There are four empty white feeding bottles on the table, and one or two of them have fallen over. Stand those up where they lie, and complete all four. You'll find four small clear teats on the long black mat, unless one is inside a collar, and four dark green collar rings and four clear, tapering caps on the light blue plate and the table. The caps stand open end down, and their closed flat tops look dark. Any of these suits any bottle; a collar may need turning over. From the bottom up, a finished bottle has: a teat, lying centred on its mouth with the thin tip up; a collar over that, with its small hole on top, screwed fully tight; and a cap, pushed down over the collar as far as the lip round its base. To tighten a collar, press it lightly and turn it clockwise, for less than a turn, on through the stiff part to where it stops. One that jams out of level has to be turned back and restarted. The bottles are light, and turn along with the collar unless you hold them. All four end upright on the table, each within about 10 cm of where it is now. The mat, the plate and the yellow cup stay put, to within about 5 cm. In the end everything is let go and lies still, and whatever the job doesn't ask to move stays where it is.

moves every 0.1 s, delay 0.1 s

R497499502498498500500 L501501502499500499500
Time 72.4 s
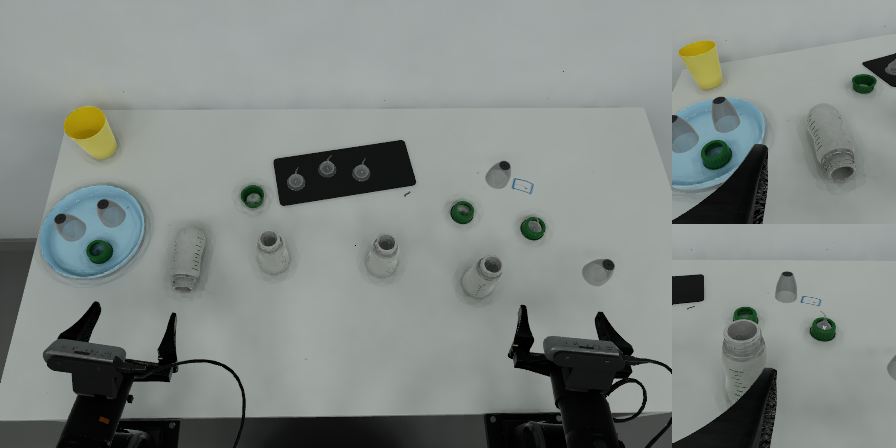C566 R585680294514533594599492488100 L432677294508529595599512488100

R494498503497497501500 L502502504498500498500
R488496509491493501466 L504506509494500496484
R482491514488490502466 L505510514492500494484
R475488524484487501462 L507514520490500492482
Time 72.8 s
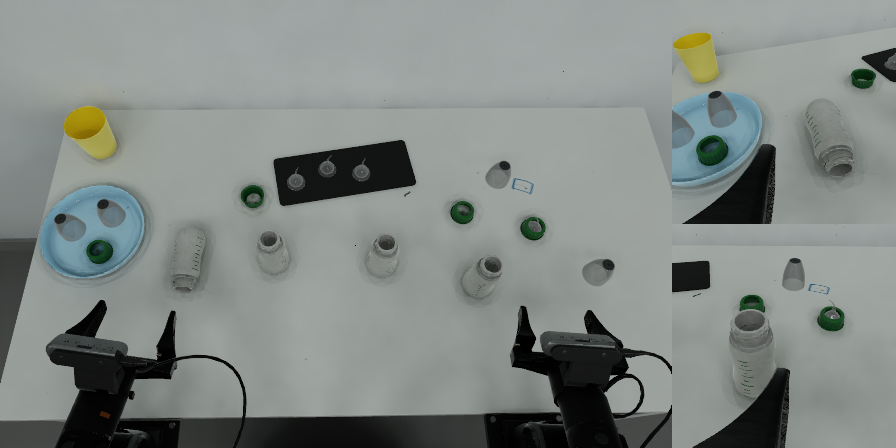C566 R582681295508543590600493495069 L433680296509535593599509487085

R471487530482485501478 L508517523489499491489
R466490539481485500491 L507520525489497491495
R464492544482485499500 L506522526490495491500
R460497550482486498500 L505523527492494493500
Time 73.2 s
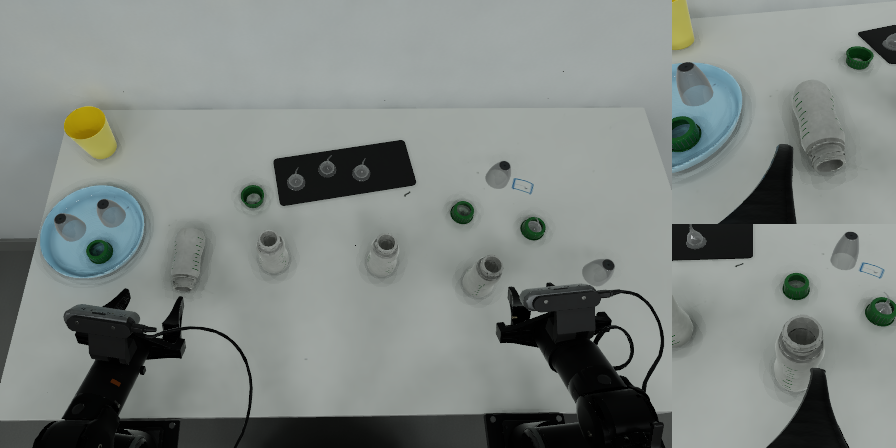C566 R573679304495561579599494511048 L435686303512546588599500487075

R458501554482487498500 L505523528494493495500
R453508559483488498500 L504523528496493497500
R451514561484489498500 L503523528498493499500
R449520562486491499500 L502521525499494501500
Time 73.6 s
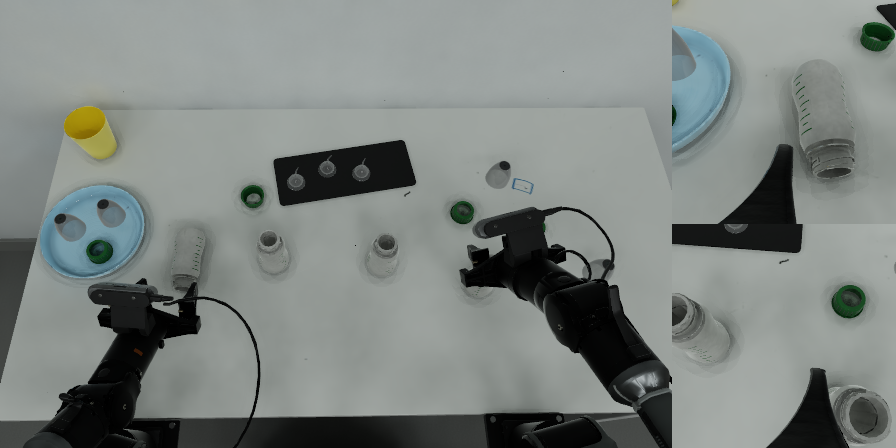C566 R557681325486579560596496528048 L437696312508555583600496493075

R449524561487493499500 L502520522500495502500
R449526560490494500500 L501516516500496502500
R449528559492495500500 L501509512501497502500
R448531557495494500500 L500504507
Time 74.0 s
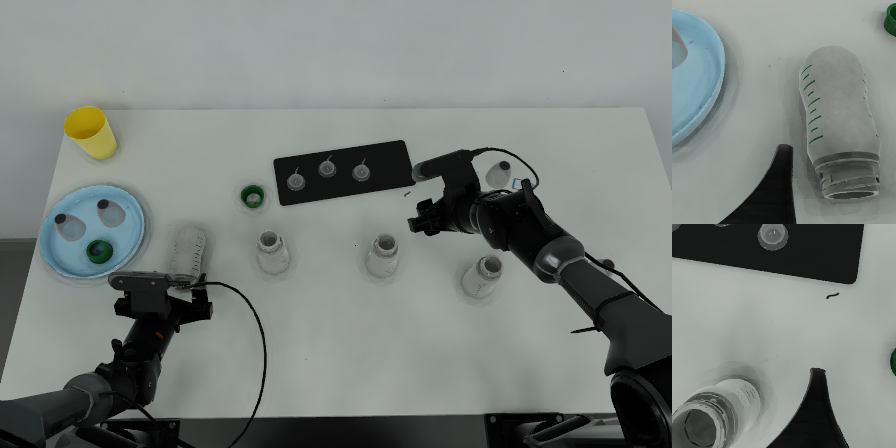C566 R543688343483585549594499535048 L438703316504557582600500496075

R447532556497494500500 L499502504
R451530550499494500500 L499500503
R455528544500494500500 L499500502
R466520532500495500500 L499500502
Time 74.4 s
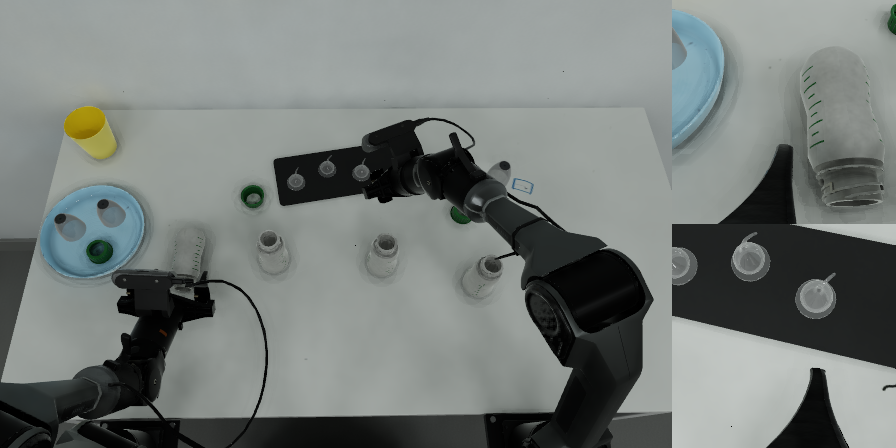C566 R526699361480587545591500541048 L438703317503557582600500496075

R476514522501497501500 L499500502
R487507511 L499500502
R494503505
R496500503
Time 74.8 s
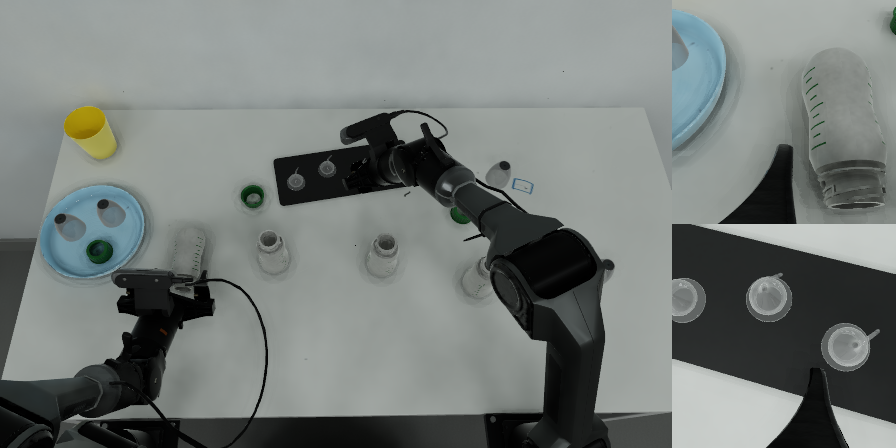C566 R519705368478587544590500543048 L438704318502557582600500497075

R496499503
R496499503
R496499503
R497499502
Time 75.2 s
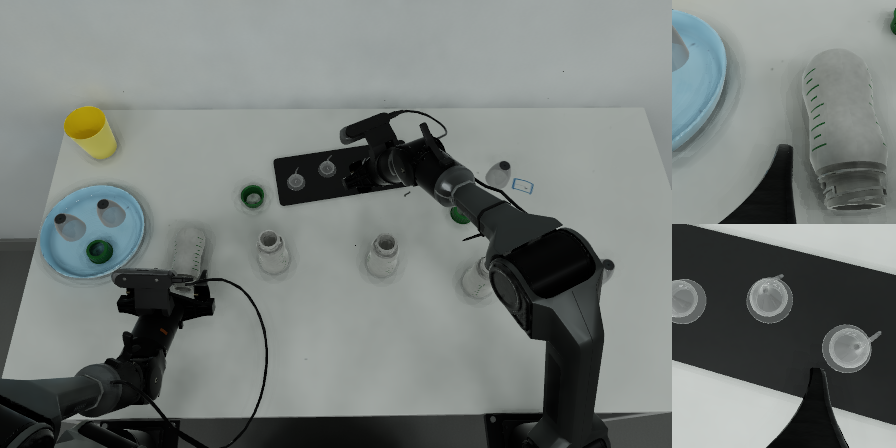C566 R519705368478587544590500544048 L438704318502557582600500497075

R498499502
hold
hold
hold
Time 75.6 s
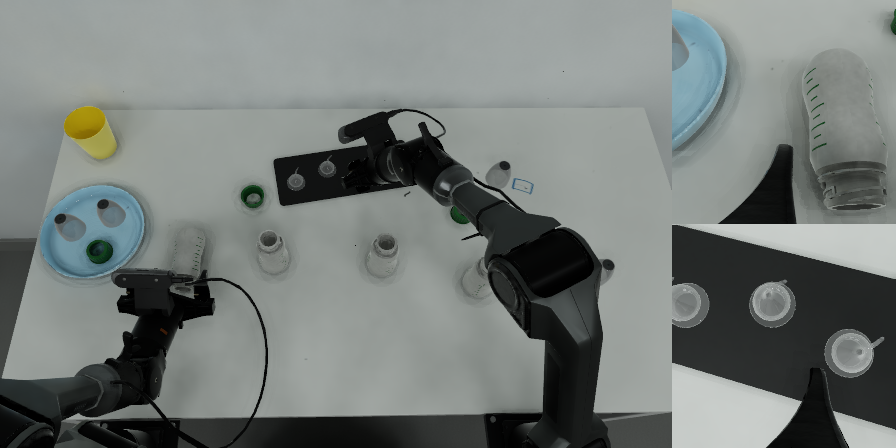C566 R518705368478587545590500544048 L438704318502557582600500497075

hold
R498502503 L500502505
R496505507501499500500 L500504510
R494512511 L500510520
R493519513 L501515528501501500500
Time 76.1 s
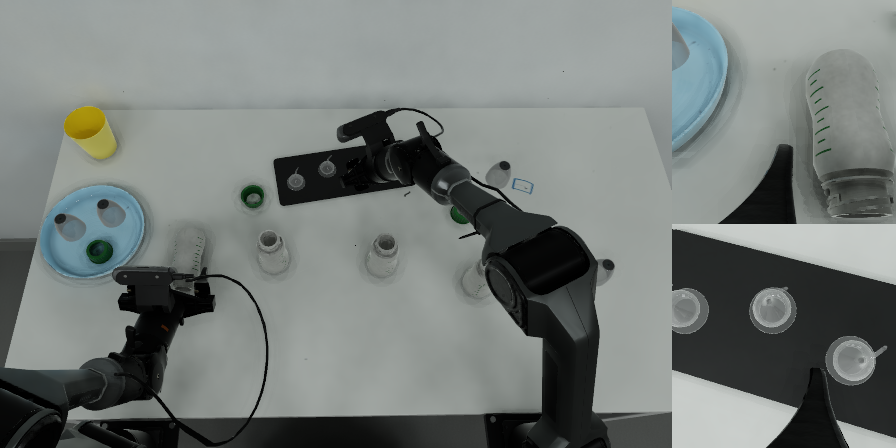C566 R517706370477586545590500544048 L437705320501557582600500499075

R494518511 L502514526
R496515508 L503511521
R498507504 L502506511
R499502502 L501502505
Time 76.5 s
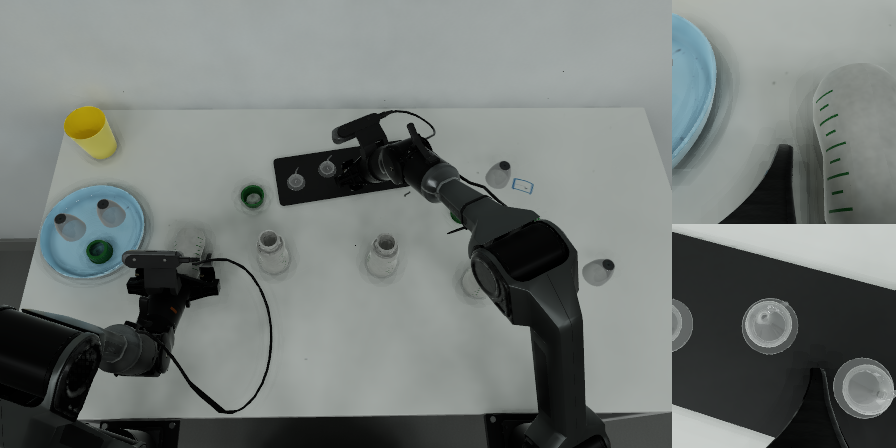C566 R516712373477586545589500545048 L438710328501557582600500499075

hold
hold
R500499501500500500488 L501500500500501500485
R500500501500500500488 L501500500500501500485
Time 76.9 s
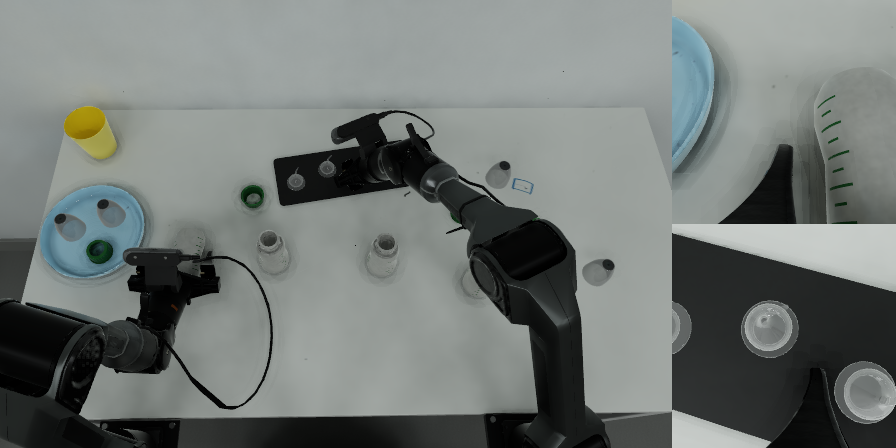C566 R515712374477586545589500545045 L438710329501556583600500498071

R500500500500500500484 L501500500500500500480
R501501499500500500489 L501500500500500500486
R501501499500500500487 L501500500500500500476
R501501499500500500491 L500500500500500500482
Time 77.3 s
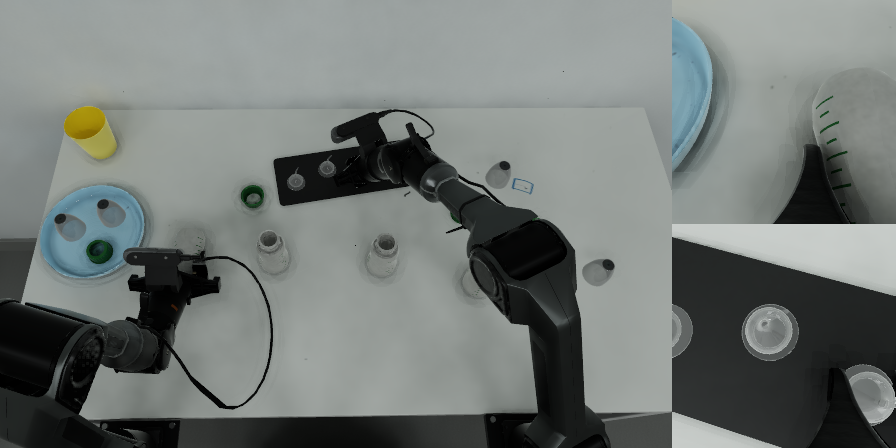C566 R515712374477586546589500545025 L438710329502556583600500498047

L500500500500500500485
L500500500500500500485
R502494498 L500497499500500500485
R502487497499500499500 L500493498499500500490
R508475492498501499500 L499486499497497497490
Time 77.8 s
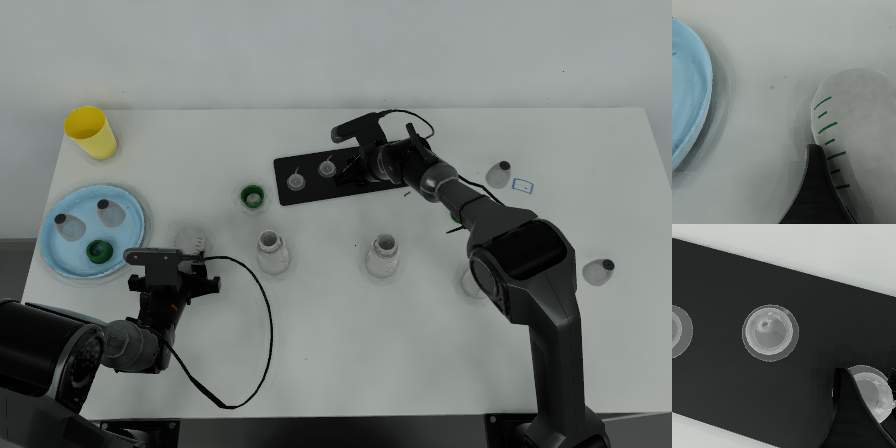C566 R515712374477586546589500545021 L438710329502556583600500498046

R514463488497502499500 L499479501495495493490
R526456473496503499500 L498482502489487484490
R536458458494504499500 L497487502483481476490
R547463448494506499500 L497491500477474468490
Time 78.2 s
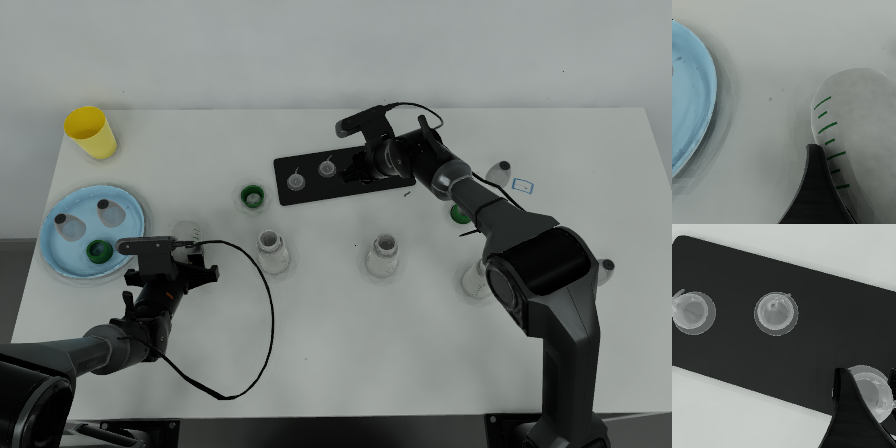C566 R519701368478587543589500545021 L438704330502562579599489506046

R551465444494506499500 L498493497474471463490
R552468441496507500500 L501493493471469460490
R552469440498507500500 L504492490469468458490
R552472439500508501500 L505491486465467457490
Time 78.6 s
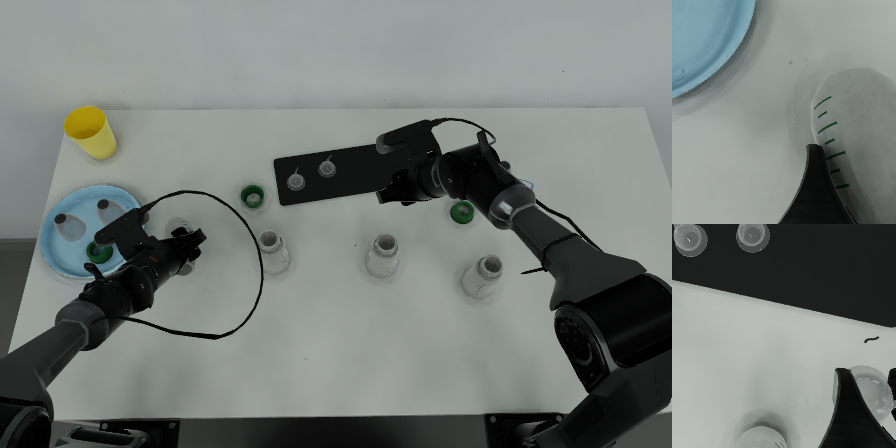C566 R535688349481590540592502539021 L437702330507580559579459545046

R552474439502508501500 L506490483463468457490
R553481438503509501500 L508495480459468457490
R553488437504510500500 L510498478456469457490
R548499441502510499500 L509503479458474462490
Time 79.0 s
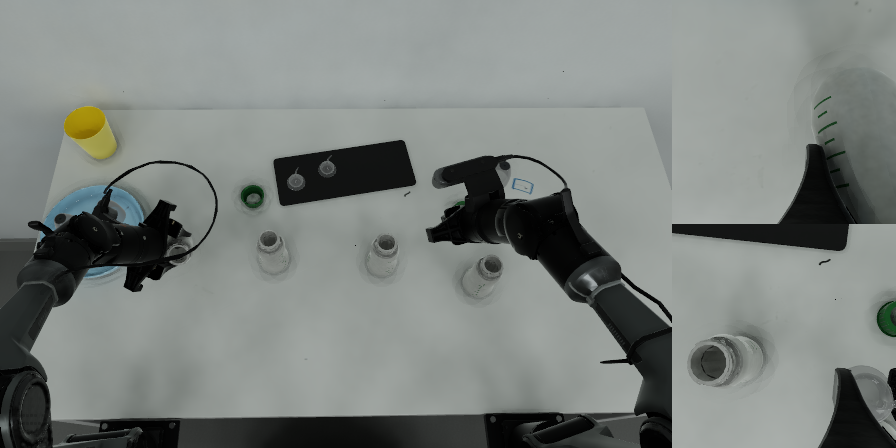C566 R552680329484588545595502530021 L437699327530590531533460585046

R544508446501510498500 L509506479460478466490
R532510461500508498500 L508505484470485475490
R524510473500506498500 L507503487478490482490
R514505486500503498500 L505499492489495490490
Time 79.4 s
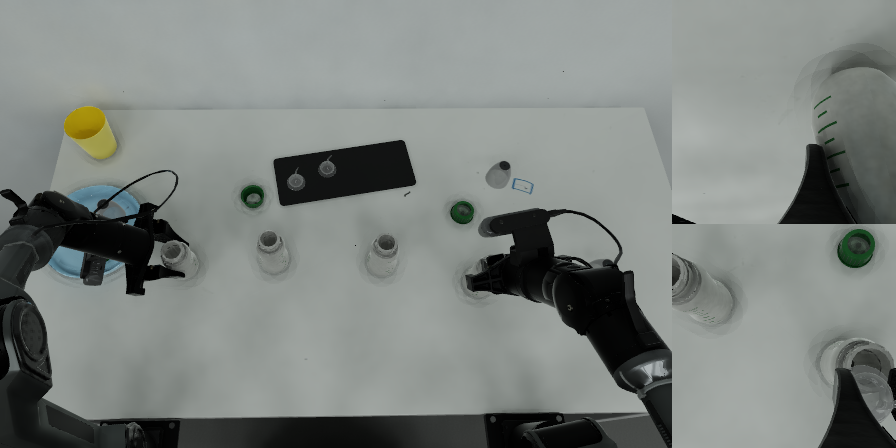C566 R564681312488586549598502521021 L439702322554584506501492600046

R509502493 L504497495494498494490
R505500497 L504496497497499496490
R505500498 L504496497498500497490
R505501498 L504496496498500497490
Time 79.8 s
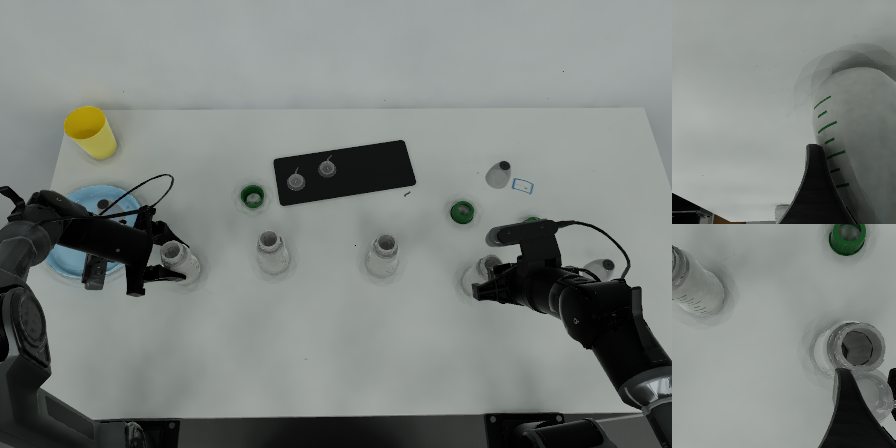C566 R566682310489586549598502519021 L439703321557582503497498600046

R505501498 L504496497499500497490
R504501498 L503496497499500497490
R502500499 L502497498
L501499499
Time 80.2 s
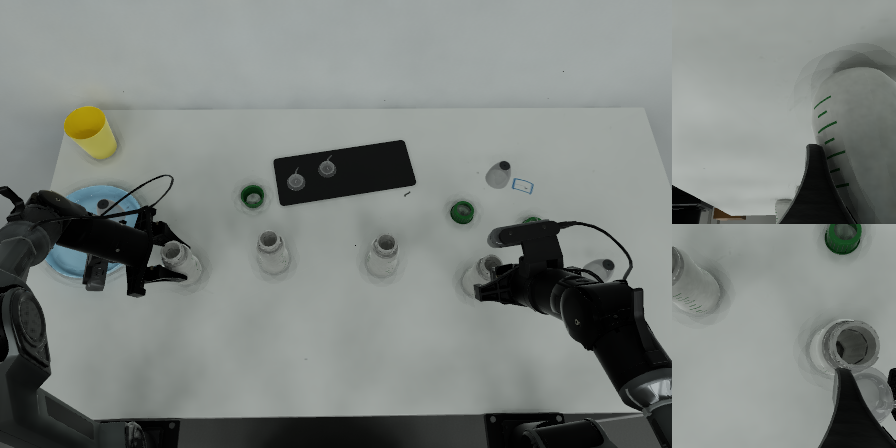C566 R566682310490586549598501519021 L440702320559581502497500600046

hold
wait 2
R499499508 L500505500
R497499515 L499509501501500501490
R495500524 L499512501
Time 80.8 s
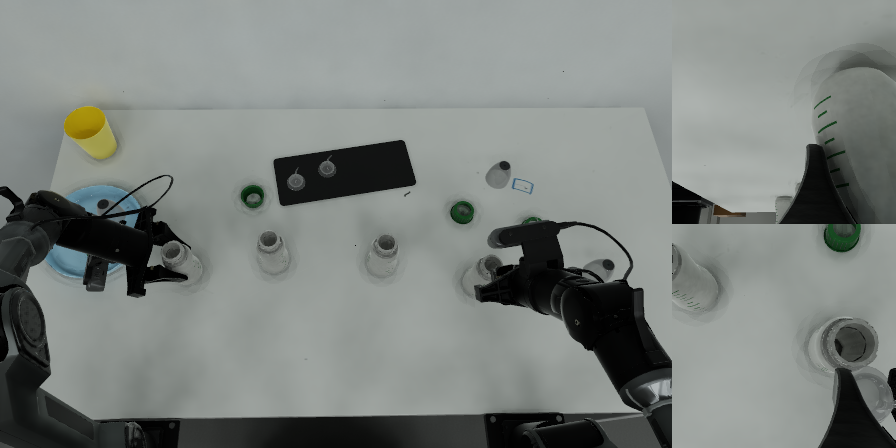C566 R567681311490586549598500519021 L440702320560580502497500600046

R494501530 L499513501
R495503524 L499510501
R496504515 L499507500
R496504509 L500505500
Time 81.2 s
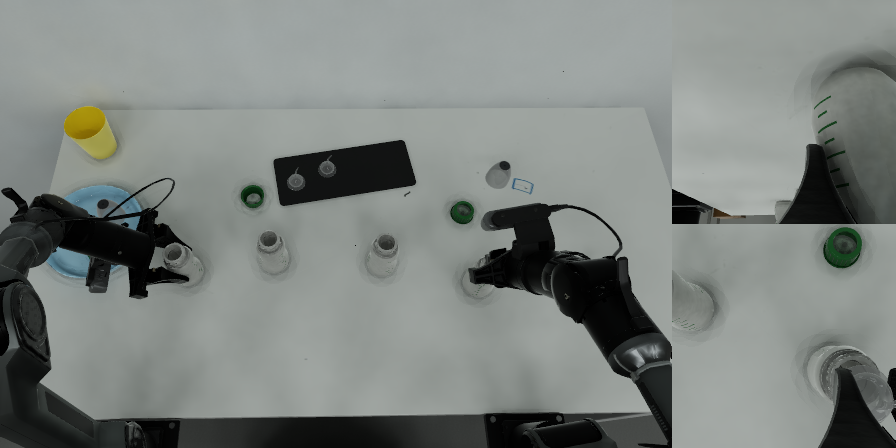C566 R566683316491587548598500519021 L440704321560580502497499600046

R497505506 L500504500
R497507505 L500504500500500501521
R498508503 L500504499500500501521
R498507502 L500504499500500501514
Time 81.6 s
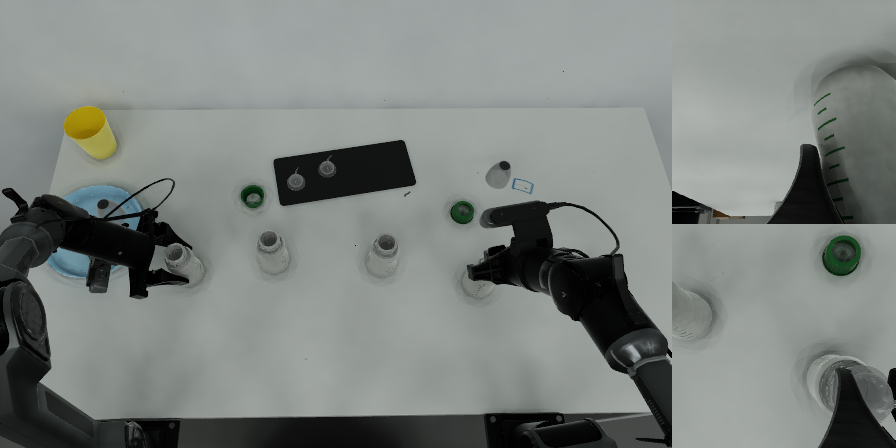C566 R566684318491587549598500518021 L440705321560580503497499600058

R498505502 L500503500
R498504502 L496495499
R498504502 L492488497501501499500
R498504501 L484478498504501500500
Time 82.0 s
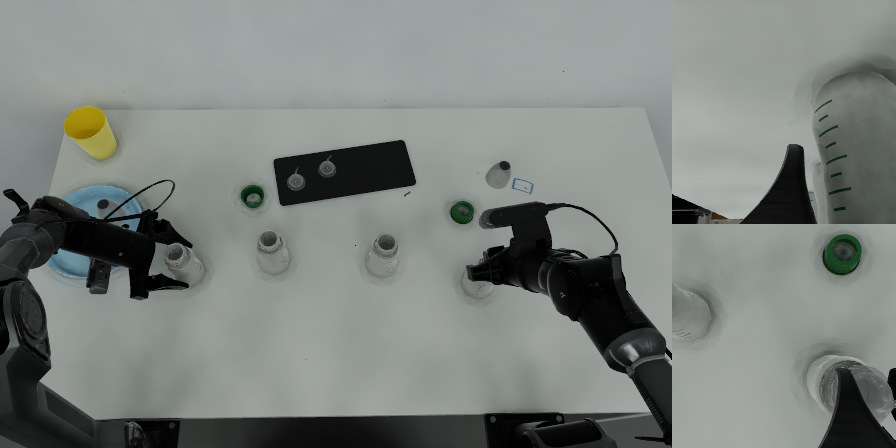C566 R566685318491587549598500518021 L439705321559580503496499600065

R498503501 L476468500508501501500
R498501501501500501526 L472461500512503508500
R498501501501500501526 L471459498515504513500
R499500500500500501515 L481458493517510518500
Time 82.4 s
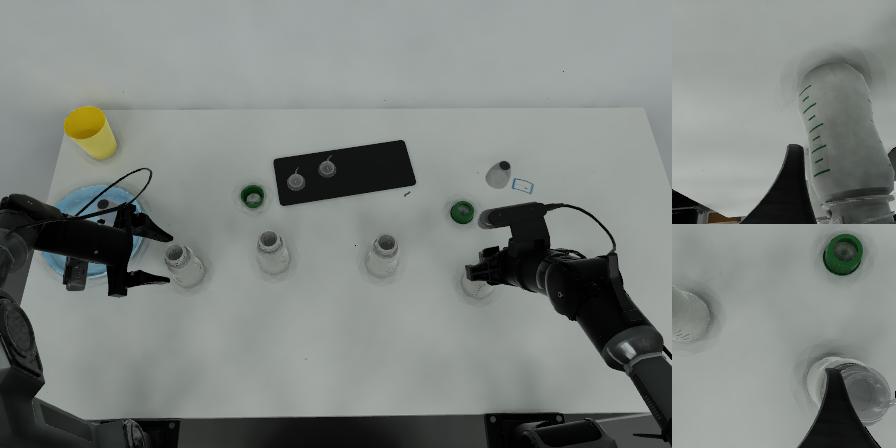C566 R566686318491586550598500518039 L432696321557582510496490599065

L491457490519514521500
R500493498 L515466486517522519500
R501486496499500500500 L535476484515528516500
R502473496499501500500 L556490482513534512500
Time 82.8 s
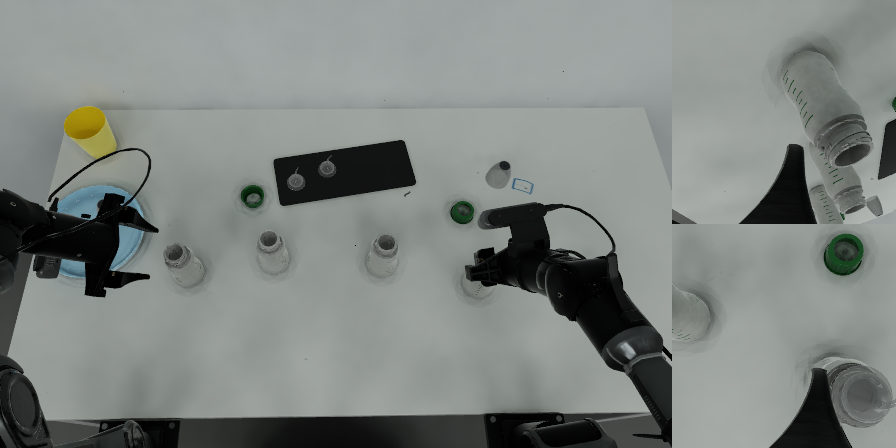C566 R565685318491587548598500518047 L435683317542589518522471593065

R504460498500502500500 L567499482513538510500
R512464513496510503508 L573506485516540508500
R520474526492517506508 L575509488519541507500
R533497536484520504507 L576510492522540506500
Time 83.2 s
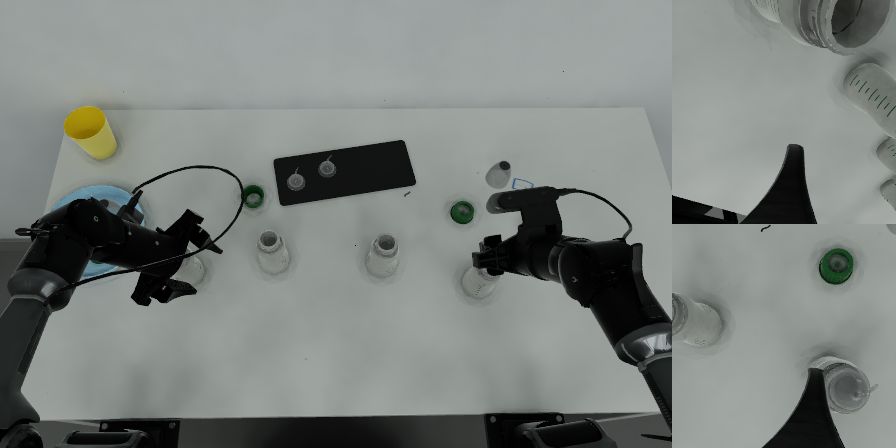C566 R567676320492588547599502514052 L456685312541590512558464573065

R541516540478520503500 L577510495525538504500
R547535538474517500500 L577512496527535503500
R551546534473514499500 L578514496528534502500
R548547527475509498500 L578514495530531501500
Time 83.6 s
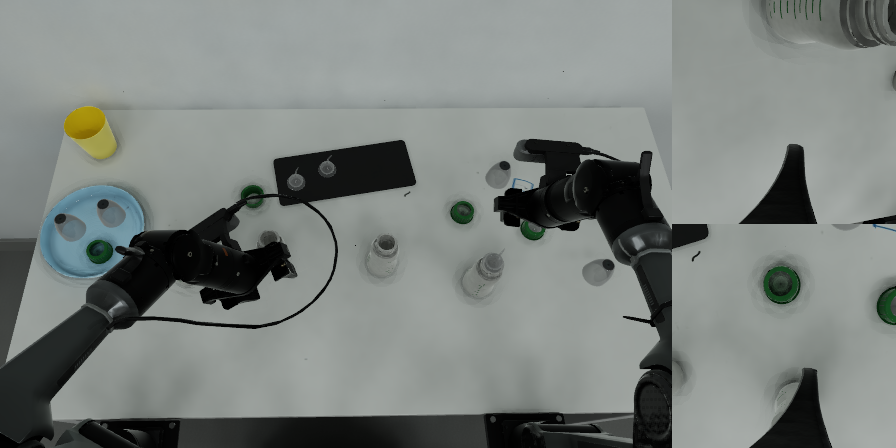C566 R581685336498598521599505490057 L486690308545588517585452523065

R546545522479506498500 L578513495532530500500
R535531514485504498500 L579511494535528498500
R526520509490502499500 L580509494537527497500
R515507503495501499500 L581506495541526494500
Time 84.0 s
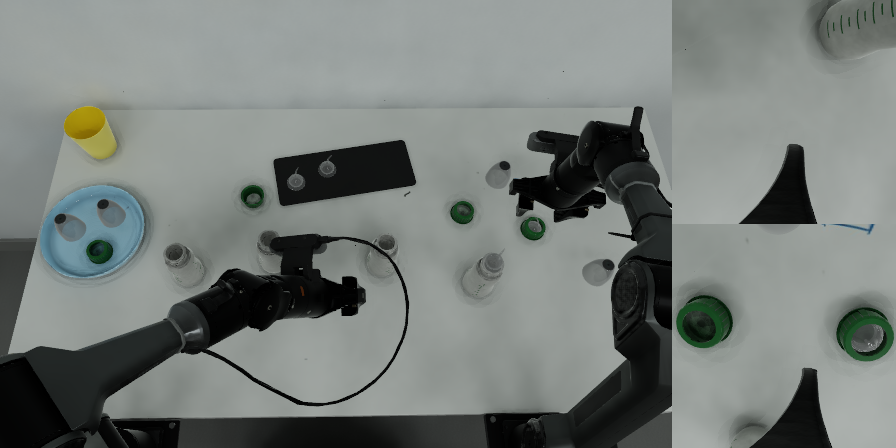C566 R592699343500600502598501482057 L512696304553579530585452477065

R509500500 L584502496544525492500
R506496498 L584497504549523490500
R506495498 L581493510553521489500
R506495498 L569490516551516487500
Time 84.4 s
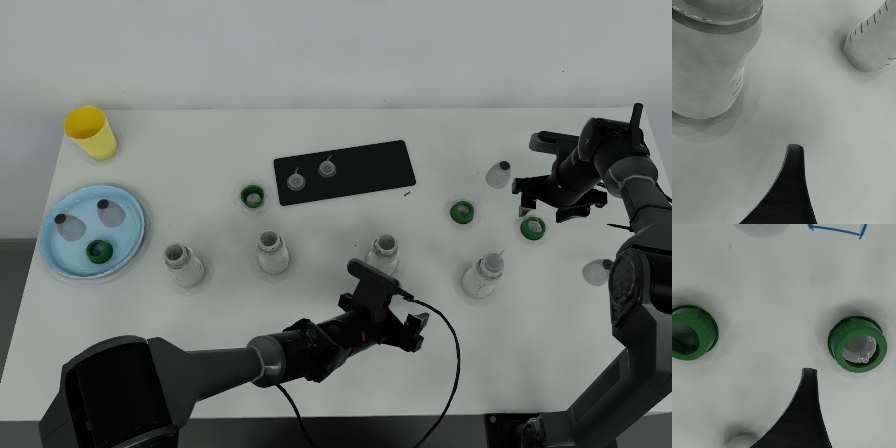C566 R593700343500600501598501482057 L536701303566560544571466439065

R505496499 L559487518548513487500
R503497500 L541484516536509489500
R501498500 L528483512527507491500
L517484506515504494500
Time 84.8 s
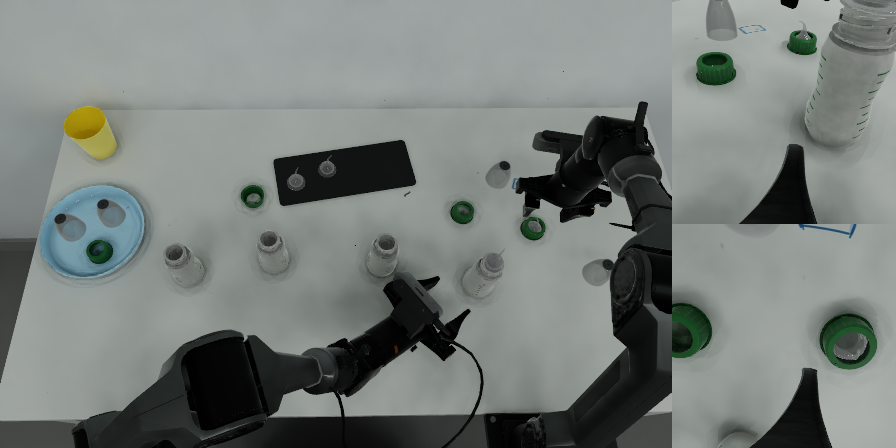C566 R595699343500600500598500482057 L553702309578528555559496419065

L510486503509503495500
L506488502504502496500
L505488502503501497500
L504489502502501497500
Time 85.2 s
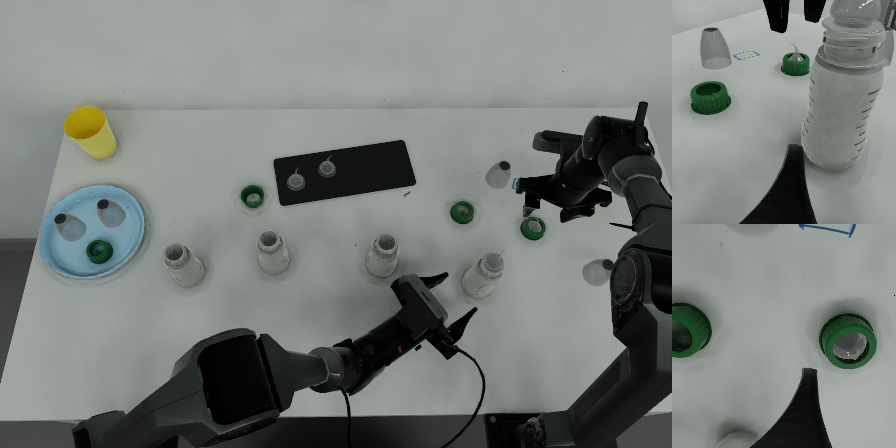C566 R595699343500600500598500482057 L554702309580524555557499418065

L504489502502501497500
L504491501502501497500
L503493501
L502495500
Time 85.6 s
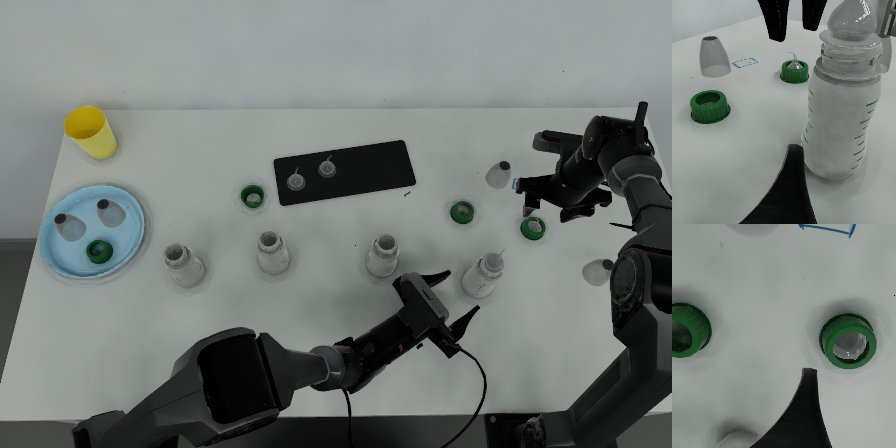C566 R595699343500600500598500482057 L555700310581522555557500417065

L500498500
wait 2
R501506501 L502504502499500501500
R501512502501500500500 L505508505
R501527501 L514511511
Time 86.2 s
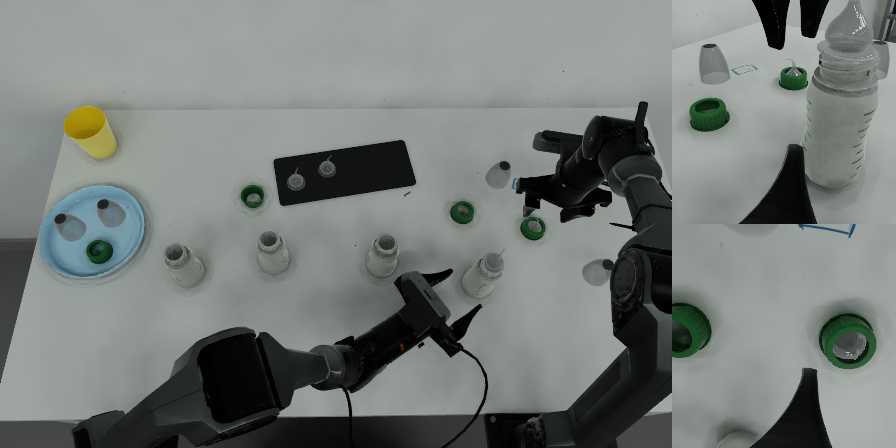C566 R595699343500600500598500482057 L556699310581520555556500417065

R501542500 L521516516
R500543499 L521514516498499502500
R500536499 L519511514498499503500
R500522500 L514508510498500503500
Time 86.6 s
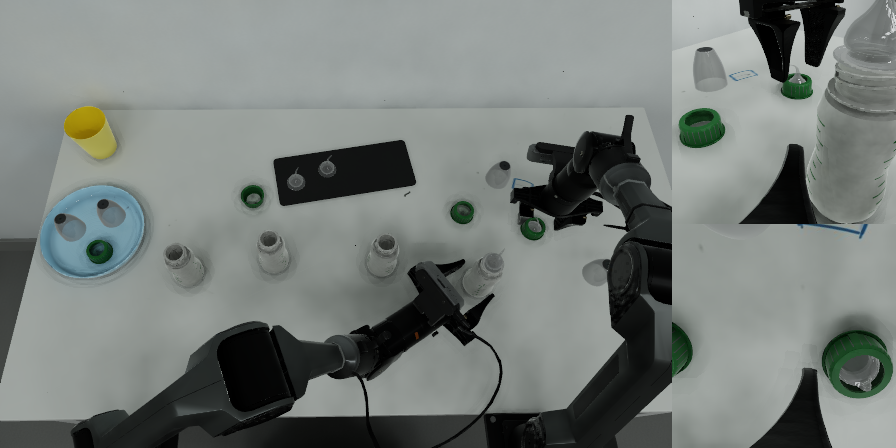C566 R595708343500600501598500482057 L563701315581519555557499418065

R500513500 L511507509498500503500
R499509499 L505508506498499503500
R499509498 L502508502
R499509498499500500491 L500509500
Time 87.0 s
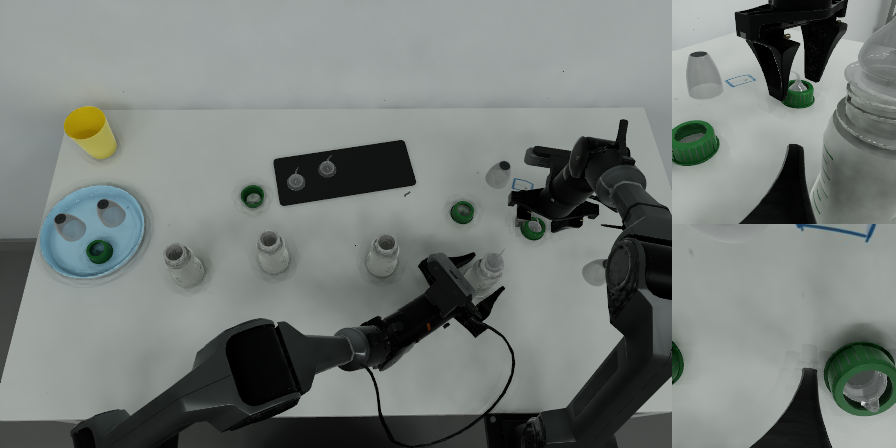C566 R595711343501600502598500482057 L567701318581520555557499418065

R499507498499500500491 L499508500
R499504498499500500487 L499508500499500502492
R499502499500500500490 L499508500499500502492
R500501500500500500477 L499506500499500501486
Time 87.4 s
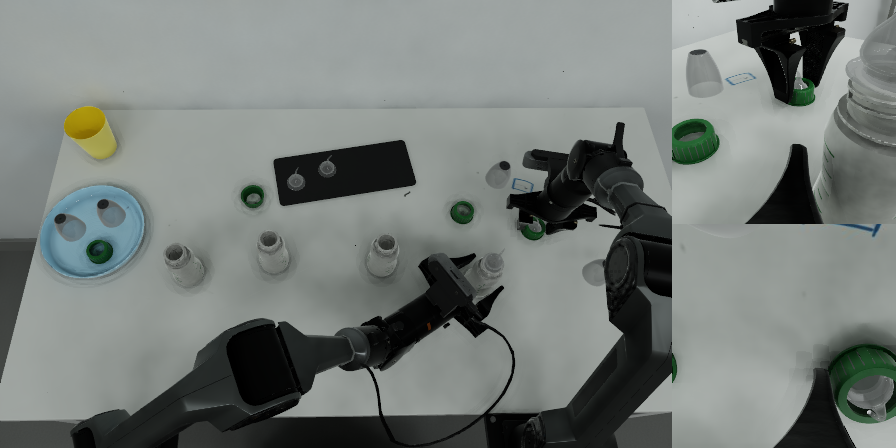C566 R595713343500600501598500482043 L566702318581521555557499418060

R500501500500500500481 L499504500499500501490
R500500500500500500484 L500501500500500500478
R500500500500500500485 L500501500500500500481
R499493499500500500485 L500500500500500500485
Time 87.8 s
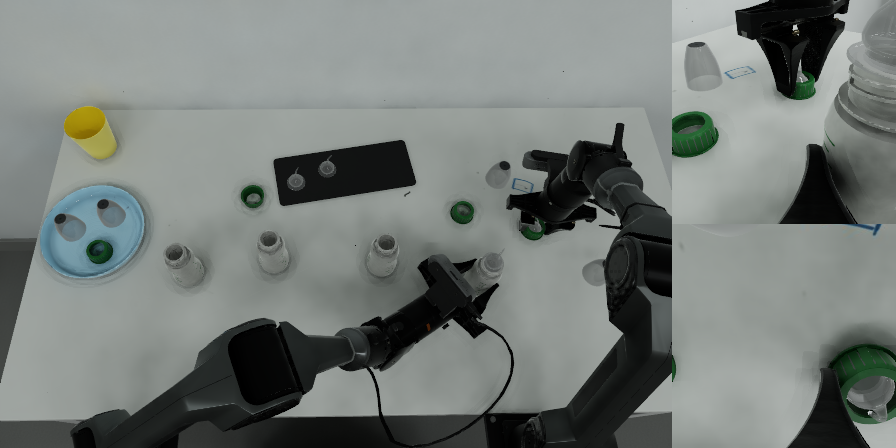C566 R595713343500600501598500482038 L566703318581522555557499418046

R499485498499500500490 L500500500500500500486
R499470497 L501499499502500500486
R499456498 L501497497503500500490
R493448495501486499490 L501497497503500500490
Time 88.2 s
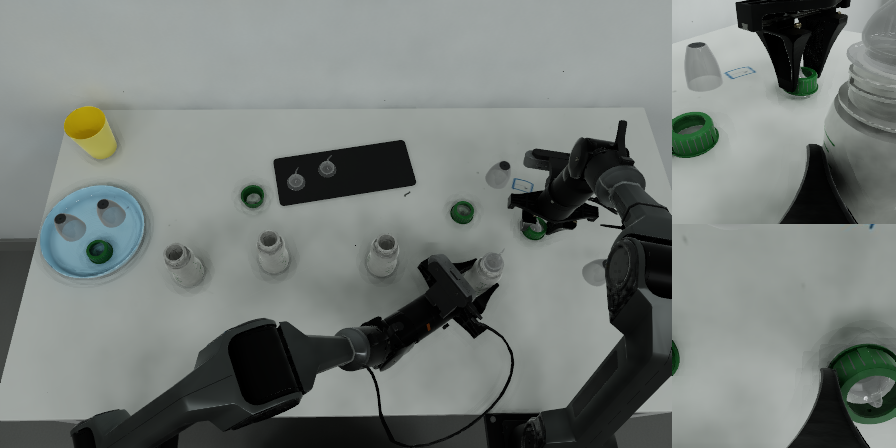C566 R595709342500600499598500482038 L566703318580522555557500418046

R487447491501474498490 L501498497
R478449483502454497490 L501498498
R471450479502441497490 L501498498
R468454475503432496490 L501498498
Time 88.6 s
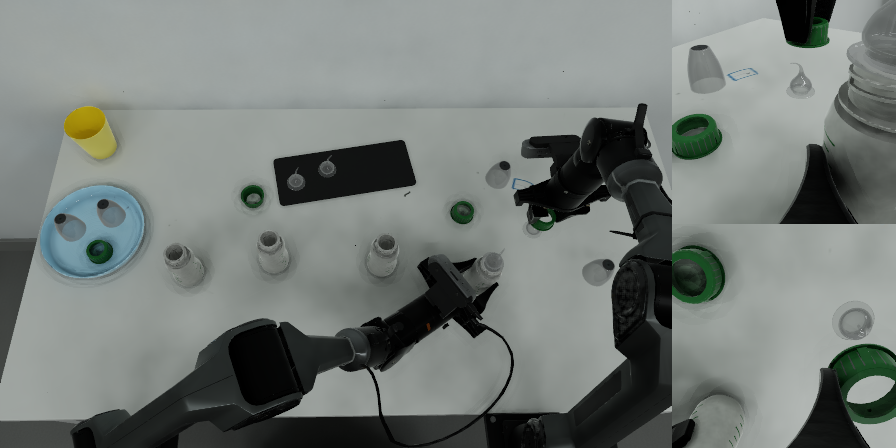C566 R591694340502600502599498515038 L566703318580521556557501418046

R467459472502430496490 L501498498
R468464471503429495490 L501498498
R468466471504429495490 L501498498
R470471471504430494490 L500498499
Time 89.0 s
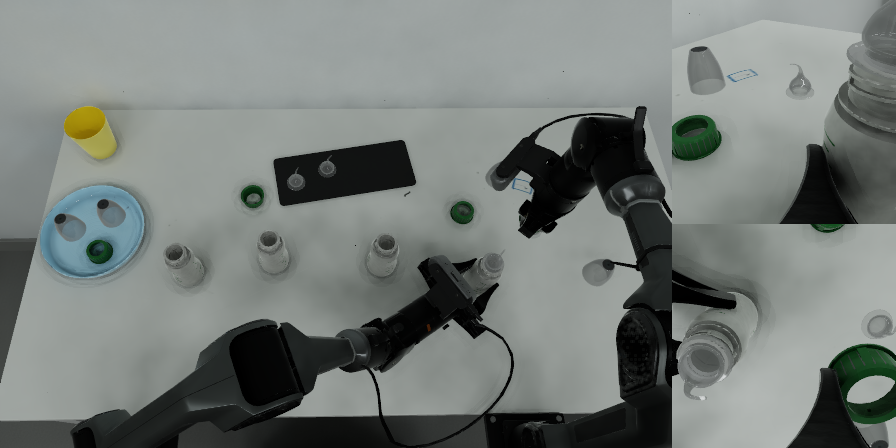C566 R581681333502600508559492580038 L566703318580521556557502418046

R471474472504431493490
R474484473503439494490
R478492475501446494490
R482499477499456495490
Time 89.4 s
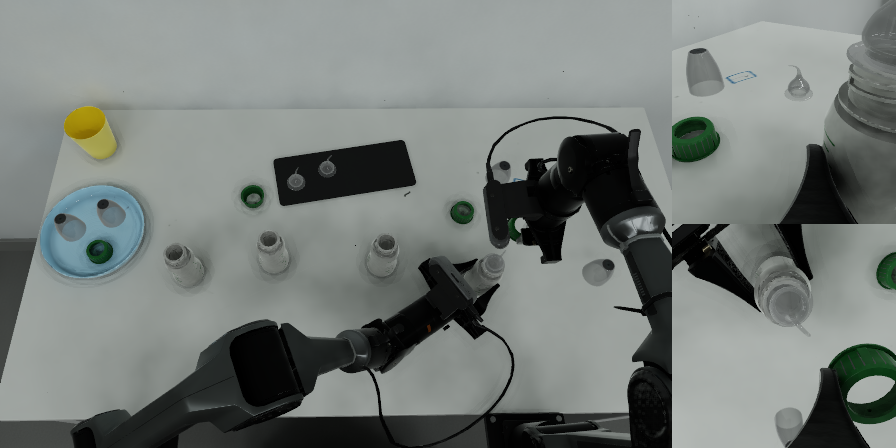C566 R572674325500599514488486598038 L567702318580520556557502418045

R484502479497462496490
R487503483497471497490
R489503485497476498490
R493501489498486499490
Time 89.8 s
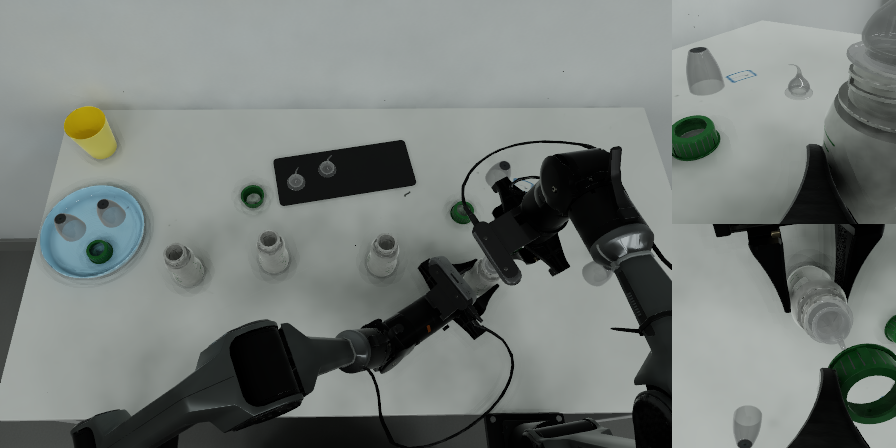C566 R567675320499599512450489586038 L566703318580521556557502418045

R496498492499492500490
R497497494499497501490
R498497495
R498497495
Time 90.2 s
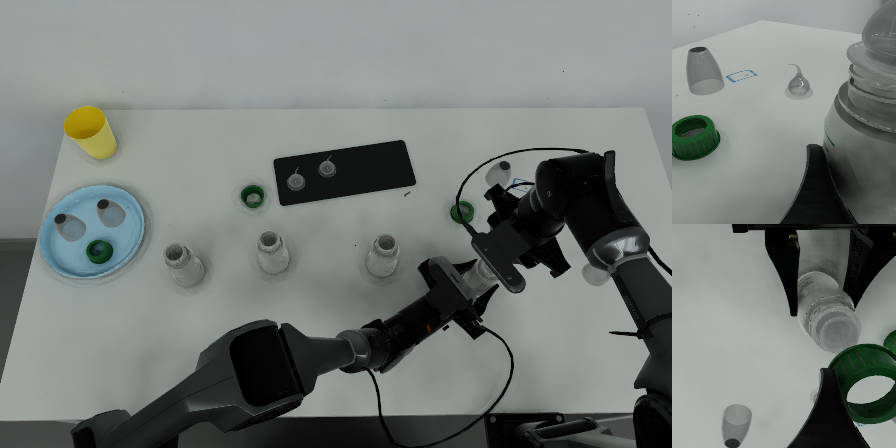C566 R566676319499599511442490581038 L566703318580521556557502418045

R498497495
R498497495
R498498497
R498499498
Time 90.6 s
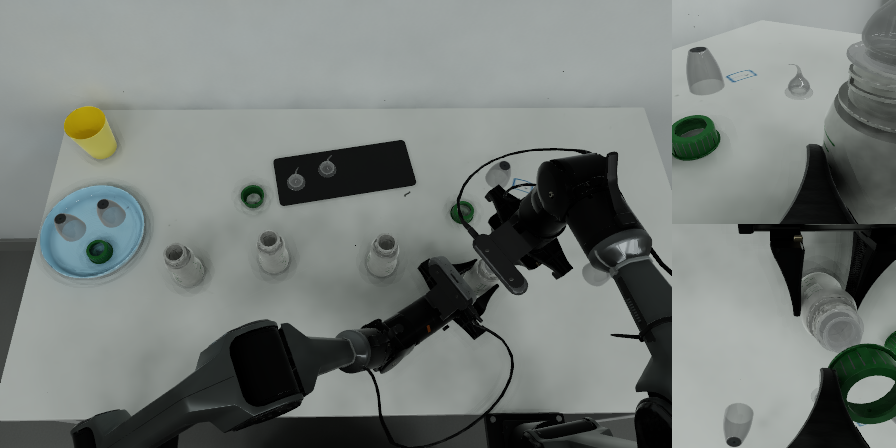C566 R567675318499599510442491581038 L566703318580521556557502418045

R498500499
hold
hold
hold
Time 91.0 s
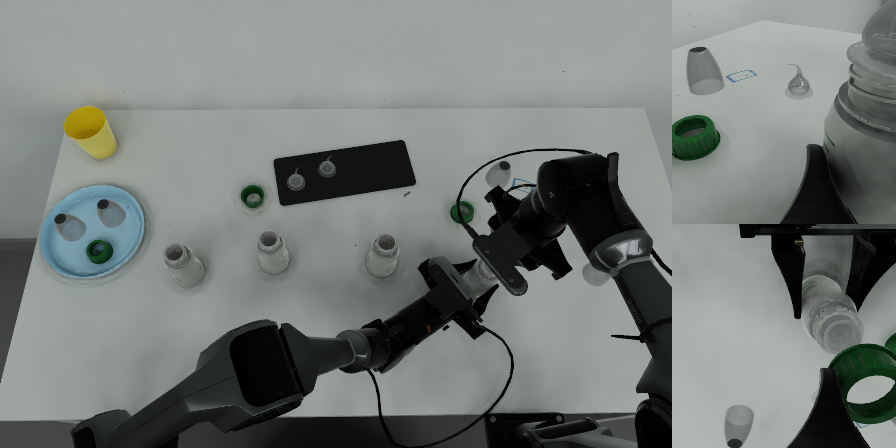C566 R566675317498599510442491581038 L566703318580521556557502418045

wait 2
R499504497498500500490
R497509494495500499490
R496517495494501499490
R497524498494501500490
R499523501496502500490
R499518504
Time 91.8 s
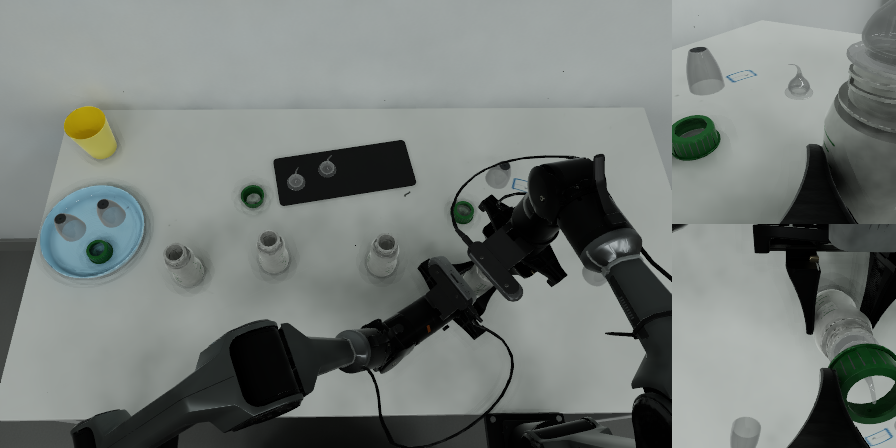C566 R565680315499600504441496581038 L566703318580521556557502418045

R500513505
R500512505
R500513504
R500513504
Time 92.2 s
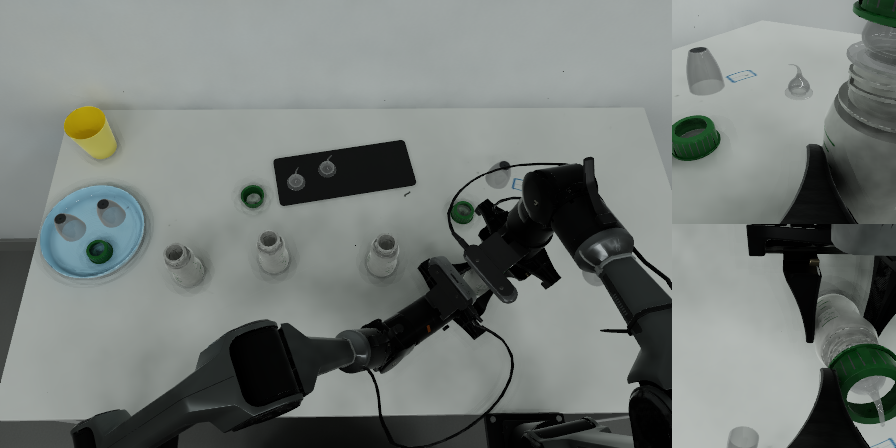C566 R565683315498600504441496581038 L566703318580521556557502418045

R500514504
R500515504
R500515504
R500515505
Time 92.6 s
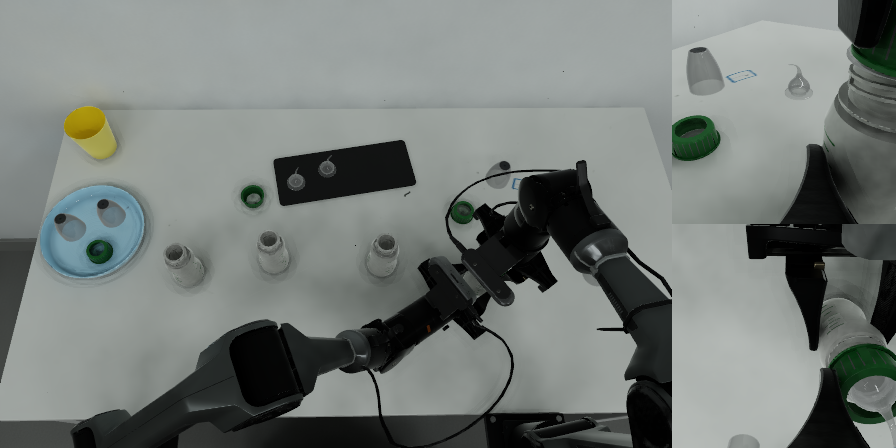C566 R565686315498600504441496581038 L566703318580521556557501418045

R500513504
R501512503
R501512502
R501512502
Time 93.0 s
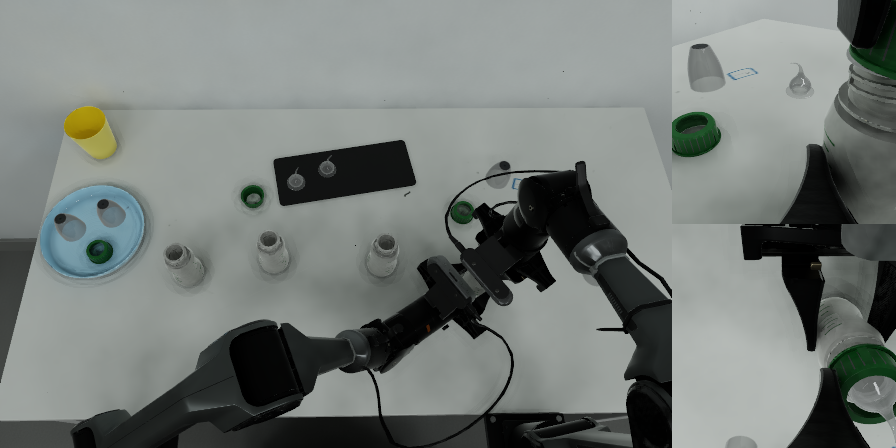C566 R565686316498600504442495581038 L566703318580521556557500418045

R501512502
R501512502
R501512502
R501512502
R501507500498500499490
R501502499
R501495499
R501488499500501500490
R501476500504501500490
R501466501508501501490 L501501500497499498490
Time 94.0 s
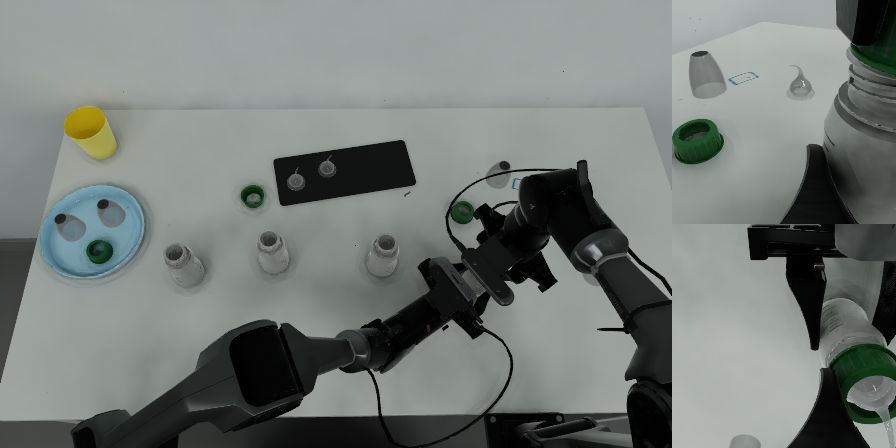C566 R565685315498600503442496581038 L566702318580520556557505418045

R500461503510501502490 L501501500497499497490
R500462505511500502490 L500500500497499498490
R500478509507501501490 L500501500498499498490
R500493511503501500490
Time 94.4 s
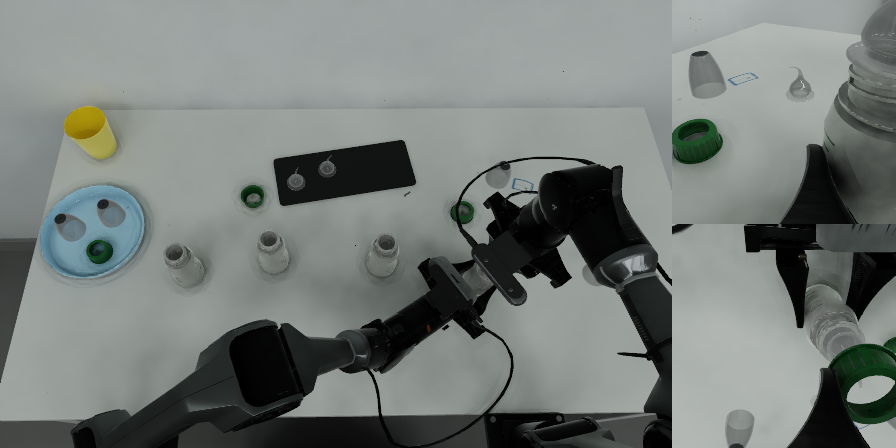C566 R565673315496599514442486580038 L566702318580520556557503418045

R500506510499501499490
R501513509497501499490
R501511508
R501506507
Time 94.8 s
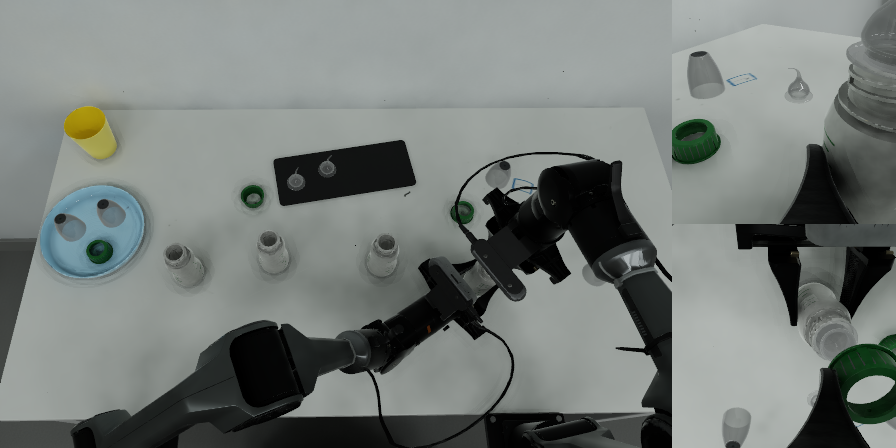C566 R565674316496599512442488580038 L566702317580519556557502418045

R501503505
R501503505 L500502501
R501503505
R501503505
R501502505
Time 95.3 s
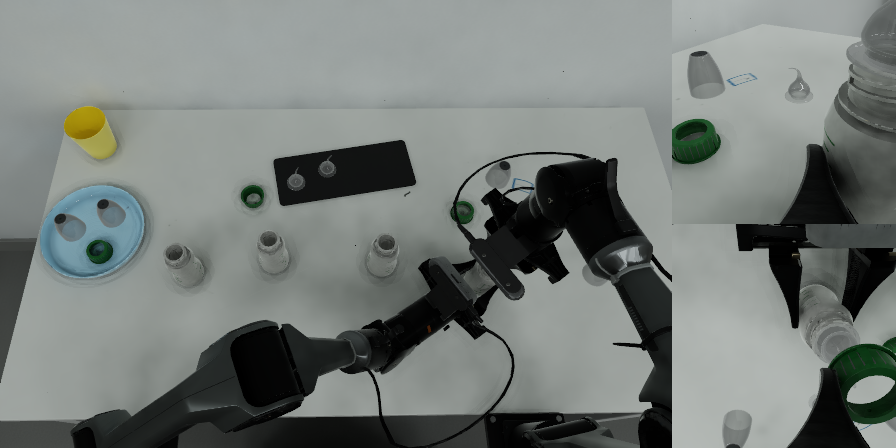C566 R564675316497599511442489580038 L567702318580519556557502418045

R501501504
R500500502
R501499502
hold
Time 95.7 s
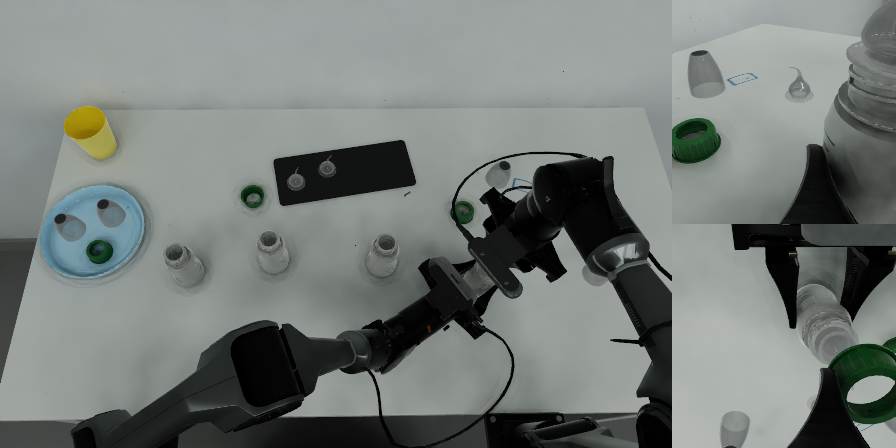C566 R564676317497599511442489581038 L567702318580519556557502418045

hold
R502503496496501499490
R504508491493501499490
R504515492492501499490
R503520495492501499490
R503520495494501499490
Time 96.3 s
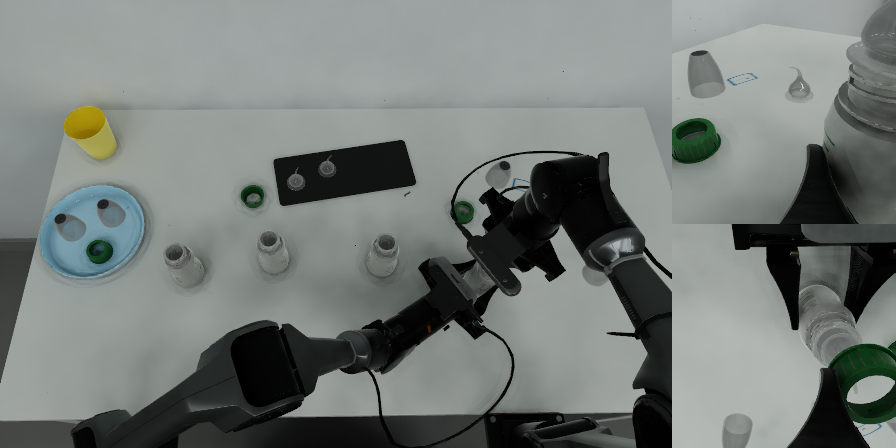C566 R565678317497600508442492581038 L567702318580519556557502418045

R502517496496501499490
R502513496
R501511497
R501511497
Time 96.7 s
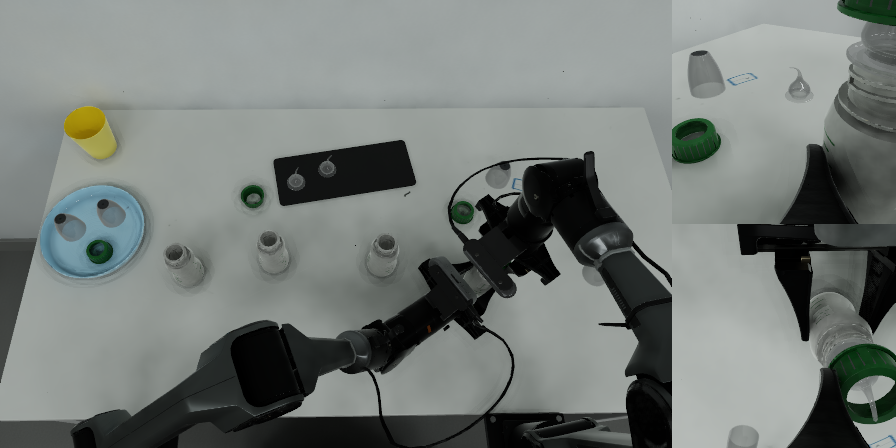C566 R565683317498600504443496582038 L567702318580519556557502418045

R501512497
R501513497
R501514497
R501514497
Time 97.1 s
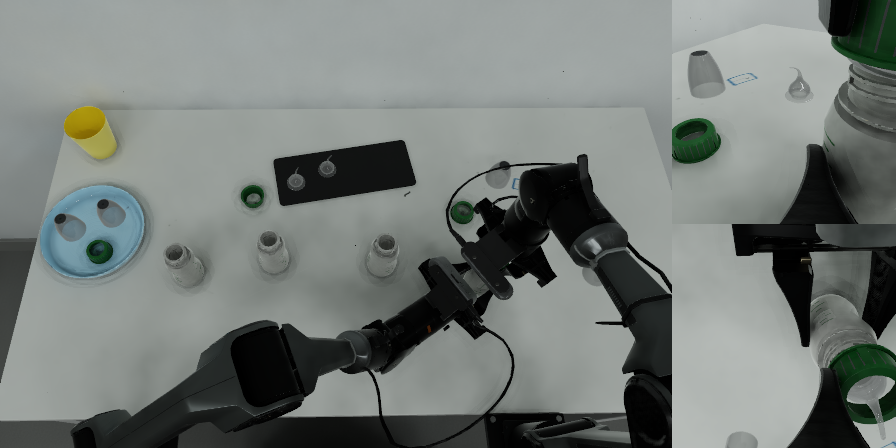C566 R565686317498600504443496582038 L567702318580519556557502418045

R501514498
R501511497
R501510497
R501511497
R501511497
R501511497
R501510497
R501510497
R501511497
R501511497498523501490
R501510497498546503490
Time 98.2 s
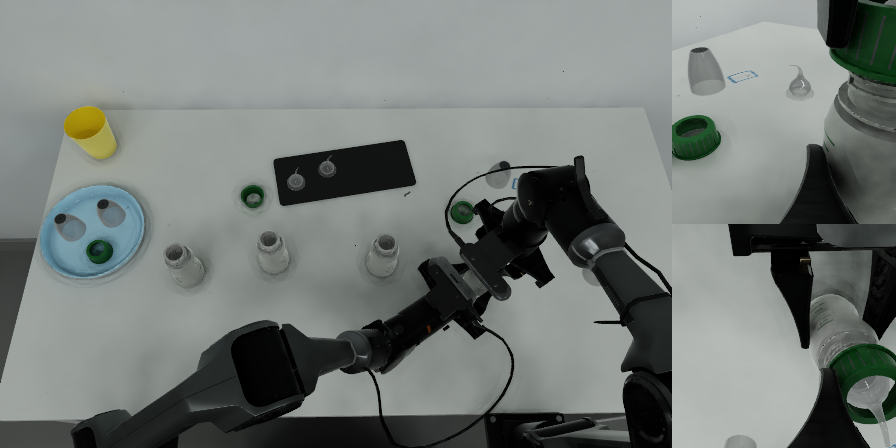C566 R565686317498600504445496583038 L566703318580520557557501418045

R501509497498562504490
R499508497498568505490
R498507497499570505490
R497507497499571505490
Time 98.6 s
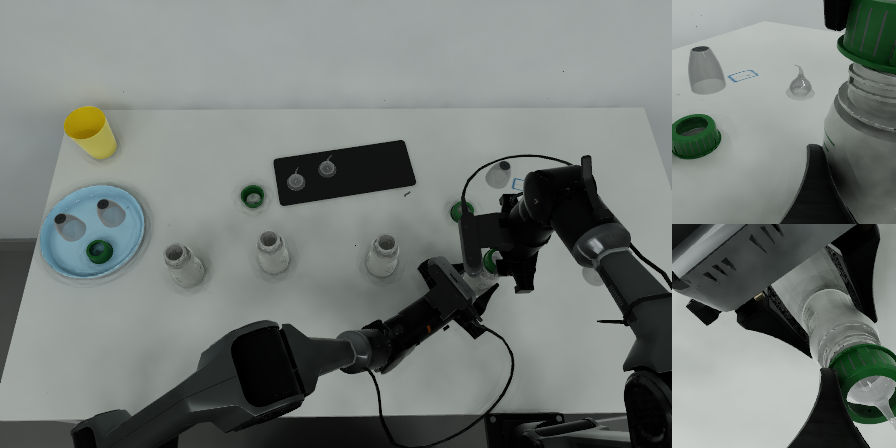C566 R567686317500600505517495598038 L566703318580520557558501418045

R497507497499572506490
R498507496499571506490
R498506496499571506490
R498506495499571506490
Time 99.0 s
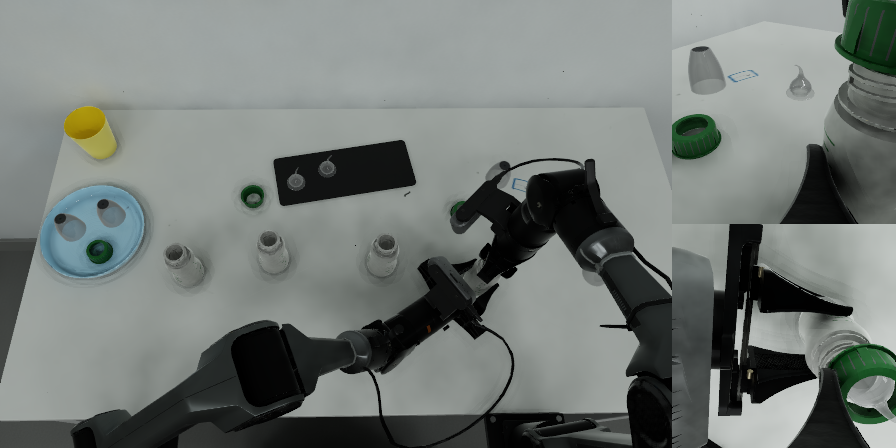C566 R567686317500600506583496556038 L566703318580520557558501418045

R499507495498571505490
R499507495498571505490
R500506495498571504490
R500506494499570504490
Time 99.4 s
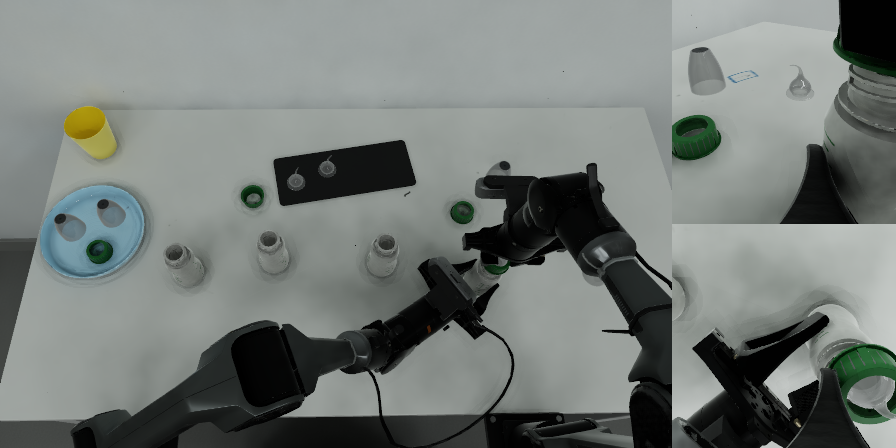C566 R567686317500600506599500488038 L566703318580520557558501418045

R499506494499570504490
R498506493499569504490
R498506493499569504490
R498506493498569504490
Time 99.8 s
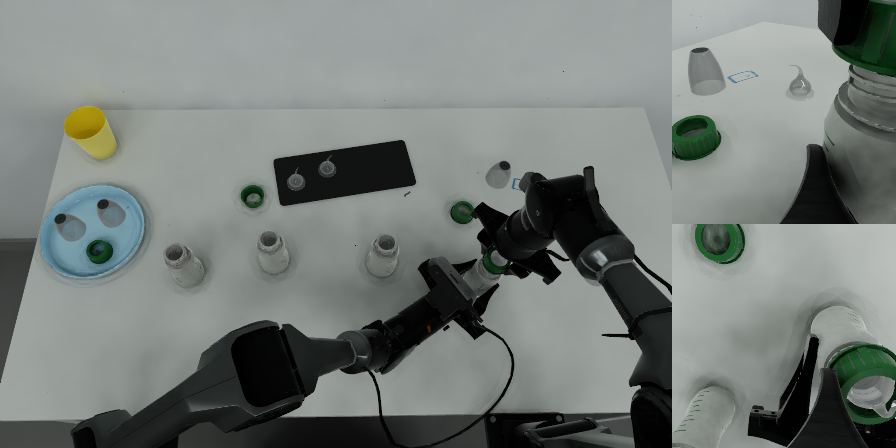C566 R567686317501600505559504420038 L566703318580520557558502418045

R498507493498569504490
R498507492497569504490
R498507492497547503490
R497507492497524502490
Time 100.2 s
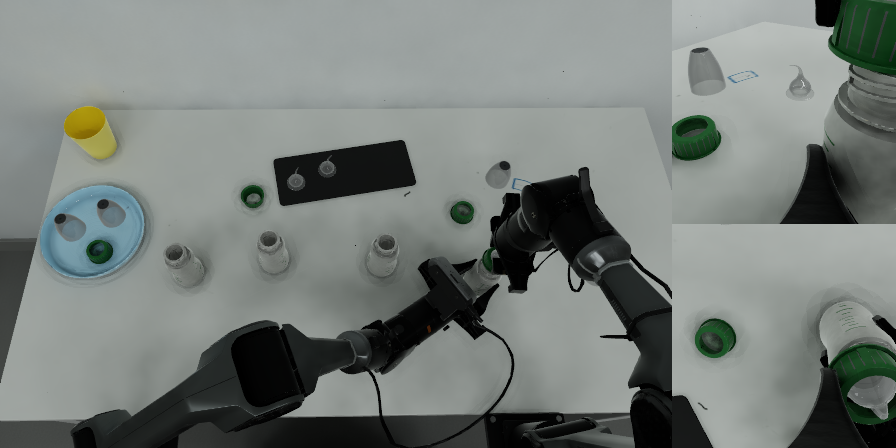C566 R566686317501600506486506401038 L566703318580520557558502418045

R497507493497506500490
R497506493497501500490
R500500500500500500490
hold
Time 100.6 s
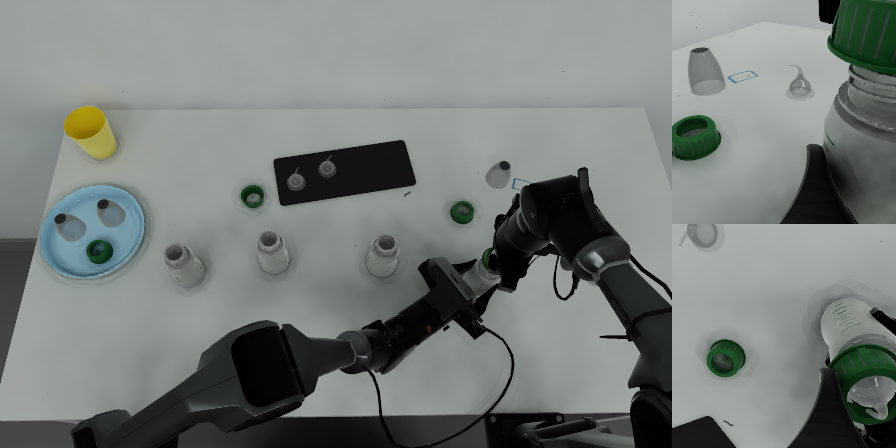C566 R566686317501600506473506404038 L566703318580520557558502418045

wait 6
R500494497
R501486496
R501472496
R501461495
R500458500505491500490
R498461504508481500490
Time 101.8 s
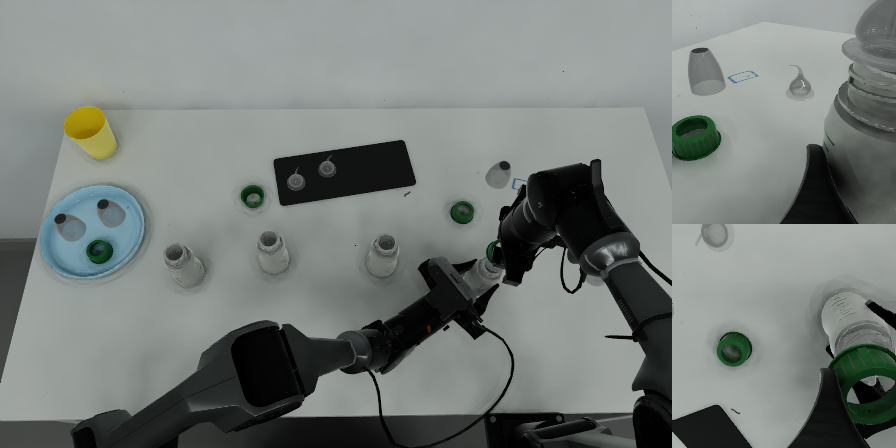C566 R566677318501600508474507404038 L566703318580520557557502418045

R498469504509462497490
R498474502508448493490
R498481500506437490490
R498485499505432488490
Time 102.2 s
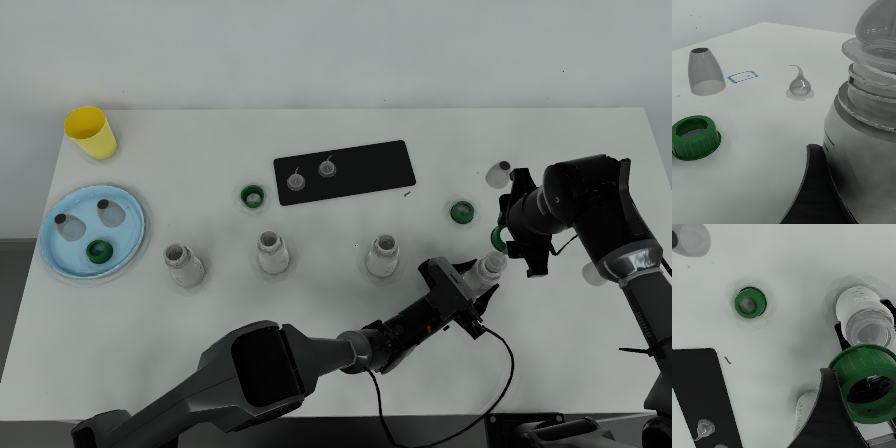C566 R566670319499599515516515402038 L566703318580520557557502418045

R499488497503430486490
R500490497503430486490
R500492497503430486490
R500492496503430486490
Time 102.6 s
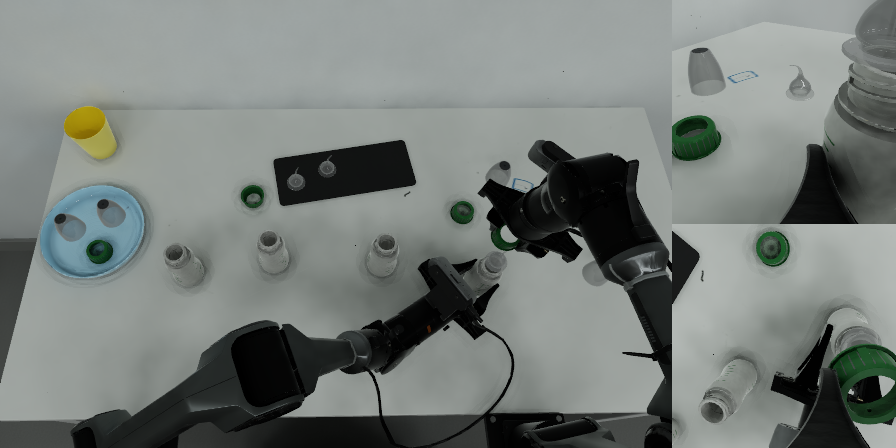C566 R566668319500598517588508452038 L566703318580520557557502418045

R500493496503431486490
R501493496503431486490
R501493497503431486490
R500494497503430486490
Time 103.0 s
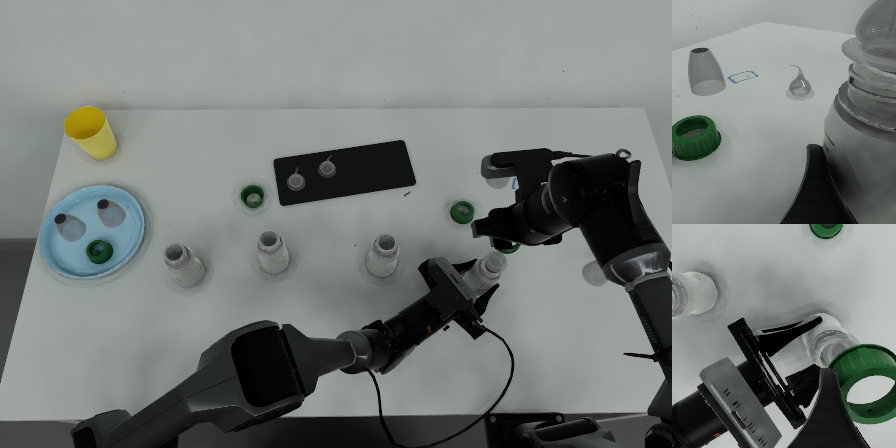C566 R566668319500598518598496520038 L566703318580520557557502418045

R500495497503430486490
R500497497503430486490
R500501496501430487490
R500505496500429487490
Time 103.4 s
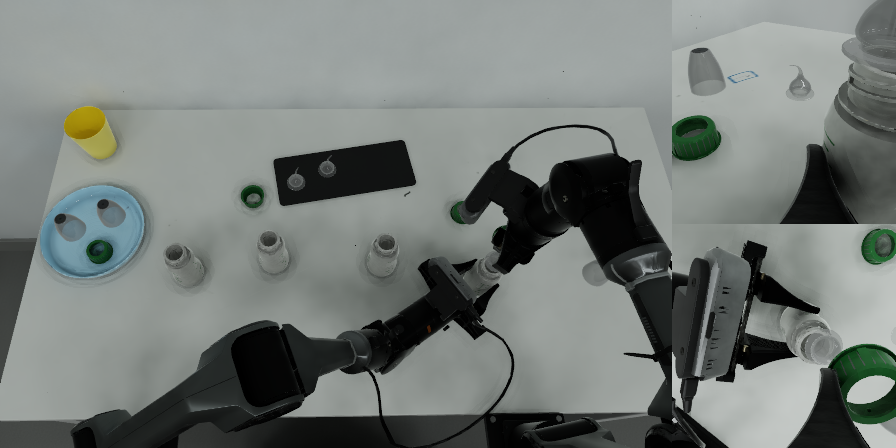C566 R566668319499598520544483588038 L566703318580520557557502418045

R499510496498433488490
R499516495496438489490
R499518496495449492490
R499516496495457494490
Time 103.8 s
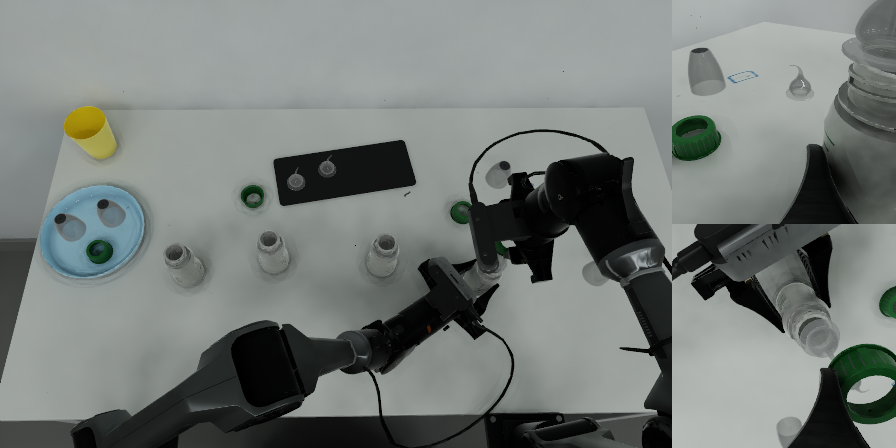C566 R565672318498599516472484595038 L566703318580520557557502418045

R499513497496468496490
R500510497497476497490
R500507497498486499490
R499504498499493500490
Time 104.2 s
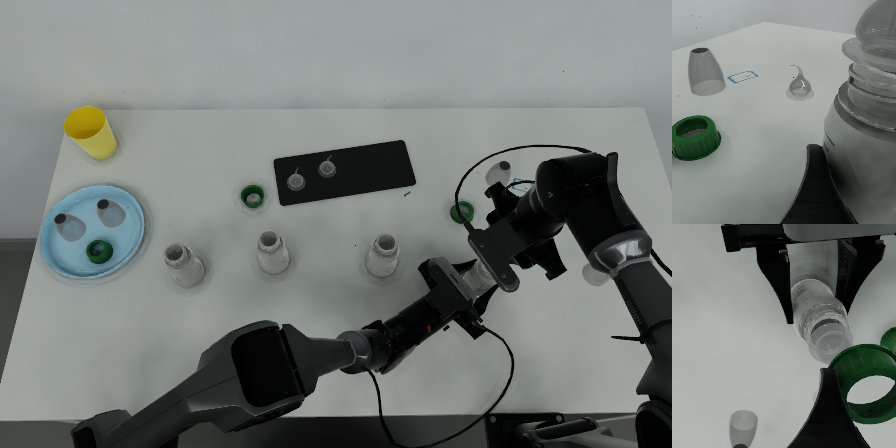C566 R565675318497599511445489583038 L566703318580520557557502418045

R499502498
R500502498
R500502498
R500502498
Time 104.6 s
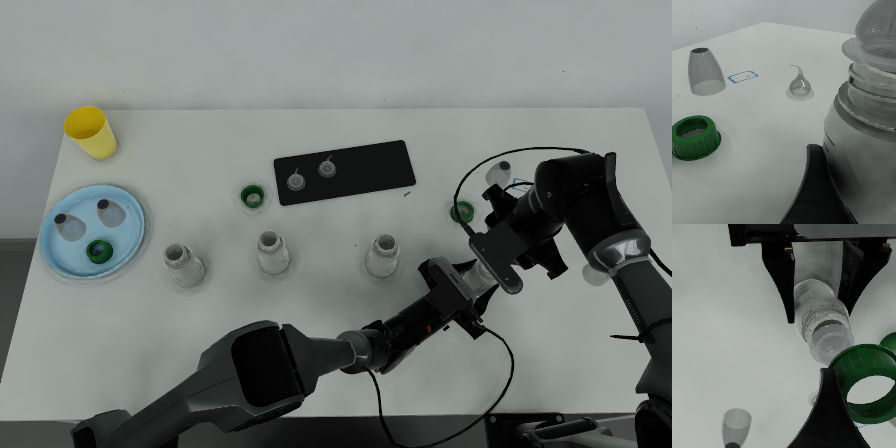C566 R565675318497599511443489582038 L566703318580520557557502418045

hold
hold
hold
hold
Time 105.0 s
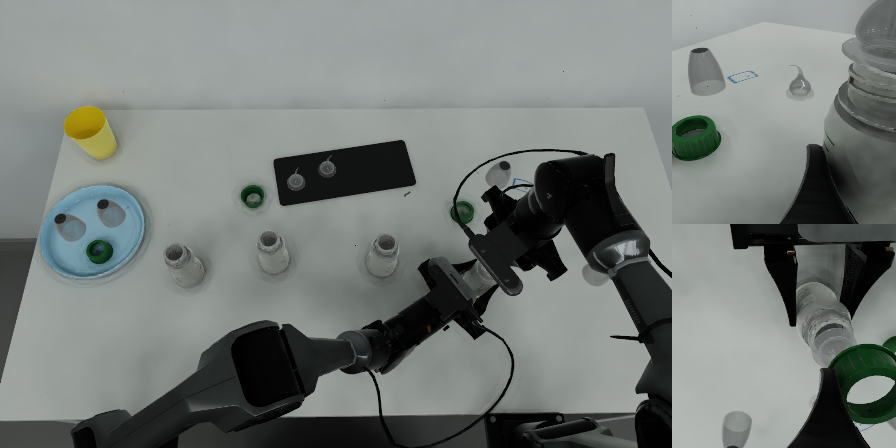C566 R565676317497599510443490582038 L566703318580520557557502418045

hold
R503505498497500499490
R506510496493501498490
R505517497492501499490
R504521500493500499490
R502518500495500499490
R500514501
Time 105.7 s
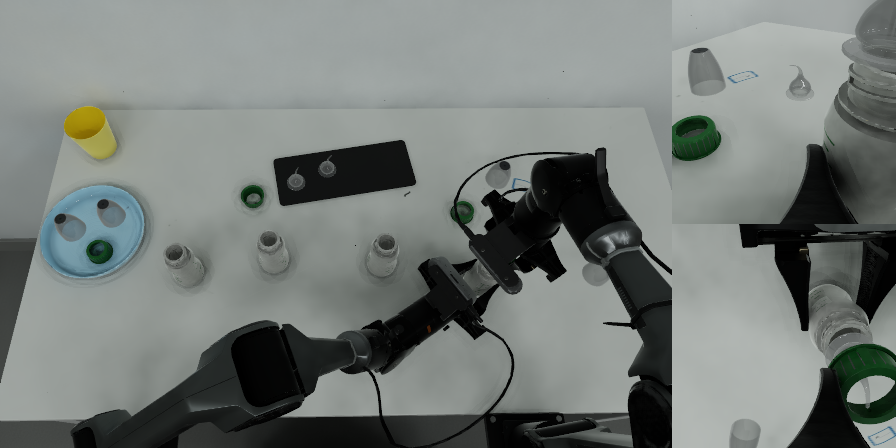C566 R566681317498600503444497582038 L566703318580520557557502418045

R500511501
R500510501
R500510500
R500510500
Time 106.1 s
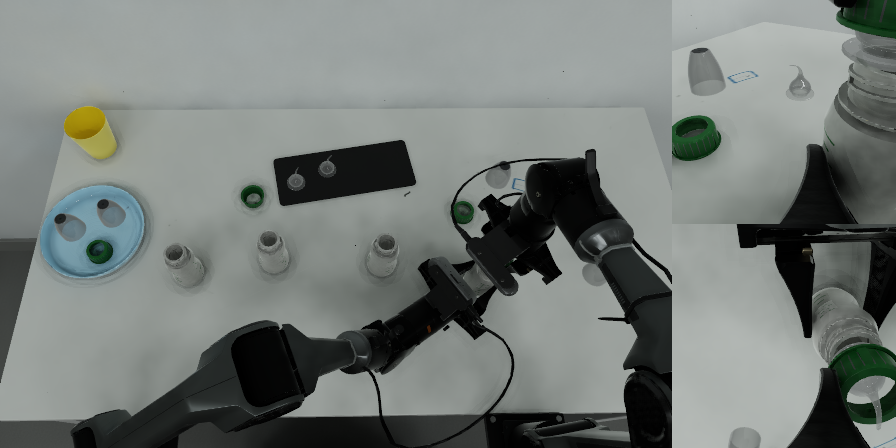C566 R566684317498600503444497583038 L566703318580520557557502418045

R500510501
R500509501
R500506501
R500504500
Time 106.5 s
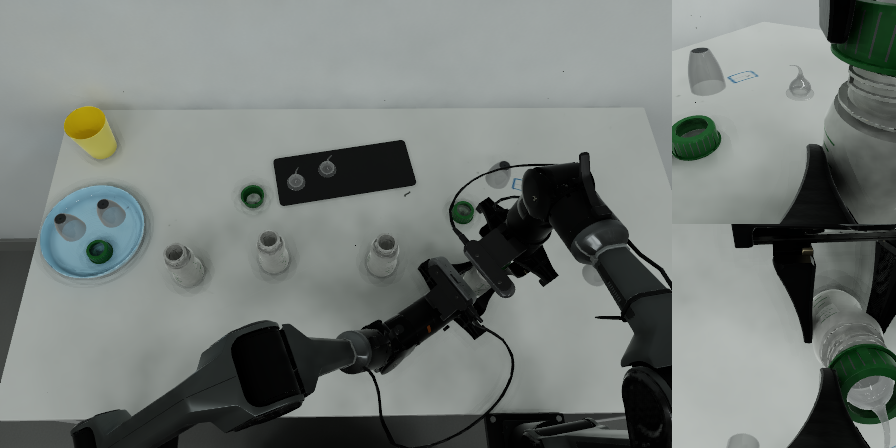C566 R566687317498600503444497583038 L566703318580520557557502418045

R500504499
R500503499
R499503498
R497503497500499500490
R496503496
R495503495
R495503494
R495504493
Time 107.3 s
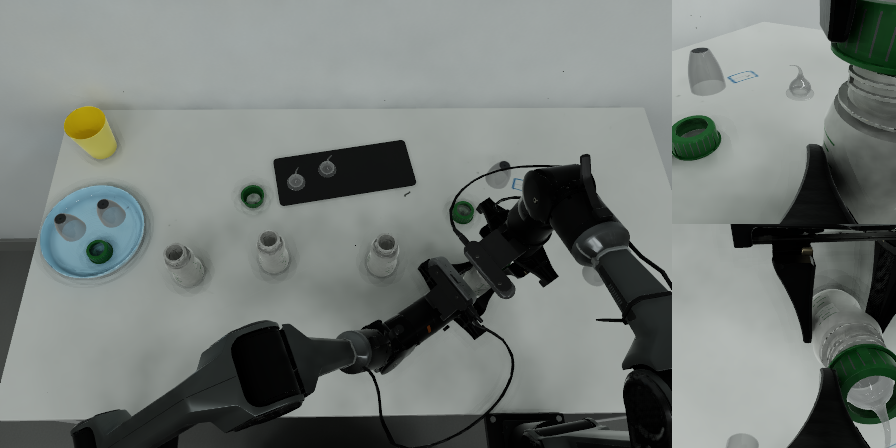C566 R566686317498600504444495582038 L566703318580520557557502418045

R495504494
R496504494
R496504494
R496504494
R498508495
R499512496
R499512496
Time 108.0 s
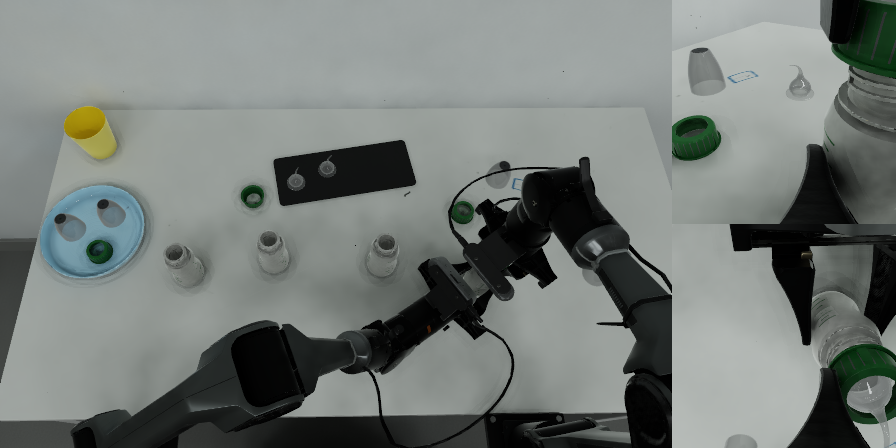C566 R566686317497600505443494582038 L566703318580520557557502418045

R499511496497500499490
R499510497
R499511497
R499511496497500499490
R499511496497500499490
R499511496497500499490
R499511496497500499490
R499506494496500499490
R499501493496500499490
R499494492497500499490
R498487494499500500490
R498475493502500500490
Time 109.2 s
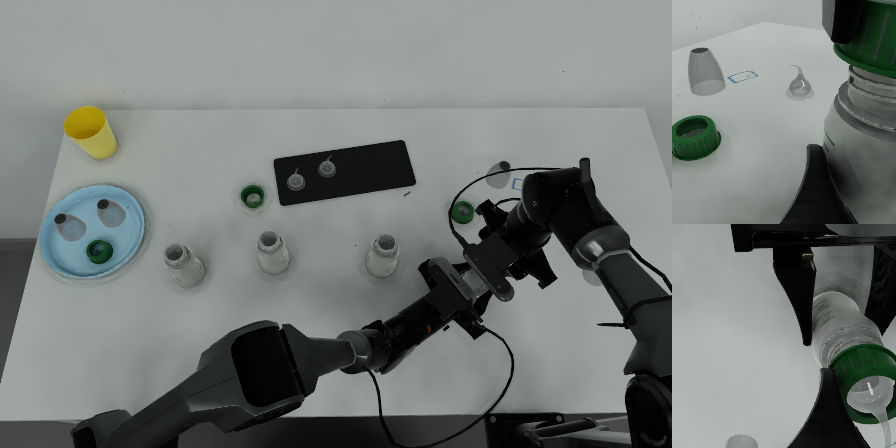C566 R566686317498600504443495582038 L566703318580520557557502418045

R498462495507500501490
R497457499510500502490
R498458502512500502490
R498474505507500501490
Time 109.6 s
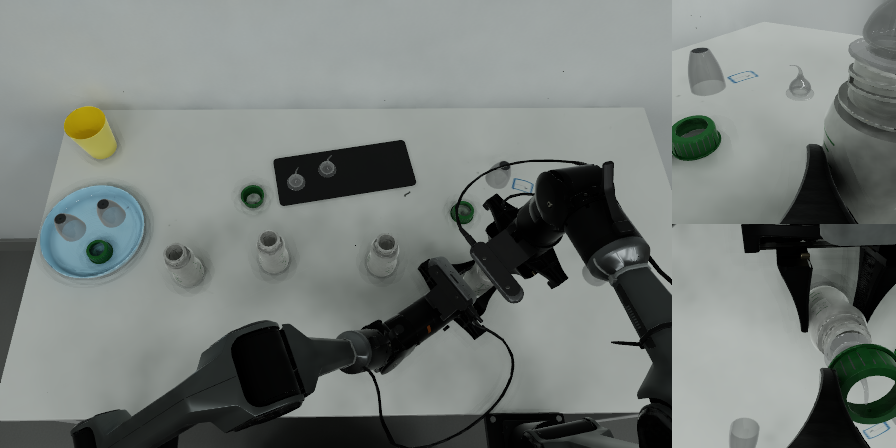C566 R566677316496599511444489582038 L566703318580520557557502418045

R498489506502500500490
R498501505498500499490
R498509504496500499490
R498507502497500499490
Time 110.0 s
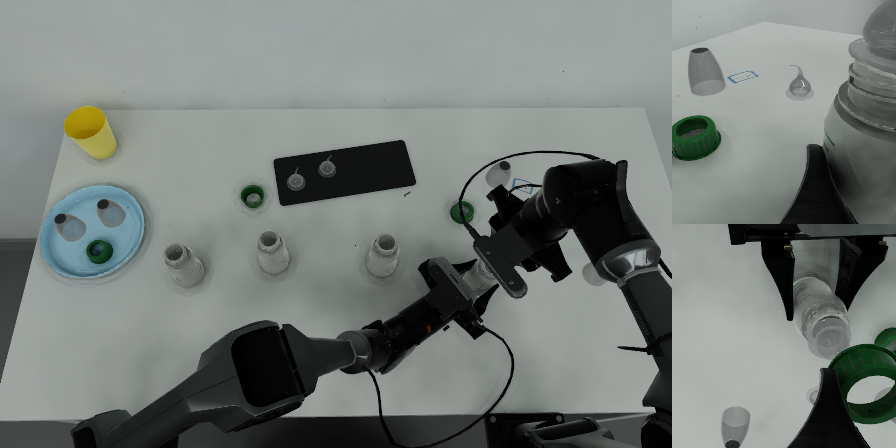C566 R565674317496599514444486582038 L566703318580520557557502418045

R498502502
R499499501
R499498500
R499498500
R499498501
R499498501
R499498501
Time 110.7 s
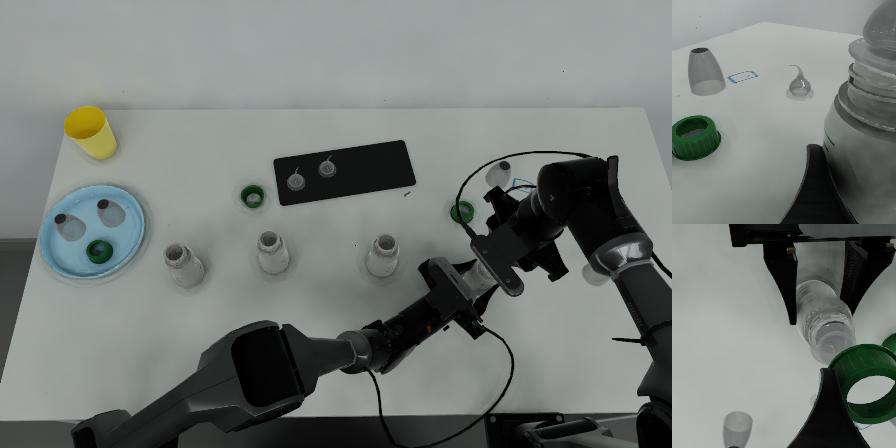C566 R565676318496599511444488582038 L566703318580520557557502418045

hold
hold
hold
hold
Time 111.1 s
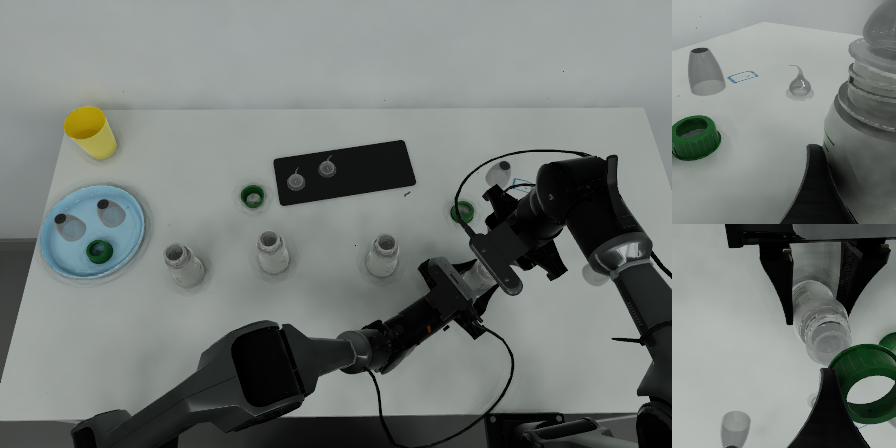C566 R565675318496599512444488582038 L566703318580520557557502418045

hold
R503506495495500499490
R506511490491500499490
R506517492491500499490
R504522496493500499490
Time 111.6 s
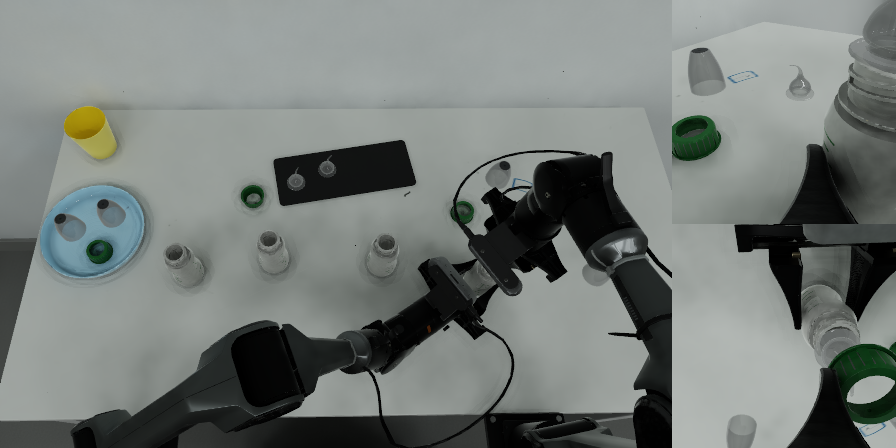C566 R565677317497600507444493582038 L566703318580520557557502418045

R503520498496500499490
R503517500
R503513501
R502512501
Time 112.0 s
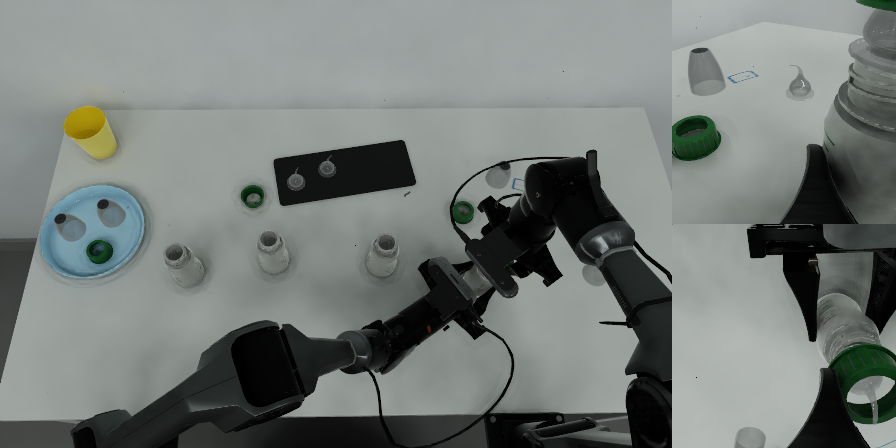C566 R566682316498600501444498583038 L566703318580520557557502418045

R502512500
R502513500
R502512500
R502511501
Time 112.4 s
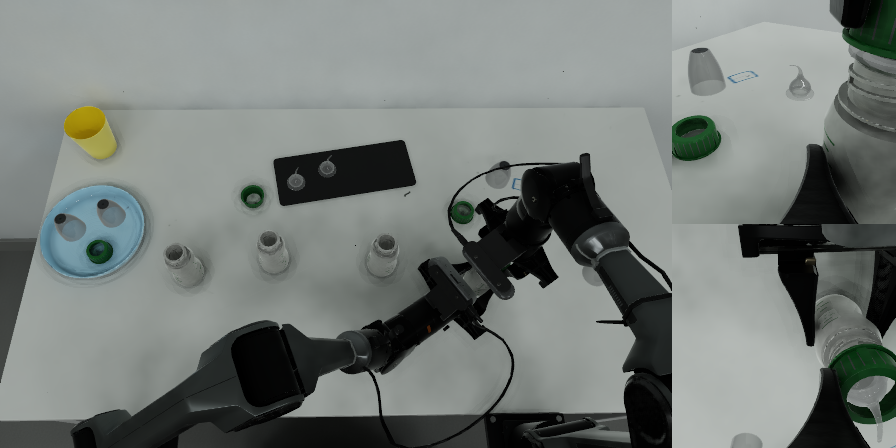C566 R565686316498600502444497583038 L566703318580520557557502418045

R502508501
R502506500
R502505499
R502505498
R501505498
R498505497499499500490
R497505496
R496505495
R497505496
R497504496
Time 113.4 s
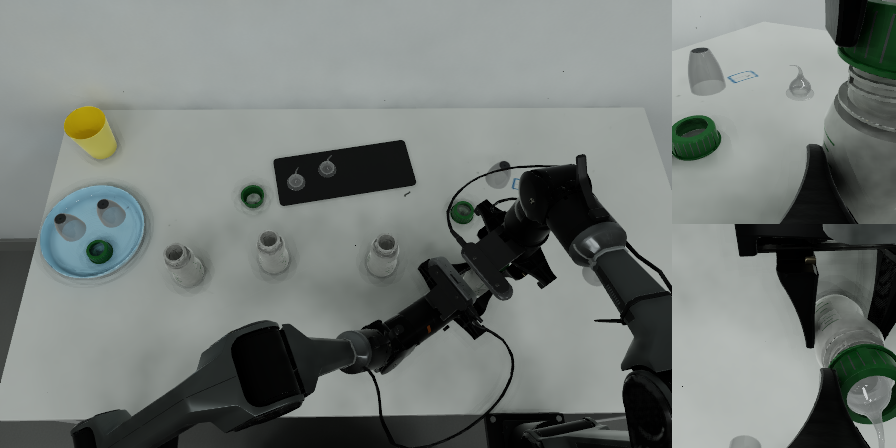C566 R565686316498600502443497582038 L566703318580520557557502418045

R497504496
R497505496
R499509496
R500513497
R500512497
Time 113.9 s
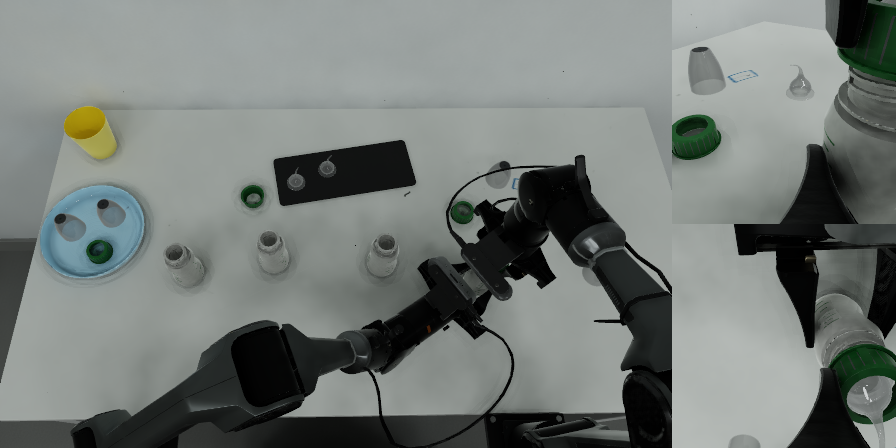C566 R565687317499600503443497582038 L566703318580520557558501418045

R500510497
R500510496
R500510496
R500510496
R500510497
R500510497
R500510496
R500510497498524502490
R500508497498547503490
R500507498498564504490
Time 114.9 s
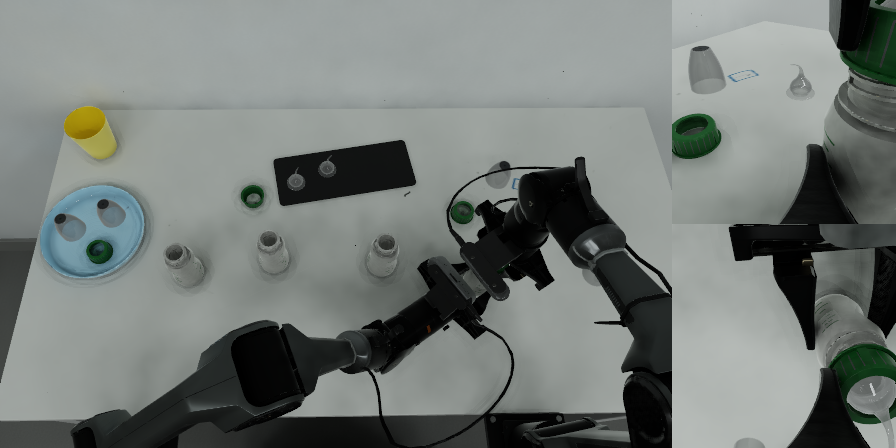C566 R566687316499600503453497588038 L566703318580520557558501418045

R499506499499570505490
R501504500499571504490
R501504500499572504490
R501503501500572504490
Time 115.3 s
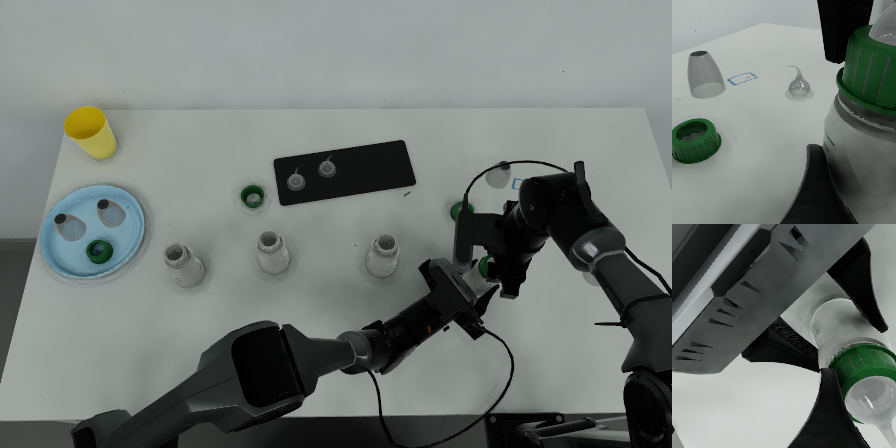C566 R566689316499600503527497596038 L567703317580520557557504418045

R501504501500572504490
R501503499500572504490
R501503499500572504490
R501503498500571504490
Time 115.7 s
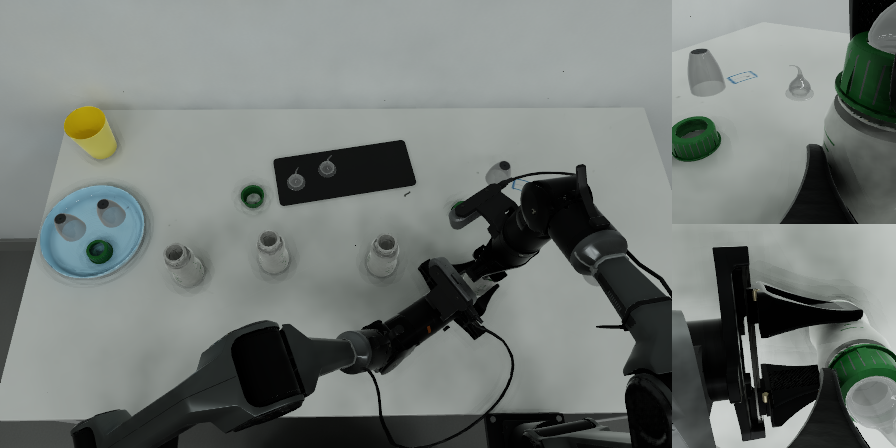C566 R566690316500600504588499547038 L566703318580520557557502418045

R502503498500571504490
R502502498500572503490
R502502497499572503490
R501502497499571503490
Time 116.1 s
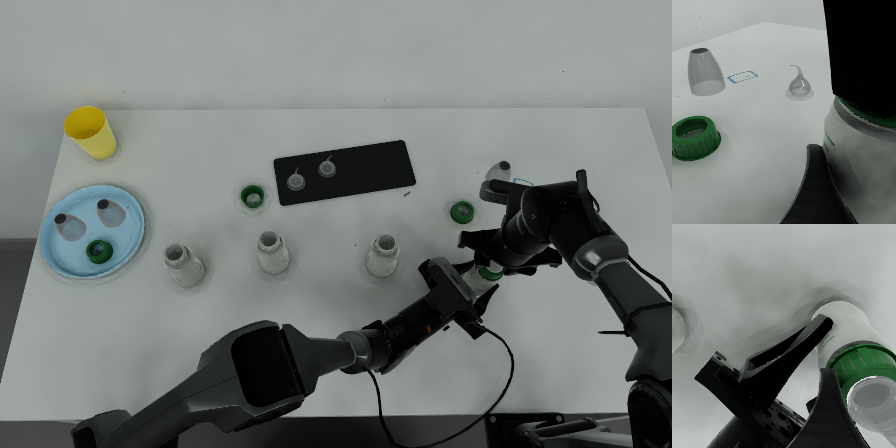C566 R566690315501600504591501460038 L566703318580520557557502418045

R501502497500571503490
R500500500500500500490
R500500500500500500490
R500500500500493500490
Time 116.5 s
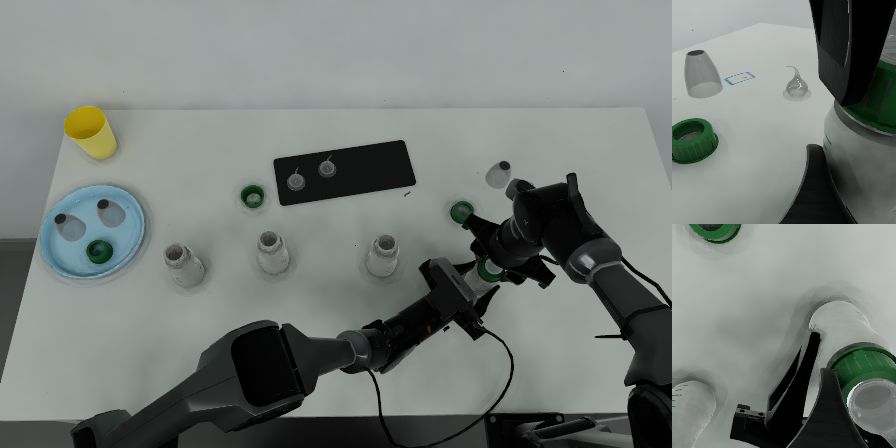C566 R566690315504600504574500433038 L567703317581520556556503417046

R499500500500495500490
R499500500500497500490
hold
R501500500500503501490
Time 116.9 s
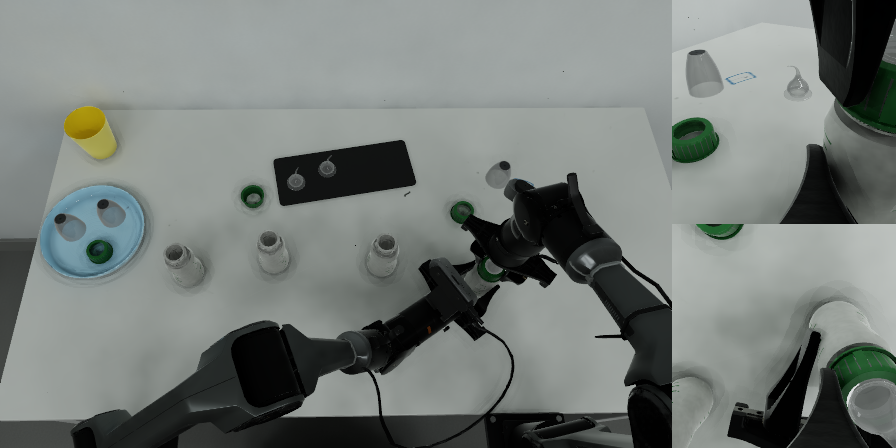C566 R566690315504600504576500435038 L567703317580520556557503418046

R501500499500508501490
R501500499500507500490
R500500499500506500490
R500500499500505500517
R501501499500505501517
R501494498499504501511
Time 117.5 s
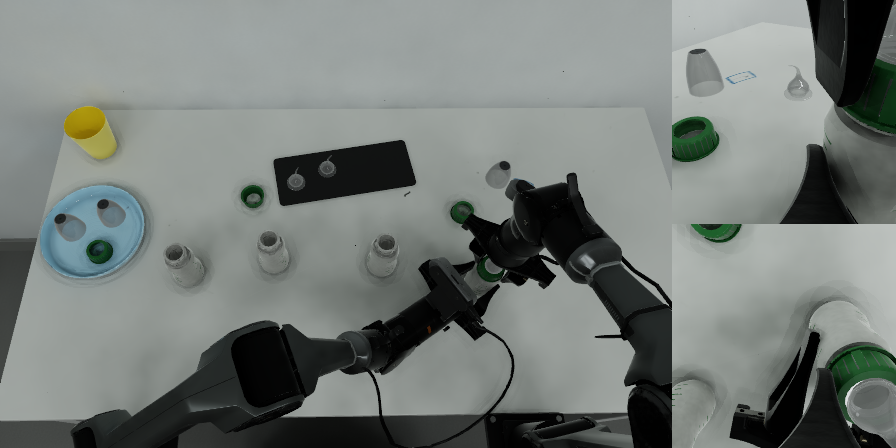C566 R566690315504600504574500432047 L567703317580520556557502418046

R501486498
R502476500 L500501500499501501490
R503467503502501501500 L499502501498501502490
R512472518510498502500 L500502501
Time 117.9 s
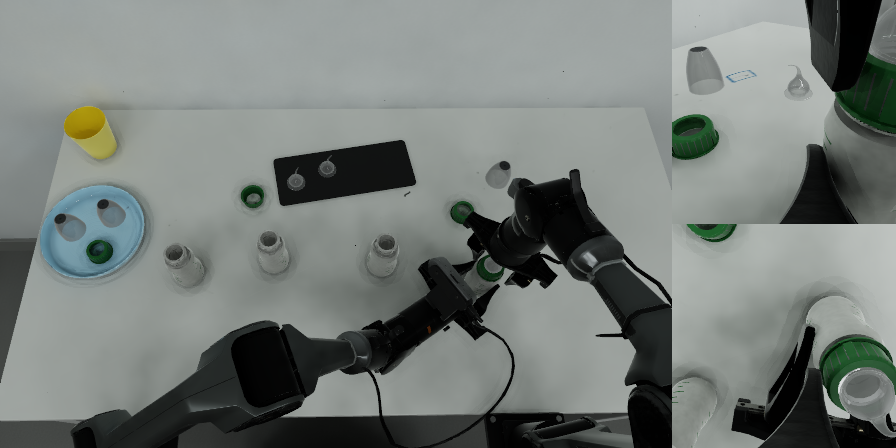C566 R566687314503600502572499431053 L567703317580520556557500418046

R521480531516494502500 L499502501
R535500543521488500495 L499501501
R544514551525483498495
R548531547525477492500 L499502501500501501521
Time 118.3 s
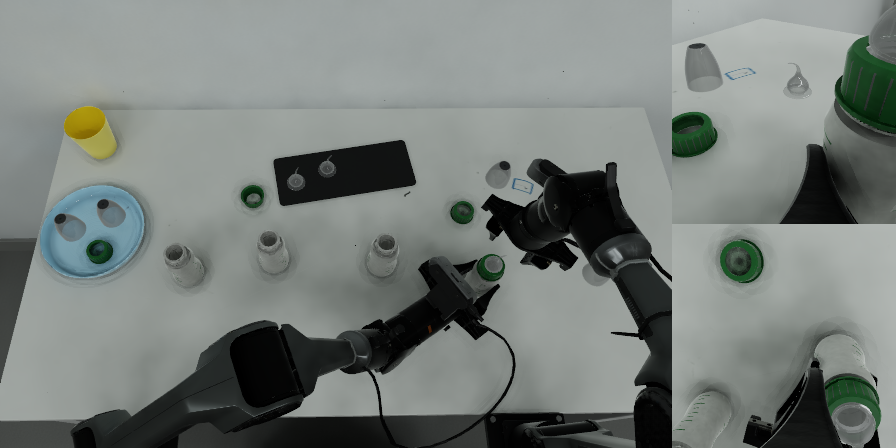C566 R575685325501598520579512439049 L567703317580521556557499418046

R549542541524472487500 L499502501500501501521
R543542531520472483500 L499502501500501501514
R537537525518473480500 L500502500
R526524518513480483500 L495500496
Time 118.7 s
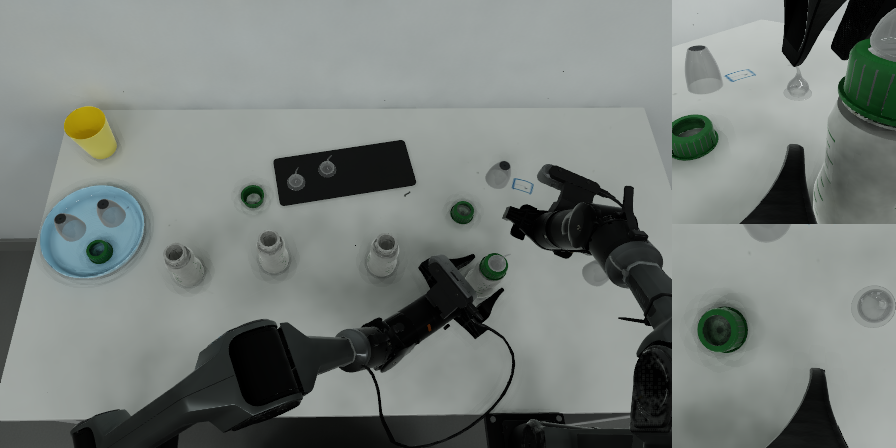C566 R588700334504592539593511465049 L567702318581521555557500418065

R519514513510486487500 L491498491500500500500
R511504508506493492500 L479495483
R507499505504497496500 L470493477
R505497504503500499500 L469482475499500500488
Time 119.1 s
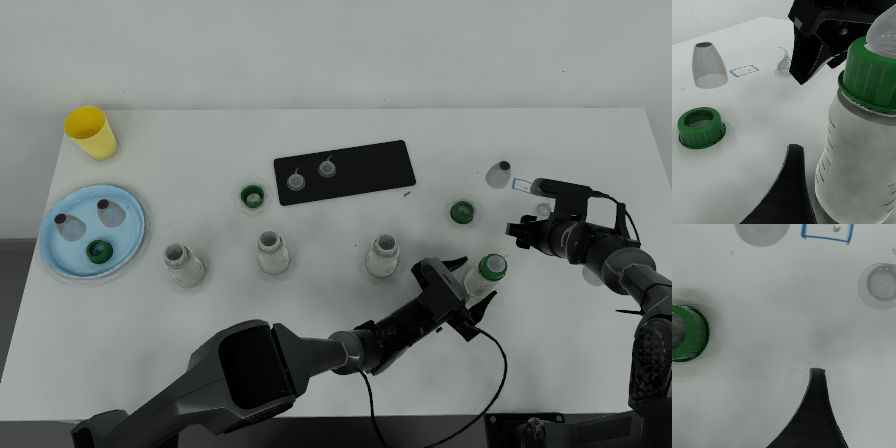C566 R593706337508588548598501481049 L560701314580522555557500418065

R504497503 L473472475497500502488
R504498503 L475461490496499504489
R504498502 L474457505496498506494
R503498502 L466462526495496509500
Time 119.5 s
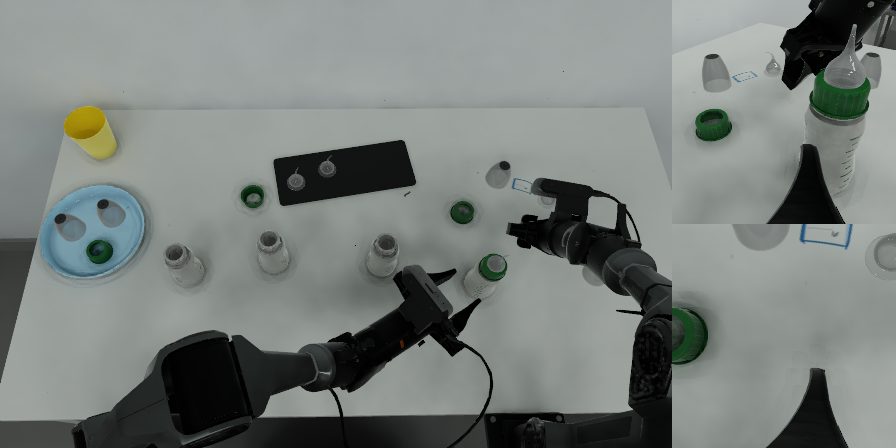C566 R593705338508587549598501482049 L553689309580525554556498417050

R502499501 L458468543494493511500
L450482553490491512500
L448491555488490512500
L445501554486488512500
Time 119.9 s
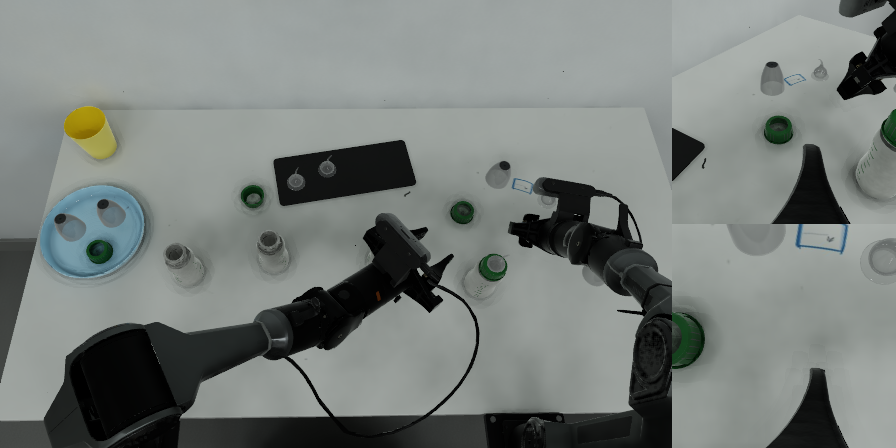C566 R594705338508587549598501481049 L539678323572537558564498423049

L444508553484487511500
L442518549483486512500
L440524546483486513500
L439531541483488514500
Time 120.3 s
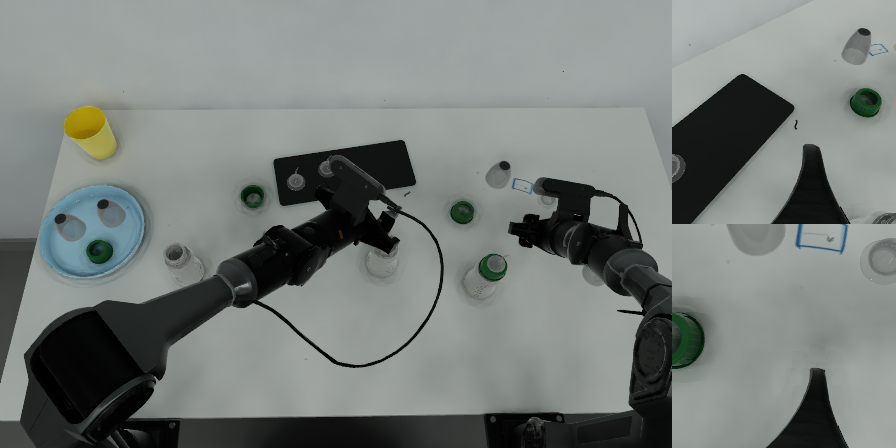C566 R594705338508587549598501481049 L517680344554558561577494437049

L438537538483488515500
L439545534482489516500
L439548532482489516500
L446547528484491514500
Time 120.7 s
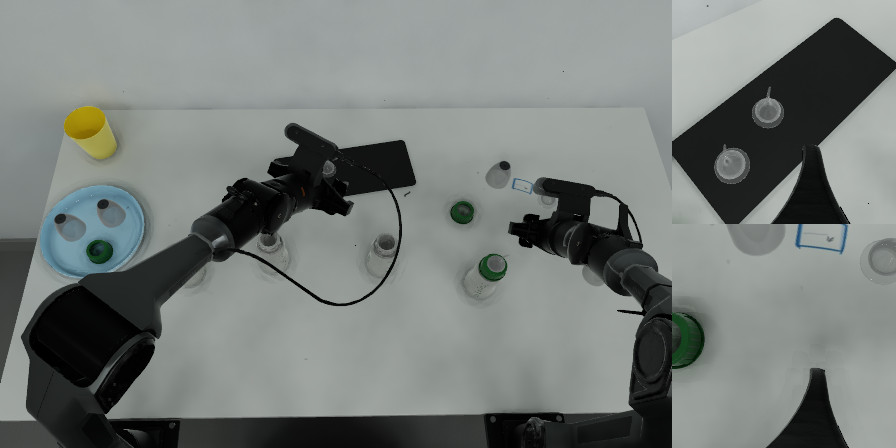C566 R594705338508587549598501481049 L496690357535575555586497449049

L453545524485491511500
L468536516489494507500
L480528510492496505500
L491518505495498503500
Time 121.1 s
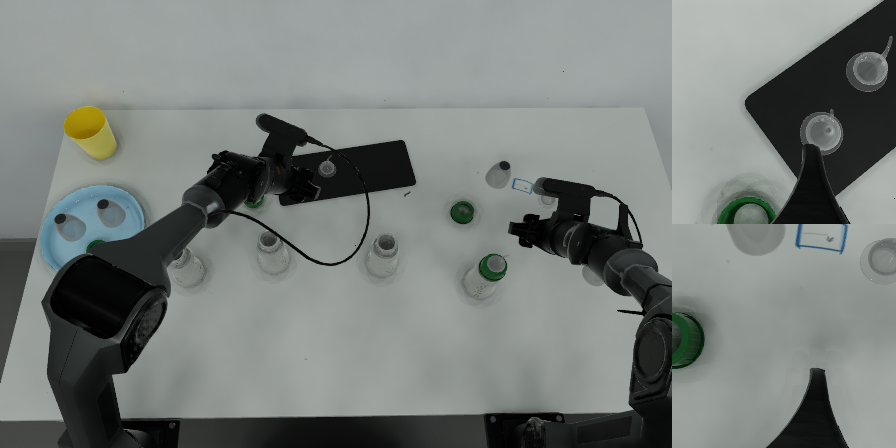C566 R594705338508587549598501481049 L483700363524584548590499457049

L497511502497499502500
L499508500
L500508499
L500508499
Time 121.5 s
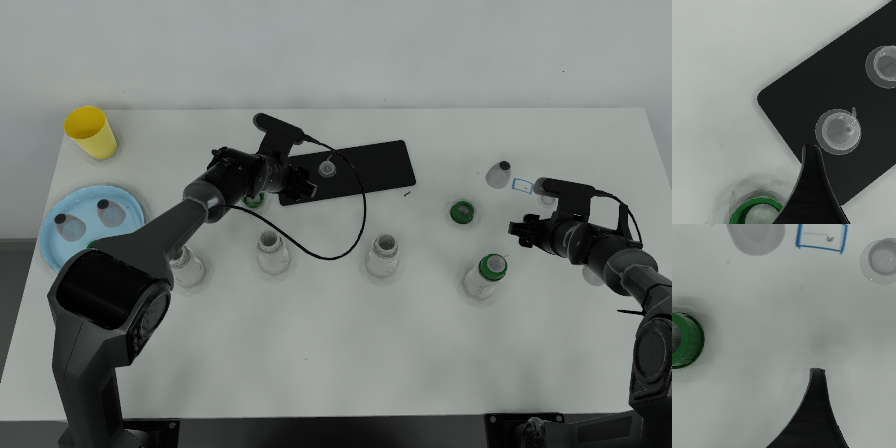C566 R594705338508587549598501481049 L482702364522585547591500458049

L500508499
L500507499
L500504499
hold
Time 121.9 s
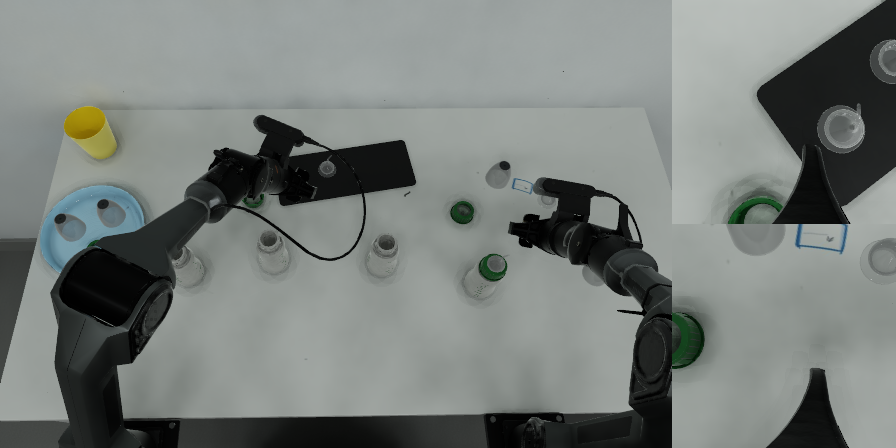C566 R594705338508587549598501481049 L482704364521586546591500458049

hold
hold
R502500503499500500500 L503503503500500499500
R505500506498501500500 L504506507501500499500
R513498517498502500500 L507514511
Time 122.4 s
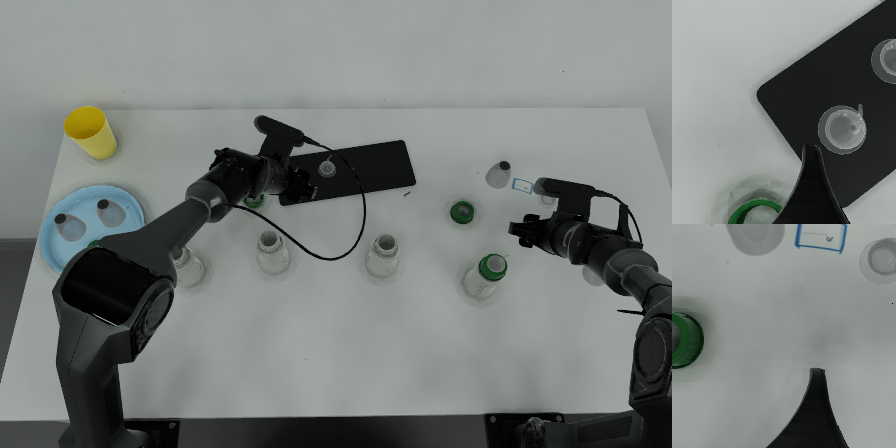C566 R594705338508587549598501481049 L482705364521586546591500458049

R520497527499504500500 L509520514
R523496534499504499500 L509519513
R522497536500503498500 L508514511
R516498529 L506506507
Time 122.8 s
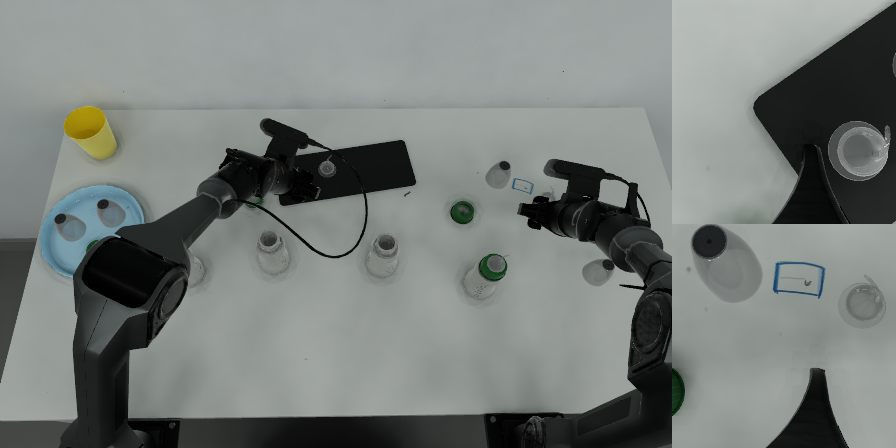C566 R600705347511587549597501477049 L483712368521587545591500458049

R510499521 L505500505502501498500
R505499511 L504497503502501498500
R503499504 L504497503
R502499501 L504497503502500499488
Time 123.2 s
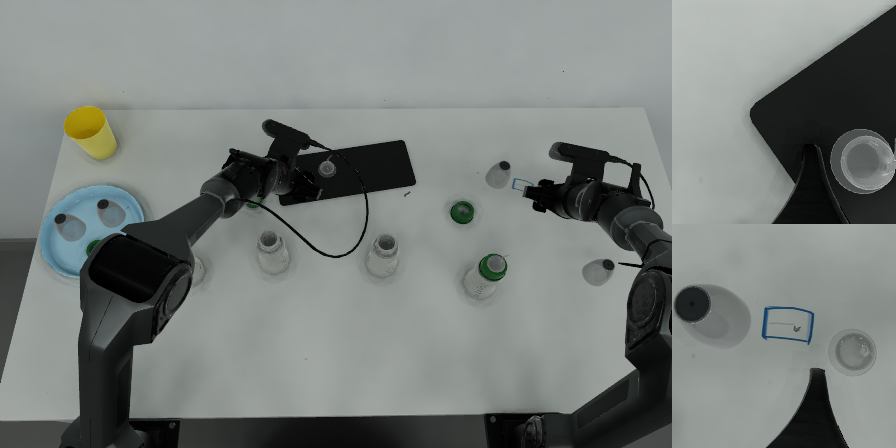C566 R603705354512586549597500476049 L484713368521587545591500458049

L504497502502500499488
L503498502502500499484
L501499501501500499489
L501500500500500500487
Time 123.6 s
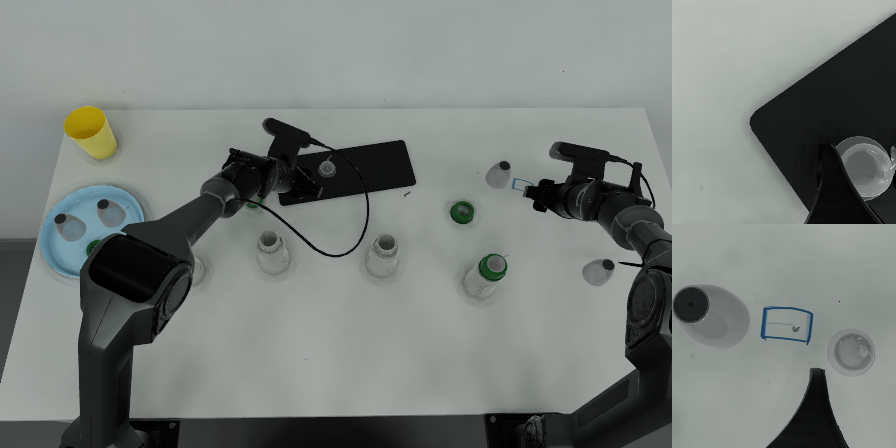C566 R603705354512587549597500476049 L484712369522586547591500458030

L500501499500500500491
hold
hold
L499494498
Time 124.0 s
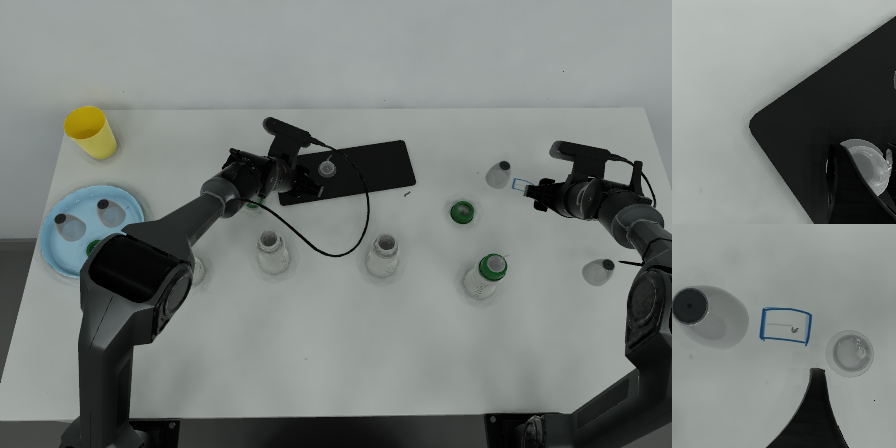C566 R603705354512587548597500476049 L485712370522585547591500458022

L498488497499500501500
L496472491
L496456486499501501500
L492443472500502500500
L489439459501502500500
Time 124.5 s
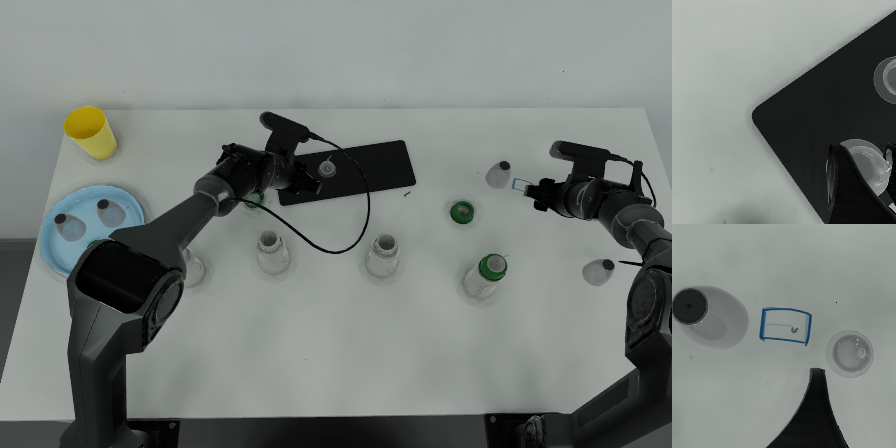C566 R603705354512587548597500476049 L484704367522586546591499458022

L485444446502502499500
L484448440502503499500
L482462434501504500500
L481473429500505500500
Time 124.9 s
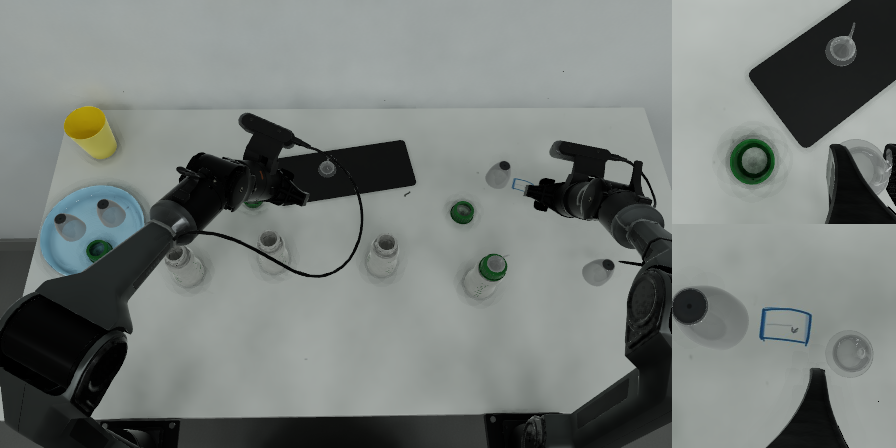C566 R603705354512587548597500476049 L480684350525584548589499455022

L482491432498505502500
L484504438496505503500
L488509454496504503500
L491508468497503502500
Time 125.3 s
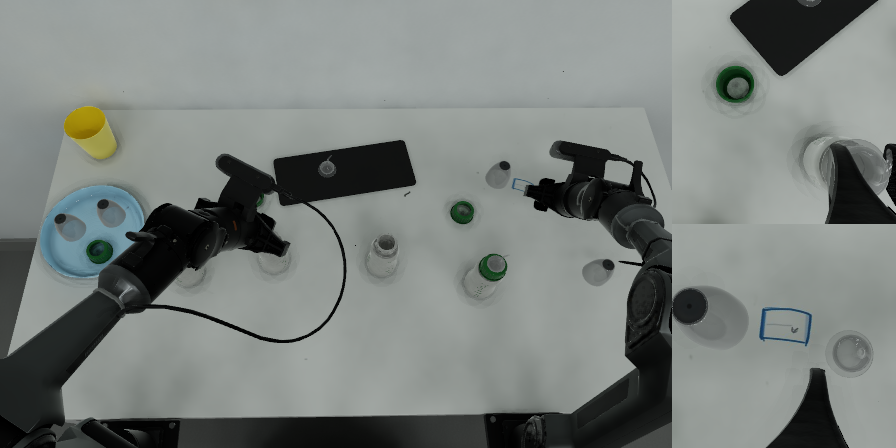C566 R603705354512587548597500476049 L474681327527585545587499450022

L494504483498502501500
L496501492
L498499496
L499499497
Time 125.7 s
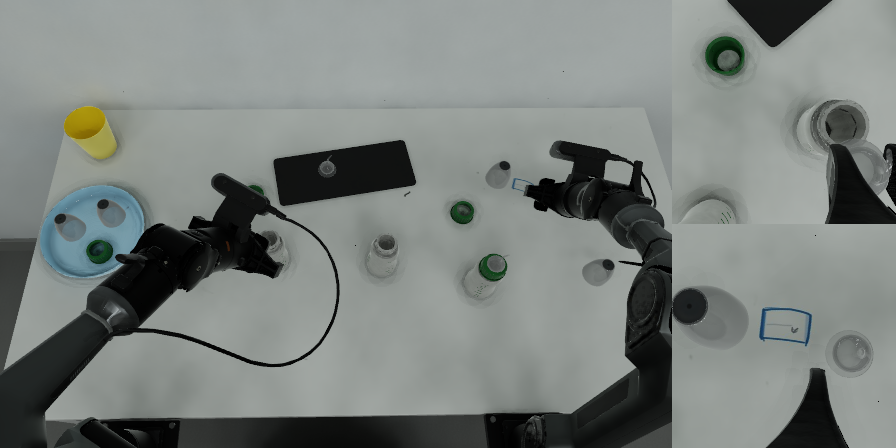C566 R603705354512587548597500476049 L473682323527586544586499449022

L499499497
L498499497
L499500497
L499500498
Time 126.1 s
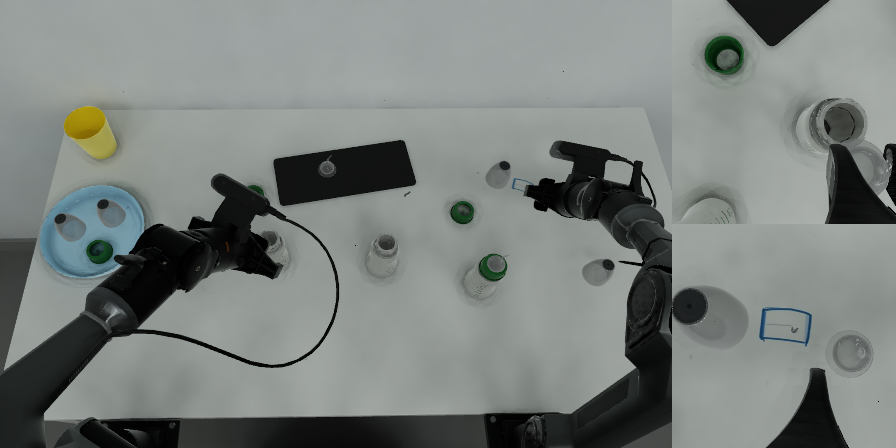C566 R603705354512587548597500476049 L473682323527586543586499448022

hold
hold
hold
hold
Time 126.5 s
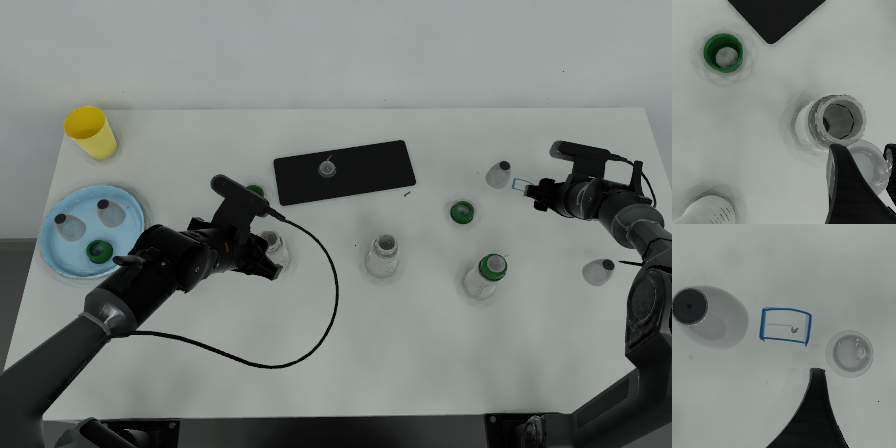C566 R603705354512587548597500476049 L473682322527586543586499448022

R501503504 L503500506
R502506507501500500500 L506500512
R503514512 L510502520501500500500
R504520516 L513504525
R504518515 L510506519
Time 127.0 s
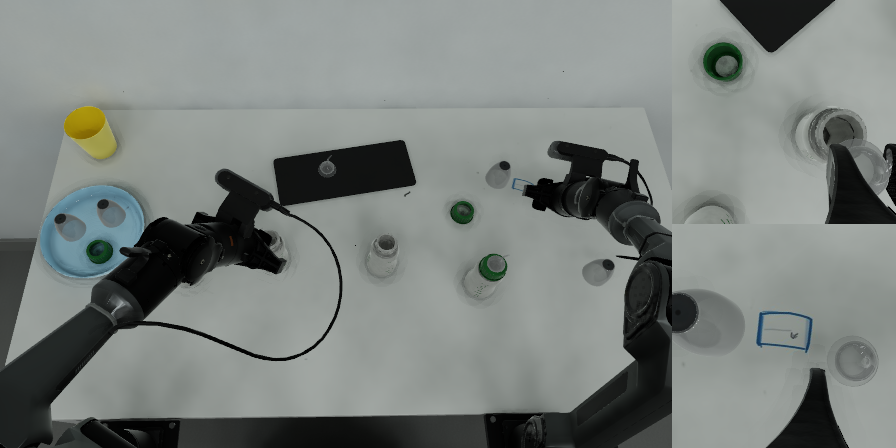C566 R604708356512587547597500476049 L475682325527586543585499448022

R503513512 L507506513
R502505508 L504506508
R501500506 L503507507
R500498504 L502508505
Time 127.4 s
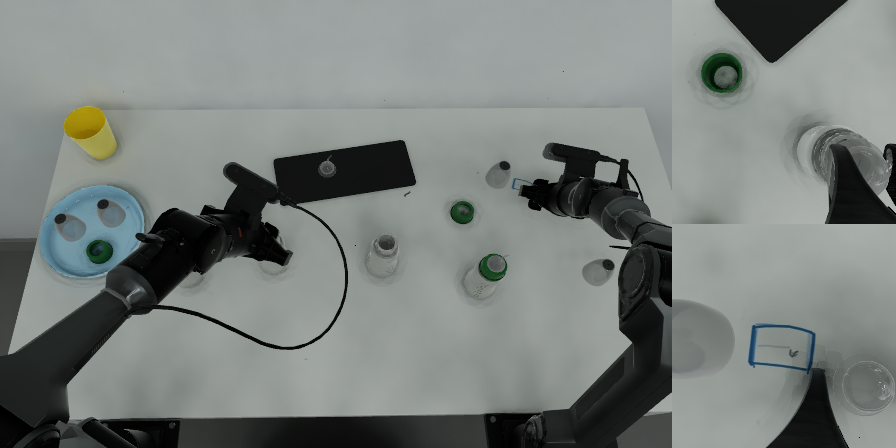C566 R605713358512587547597499476049 L476684328527586543586499448022

R500498504 L502509504
R500498503502500500488 L502507503
R500498503502500500488 L501505503
R500499502502500500483 L501503503
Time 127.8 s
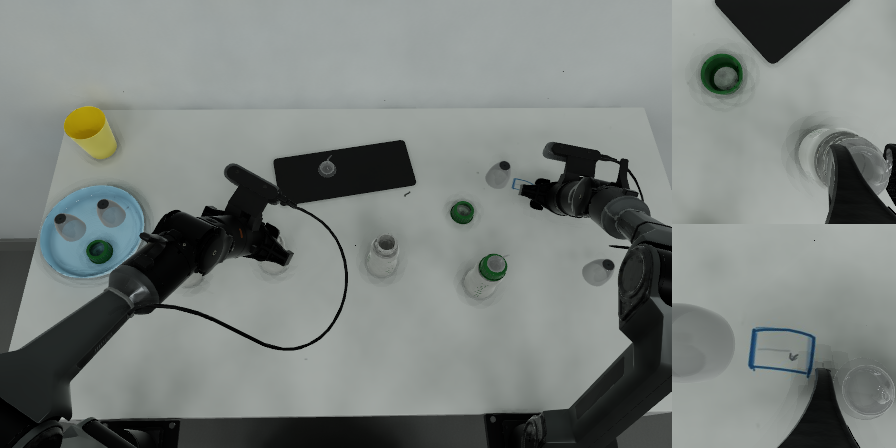C566 R605713359512587548597499477040 L476685329527586543586499448022

R500499501501500500488 L501503503
R500500500500500500487 L502503503
R500501499500500500492 L502503503
L501503503501500500527
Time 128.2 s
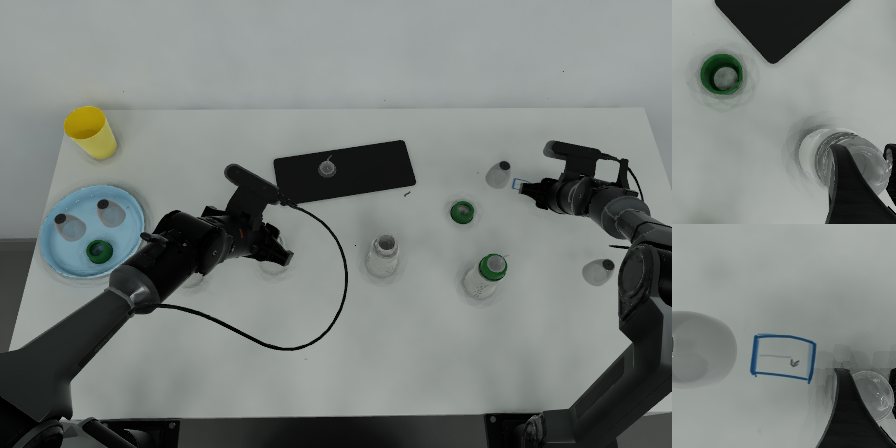C566 R605712360512586549597500476022 L476686329527586543586499448022

L501502502501500500527
R499494498 L501501501500500500515
R499487497498500500500
R488476493497496500500 L498494499
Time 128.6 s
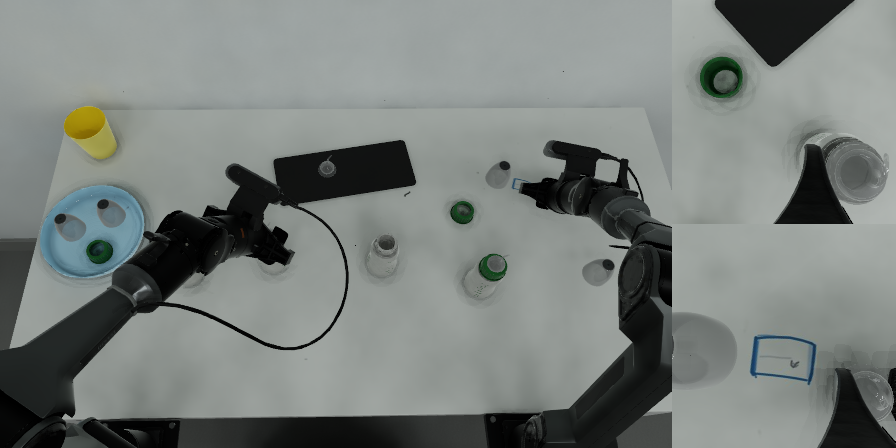C566 R605712360512586549597500477022 L477686330527586544586500449048

R476466490497493499500 L497487498500500501500
R457461485497487498500 L496471497
R438461479496482498500 L495456496502500500500
R428465471496479497500 L496453498505500498500
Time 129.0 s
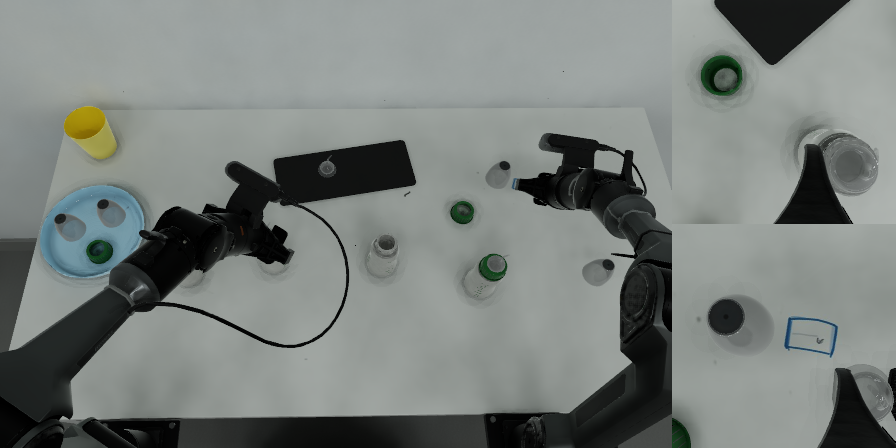C566 R594700356507588548599499486022 L477680329527586543585499448048

R425469466496477497500 L497459499508499496500
R426472464498476497500 L497480500505499498500
R426473463499476497500 L498496500
R427474460500476498500 L498501500
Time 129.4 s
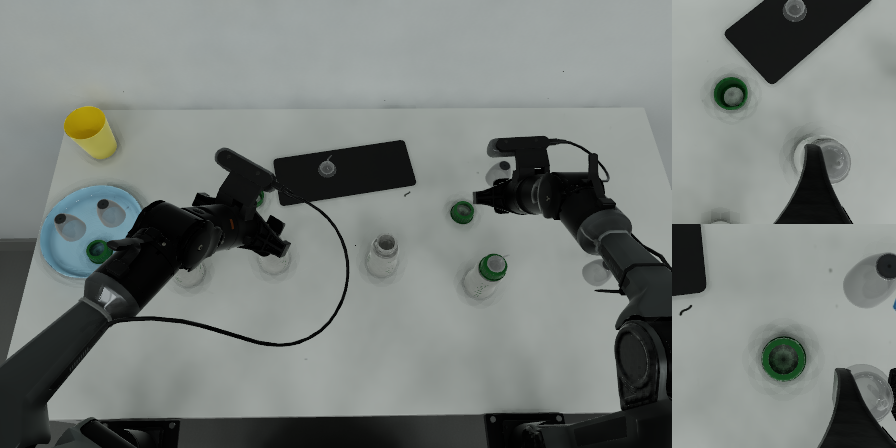C566 R569690346496588547599497512022 L477673328529583547585500448048

R428475458501476499500 L498500500
R429478455501476501500 L498498501
R430482453501476502500 L498497501
R435489455500478503500 L498497501
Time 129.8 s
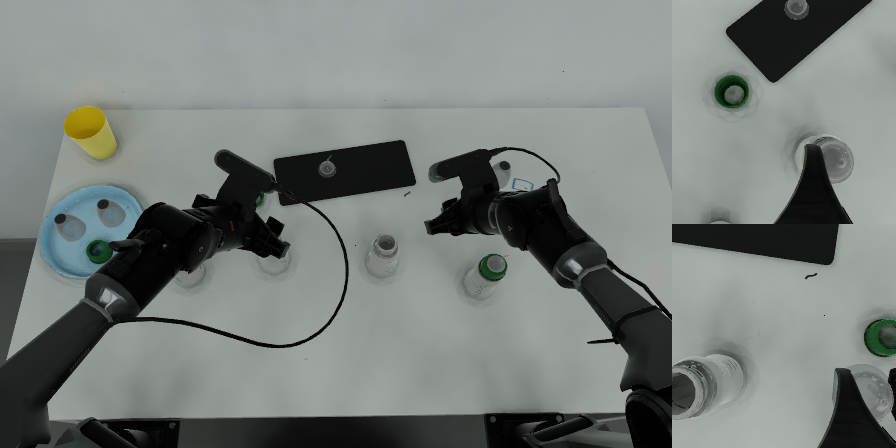C566 R548683335485587547593497536022 L476673328529583547586500448048

R440494458500480503500 L498497501
R457499467499485502500 L498497501
R470502476499490501500 L499498500
R485501486499495501500 L499498500
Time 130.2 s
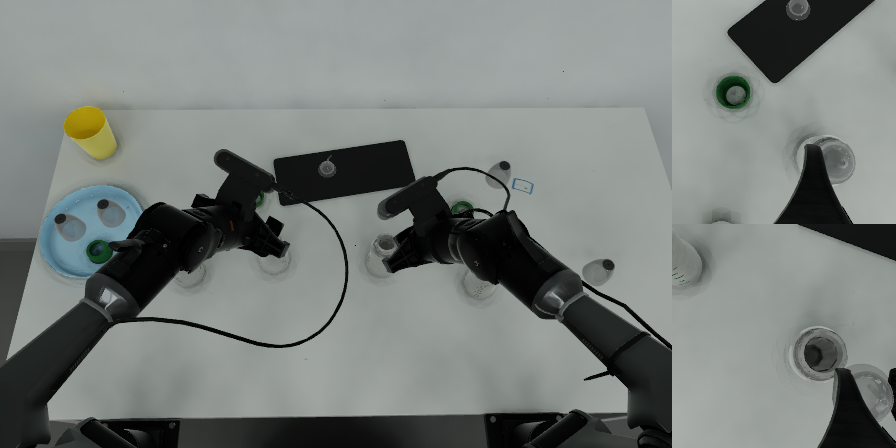C566 R529681323472587542583499556022 L476673329529583548586500448048

R493500493
R497499496
R497499496
R497499496
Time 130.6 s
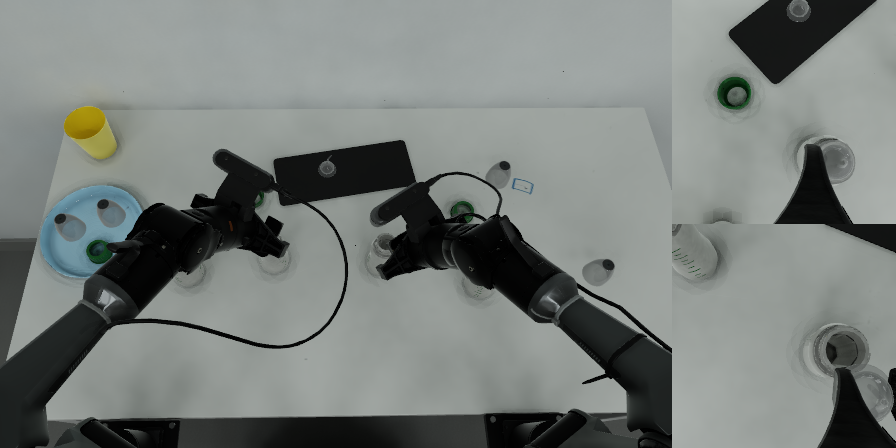C566 R528682322472587541582500557022 L476673329529583548586500448048

R498499497
R499498498
R499498498
R499499499
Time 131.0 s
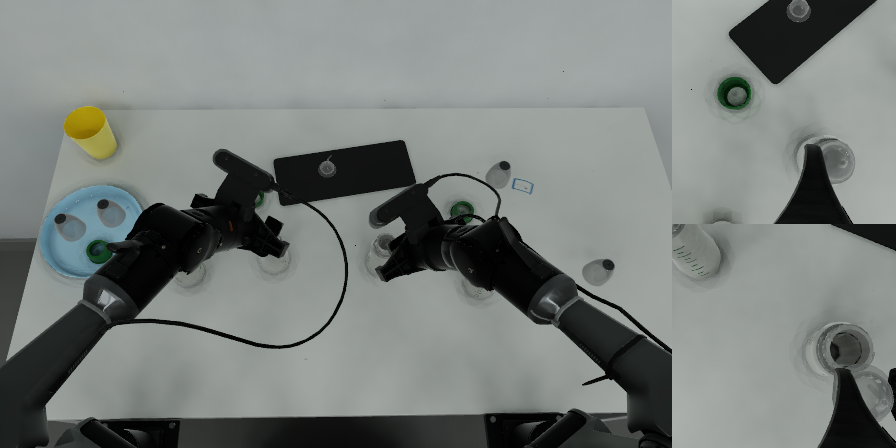C566 R527681321471587541582500558022 L476673329529583548586500448048

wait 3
R497500505
R493500510
R489503516
R486507520
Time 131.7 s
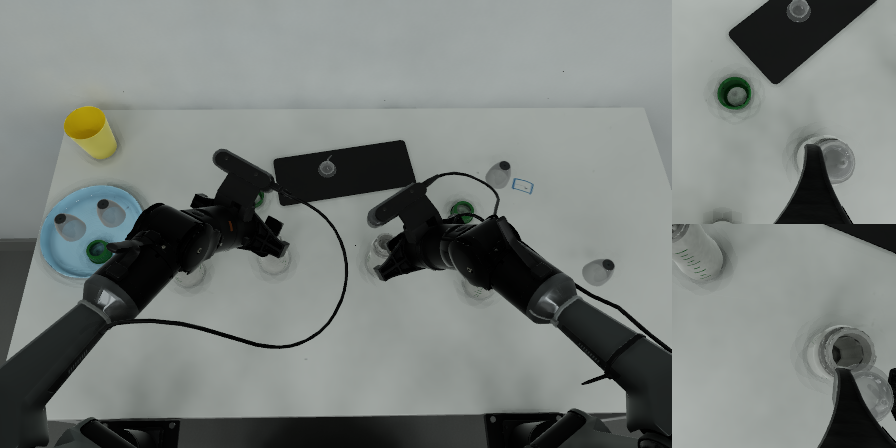C566 R526681322471586541582500558022 L476673329529583548586500448048

R489508515
R493508509
R496507505
R497507504
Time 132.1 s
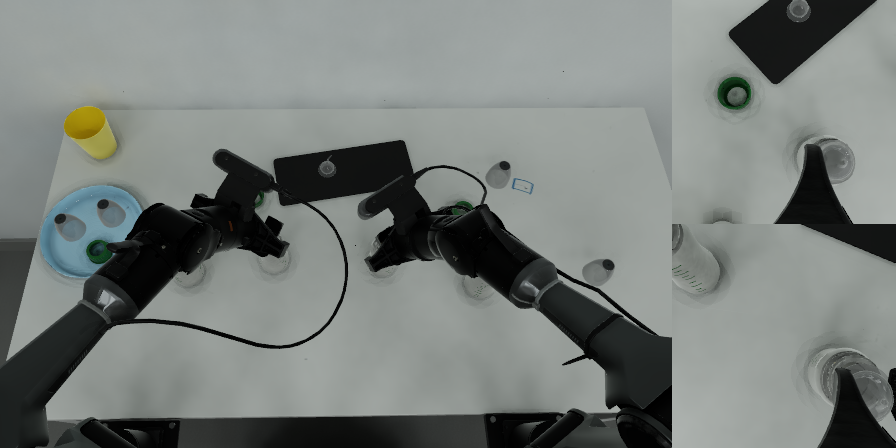C566 R524683326471586541582500558022 L476673329529583548586500448048

R498509503
R499510501
R499509501
R499507500
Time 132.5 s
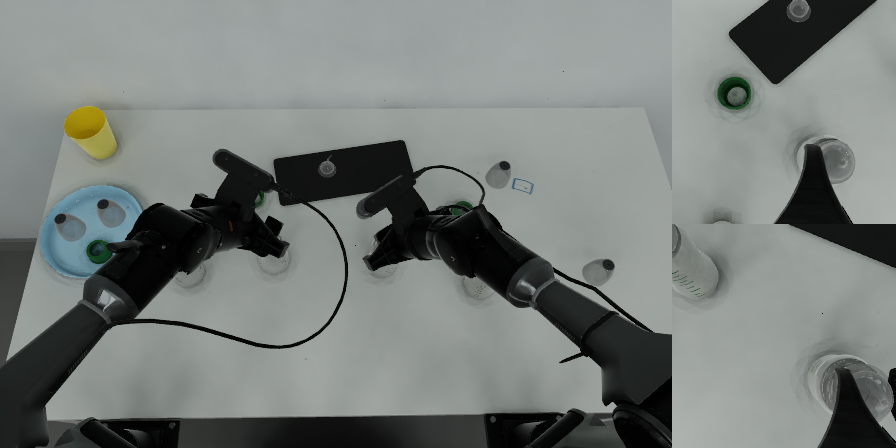C566 R523684327471586542582500558022 L476673329529583548586500448048

R499506500
R500506500
R500505500
R500505500
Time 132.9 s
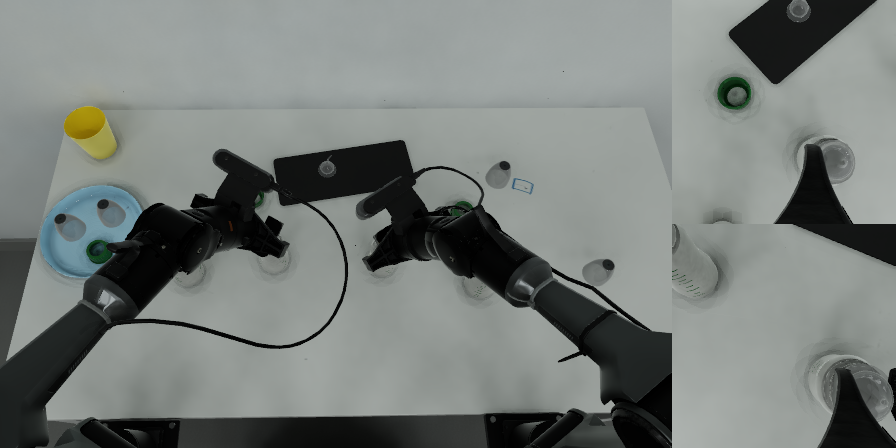C566 R523685327471586542582500558022 L476673329529583548586500448048

R500503500500500499526
R500501501500500500526
R500500500500500500514 L505497500503503500500
L511494500507507500500
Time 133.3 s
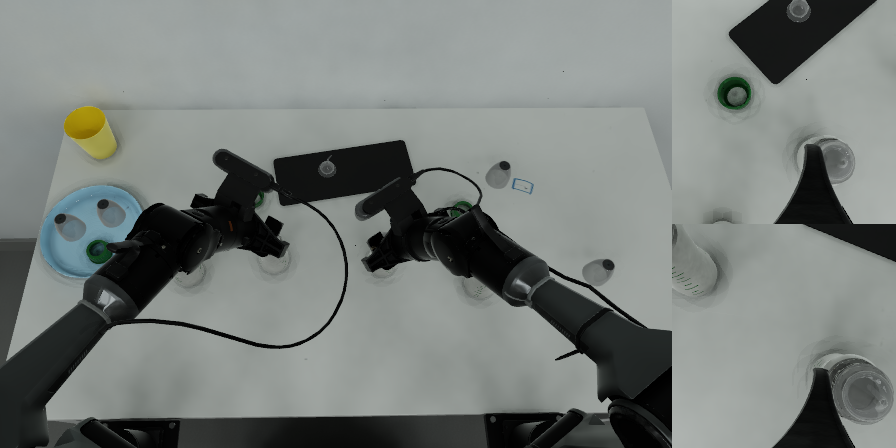C566 R523686327471586541582500558046 L476673329529583548586500448048

R502494499 L525491499516514500516
R503487498500499499500 L537490497524520499516
R506473498499500499500 L549499492526522495512
R508459499500502500500 L556509487526522491506
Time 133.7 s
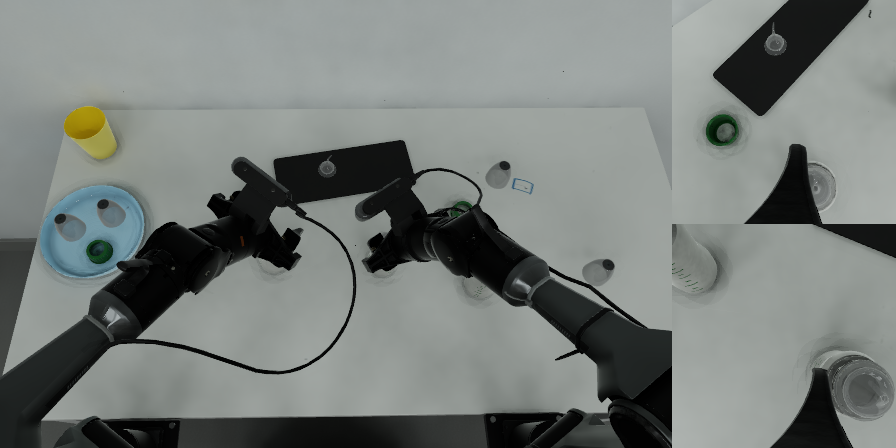C566 R523686326472587540582500558046 L484671327538573557577509436064

R518457511497510502509 L556519483521518487500
R529462522493518505509 L553526481516515485500
R542481531489523502507 L545533482510510484500
R547498534485523500500 L538537483507507483500
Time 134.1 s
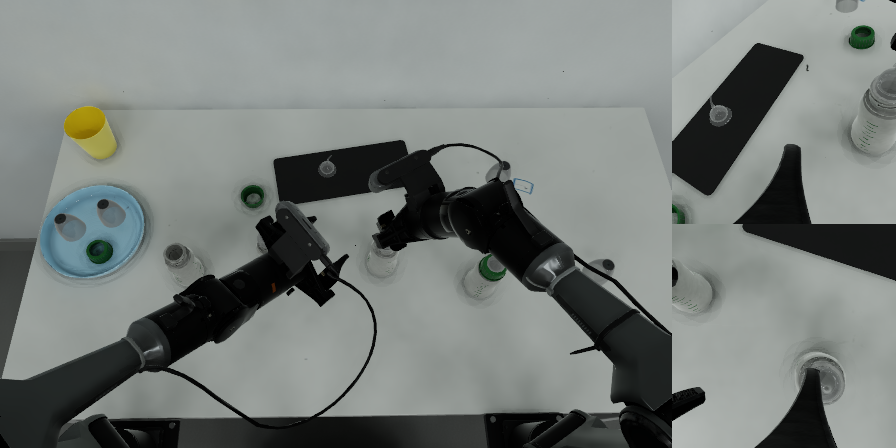C566 R529674331474588540588504548055 L502678321559553561563516424068

R551524533481520494500 L529539488504504482500
R554540531478516491500 L523539492502501481500
R553550527478513489500 L516535499501499481500
R553554524478510489500 L511531505501499483500
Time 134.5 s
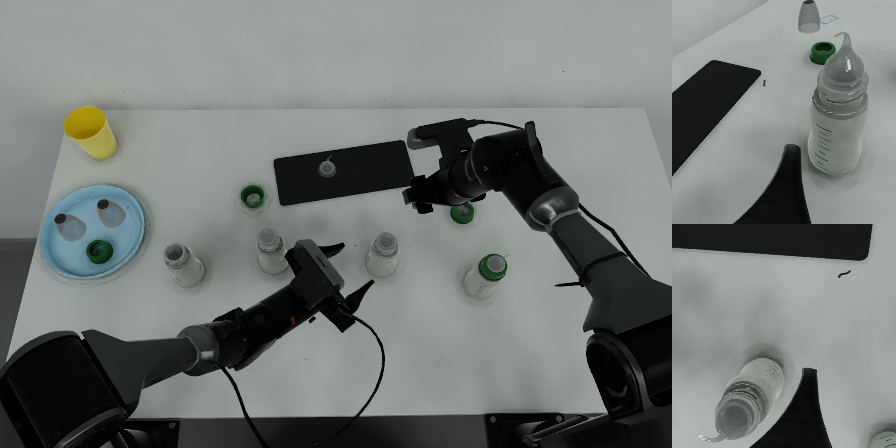C566 R544682342487596525596507526057 L512692317571538560561509421068

R549551520481507490500 L506522507500498487500
R545546518484505492500 L503515506500499490500
R534531512489503494500 L501509505500500495500
R524519508493502495500 L500505503
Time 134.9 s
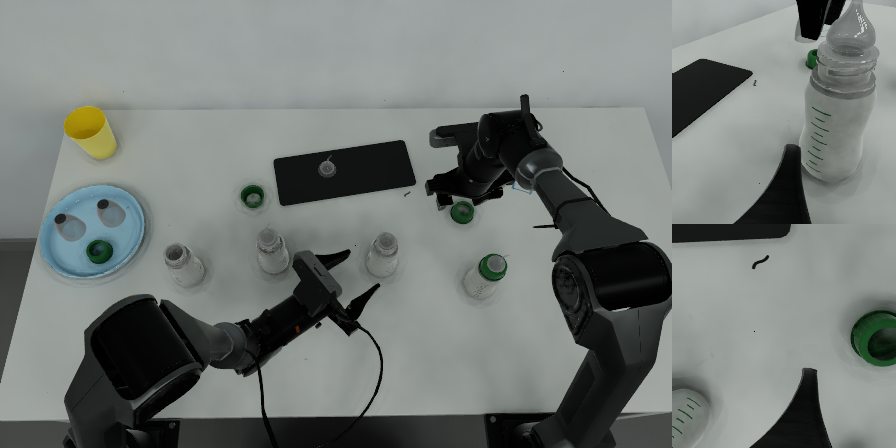C566 R558701349497600505599502515057 L514698318575527561563501422068

R514507503496500497500 L500503502
R509500501 L500503502
R507496501 L500503502
R506496500 L500503502
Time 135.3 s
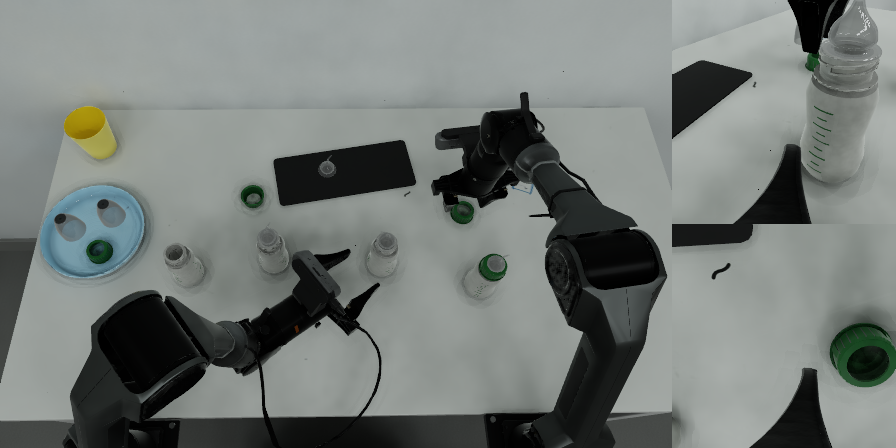C566 R562705351499600501599501514057 L514699318575526560562501422068

R506496500 L500503501
R505497500 L501501501
R504497500
R502498500
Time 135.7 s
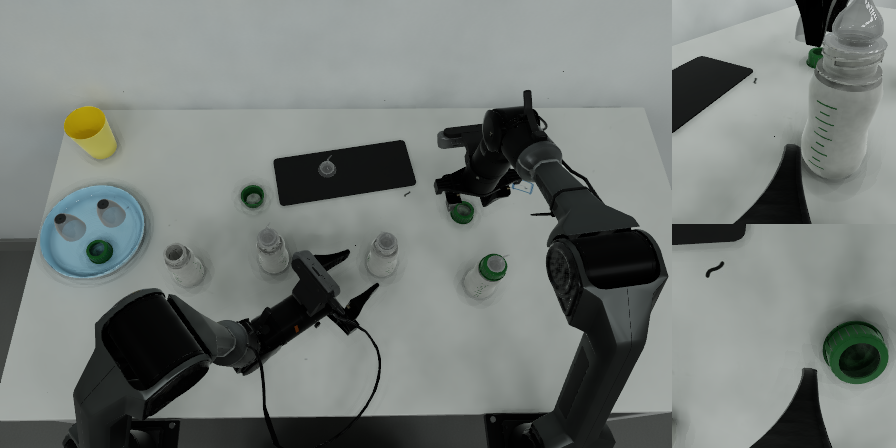C566 R563704351500600500599500515057 L514700319575526560563500422068

hold
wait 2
R499508502501500500500 L502503502500499499500
R499518504502501500500 L505507505
R499525503 L513510511
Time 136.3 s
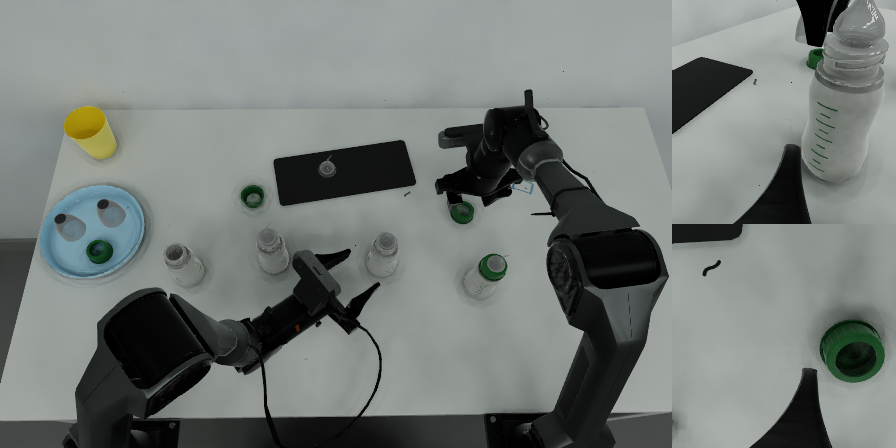C566 R563704351500600500599500515057 L515700319575526561563500422068

R499531501 L519512516501500499500
R499523500 L521508517501500498500
R499514500 L519505515502499498500
R499507500 L515502512
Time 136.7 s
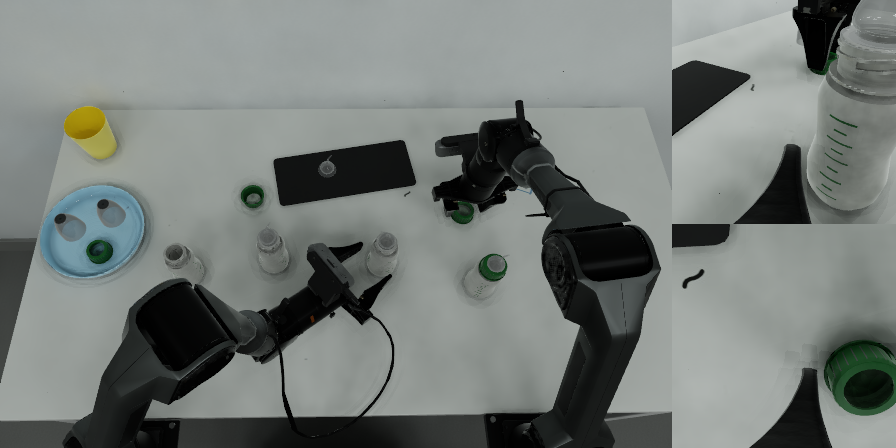C566 R563711351501600501599499515057 L521703324576523561563500422068

R500505499 L513502510
R500505499500500500491 L507502506
R500505499500500500491 L502504502
R500504499500500500486 L500504500
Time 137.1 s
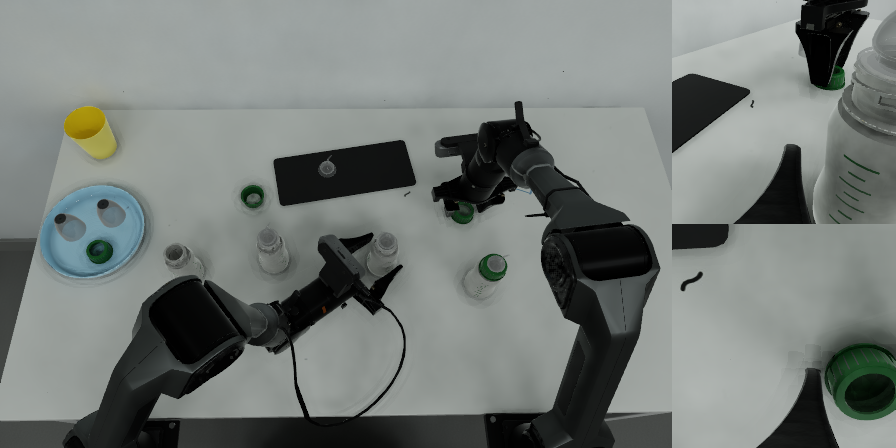C566 R563712351501600501599499515051 L525703328576521562563500422068

R499503499500500500490 L500504500
R500502499500500500478 L500503500499500501490
R500501500500500500481 L500503500499500501490
R499500500500500500485 L499503499499500501484
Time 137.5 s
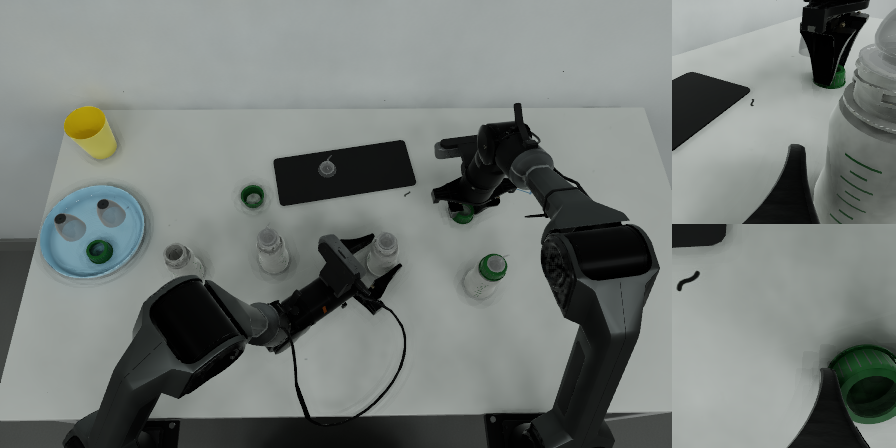C566 R563712351501600501599499515038 L525703328576521562563500422061

R499500500500500500485 L500502499499500501489
R500493498499500500485 L500501500500500500477
R500485497 L500500500500500500482
R492469492499486499490 L500500500500500500485
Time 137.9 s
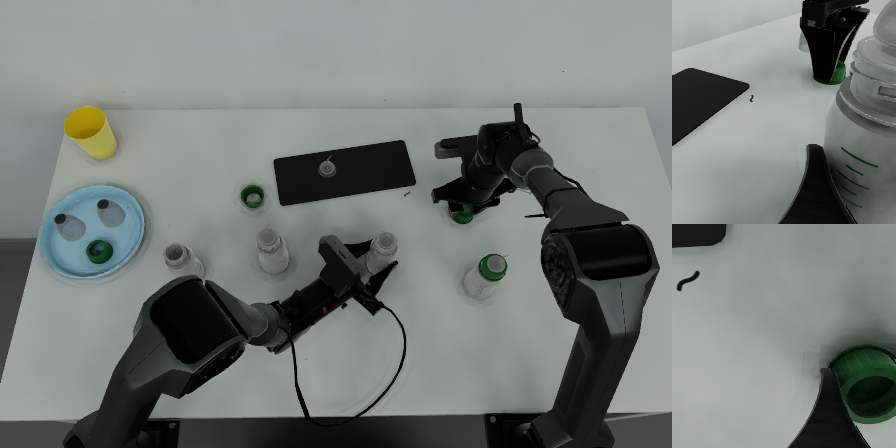C566 R563712351501600501599499515038 L525704328576522561563500422046

R484453488501472499490 L500500500500500500486
R474442484503452498490 L501499499502500501486
R465440479505438498490 L501498498504500502490
R463445475506430497490 L502497497506500503490
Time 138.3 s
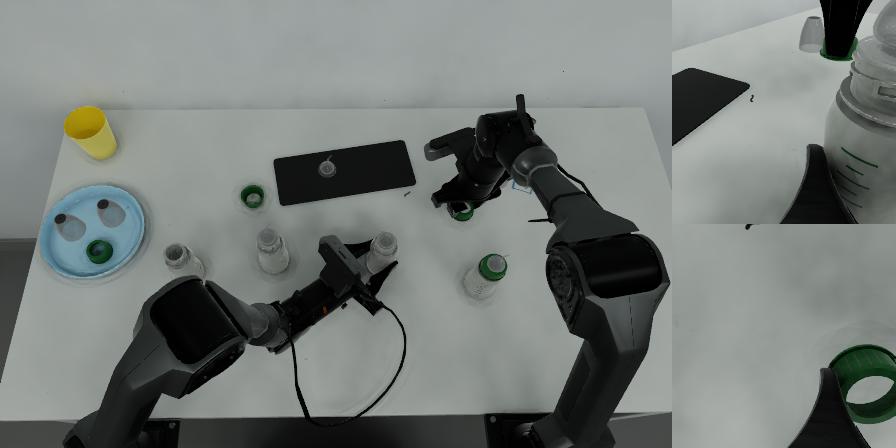C566 R559701347501600502589498546038 L525704328576522562563500423045

R463448474506427496490 L502496497507500503490
R464453472507427496490 L502496498505500502490
R464457470507427495490 L501497498503500501490
R464460470508428495490 L500497499
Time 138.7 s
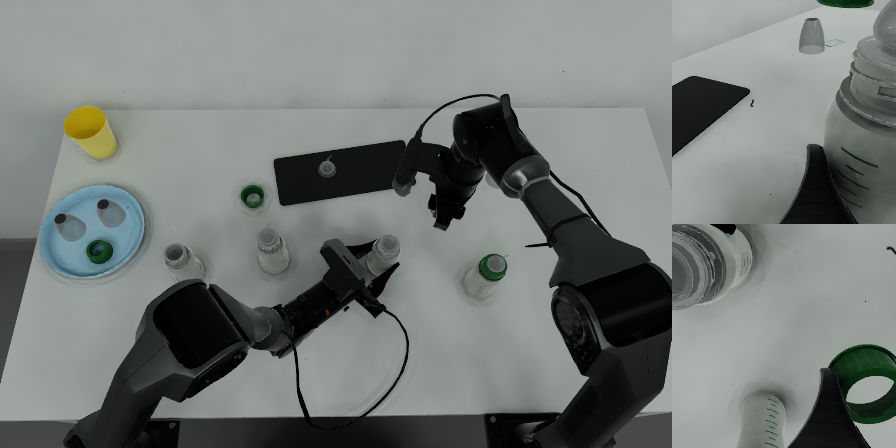C566 R545683340498599511517489598038 L525703327575522563563506423045

R464463469509428495490 L500497499
R467474471507436495490 L500497499
R470482473505443495490 L500497499
R473492477503454496490 L500497499
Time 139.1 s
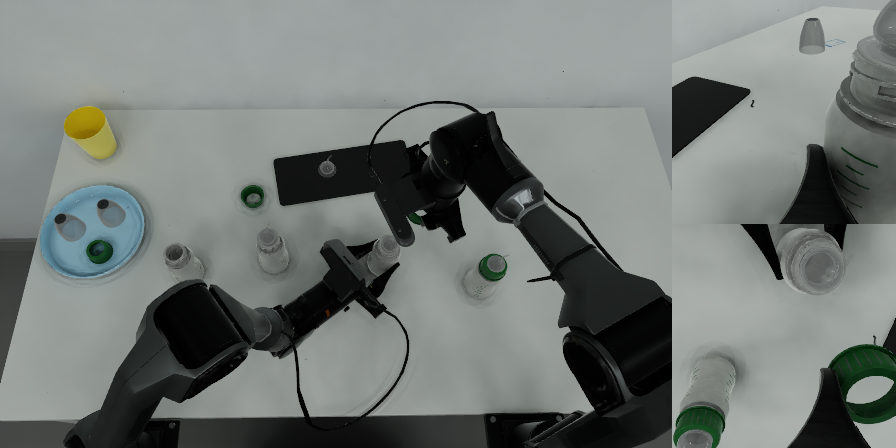C566 R534675333493598517452482586038 L525703327575522563563506423045

R476497480502461496490 L500498500
R480500483502469497490 L500498500
R483500485501475498490 L500498500
R489499490500485500490
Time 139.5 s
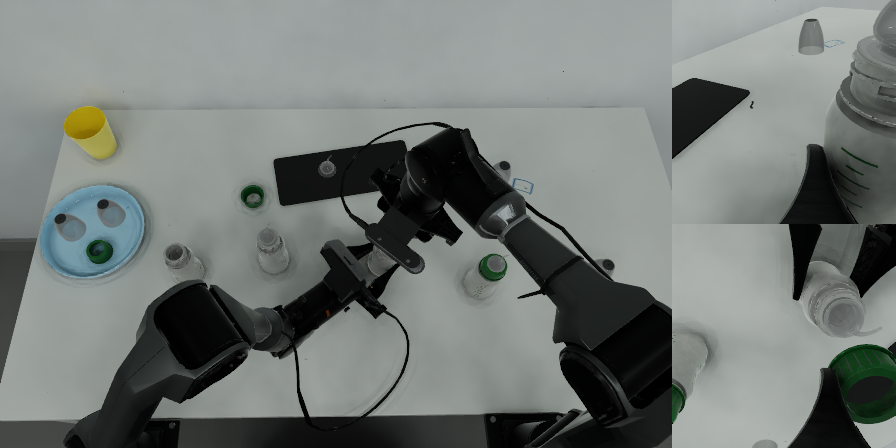C566 R527676327492599515420485558037 L525703327575521563563507423045

R493496494500493501490
R496496496500497502490
R496496496
R496496496
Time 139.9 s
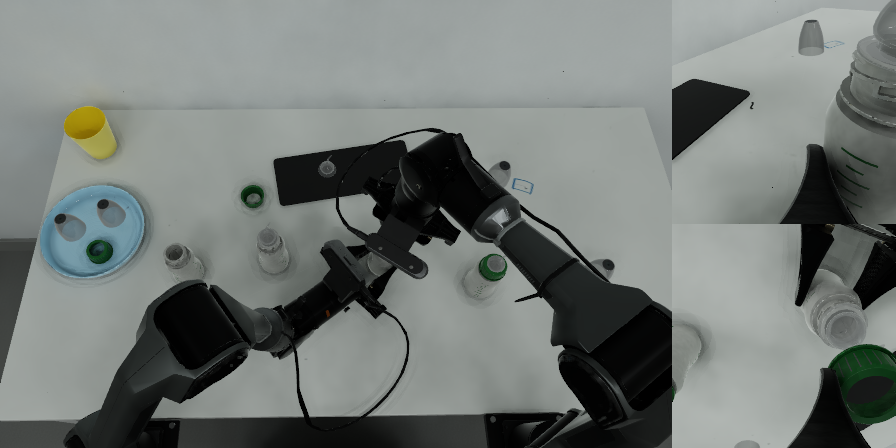C566 R526676326492599514415486551037 L525703327575521563563507423045

R496495496
R496495497
R497496497
R499498498
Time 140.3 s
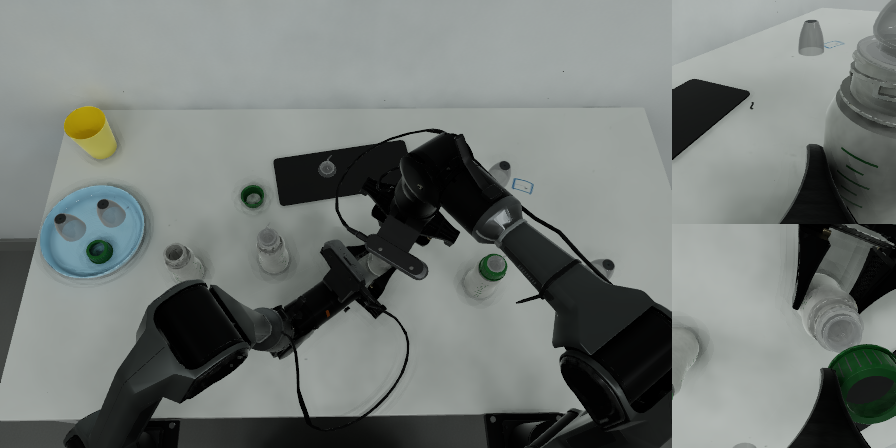C566 R525676326490598514415484550037 L525703327575521563563507423045

hold
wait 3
R501504495497500497490
R502508491495500496490
R500516493494500495490
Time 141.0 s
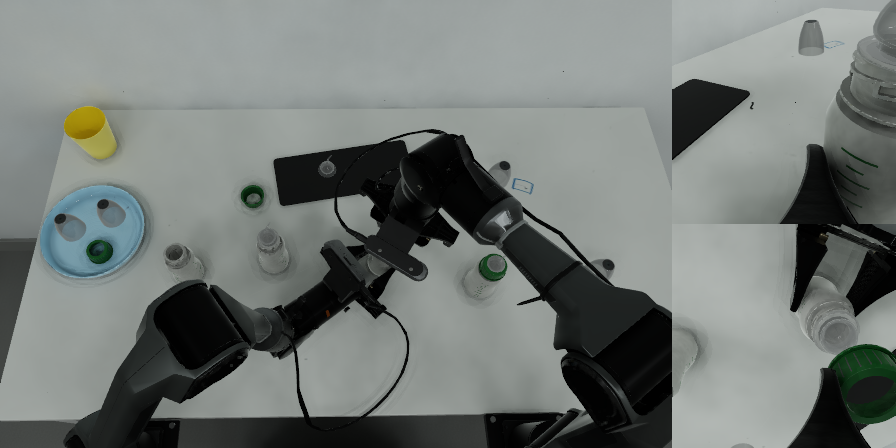C566 R525675325490599514414484549037 L525703327575521563563507423045

R499524497494500495490
R500524499495501496490
R501520500497501497490
R501516501
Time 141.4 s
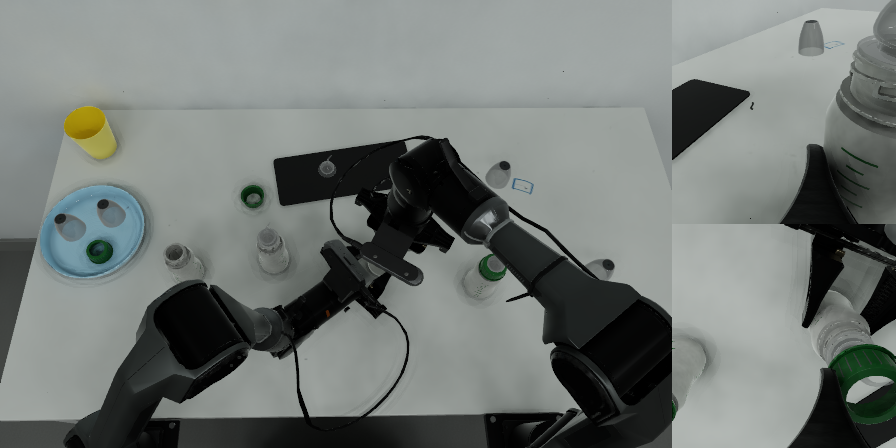C566 R525680323493599508413490549037 L525703327575521563563507423045

R500514502
R499514503
R500514503
R500516503
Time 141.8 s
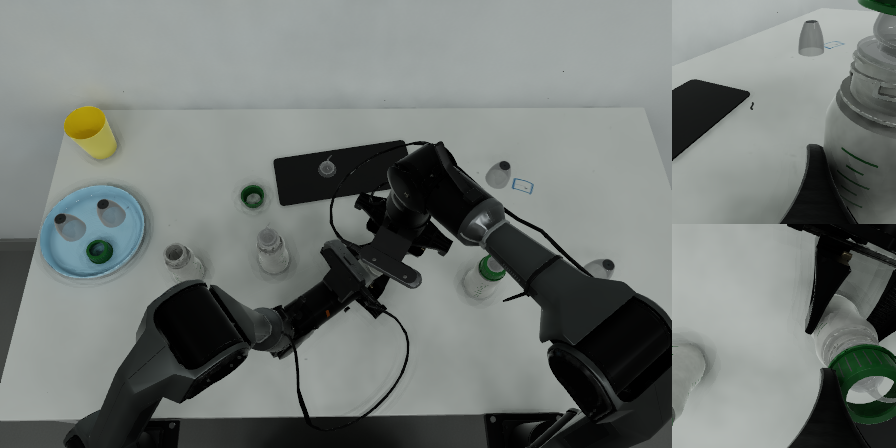C566 R525683323494599508413490549037 L525703327575521563563507423045

R500517503
R500517504
R499516504
R500513504
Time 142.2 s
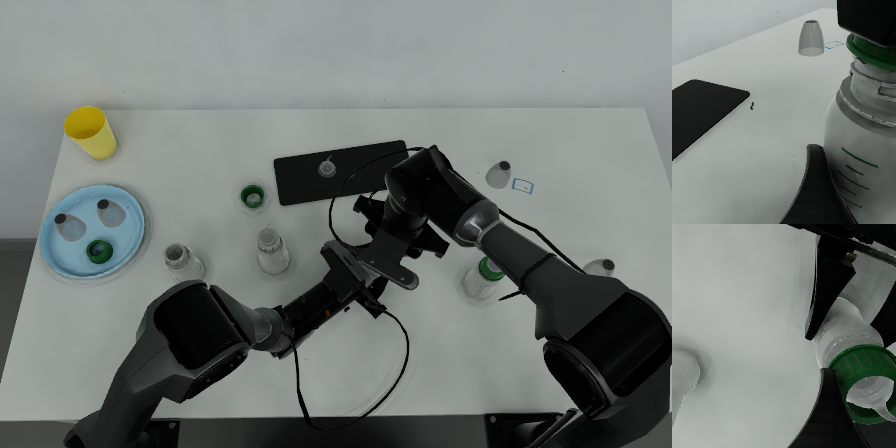C566 R524686324494599508413491549037 L525703327575521563563507423045

R501510503
R501507502
R501507502
R501507502
R501506502
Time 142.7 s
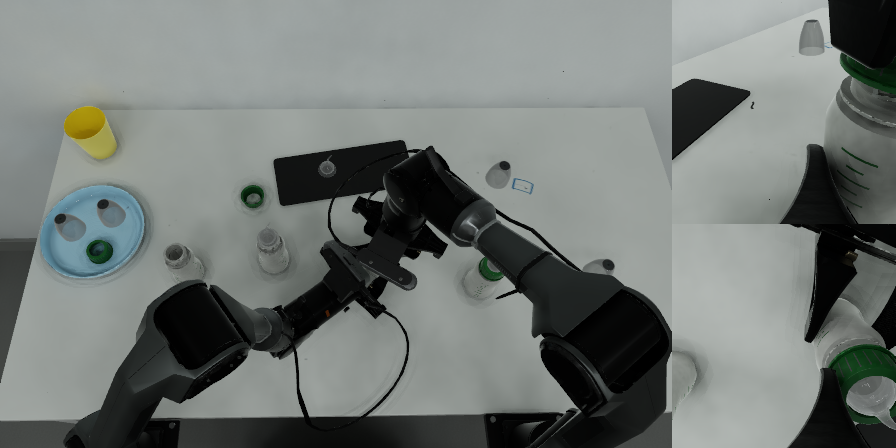C566 R524687324494600508414491549037 L525703327574522563563507423045

R501505501
R501504501
R501502501
R500502500
R500502500498523502490
R500502500497547504490
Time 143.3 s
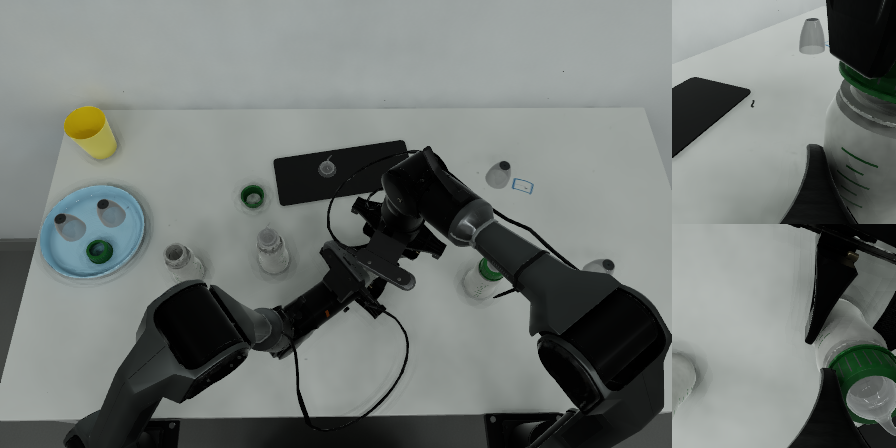C566 R524688324494600507416491554037 L525703327574522563563507423045

R500503500496563506490
R501503501495569506490
R501503500495570507490
R501503499495571507490
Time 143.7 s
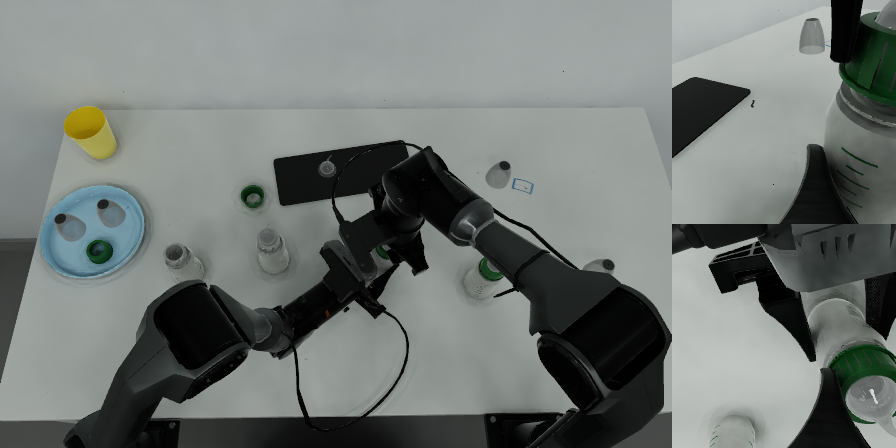C566 R524688324495600508465490593037 L525703327574522563563507423045

R501503500495571507490
R501502499494571507490
R501501499494571507490
R501501498495572507490
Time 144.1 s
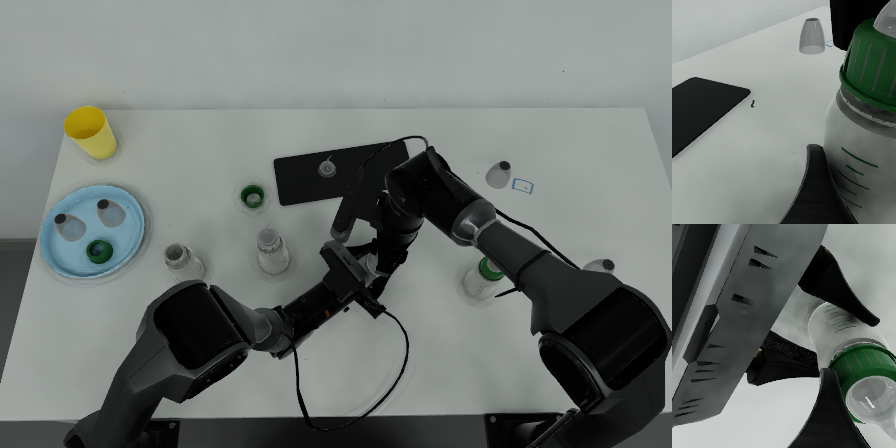C566 R525689324496600508543494590037 L525703327574522563563507423045

R501501498495572507490
R501501497495571507490
R501500498495571507490
R501500497495571507490
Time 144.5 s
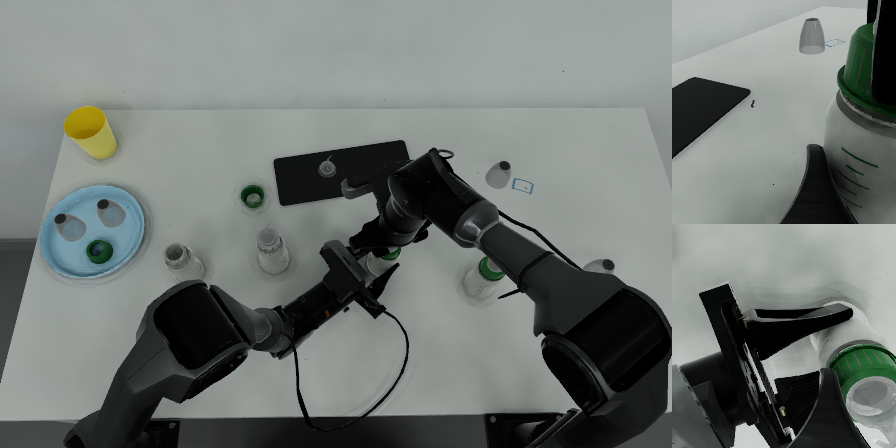C566 R525689324496600508596502530037 L525703327574522563563507423045

R501500497495571507490
R501500497495571507490
R500499497495570507490
R500499497496570507490
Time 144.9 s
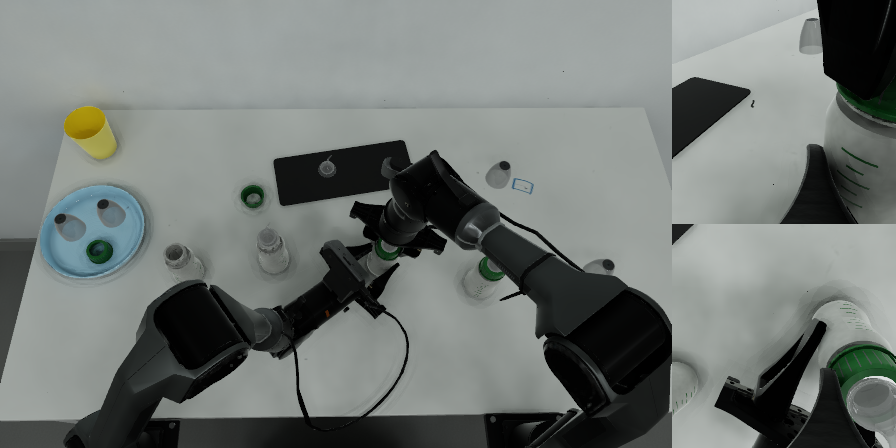C566 R525690324495600506587507451037 L525703327574522563563507423045

R499499497496571507490
R500500500500500500490
R500500500500500500490
R500500501500496500490
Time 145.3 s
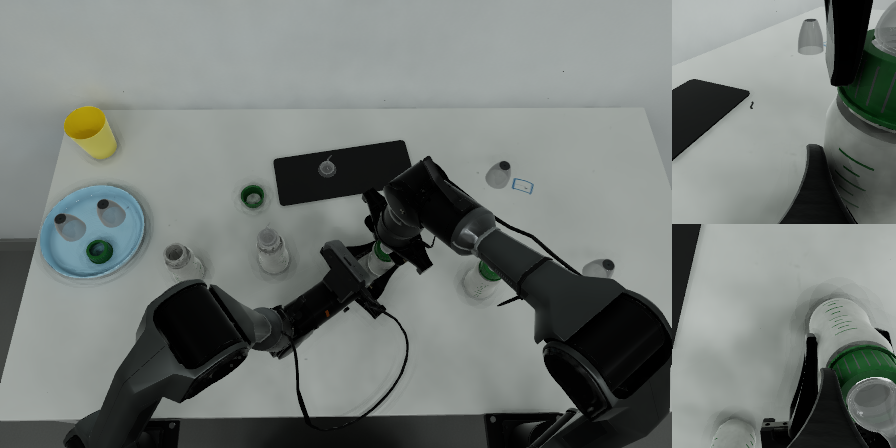C566 R525690323497600507557508418038 L525703327575521563563508423046

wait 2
R501500500499503501490
R501500499499508501490
R501500500499508501490
R501500500499507501490
R501500500499507501517
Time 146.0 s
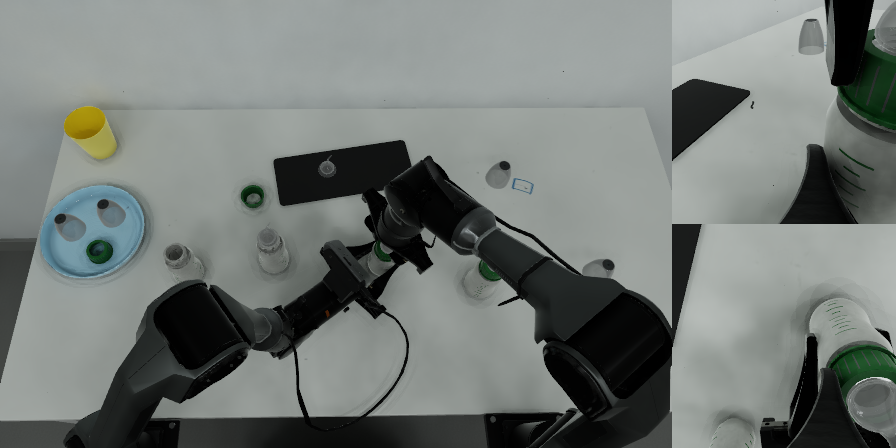C566 R525690323497600507557508418037 L525703327575521563563508423045

R501500500499507501517
R502495498499506501511
R504487497499503500500 L498503500
R503476496 L497505501497500501490
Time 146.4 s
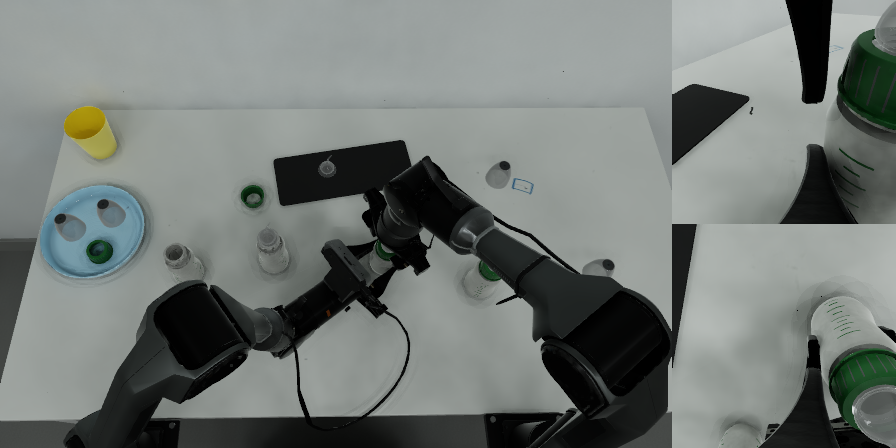C566 R525691323497600507552507415053 L526702327575520563563507423045

R502465497500500501500 L496506502495500500490
R501469498 L496507501494501499490
R501478498 L496507502493501499490
R501486499 L497507501495501500490
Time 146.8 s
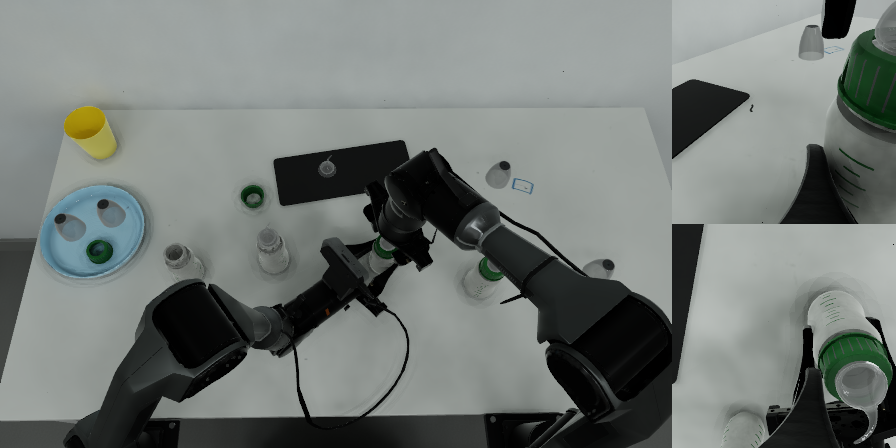C566 R525685323497600506552507415053 L525702327575520563564502423045

R501488499 L497507500497501501490
R501488500 L498506499
R501491500 L498506499
R501494500 L498506500499500502522
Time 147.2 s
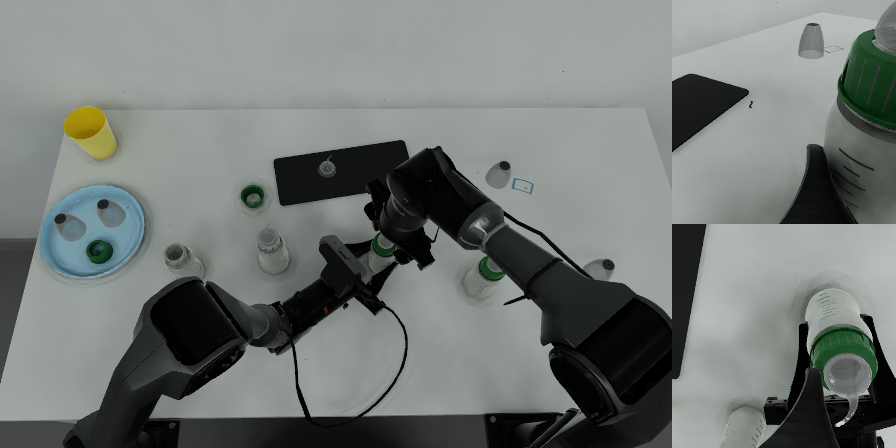C566 R525683322497600506552507415053 L525703328576521562563499423045

R500497500 L498506500499500502522
L498505500499500502514
L499505499
L494501495
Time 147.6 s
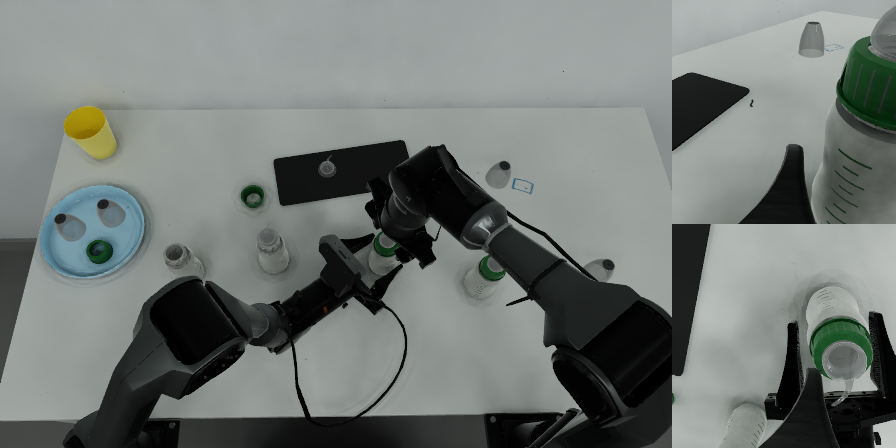C566 R525682323496600507552508415053 L525703328576521562563500423066

L490497491
R491493498502498502500 L479493482499500502500
R483486497503497504500 L471489475498500502500
R473486490503494504500 L472481469500503509491
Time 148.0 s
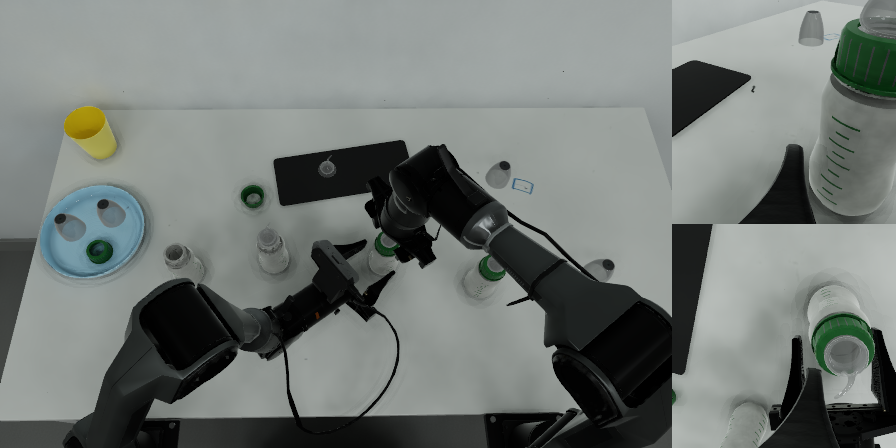C566 R524680323495600508552510415053 L519703323575526561563500423066

R466489482502492504500 L477475466502507515491
R469496485503491502500 L474469474504506521487
R476501493504491500500 L468468483505504524491
R486502499504494499500 L459464499505499524495
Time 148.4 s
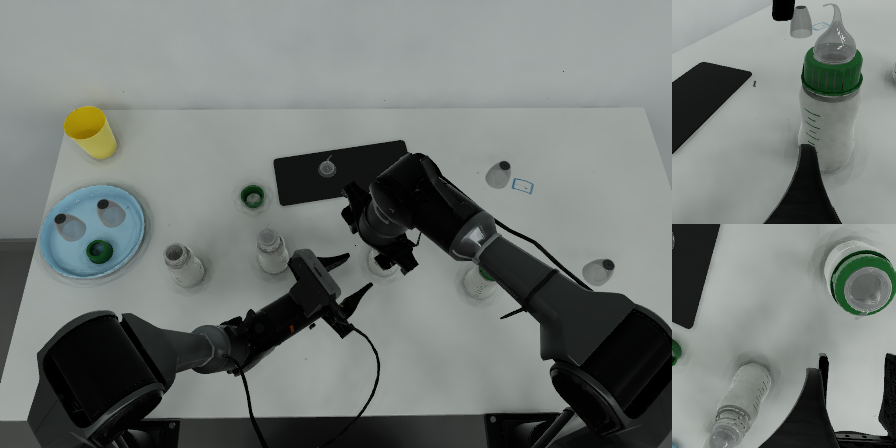C566 R515677318491599509559513420053 L511693315573535559559510420052

R493503502503497499500 L452460512504496524500
R496504504 L450460529500490520500
R497505504 L453459540497486516500
R497505503 L458472551487478507500
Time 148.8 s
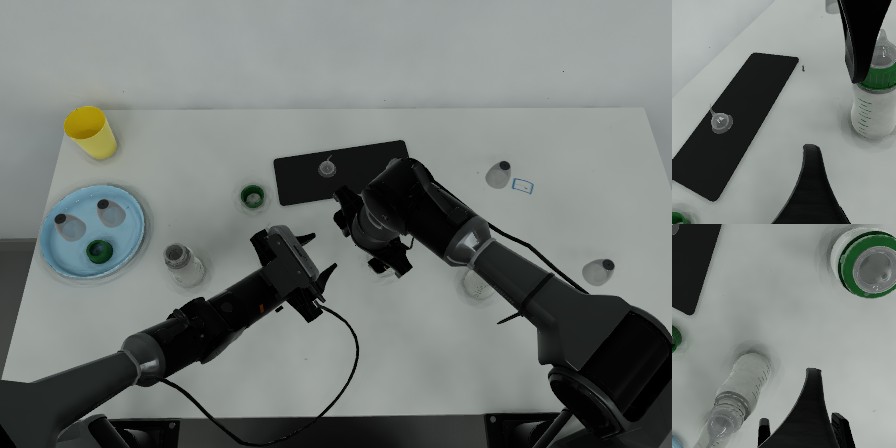C566 R513677318490599510561514422053 L496679321559549564560527425049

R497505503 L460484557479472499500
R498504503 L471503559473471493500
R499503501 L482520559469472490500
L499537556471480494500
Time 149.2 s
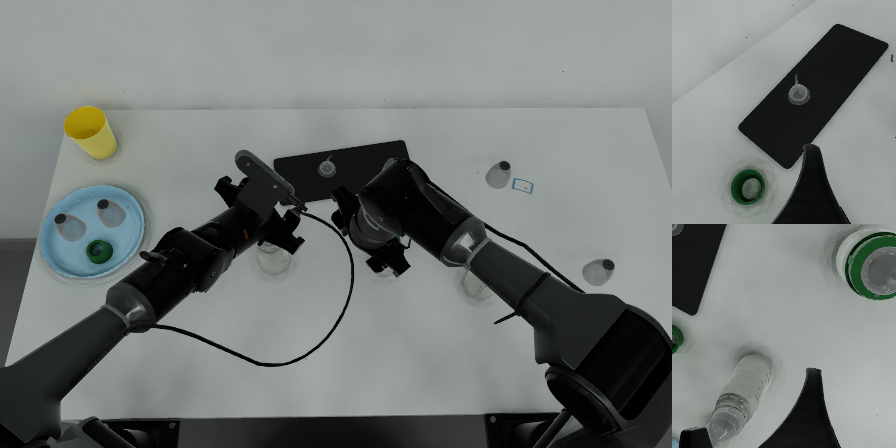C566 R513678318491599512562515423053 L483674344537566566582511444049

L511546555474486498500
L523552550479494503500
L530554546483498505500
L531550538488501506500
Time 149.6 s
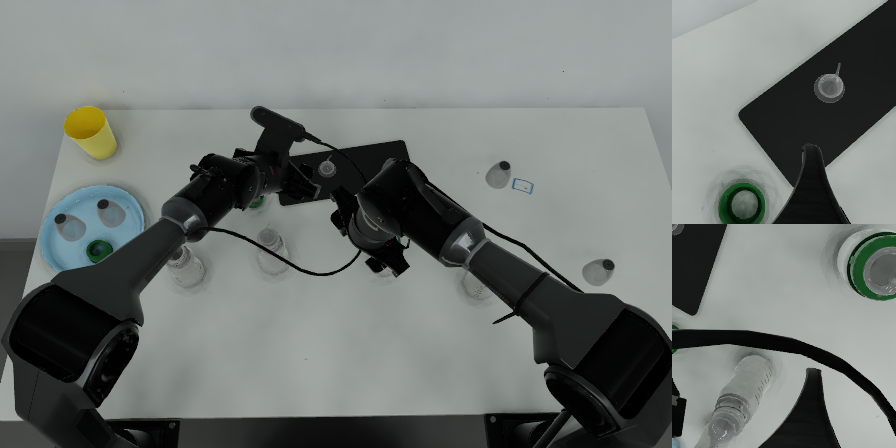C566 R512678318491599512562515423053 L487688360529580553588499453049

L530545532492502506500
L524532521495503504500
L518522513497502502500
L511511506
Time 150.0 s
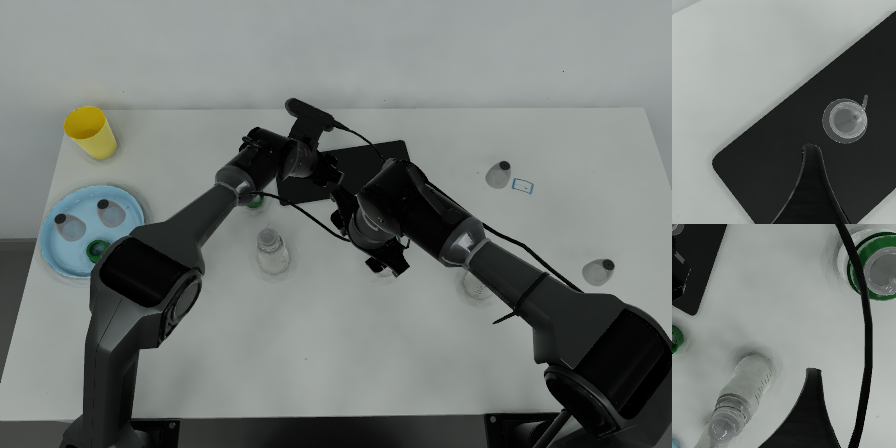C566 R512678318491599512562515423053 L495702371525586545588500452049

L506505502
L504502500
L504501499
L504501499
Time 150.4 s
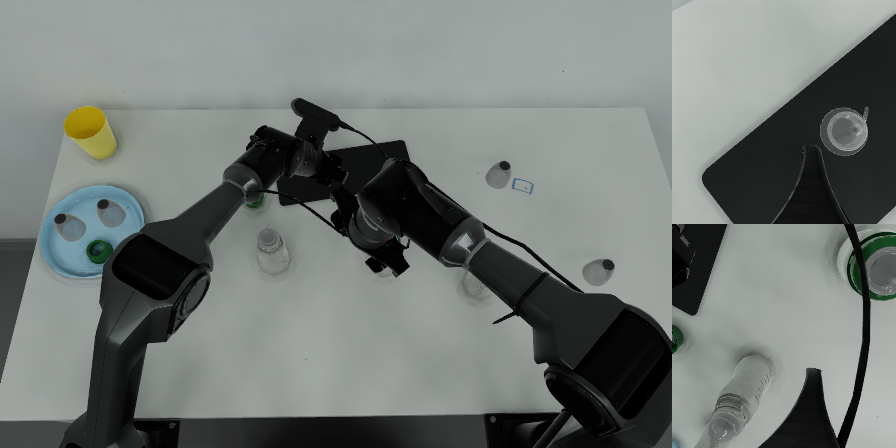C566 R512678318491599512562515423053 L496704372525586544587500451049

L504502499
L503502499
L502501499
hold
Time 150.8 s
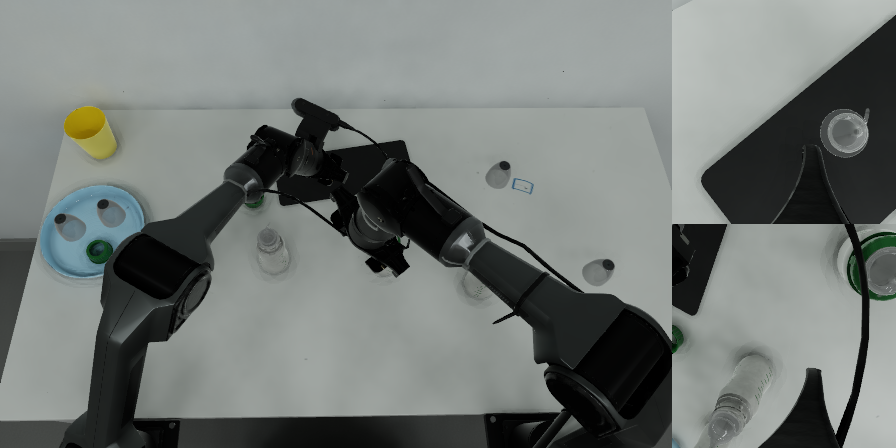C566 R512678318491599512562515423053 L496704372525586544587499451049

hold
hold
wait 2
L502503502
L503507505501500500500
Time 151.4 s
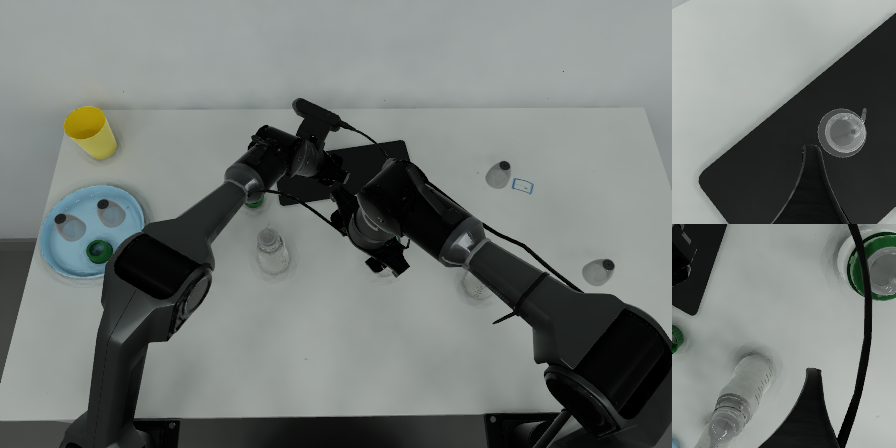C566 R512678318491599512562515423053 L497704372525586544587499451049

L505515509
L507521512
L507519512
L506514511
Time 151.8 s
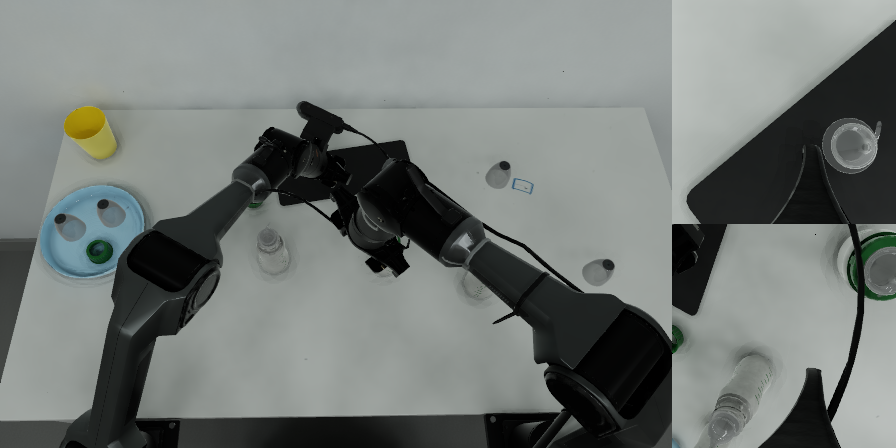C566 R512678318491599512562515423053 L498710374524587543587500451049

L504506508
L503500505
L502498504
L502497503
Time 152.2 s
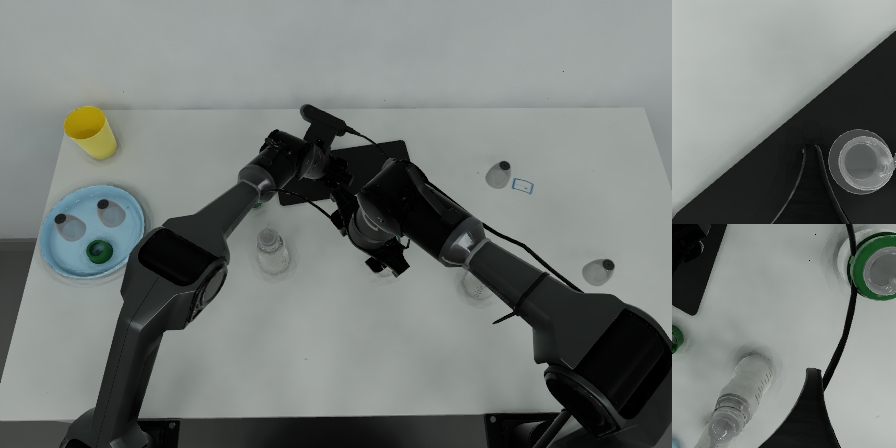C566 R512678318491599512562515423053 L499713376524587543587500451049

L502497503502500499488
L502498503502500499488
L501498503502500499484
L500499501501500499489
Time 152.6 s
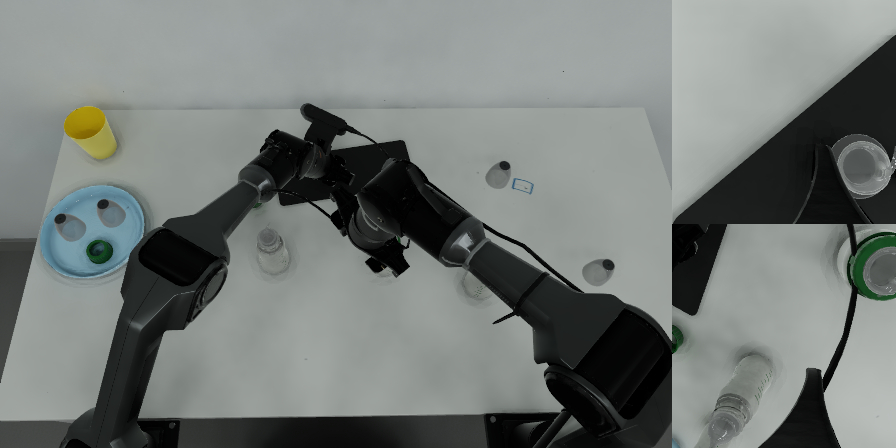C566 R512678318491599512562515423053 L499713376525586544587500451035

L500500500500500500487
L500501499500500500492
hold
hold
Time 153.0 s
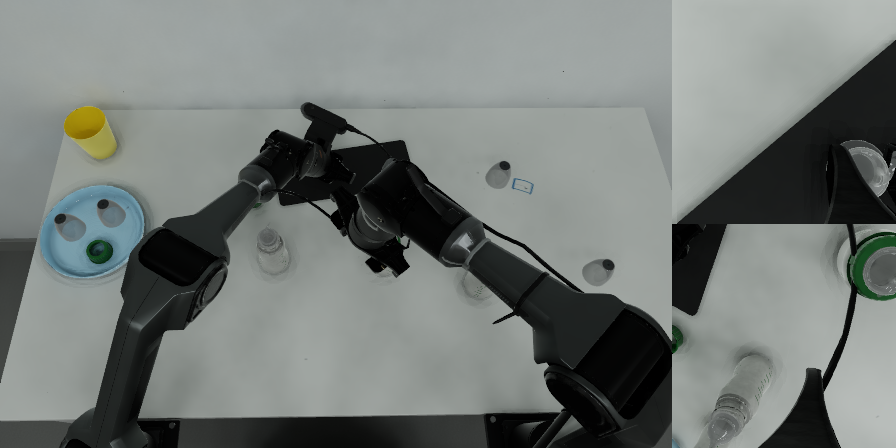C566 R512678318491599512562515423053 L500712377525586545587500451022

L498495498
L498488497499500501500
L493476494498499501500
L489465492497499500500
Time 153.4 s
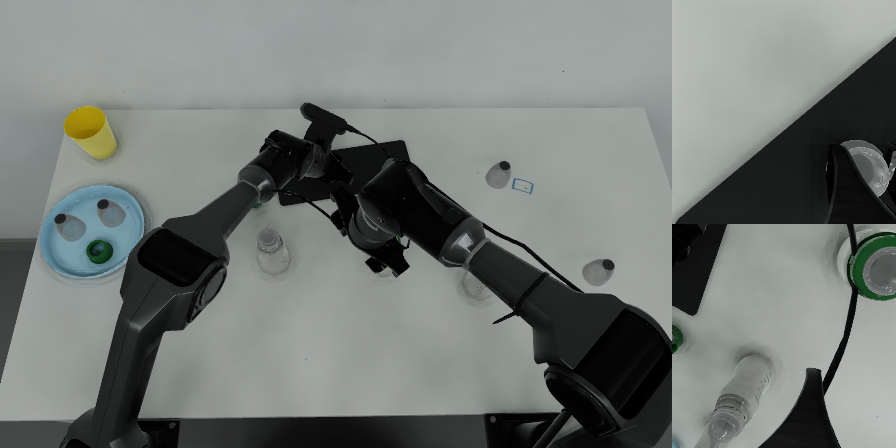C566 R512678318491599512562515423053 L499712376525586544587500451022

L476458482496497500500
L462457472494495500500
L450461462493492499500
L445465457493491499500
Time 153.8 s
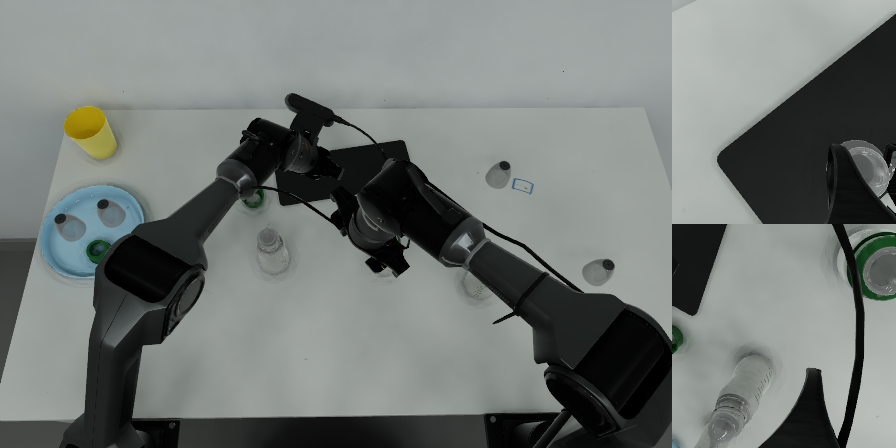C566 R512678318491599512562515423053 L489697368522589541589498455022

L445467455495491498500
L446468454497491498500
R494501503500498502500 L447471452499491498500
R488501506501496504500 L447474450500492498500
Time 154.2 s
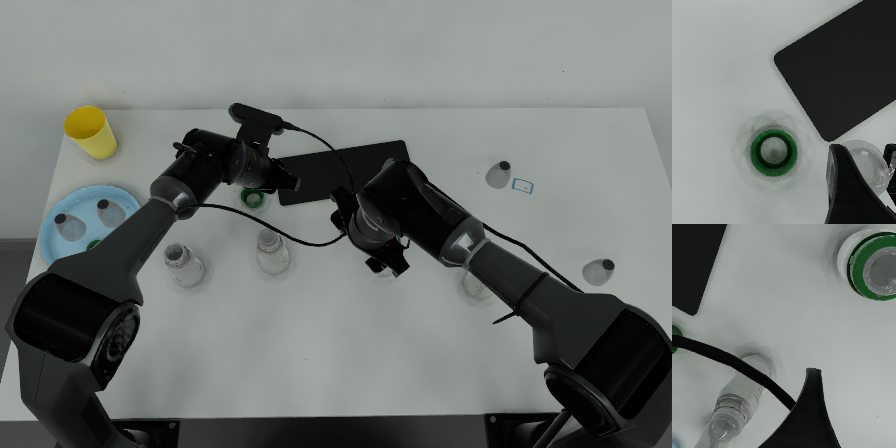C566 R512678318491599512562515423053 L473688355519590540593496464022

R472502517504490509508 L448478448502492499500
R458502527507484513508 L448480447504492499500
R446505541513476515507 L449487446506492500500
R442509551517470516500 L449493446506491501500
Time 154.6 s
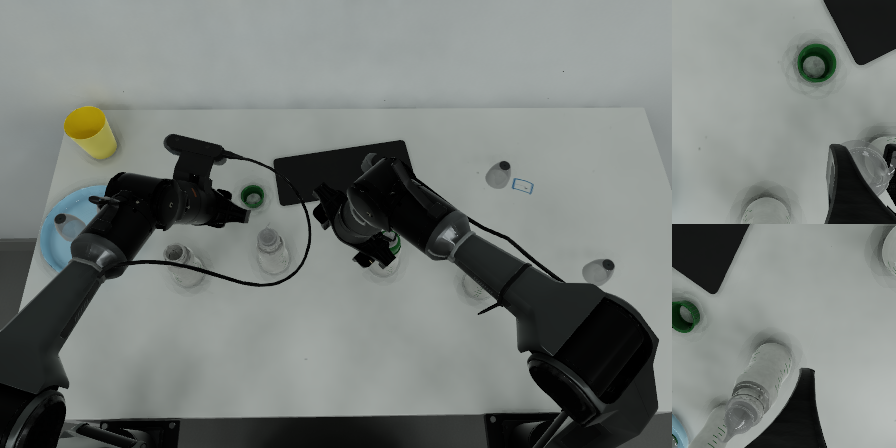C566 R504681323482597514570523433060 L455680336516589543596496473022

R443513559524466513500 L456501451505491502500
R446515563529465510500 L461507457504492502500
R448517559536460504500 L471507471503494502500
R449517554541456498500 L480506481502496502500
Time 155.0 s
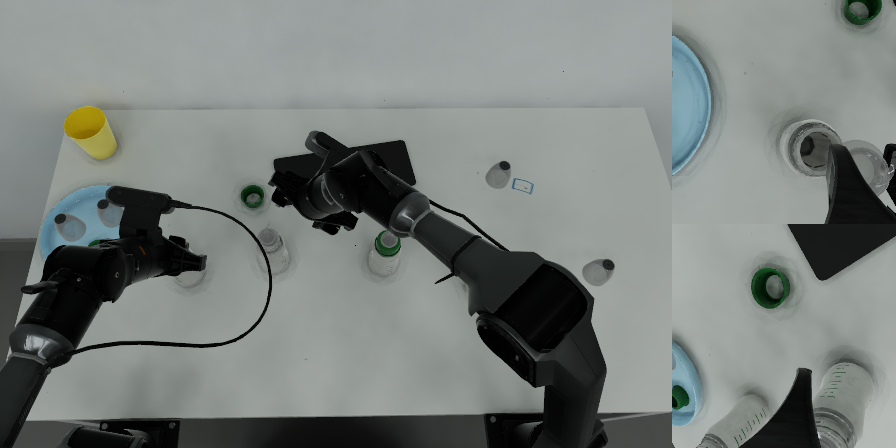C566 R484691343461588527587545480063 L440682318510587549599498484022

R455517542544453491500 L489502492502498502500
R460516532546453485500 L494499497
R466512521543457483500 L497498500
R470508514539461483500 L498498501
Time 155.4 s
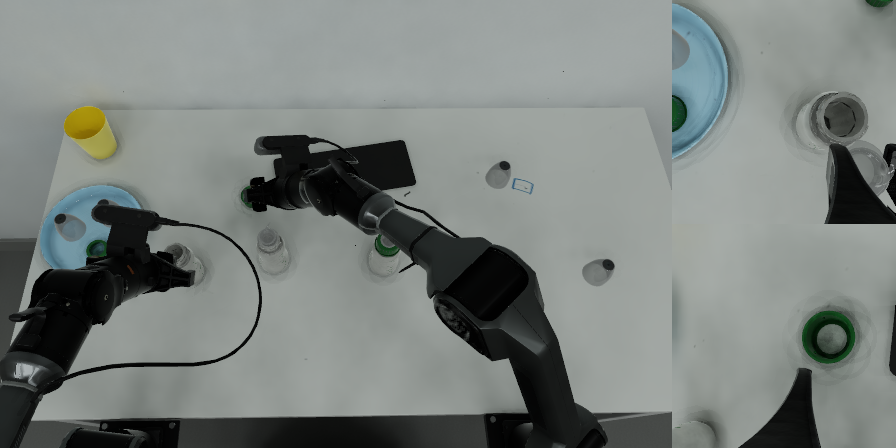C566 R472702354454578541585527545063 L438682315508586550599500485022

R479501511530472487500 L498498501
R485497509522480491500 L498498501
R491492508513490497500
R494489507508495500500
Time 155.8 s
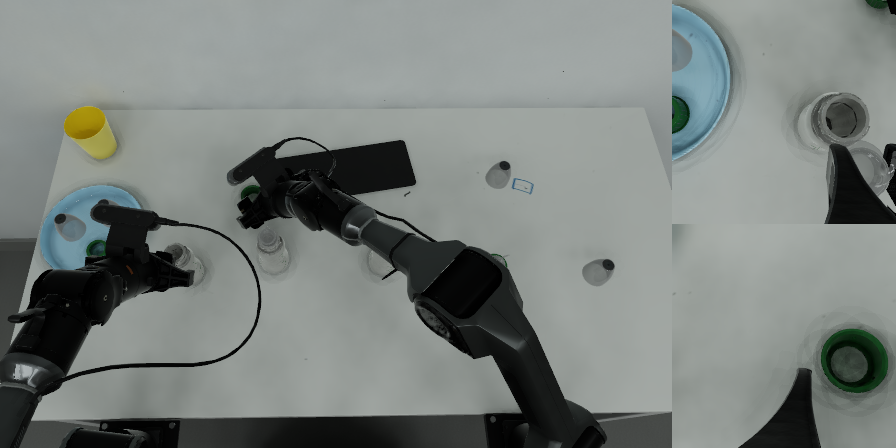C566 R468705355452574546572504569063 L437682315508586550599500485022

R495488506505498502500
R495489505503499502500
R496489505503500502500
R496489505503500502500
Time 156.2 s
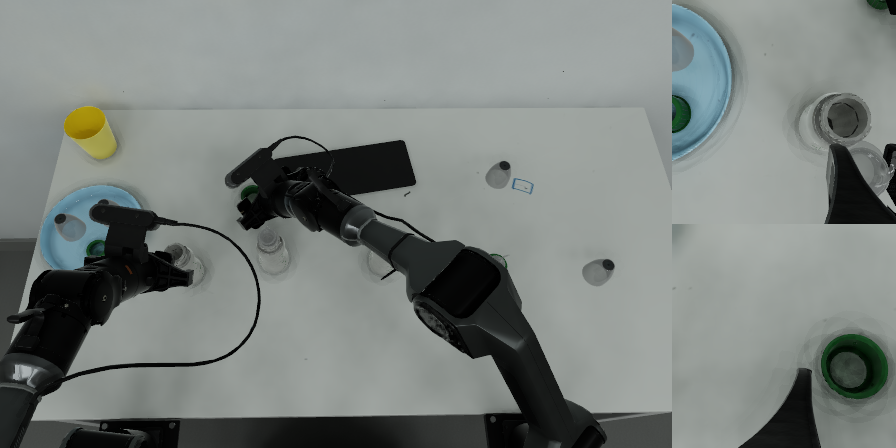C566 R467705356451573547570501572063 L437682315507586550599500486022

R497492503
R498493502
R498495501
R499496501
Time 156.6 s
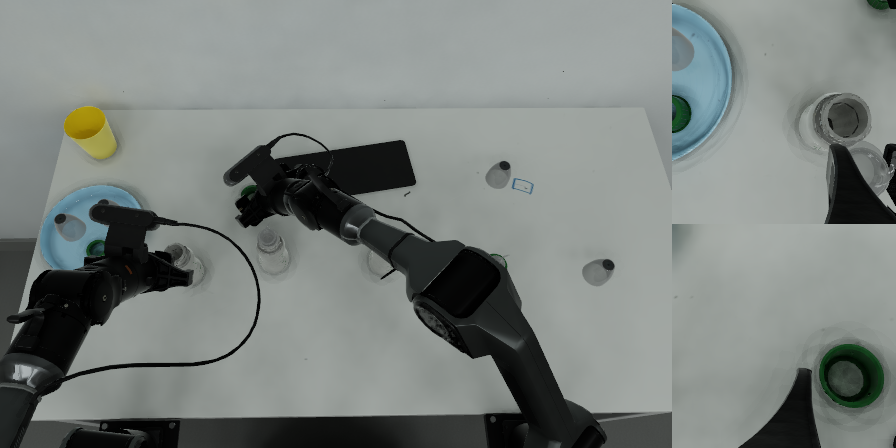C566 R467704357450572548570500572063 L437682315507586550599500486022

R499497500
hold
hold
R497507502 L502500506
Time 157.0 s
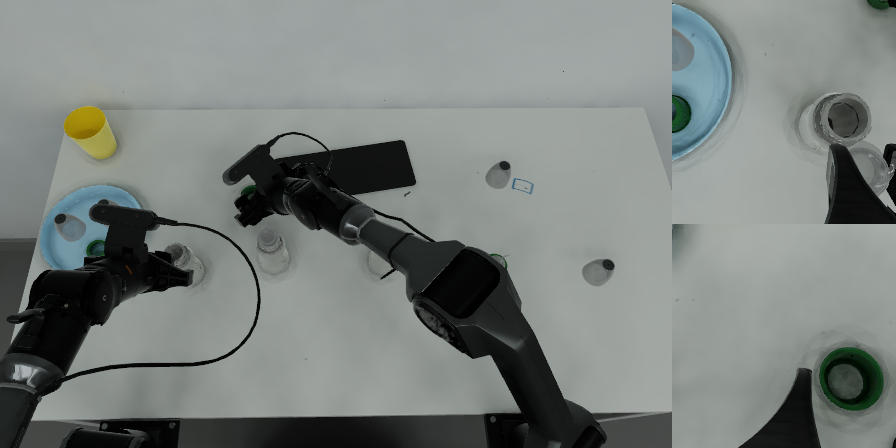C566 R466703357450572549570500572063 L437682315507586550599500486022

R495516504499500501500 L504501512
R493523506 L506504521
R493530506 L506508526
R496523504 L505510519
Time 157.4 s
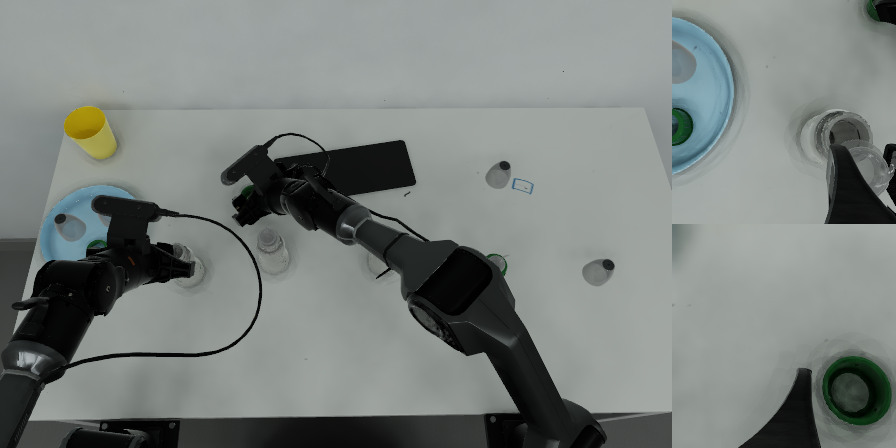C566 R465706358449571549570500572063 L437682320507586551599500486022

R498514501 L504510510
R500506500 L503510503
R500504500 L503511500
R500504500499500500491 L502512499
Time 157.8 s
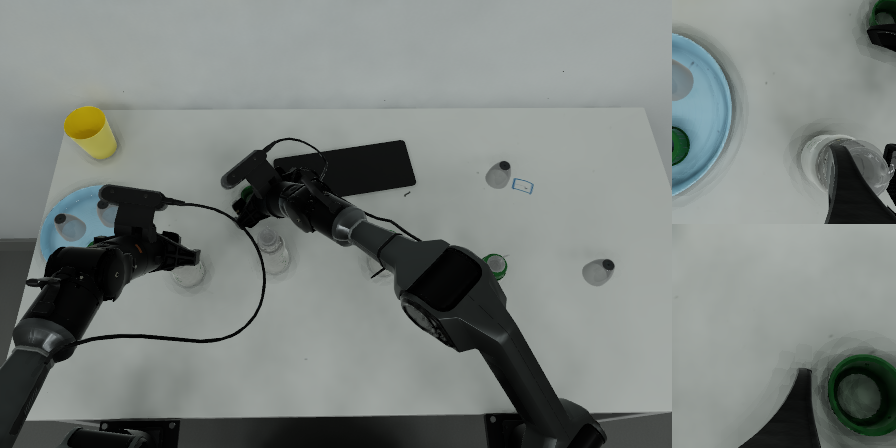C566 R464710359450571549570500572063 L438683324507585552599501486022

R500504500499500500491 L502513498
R500504500499500500486 L502511498
R501504500499500500490 L502509498
R501503500500500500472 L502508497497500499500
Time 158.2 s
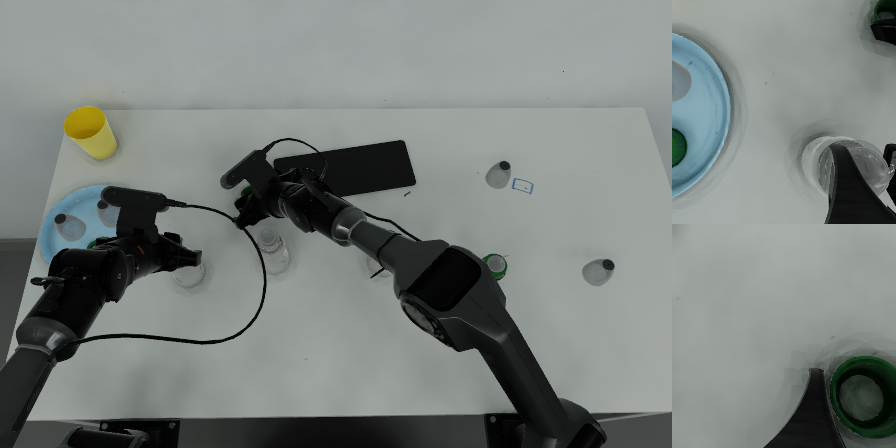C566 R464710359449571548569501572048 L438685324507585552599501486022

R500502500500500500476 L502508497497500499500
R500501500500500500481 L502507497
R501502500500500500481 L502504498
R502495499500500499481 L502502499499500499526
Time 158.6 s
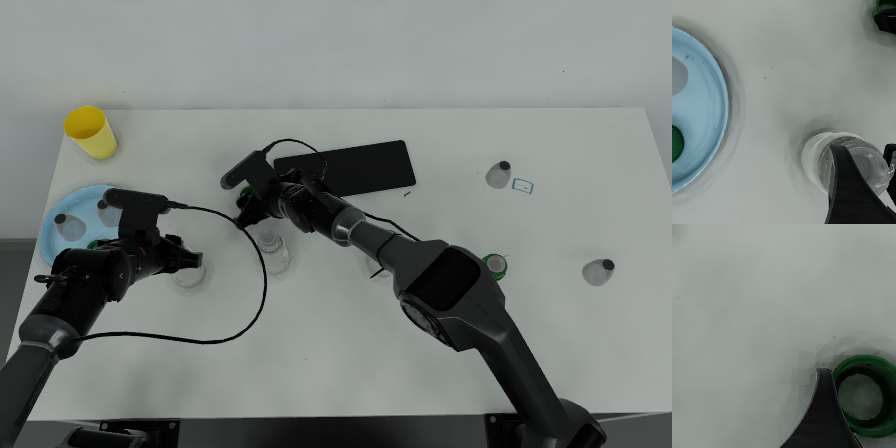C566 R463711359449571548569501572042 L438687323507586550599500486022

R502489498 L501501500500500499526
R507473500491506504490 L500500500500500500514
R512456502482512510490
R517442503468518522490 L499495499
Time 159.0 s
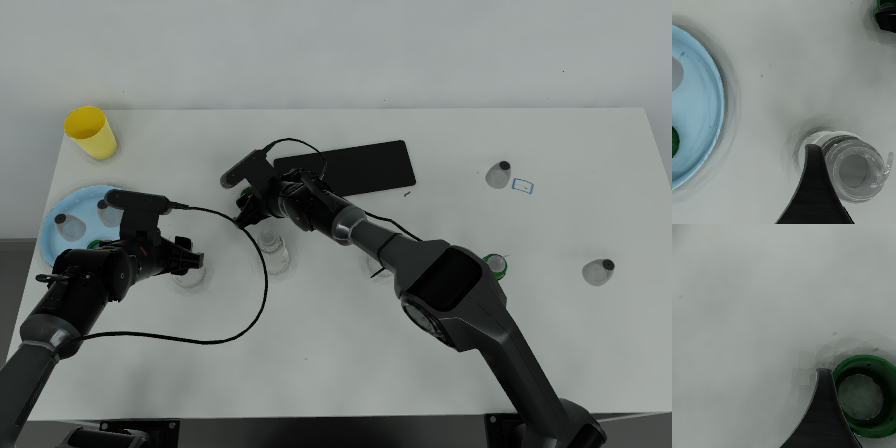C566 R464707358450574545572507569042 L439687323508586550599499486047

R522435506458524531490 L498489497
R524437505451522537490 L498476495
R523440502448519539490 L497462495
R521441499448512542490 L496458491504500501500
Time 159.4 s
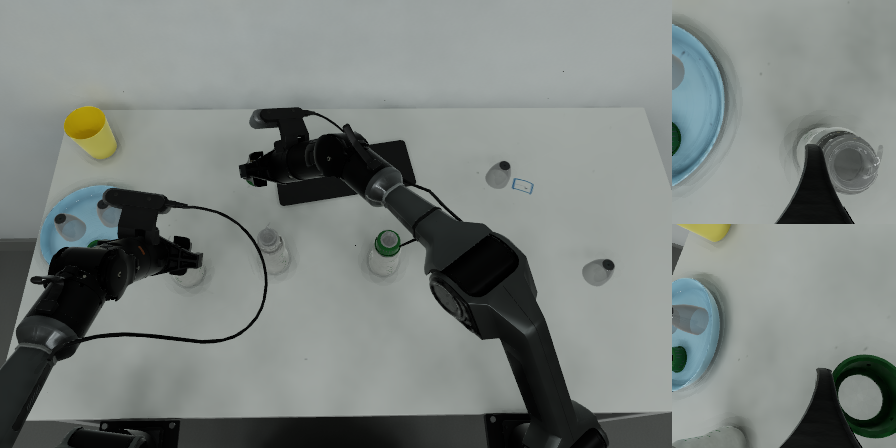C566 R471688361432569525573561529042 L439682322508586550599499485047

R520440497449507544490 L495460487506500501500
R518442496455501542490 L496479487505500500500
R517449496461498539490 L496496489503499500500
R513464495472496530490 L497508492500499500500
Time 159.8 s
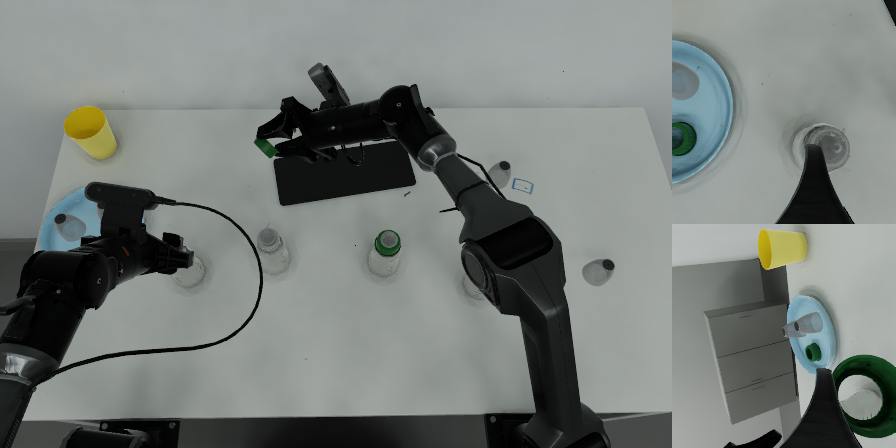C566 R476672363410542506541590487042 L439674320509584554599500485047

R510473495481495522490 L498513494
R505483495490496512490 L499506498
R503490495495497506490
R502494496498497503490 L499498501
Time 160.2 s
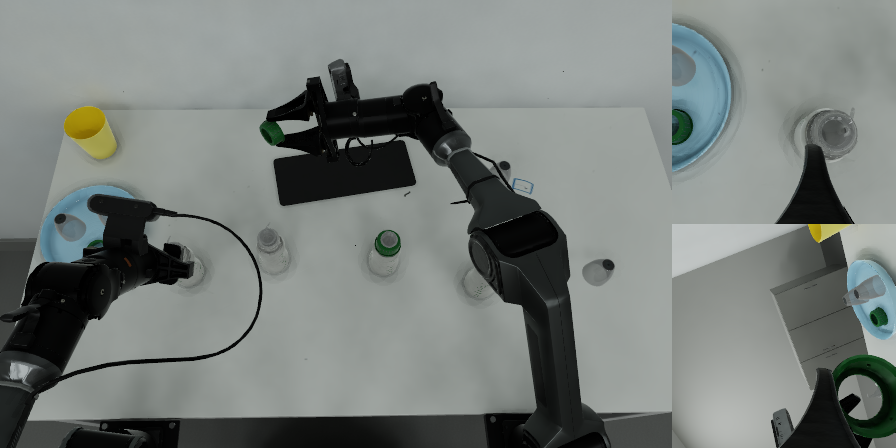C566 R479665363402522499521592468042 L438678317508585552599500485047

R502495496499498502490 L498497500
R502495496499498502490 L498497500
R502496497 L499498500
R502496497 L499498500
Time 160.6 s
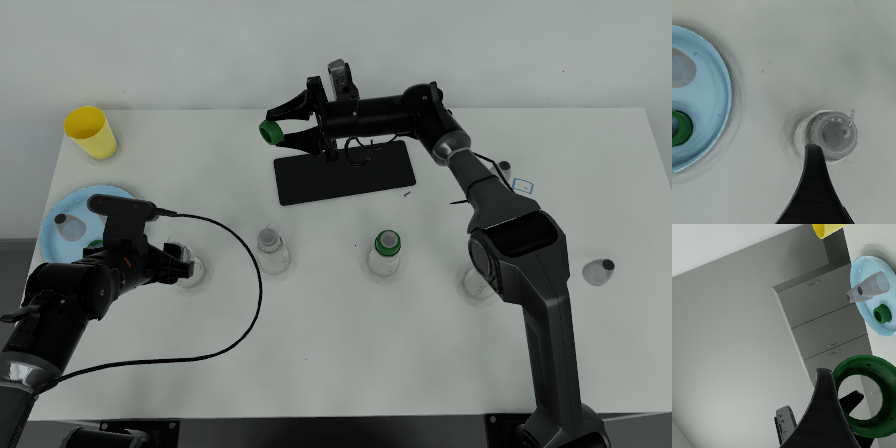C566 R479664362402520497520592467042 L438677318508584553599500485047

R502497498
R502498499
hold
hold
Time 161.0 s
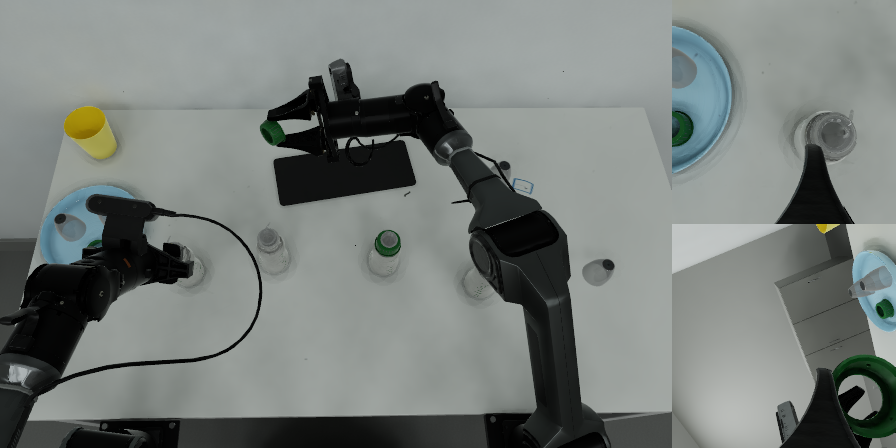C566 R479664362402520496520592467042 L438677318508584553599499486047

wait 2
L501495506504501501500
L502489512508501502500
L509480529520502502509
L516473544529504502509
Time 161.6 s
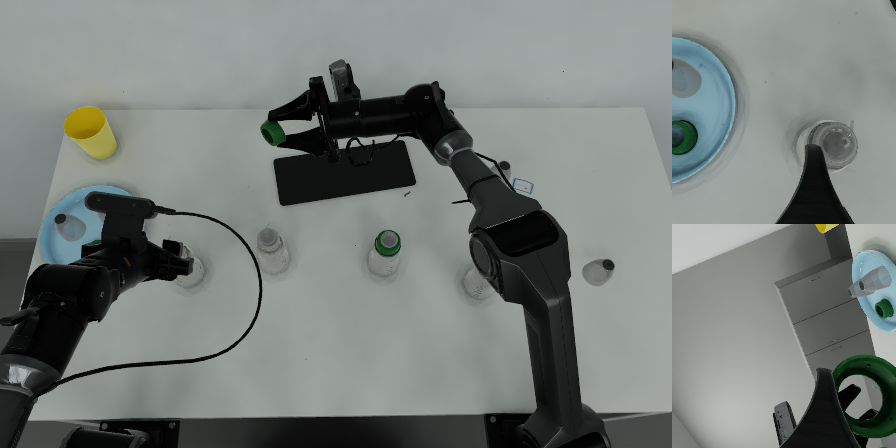C566 R479664362402520496520592467042 L438675320508581558599501485049

L527473555534507498505
L536478558534510494500
L534485551528511491500
L531492534518511489500
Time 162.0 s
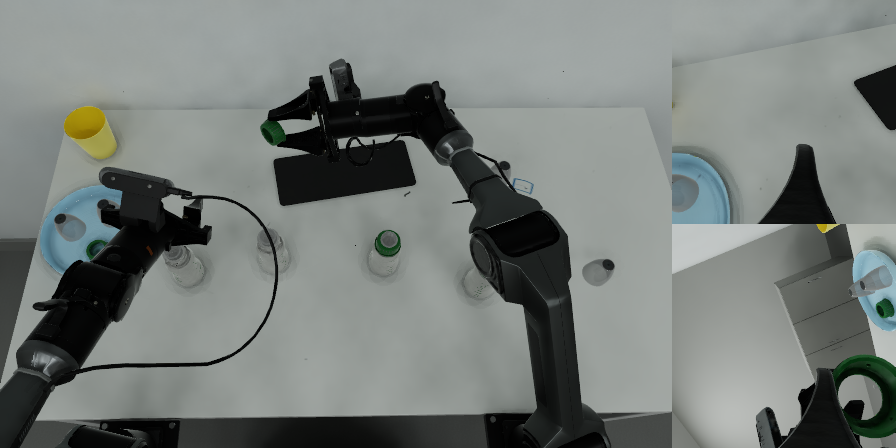C566 R479664362402520496520592467042 L446667337514554583598506479056

L536494532516515485500
L543496531512522478500
L547495531512526472500
L546493525507528467500
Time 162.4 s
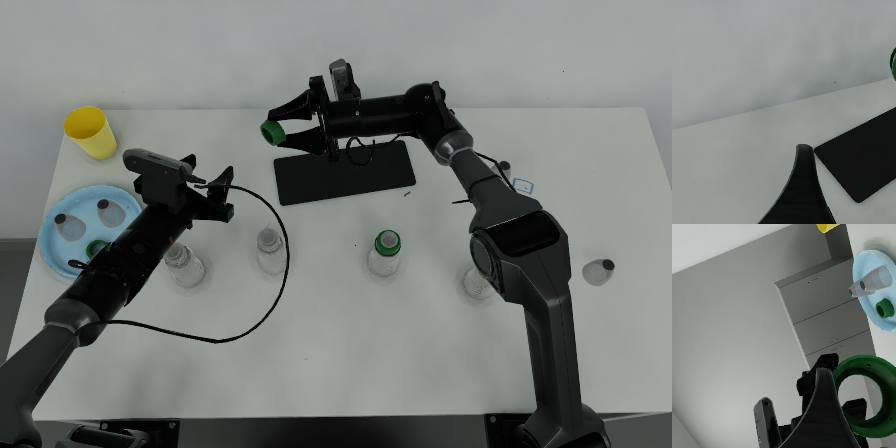C566 R479664362402520496520592467042 L460665350542531585591490459056

L543490520504529467500
L531491513501523474500
L521494508499518481500
L511498504499510489500
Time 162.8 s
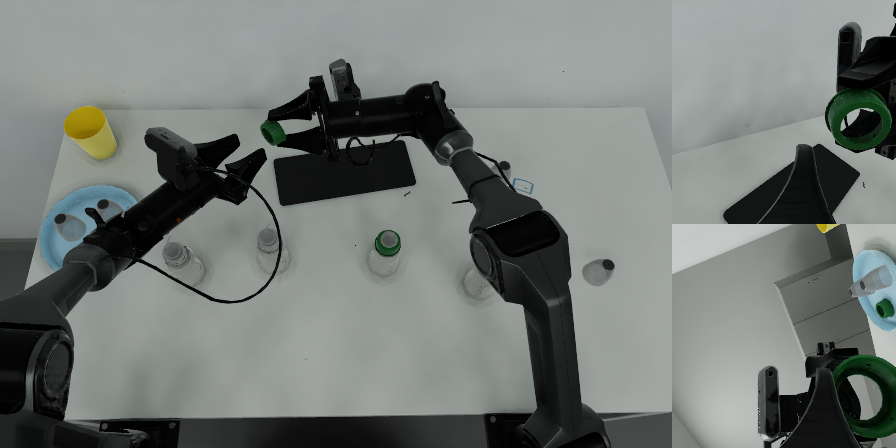C566 R479664362402520496520592467042 L471663355568512572571468438056

L504500503499504495500
L501501502
L500502503
L500502503
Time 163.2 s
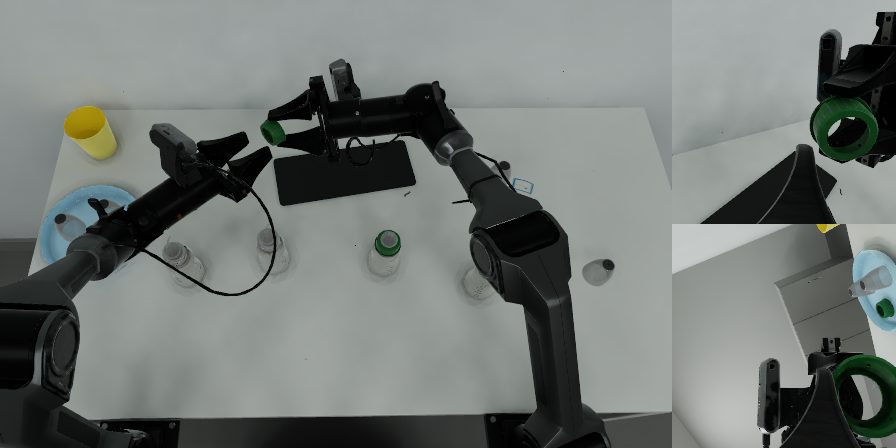C566 R479664362402520496520592467042 L473663356573507568565463434056

L500502503
L500501502
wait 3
L505501504
L510502508
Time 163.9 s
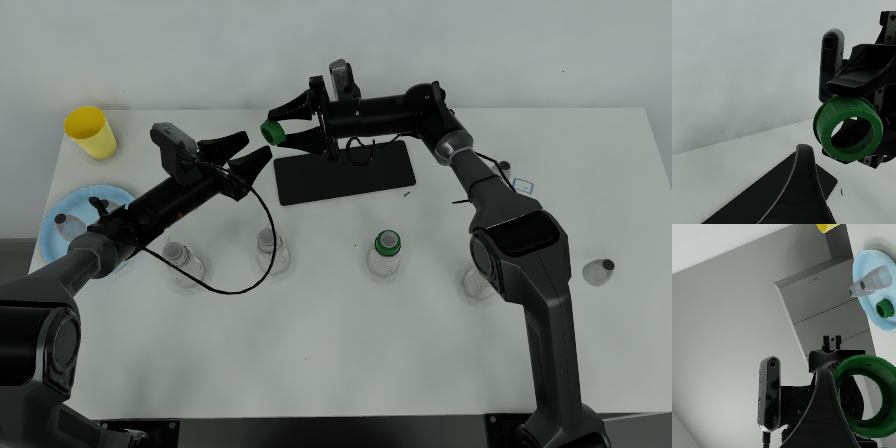C566 R479664362402520496520592467042 L473663356573507568565463434056

L513502512499500501500
L515503514
L513503513
L510503511
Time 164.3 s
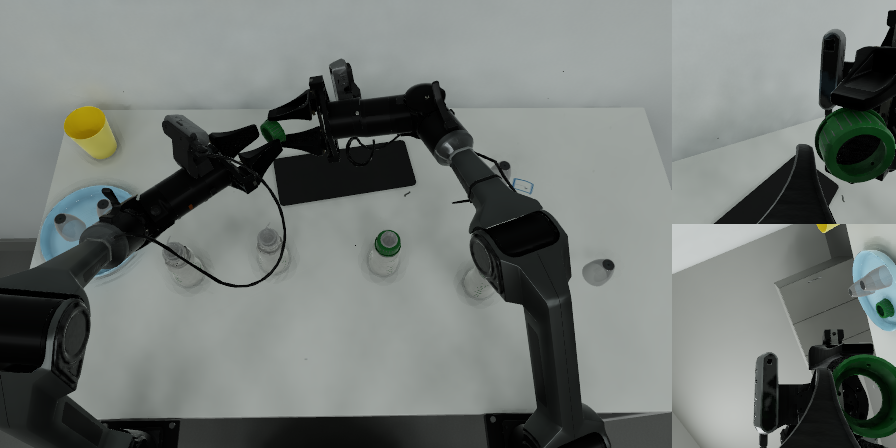C566 R479664362402520496520592467042 L478663360574508567564463433056

L506503507
L502502504
L500502503
L500501502
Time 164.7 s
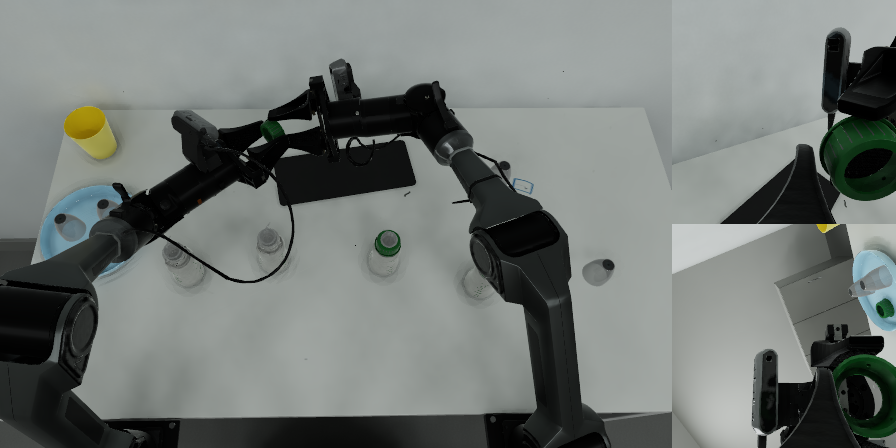C566 R479664362402520496520592467042 L479664362574508567564463433056

L500501502499498500492
L500501502499498500492
L499501501499499500488
L499501500500500500491
L500500500500500500478
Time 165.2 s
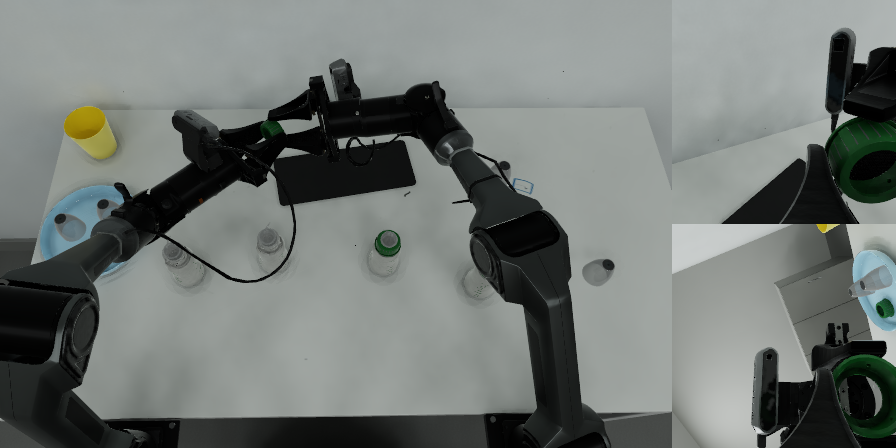C566 R479664362402520497520592467042 L479664362573509568565462434043

L500500500500500500481
L500500500500500500485
L500500500500500500485
L500500500500500500485
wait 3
R499500500500500500519
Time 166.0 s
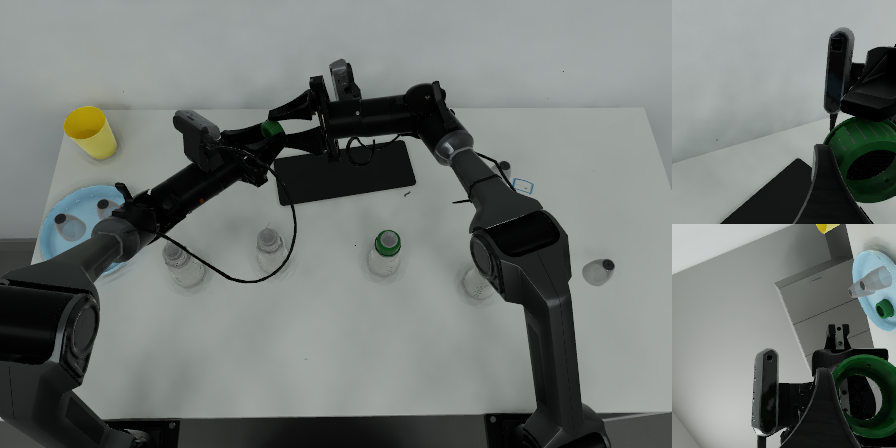C566 R479664362402520497520592467042 L480664362573509568565462434038

R499500500500500500519
R499500500500500500513
hold
R506499500 L495499495
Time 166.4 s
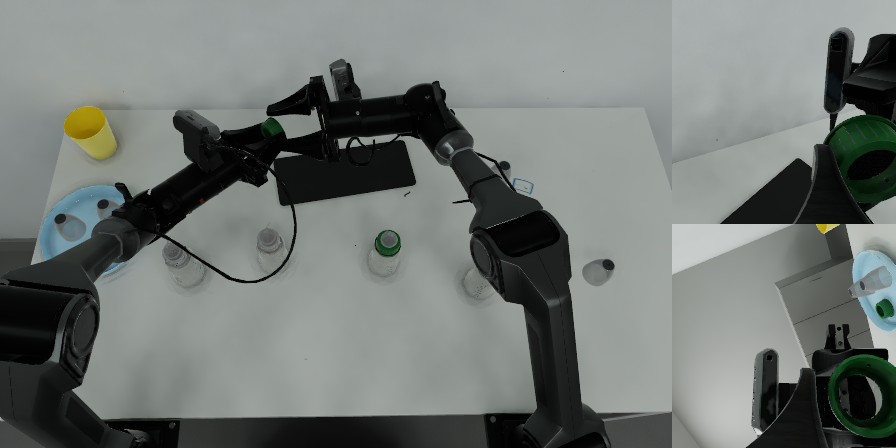C566 R479664362402520497520592467059 L480664362573509568565462434038

R512498500 L490498490501500500490
R523497498502501496500 L486497487
R532498497503502492500 L485494484
R530502484509505482509 L491493487
R525508472514508472509 L496494491
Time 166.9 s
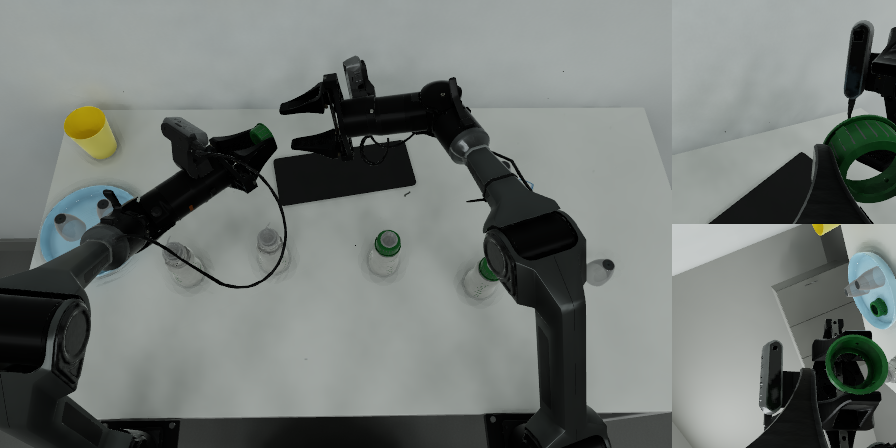C566 R486661360403524499523592468061 L475664359572509569566461436038

R516516461524510465500 L500495494
R510520453530510462500 L501496495
R500526449538507464500 L501496495
R495528449542504466500 L501495495
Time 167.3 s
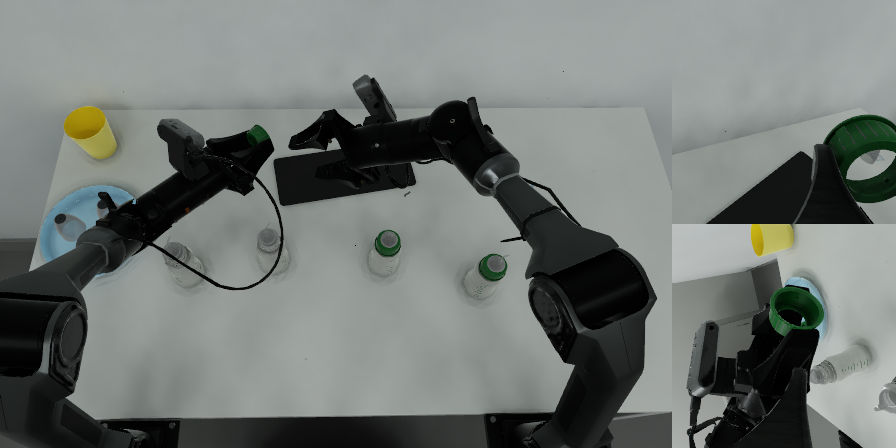C566 R492664345418555516553583487067 L475664359572509569566462435038

R492529453546499472500 L500496496
R491527457548495476500 L500498498
R491528463547491481500
R490528468546489485500
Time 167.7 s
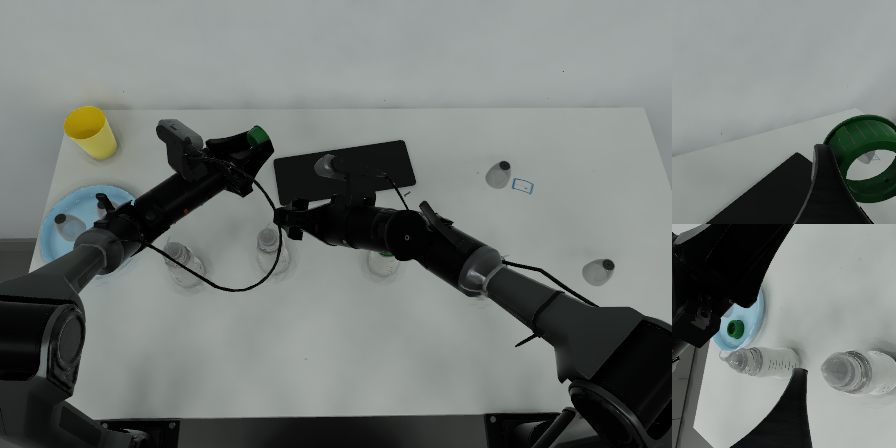C566 R488674326436564543576560525067 L475663358573508568565462434038

R491531475543487489500
R489532479540485493500
R491536488537484495500
R494540495534484497500
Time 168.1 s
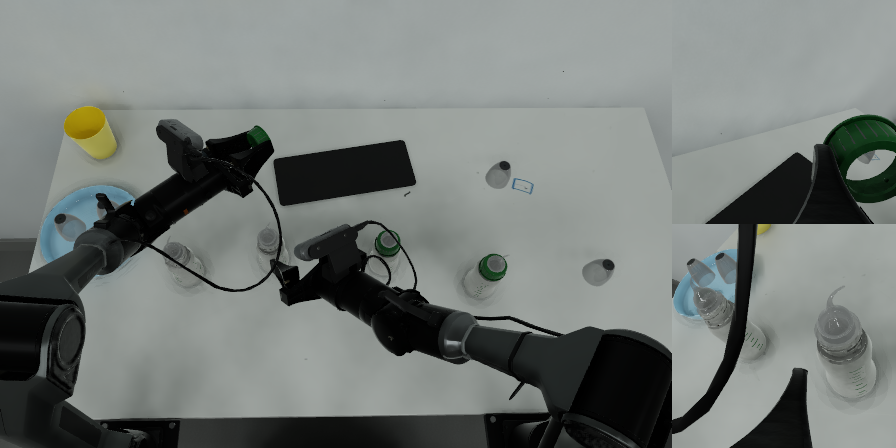C566 R487686317437549560577529557067 L475663358573508568565462434038

R496535502530484500500
R496528505526484502500
R497517506519487503500
R498510504513490503500
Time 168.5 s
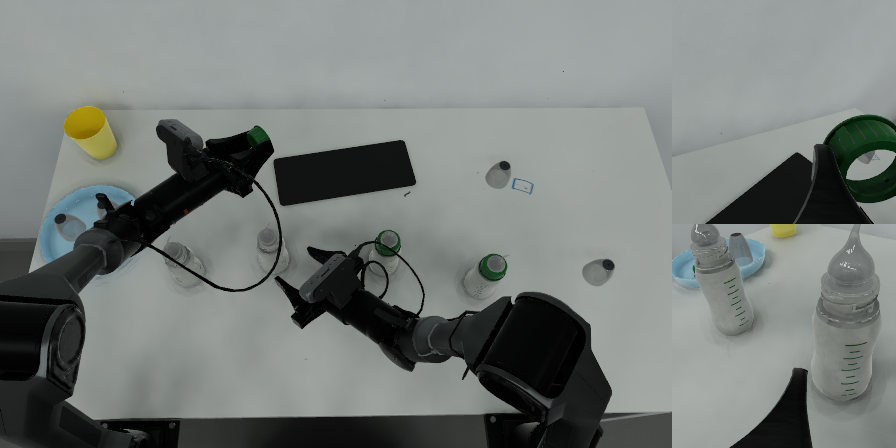C566 R486698319428531562567506574067 L475663358573508568565462434038

R498505500508493502500
R498503498504496502500
R498502498502497501500
R499503498
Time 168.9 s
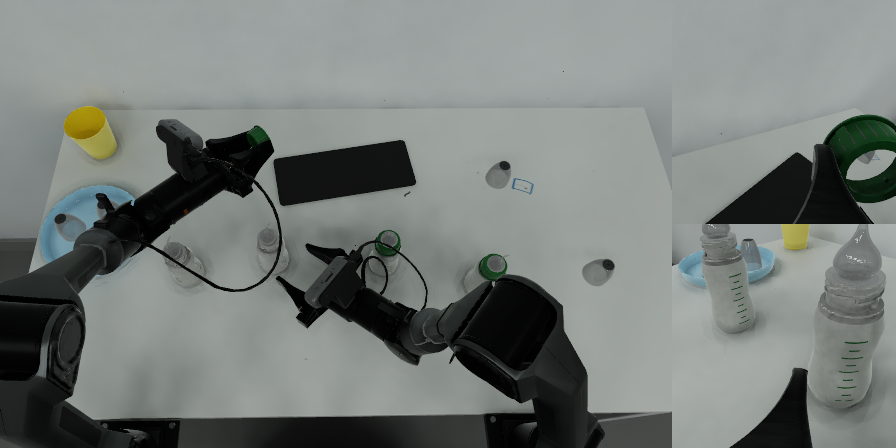C566 R486699320424525560562501578067 L475663358573508568565462434038

R499503498
R499503498
R499501498
hold
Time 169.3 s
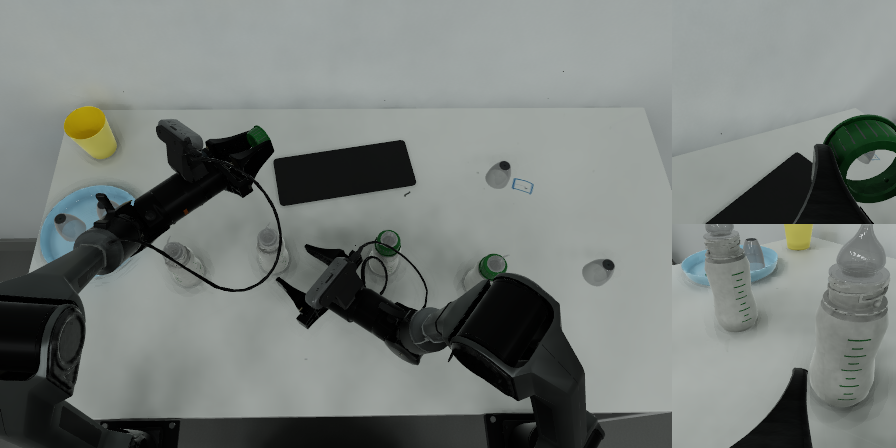C566 R486700320423524559561501579067 L475663358573508568565462434038

hold
hold
hold
R495506504 L501501501497498500490
R490510508500500501500 L502503501493495501490
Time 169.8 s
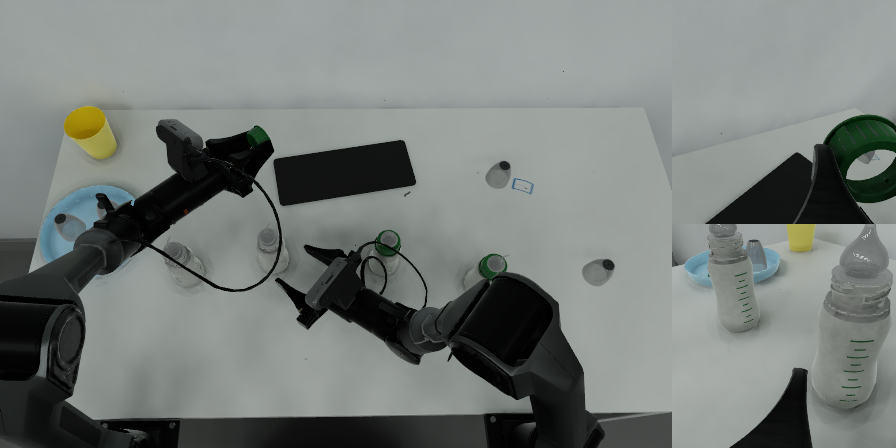C566 R486700320423524559561500580067 L475663358573508568565462434038

R479509515 L502505501485488500490
R471505520 L503508501478482499490
R472501520 L501510499471475496490
R477501516 L498511496466470493490
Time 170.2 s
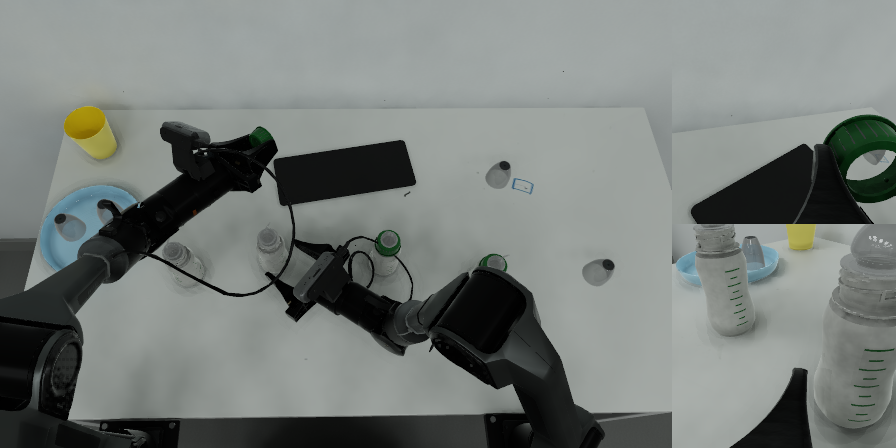C566 R479703326422522559561500580067 L476664357562522576574452453038

R485501508 L496512490462466489490
R491500503 L494511485460464486490
R495500500 L494509478459463483490
R496500500 L495508472458463480490
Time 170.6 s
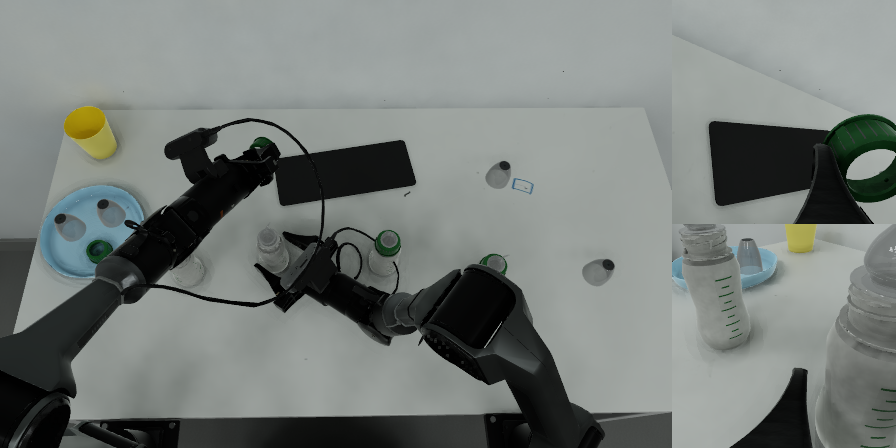C566 R476704328423523559561500579067 L475667354538546580576435501038

R496499500500500500490 L496509464456462480490
R496499500500500500490 L497510457454461480490
R497499500500500500484 L498512452453462483490
R499500500499501500489 L499514450454465486490
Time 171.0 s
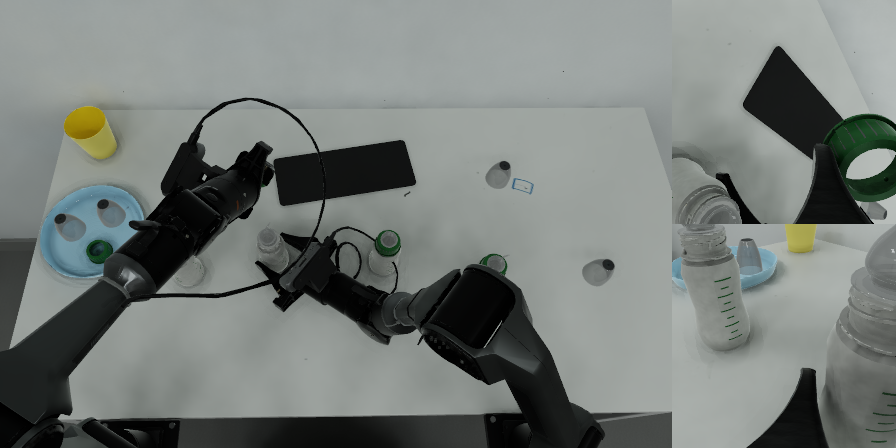C566 R475704328423523559561500579053 L473669341518578560541439567038

R499500500500500500477 L500518455459471491490
R499500500500500500481 L500521460463476495490
R500499501500501501485 L501519469471483498490
R500499500500500501485 L502516475477488500490
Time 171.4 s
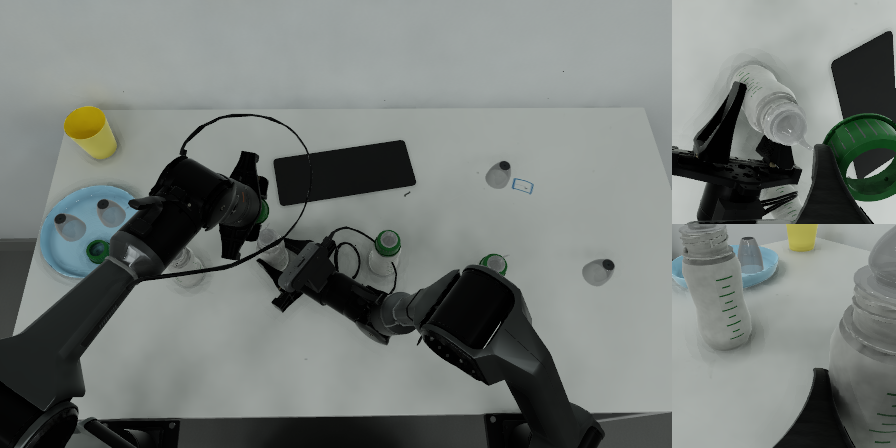C566 R475704328423523559561500580045 L473673330513594533515465593038

R499497499504500499485 L501510484485493500490
R498495498507500498490 L500506491491496500490
R498495496510500496490 L500504495495498500490
R498495496511501495490 L500503497497499501490
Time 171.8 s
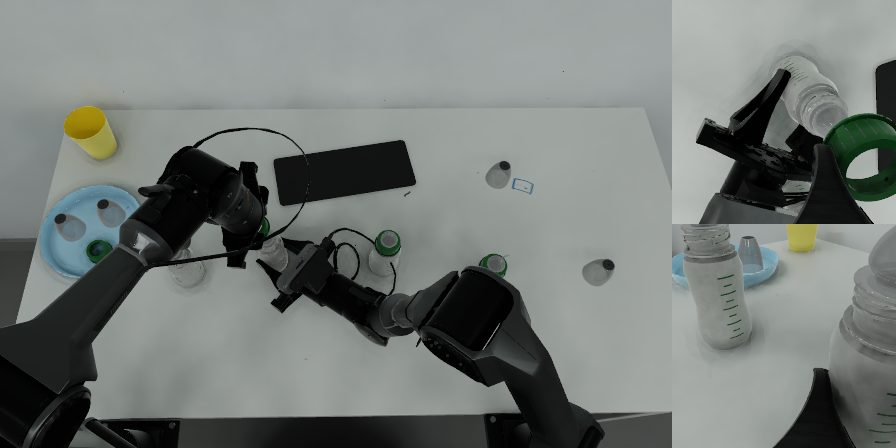C566 R475704327423523560560495580045 L473675326511597521507478597038

R499496498508501497490 L501503498
R500497499505501499490 L501503498
R501497500 L501503497
R501497500 L501502497
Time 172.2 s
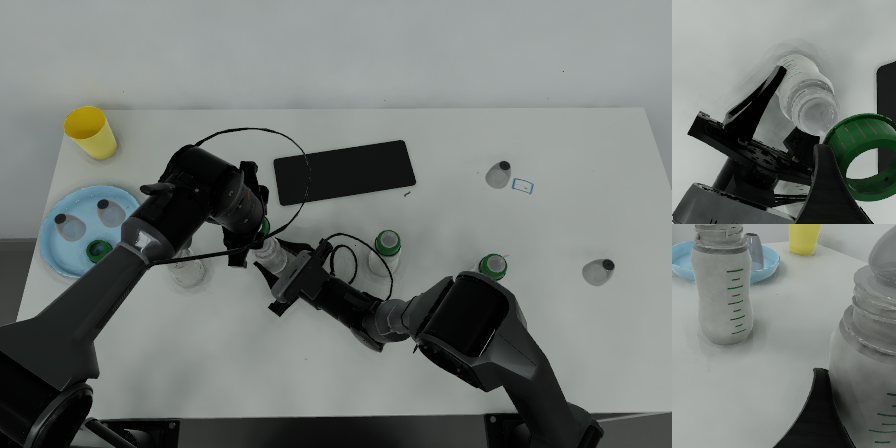C566 R474703327424521562561488579045 L473676326511597520507479598038

R501497500 L501501498
R501498499
hold
hold
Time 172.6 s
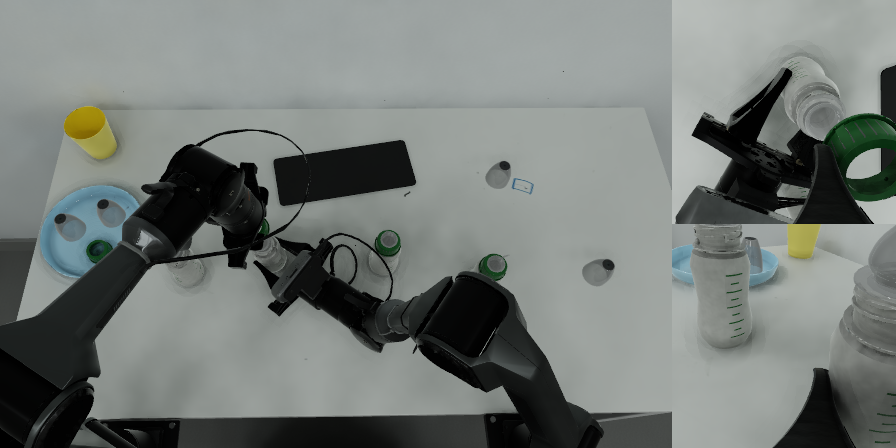C566 R474702327424520562561488578045 L473676325510598519506480598038

hold
R501502499
hold
hold
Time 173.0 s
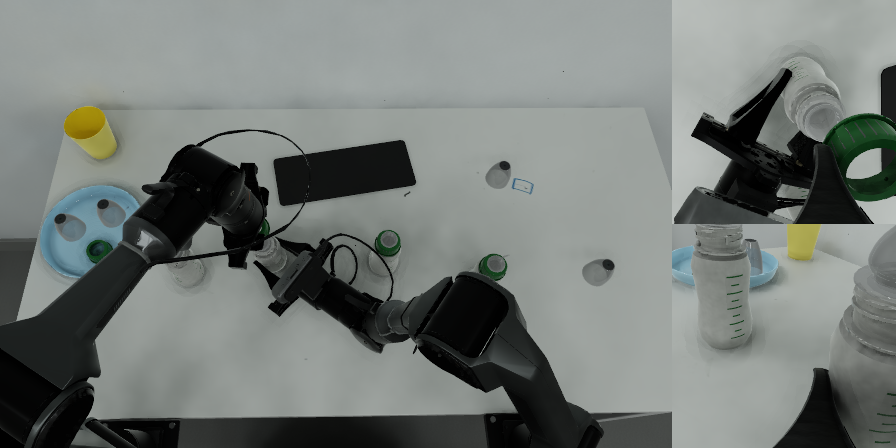C566 R474702327424520562561488578045 L473676325510598519507480598038

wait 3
L501505496498501501490
L503509491495502503490
L503517492494502503490
L503523496494501503490
L502519499497501502490
L501515500
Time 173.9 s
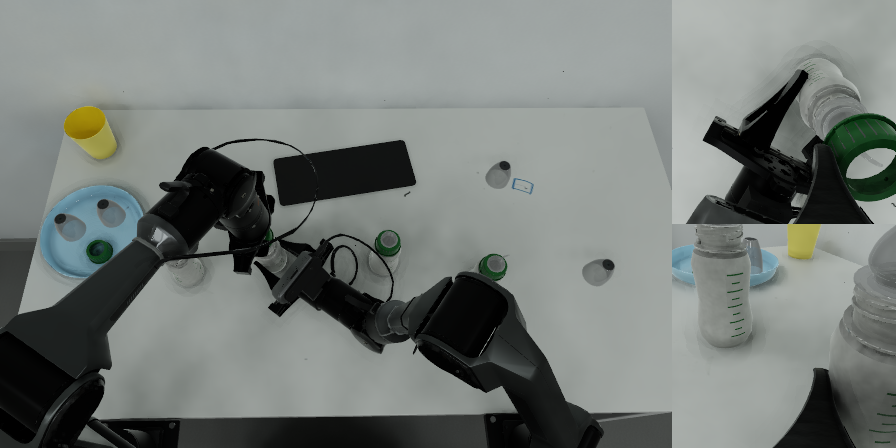C566 R474703327424520562561488578045 L474681323507599513509486599038

L501510500
L501509501
L501509501
L500509502
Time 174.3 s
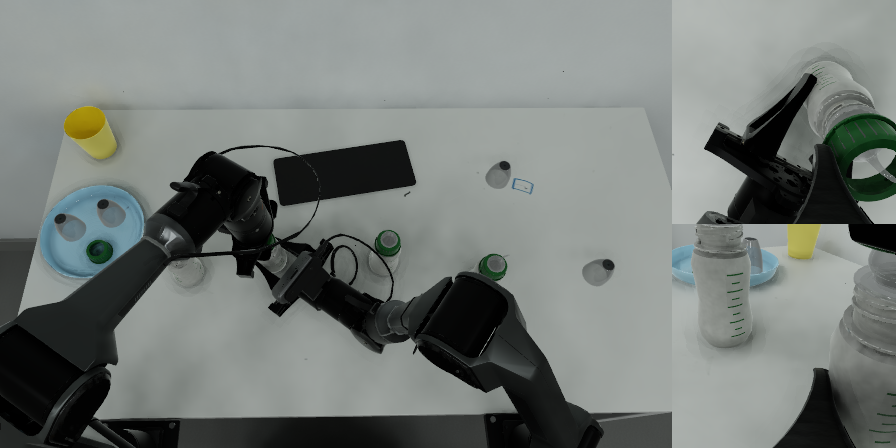C566 R474703327424520562561488578045 L475684323507599512510488599038

L500509502
L500509501
L500510502
L501511502
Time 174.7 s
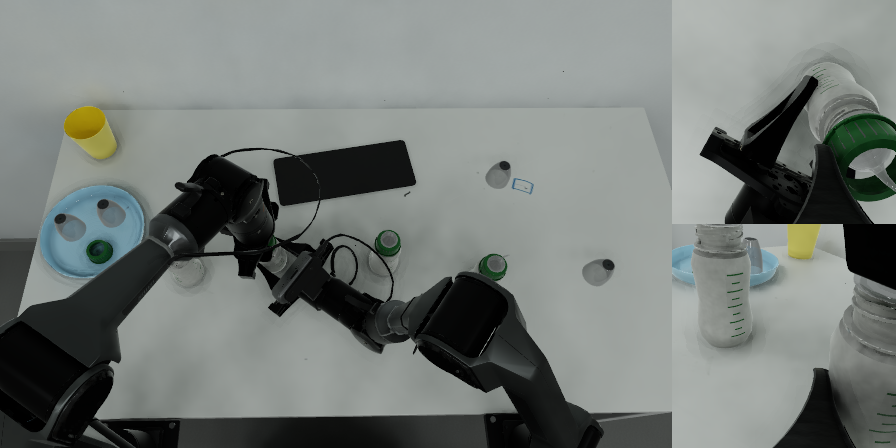C566 R474703327424520562561488578045 L475686324507599512510488599038

L502513503
L502513503
L501510502
R499497500 L501508502
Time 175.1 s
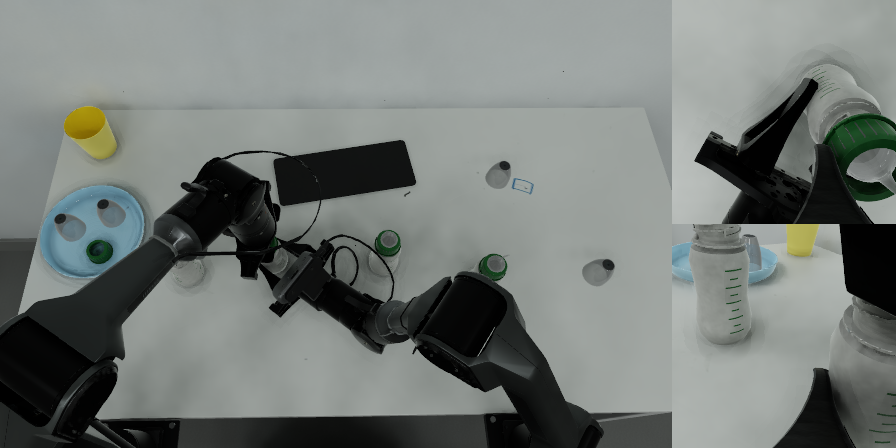C566 R475703327425521562561488578045 L475688324507599512510488599038

R499497500 L501508501
R499497500 L501508501
R499498500 L501508501
R499498501 L501508501
R500498501 L500508501
R500498500 L500508501
R499498500 L501508501
R499498500 L501508501
L501508501
L500508501
L500508501
L500508501
L500508501
L500508500502523503490
L500507500504546506490
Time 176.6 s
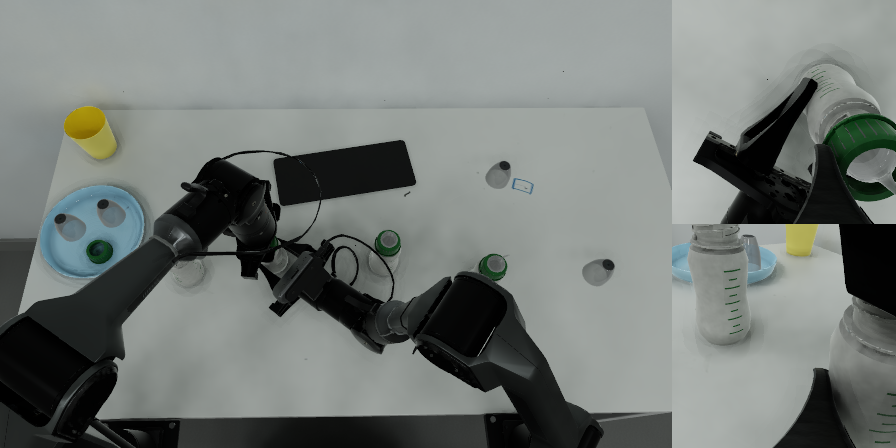C566 R475703327425521562561488578045 L475688324507599512511487599038

L500506500506564508490
L501503500506569509490
L501502500506571509490
L500501500507571508490
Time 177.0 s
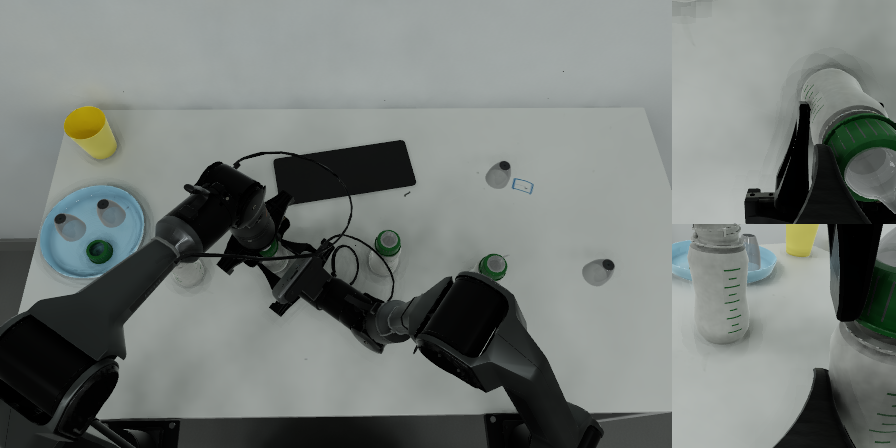C566 R475703327425521563561486578045 L475690324506599512570488570038

L500501500507572508490
L500500501507571508490
L500499501507571508490
L500499501507571508490
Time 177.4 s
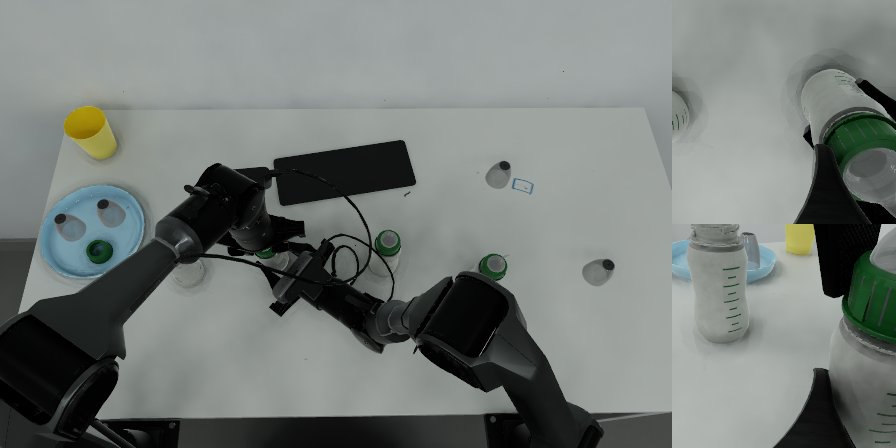C566 R475703327425521562561487578045 L474691324506599511600495498038

L501499501506572507490
L501499501506571507490
L501499501506571507490
L501499501506571507490
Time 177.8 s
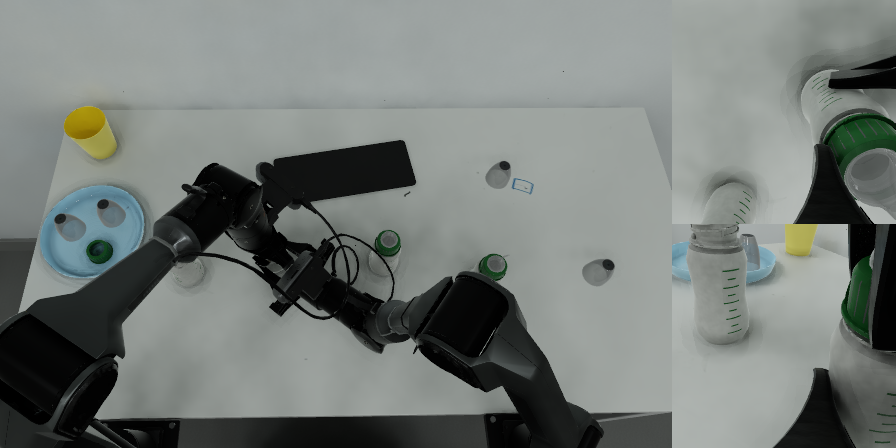C566 R475703327425521563561487578045 L474691325506599512567505426038

L502499501506571508490
L502500501506571508490
L502500501506572508490
L503500500506572508490
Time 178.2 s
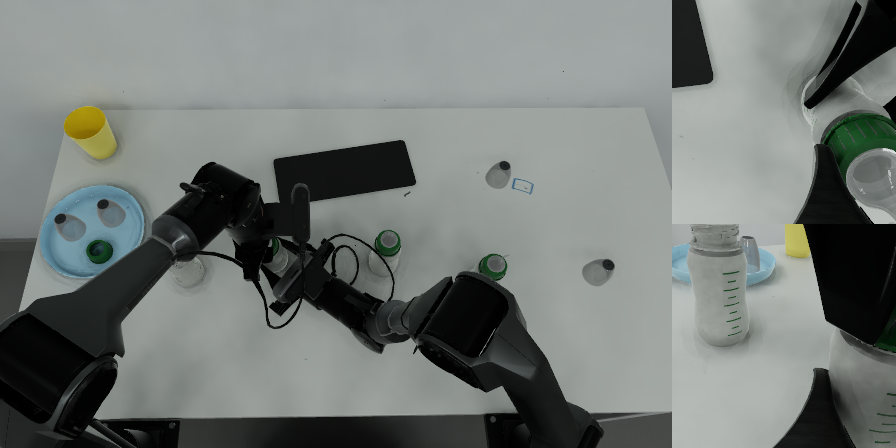C566 R475703327425520563561487578045 L474691325507599512494512401038

L503500500505572508490
L500500500500500500490
L500500500500500500490
R499501498 L500500499500495500490
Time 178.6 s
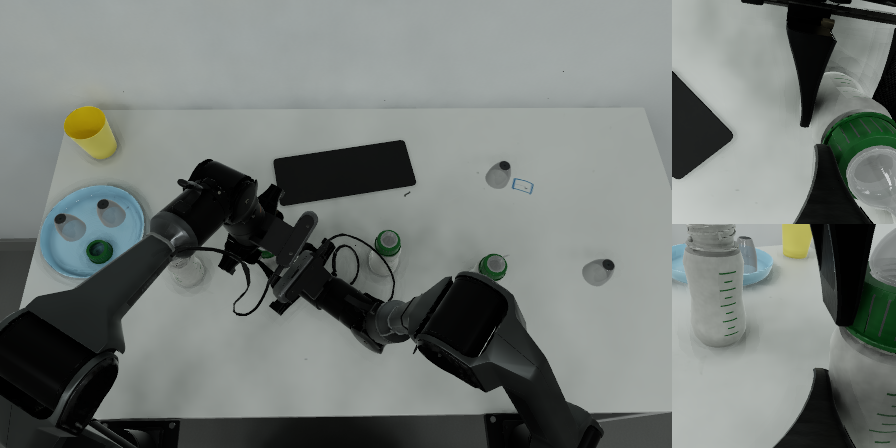C566 R475703327425520563562487577045 L474691326508599512451514414038

L500500499500497500490
hold
hold
L500500500500504501490
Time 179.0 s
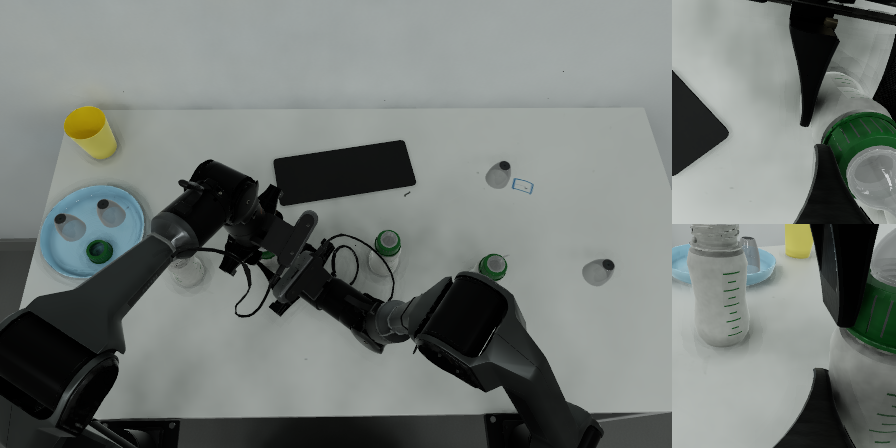C566 R475703327425520563561488578045 L474691326508599511453514413038

L500500499501509501490
L500500499501509501490
L500500499501508501490
L500500499500506501517
L500500499500506501517
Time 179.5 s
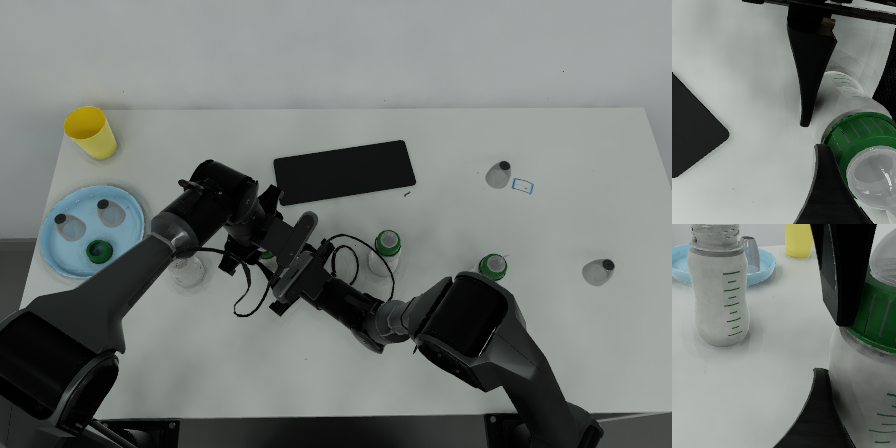C566 R475703327425520563561488578045 L474691326508599511450514414042

L499494498500505501512
R502501502 L497486498500503501500
R505504505496501501490 L496475500501500500500
R506506506492500502490 L495465502503497499500
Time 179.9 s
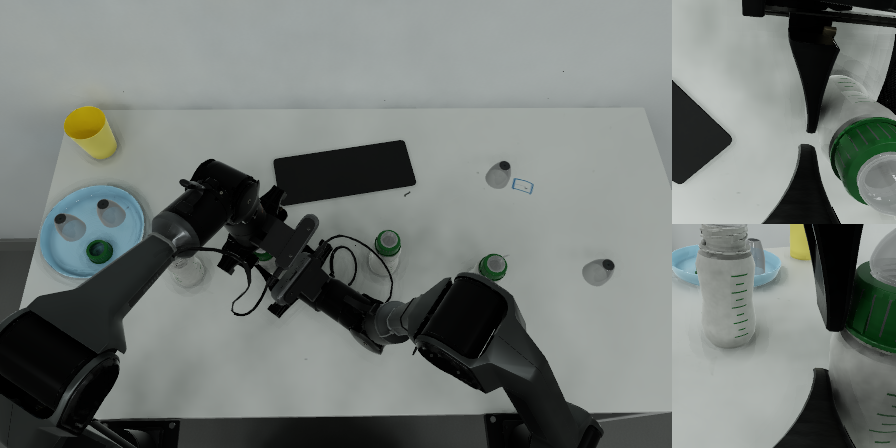C566 R474702326424520561560488579045 L474690325507599511447513416054

R506506506490500504490 L488466509503487496500
R507505508489501505490 L480472514502477495500
R505503507492501504490 L467482521499461493505
R504502505495501502490 L459488524497450490505
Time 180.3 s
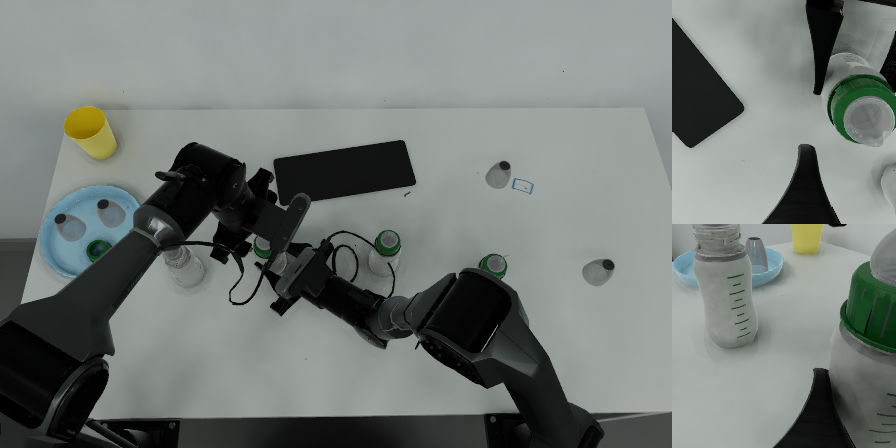C566 R474704327422522559560499580045 L469682330509599515466517408056

R504502504 L453492527496440488500
R504502504 L450495529495436486500
R504502505499502500521 L448500528494434485500
R504502505499502500521 L447504525493433485500
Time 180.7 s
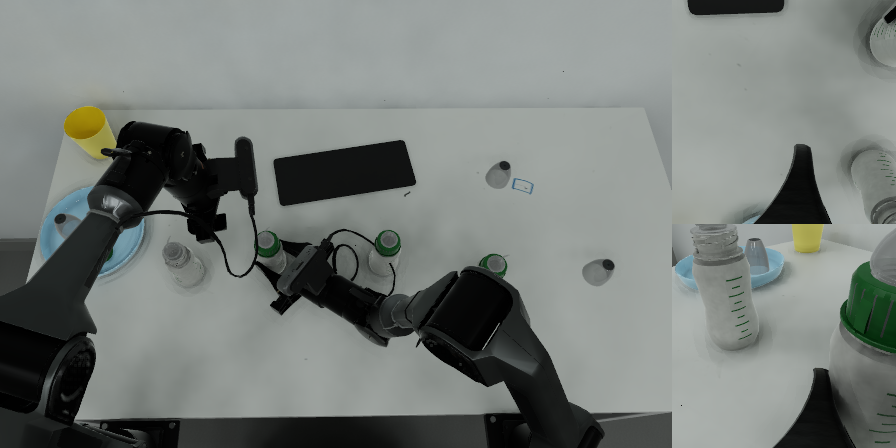C566 R474704327422523558560500580048 L454681338510598516526513404058

R503502504500502500514 L442510520493433486500
R502502503 L437514517493433488500
R506499498 L431521506492438492500
R511496494 L429527496490442495500
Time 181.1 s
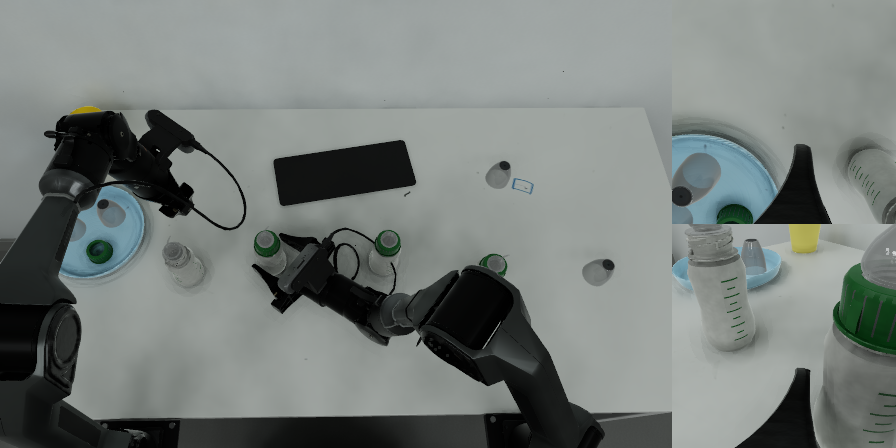C566 R475704327422523558560500580064 L434685343510598515585499448058

R522494486 L429531486489449499500
R530493479 L429533480489454502500
R524500470498500498500 L435531478491462504500
R515506464497499496500 L442528479493467505500
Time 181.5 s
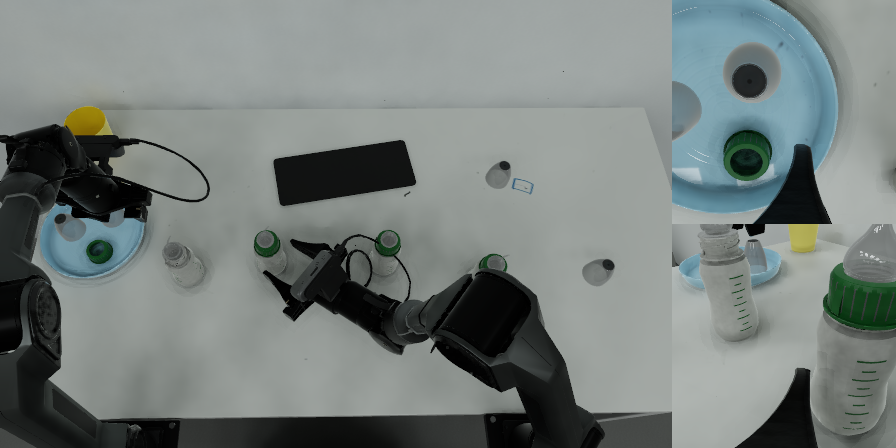C566 R481702323422523559560501580064 L412696339505600507600495504058

R498509455497497494500 L458519485496476504500
R484510446498496494500 L470512489497483503500
R468506454500497495500 L483505494499491502500
R458505466502499495500 L490502497500496501500
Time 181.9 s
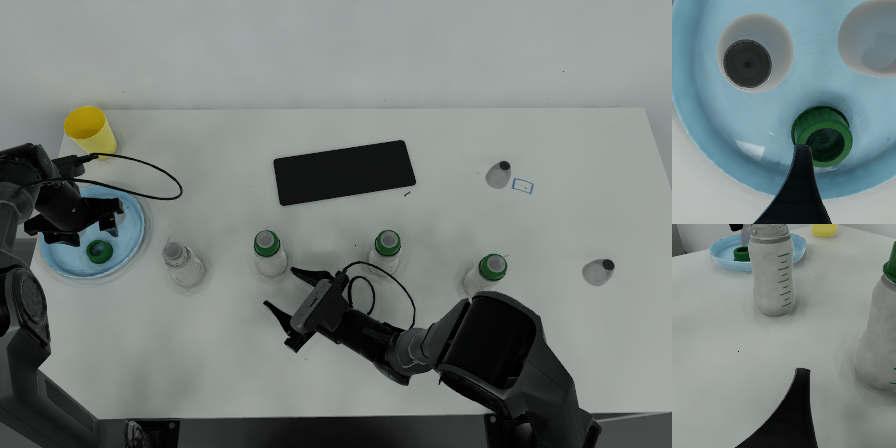C566 R479703309422528555558500582064 L399703334500600502596499529058

R445498489503504499500 L494500498
R437496506503508501500 L495499499
R443498518501510502500 L496499499
R452500522499511503500 L496499499
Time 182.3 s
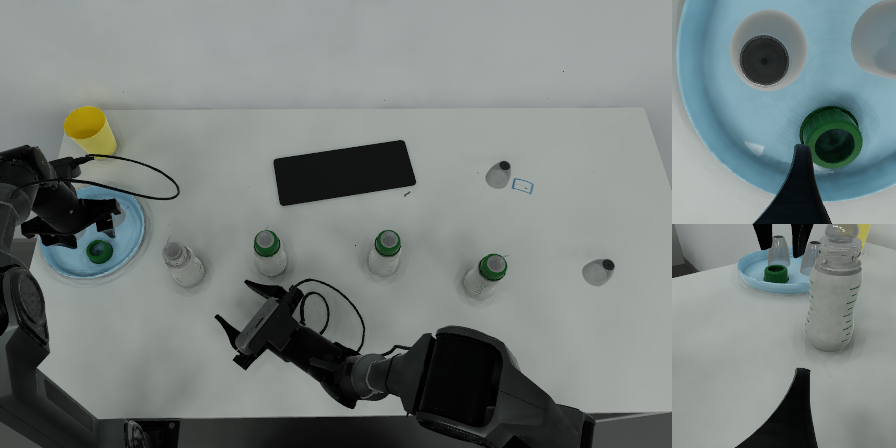C566 R460699306423524559561498579064 L398703333500600502595499531058

R468504517498508501500 L496499499
R479506511498505500500 L497499499
R490509503499502498500
R496510499
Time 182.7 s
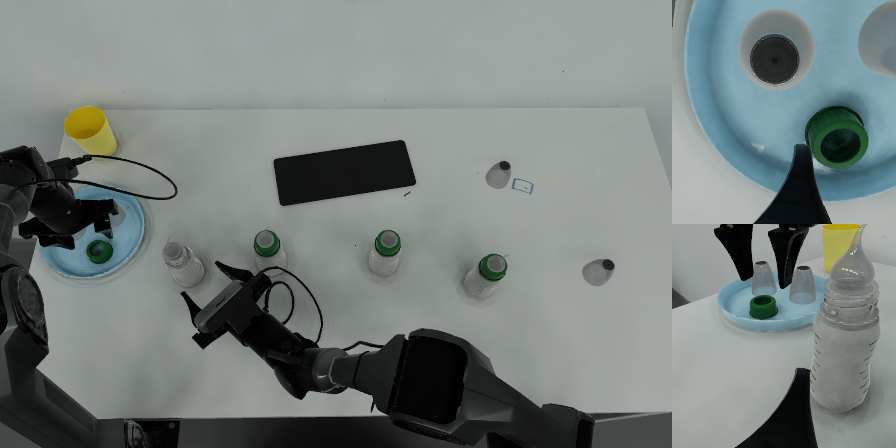C566 R449697313428521566568502573064 L397703333500600502595500532058

R499510496
R499510496
R499509496
R499509496
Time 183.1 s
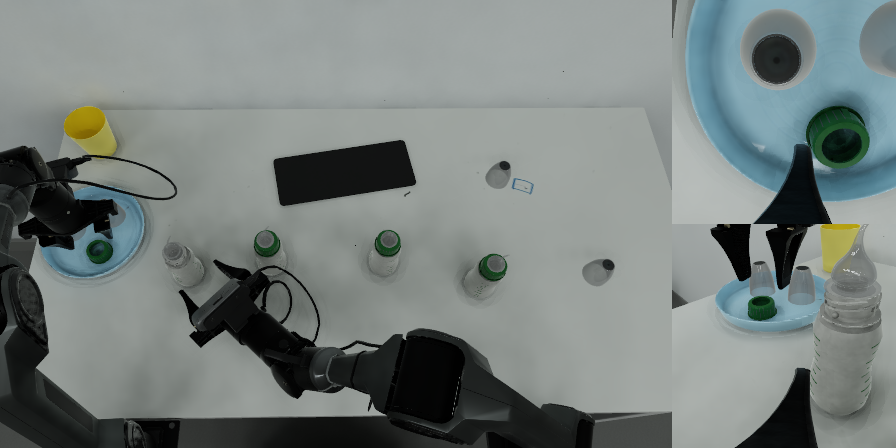C566 R448698313429521567569502573064 L397703333500600502595500532058

R499507496
R499504497
R499502498
hold
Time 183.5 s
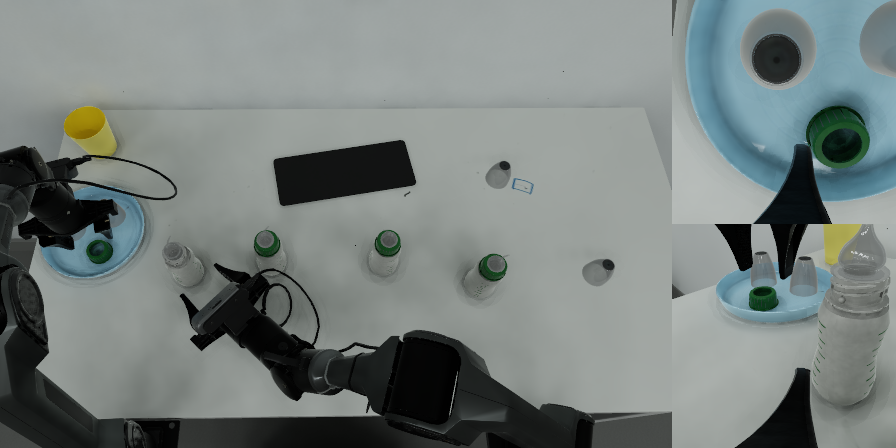C566 R448700312429523566568501573064 L397703333500600502595500532058

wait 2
R498503504 L500503498
R495506508 L500507495500499500500
R488507515 L500517494499498500500
R481508520 L499524495
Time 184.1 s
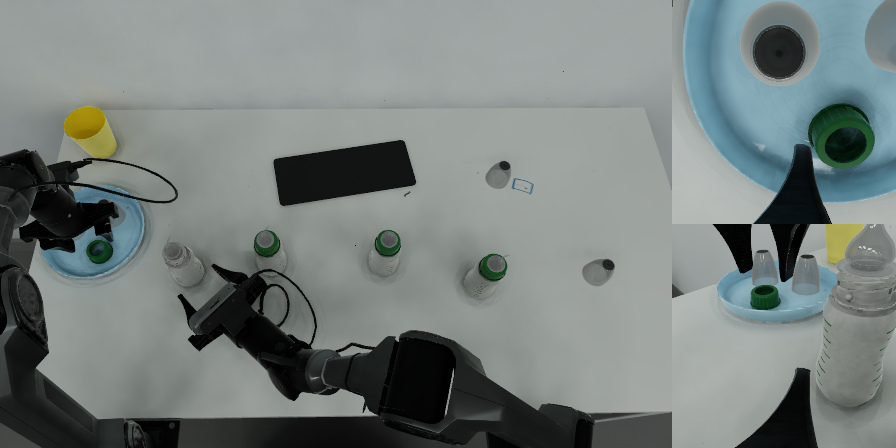C566 R446701313429523566568501573064 L397705332500600501595500532058

R481504523501501500500 L500523498
R484501522 L500522499
R488500517 L500515500
R492499515 L500509500
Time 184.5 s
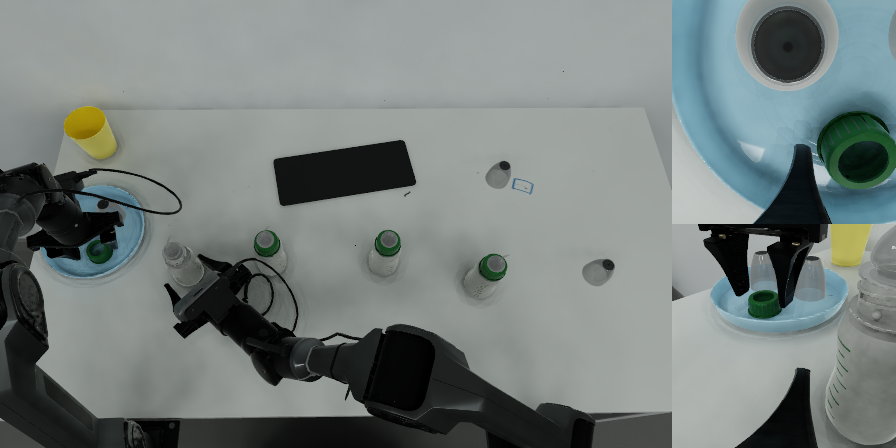C566 R440703318429523566568501573064 L397711331499600502594500533058

R497500511 L501505499
R500500508 L501504499
R502500506 L501504499499499499491
R503500505 L501504499499499500491
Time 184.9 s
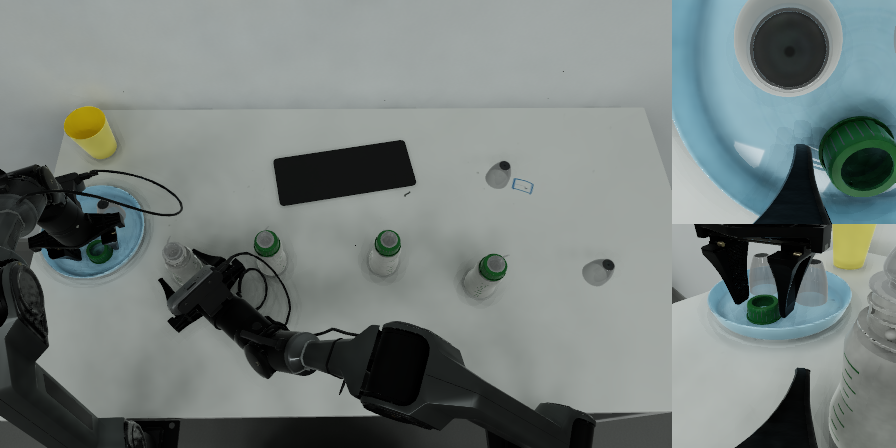C566 R437703320429523566568501573064 L397712331499600502594500533056

R503500506500501500492 L501502499499499500486
R502499506500501500492 L501501500500499500490
R502499505500501501486 L501500500500500500477
R501499503500500501490 L501500500500500500481
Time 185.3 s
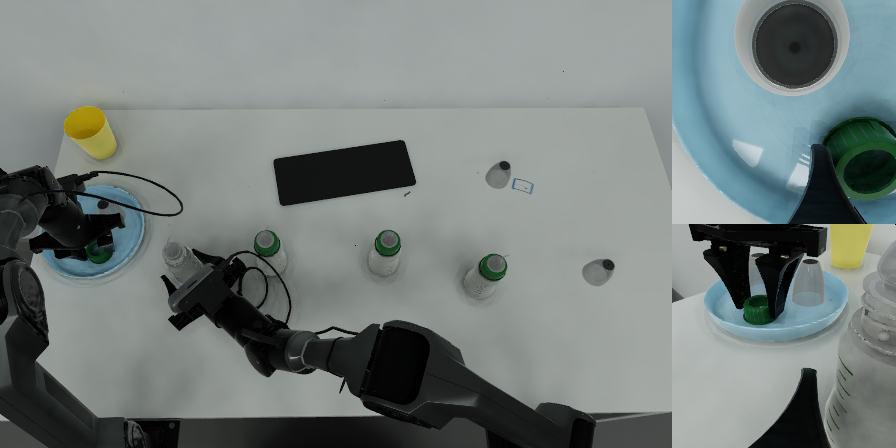C566 R438703321429523567569501573055 L397712331499600501594500534040

R501500501500500500478 L501500500500500500485
R500500500500500500481 L500500500500500500485
R499500499500500500485 L500494499499500500485
R499500499500500500485 L501488498
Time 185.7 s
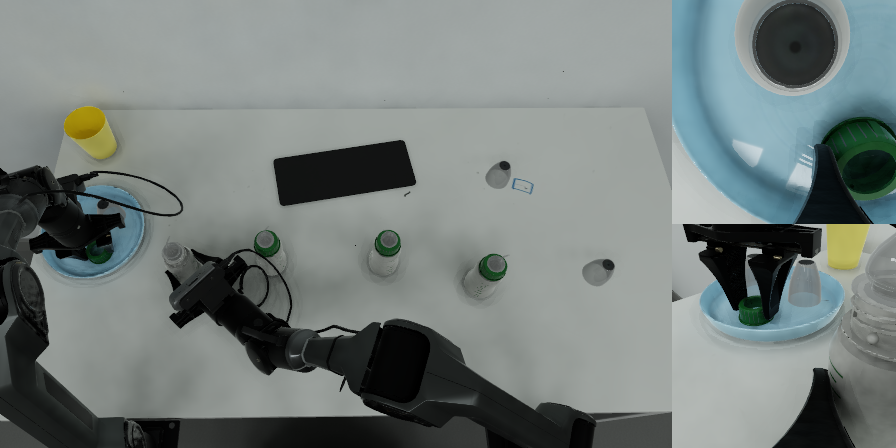C566 R438703322429523567569501572045 L397712331499600501594500534038

R499498497503500500485 L505472497499496500490
R499497495505500500490 L509457498500492500490
R498496494507500500490 L522445497503477501490
R499496495508500500490 L533441494505464501490
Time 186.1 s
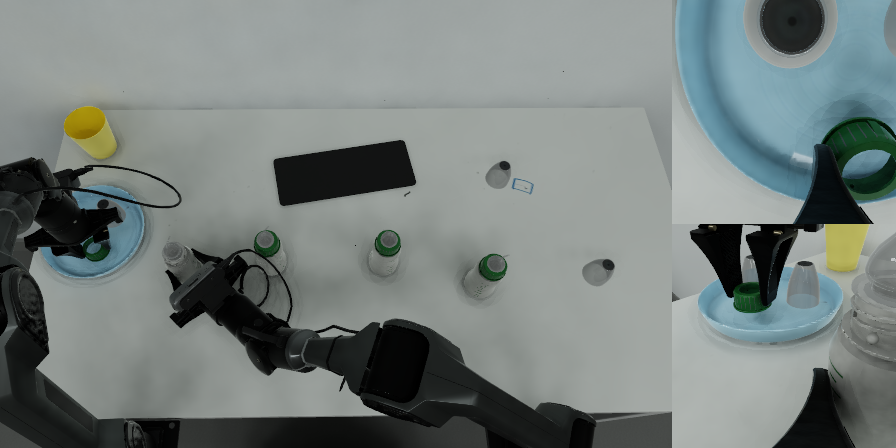C566 R438703322430521568569499572045 L399705330499600500591500541038

R499497495506500500490 L540444491507455499490
R499497496503500500490 L542448489509451498490
R499498496 L542454487510450496490
R499498496 L543458486510450494490
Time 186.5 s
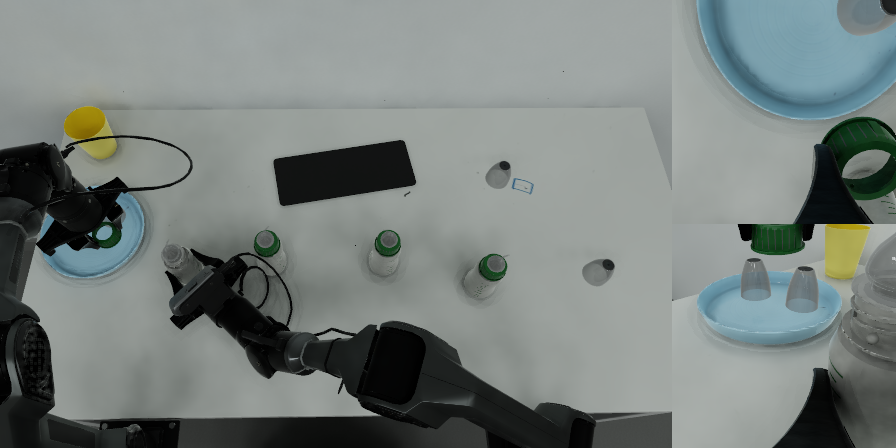C566 R438703322430519569569495572045 L412687328497600509562495579038

R499497497 L542465486509451491490
R500498497 L541470485509453490490
R500498498 L535480486506460490490
L531488487504467490490
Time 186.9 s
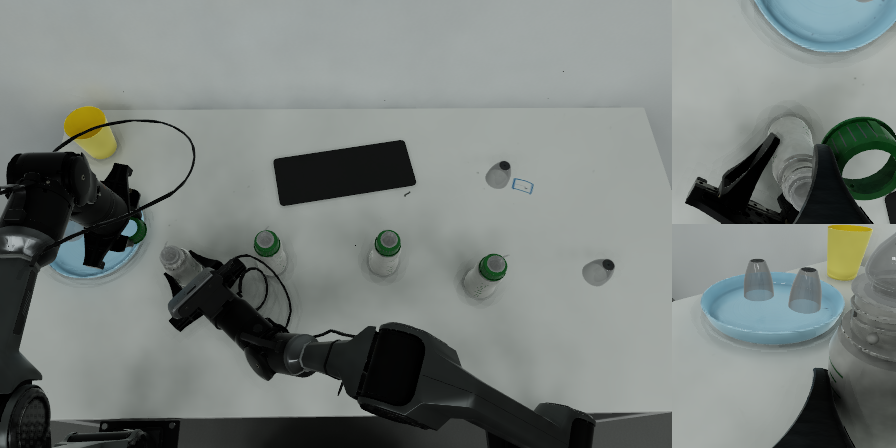C566 R438702321429518569569495572045 L426676325499598519511481598038

L526496489501473492490
L524500490500477492490
L519501491499482494490
L515502492499486495490
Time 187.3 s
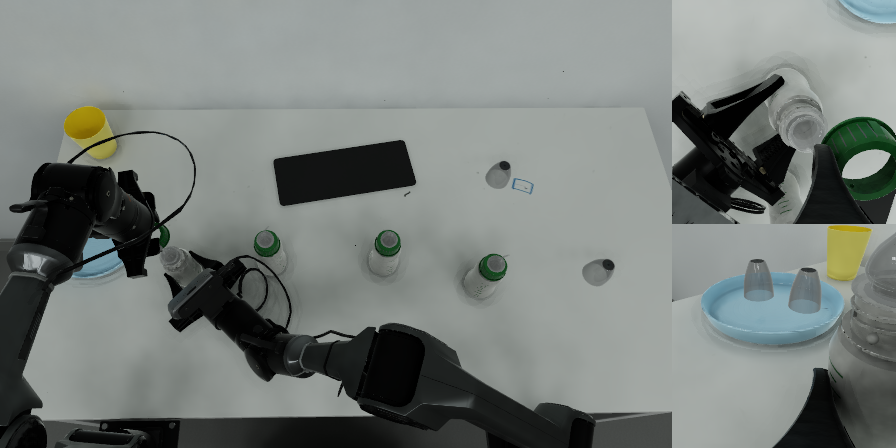C566 R438703321430518569569494572045 L436676321501598520476481595038

L509500495500492497490
L505498497500496498490
L503496499
L502496499
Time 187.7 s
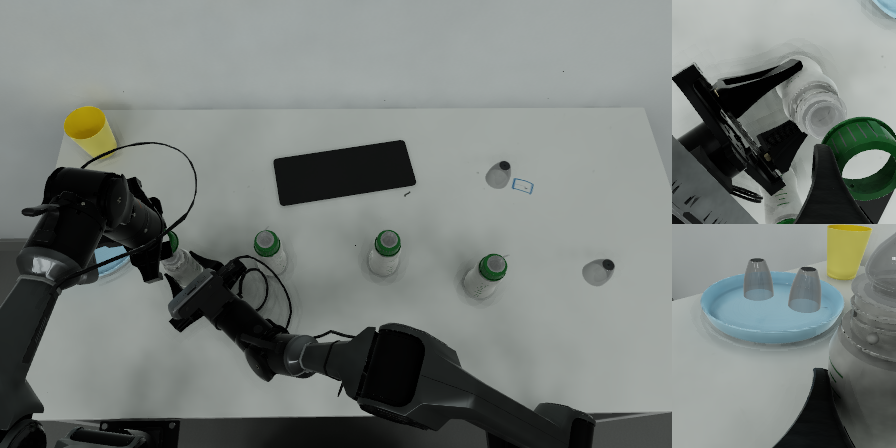C566 R438703321430518569569494572045 L438677320501598519469483594038

L502496499
L502496499
L501496499
L501497500
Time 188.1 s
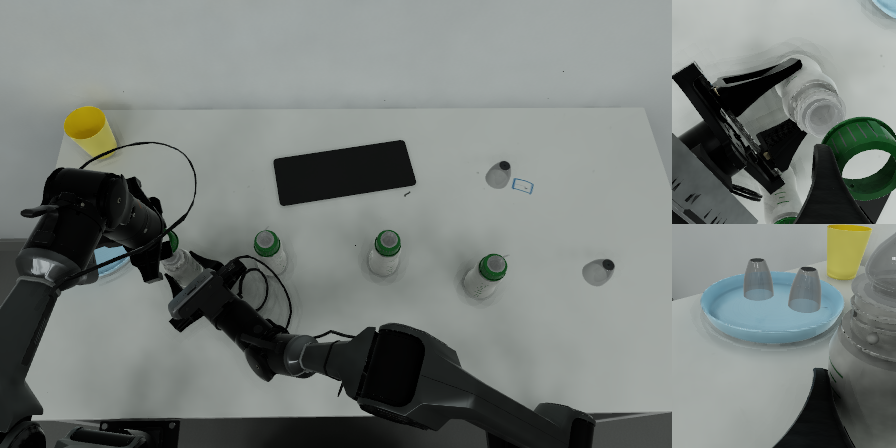C566 R438703321430518569569494572045 L438677320502598519469482594038

L501498500
hold
hold
hold
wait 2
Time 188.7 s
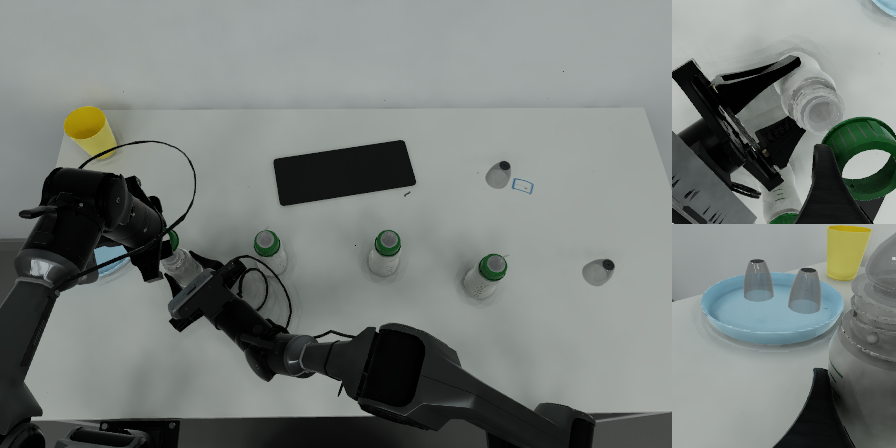C566 R438702321430518569569495572045 L438676320502598520469482593038

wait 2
L499504494497500501490
L498508488494500501490
L498516489491500502490
L498523491489500502490
L498523495490500502490
L498521497492500502490
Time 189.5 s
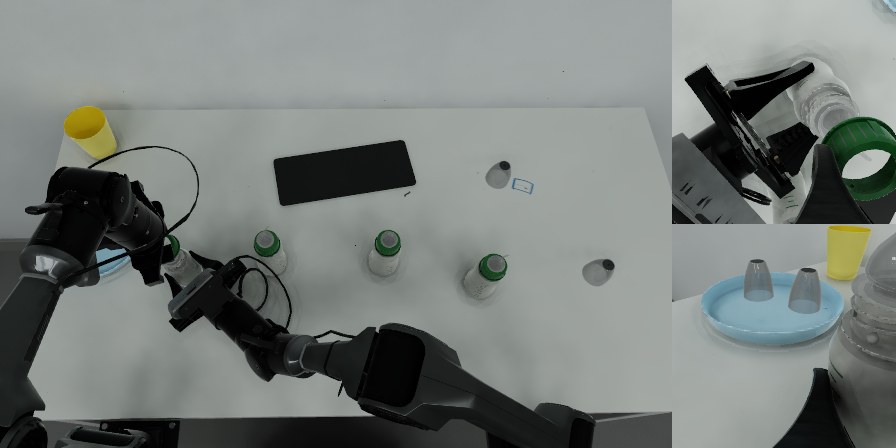C566 R438702321430518569569495572045 L438680319501599513470488594038

L499517498495500501490
L499516498497500501490
L499516499
L499516500
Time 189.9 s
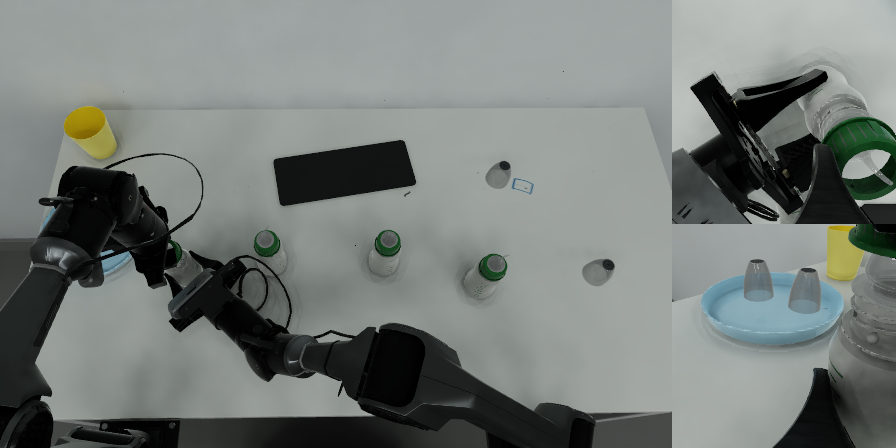C566 R438702321430518569569495572045 L438682318501600510470491595038

L499516501
L499517501
L499518501
L499518501
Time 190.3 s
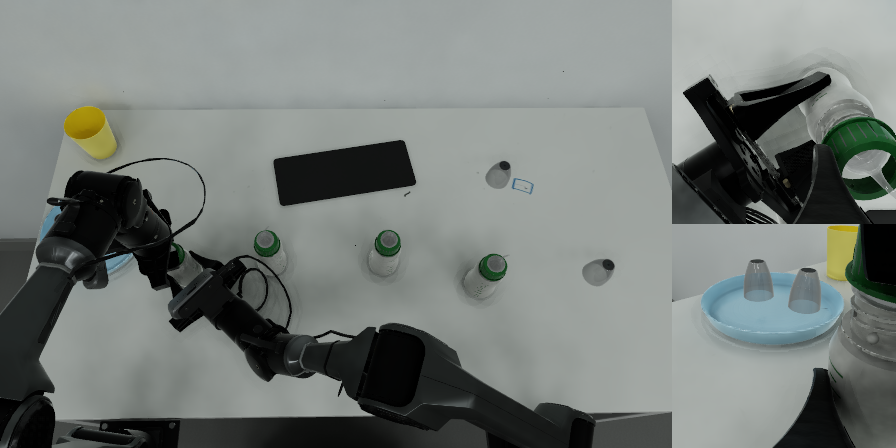C566 R438702321430518569569495572045 L438686318501600510470491595038

L499514501
L499511500
L499508499
L499508499
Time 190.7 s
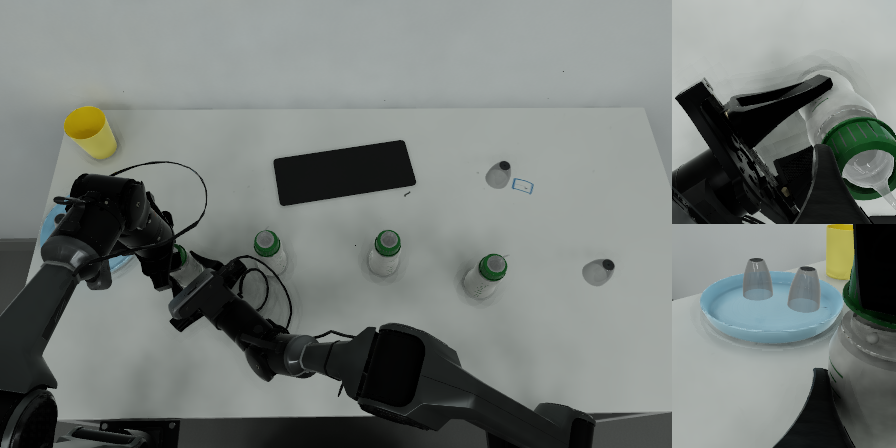C566 R438703321430518569569495572045 L438688319501600510470491595038

L499508499
L499508499
L499506499
L499505499
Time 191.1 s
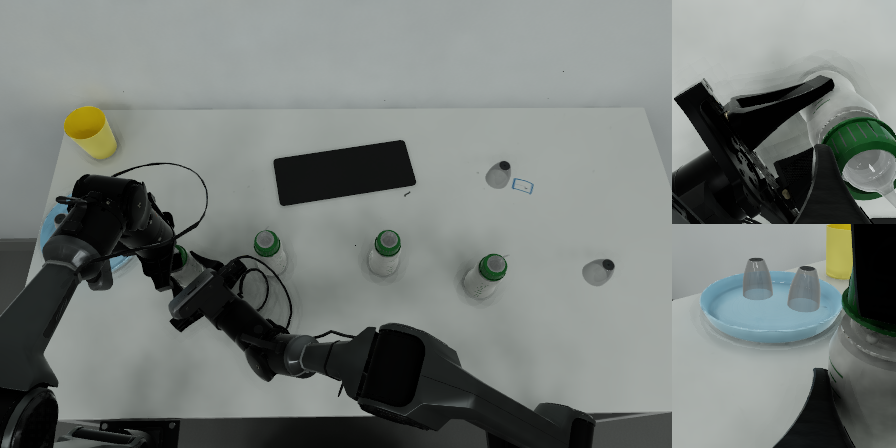C566 R438703321430518569569495572045 L438688319501600509470491595038

L499504499
L499504499499523503490
L499504499499546505490
L500503499500564507490
L500500500501570507490
L500500500501571507490
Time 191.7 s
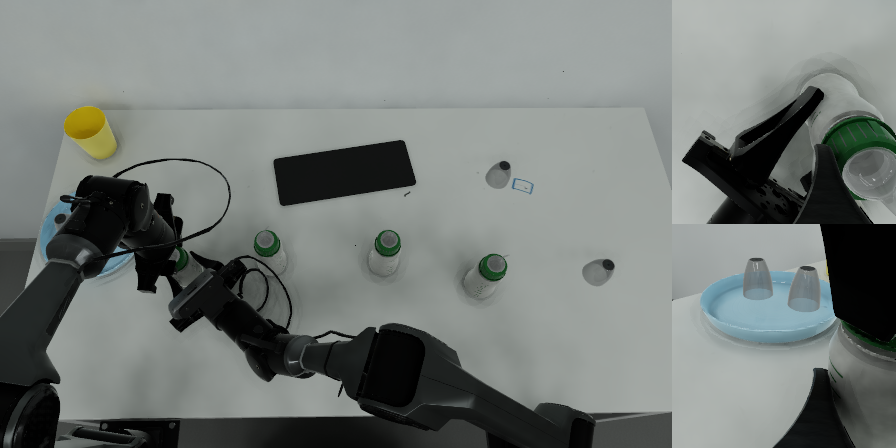C566 R438703321430518569569495572045 L438690319500600509517492598038

L500500499501572507490
L500500499501572507490
L500499499501572507490
L500499499501572507490
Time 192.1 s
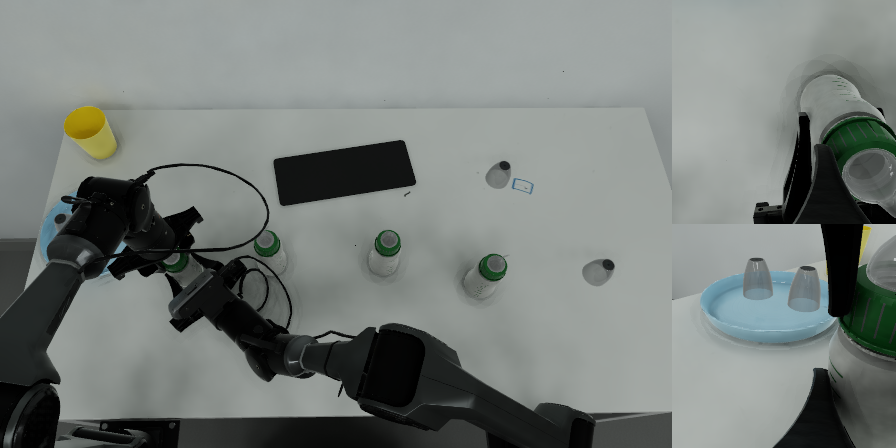C566 R438703321430518569569495572045 L438690319500600509583495556038

L500499499501573506490
L500499499501573506490
L501499499501573506490
L501498498501573506490
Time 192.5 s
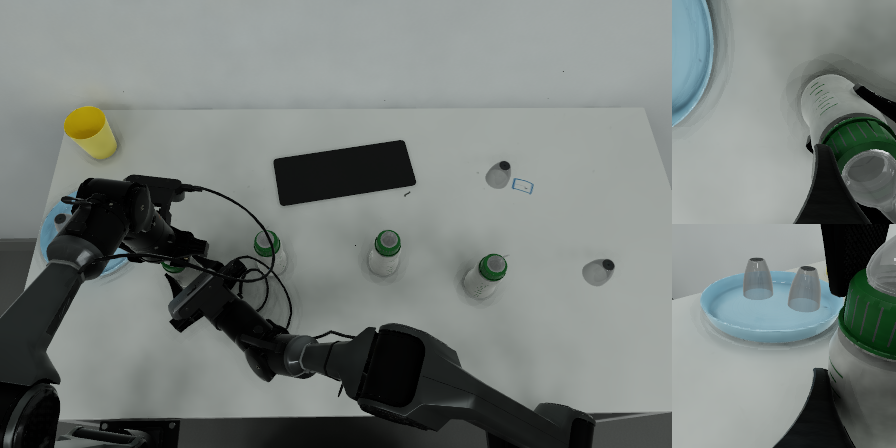C566 R438703321430518569569494572045 L438690319501600509596502471038

L500498498501574507490
L500500500500500500490
L500500500500500500490
L499500500500491499490
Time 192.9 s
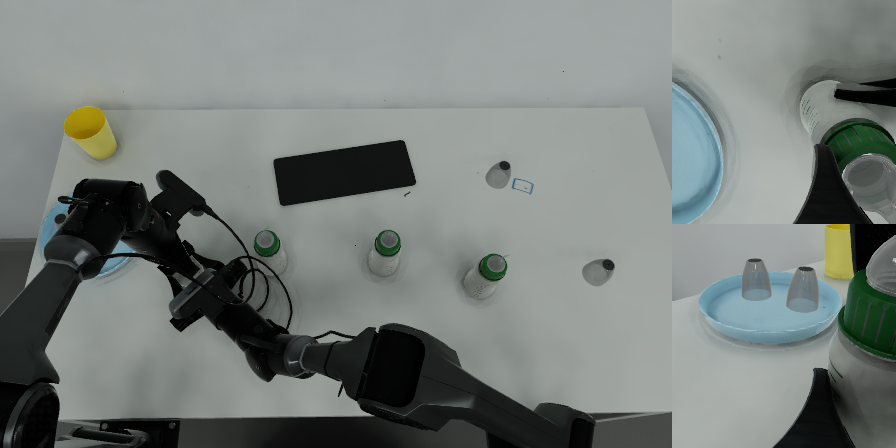C566 R438703321430518569570495572045 L439690320503599510579504438038

L499500499499494500490
L499500499499497500490
hold
hold
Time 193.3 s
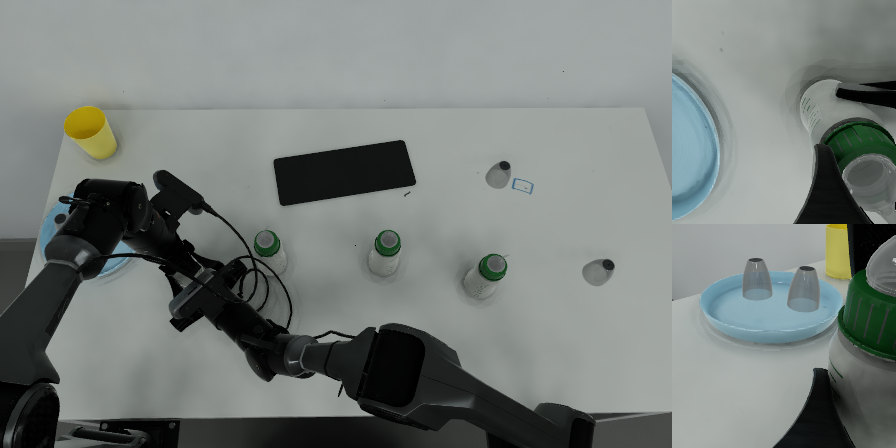C566 R438703321430518569569495572045 L439690320502599510581504442038

L499500498499503500490
L499500498499508501490
L499500498499508501490
L499500498499506501490
L499500498499505500517
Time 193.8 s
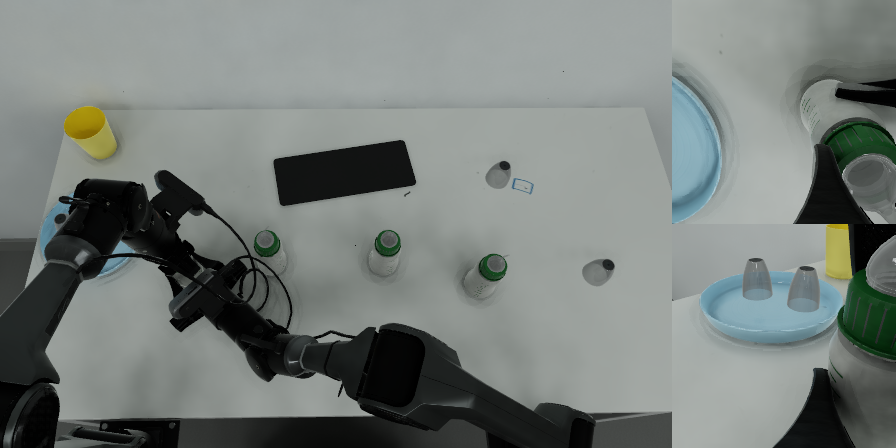C566 R438703321430518569569495572045 L439690320502599510580504440038

L499500498499505500517
L499492497499504501512
R501501501 L499482497
R502503503497500500490 L499469500502498499500
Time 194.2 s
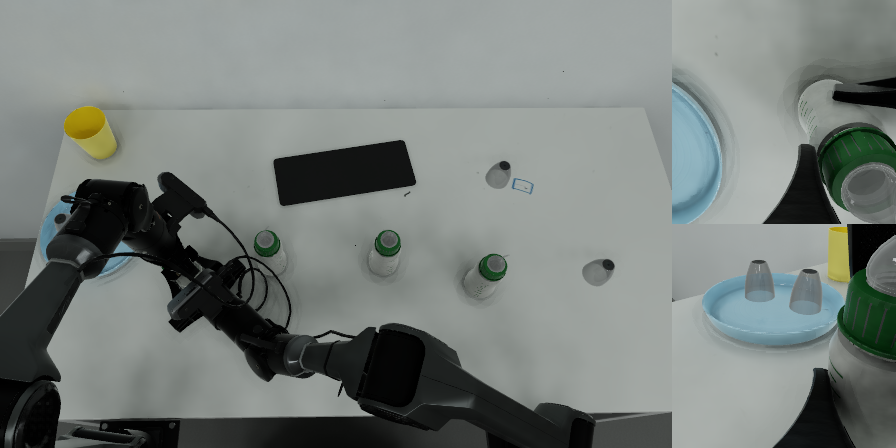C566 R438702320429518569569494572045 L439691319502600508578503437054

R502504504494500500490 L498458504504495498500
R502505503492500501490 L494453512509482495500
R503505504492500501490 L489452517511468492500
R503504505494501501490 L475460523511451490500
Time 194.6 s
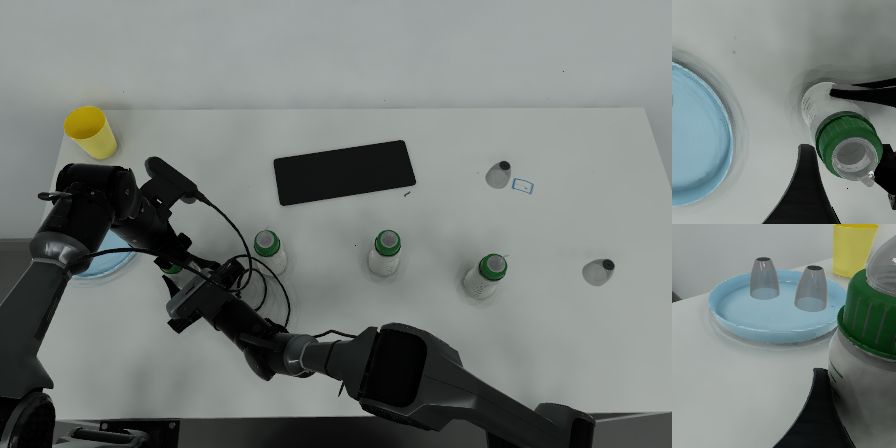C566 R437702320428521567568498574045 L437679322503599514586504449054

R503504505496501500490 L463467528510440490500
R503504505497501500490 L450485528506433493500
R503504505 L441500527503429495500
R503503505498501500521 L433517525501428498500
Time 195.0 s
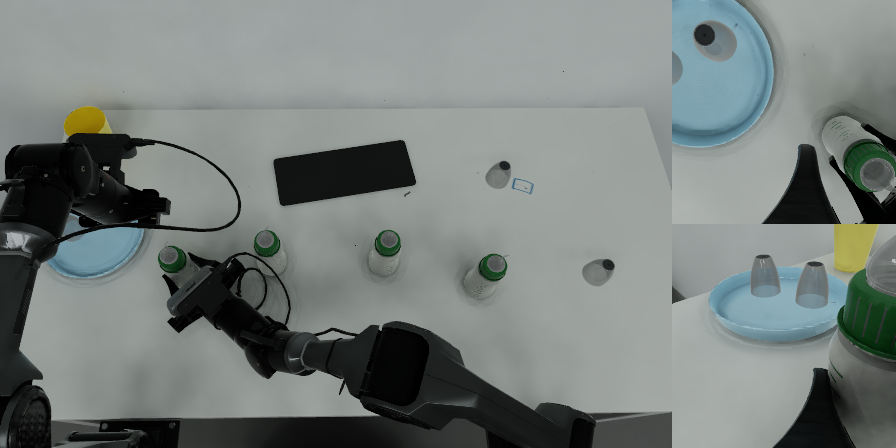C566 R437703320428522566568499574045 L426674330500598522600498508054

R502502504499501500521 L428525524501428501500
R501502502499501500514 L427532523503430503500
R501502500 L427536522504432505500
R505500495 L436537520506442507500
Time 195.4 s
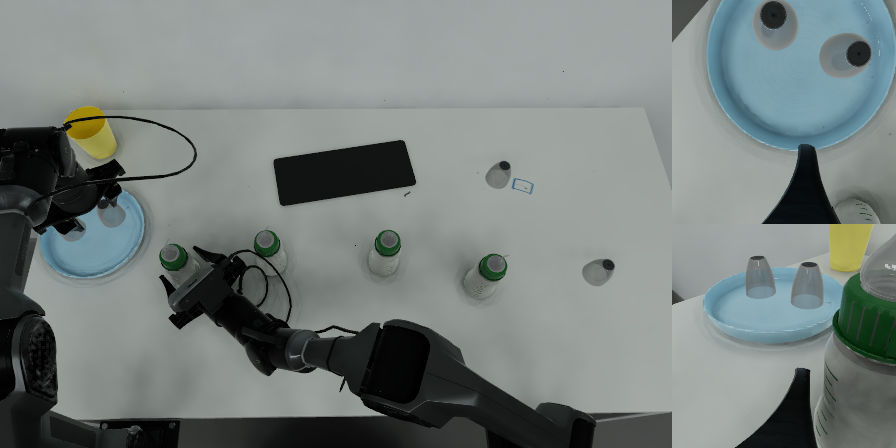C566 R438703321429522567568500573064 L404686336484598512563501578054

R509498489500500500500 L445536518506451508500
R521496478 L461526514505467507500
R531494470499500500500 L473517511504478506500
R539483461493498498500 L484504507503489504500
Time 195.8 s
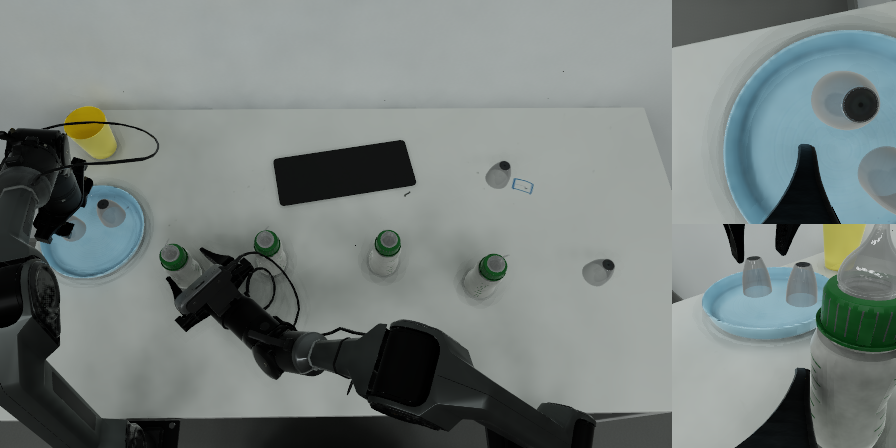C566 R444701317429523567569501572064 L388701340472596501514503599054

R543473456486496496500 L490496505503495503500
R552463466482495494500 L493492504503498502500
R560461476480495492500 L494492504503499502500
R567466496484496490500 L494492504503499501500
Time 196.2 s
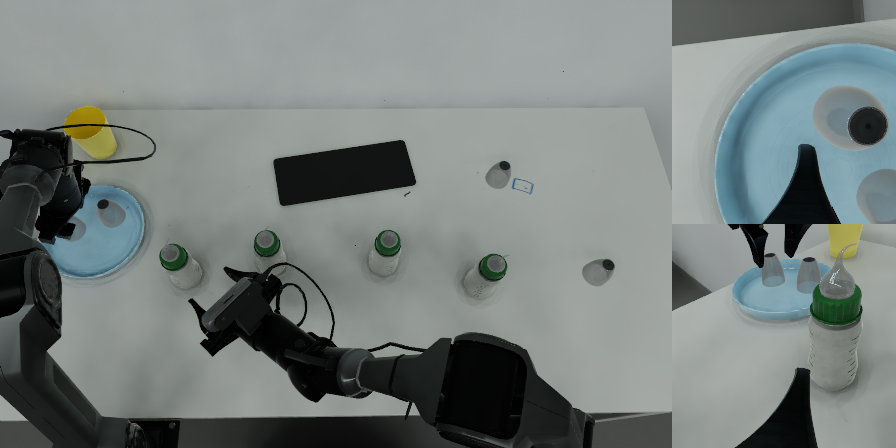C566 R457688306427534560566509575064 L387702341471596501510503599054

R570471514488498488500 L494492504503499501500
R569480531493501487500 L495493503
R567486539495503486500 L498494502
R566493546496506486500 L499496502
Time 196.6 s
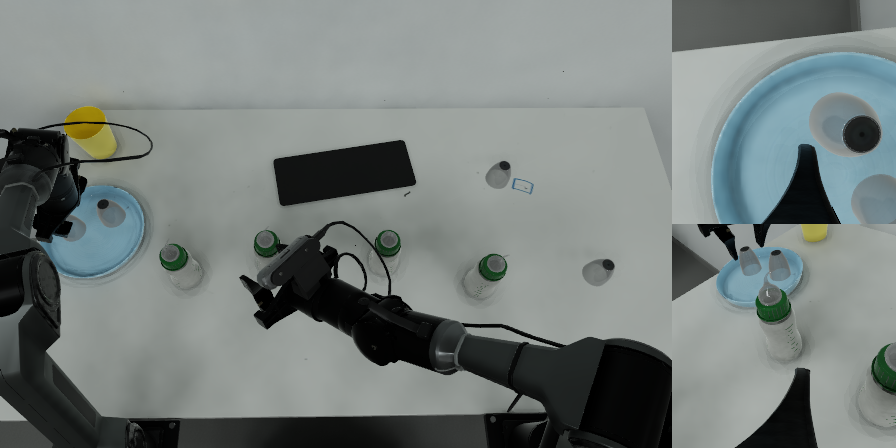C566 R482674315432549555567512573064 L386701341470595502510501600054

R565497548496509486500 L499496501
R565499549494512489500 L500497501
R565500549492514491500
R568505546490517492500
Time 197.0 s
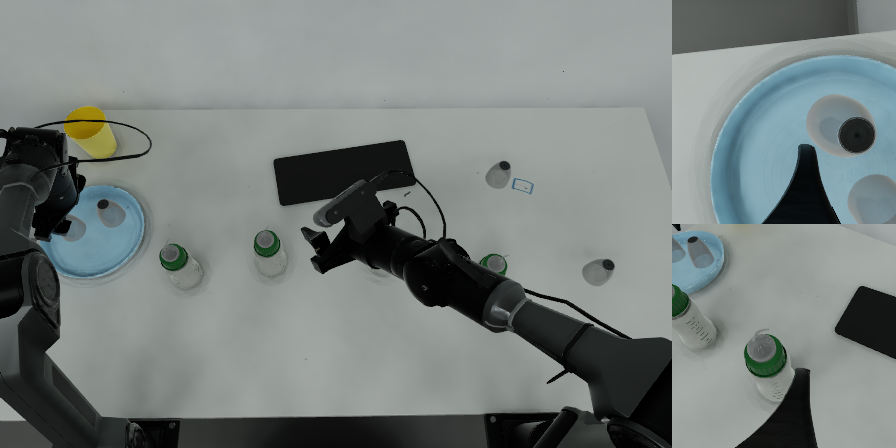C566 R502672330445559559577508564064 L386700342470595503510500600054

R569510542487519493500
R572517538486520493500
R573523535485520493500
R573531531484519493500
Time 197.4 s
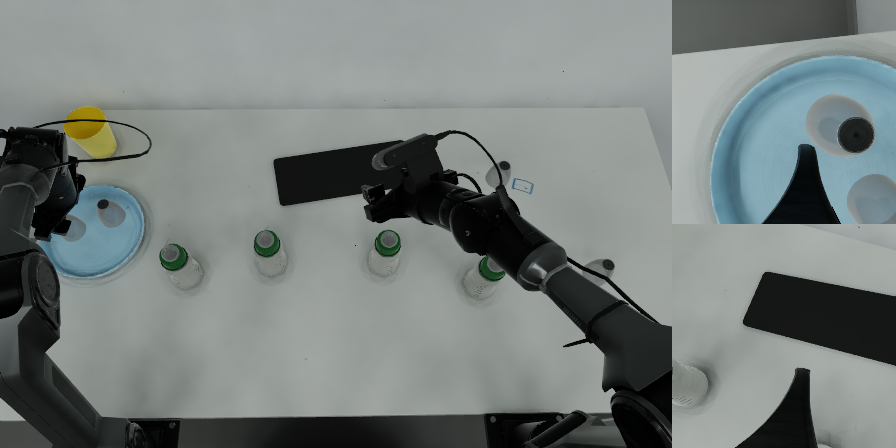C566 R525673345463570561589508544064 L386700342470595503509500600054

R573535528484518492500
R573538526484517492500
R574539524485517492500
R573541522485516493500
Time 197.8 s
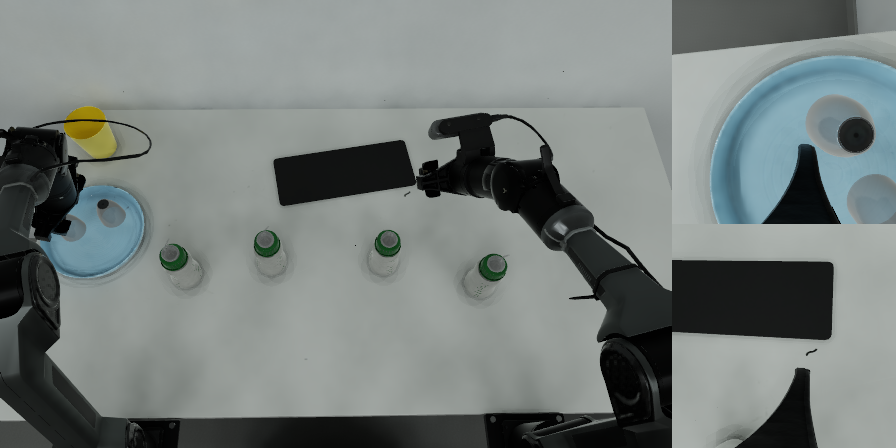C566 R554683356485583554598505519064 L386700342470595503509500600054

R572542521486516493500
R564542519488514495500
R556542518489512496500
R539534513492508498500
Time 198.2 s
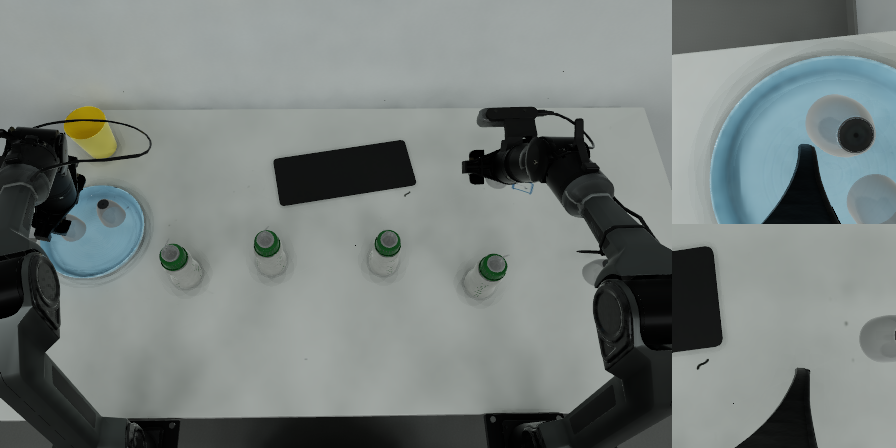C566 R576695363499589545600501501064 L385700342470595503509500600054

R525527509494505499500
R511518504496502500500
R503512501
R500509499
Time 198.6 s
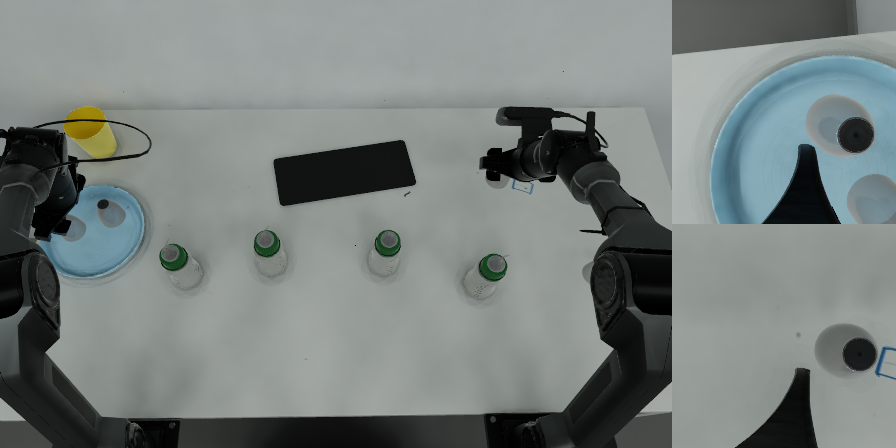C566 R582699366501591542600500497064 L385700342470595503509500600054

R499508498
R499508498
R499508498
R499507498
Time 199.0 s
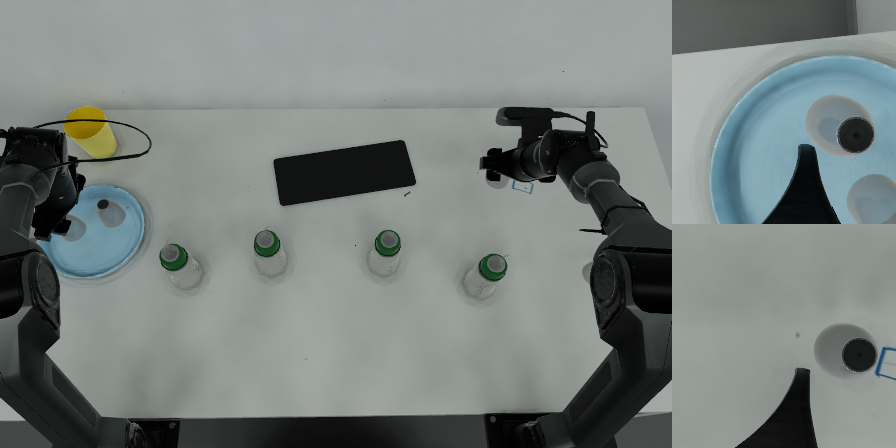C566 R583700366501591541600500497064 L385700342470595503509500600054

R499505499
R499502500
hold
hold
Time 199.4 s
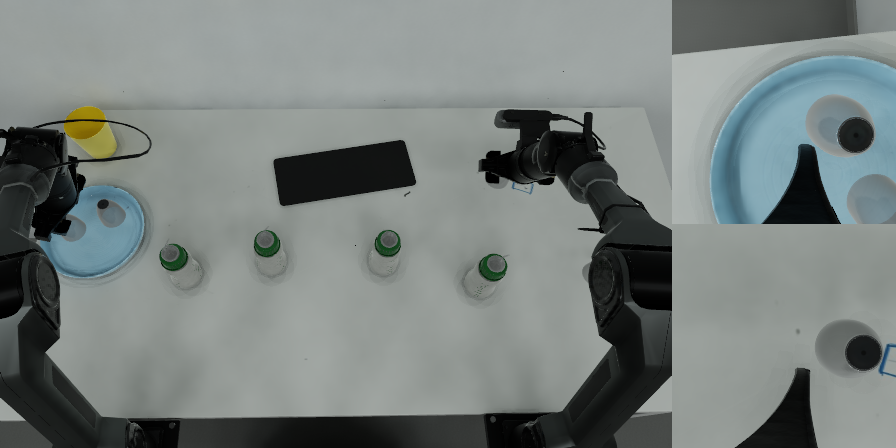C566 R582702366501592540600500497064 L385700342470595503509500600054

hold
R499504504 L498506499
R499509507501500500500 L496511499
R499520512 L493524499500499500500
R498527517 L489536497
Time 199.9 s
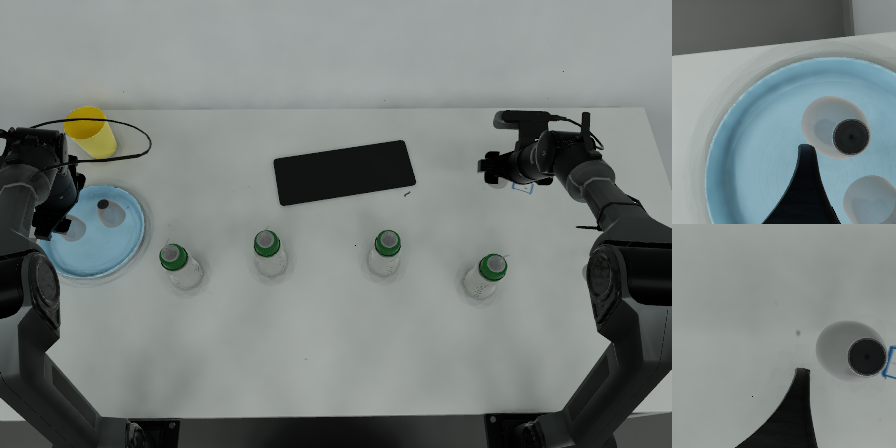C566 R583704366501592539600500497064 L385701342470595504510499600054

R499525517 L490537496
R499519514 L491532495
R499508509 L495521496
R499501507503500500500 L497514496
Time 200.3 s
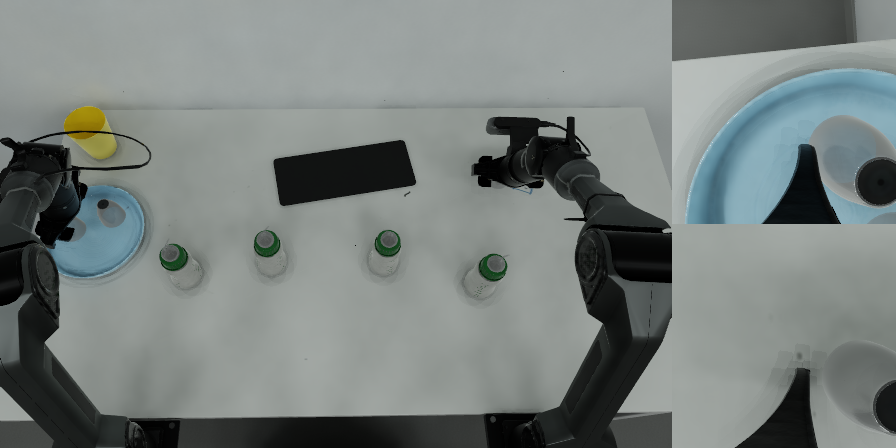C566 R583713370501592539600500497064 L382709342470595504509498600054

R499498505503500500500 L499510496
R499497504 L499509495
R499498504502500500490 L499509494
R499499503502500500490 L499509495
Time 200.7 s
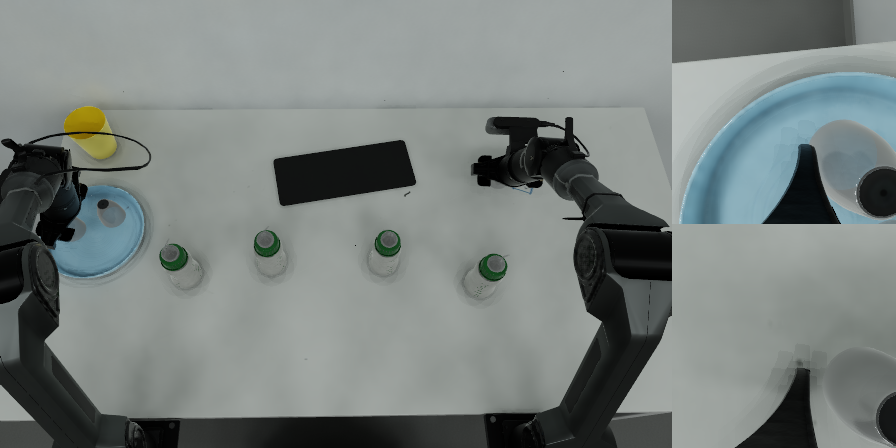C566 R583713370502592540600500496062 L382710343469595505509498600054

R500498503502500500485 L499507496498499499492
R500499502501500500490 L500504497499499500492
R500500500500500500477 L500502498499500500478
R500500499500500500481 L500501499500500500482
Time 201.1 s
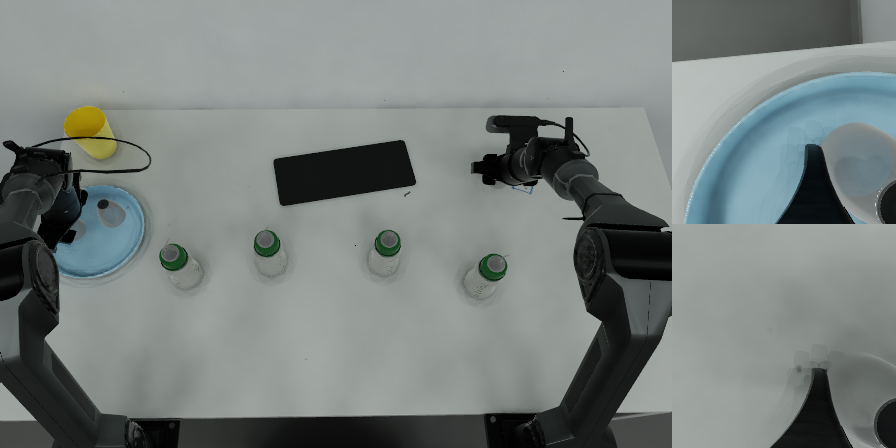C566 R583712371502591541600500496045 L382712341470595503508500600045

R500500499500500500485 L500500500500500500486
R500500500500500500486 L500500500500500500486
R500493498499500500486 L501493499499500500486
R500486497 L501485498
R496469486498499500490 L508469495498505499490
R493453477498498500490 L516454493498511498490
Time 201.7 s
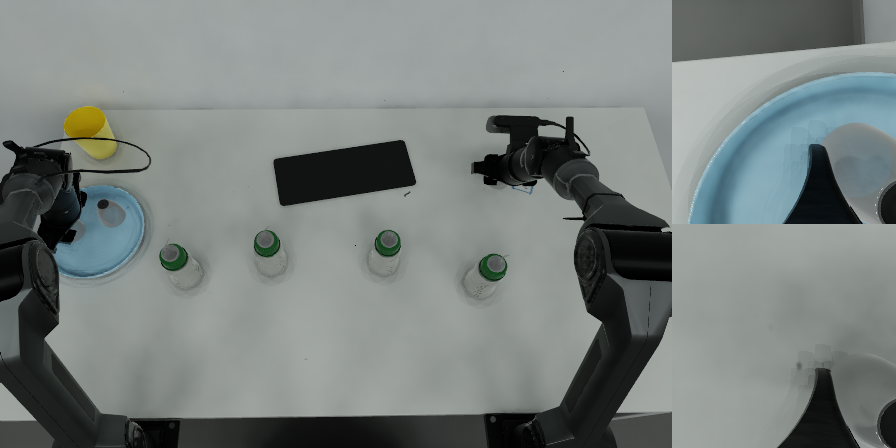C566 R583711371502592540600500496043 L382711341470595502509501600043

R487444460498496499490 L534443488497526497490
R483444445497495499490 L550440482496538496490
R480449434497494499490 L564445477496549496490
R481452430498494499490 L570451474497554496490
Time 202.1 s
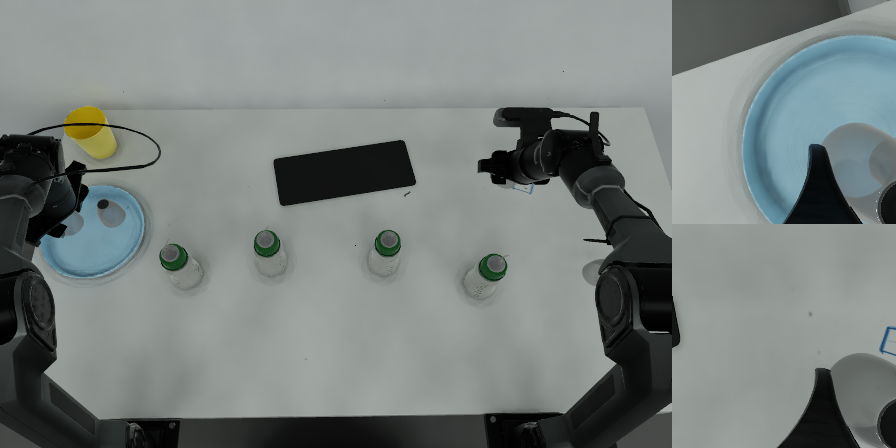C566 R579692359500591540600500500043 L391694337473596507537503593043

R480457428500493499490 L574456472500558496490
R480461426502493500490 L575459471502560497490
R481473429501492500490 L572468473504559498490
R483484433500492500490 L569475475506557499490
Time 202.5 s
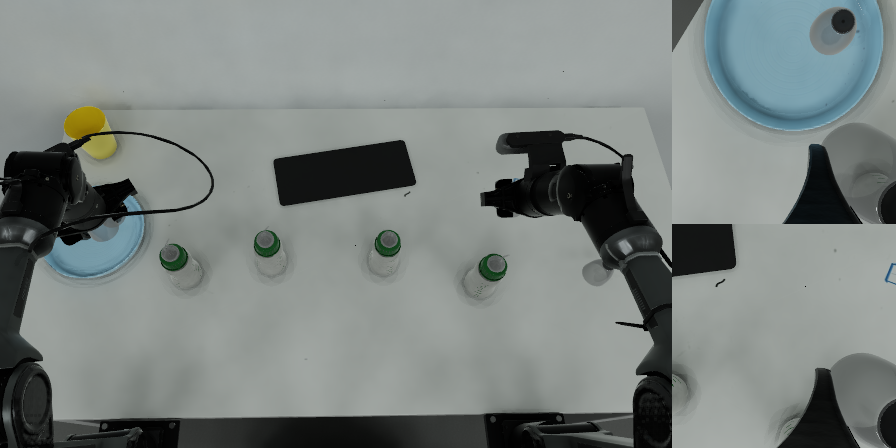C566 R571675334497590543600500508043 L417678327487597522590502544043

R485497442498492500490 L558487478505548499490
R488505450496493500490 L549495481504540499490
R491508461495494499490 L537499487503530499490
R492509469496495500490 L530501490502523499490
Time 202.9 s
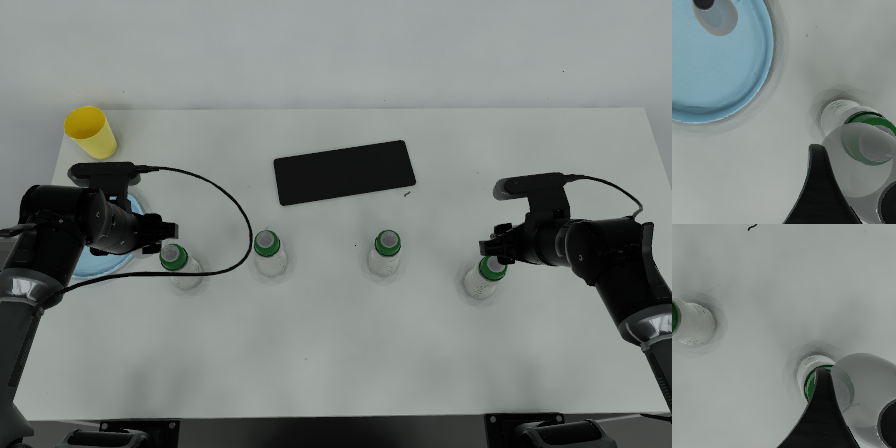C566 R568674319494590542599500515043 L432676320499596527600501501043

R495506480497497500490 L519499495502514498490
R497504489498498500490 L512497498502507498490
R498502493 L507495500503503498490
R498502494 L505495501503502498490
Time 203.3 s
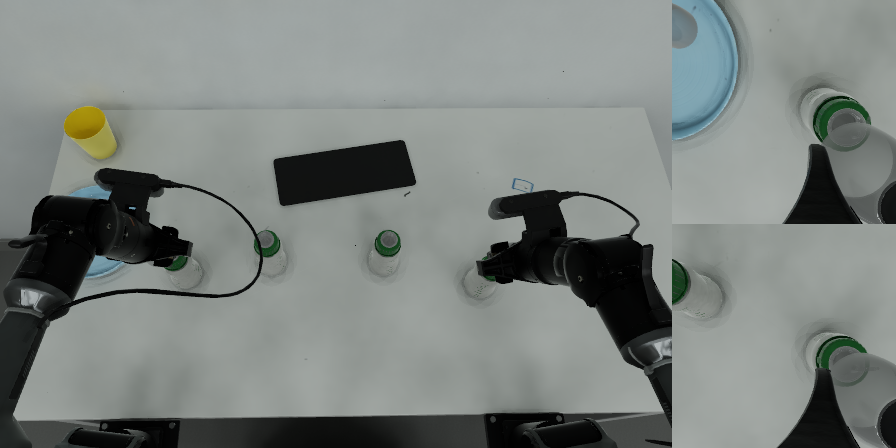C566 R567675314493591541598500518043 L436677318503596527599501487043

R499502494 L506495501502502498490
R499502495 L506495501502502498490
R499502496 L504496501
R499501497 L503497501
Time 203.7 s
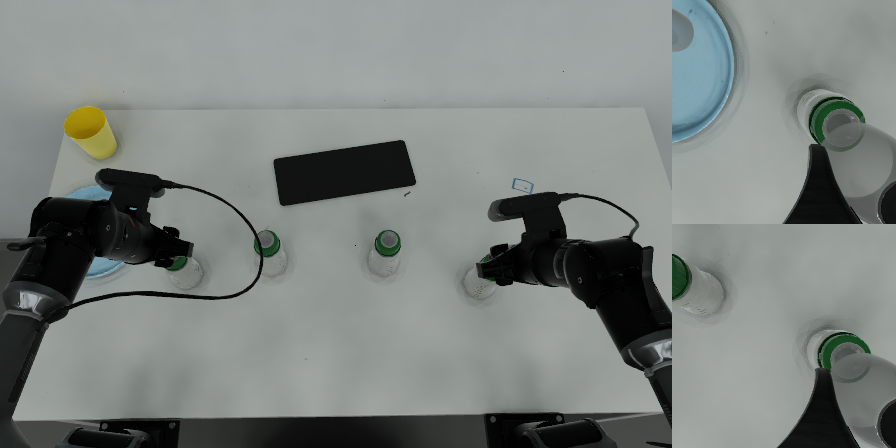C566 R567675313493591540598500518043 L437677318504596528599500486043

L502498501
hold
hold
hold
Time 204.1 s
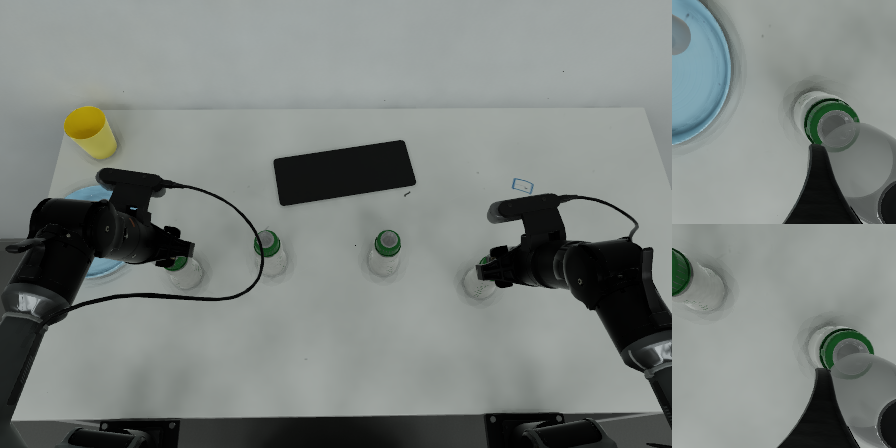C566 R566676313493592539598500519043 L438676318505596529599500485043

hold
R501502508
R502504516501501500490
R502513516
R502519516
R502521511
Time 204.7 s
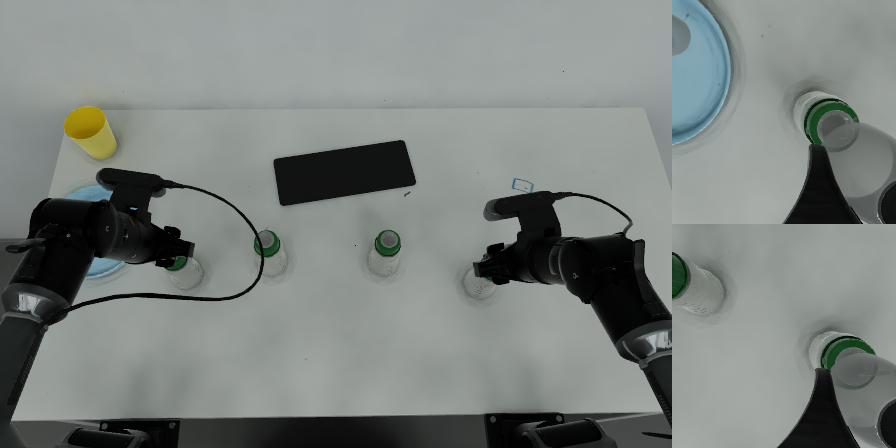C566 R566678315492592539598500520043 L438676318505596529599500485043

R502522507
R502514506
R502507506
R502503505
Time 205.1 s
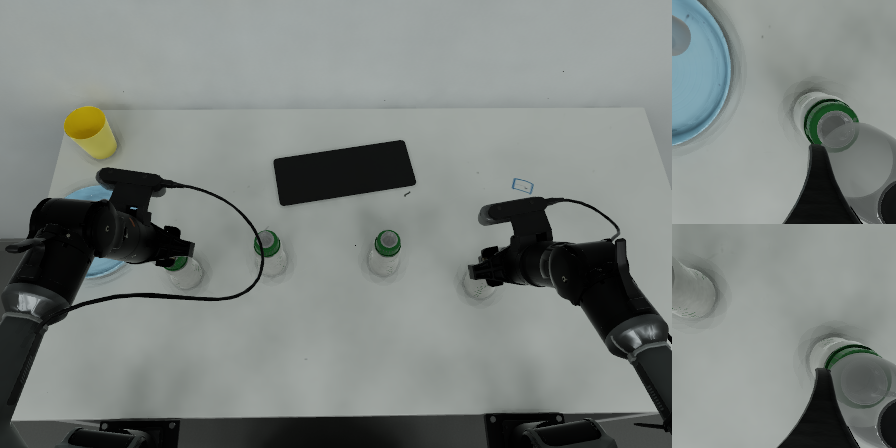C566 R566683316492591540598500519043 L438676318505596529599500485043

R502502504
R502503504
R503503504
R502502503
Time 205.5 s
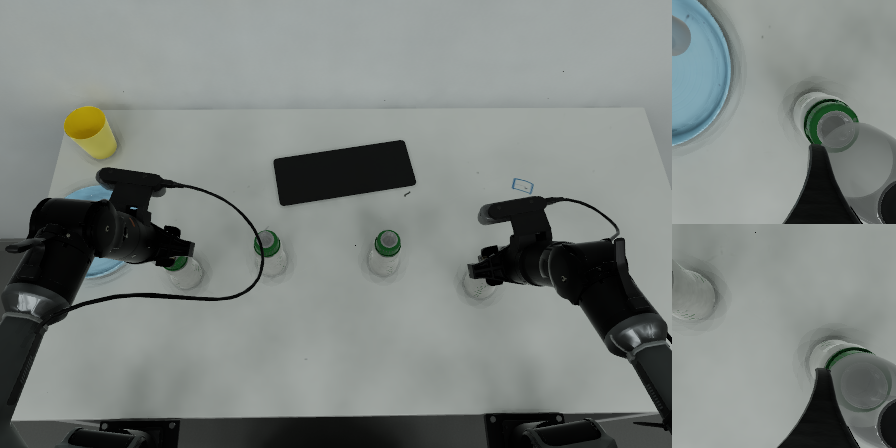C566 R566684316492591540598500519043 L438676318505596529599500485043

R501501502
hold
hold
hold
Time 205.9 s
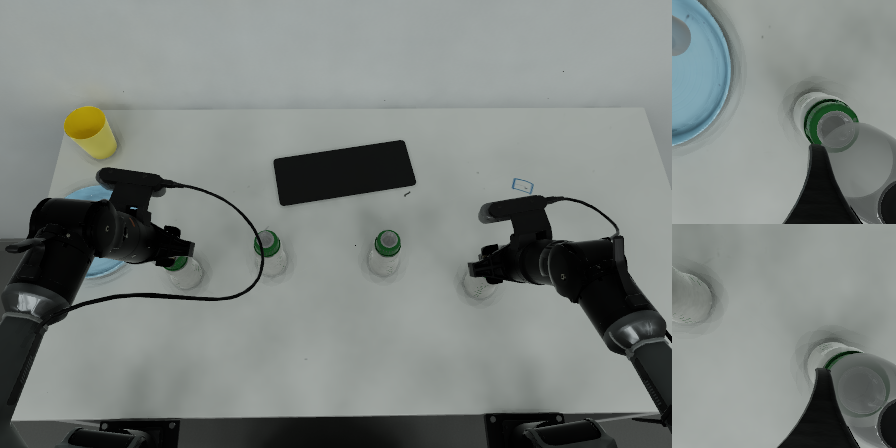C566 R566684317493591540598500518043 L438676318505596529599500485043

hold
R501497498
R501494496499500500490
R501497497
R500500499500500500490
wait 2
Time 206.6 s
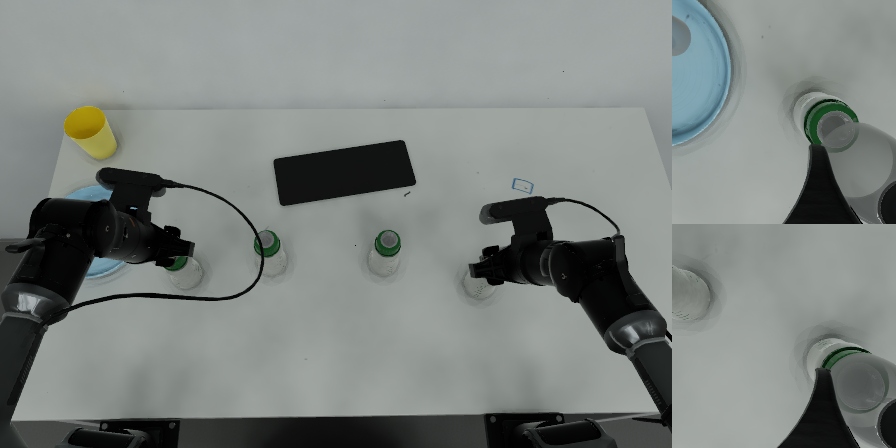C566 R567684316493592539598500518043 L438676318505596529599500485043

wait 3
R500501500
R500502500
R500503500
R500504500
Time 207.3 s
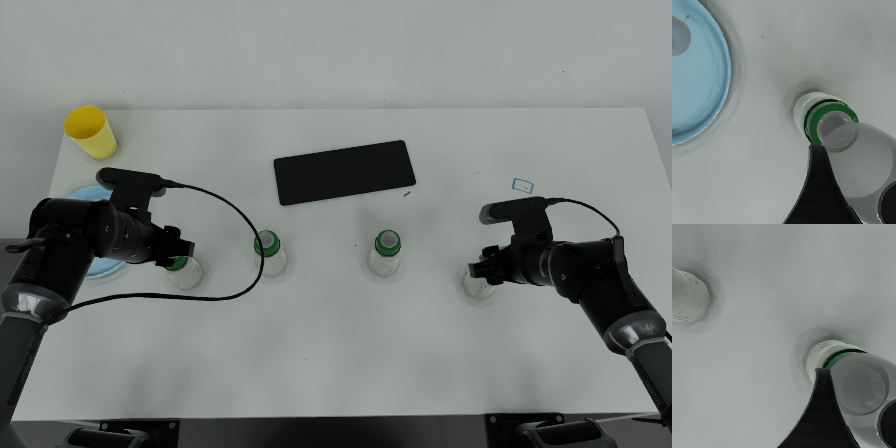C566 R567685317493591540598500518043 L438676318505596529599500485043

R500506500
R500508500
R500508500
R500509499
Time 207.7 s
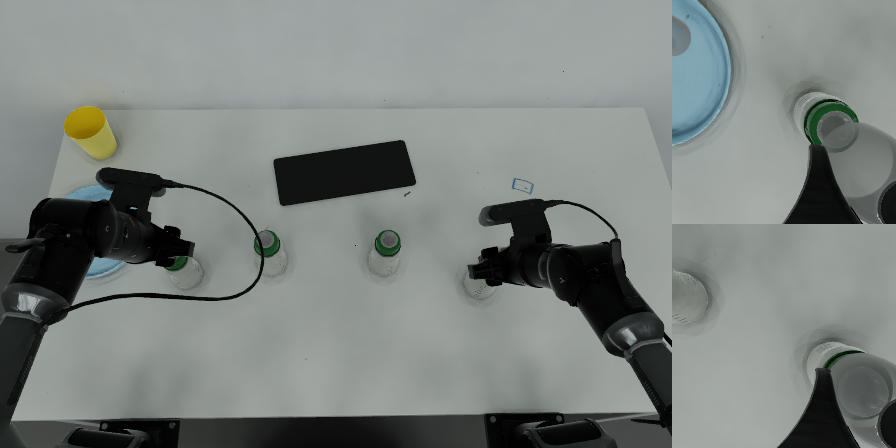C566 R567686317493591541598500518043 L438676318505596529599500485043

R500510499
R500509500
R500509498498499500490
R501511494496499499490
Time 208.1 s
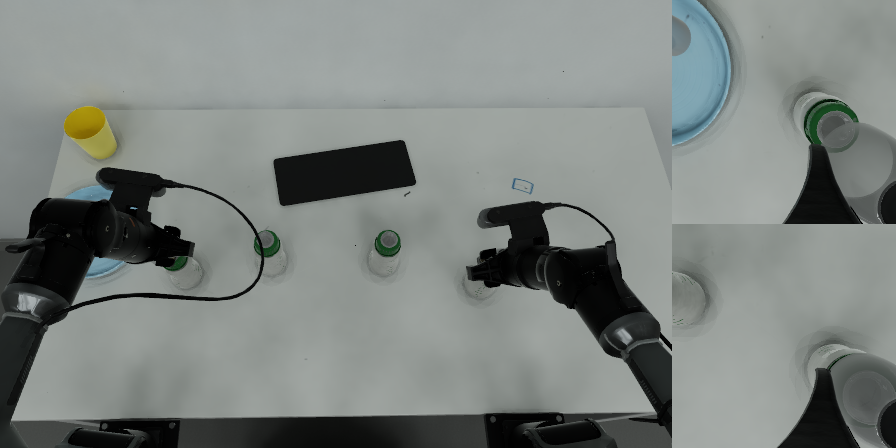C566 R567688317492591542598500518043 L438676318505596529599499485043

R501512491495499499490
R501512491495499499490
R502513490494499499490
R502515488493499499490
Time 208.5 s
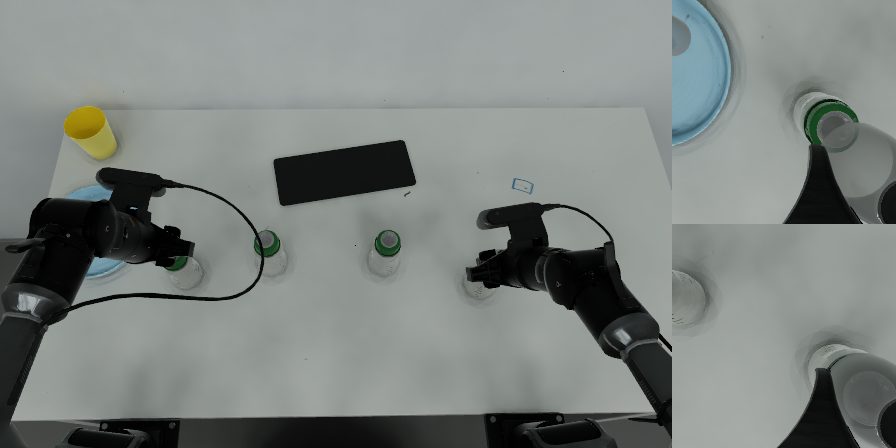C566 R566688317492590542598500518043 L438676318505596529599500485043

R502515488492499499490
R502513490493500499490
R502510491494500499490
R502510491494500499490
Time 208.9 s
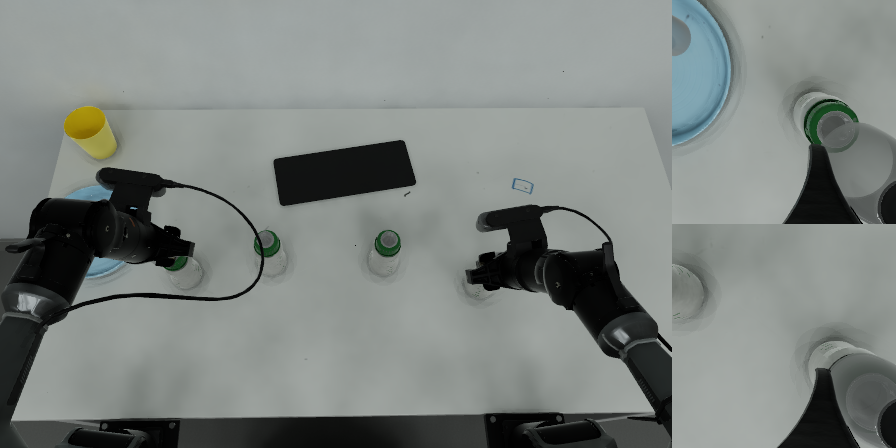C566 R567690316492591541598500519043 L438676318505596529599499485043

R501510491494500499490
R501510491494500499490
R501509491495500499490
R501507492495500499490
R501507492495500499490
R501507492496500499490 L499504505
R501505493496499499490 L498507509500499500490
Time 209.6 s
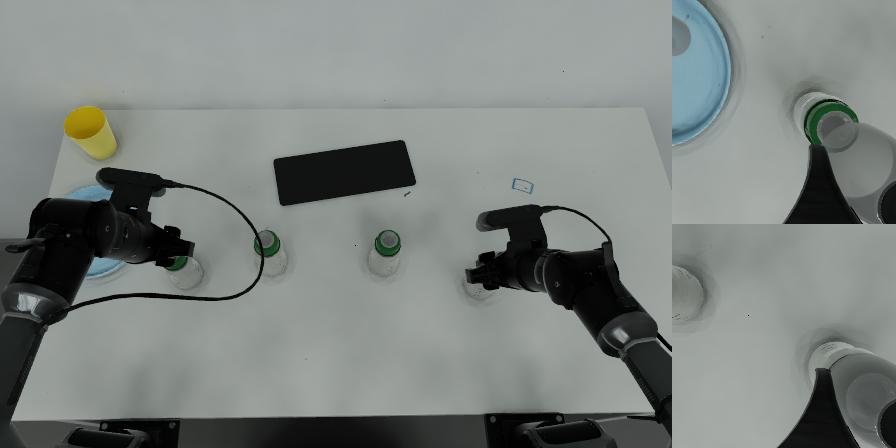C566 R567690316492591541598500518043 L438676319505595529599500485043

R501505493496499499490 L498515509
R501505493497499499490 L499523506
R501504493497499499490 L499526502
R501505493497499499490 L499526499
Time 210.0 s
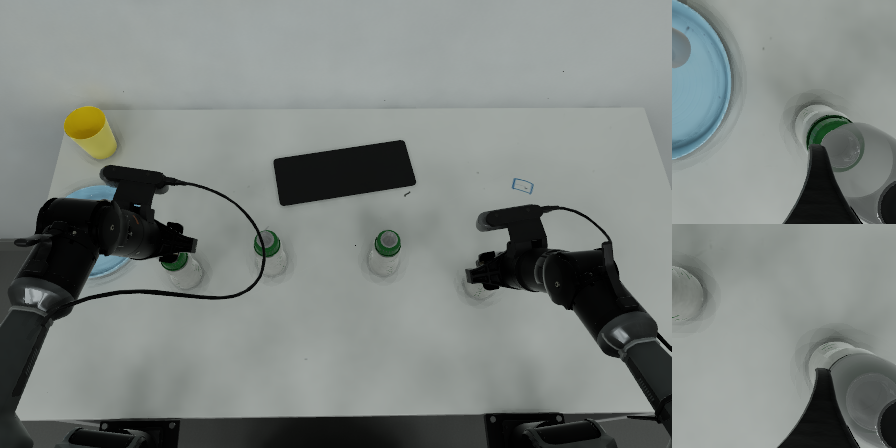C566 R567690316492591541598500518043 L438679321505595531599500485043

R501505493496499499490 L500519498
R501505493496500499490 L500512498
R501505493497499499490 L500509498
R501505493497499499490 L499508498
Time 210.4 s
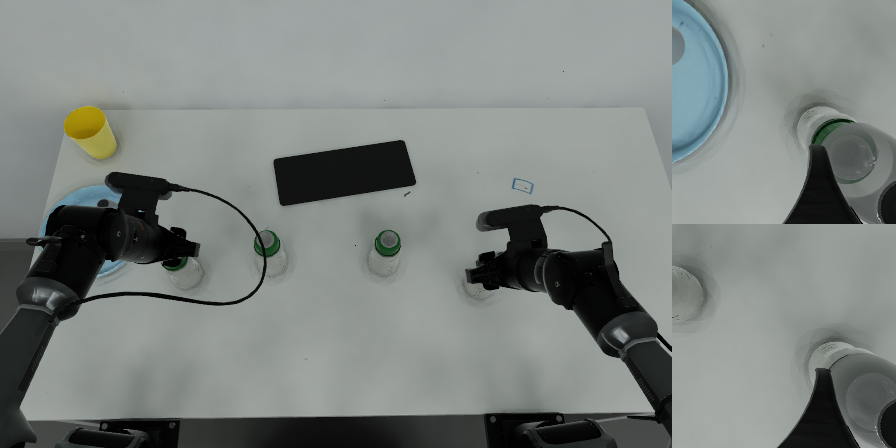C566 R567690316492591541598500518043 L438683322505595532599500485043

R501505493497499499490 L499508498
R501505493496499499490 L499508497
R501505493497499499490 L500506498
R501504493497500499490 L500503499
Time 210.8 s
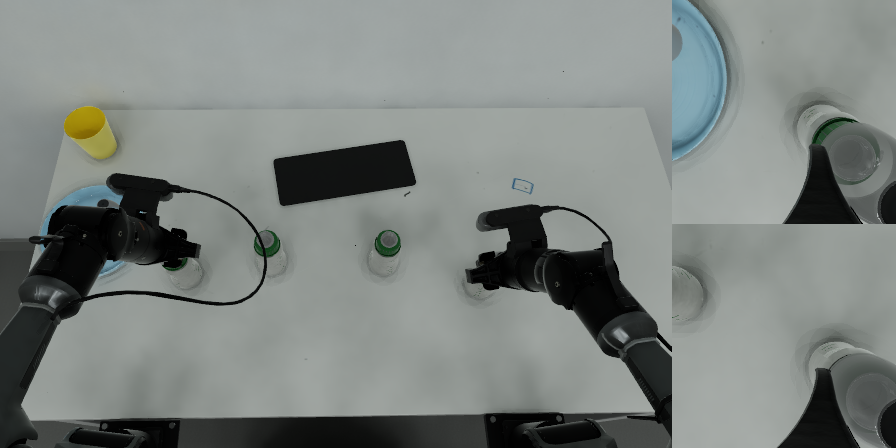C566 R567690316492591541598500518043 L438684321505595530599500485043

R501504493497500499490
R501505493497499499490
R501505493497499499490
R501505493497499499490 L500501500
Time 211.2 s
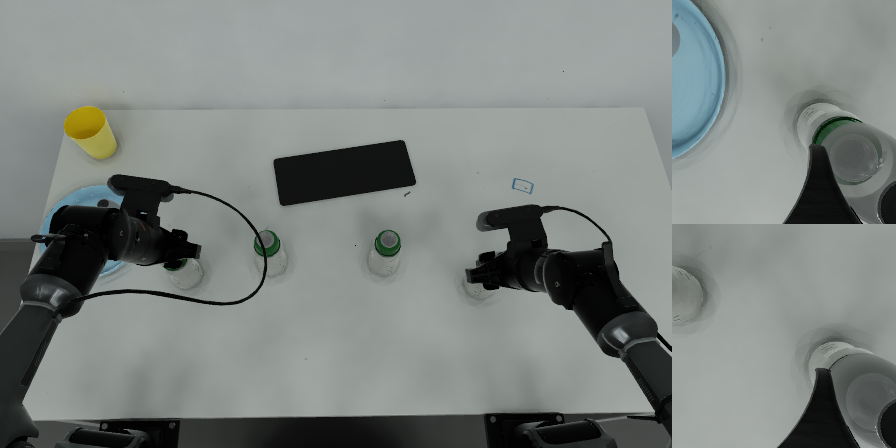C566 R567690316492591541598500518043 L438685321505595529599500485043

R501505493497499499490 L500503500
R501505493496499499490 L500504500
R501505493496499499490 L500505500
R501505493497499499490 L500506500
R501504493497499499490 L500508500
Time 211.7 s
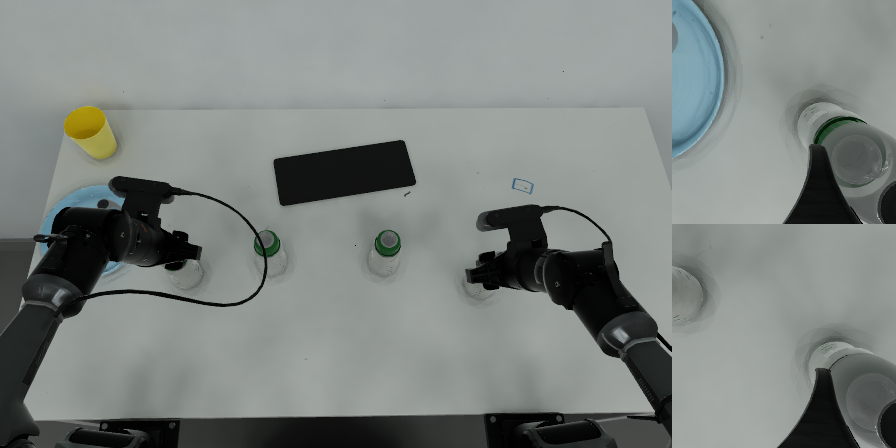C566 R567690316492591541598500518043 L438686321505596529599499485043

R500504493497499499490 L500506500
R501505493497499499490 L500507500
R501505493497499499490 L500508499
R501505493497499499490 L500509498
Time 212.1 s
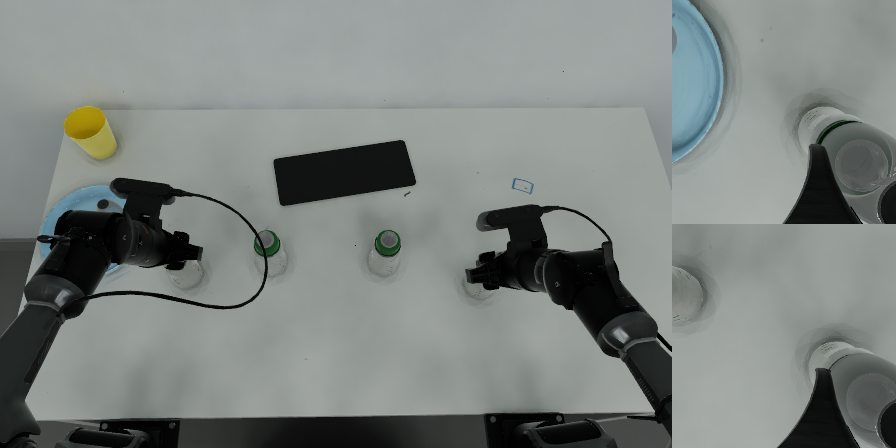C566 R567690316492591541598500518043 L438687322505595531599499486043

R500505493497499499490 L499511495497500501490
R501505493497499499490 L499511494496500501490
R501505493497499499490 L499510494497500501490
R501505493497499499490 L499511492496500501490
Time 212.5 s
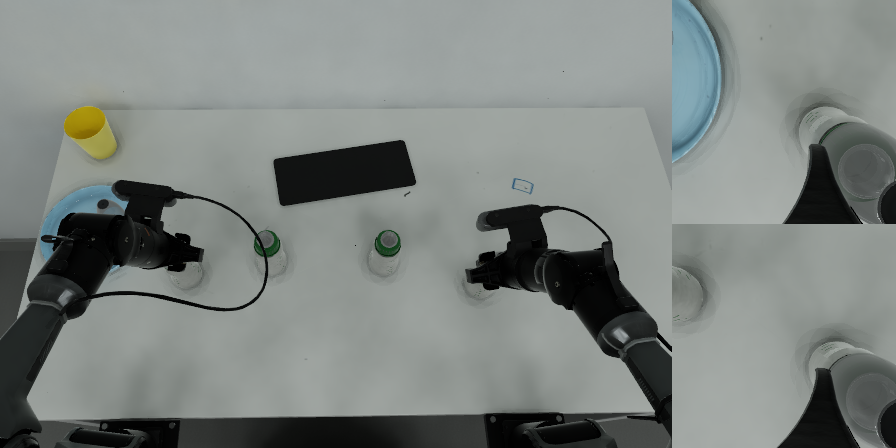C566 R567690316492591541598500518043 L438689321505595530599499486043

R501505493496499499490 L498511490495501501490
R501505493496499499490 L498510490495501501490
R501505493497499499490 L498509491495500501490
R500504493497499499490 L499508491495500501490
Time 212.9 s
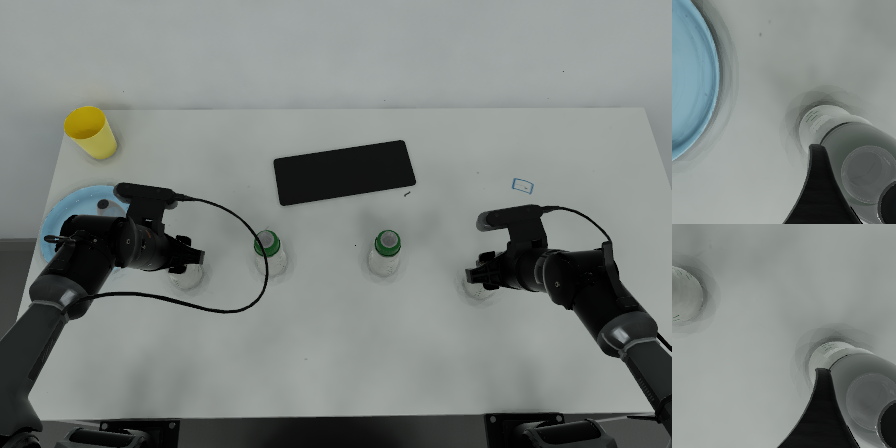C566 R567690316492591541598500518043 L438690321505595530599500485043

R500504493497499499490 L499508491495500501490
R501505493497499499490 L498508491495500501490
R501505493497499499490 L498508491495500501490
R501505493497499499490 L498508491495500501490
R501505493497499499490 L499507492496500501490
R501505493497499499490 L499507492496500501490
R500500499500499500490 L499503497498500500490
R499495504503500500490 L500498502501500500490
R499496504502500500518 L500498502501500500518
R499497503502500500518 L500499501501500500518
R499497504502499500512 L500498502501500500512
R499491510505499500500 L500494505503500500500
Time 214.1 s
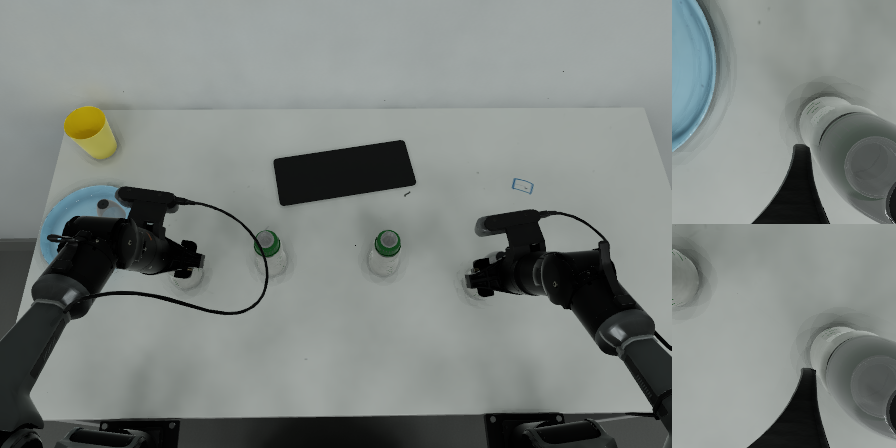C566 R567692313493593535598501518059 L438692319504596527599499485060

R499483511506499500500 L500486505503500500500
R499476509506499500500 L499480504
R500464507506501501500 L499468505503500500500
R500453507507502502500 L499458506505499499500
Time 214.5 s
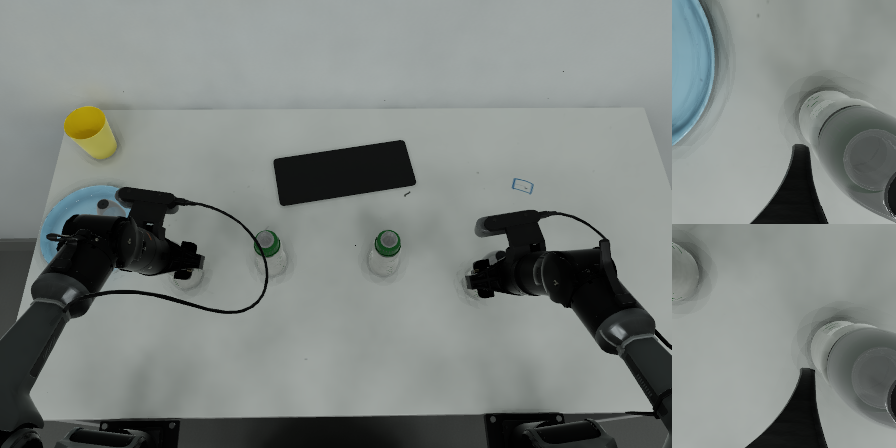C566 R567690313493594534598501518059 L438690319505597525599499485060

R504448511510510508500 L499455515507497496500
R507447514512517513500 L497457522509495494500
R522454519514526515506 L490463532510495492500
R534460522515531514506 L484469539510496492500
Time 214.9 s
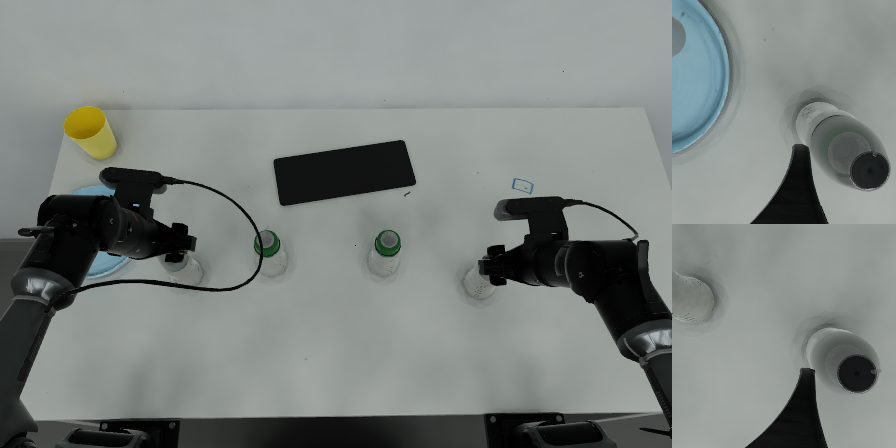C566 R569679314491592539600507507061 L437680323507595529599496489060

R552479521512533509500 L470487542507502495500
R564494521510533504500 L459502543504507499500
R568512516506527498500 L449518539502514503500
R567528510501521494500 L444527535501519506500
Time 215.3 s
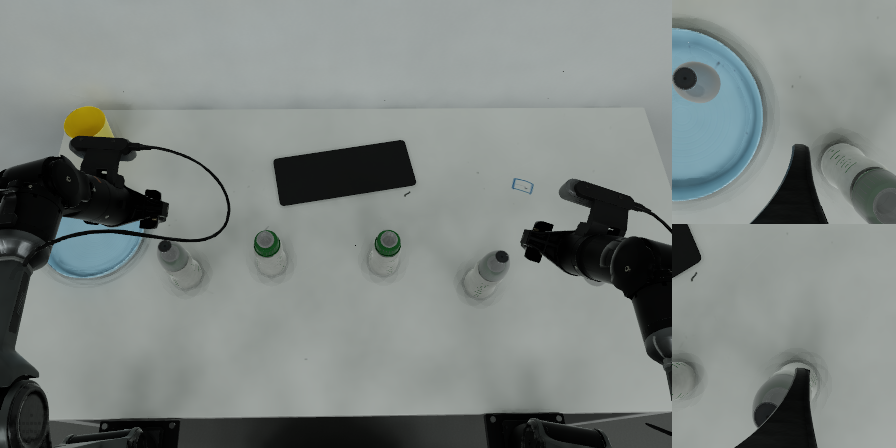C566 R585677318499589546594517471064 L426679335512594531599491487060

R565538505497514491500 L444532528501522507500
R565541502496510489500 L444534525502522507500
R558538501497506489500 L452529522504520506500
R552534501499504490500 L458524520505517505500
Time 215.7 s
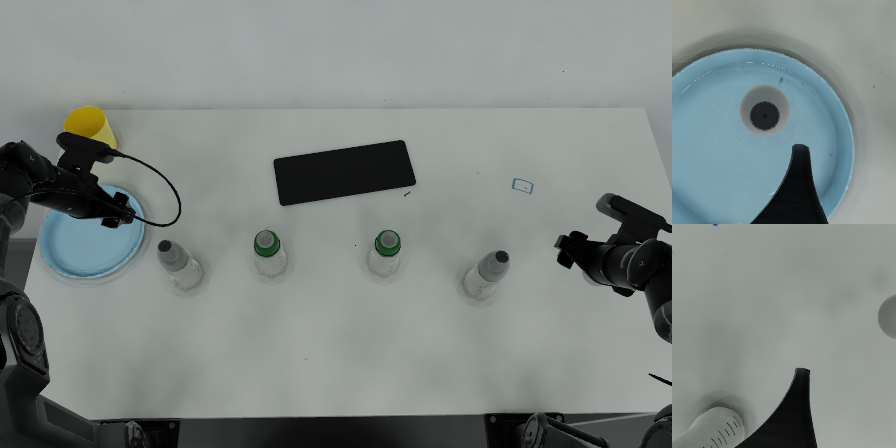C566 R607695317513593535587507452064 L407696342515596522592495462060

R539522504501502492500 L469514517506512504500
R529512506502501493500 L477507515506508503500
R519501507504500494500 L486498512506504502500
R513495508504500495500 L491493511505501502500
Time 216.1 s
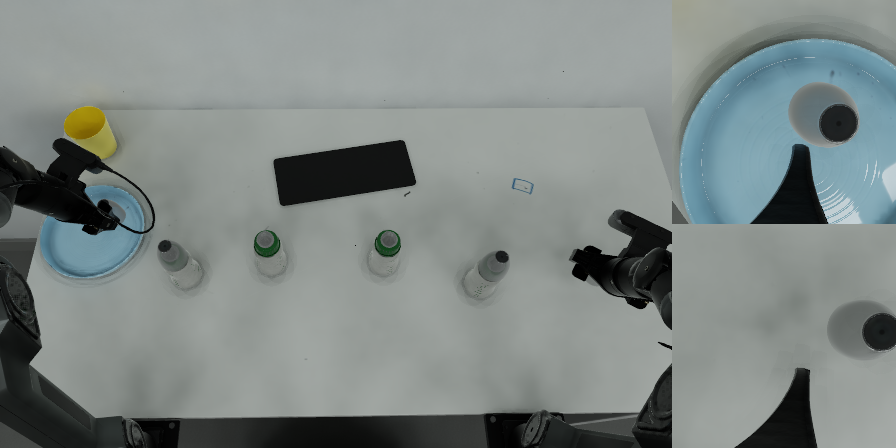C566 R615703315517593532586502450064 L400702344516596521587496451060

R509492508505499496500 L494491510505500502500
R508492508505499496500 L494490510505500502500
R508491508505500496500 L495491509505500502500
R507491509505500497500 L495491509505499502500
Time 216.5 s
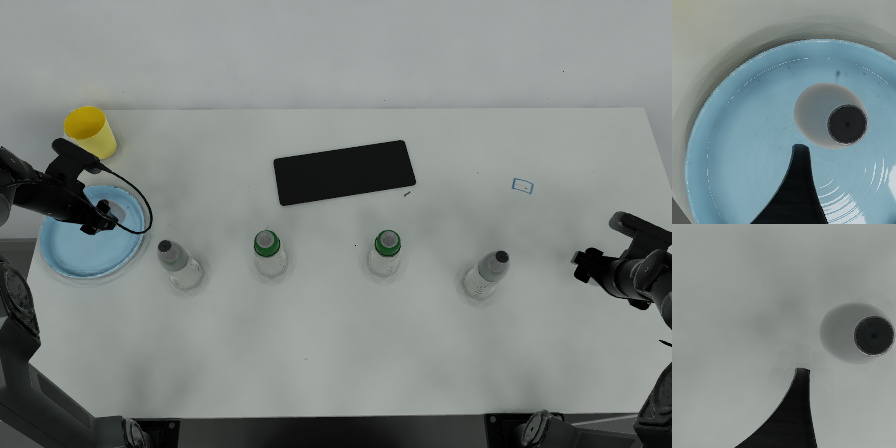C566 R616703315518593532587500451064 L399702344516596522587497450060

R506492507504500497500 L495492507504499501500
R504493506503500498500 L496493505503499501500
R503494505 L498495503
R502495503 L500497501
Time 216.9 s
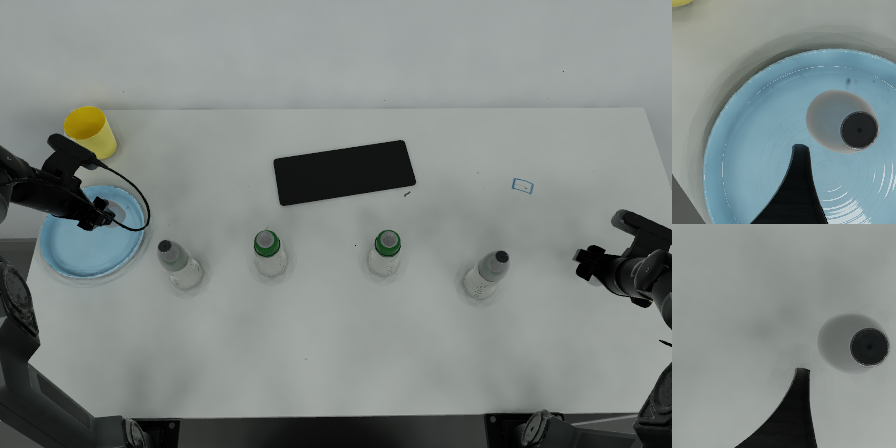C566 R617703316519592534587500450064 L398701346515596525587499451060

R502496503 L500497501
R501497502 L500498500
R501498501
hold
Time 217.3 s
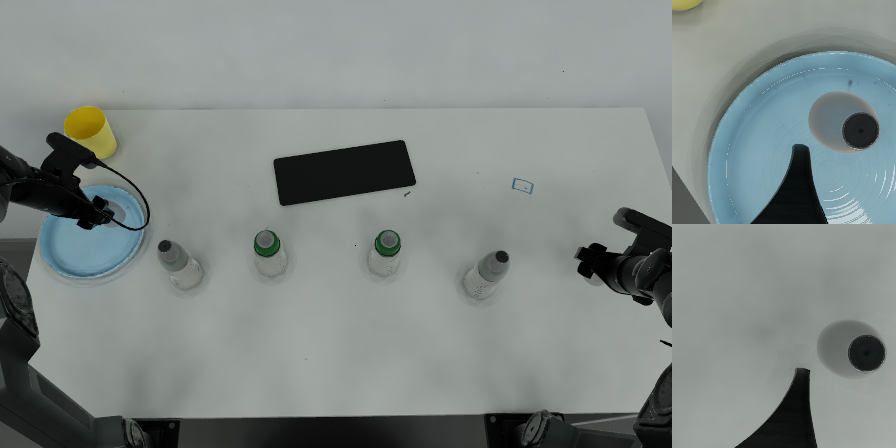C566 R618702317520592535587500450064 L398700346515596526587500451060

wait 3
R501505502 L502506502
R502510504 L504511504
R504522508 L506524507
R506533511 L507537509
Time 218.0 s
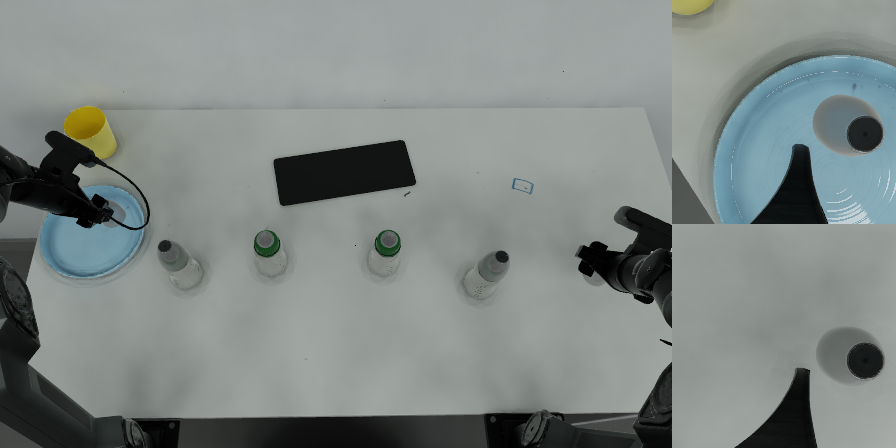C566 R619703319521591536587500450064 L398701348513595528587502452060

R505532509 L508538507
R503527507 L507532504498501499500
R501517503 L505520501
R499510501 L503513499
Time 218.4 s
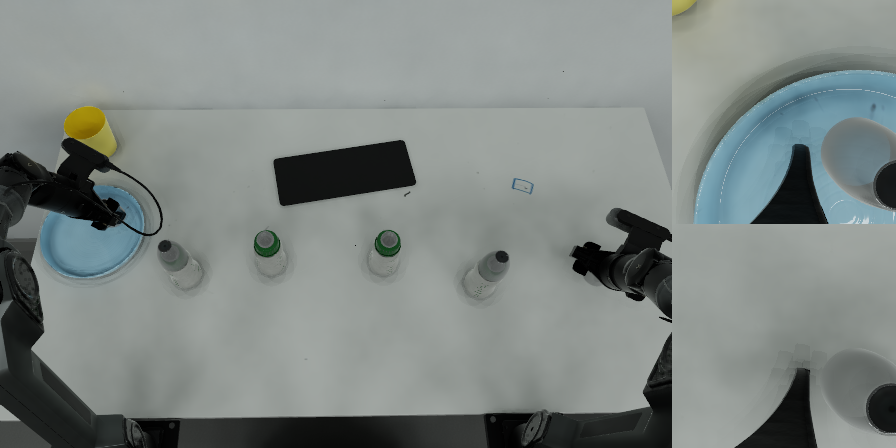C566 R620711322521591536587500451064 L399710350514595528587501452060

R498506499 L503509498
R498506498 L503509497
R498506498499501501490 L503509497497501499491
R498506499499501501490 L503509497497501499491
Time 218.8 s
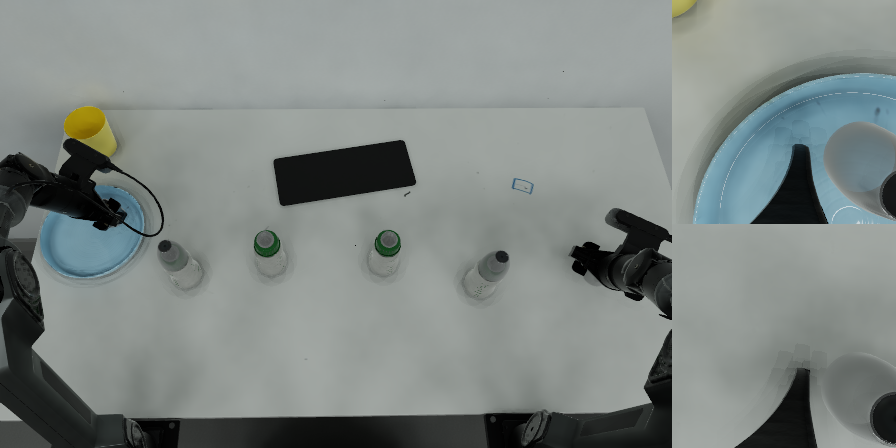C566 R621711322521591536587500451062 L399710351514595528587501451058

R498505498499500501485 L503507498498501499490
R498504498499500501490 L502503498499501500494
R498503498499499501477 L501501499499501500480
R498502498499500501481 L501501499499500500482
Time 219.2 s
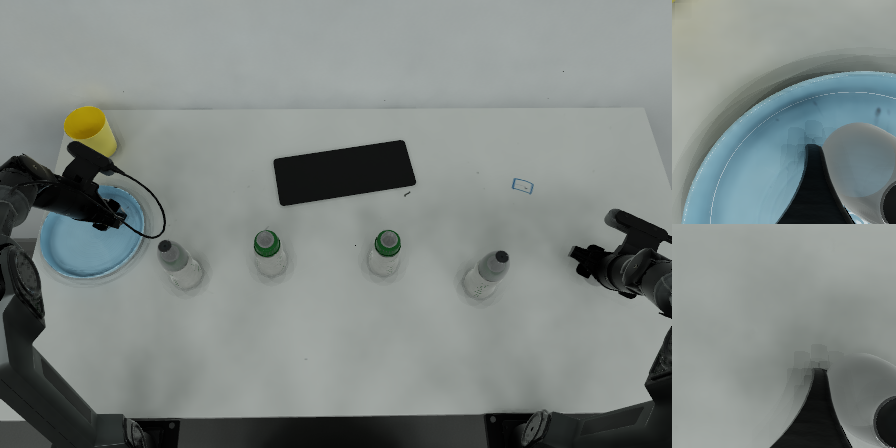C566 R620712322521591536587500450045 L400712350515595526587500451045

R499502499499500500486 L500501499500500500486
R499502498499500500486 L500501499500500500486
R499495497499500500486 L501494498499501500486
R498489497 L501488497
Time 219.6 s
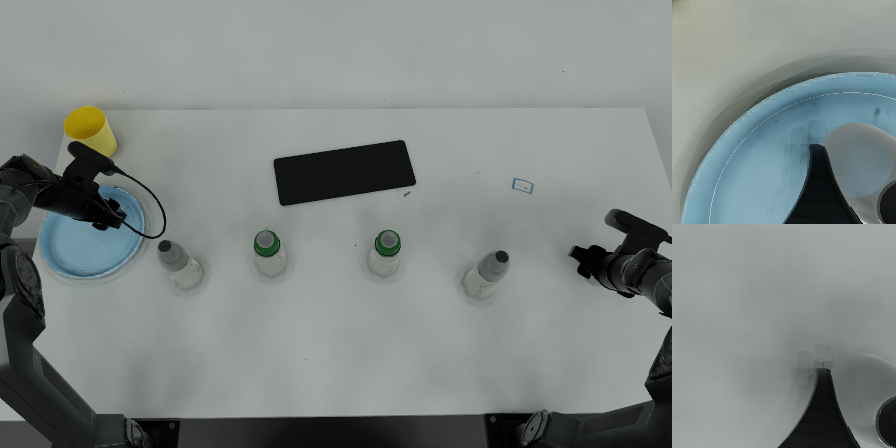C566 R621712322521591536586500449043 L400712350515595526587500451043

R489477501499497501490 L505475497
R481465507500495501490 L510463498499500500490
R465456518502490502490 L526454497498499501490
R451452525503488504490 L541452495498498501490
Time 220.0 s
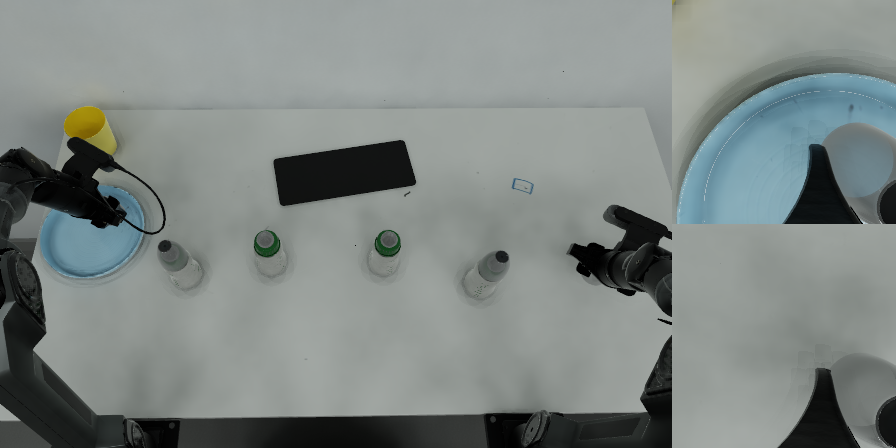C566 R616707322518592535588501453043 L403706349516596524587498450043

R441452526504486505490 L555453491498497501490
R436452526505486506490 L560454490499496501490
R433454523505485505490 L563457486500496501490
R430455520505483505490 L563460483500496501490
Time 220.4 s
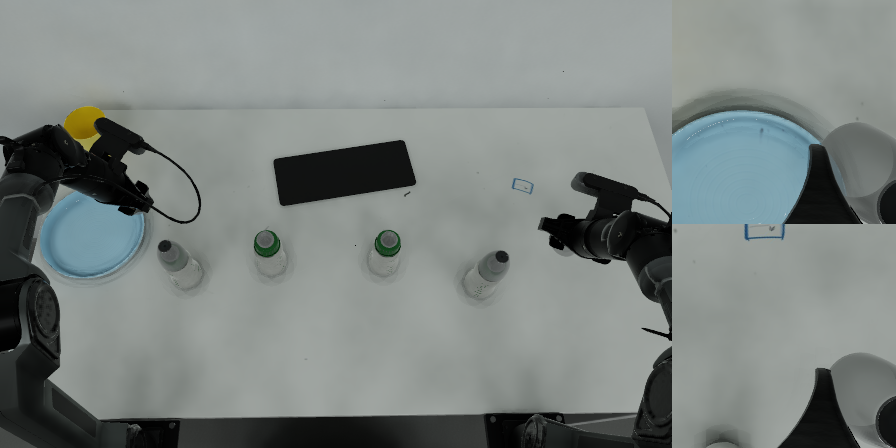C566 R598693330507592539595506469043 L421692347515596522587498451043

R427459514505480503490 L563464478501496501490
R425462509504477502490 L563467475502497500490
R424467501503474499490 L563470472502498500490
R424470495503472498490 L563473470503499500490
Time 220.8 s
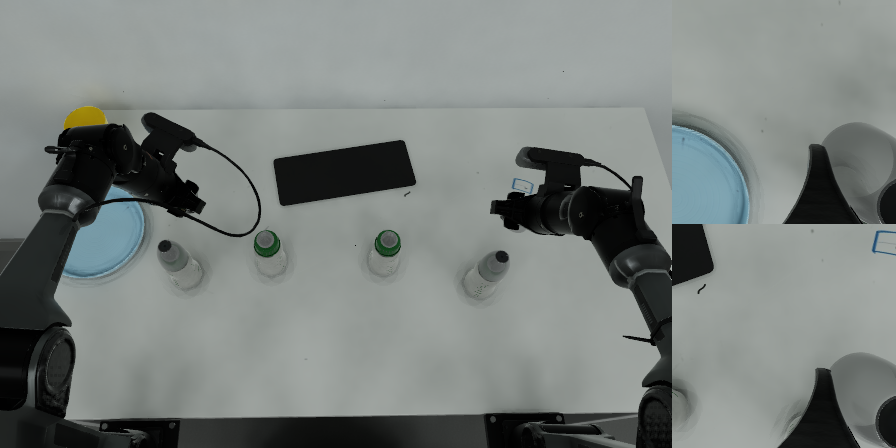C566 R571682336493590542600509497043 L447680339514596523588499452043

R424475486502470496490 L558480471503500499490
R424478481502469495490 L553486473504501499490
R429483477502470495490 L542493478503501499490
R435487476502471494490 L533497483503501499490
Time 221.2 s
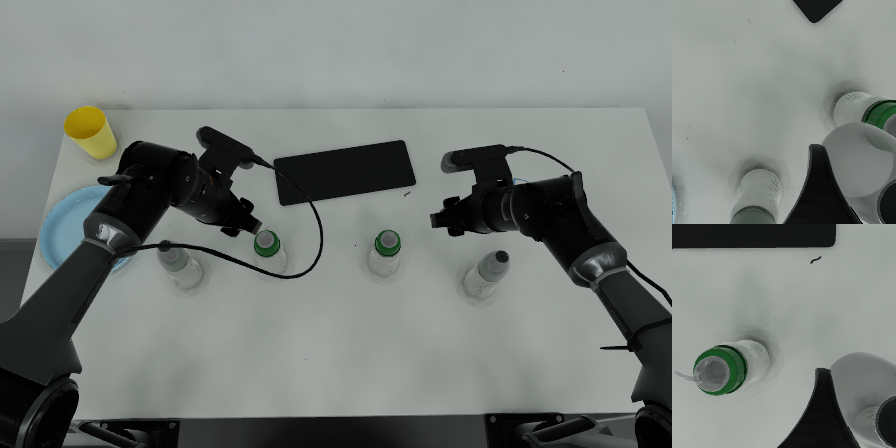C566 R548677331483590539596507526043 L465676330515596523586499449043

R448492479501476495490 L524499489
R458497483501480495490 L518499493502500500490
R470499488501485495490 L510497498
R478500491501489496490 L504496501
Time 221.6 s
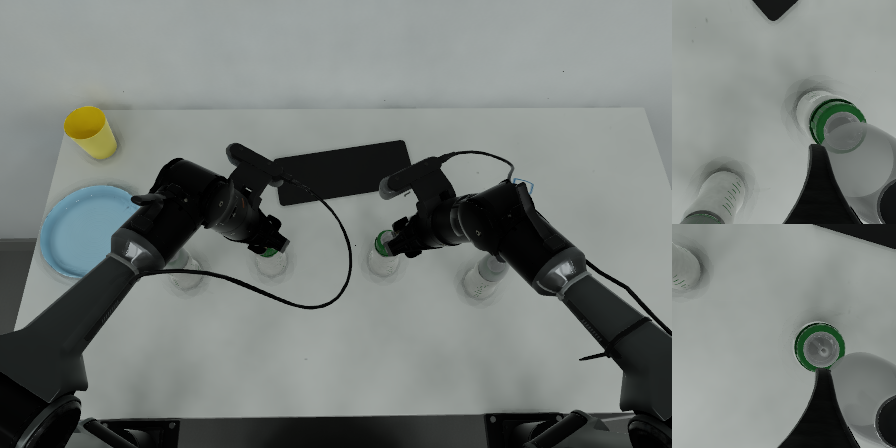C566 R530676324477591534586503551043 L474677325515596523585499448043

R488498495501493497490 L500495503503499499490
R494496498501496498490 L499495504503499499490
R498495500 L499496504
R499495501 L500495504
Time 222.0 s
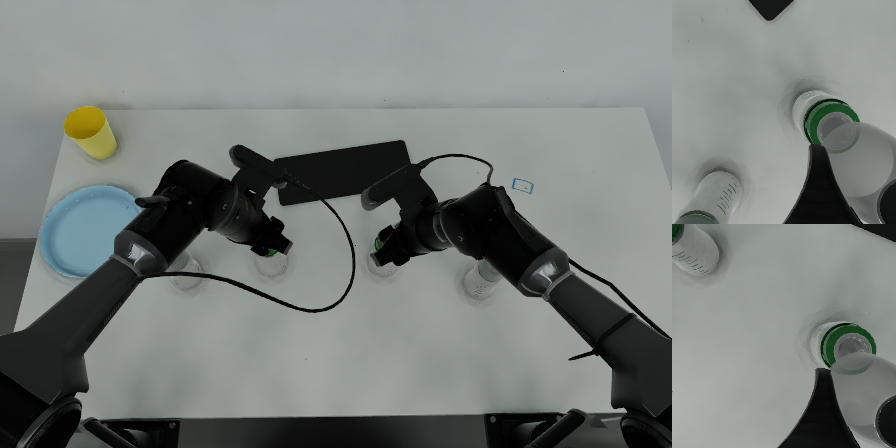C566 R526676322477592532582501557043 L474677325515596523585499448043

R499496501 L500496503
R499496501 L499496502
R500496501 L499497501
R500498500
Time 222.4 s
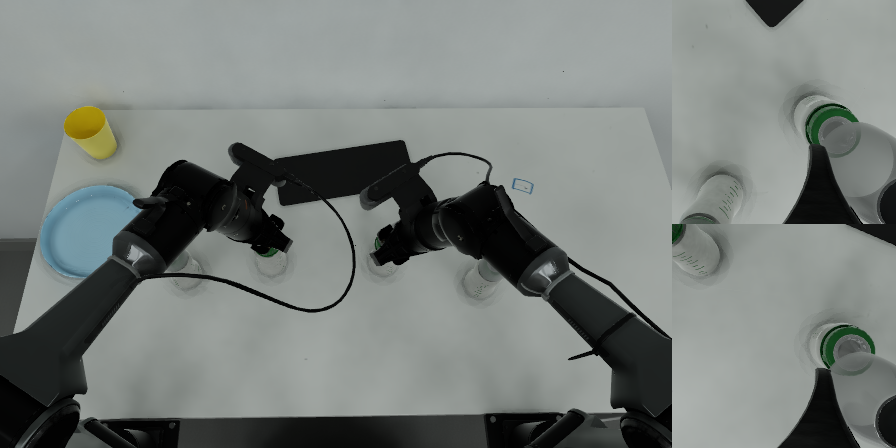C566 R526676323477592532582500557043 L475676326516595525586499448043

hold
hold
hold
L501506503
L502510505
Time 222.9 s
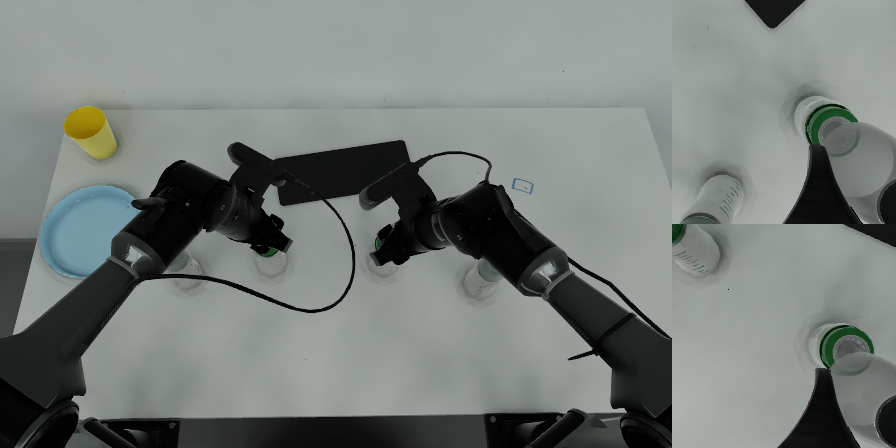C566 R526676323477592532582500558043 L475676326516595525586499448043

L502517504
L502524503
L501525501
L501523501
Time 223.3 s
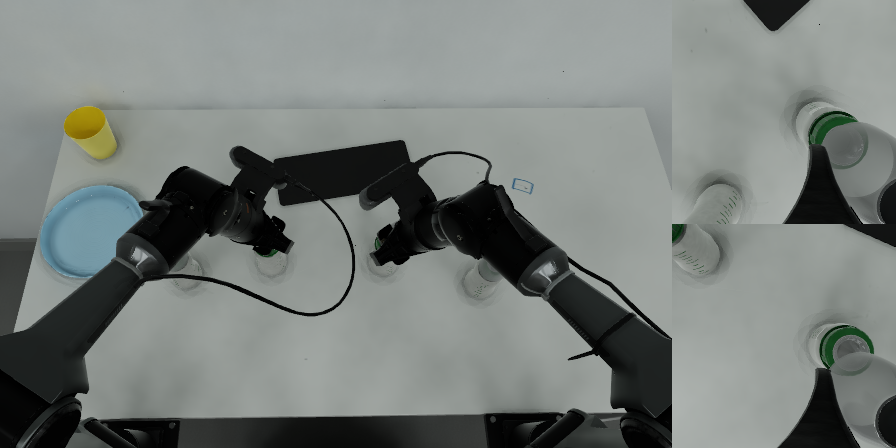C566 R526676323477592532582500558043 L475680327516595527586500449043

L501515501
L501510501
L501506500
L501505500
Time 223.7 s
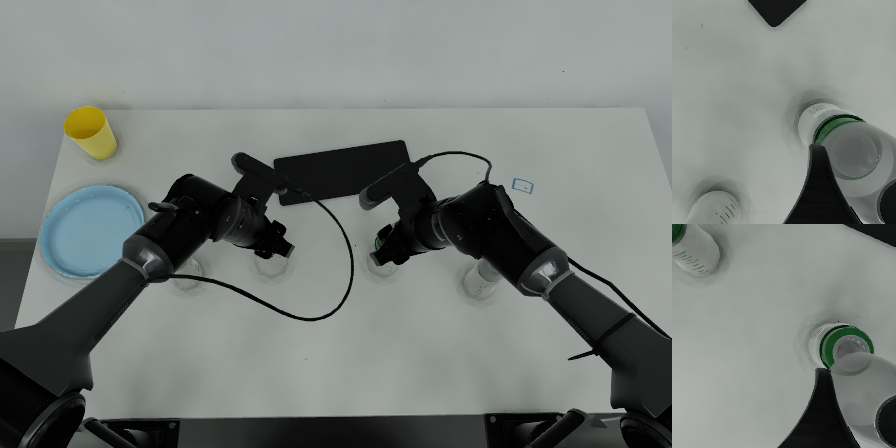C566 R526676323477592532582500558043 L475683327516595527586500449043

L501505500
L501505500
L501504500
L500502500
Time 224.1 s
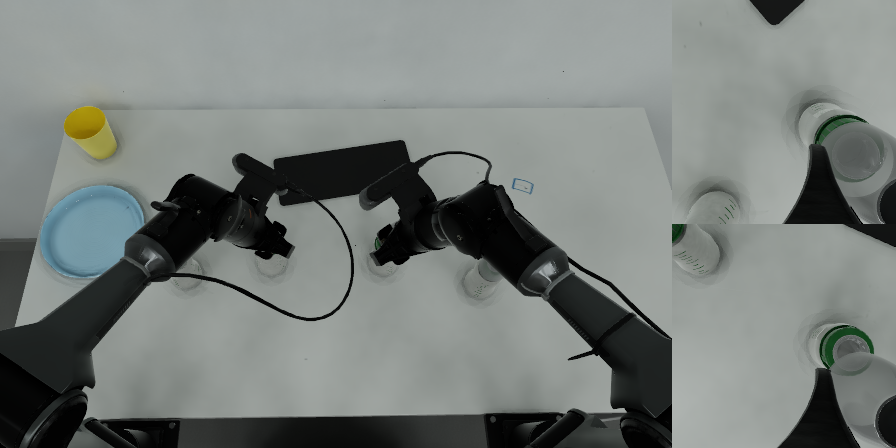C566 R526676323477592532582500558043 L475684327516595526586500449043

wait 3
L501501500
L500503500
L500504500
L500505500
L500507500
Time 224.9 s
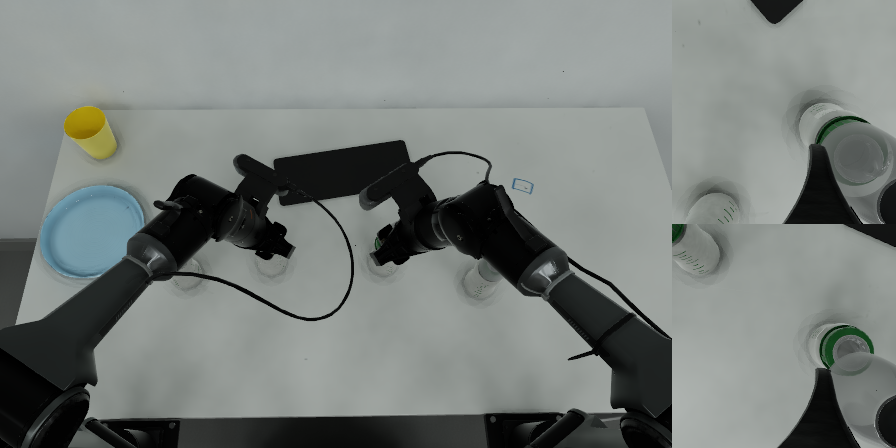C566 R526676323477592532582500558043 L475685327516595526586500449043

L500509499
L501508499
L500511498
L498513496
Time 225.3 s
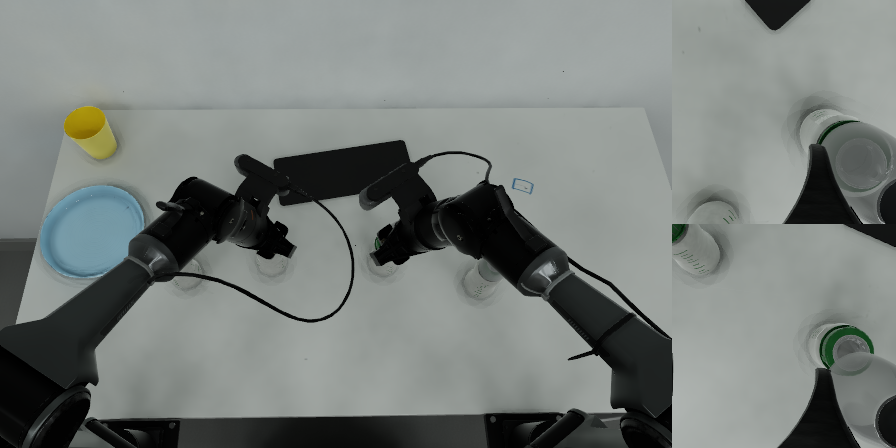C566 R526676323477592532582500558043 L475687328516595527586500449043

L499510498
L499509496498500501490
L497511494496500502490
L496512492495500502490
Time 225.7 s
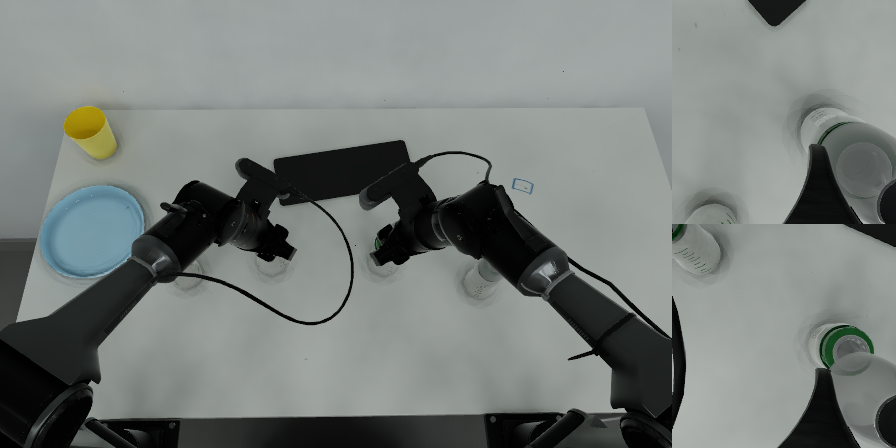C566 R526676323477592532582500558043 L475688328516595527586500449043

L496512492495500502490
L495513490495500503490
L494515489494499503490
L494515489494499503490
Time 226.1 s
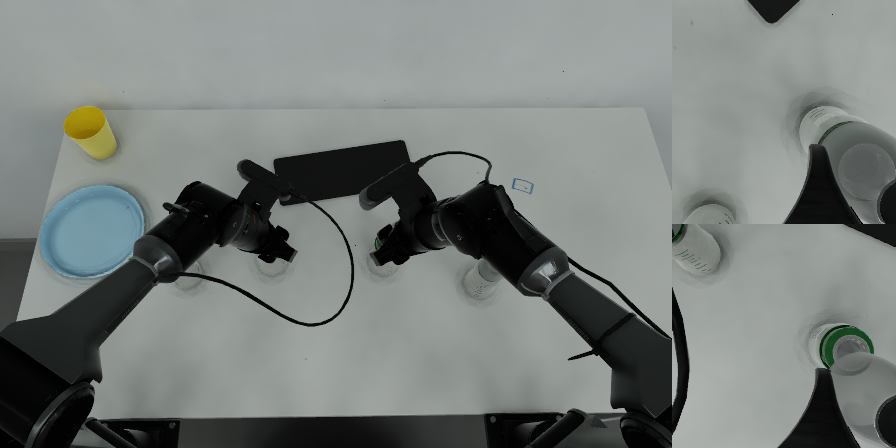C566 R526676323477592532582500558043 L475689327516595526585500448043

L495511491495499502490
L495511491495500502490
L495511491495500503490
L495511491495500503490
L495511491495499502490
L495510492495499502490
L496509492496500502490
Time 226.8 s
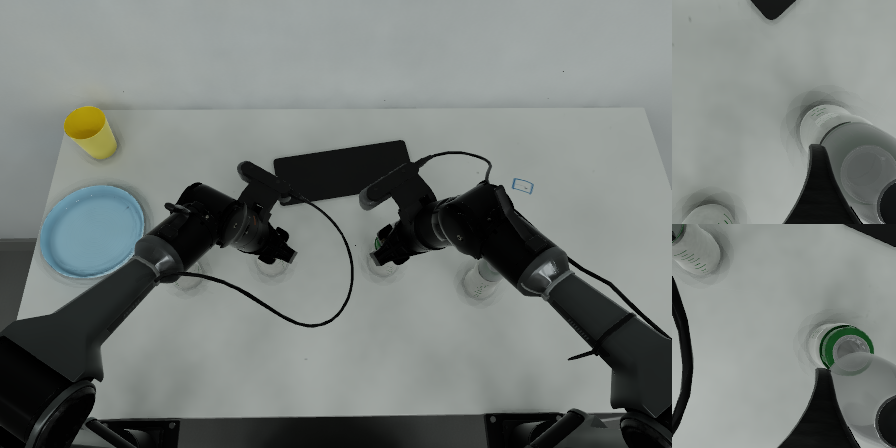C566 R526676323477592532582500558043 L475690327516595526585500448043

L496509492496500502490
R497501508501501501490 L496509492496500502490
R495502516 L496509492496500502490
R494511517 L496508492495500502490
R494520514 L496508492495500502490
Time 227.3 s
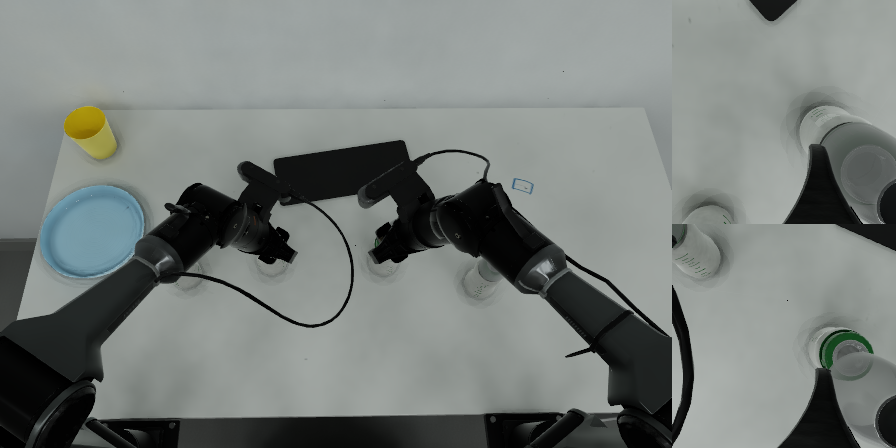C566 R525676325477592533582500558043 L475690327516595526586500448043

R497523510 L495509492495500502490
R499525506 L495508492495500502490
R500518504 L495508492495499502490
R501511504 L495508492495499502490
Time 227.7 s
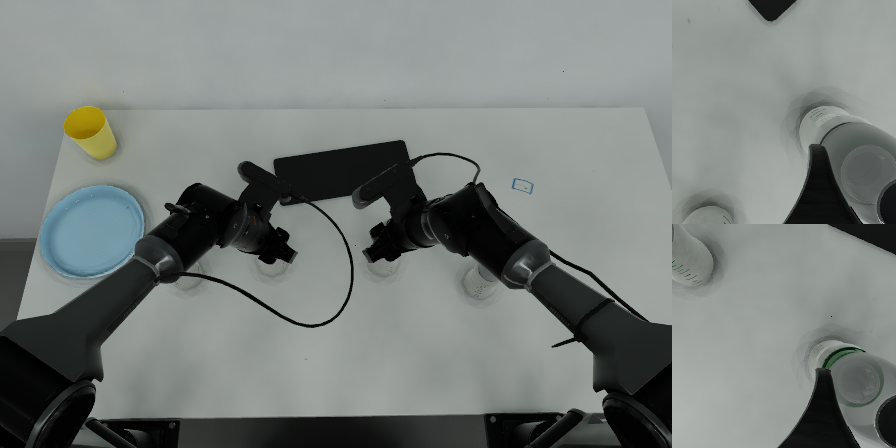C566 R524682326477591534581499558043 L475690327516595526585500448043

R501506503 L495508492496499502490
R501505503 L495509492495499503490
R501506502 L495509492495500503490
R501506502 L495508492496500502490
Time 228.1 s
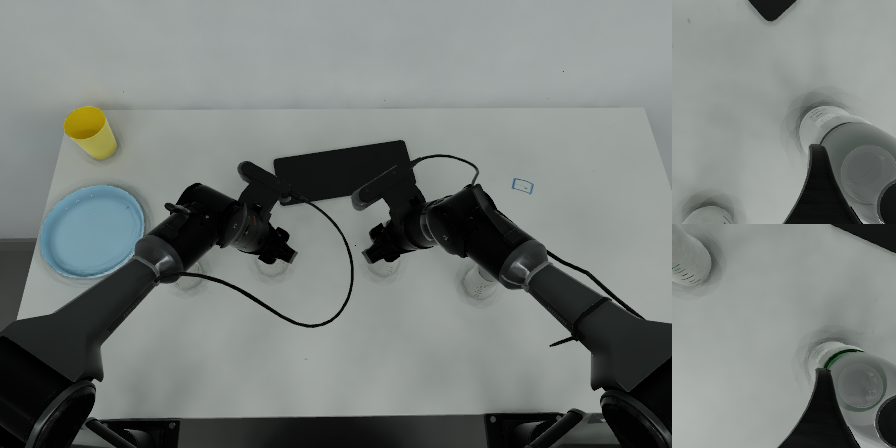C566 R524682327477591534581499558043 L475690327516595526585500448043

R501505502 L495508492496499502490
R501503501 L495508492495499503490
L495508492495500503490
L495508492496500502490
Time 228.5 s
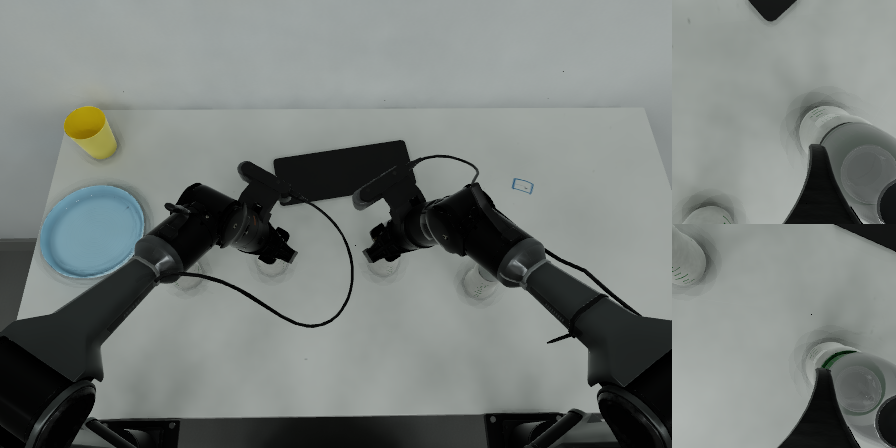C566 R524684327477591534582499558043 L475690327516595526585500448043

L495508492496499502490
R500501500 L495508492495500503490
R500503500 L495508492495500503490
R500504500 L495508492496500502490
R500505500 L495508492496500502490
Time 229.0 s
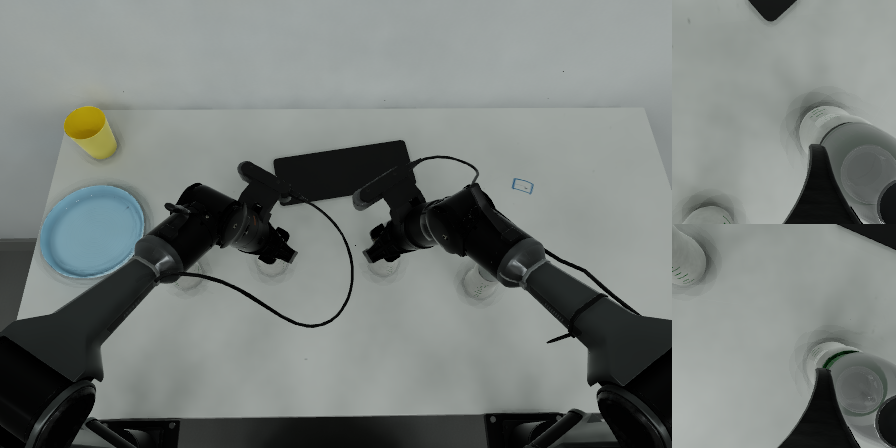C566 R524684327477591534582500558043 L475690327516595526585500448043

R500506500 L495508492495500503490
R500508501 L495508492495499503490
R499507501 L495508492495499502490
R500507500 L495508492496500502490
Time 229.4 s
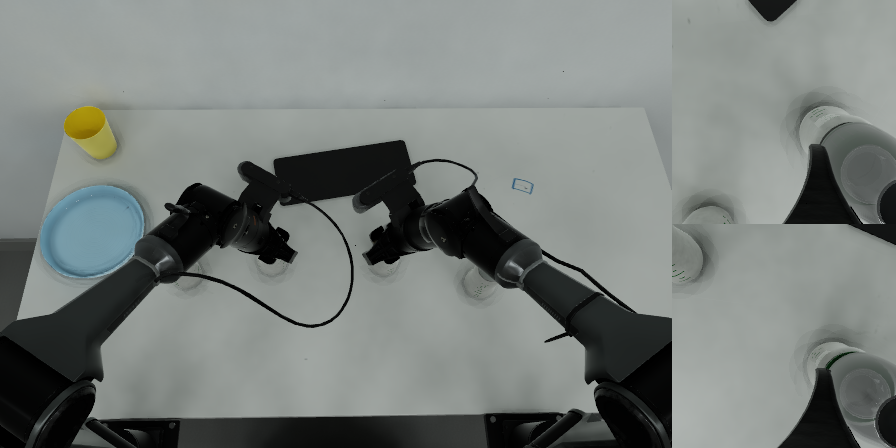C566 R524686327477591534582500558043 L475690327516595526585500448043

R500507500 L495508492496500503490
R500507499 L495508492495499503490
R502509497498500499490 L495508492495499502490
R503511495497500498490 L495508492495499502490
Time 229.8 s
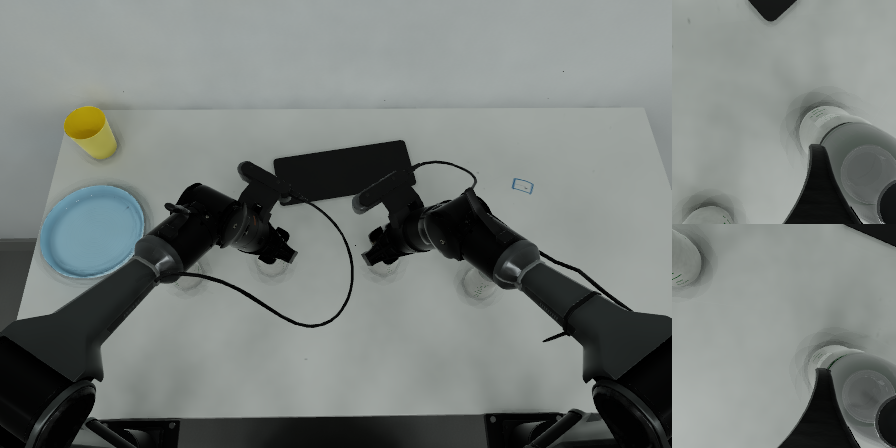C566 R524688328476591535582500557043 L475690327516595526585500448043

R504512493496500497490 L495508492495500503490
R505512493496500497490 L495508492496500503490
R505513492495500497490 L495508492496500503490
R506513492495500497490 L495508492495499503490
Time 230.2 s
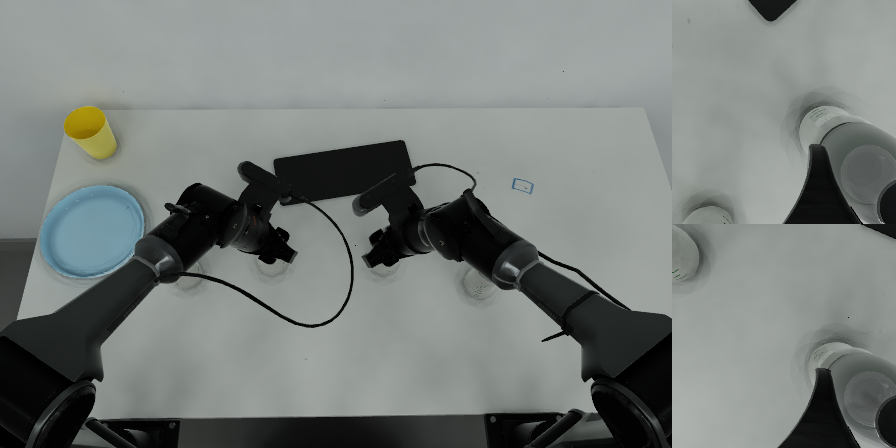C566 R524689327476591534582500557043 L475690327516595526585500448043

R505513492495499497490 L495508492495499502490
R505511492496499497490 L495508492495499502490
R505511492496500497490 L495508492496500503490
R506511492495500497490 L495508492496500503490
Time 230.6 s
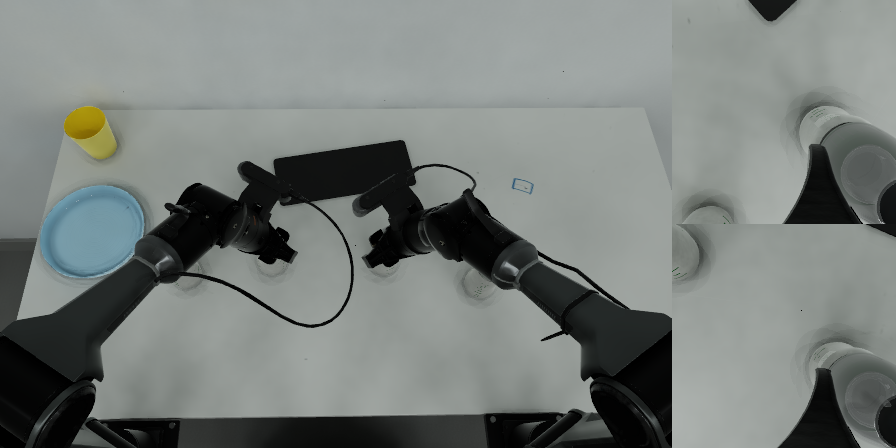C566 R524689327476591534582500558043 L475690327516595526585500448043

R506511492495500497490 L495508492495499503490
R506511492495500496490 L495508492495499502490
R505510493496500497490 L495508492495499502490
R504509493496500497490 L495508492496500503490
R504509493496500497490 L495508492496500503490
R501502498499500499490 L498503497498499501490
R498496503502500501490 L500497501501499499490
R498497503502500501518 L500498501500499500518
R498498502501500501518 L500499500500499500518
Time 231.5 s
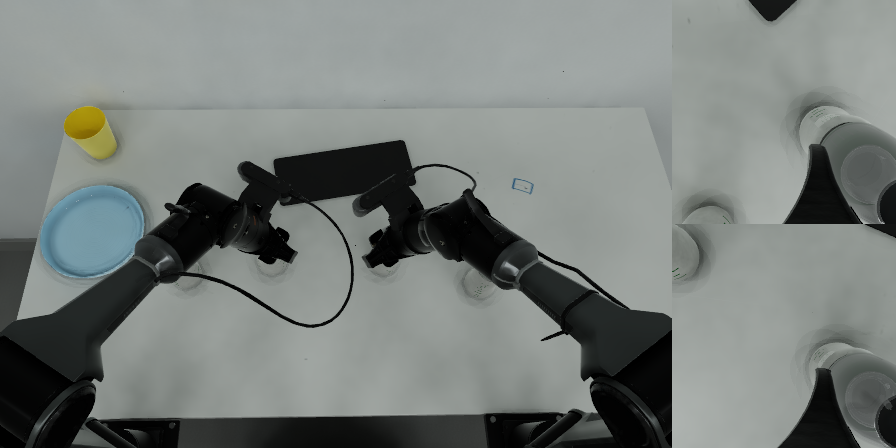C566 R524689327476591533582500558045 L475690327516595526585500448046

R499497501501500500512 L500498501500499500512
R497492504503500501500 L502493504503500499500
R497484504503500502500 L502483505503500498500
R498478503503500501500 L501476504503500499500
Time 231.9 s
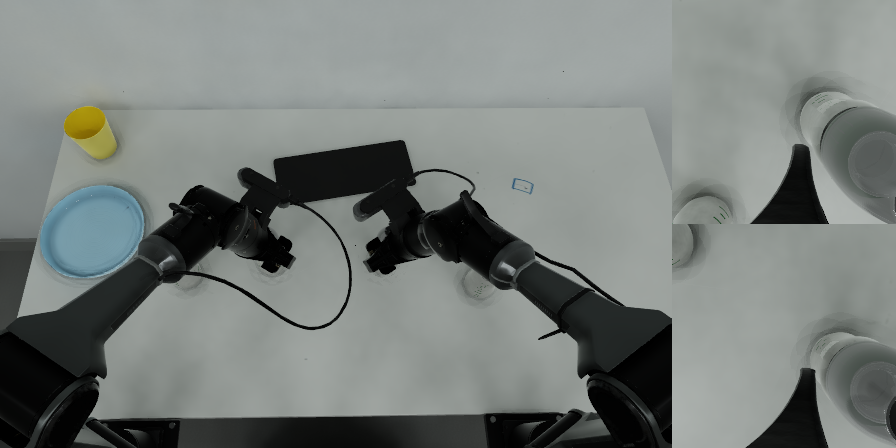C566 R525692326478593531582500558059 L474693325514597522586499448060

R499466502503500501500 L499463502504500498500
R499454502505500502500 L498453501505499497500
R503448500506501505500 L492446494508498495500
R507447496507503507500 L486445486510497494500
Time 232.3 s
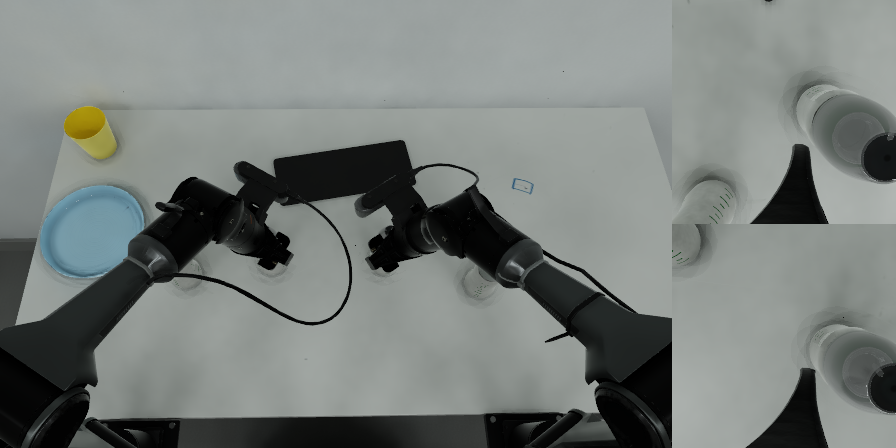C566 R526686324479593530582501557059 L473685324514596522585499448060

R523449499510507509500 L476448479514496492500
R536450503513512510500 L468454474517494492500
R545459507514514508500 L471466479516495493500
R548468508514514505500 L480474488514496494500
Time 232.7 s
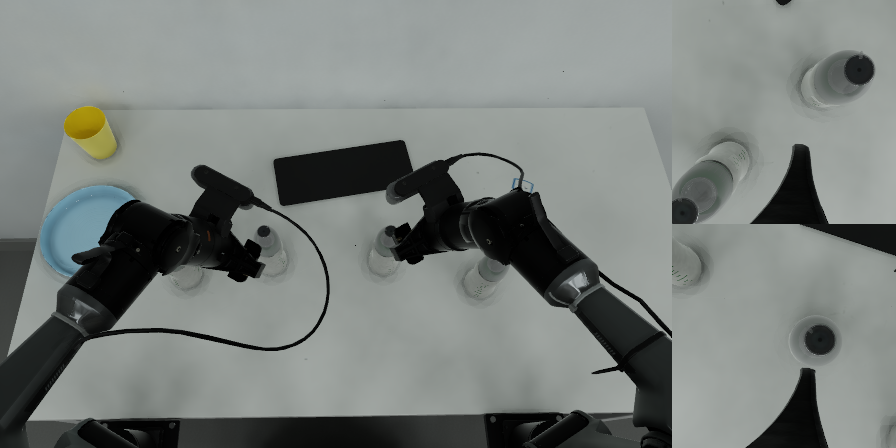C566 R535673324476589539587502549059 L465671315519592533587499452060

R536476509513511503500 L490482498510497496500
R525479508512507502500 L496486503508499497500
R512483507509504502500 L499487505506499498500
R506485507507502501500 L500488506506499498500
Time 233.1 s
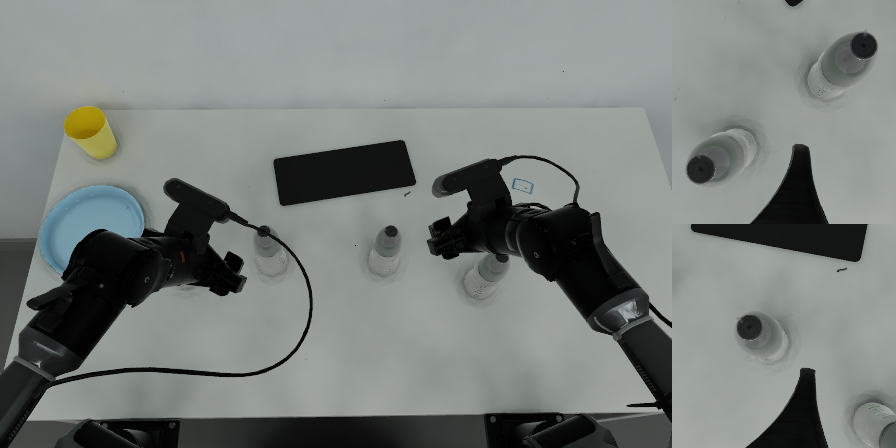C566 R547669324479585548592501539059 L462669312521590539589500454060

R502486506506500501500 L500487506506499498500
R501486506506500501500 L500487506506499498500
R500486505506500501500 L501490505505500498500
R499486505506500501500 L501492504503500499500
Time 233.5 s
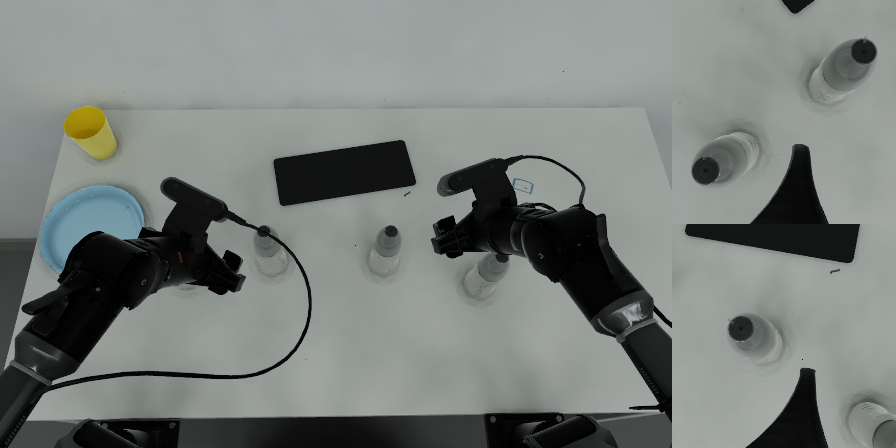C566 R548668325479585549593501538059 L461667313521588542589500454060

R499488505506500501500 L501495503
R499491504504500501500 L500497502
R499494503
R499496501
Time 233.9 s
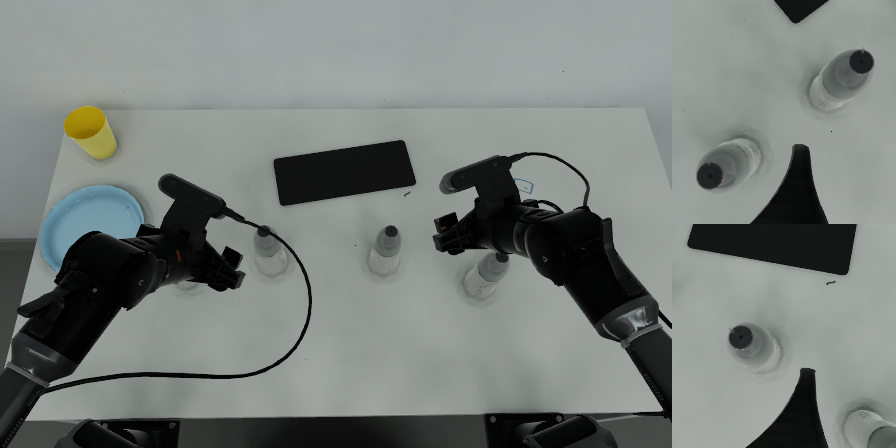C566 R548666326479582553593500538059 L462666313522587543589500454060

R499497501
hold
hold
hold
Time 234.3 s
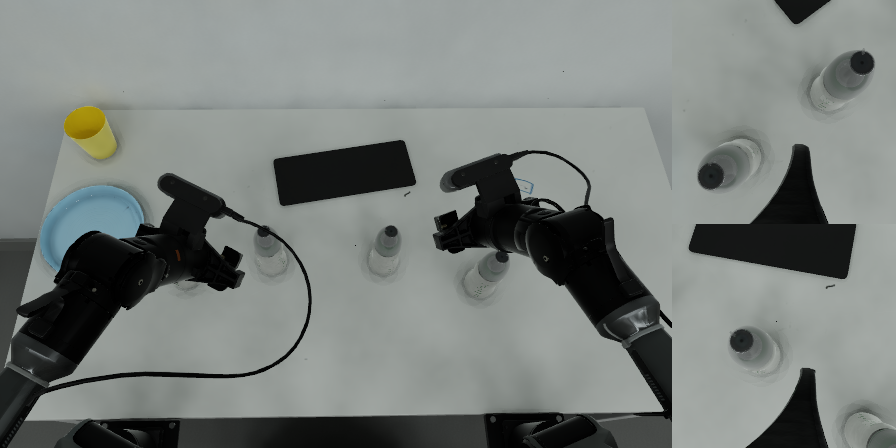C566 R548665326479582553593500538059 L462666314522587544589500454060

hold
hold
hold
hold
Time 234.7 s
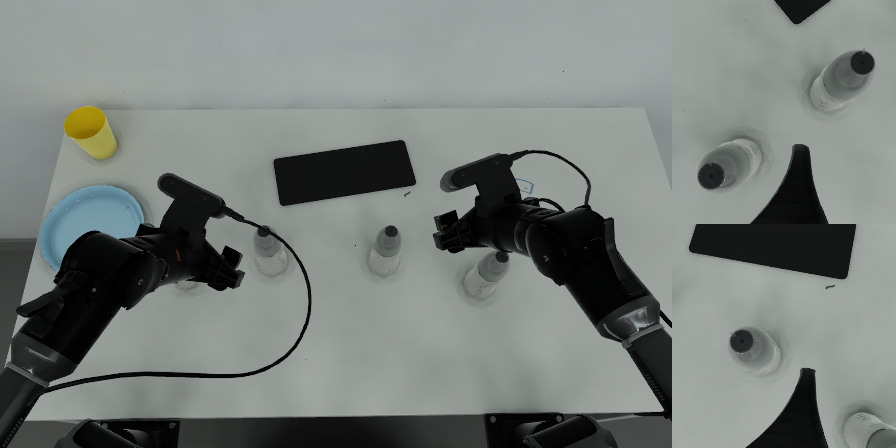C566 R548665326479582553593500538059 L461666314522587544589500454060

hold
hold
hold
hold
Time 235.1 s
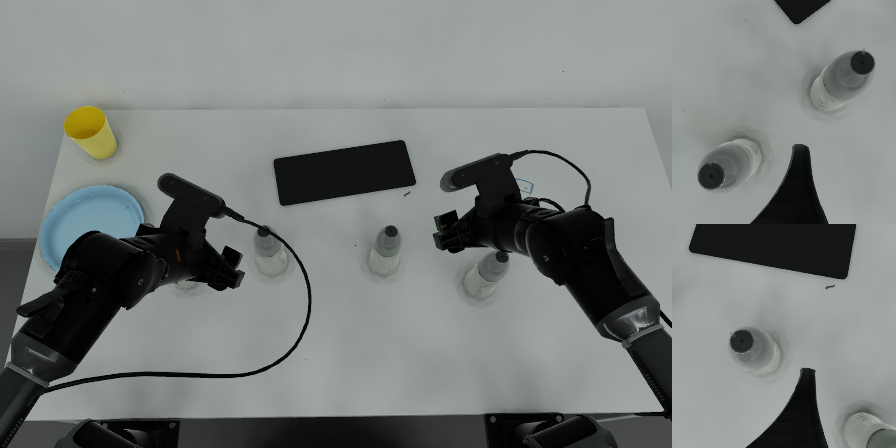C566 R548665326479582553593500538059 L461666314522587544589500454060

hold
hold
hold
hold
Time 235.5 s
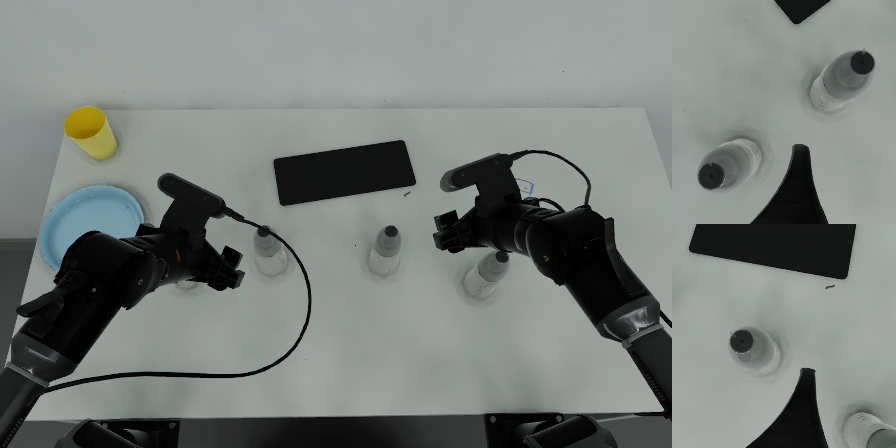C566 R548665326479582553593500538059 L461666314522587544589500454060

done
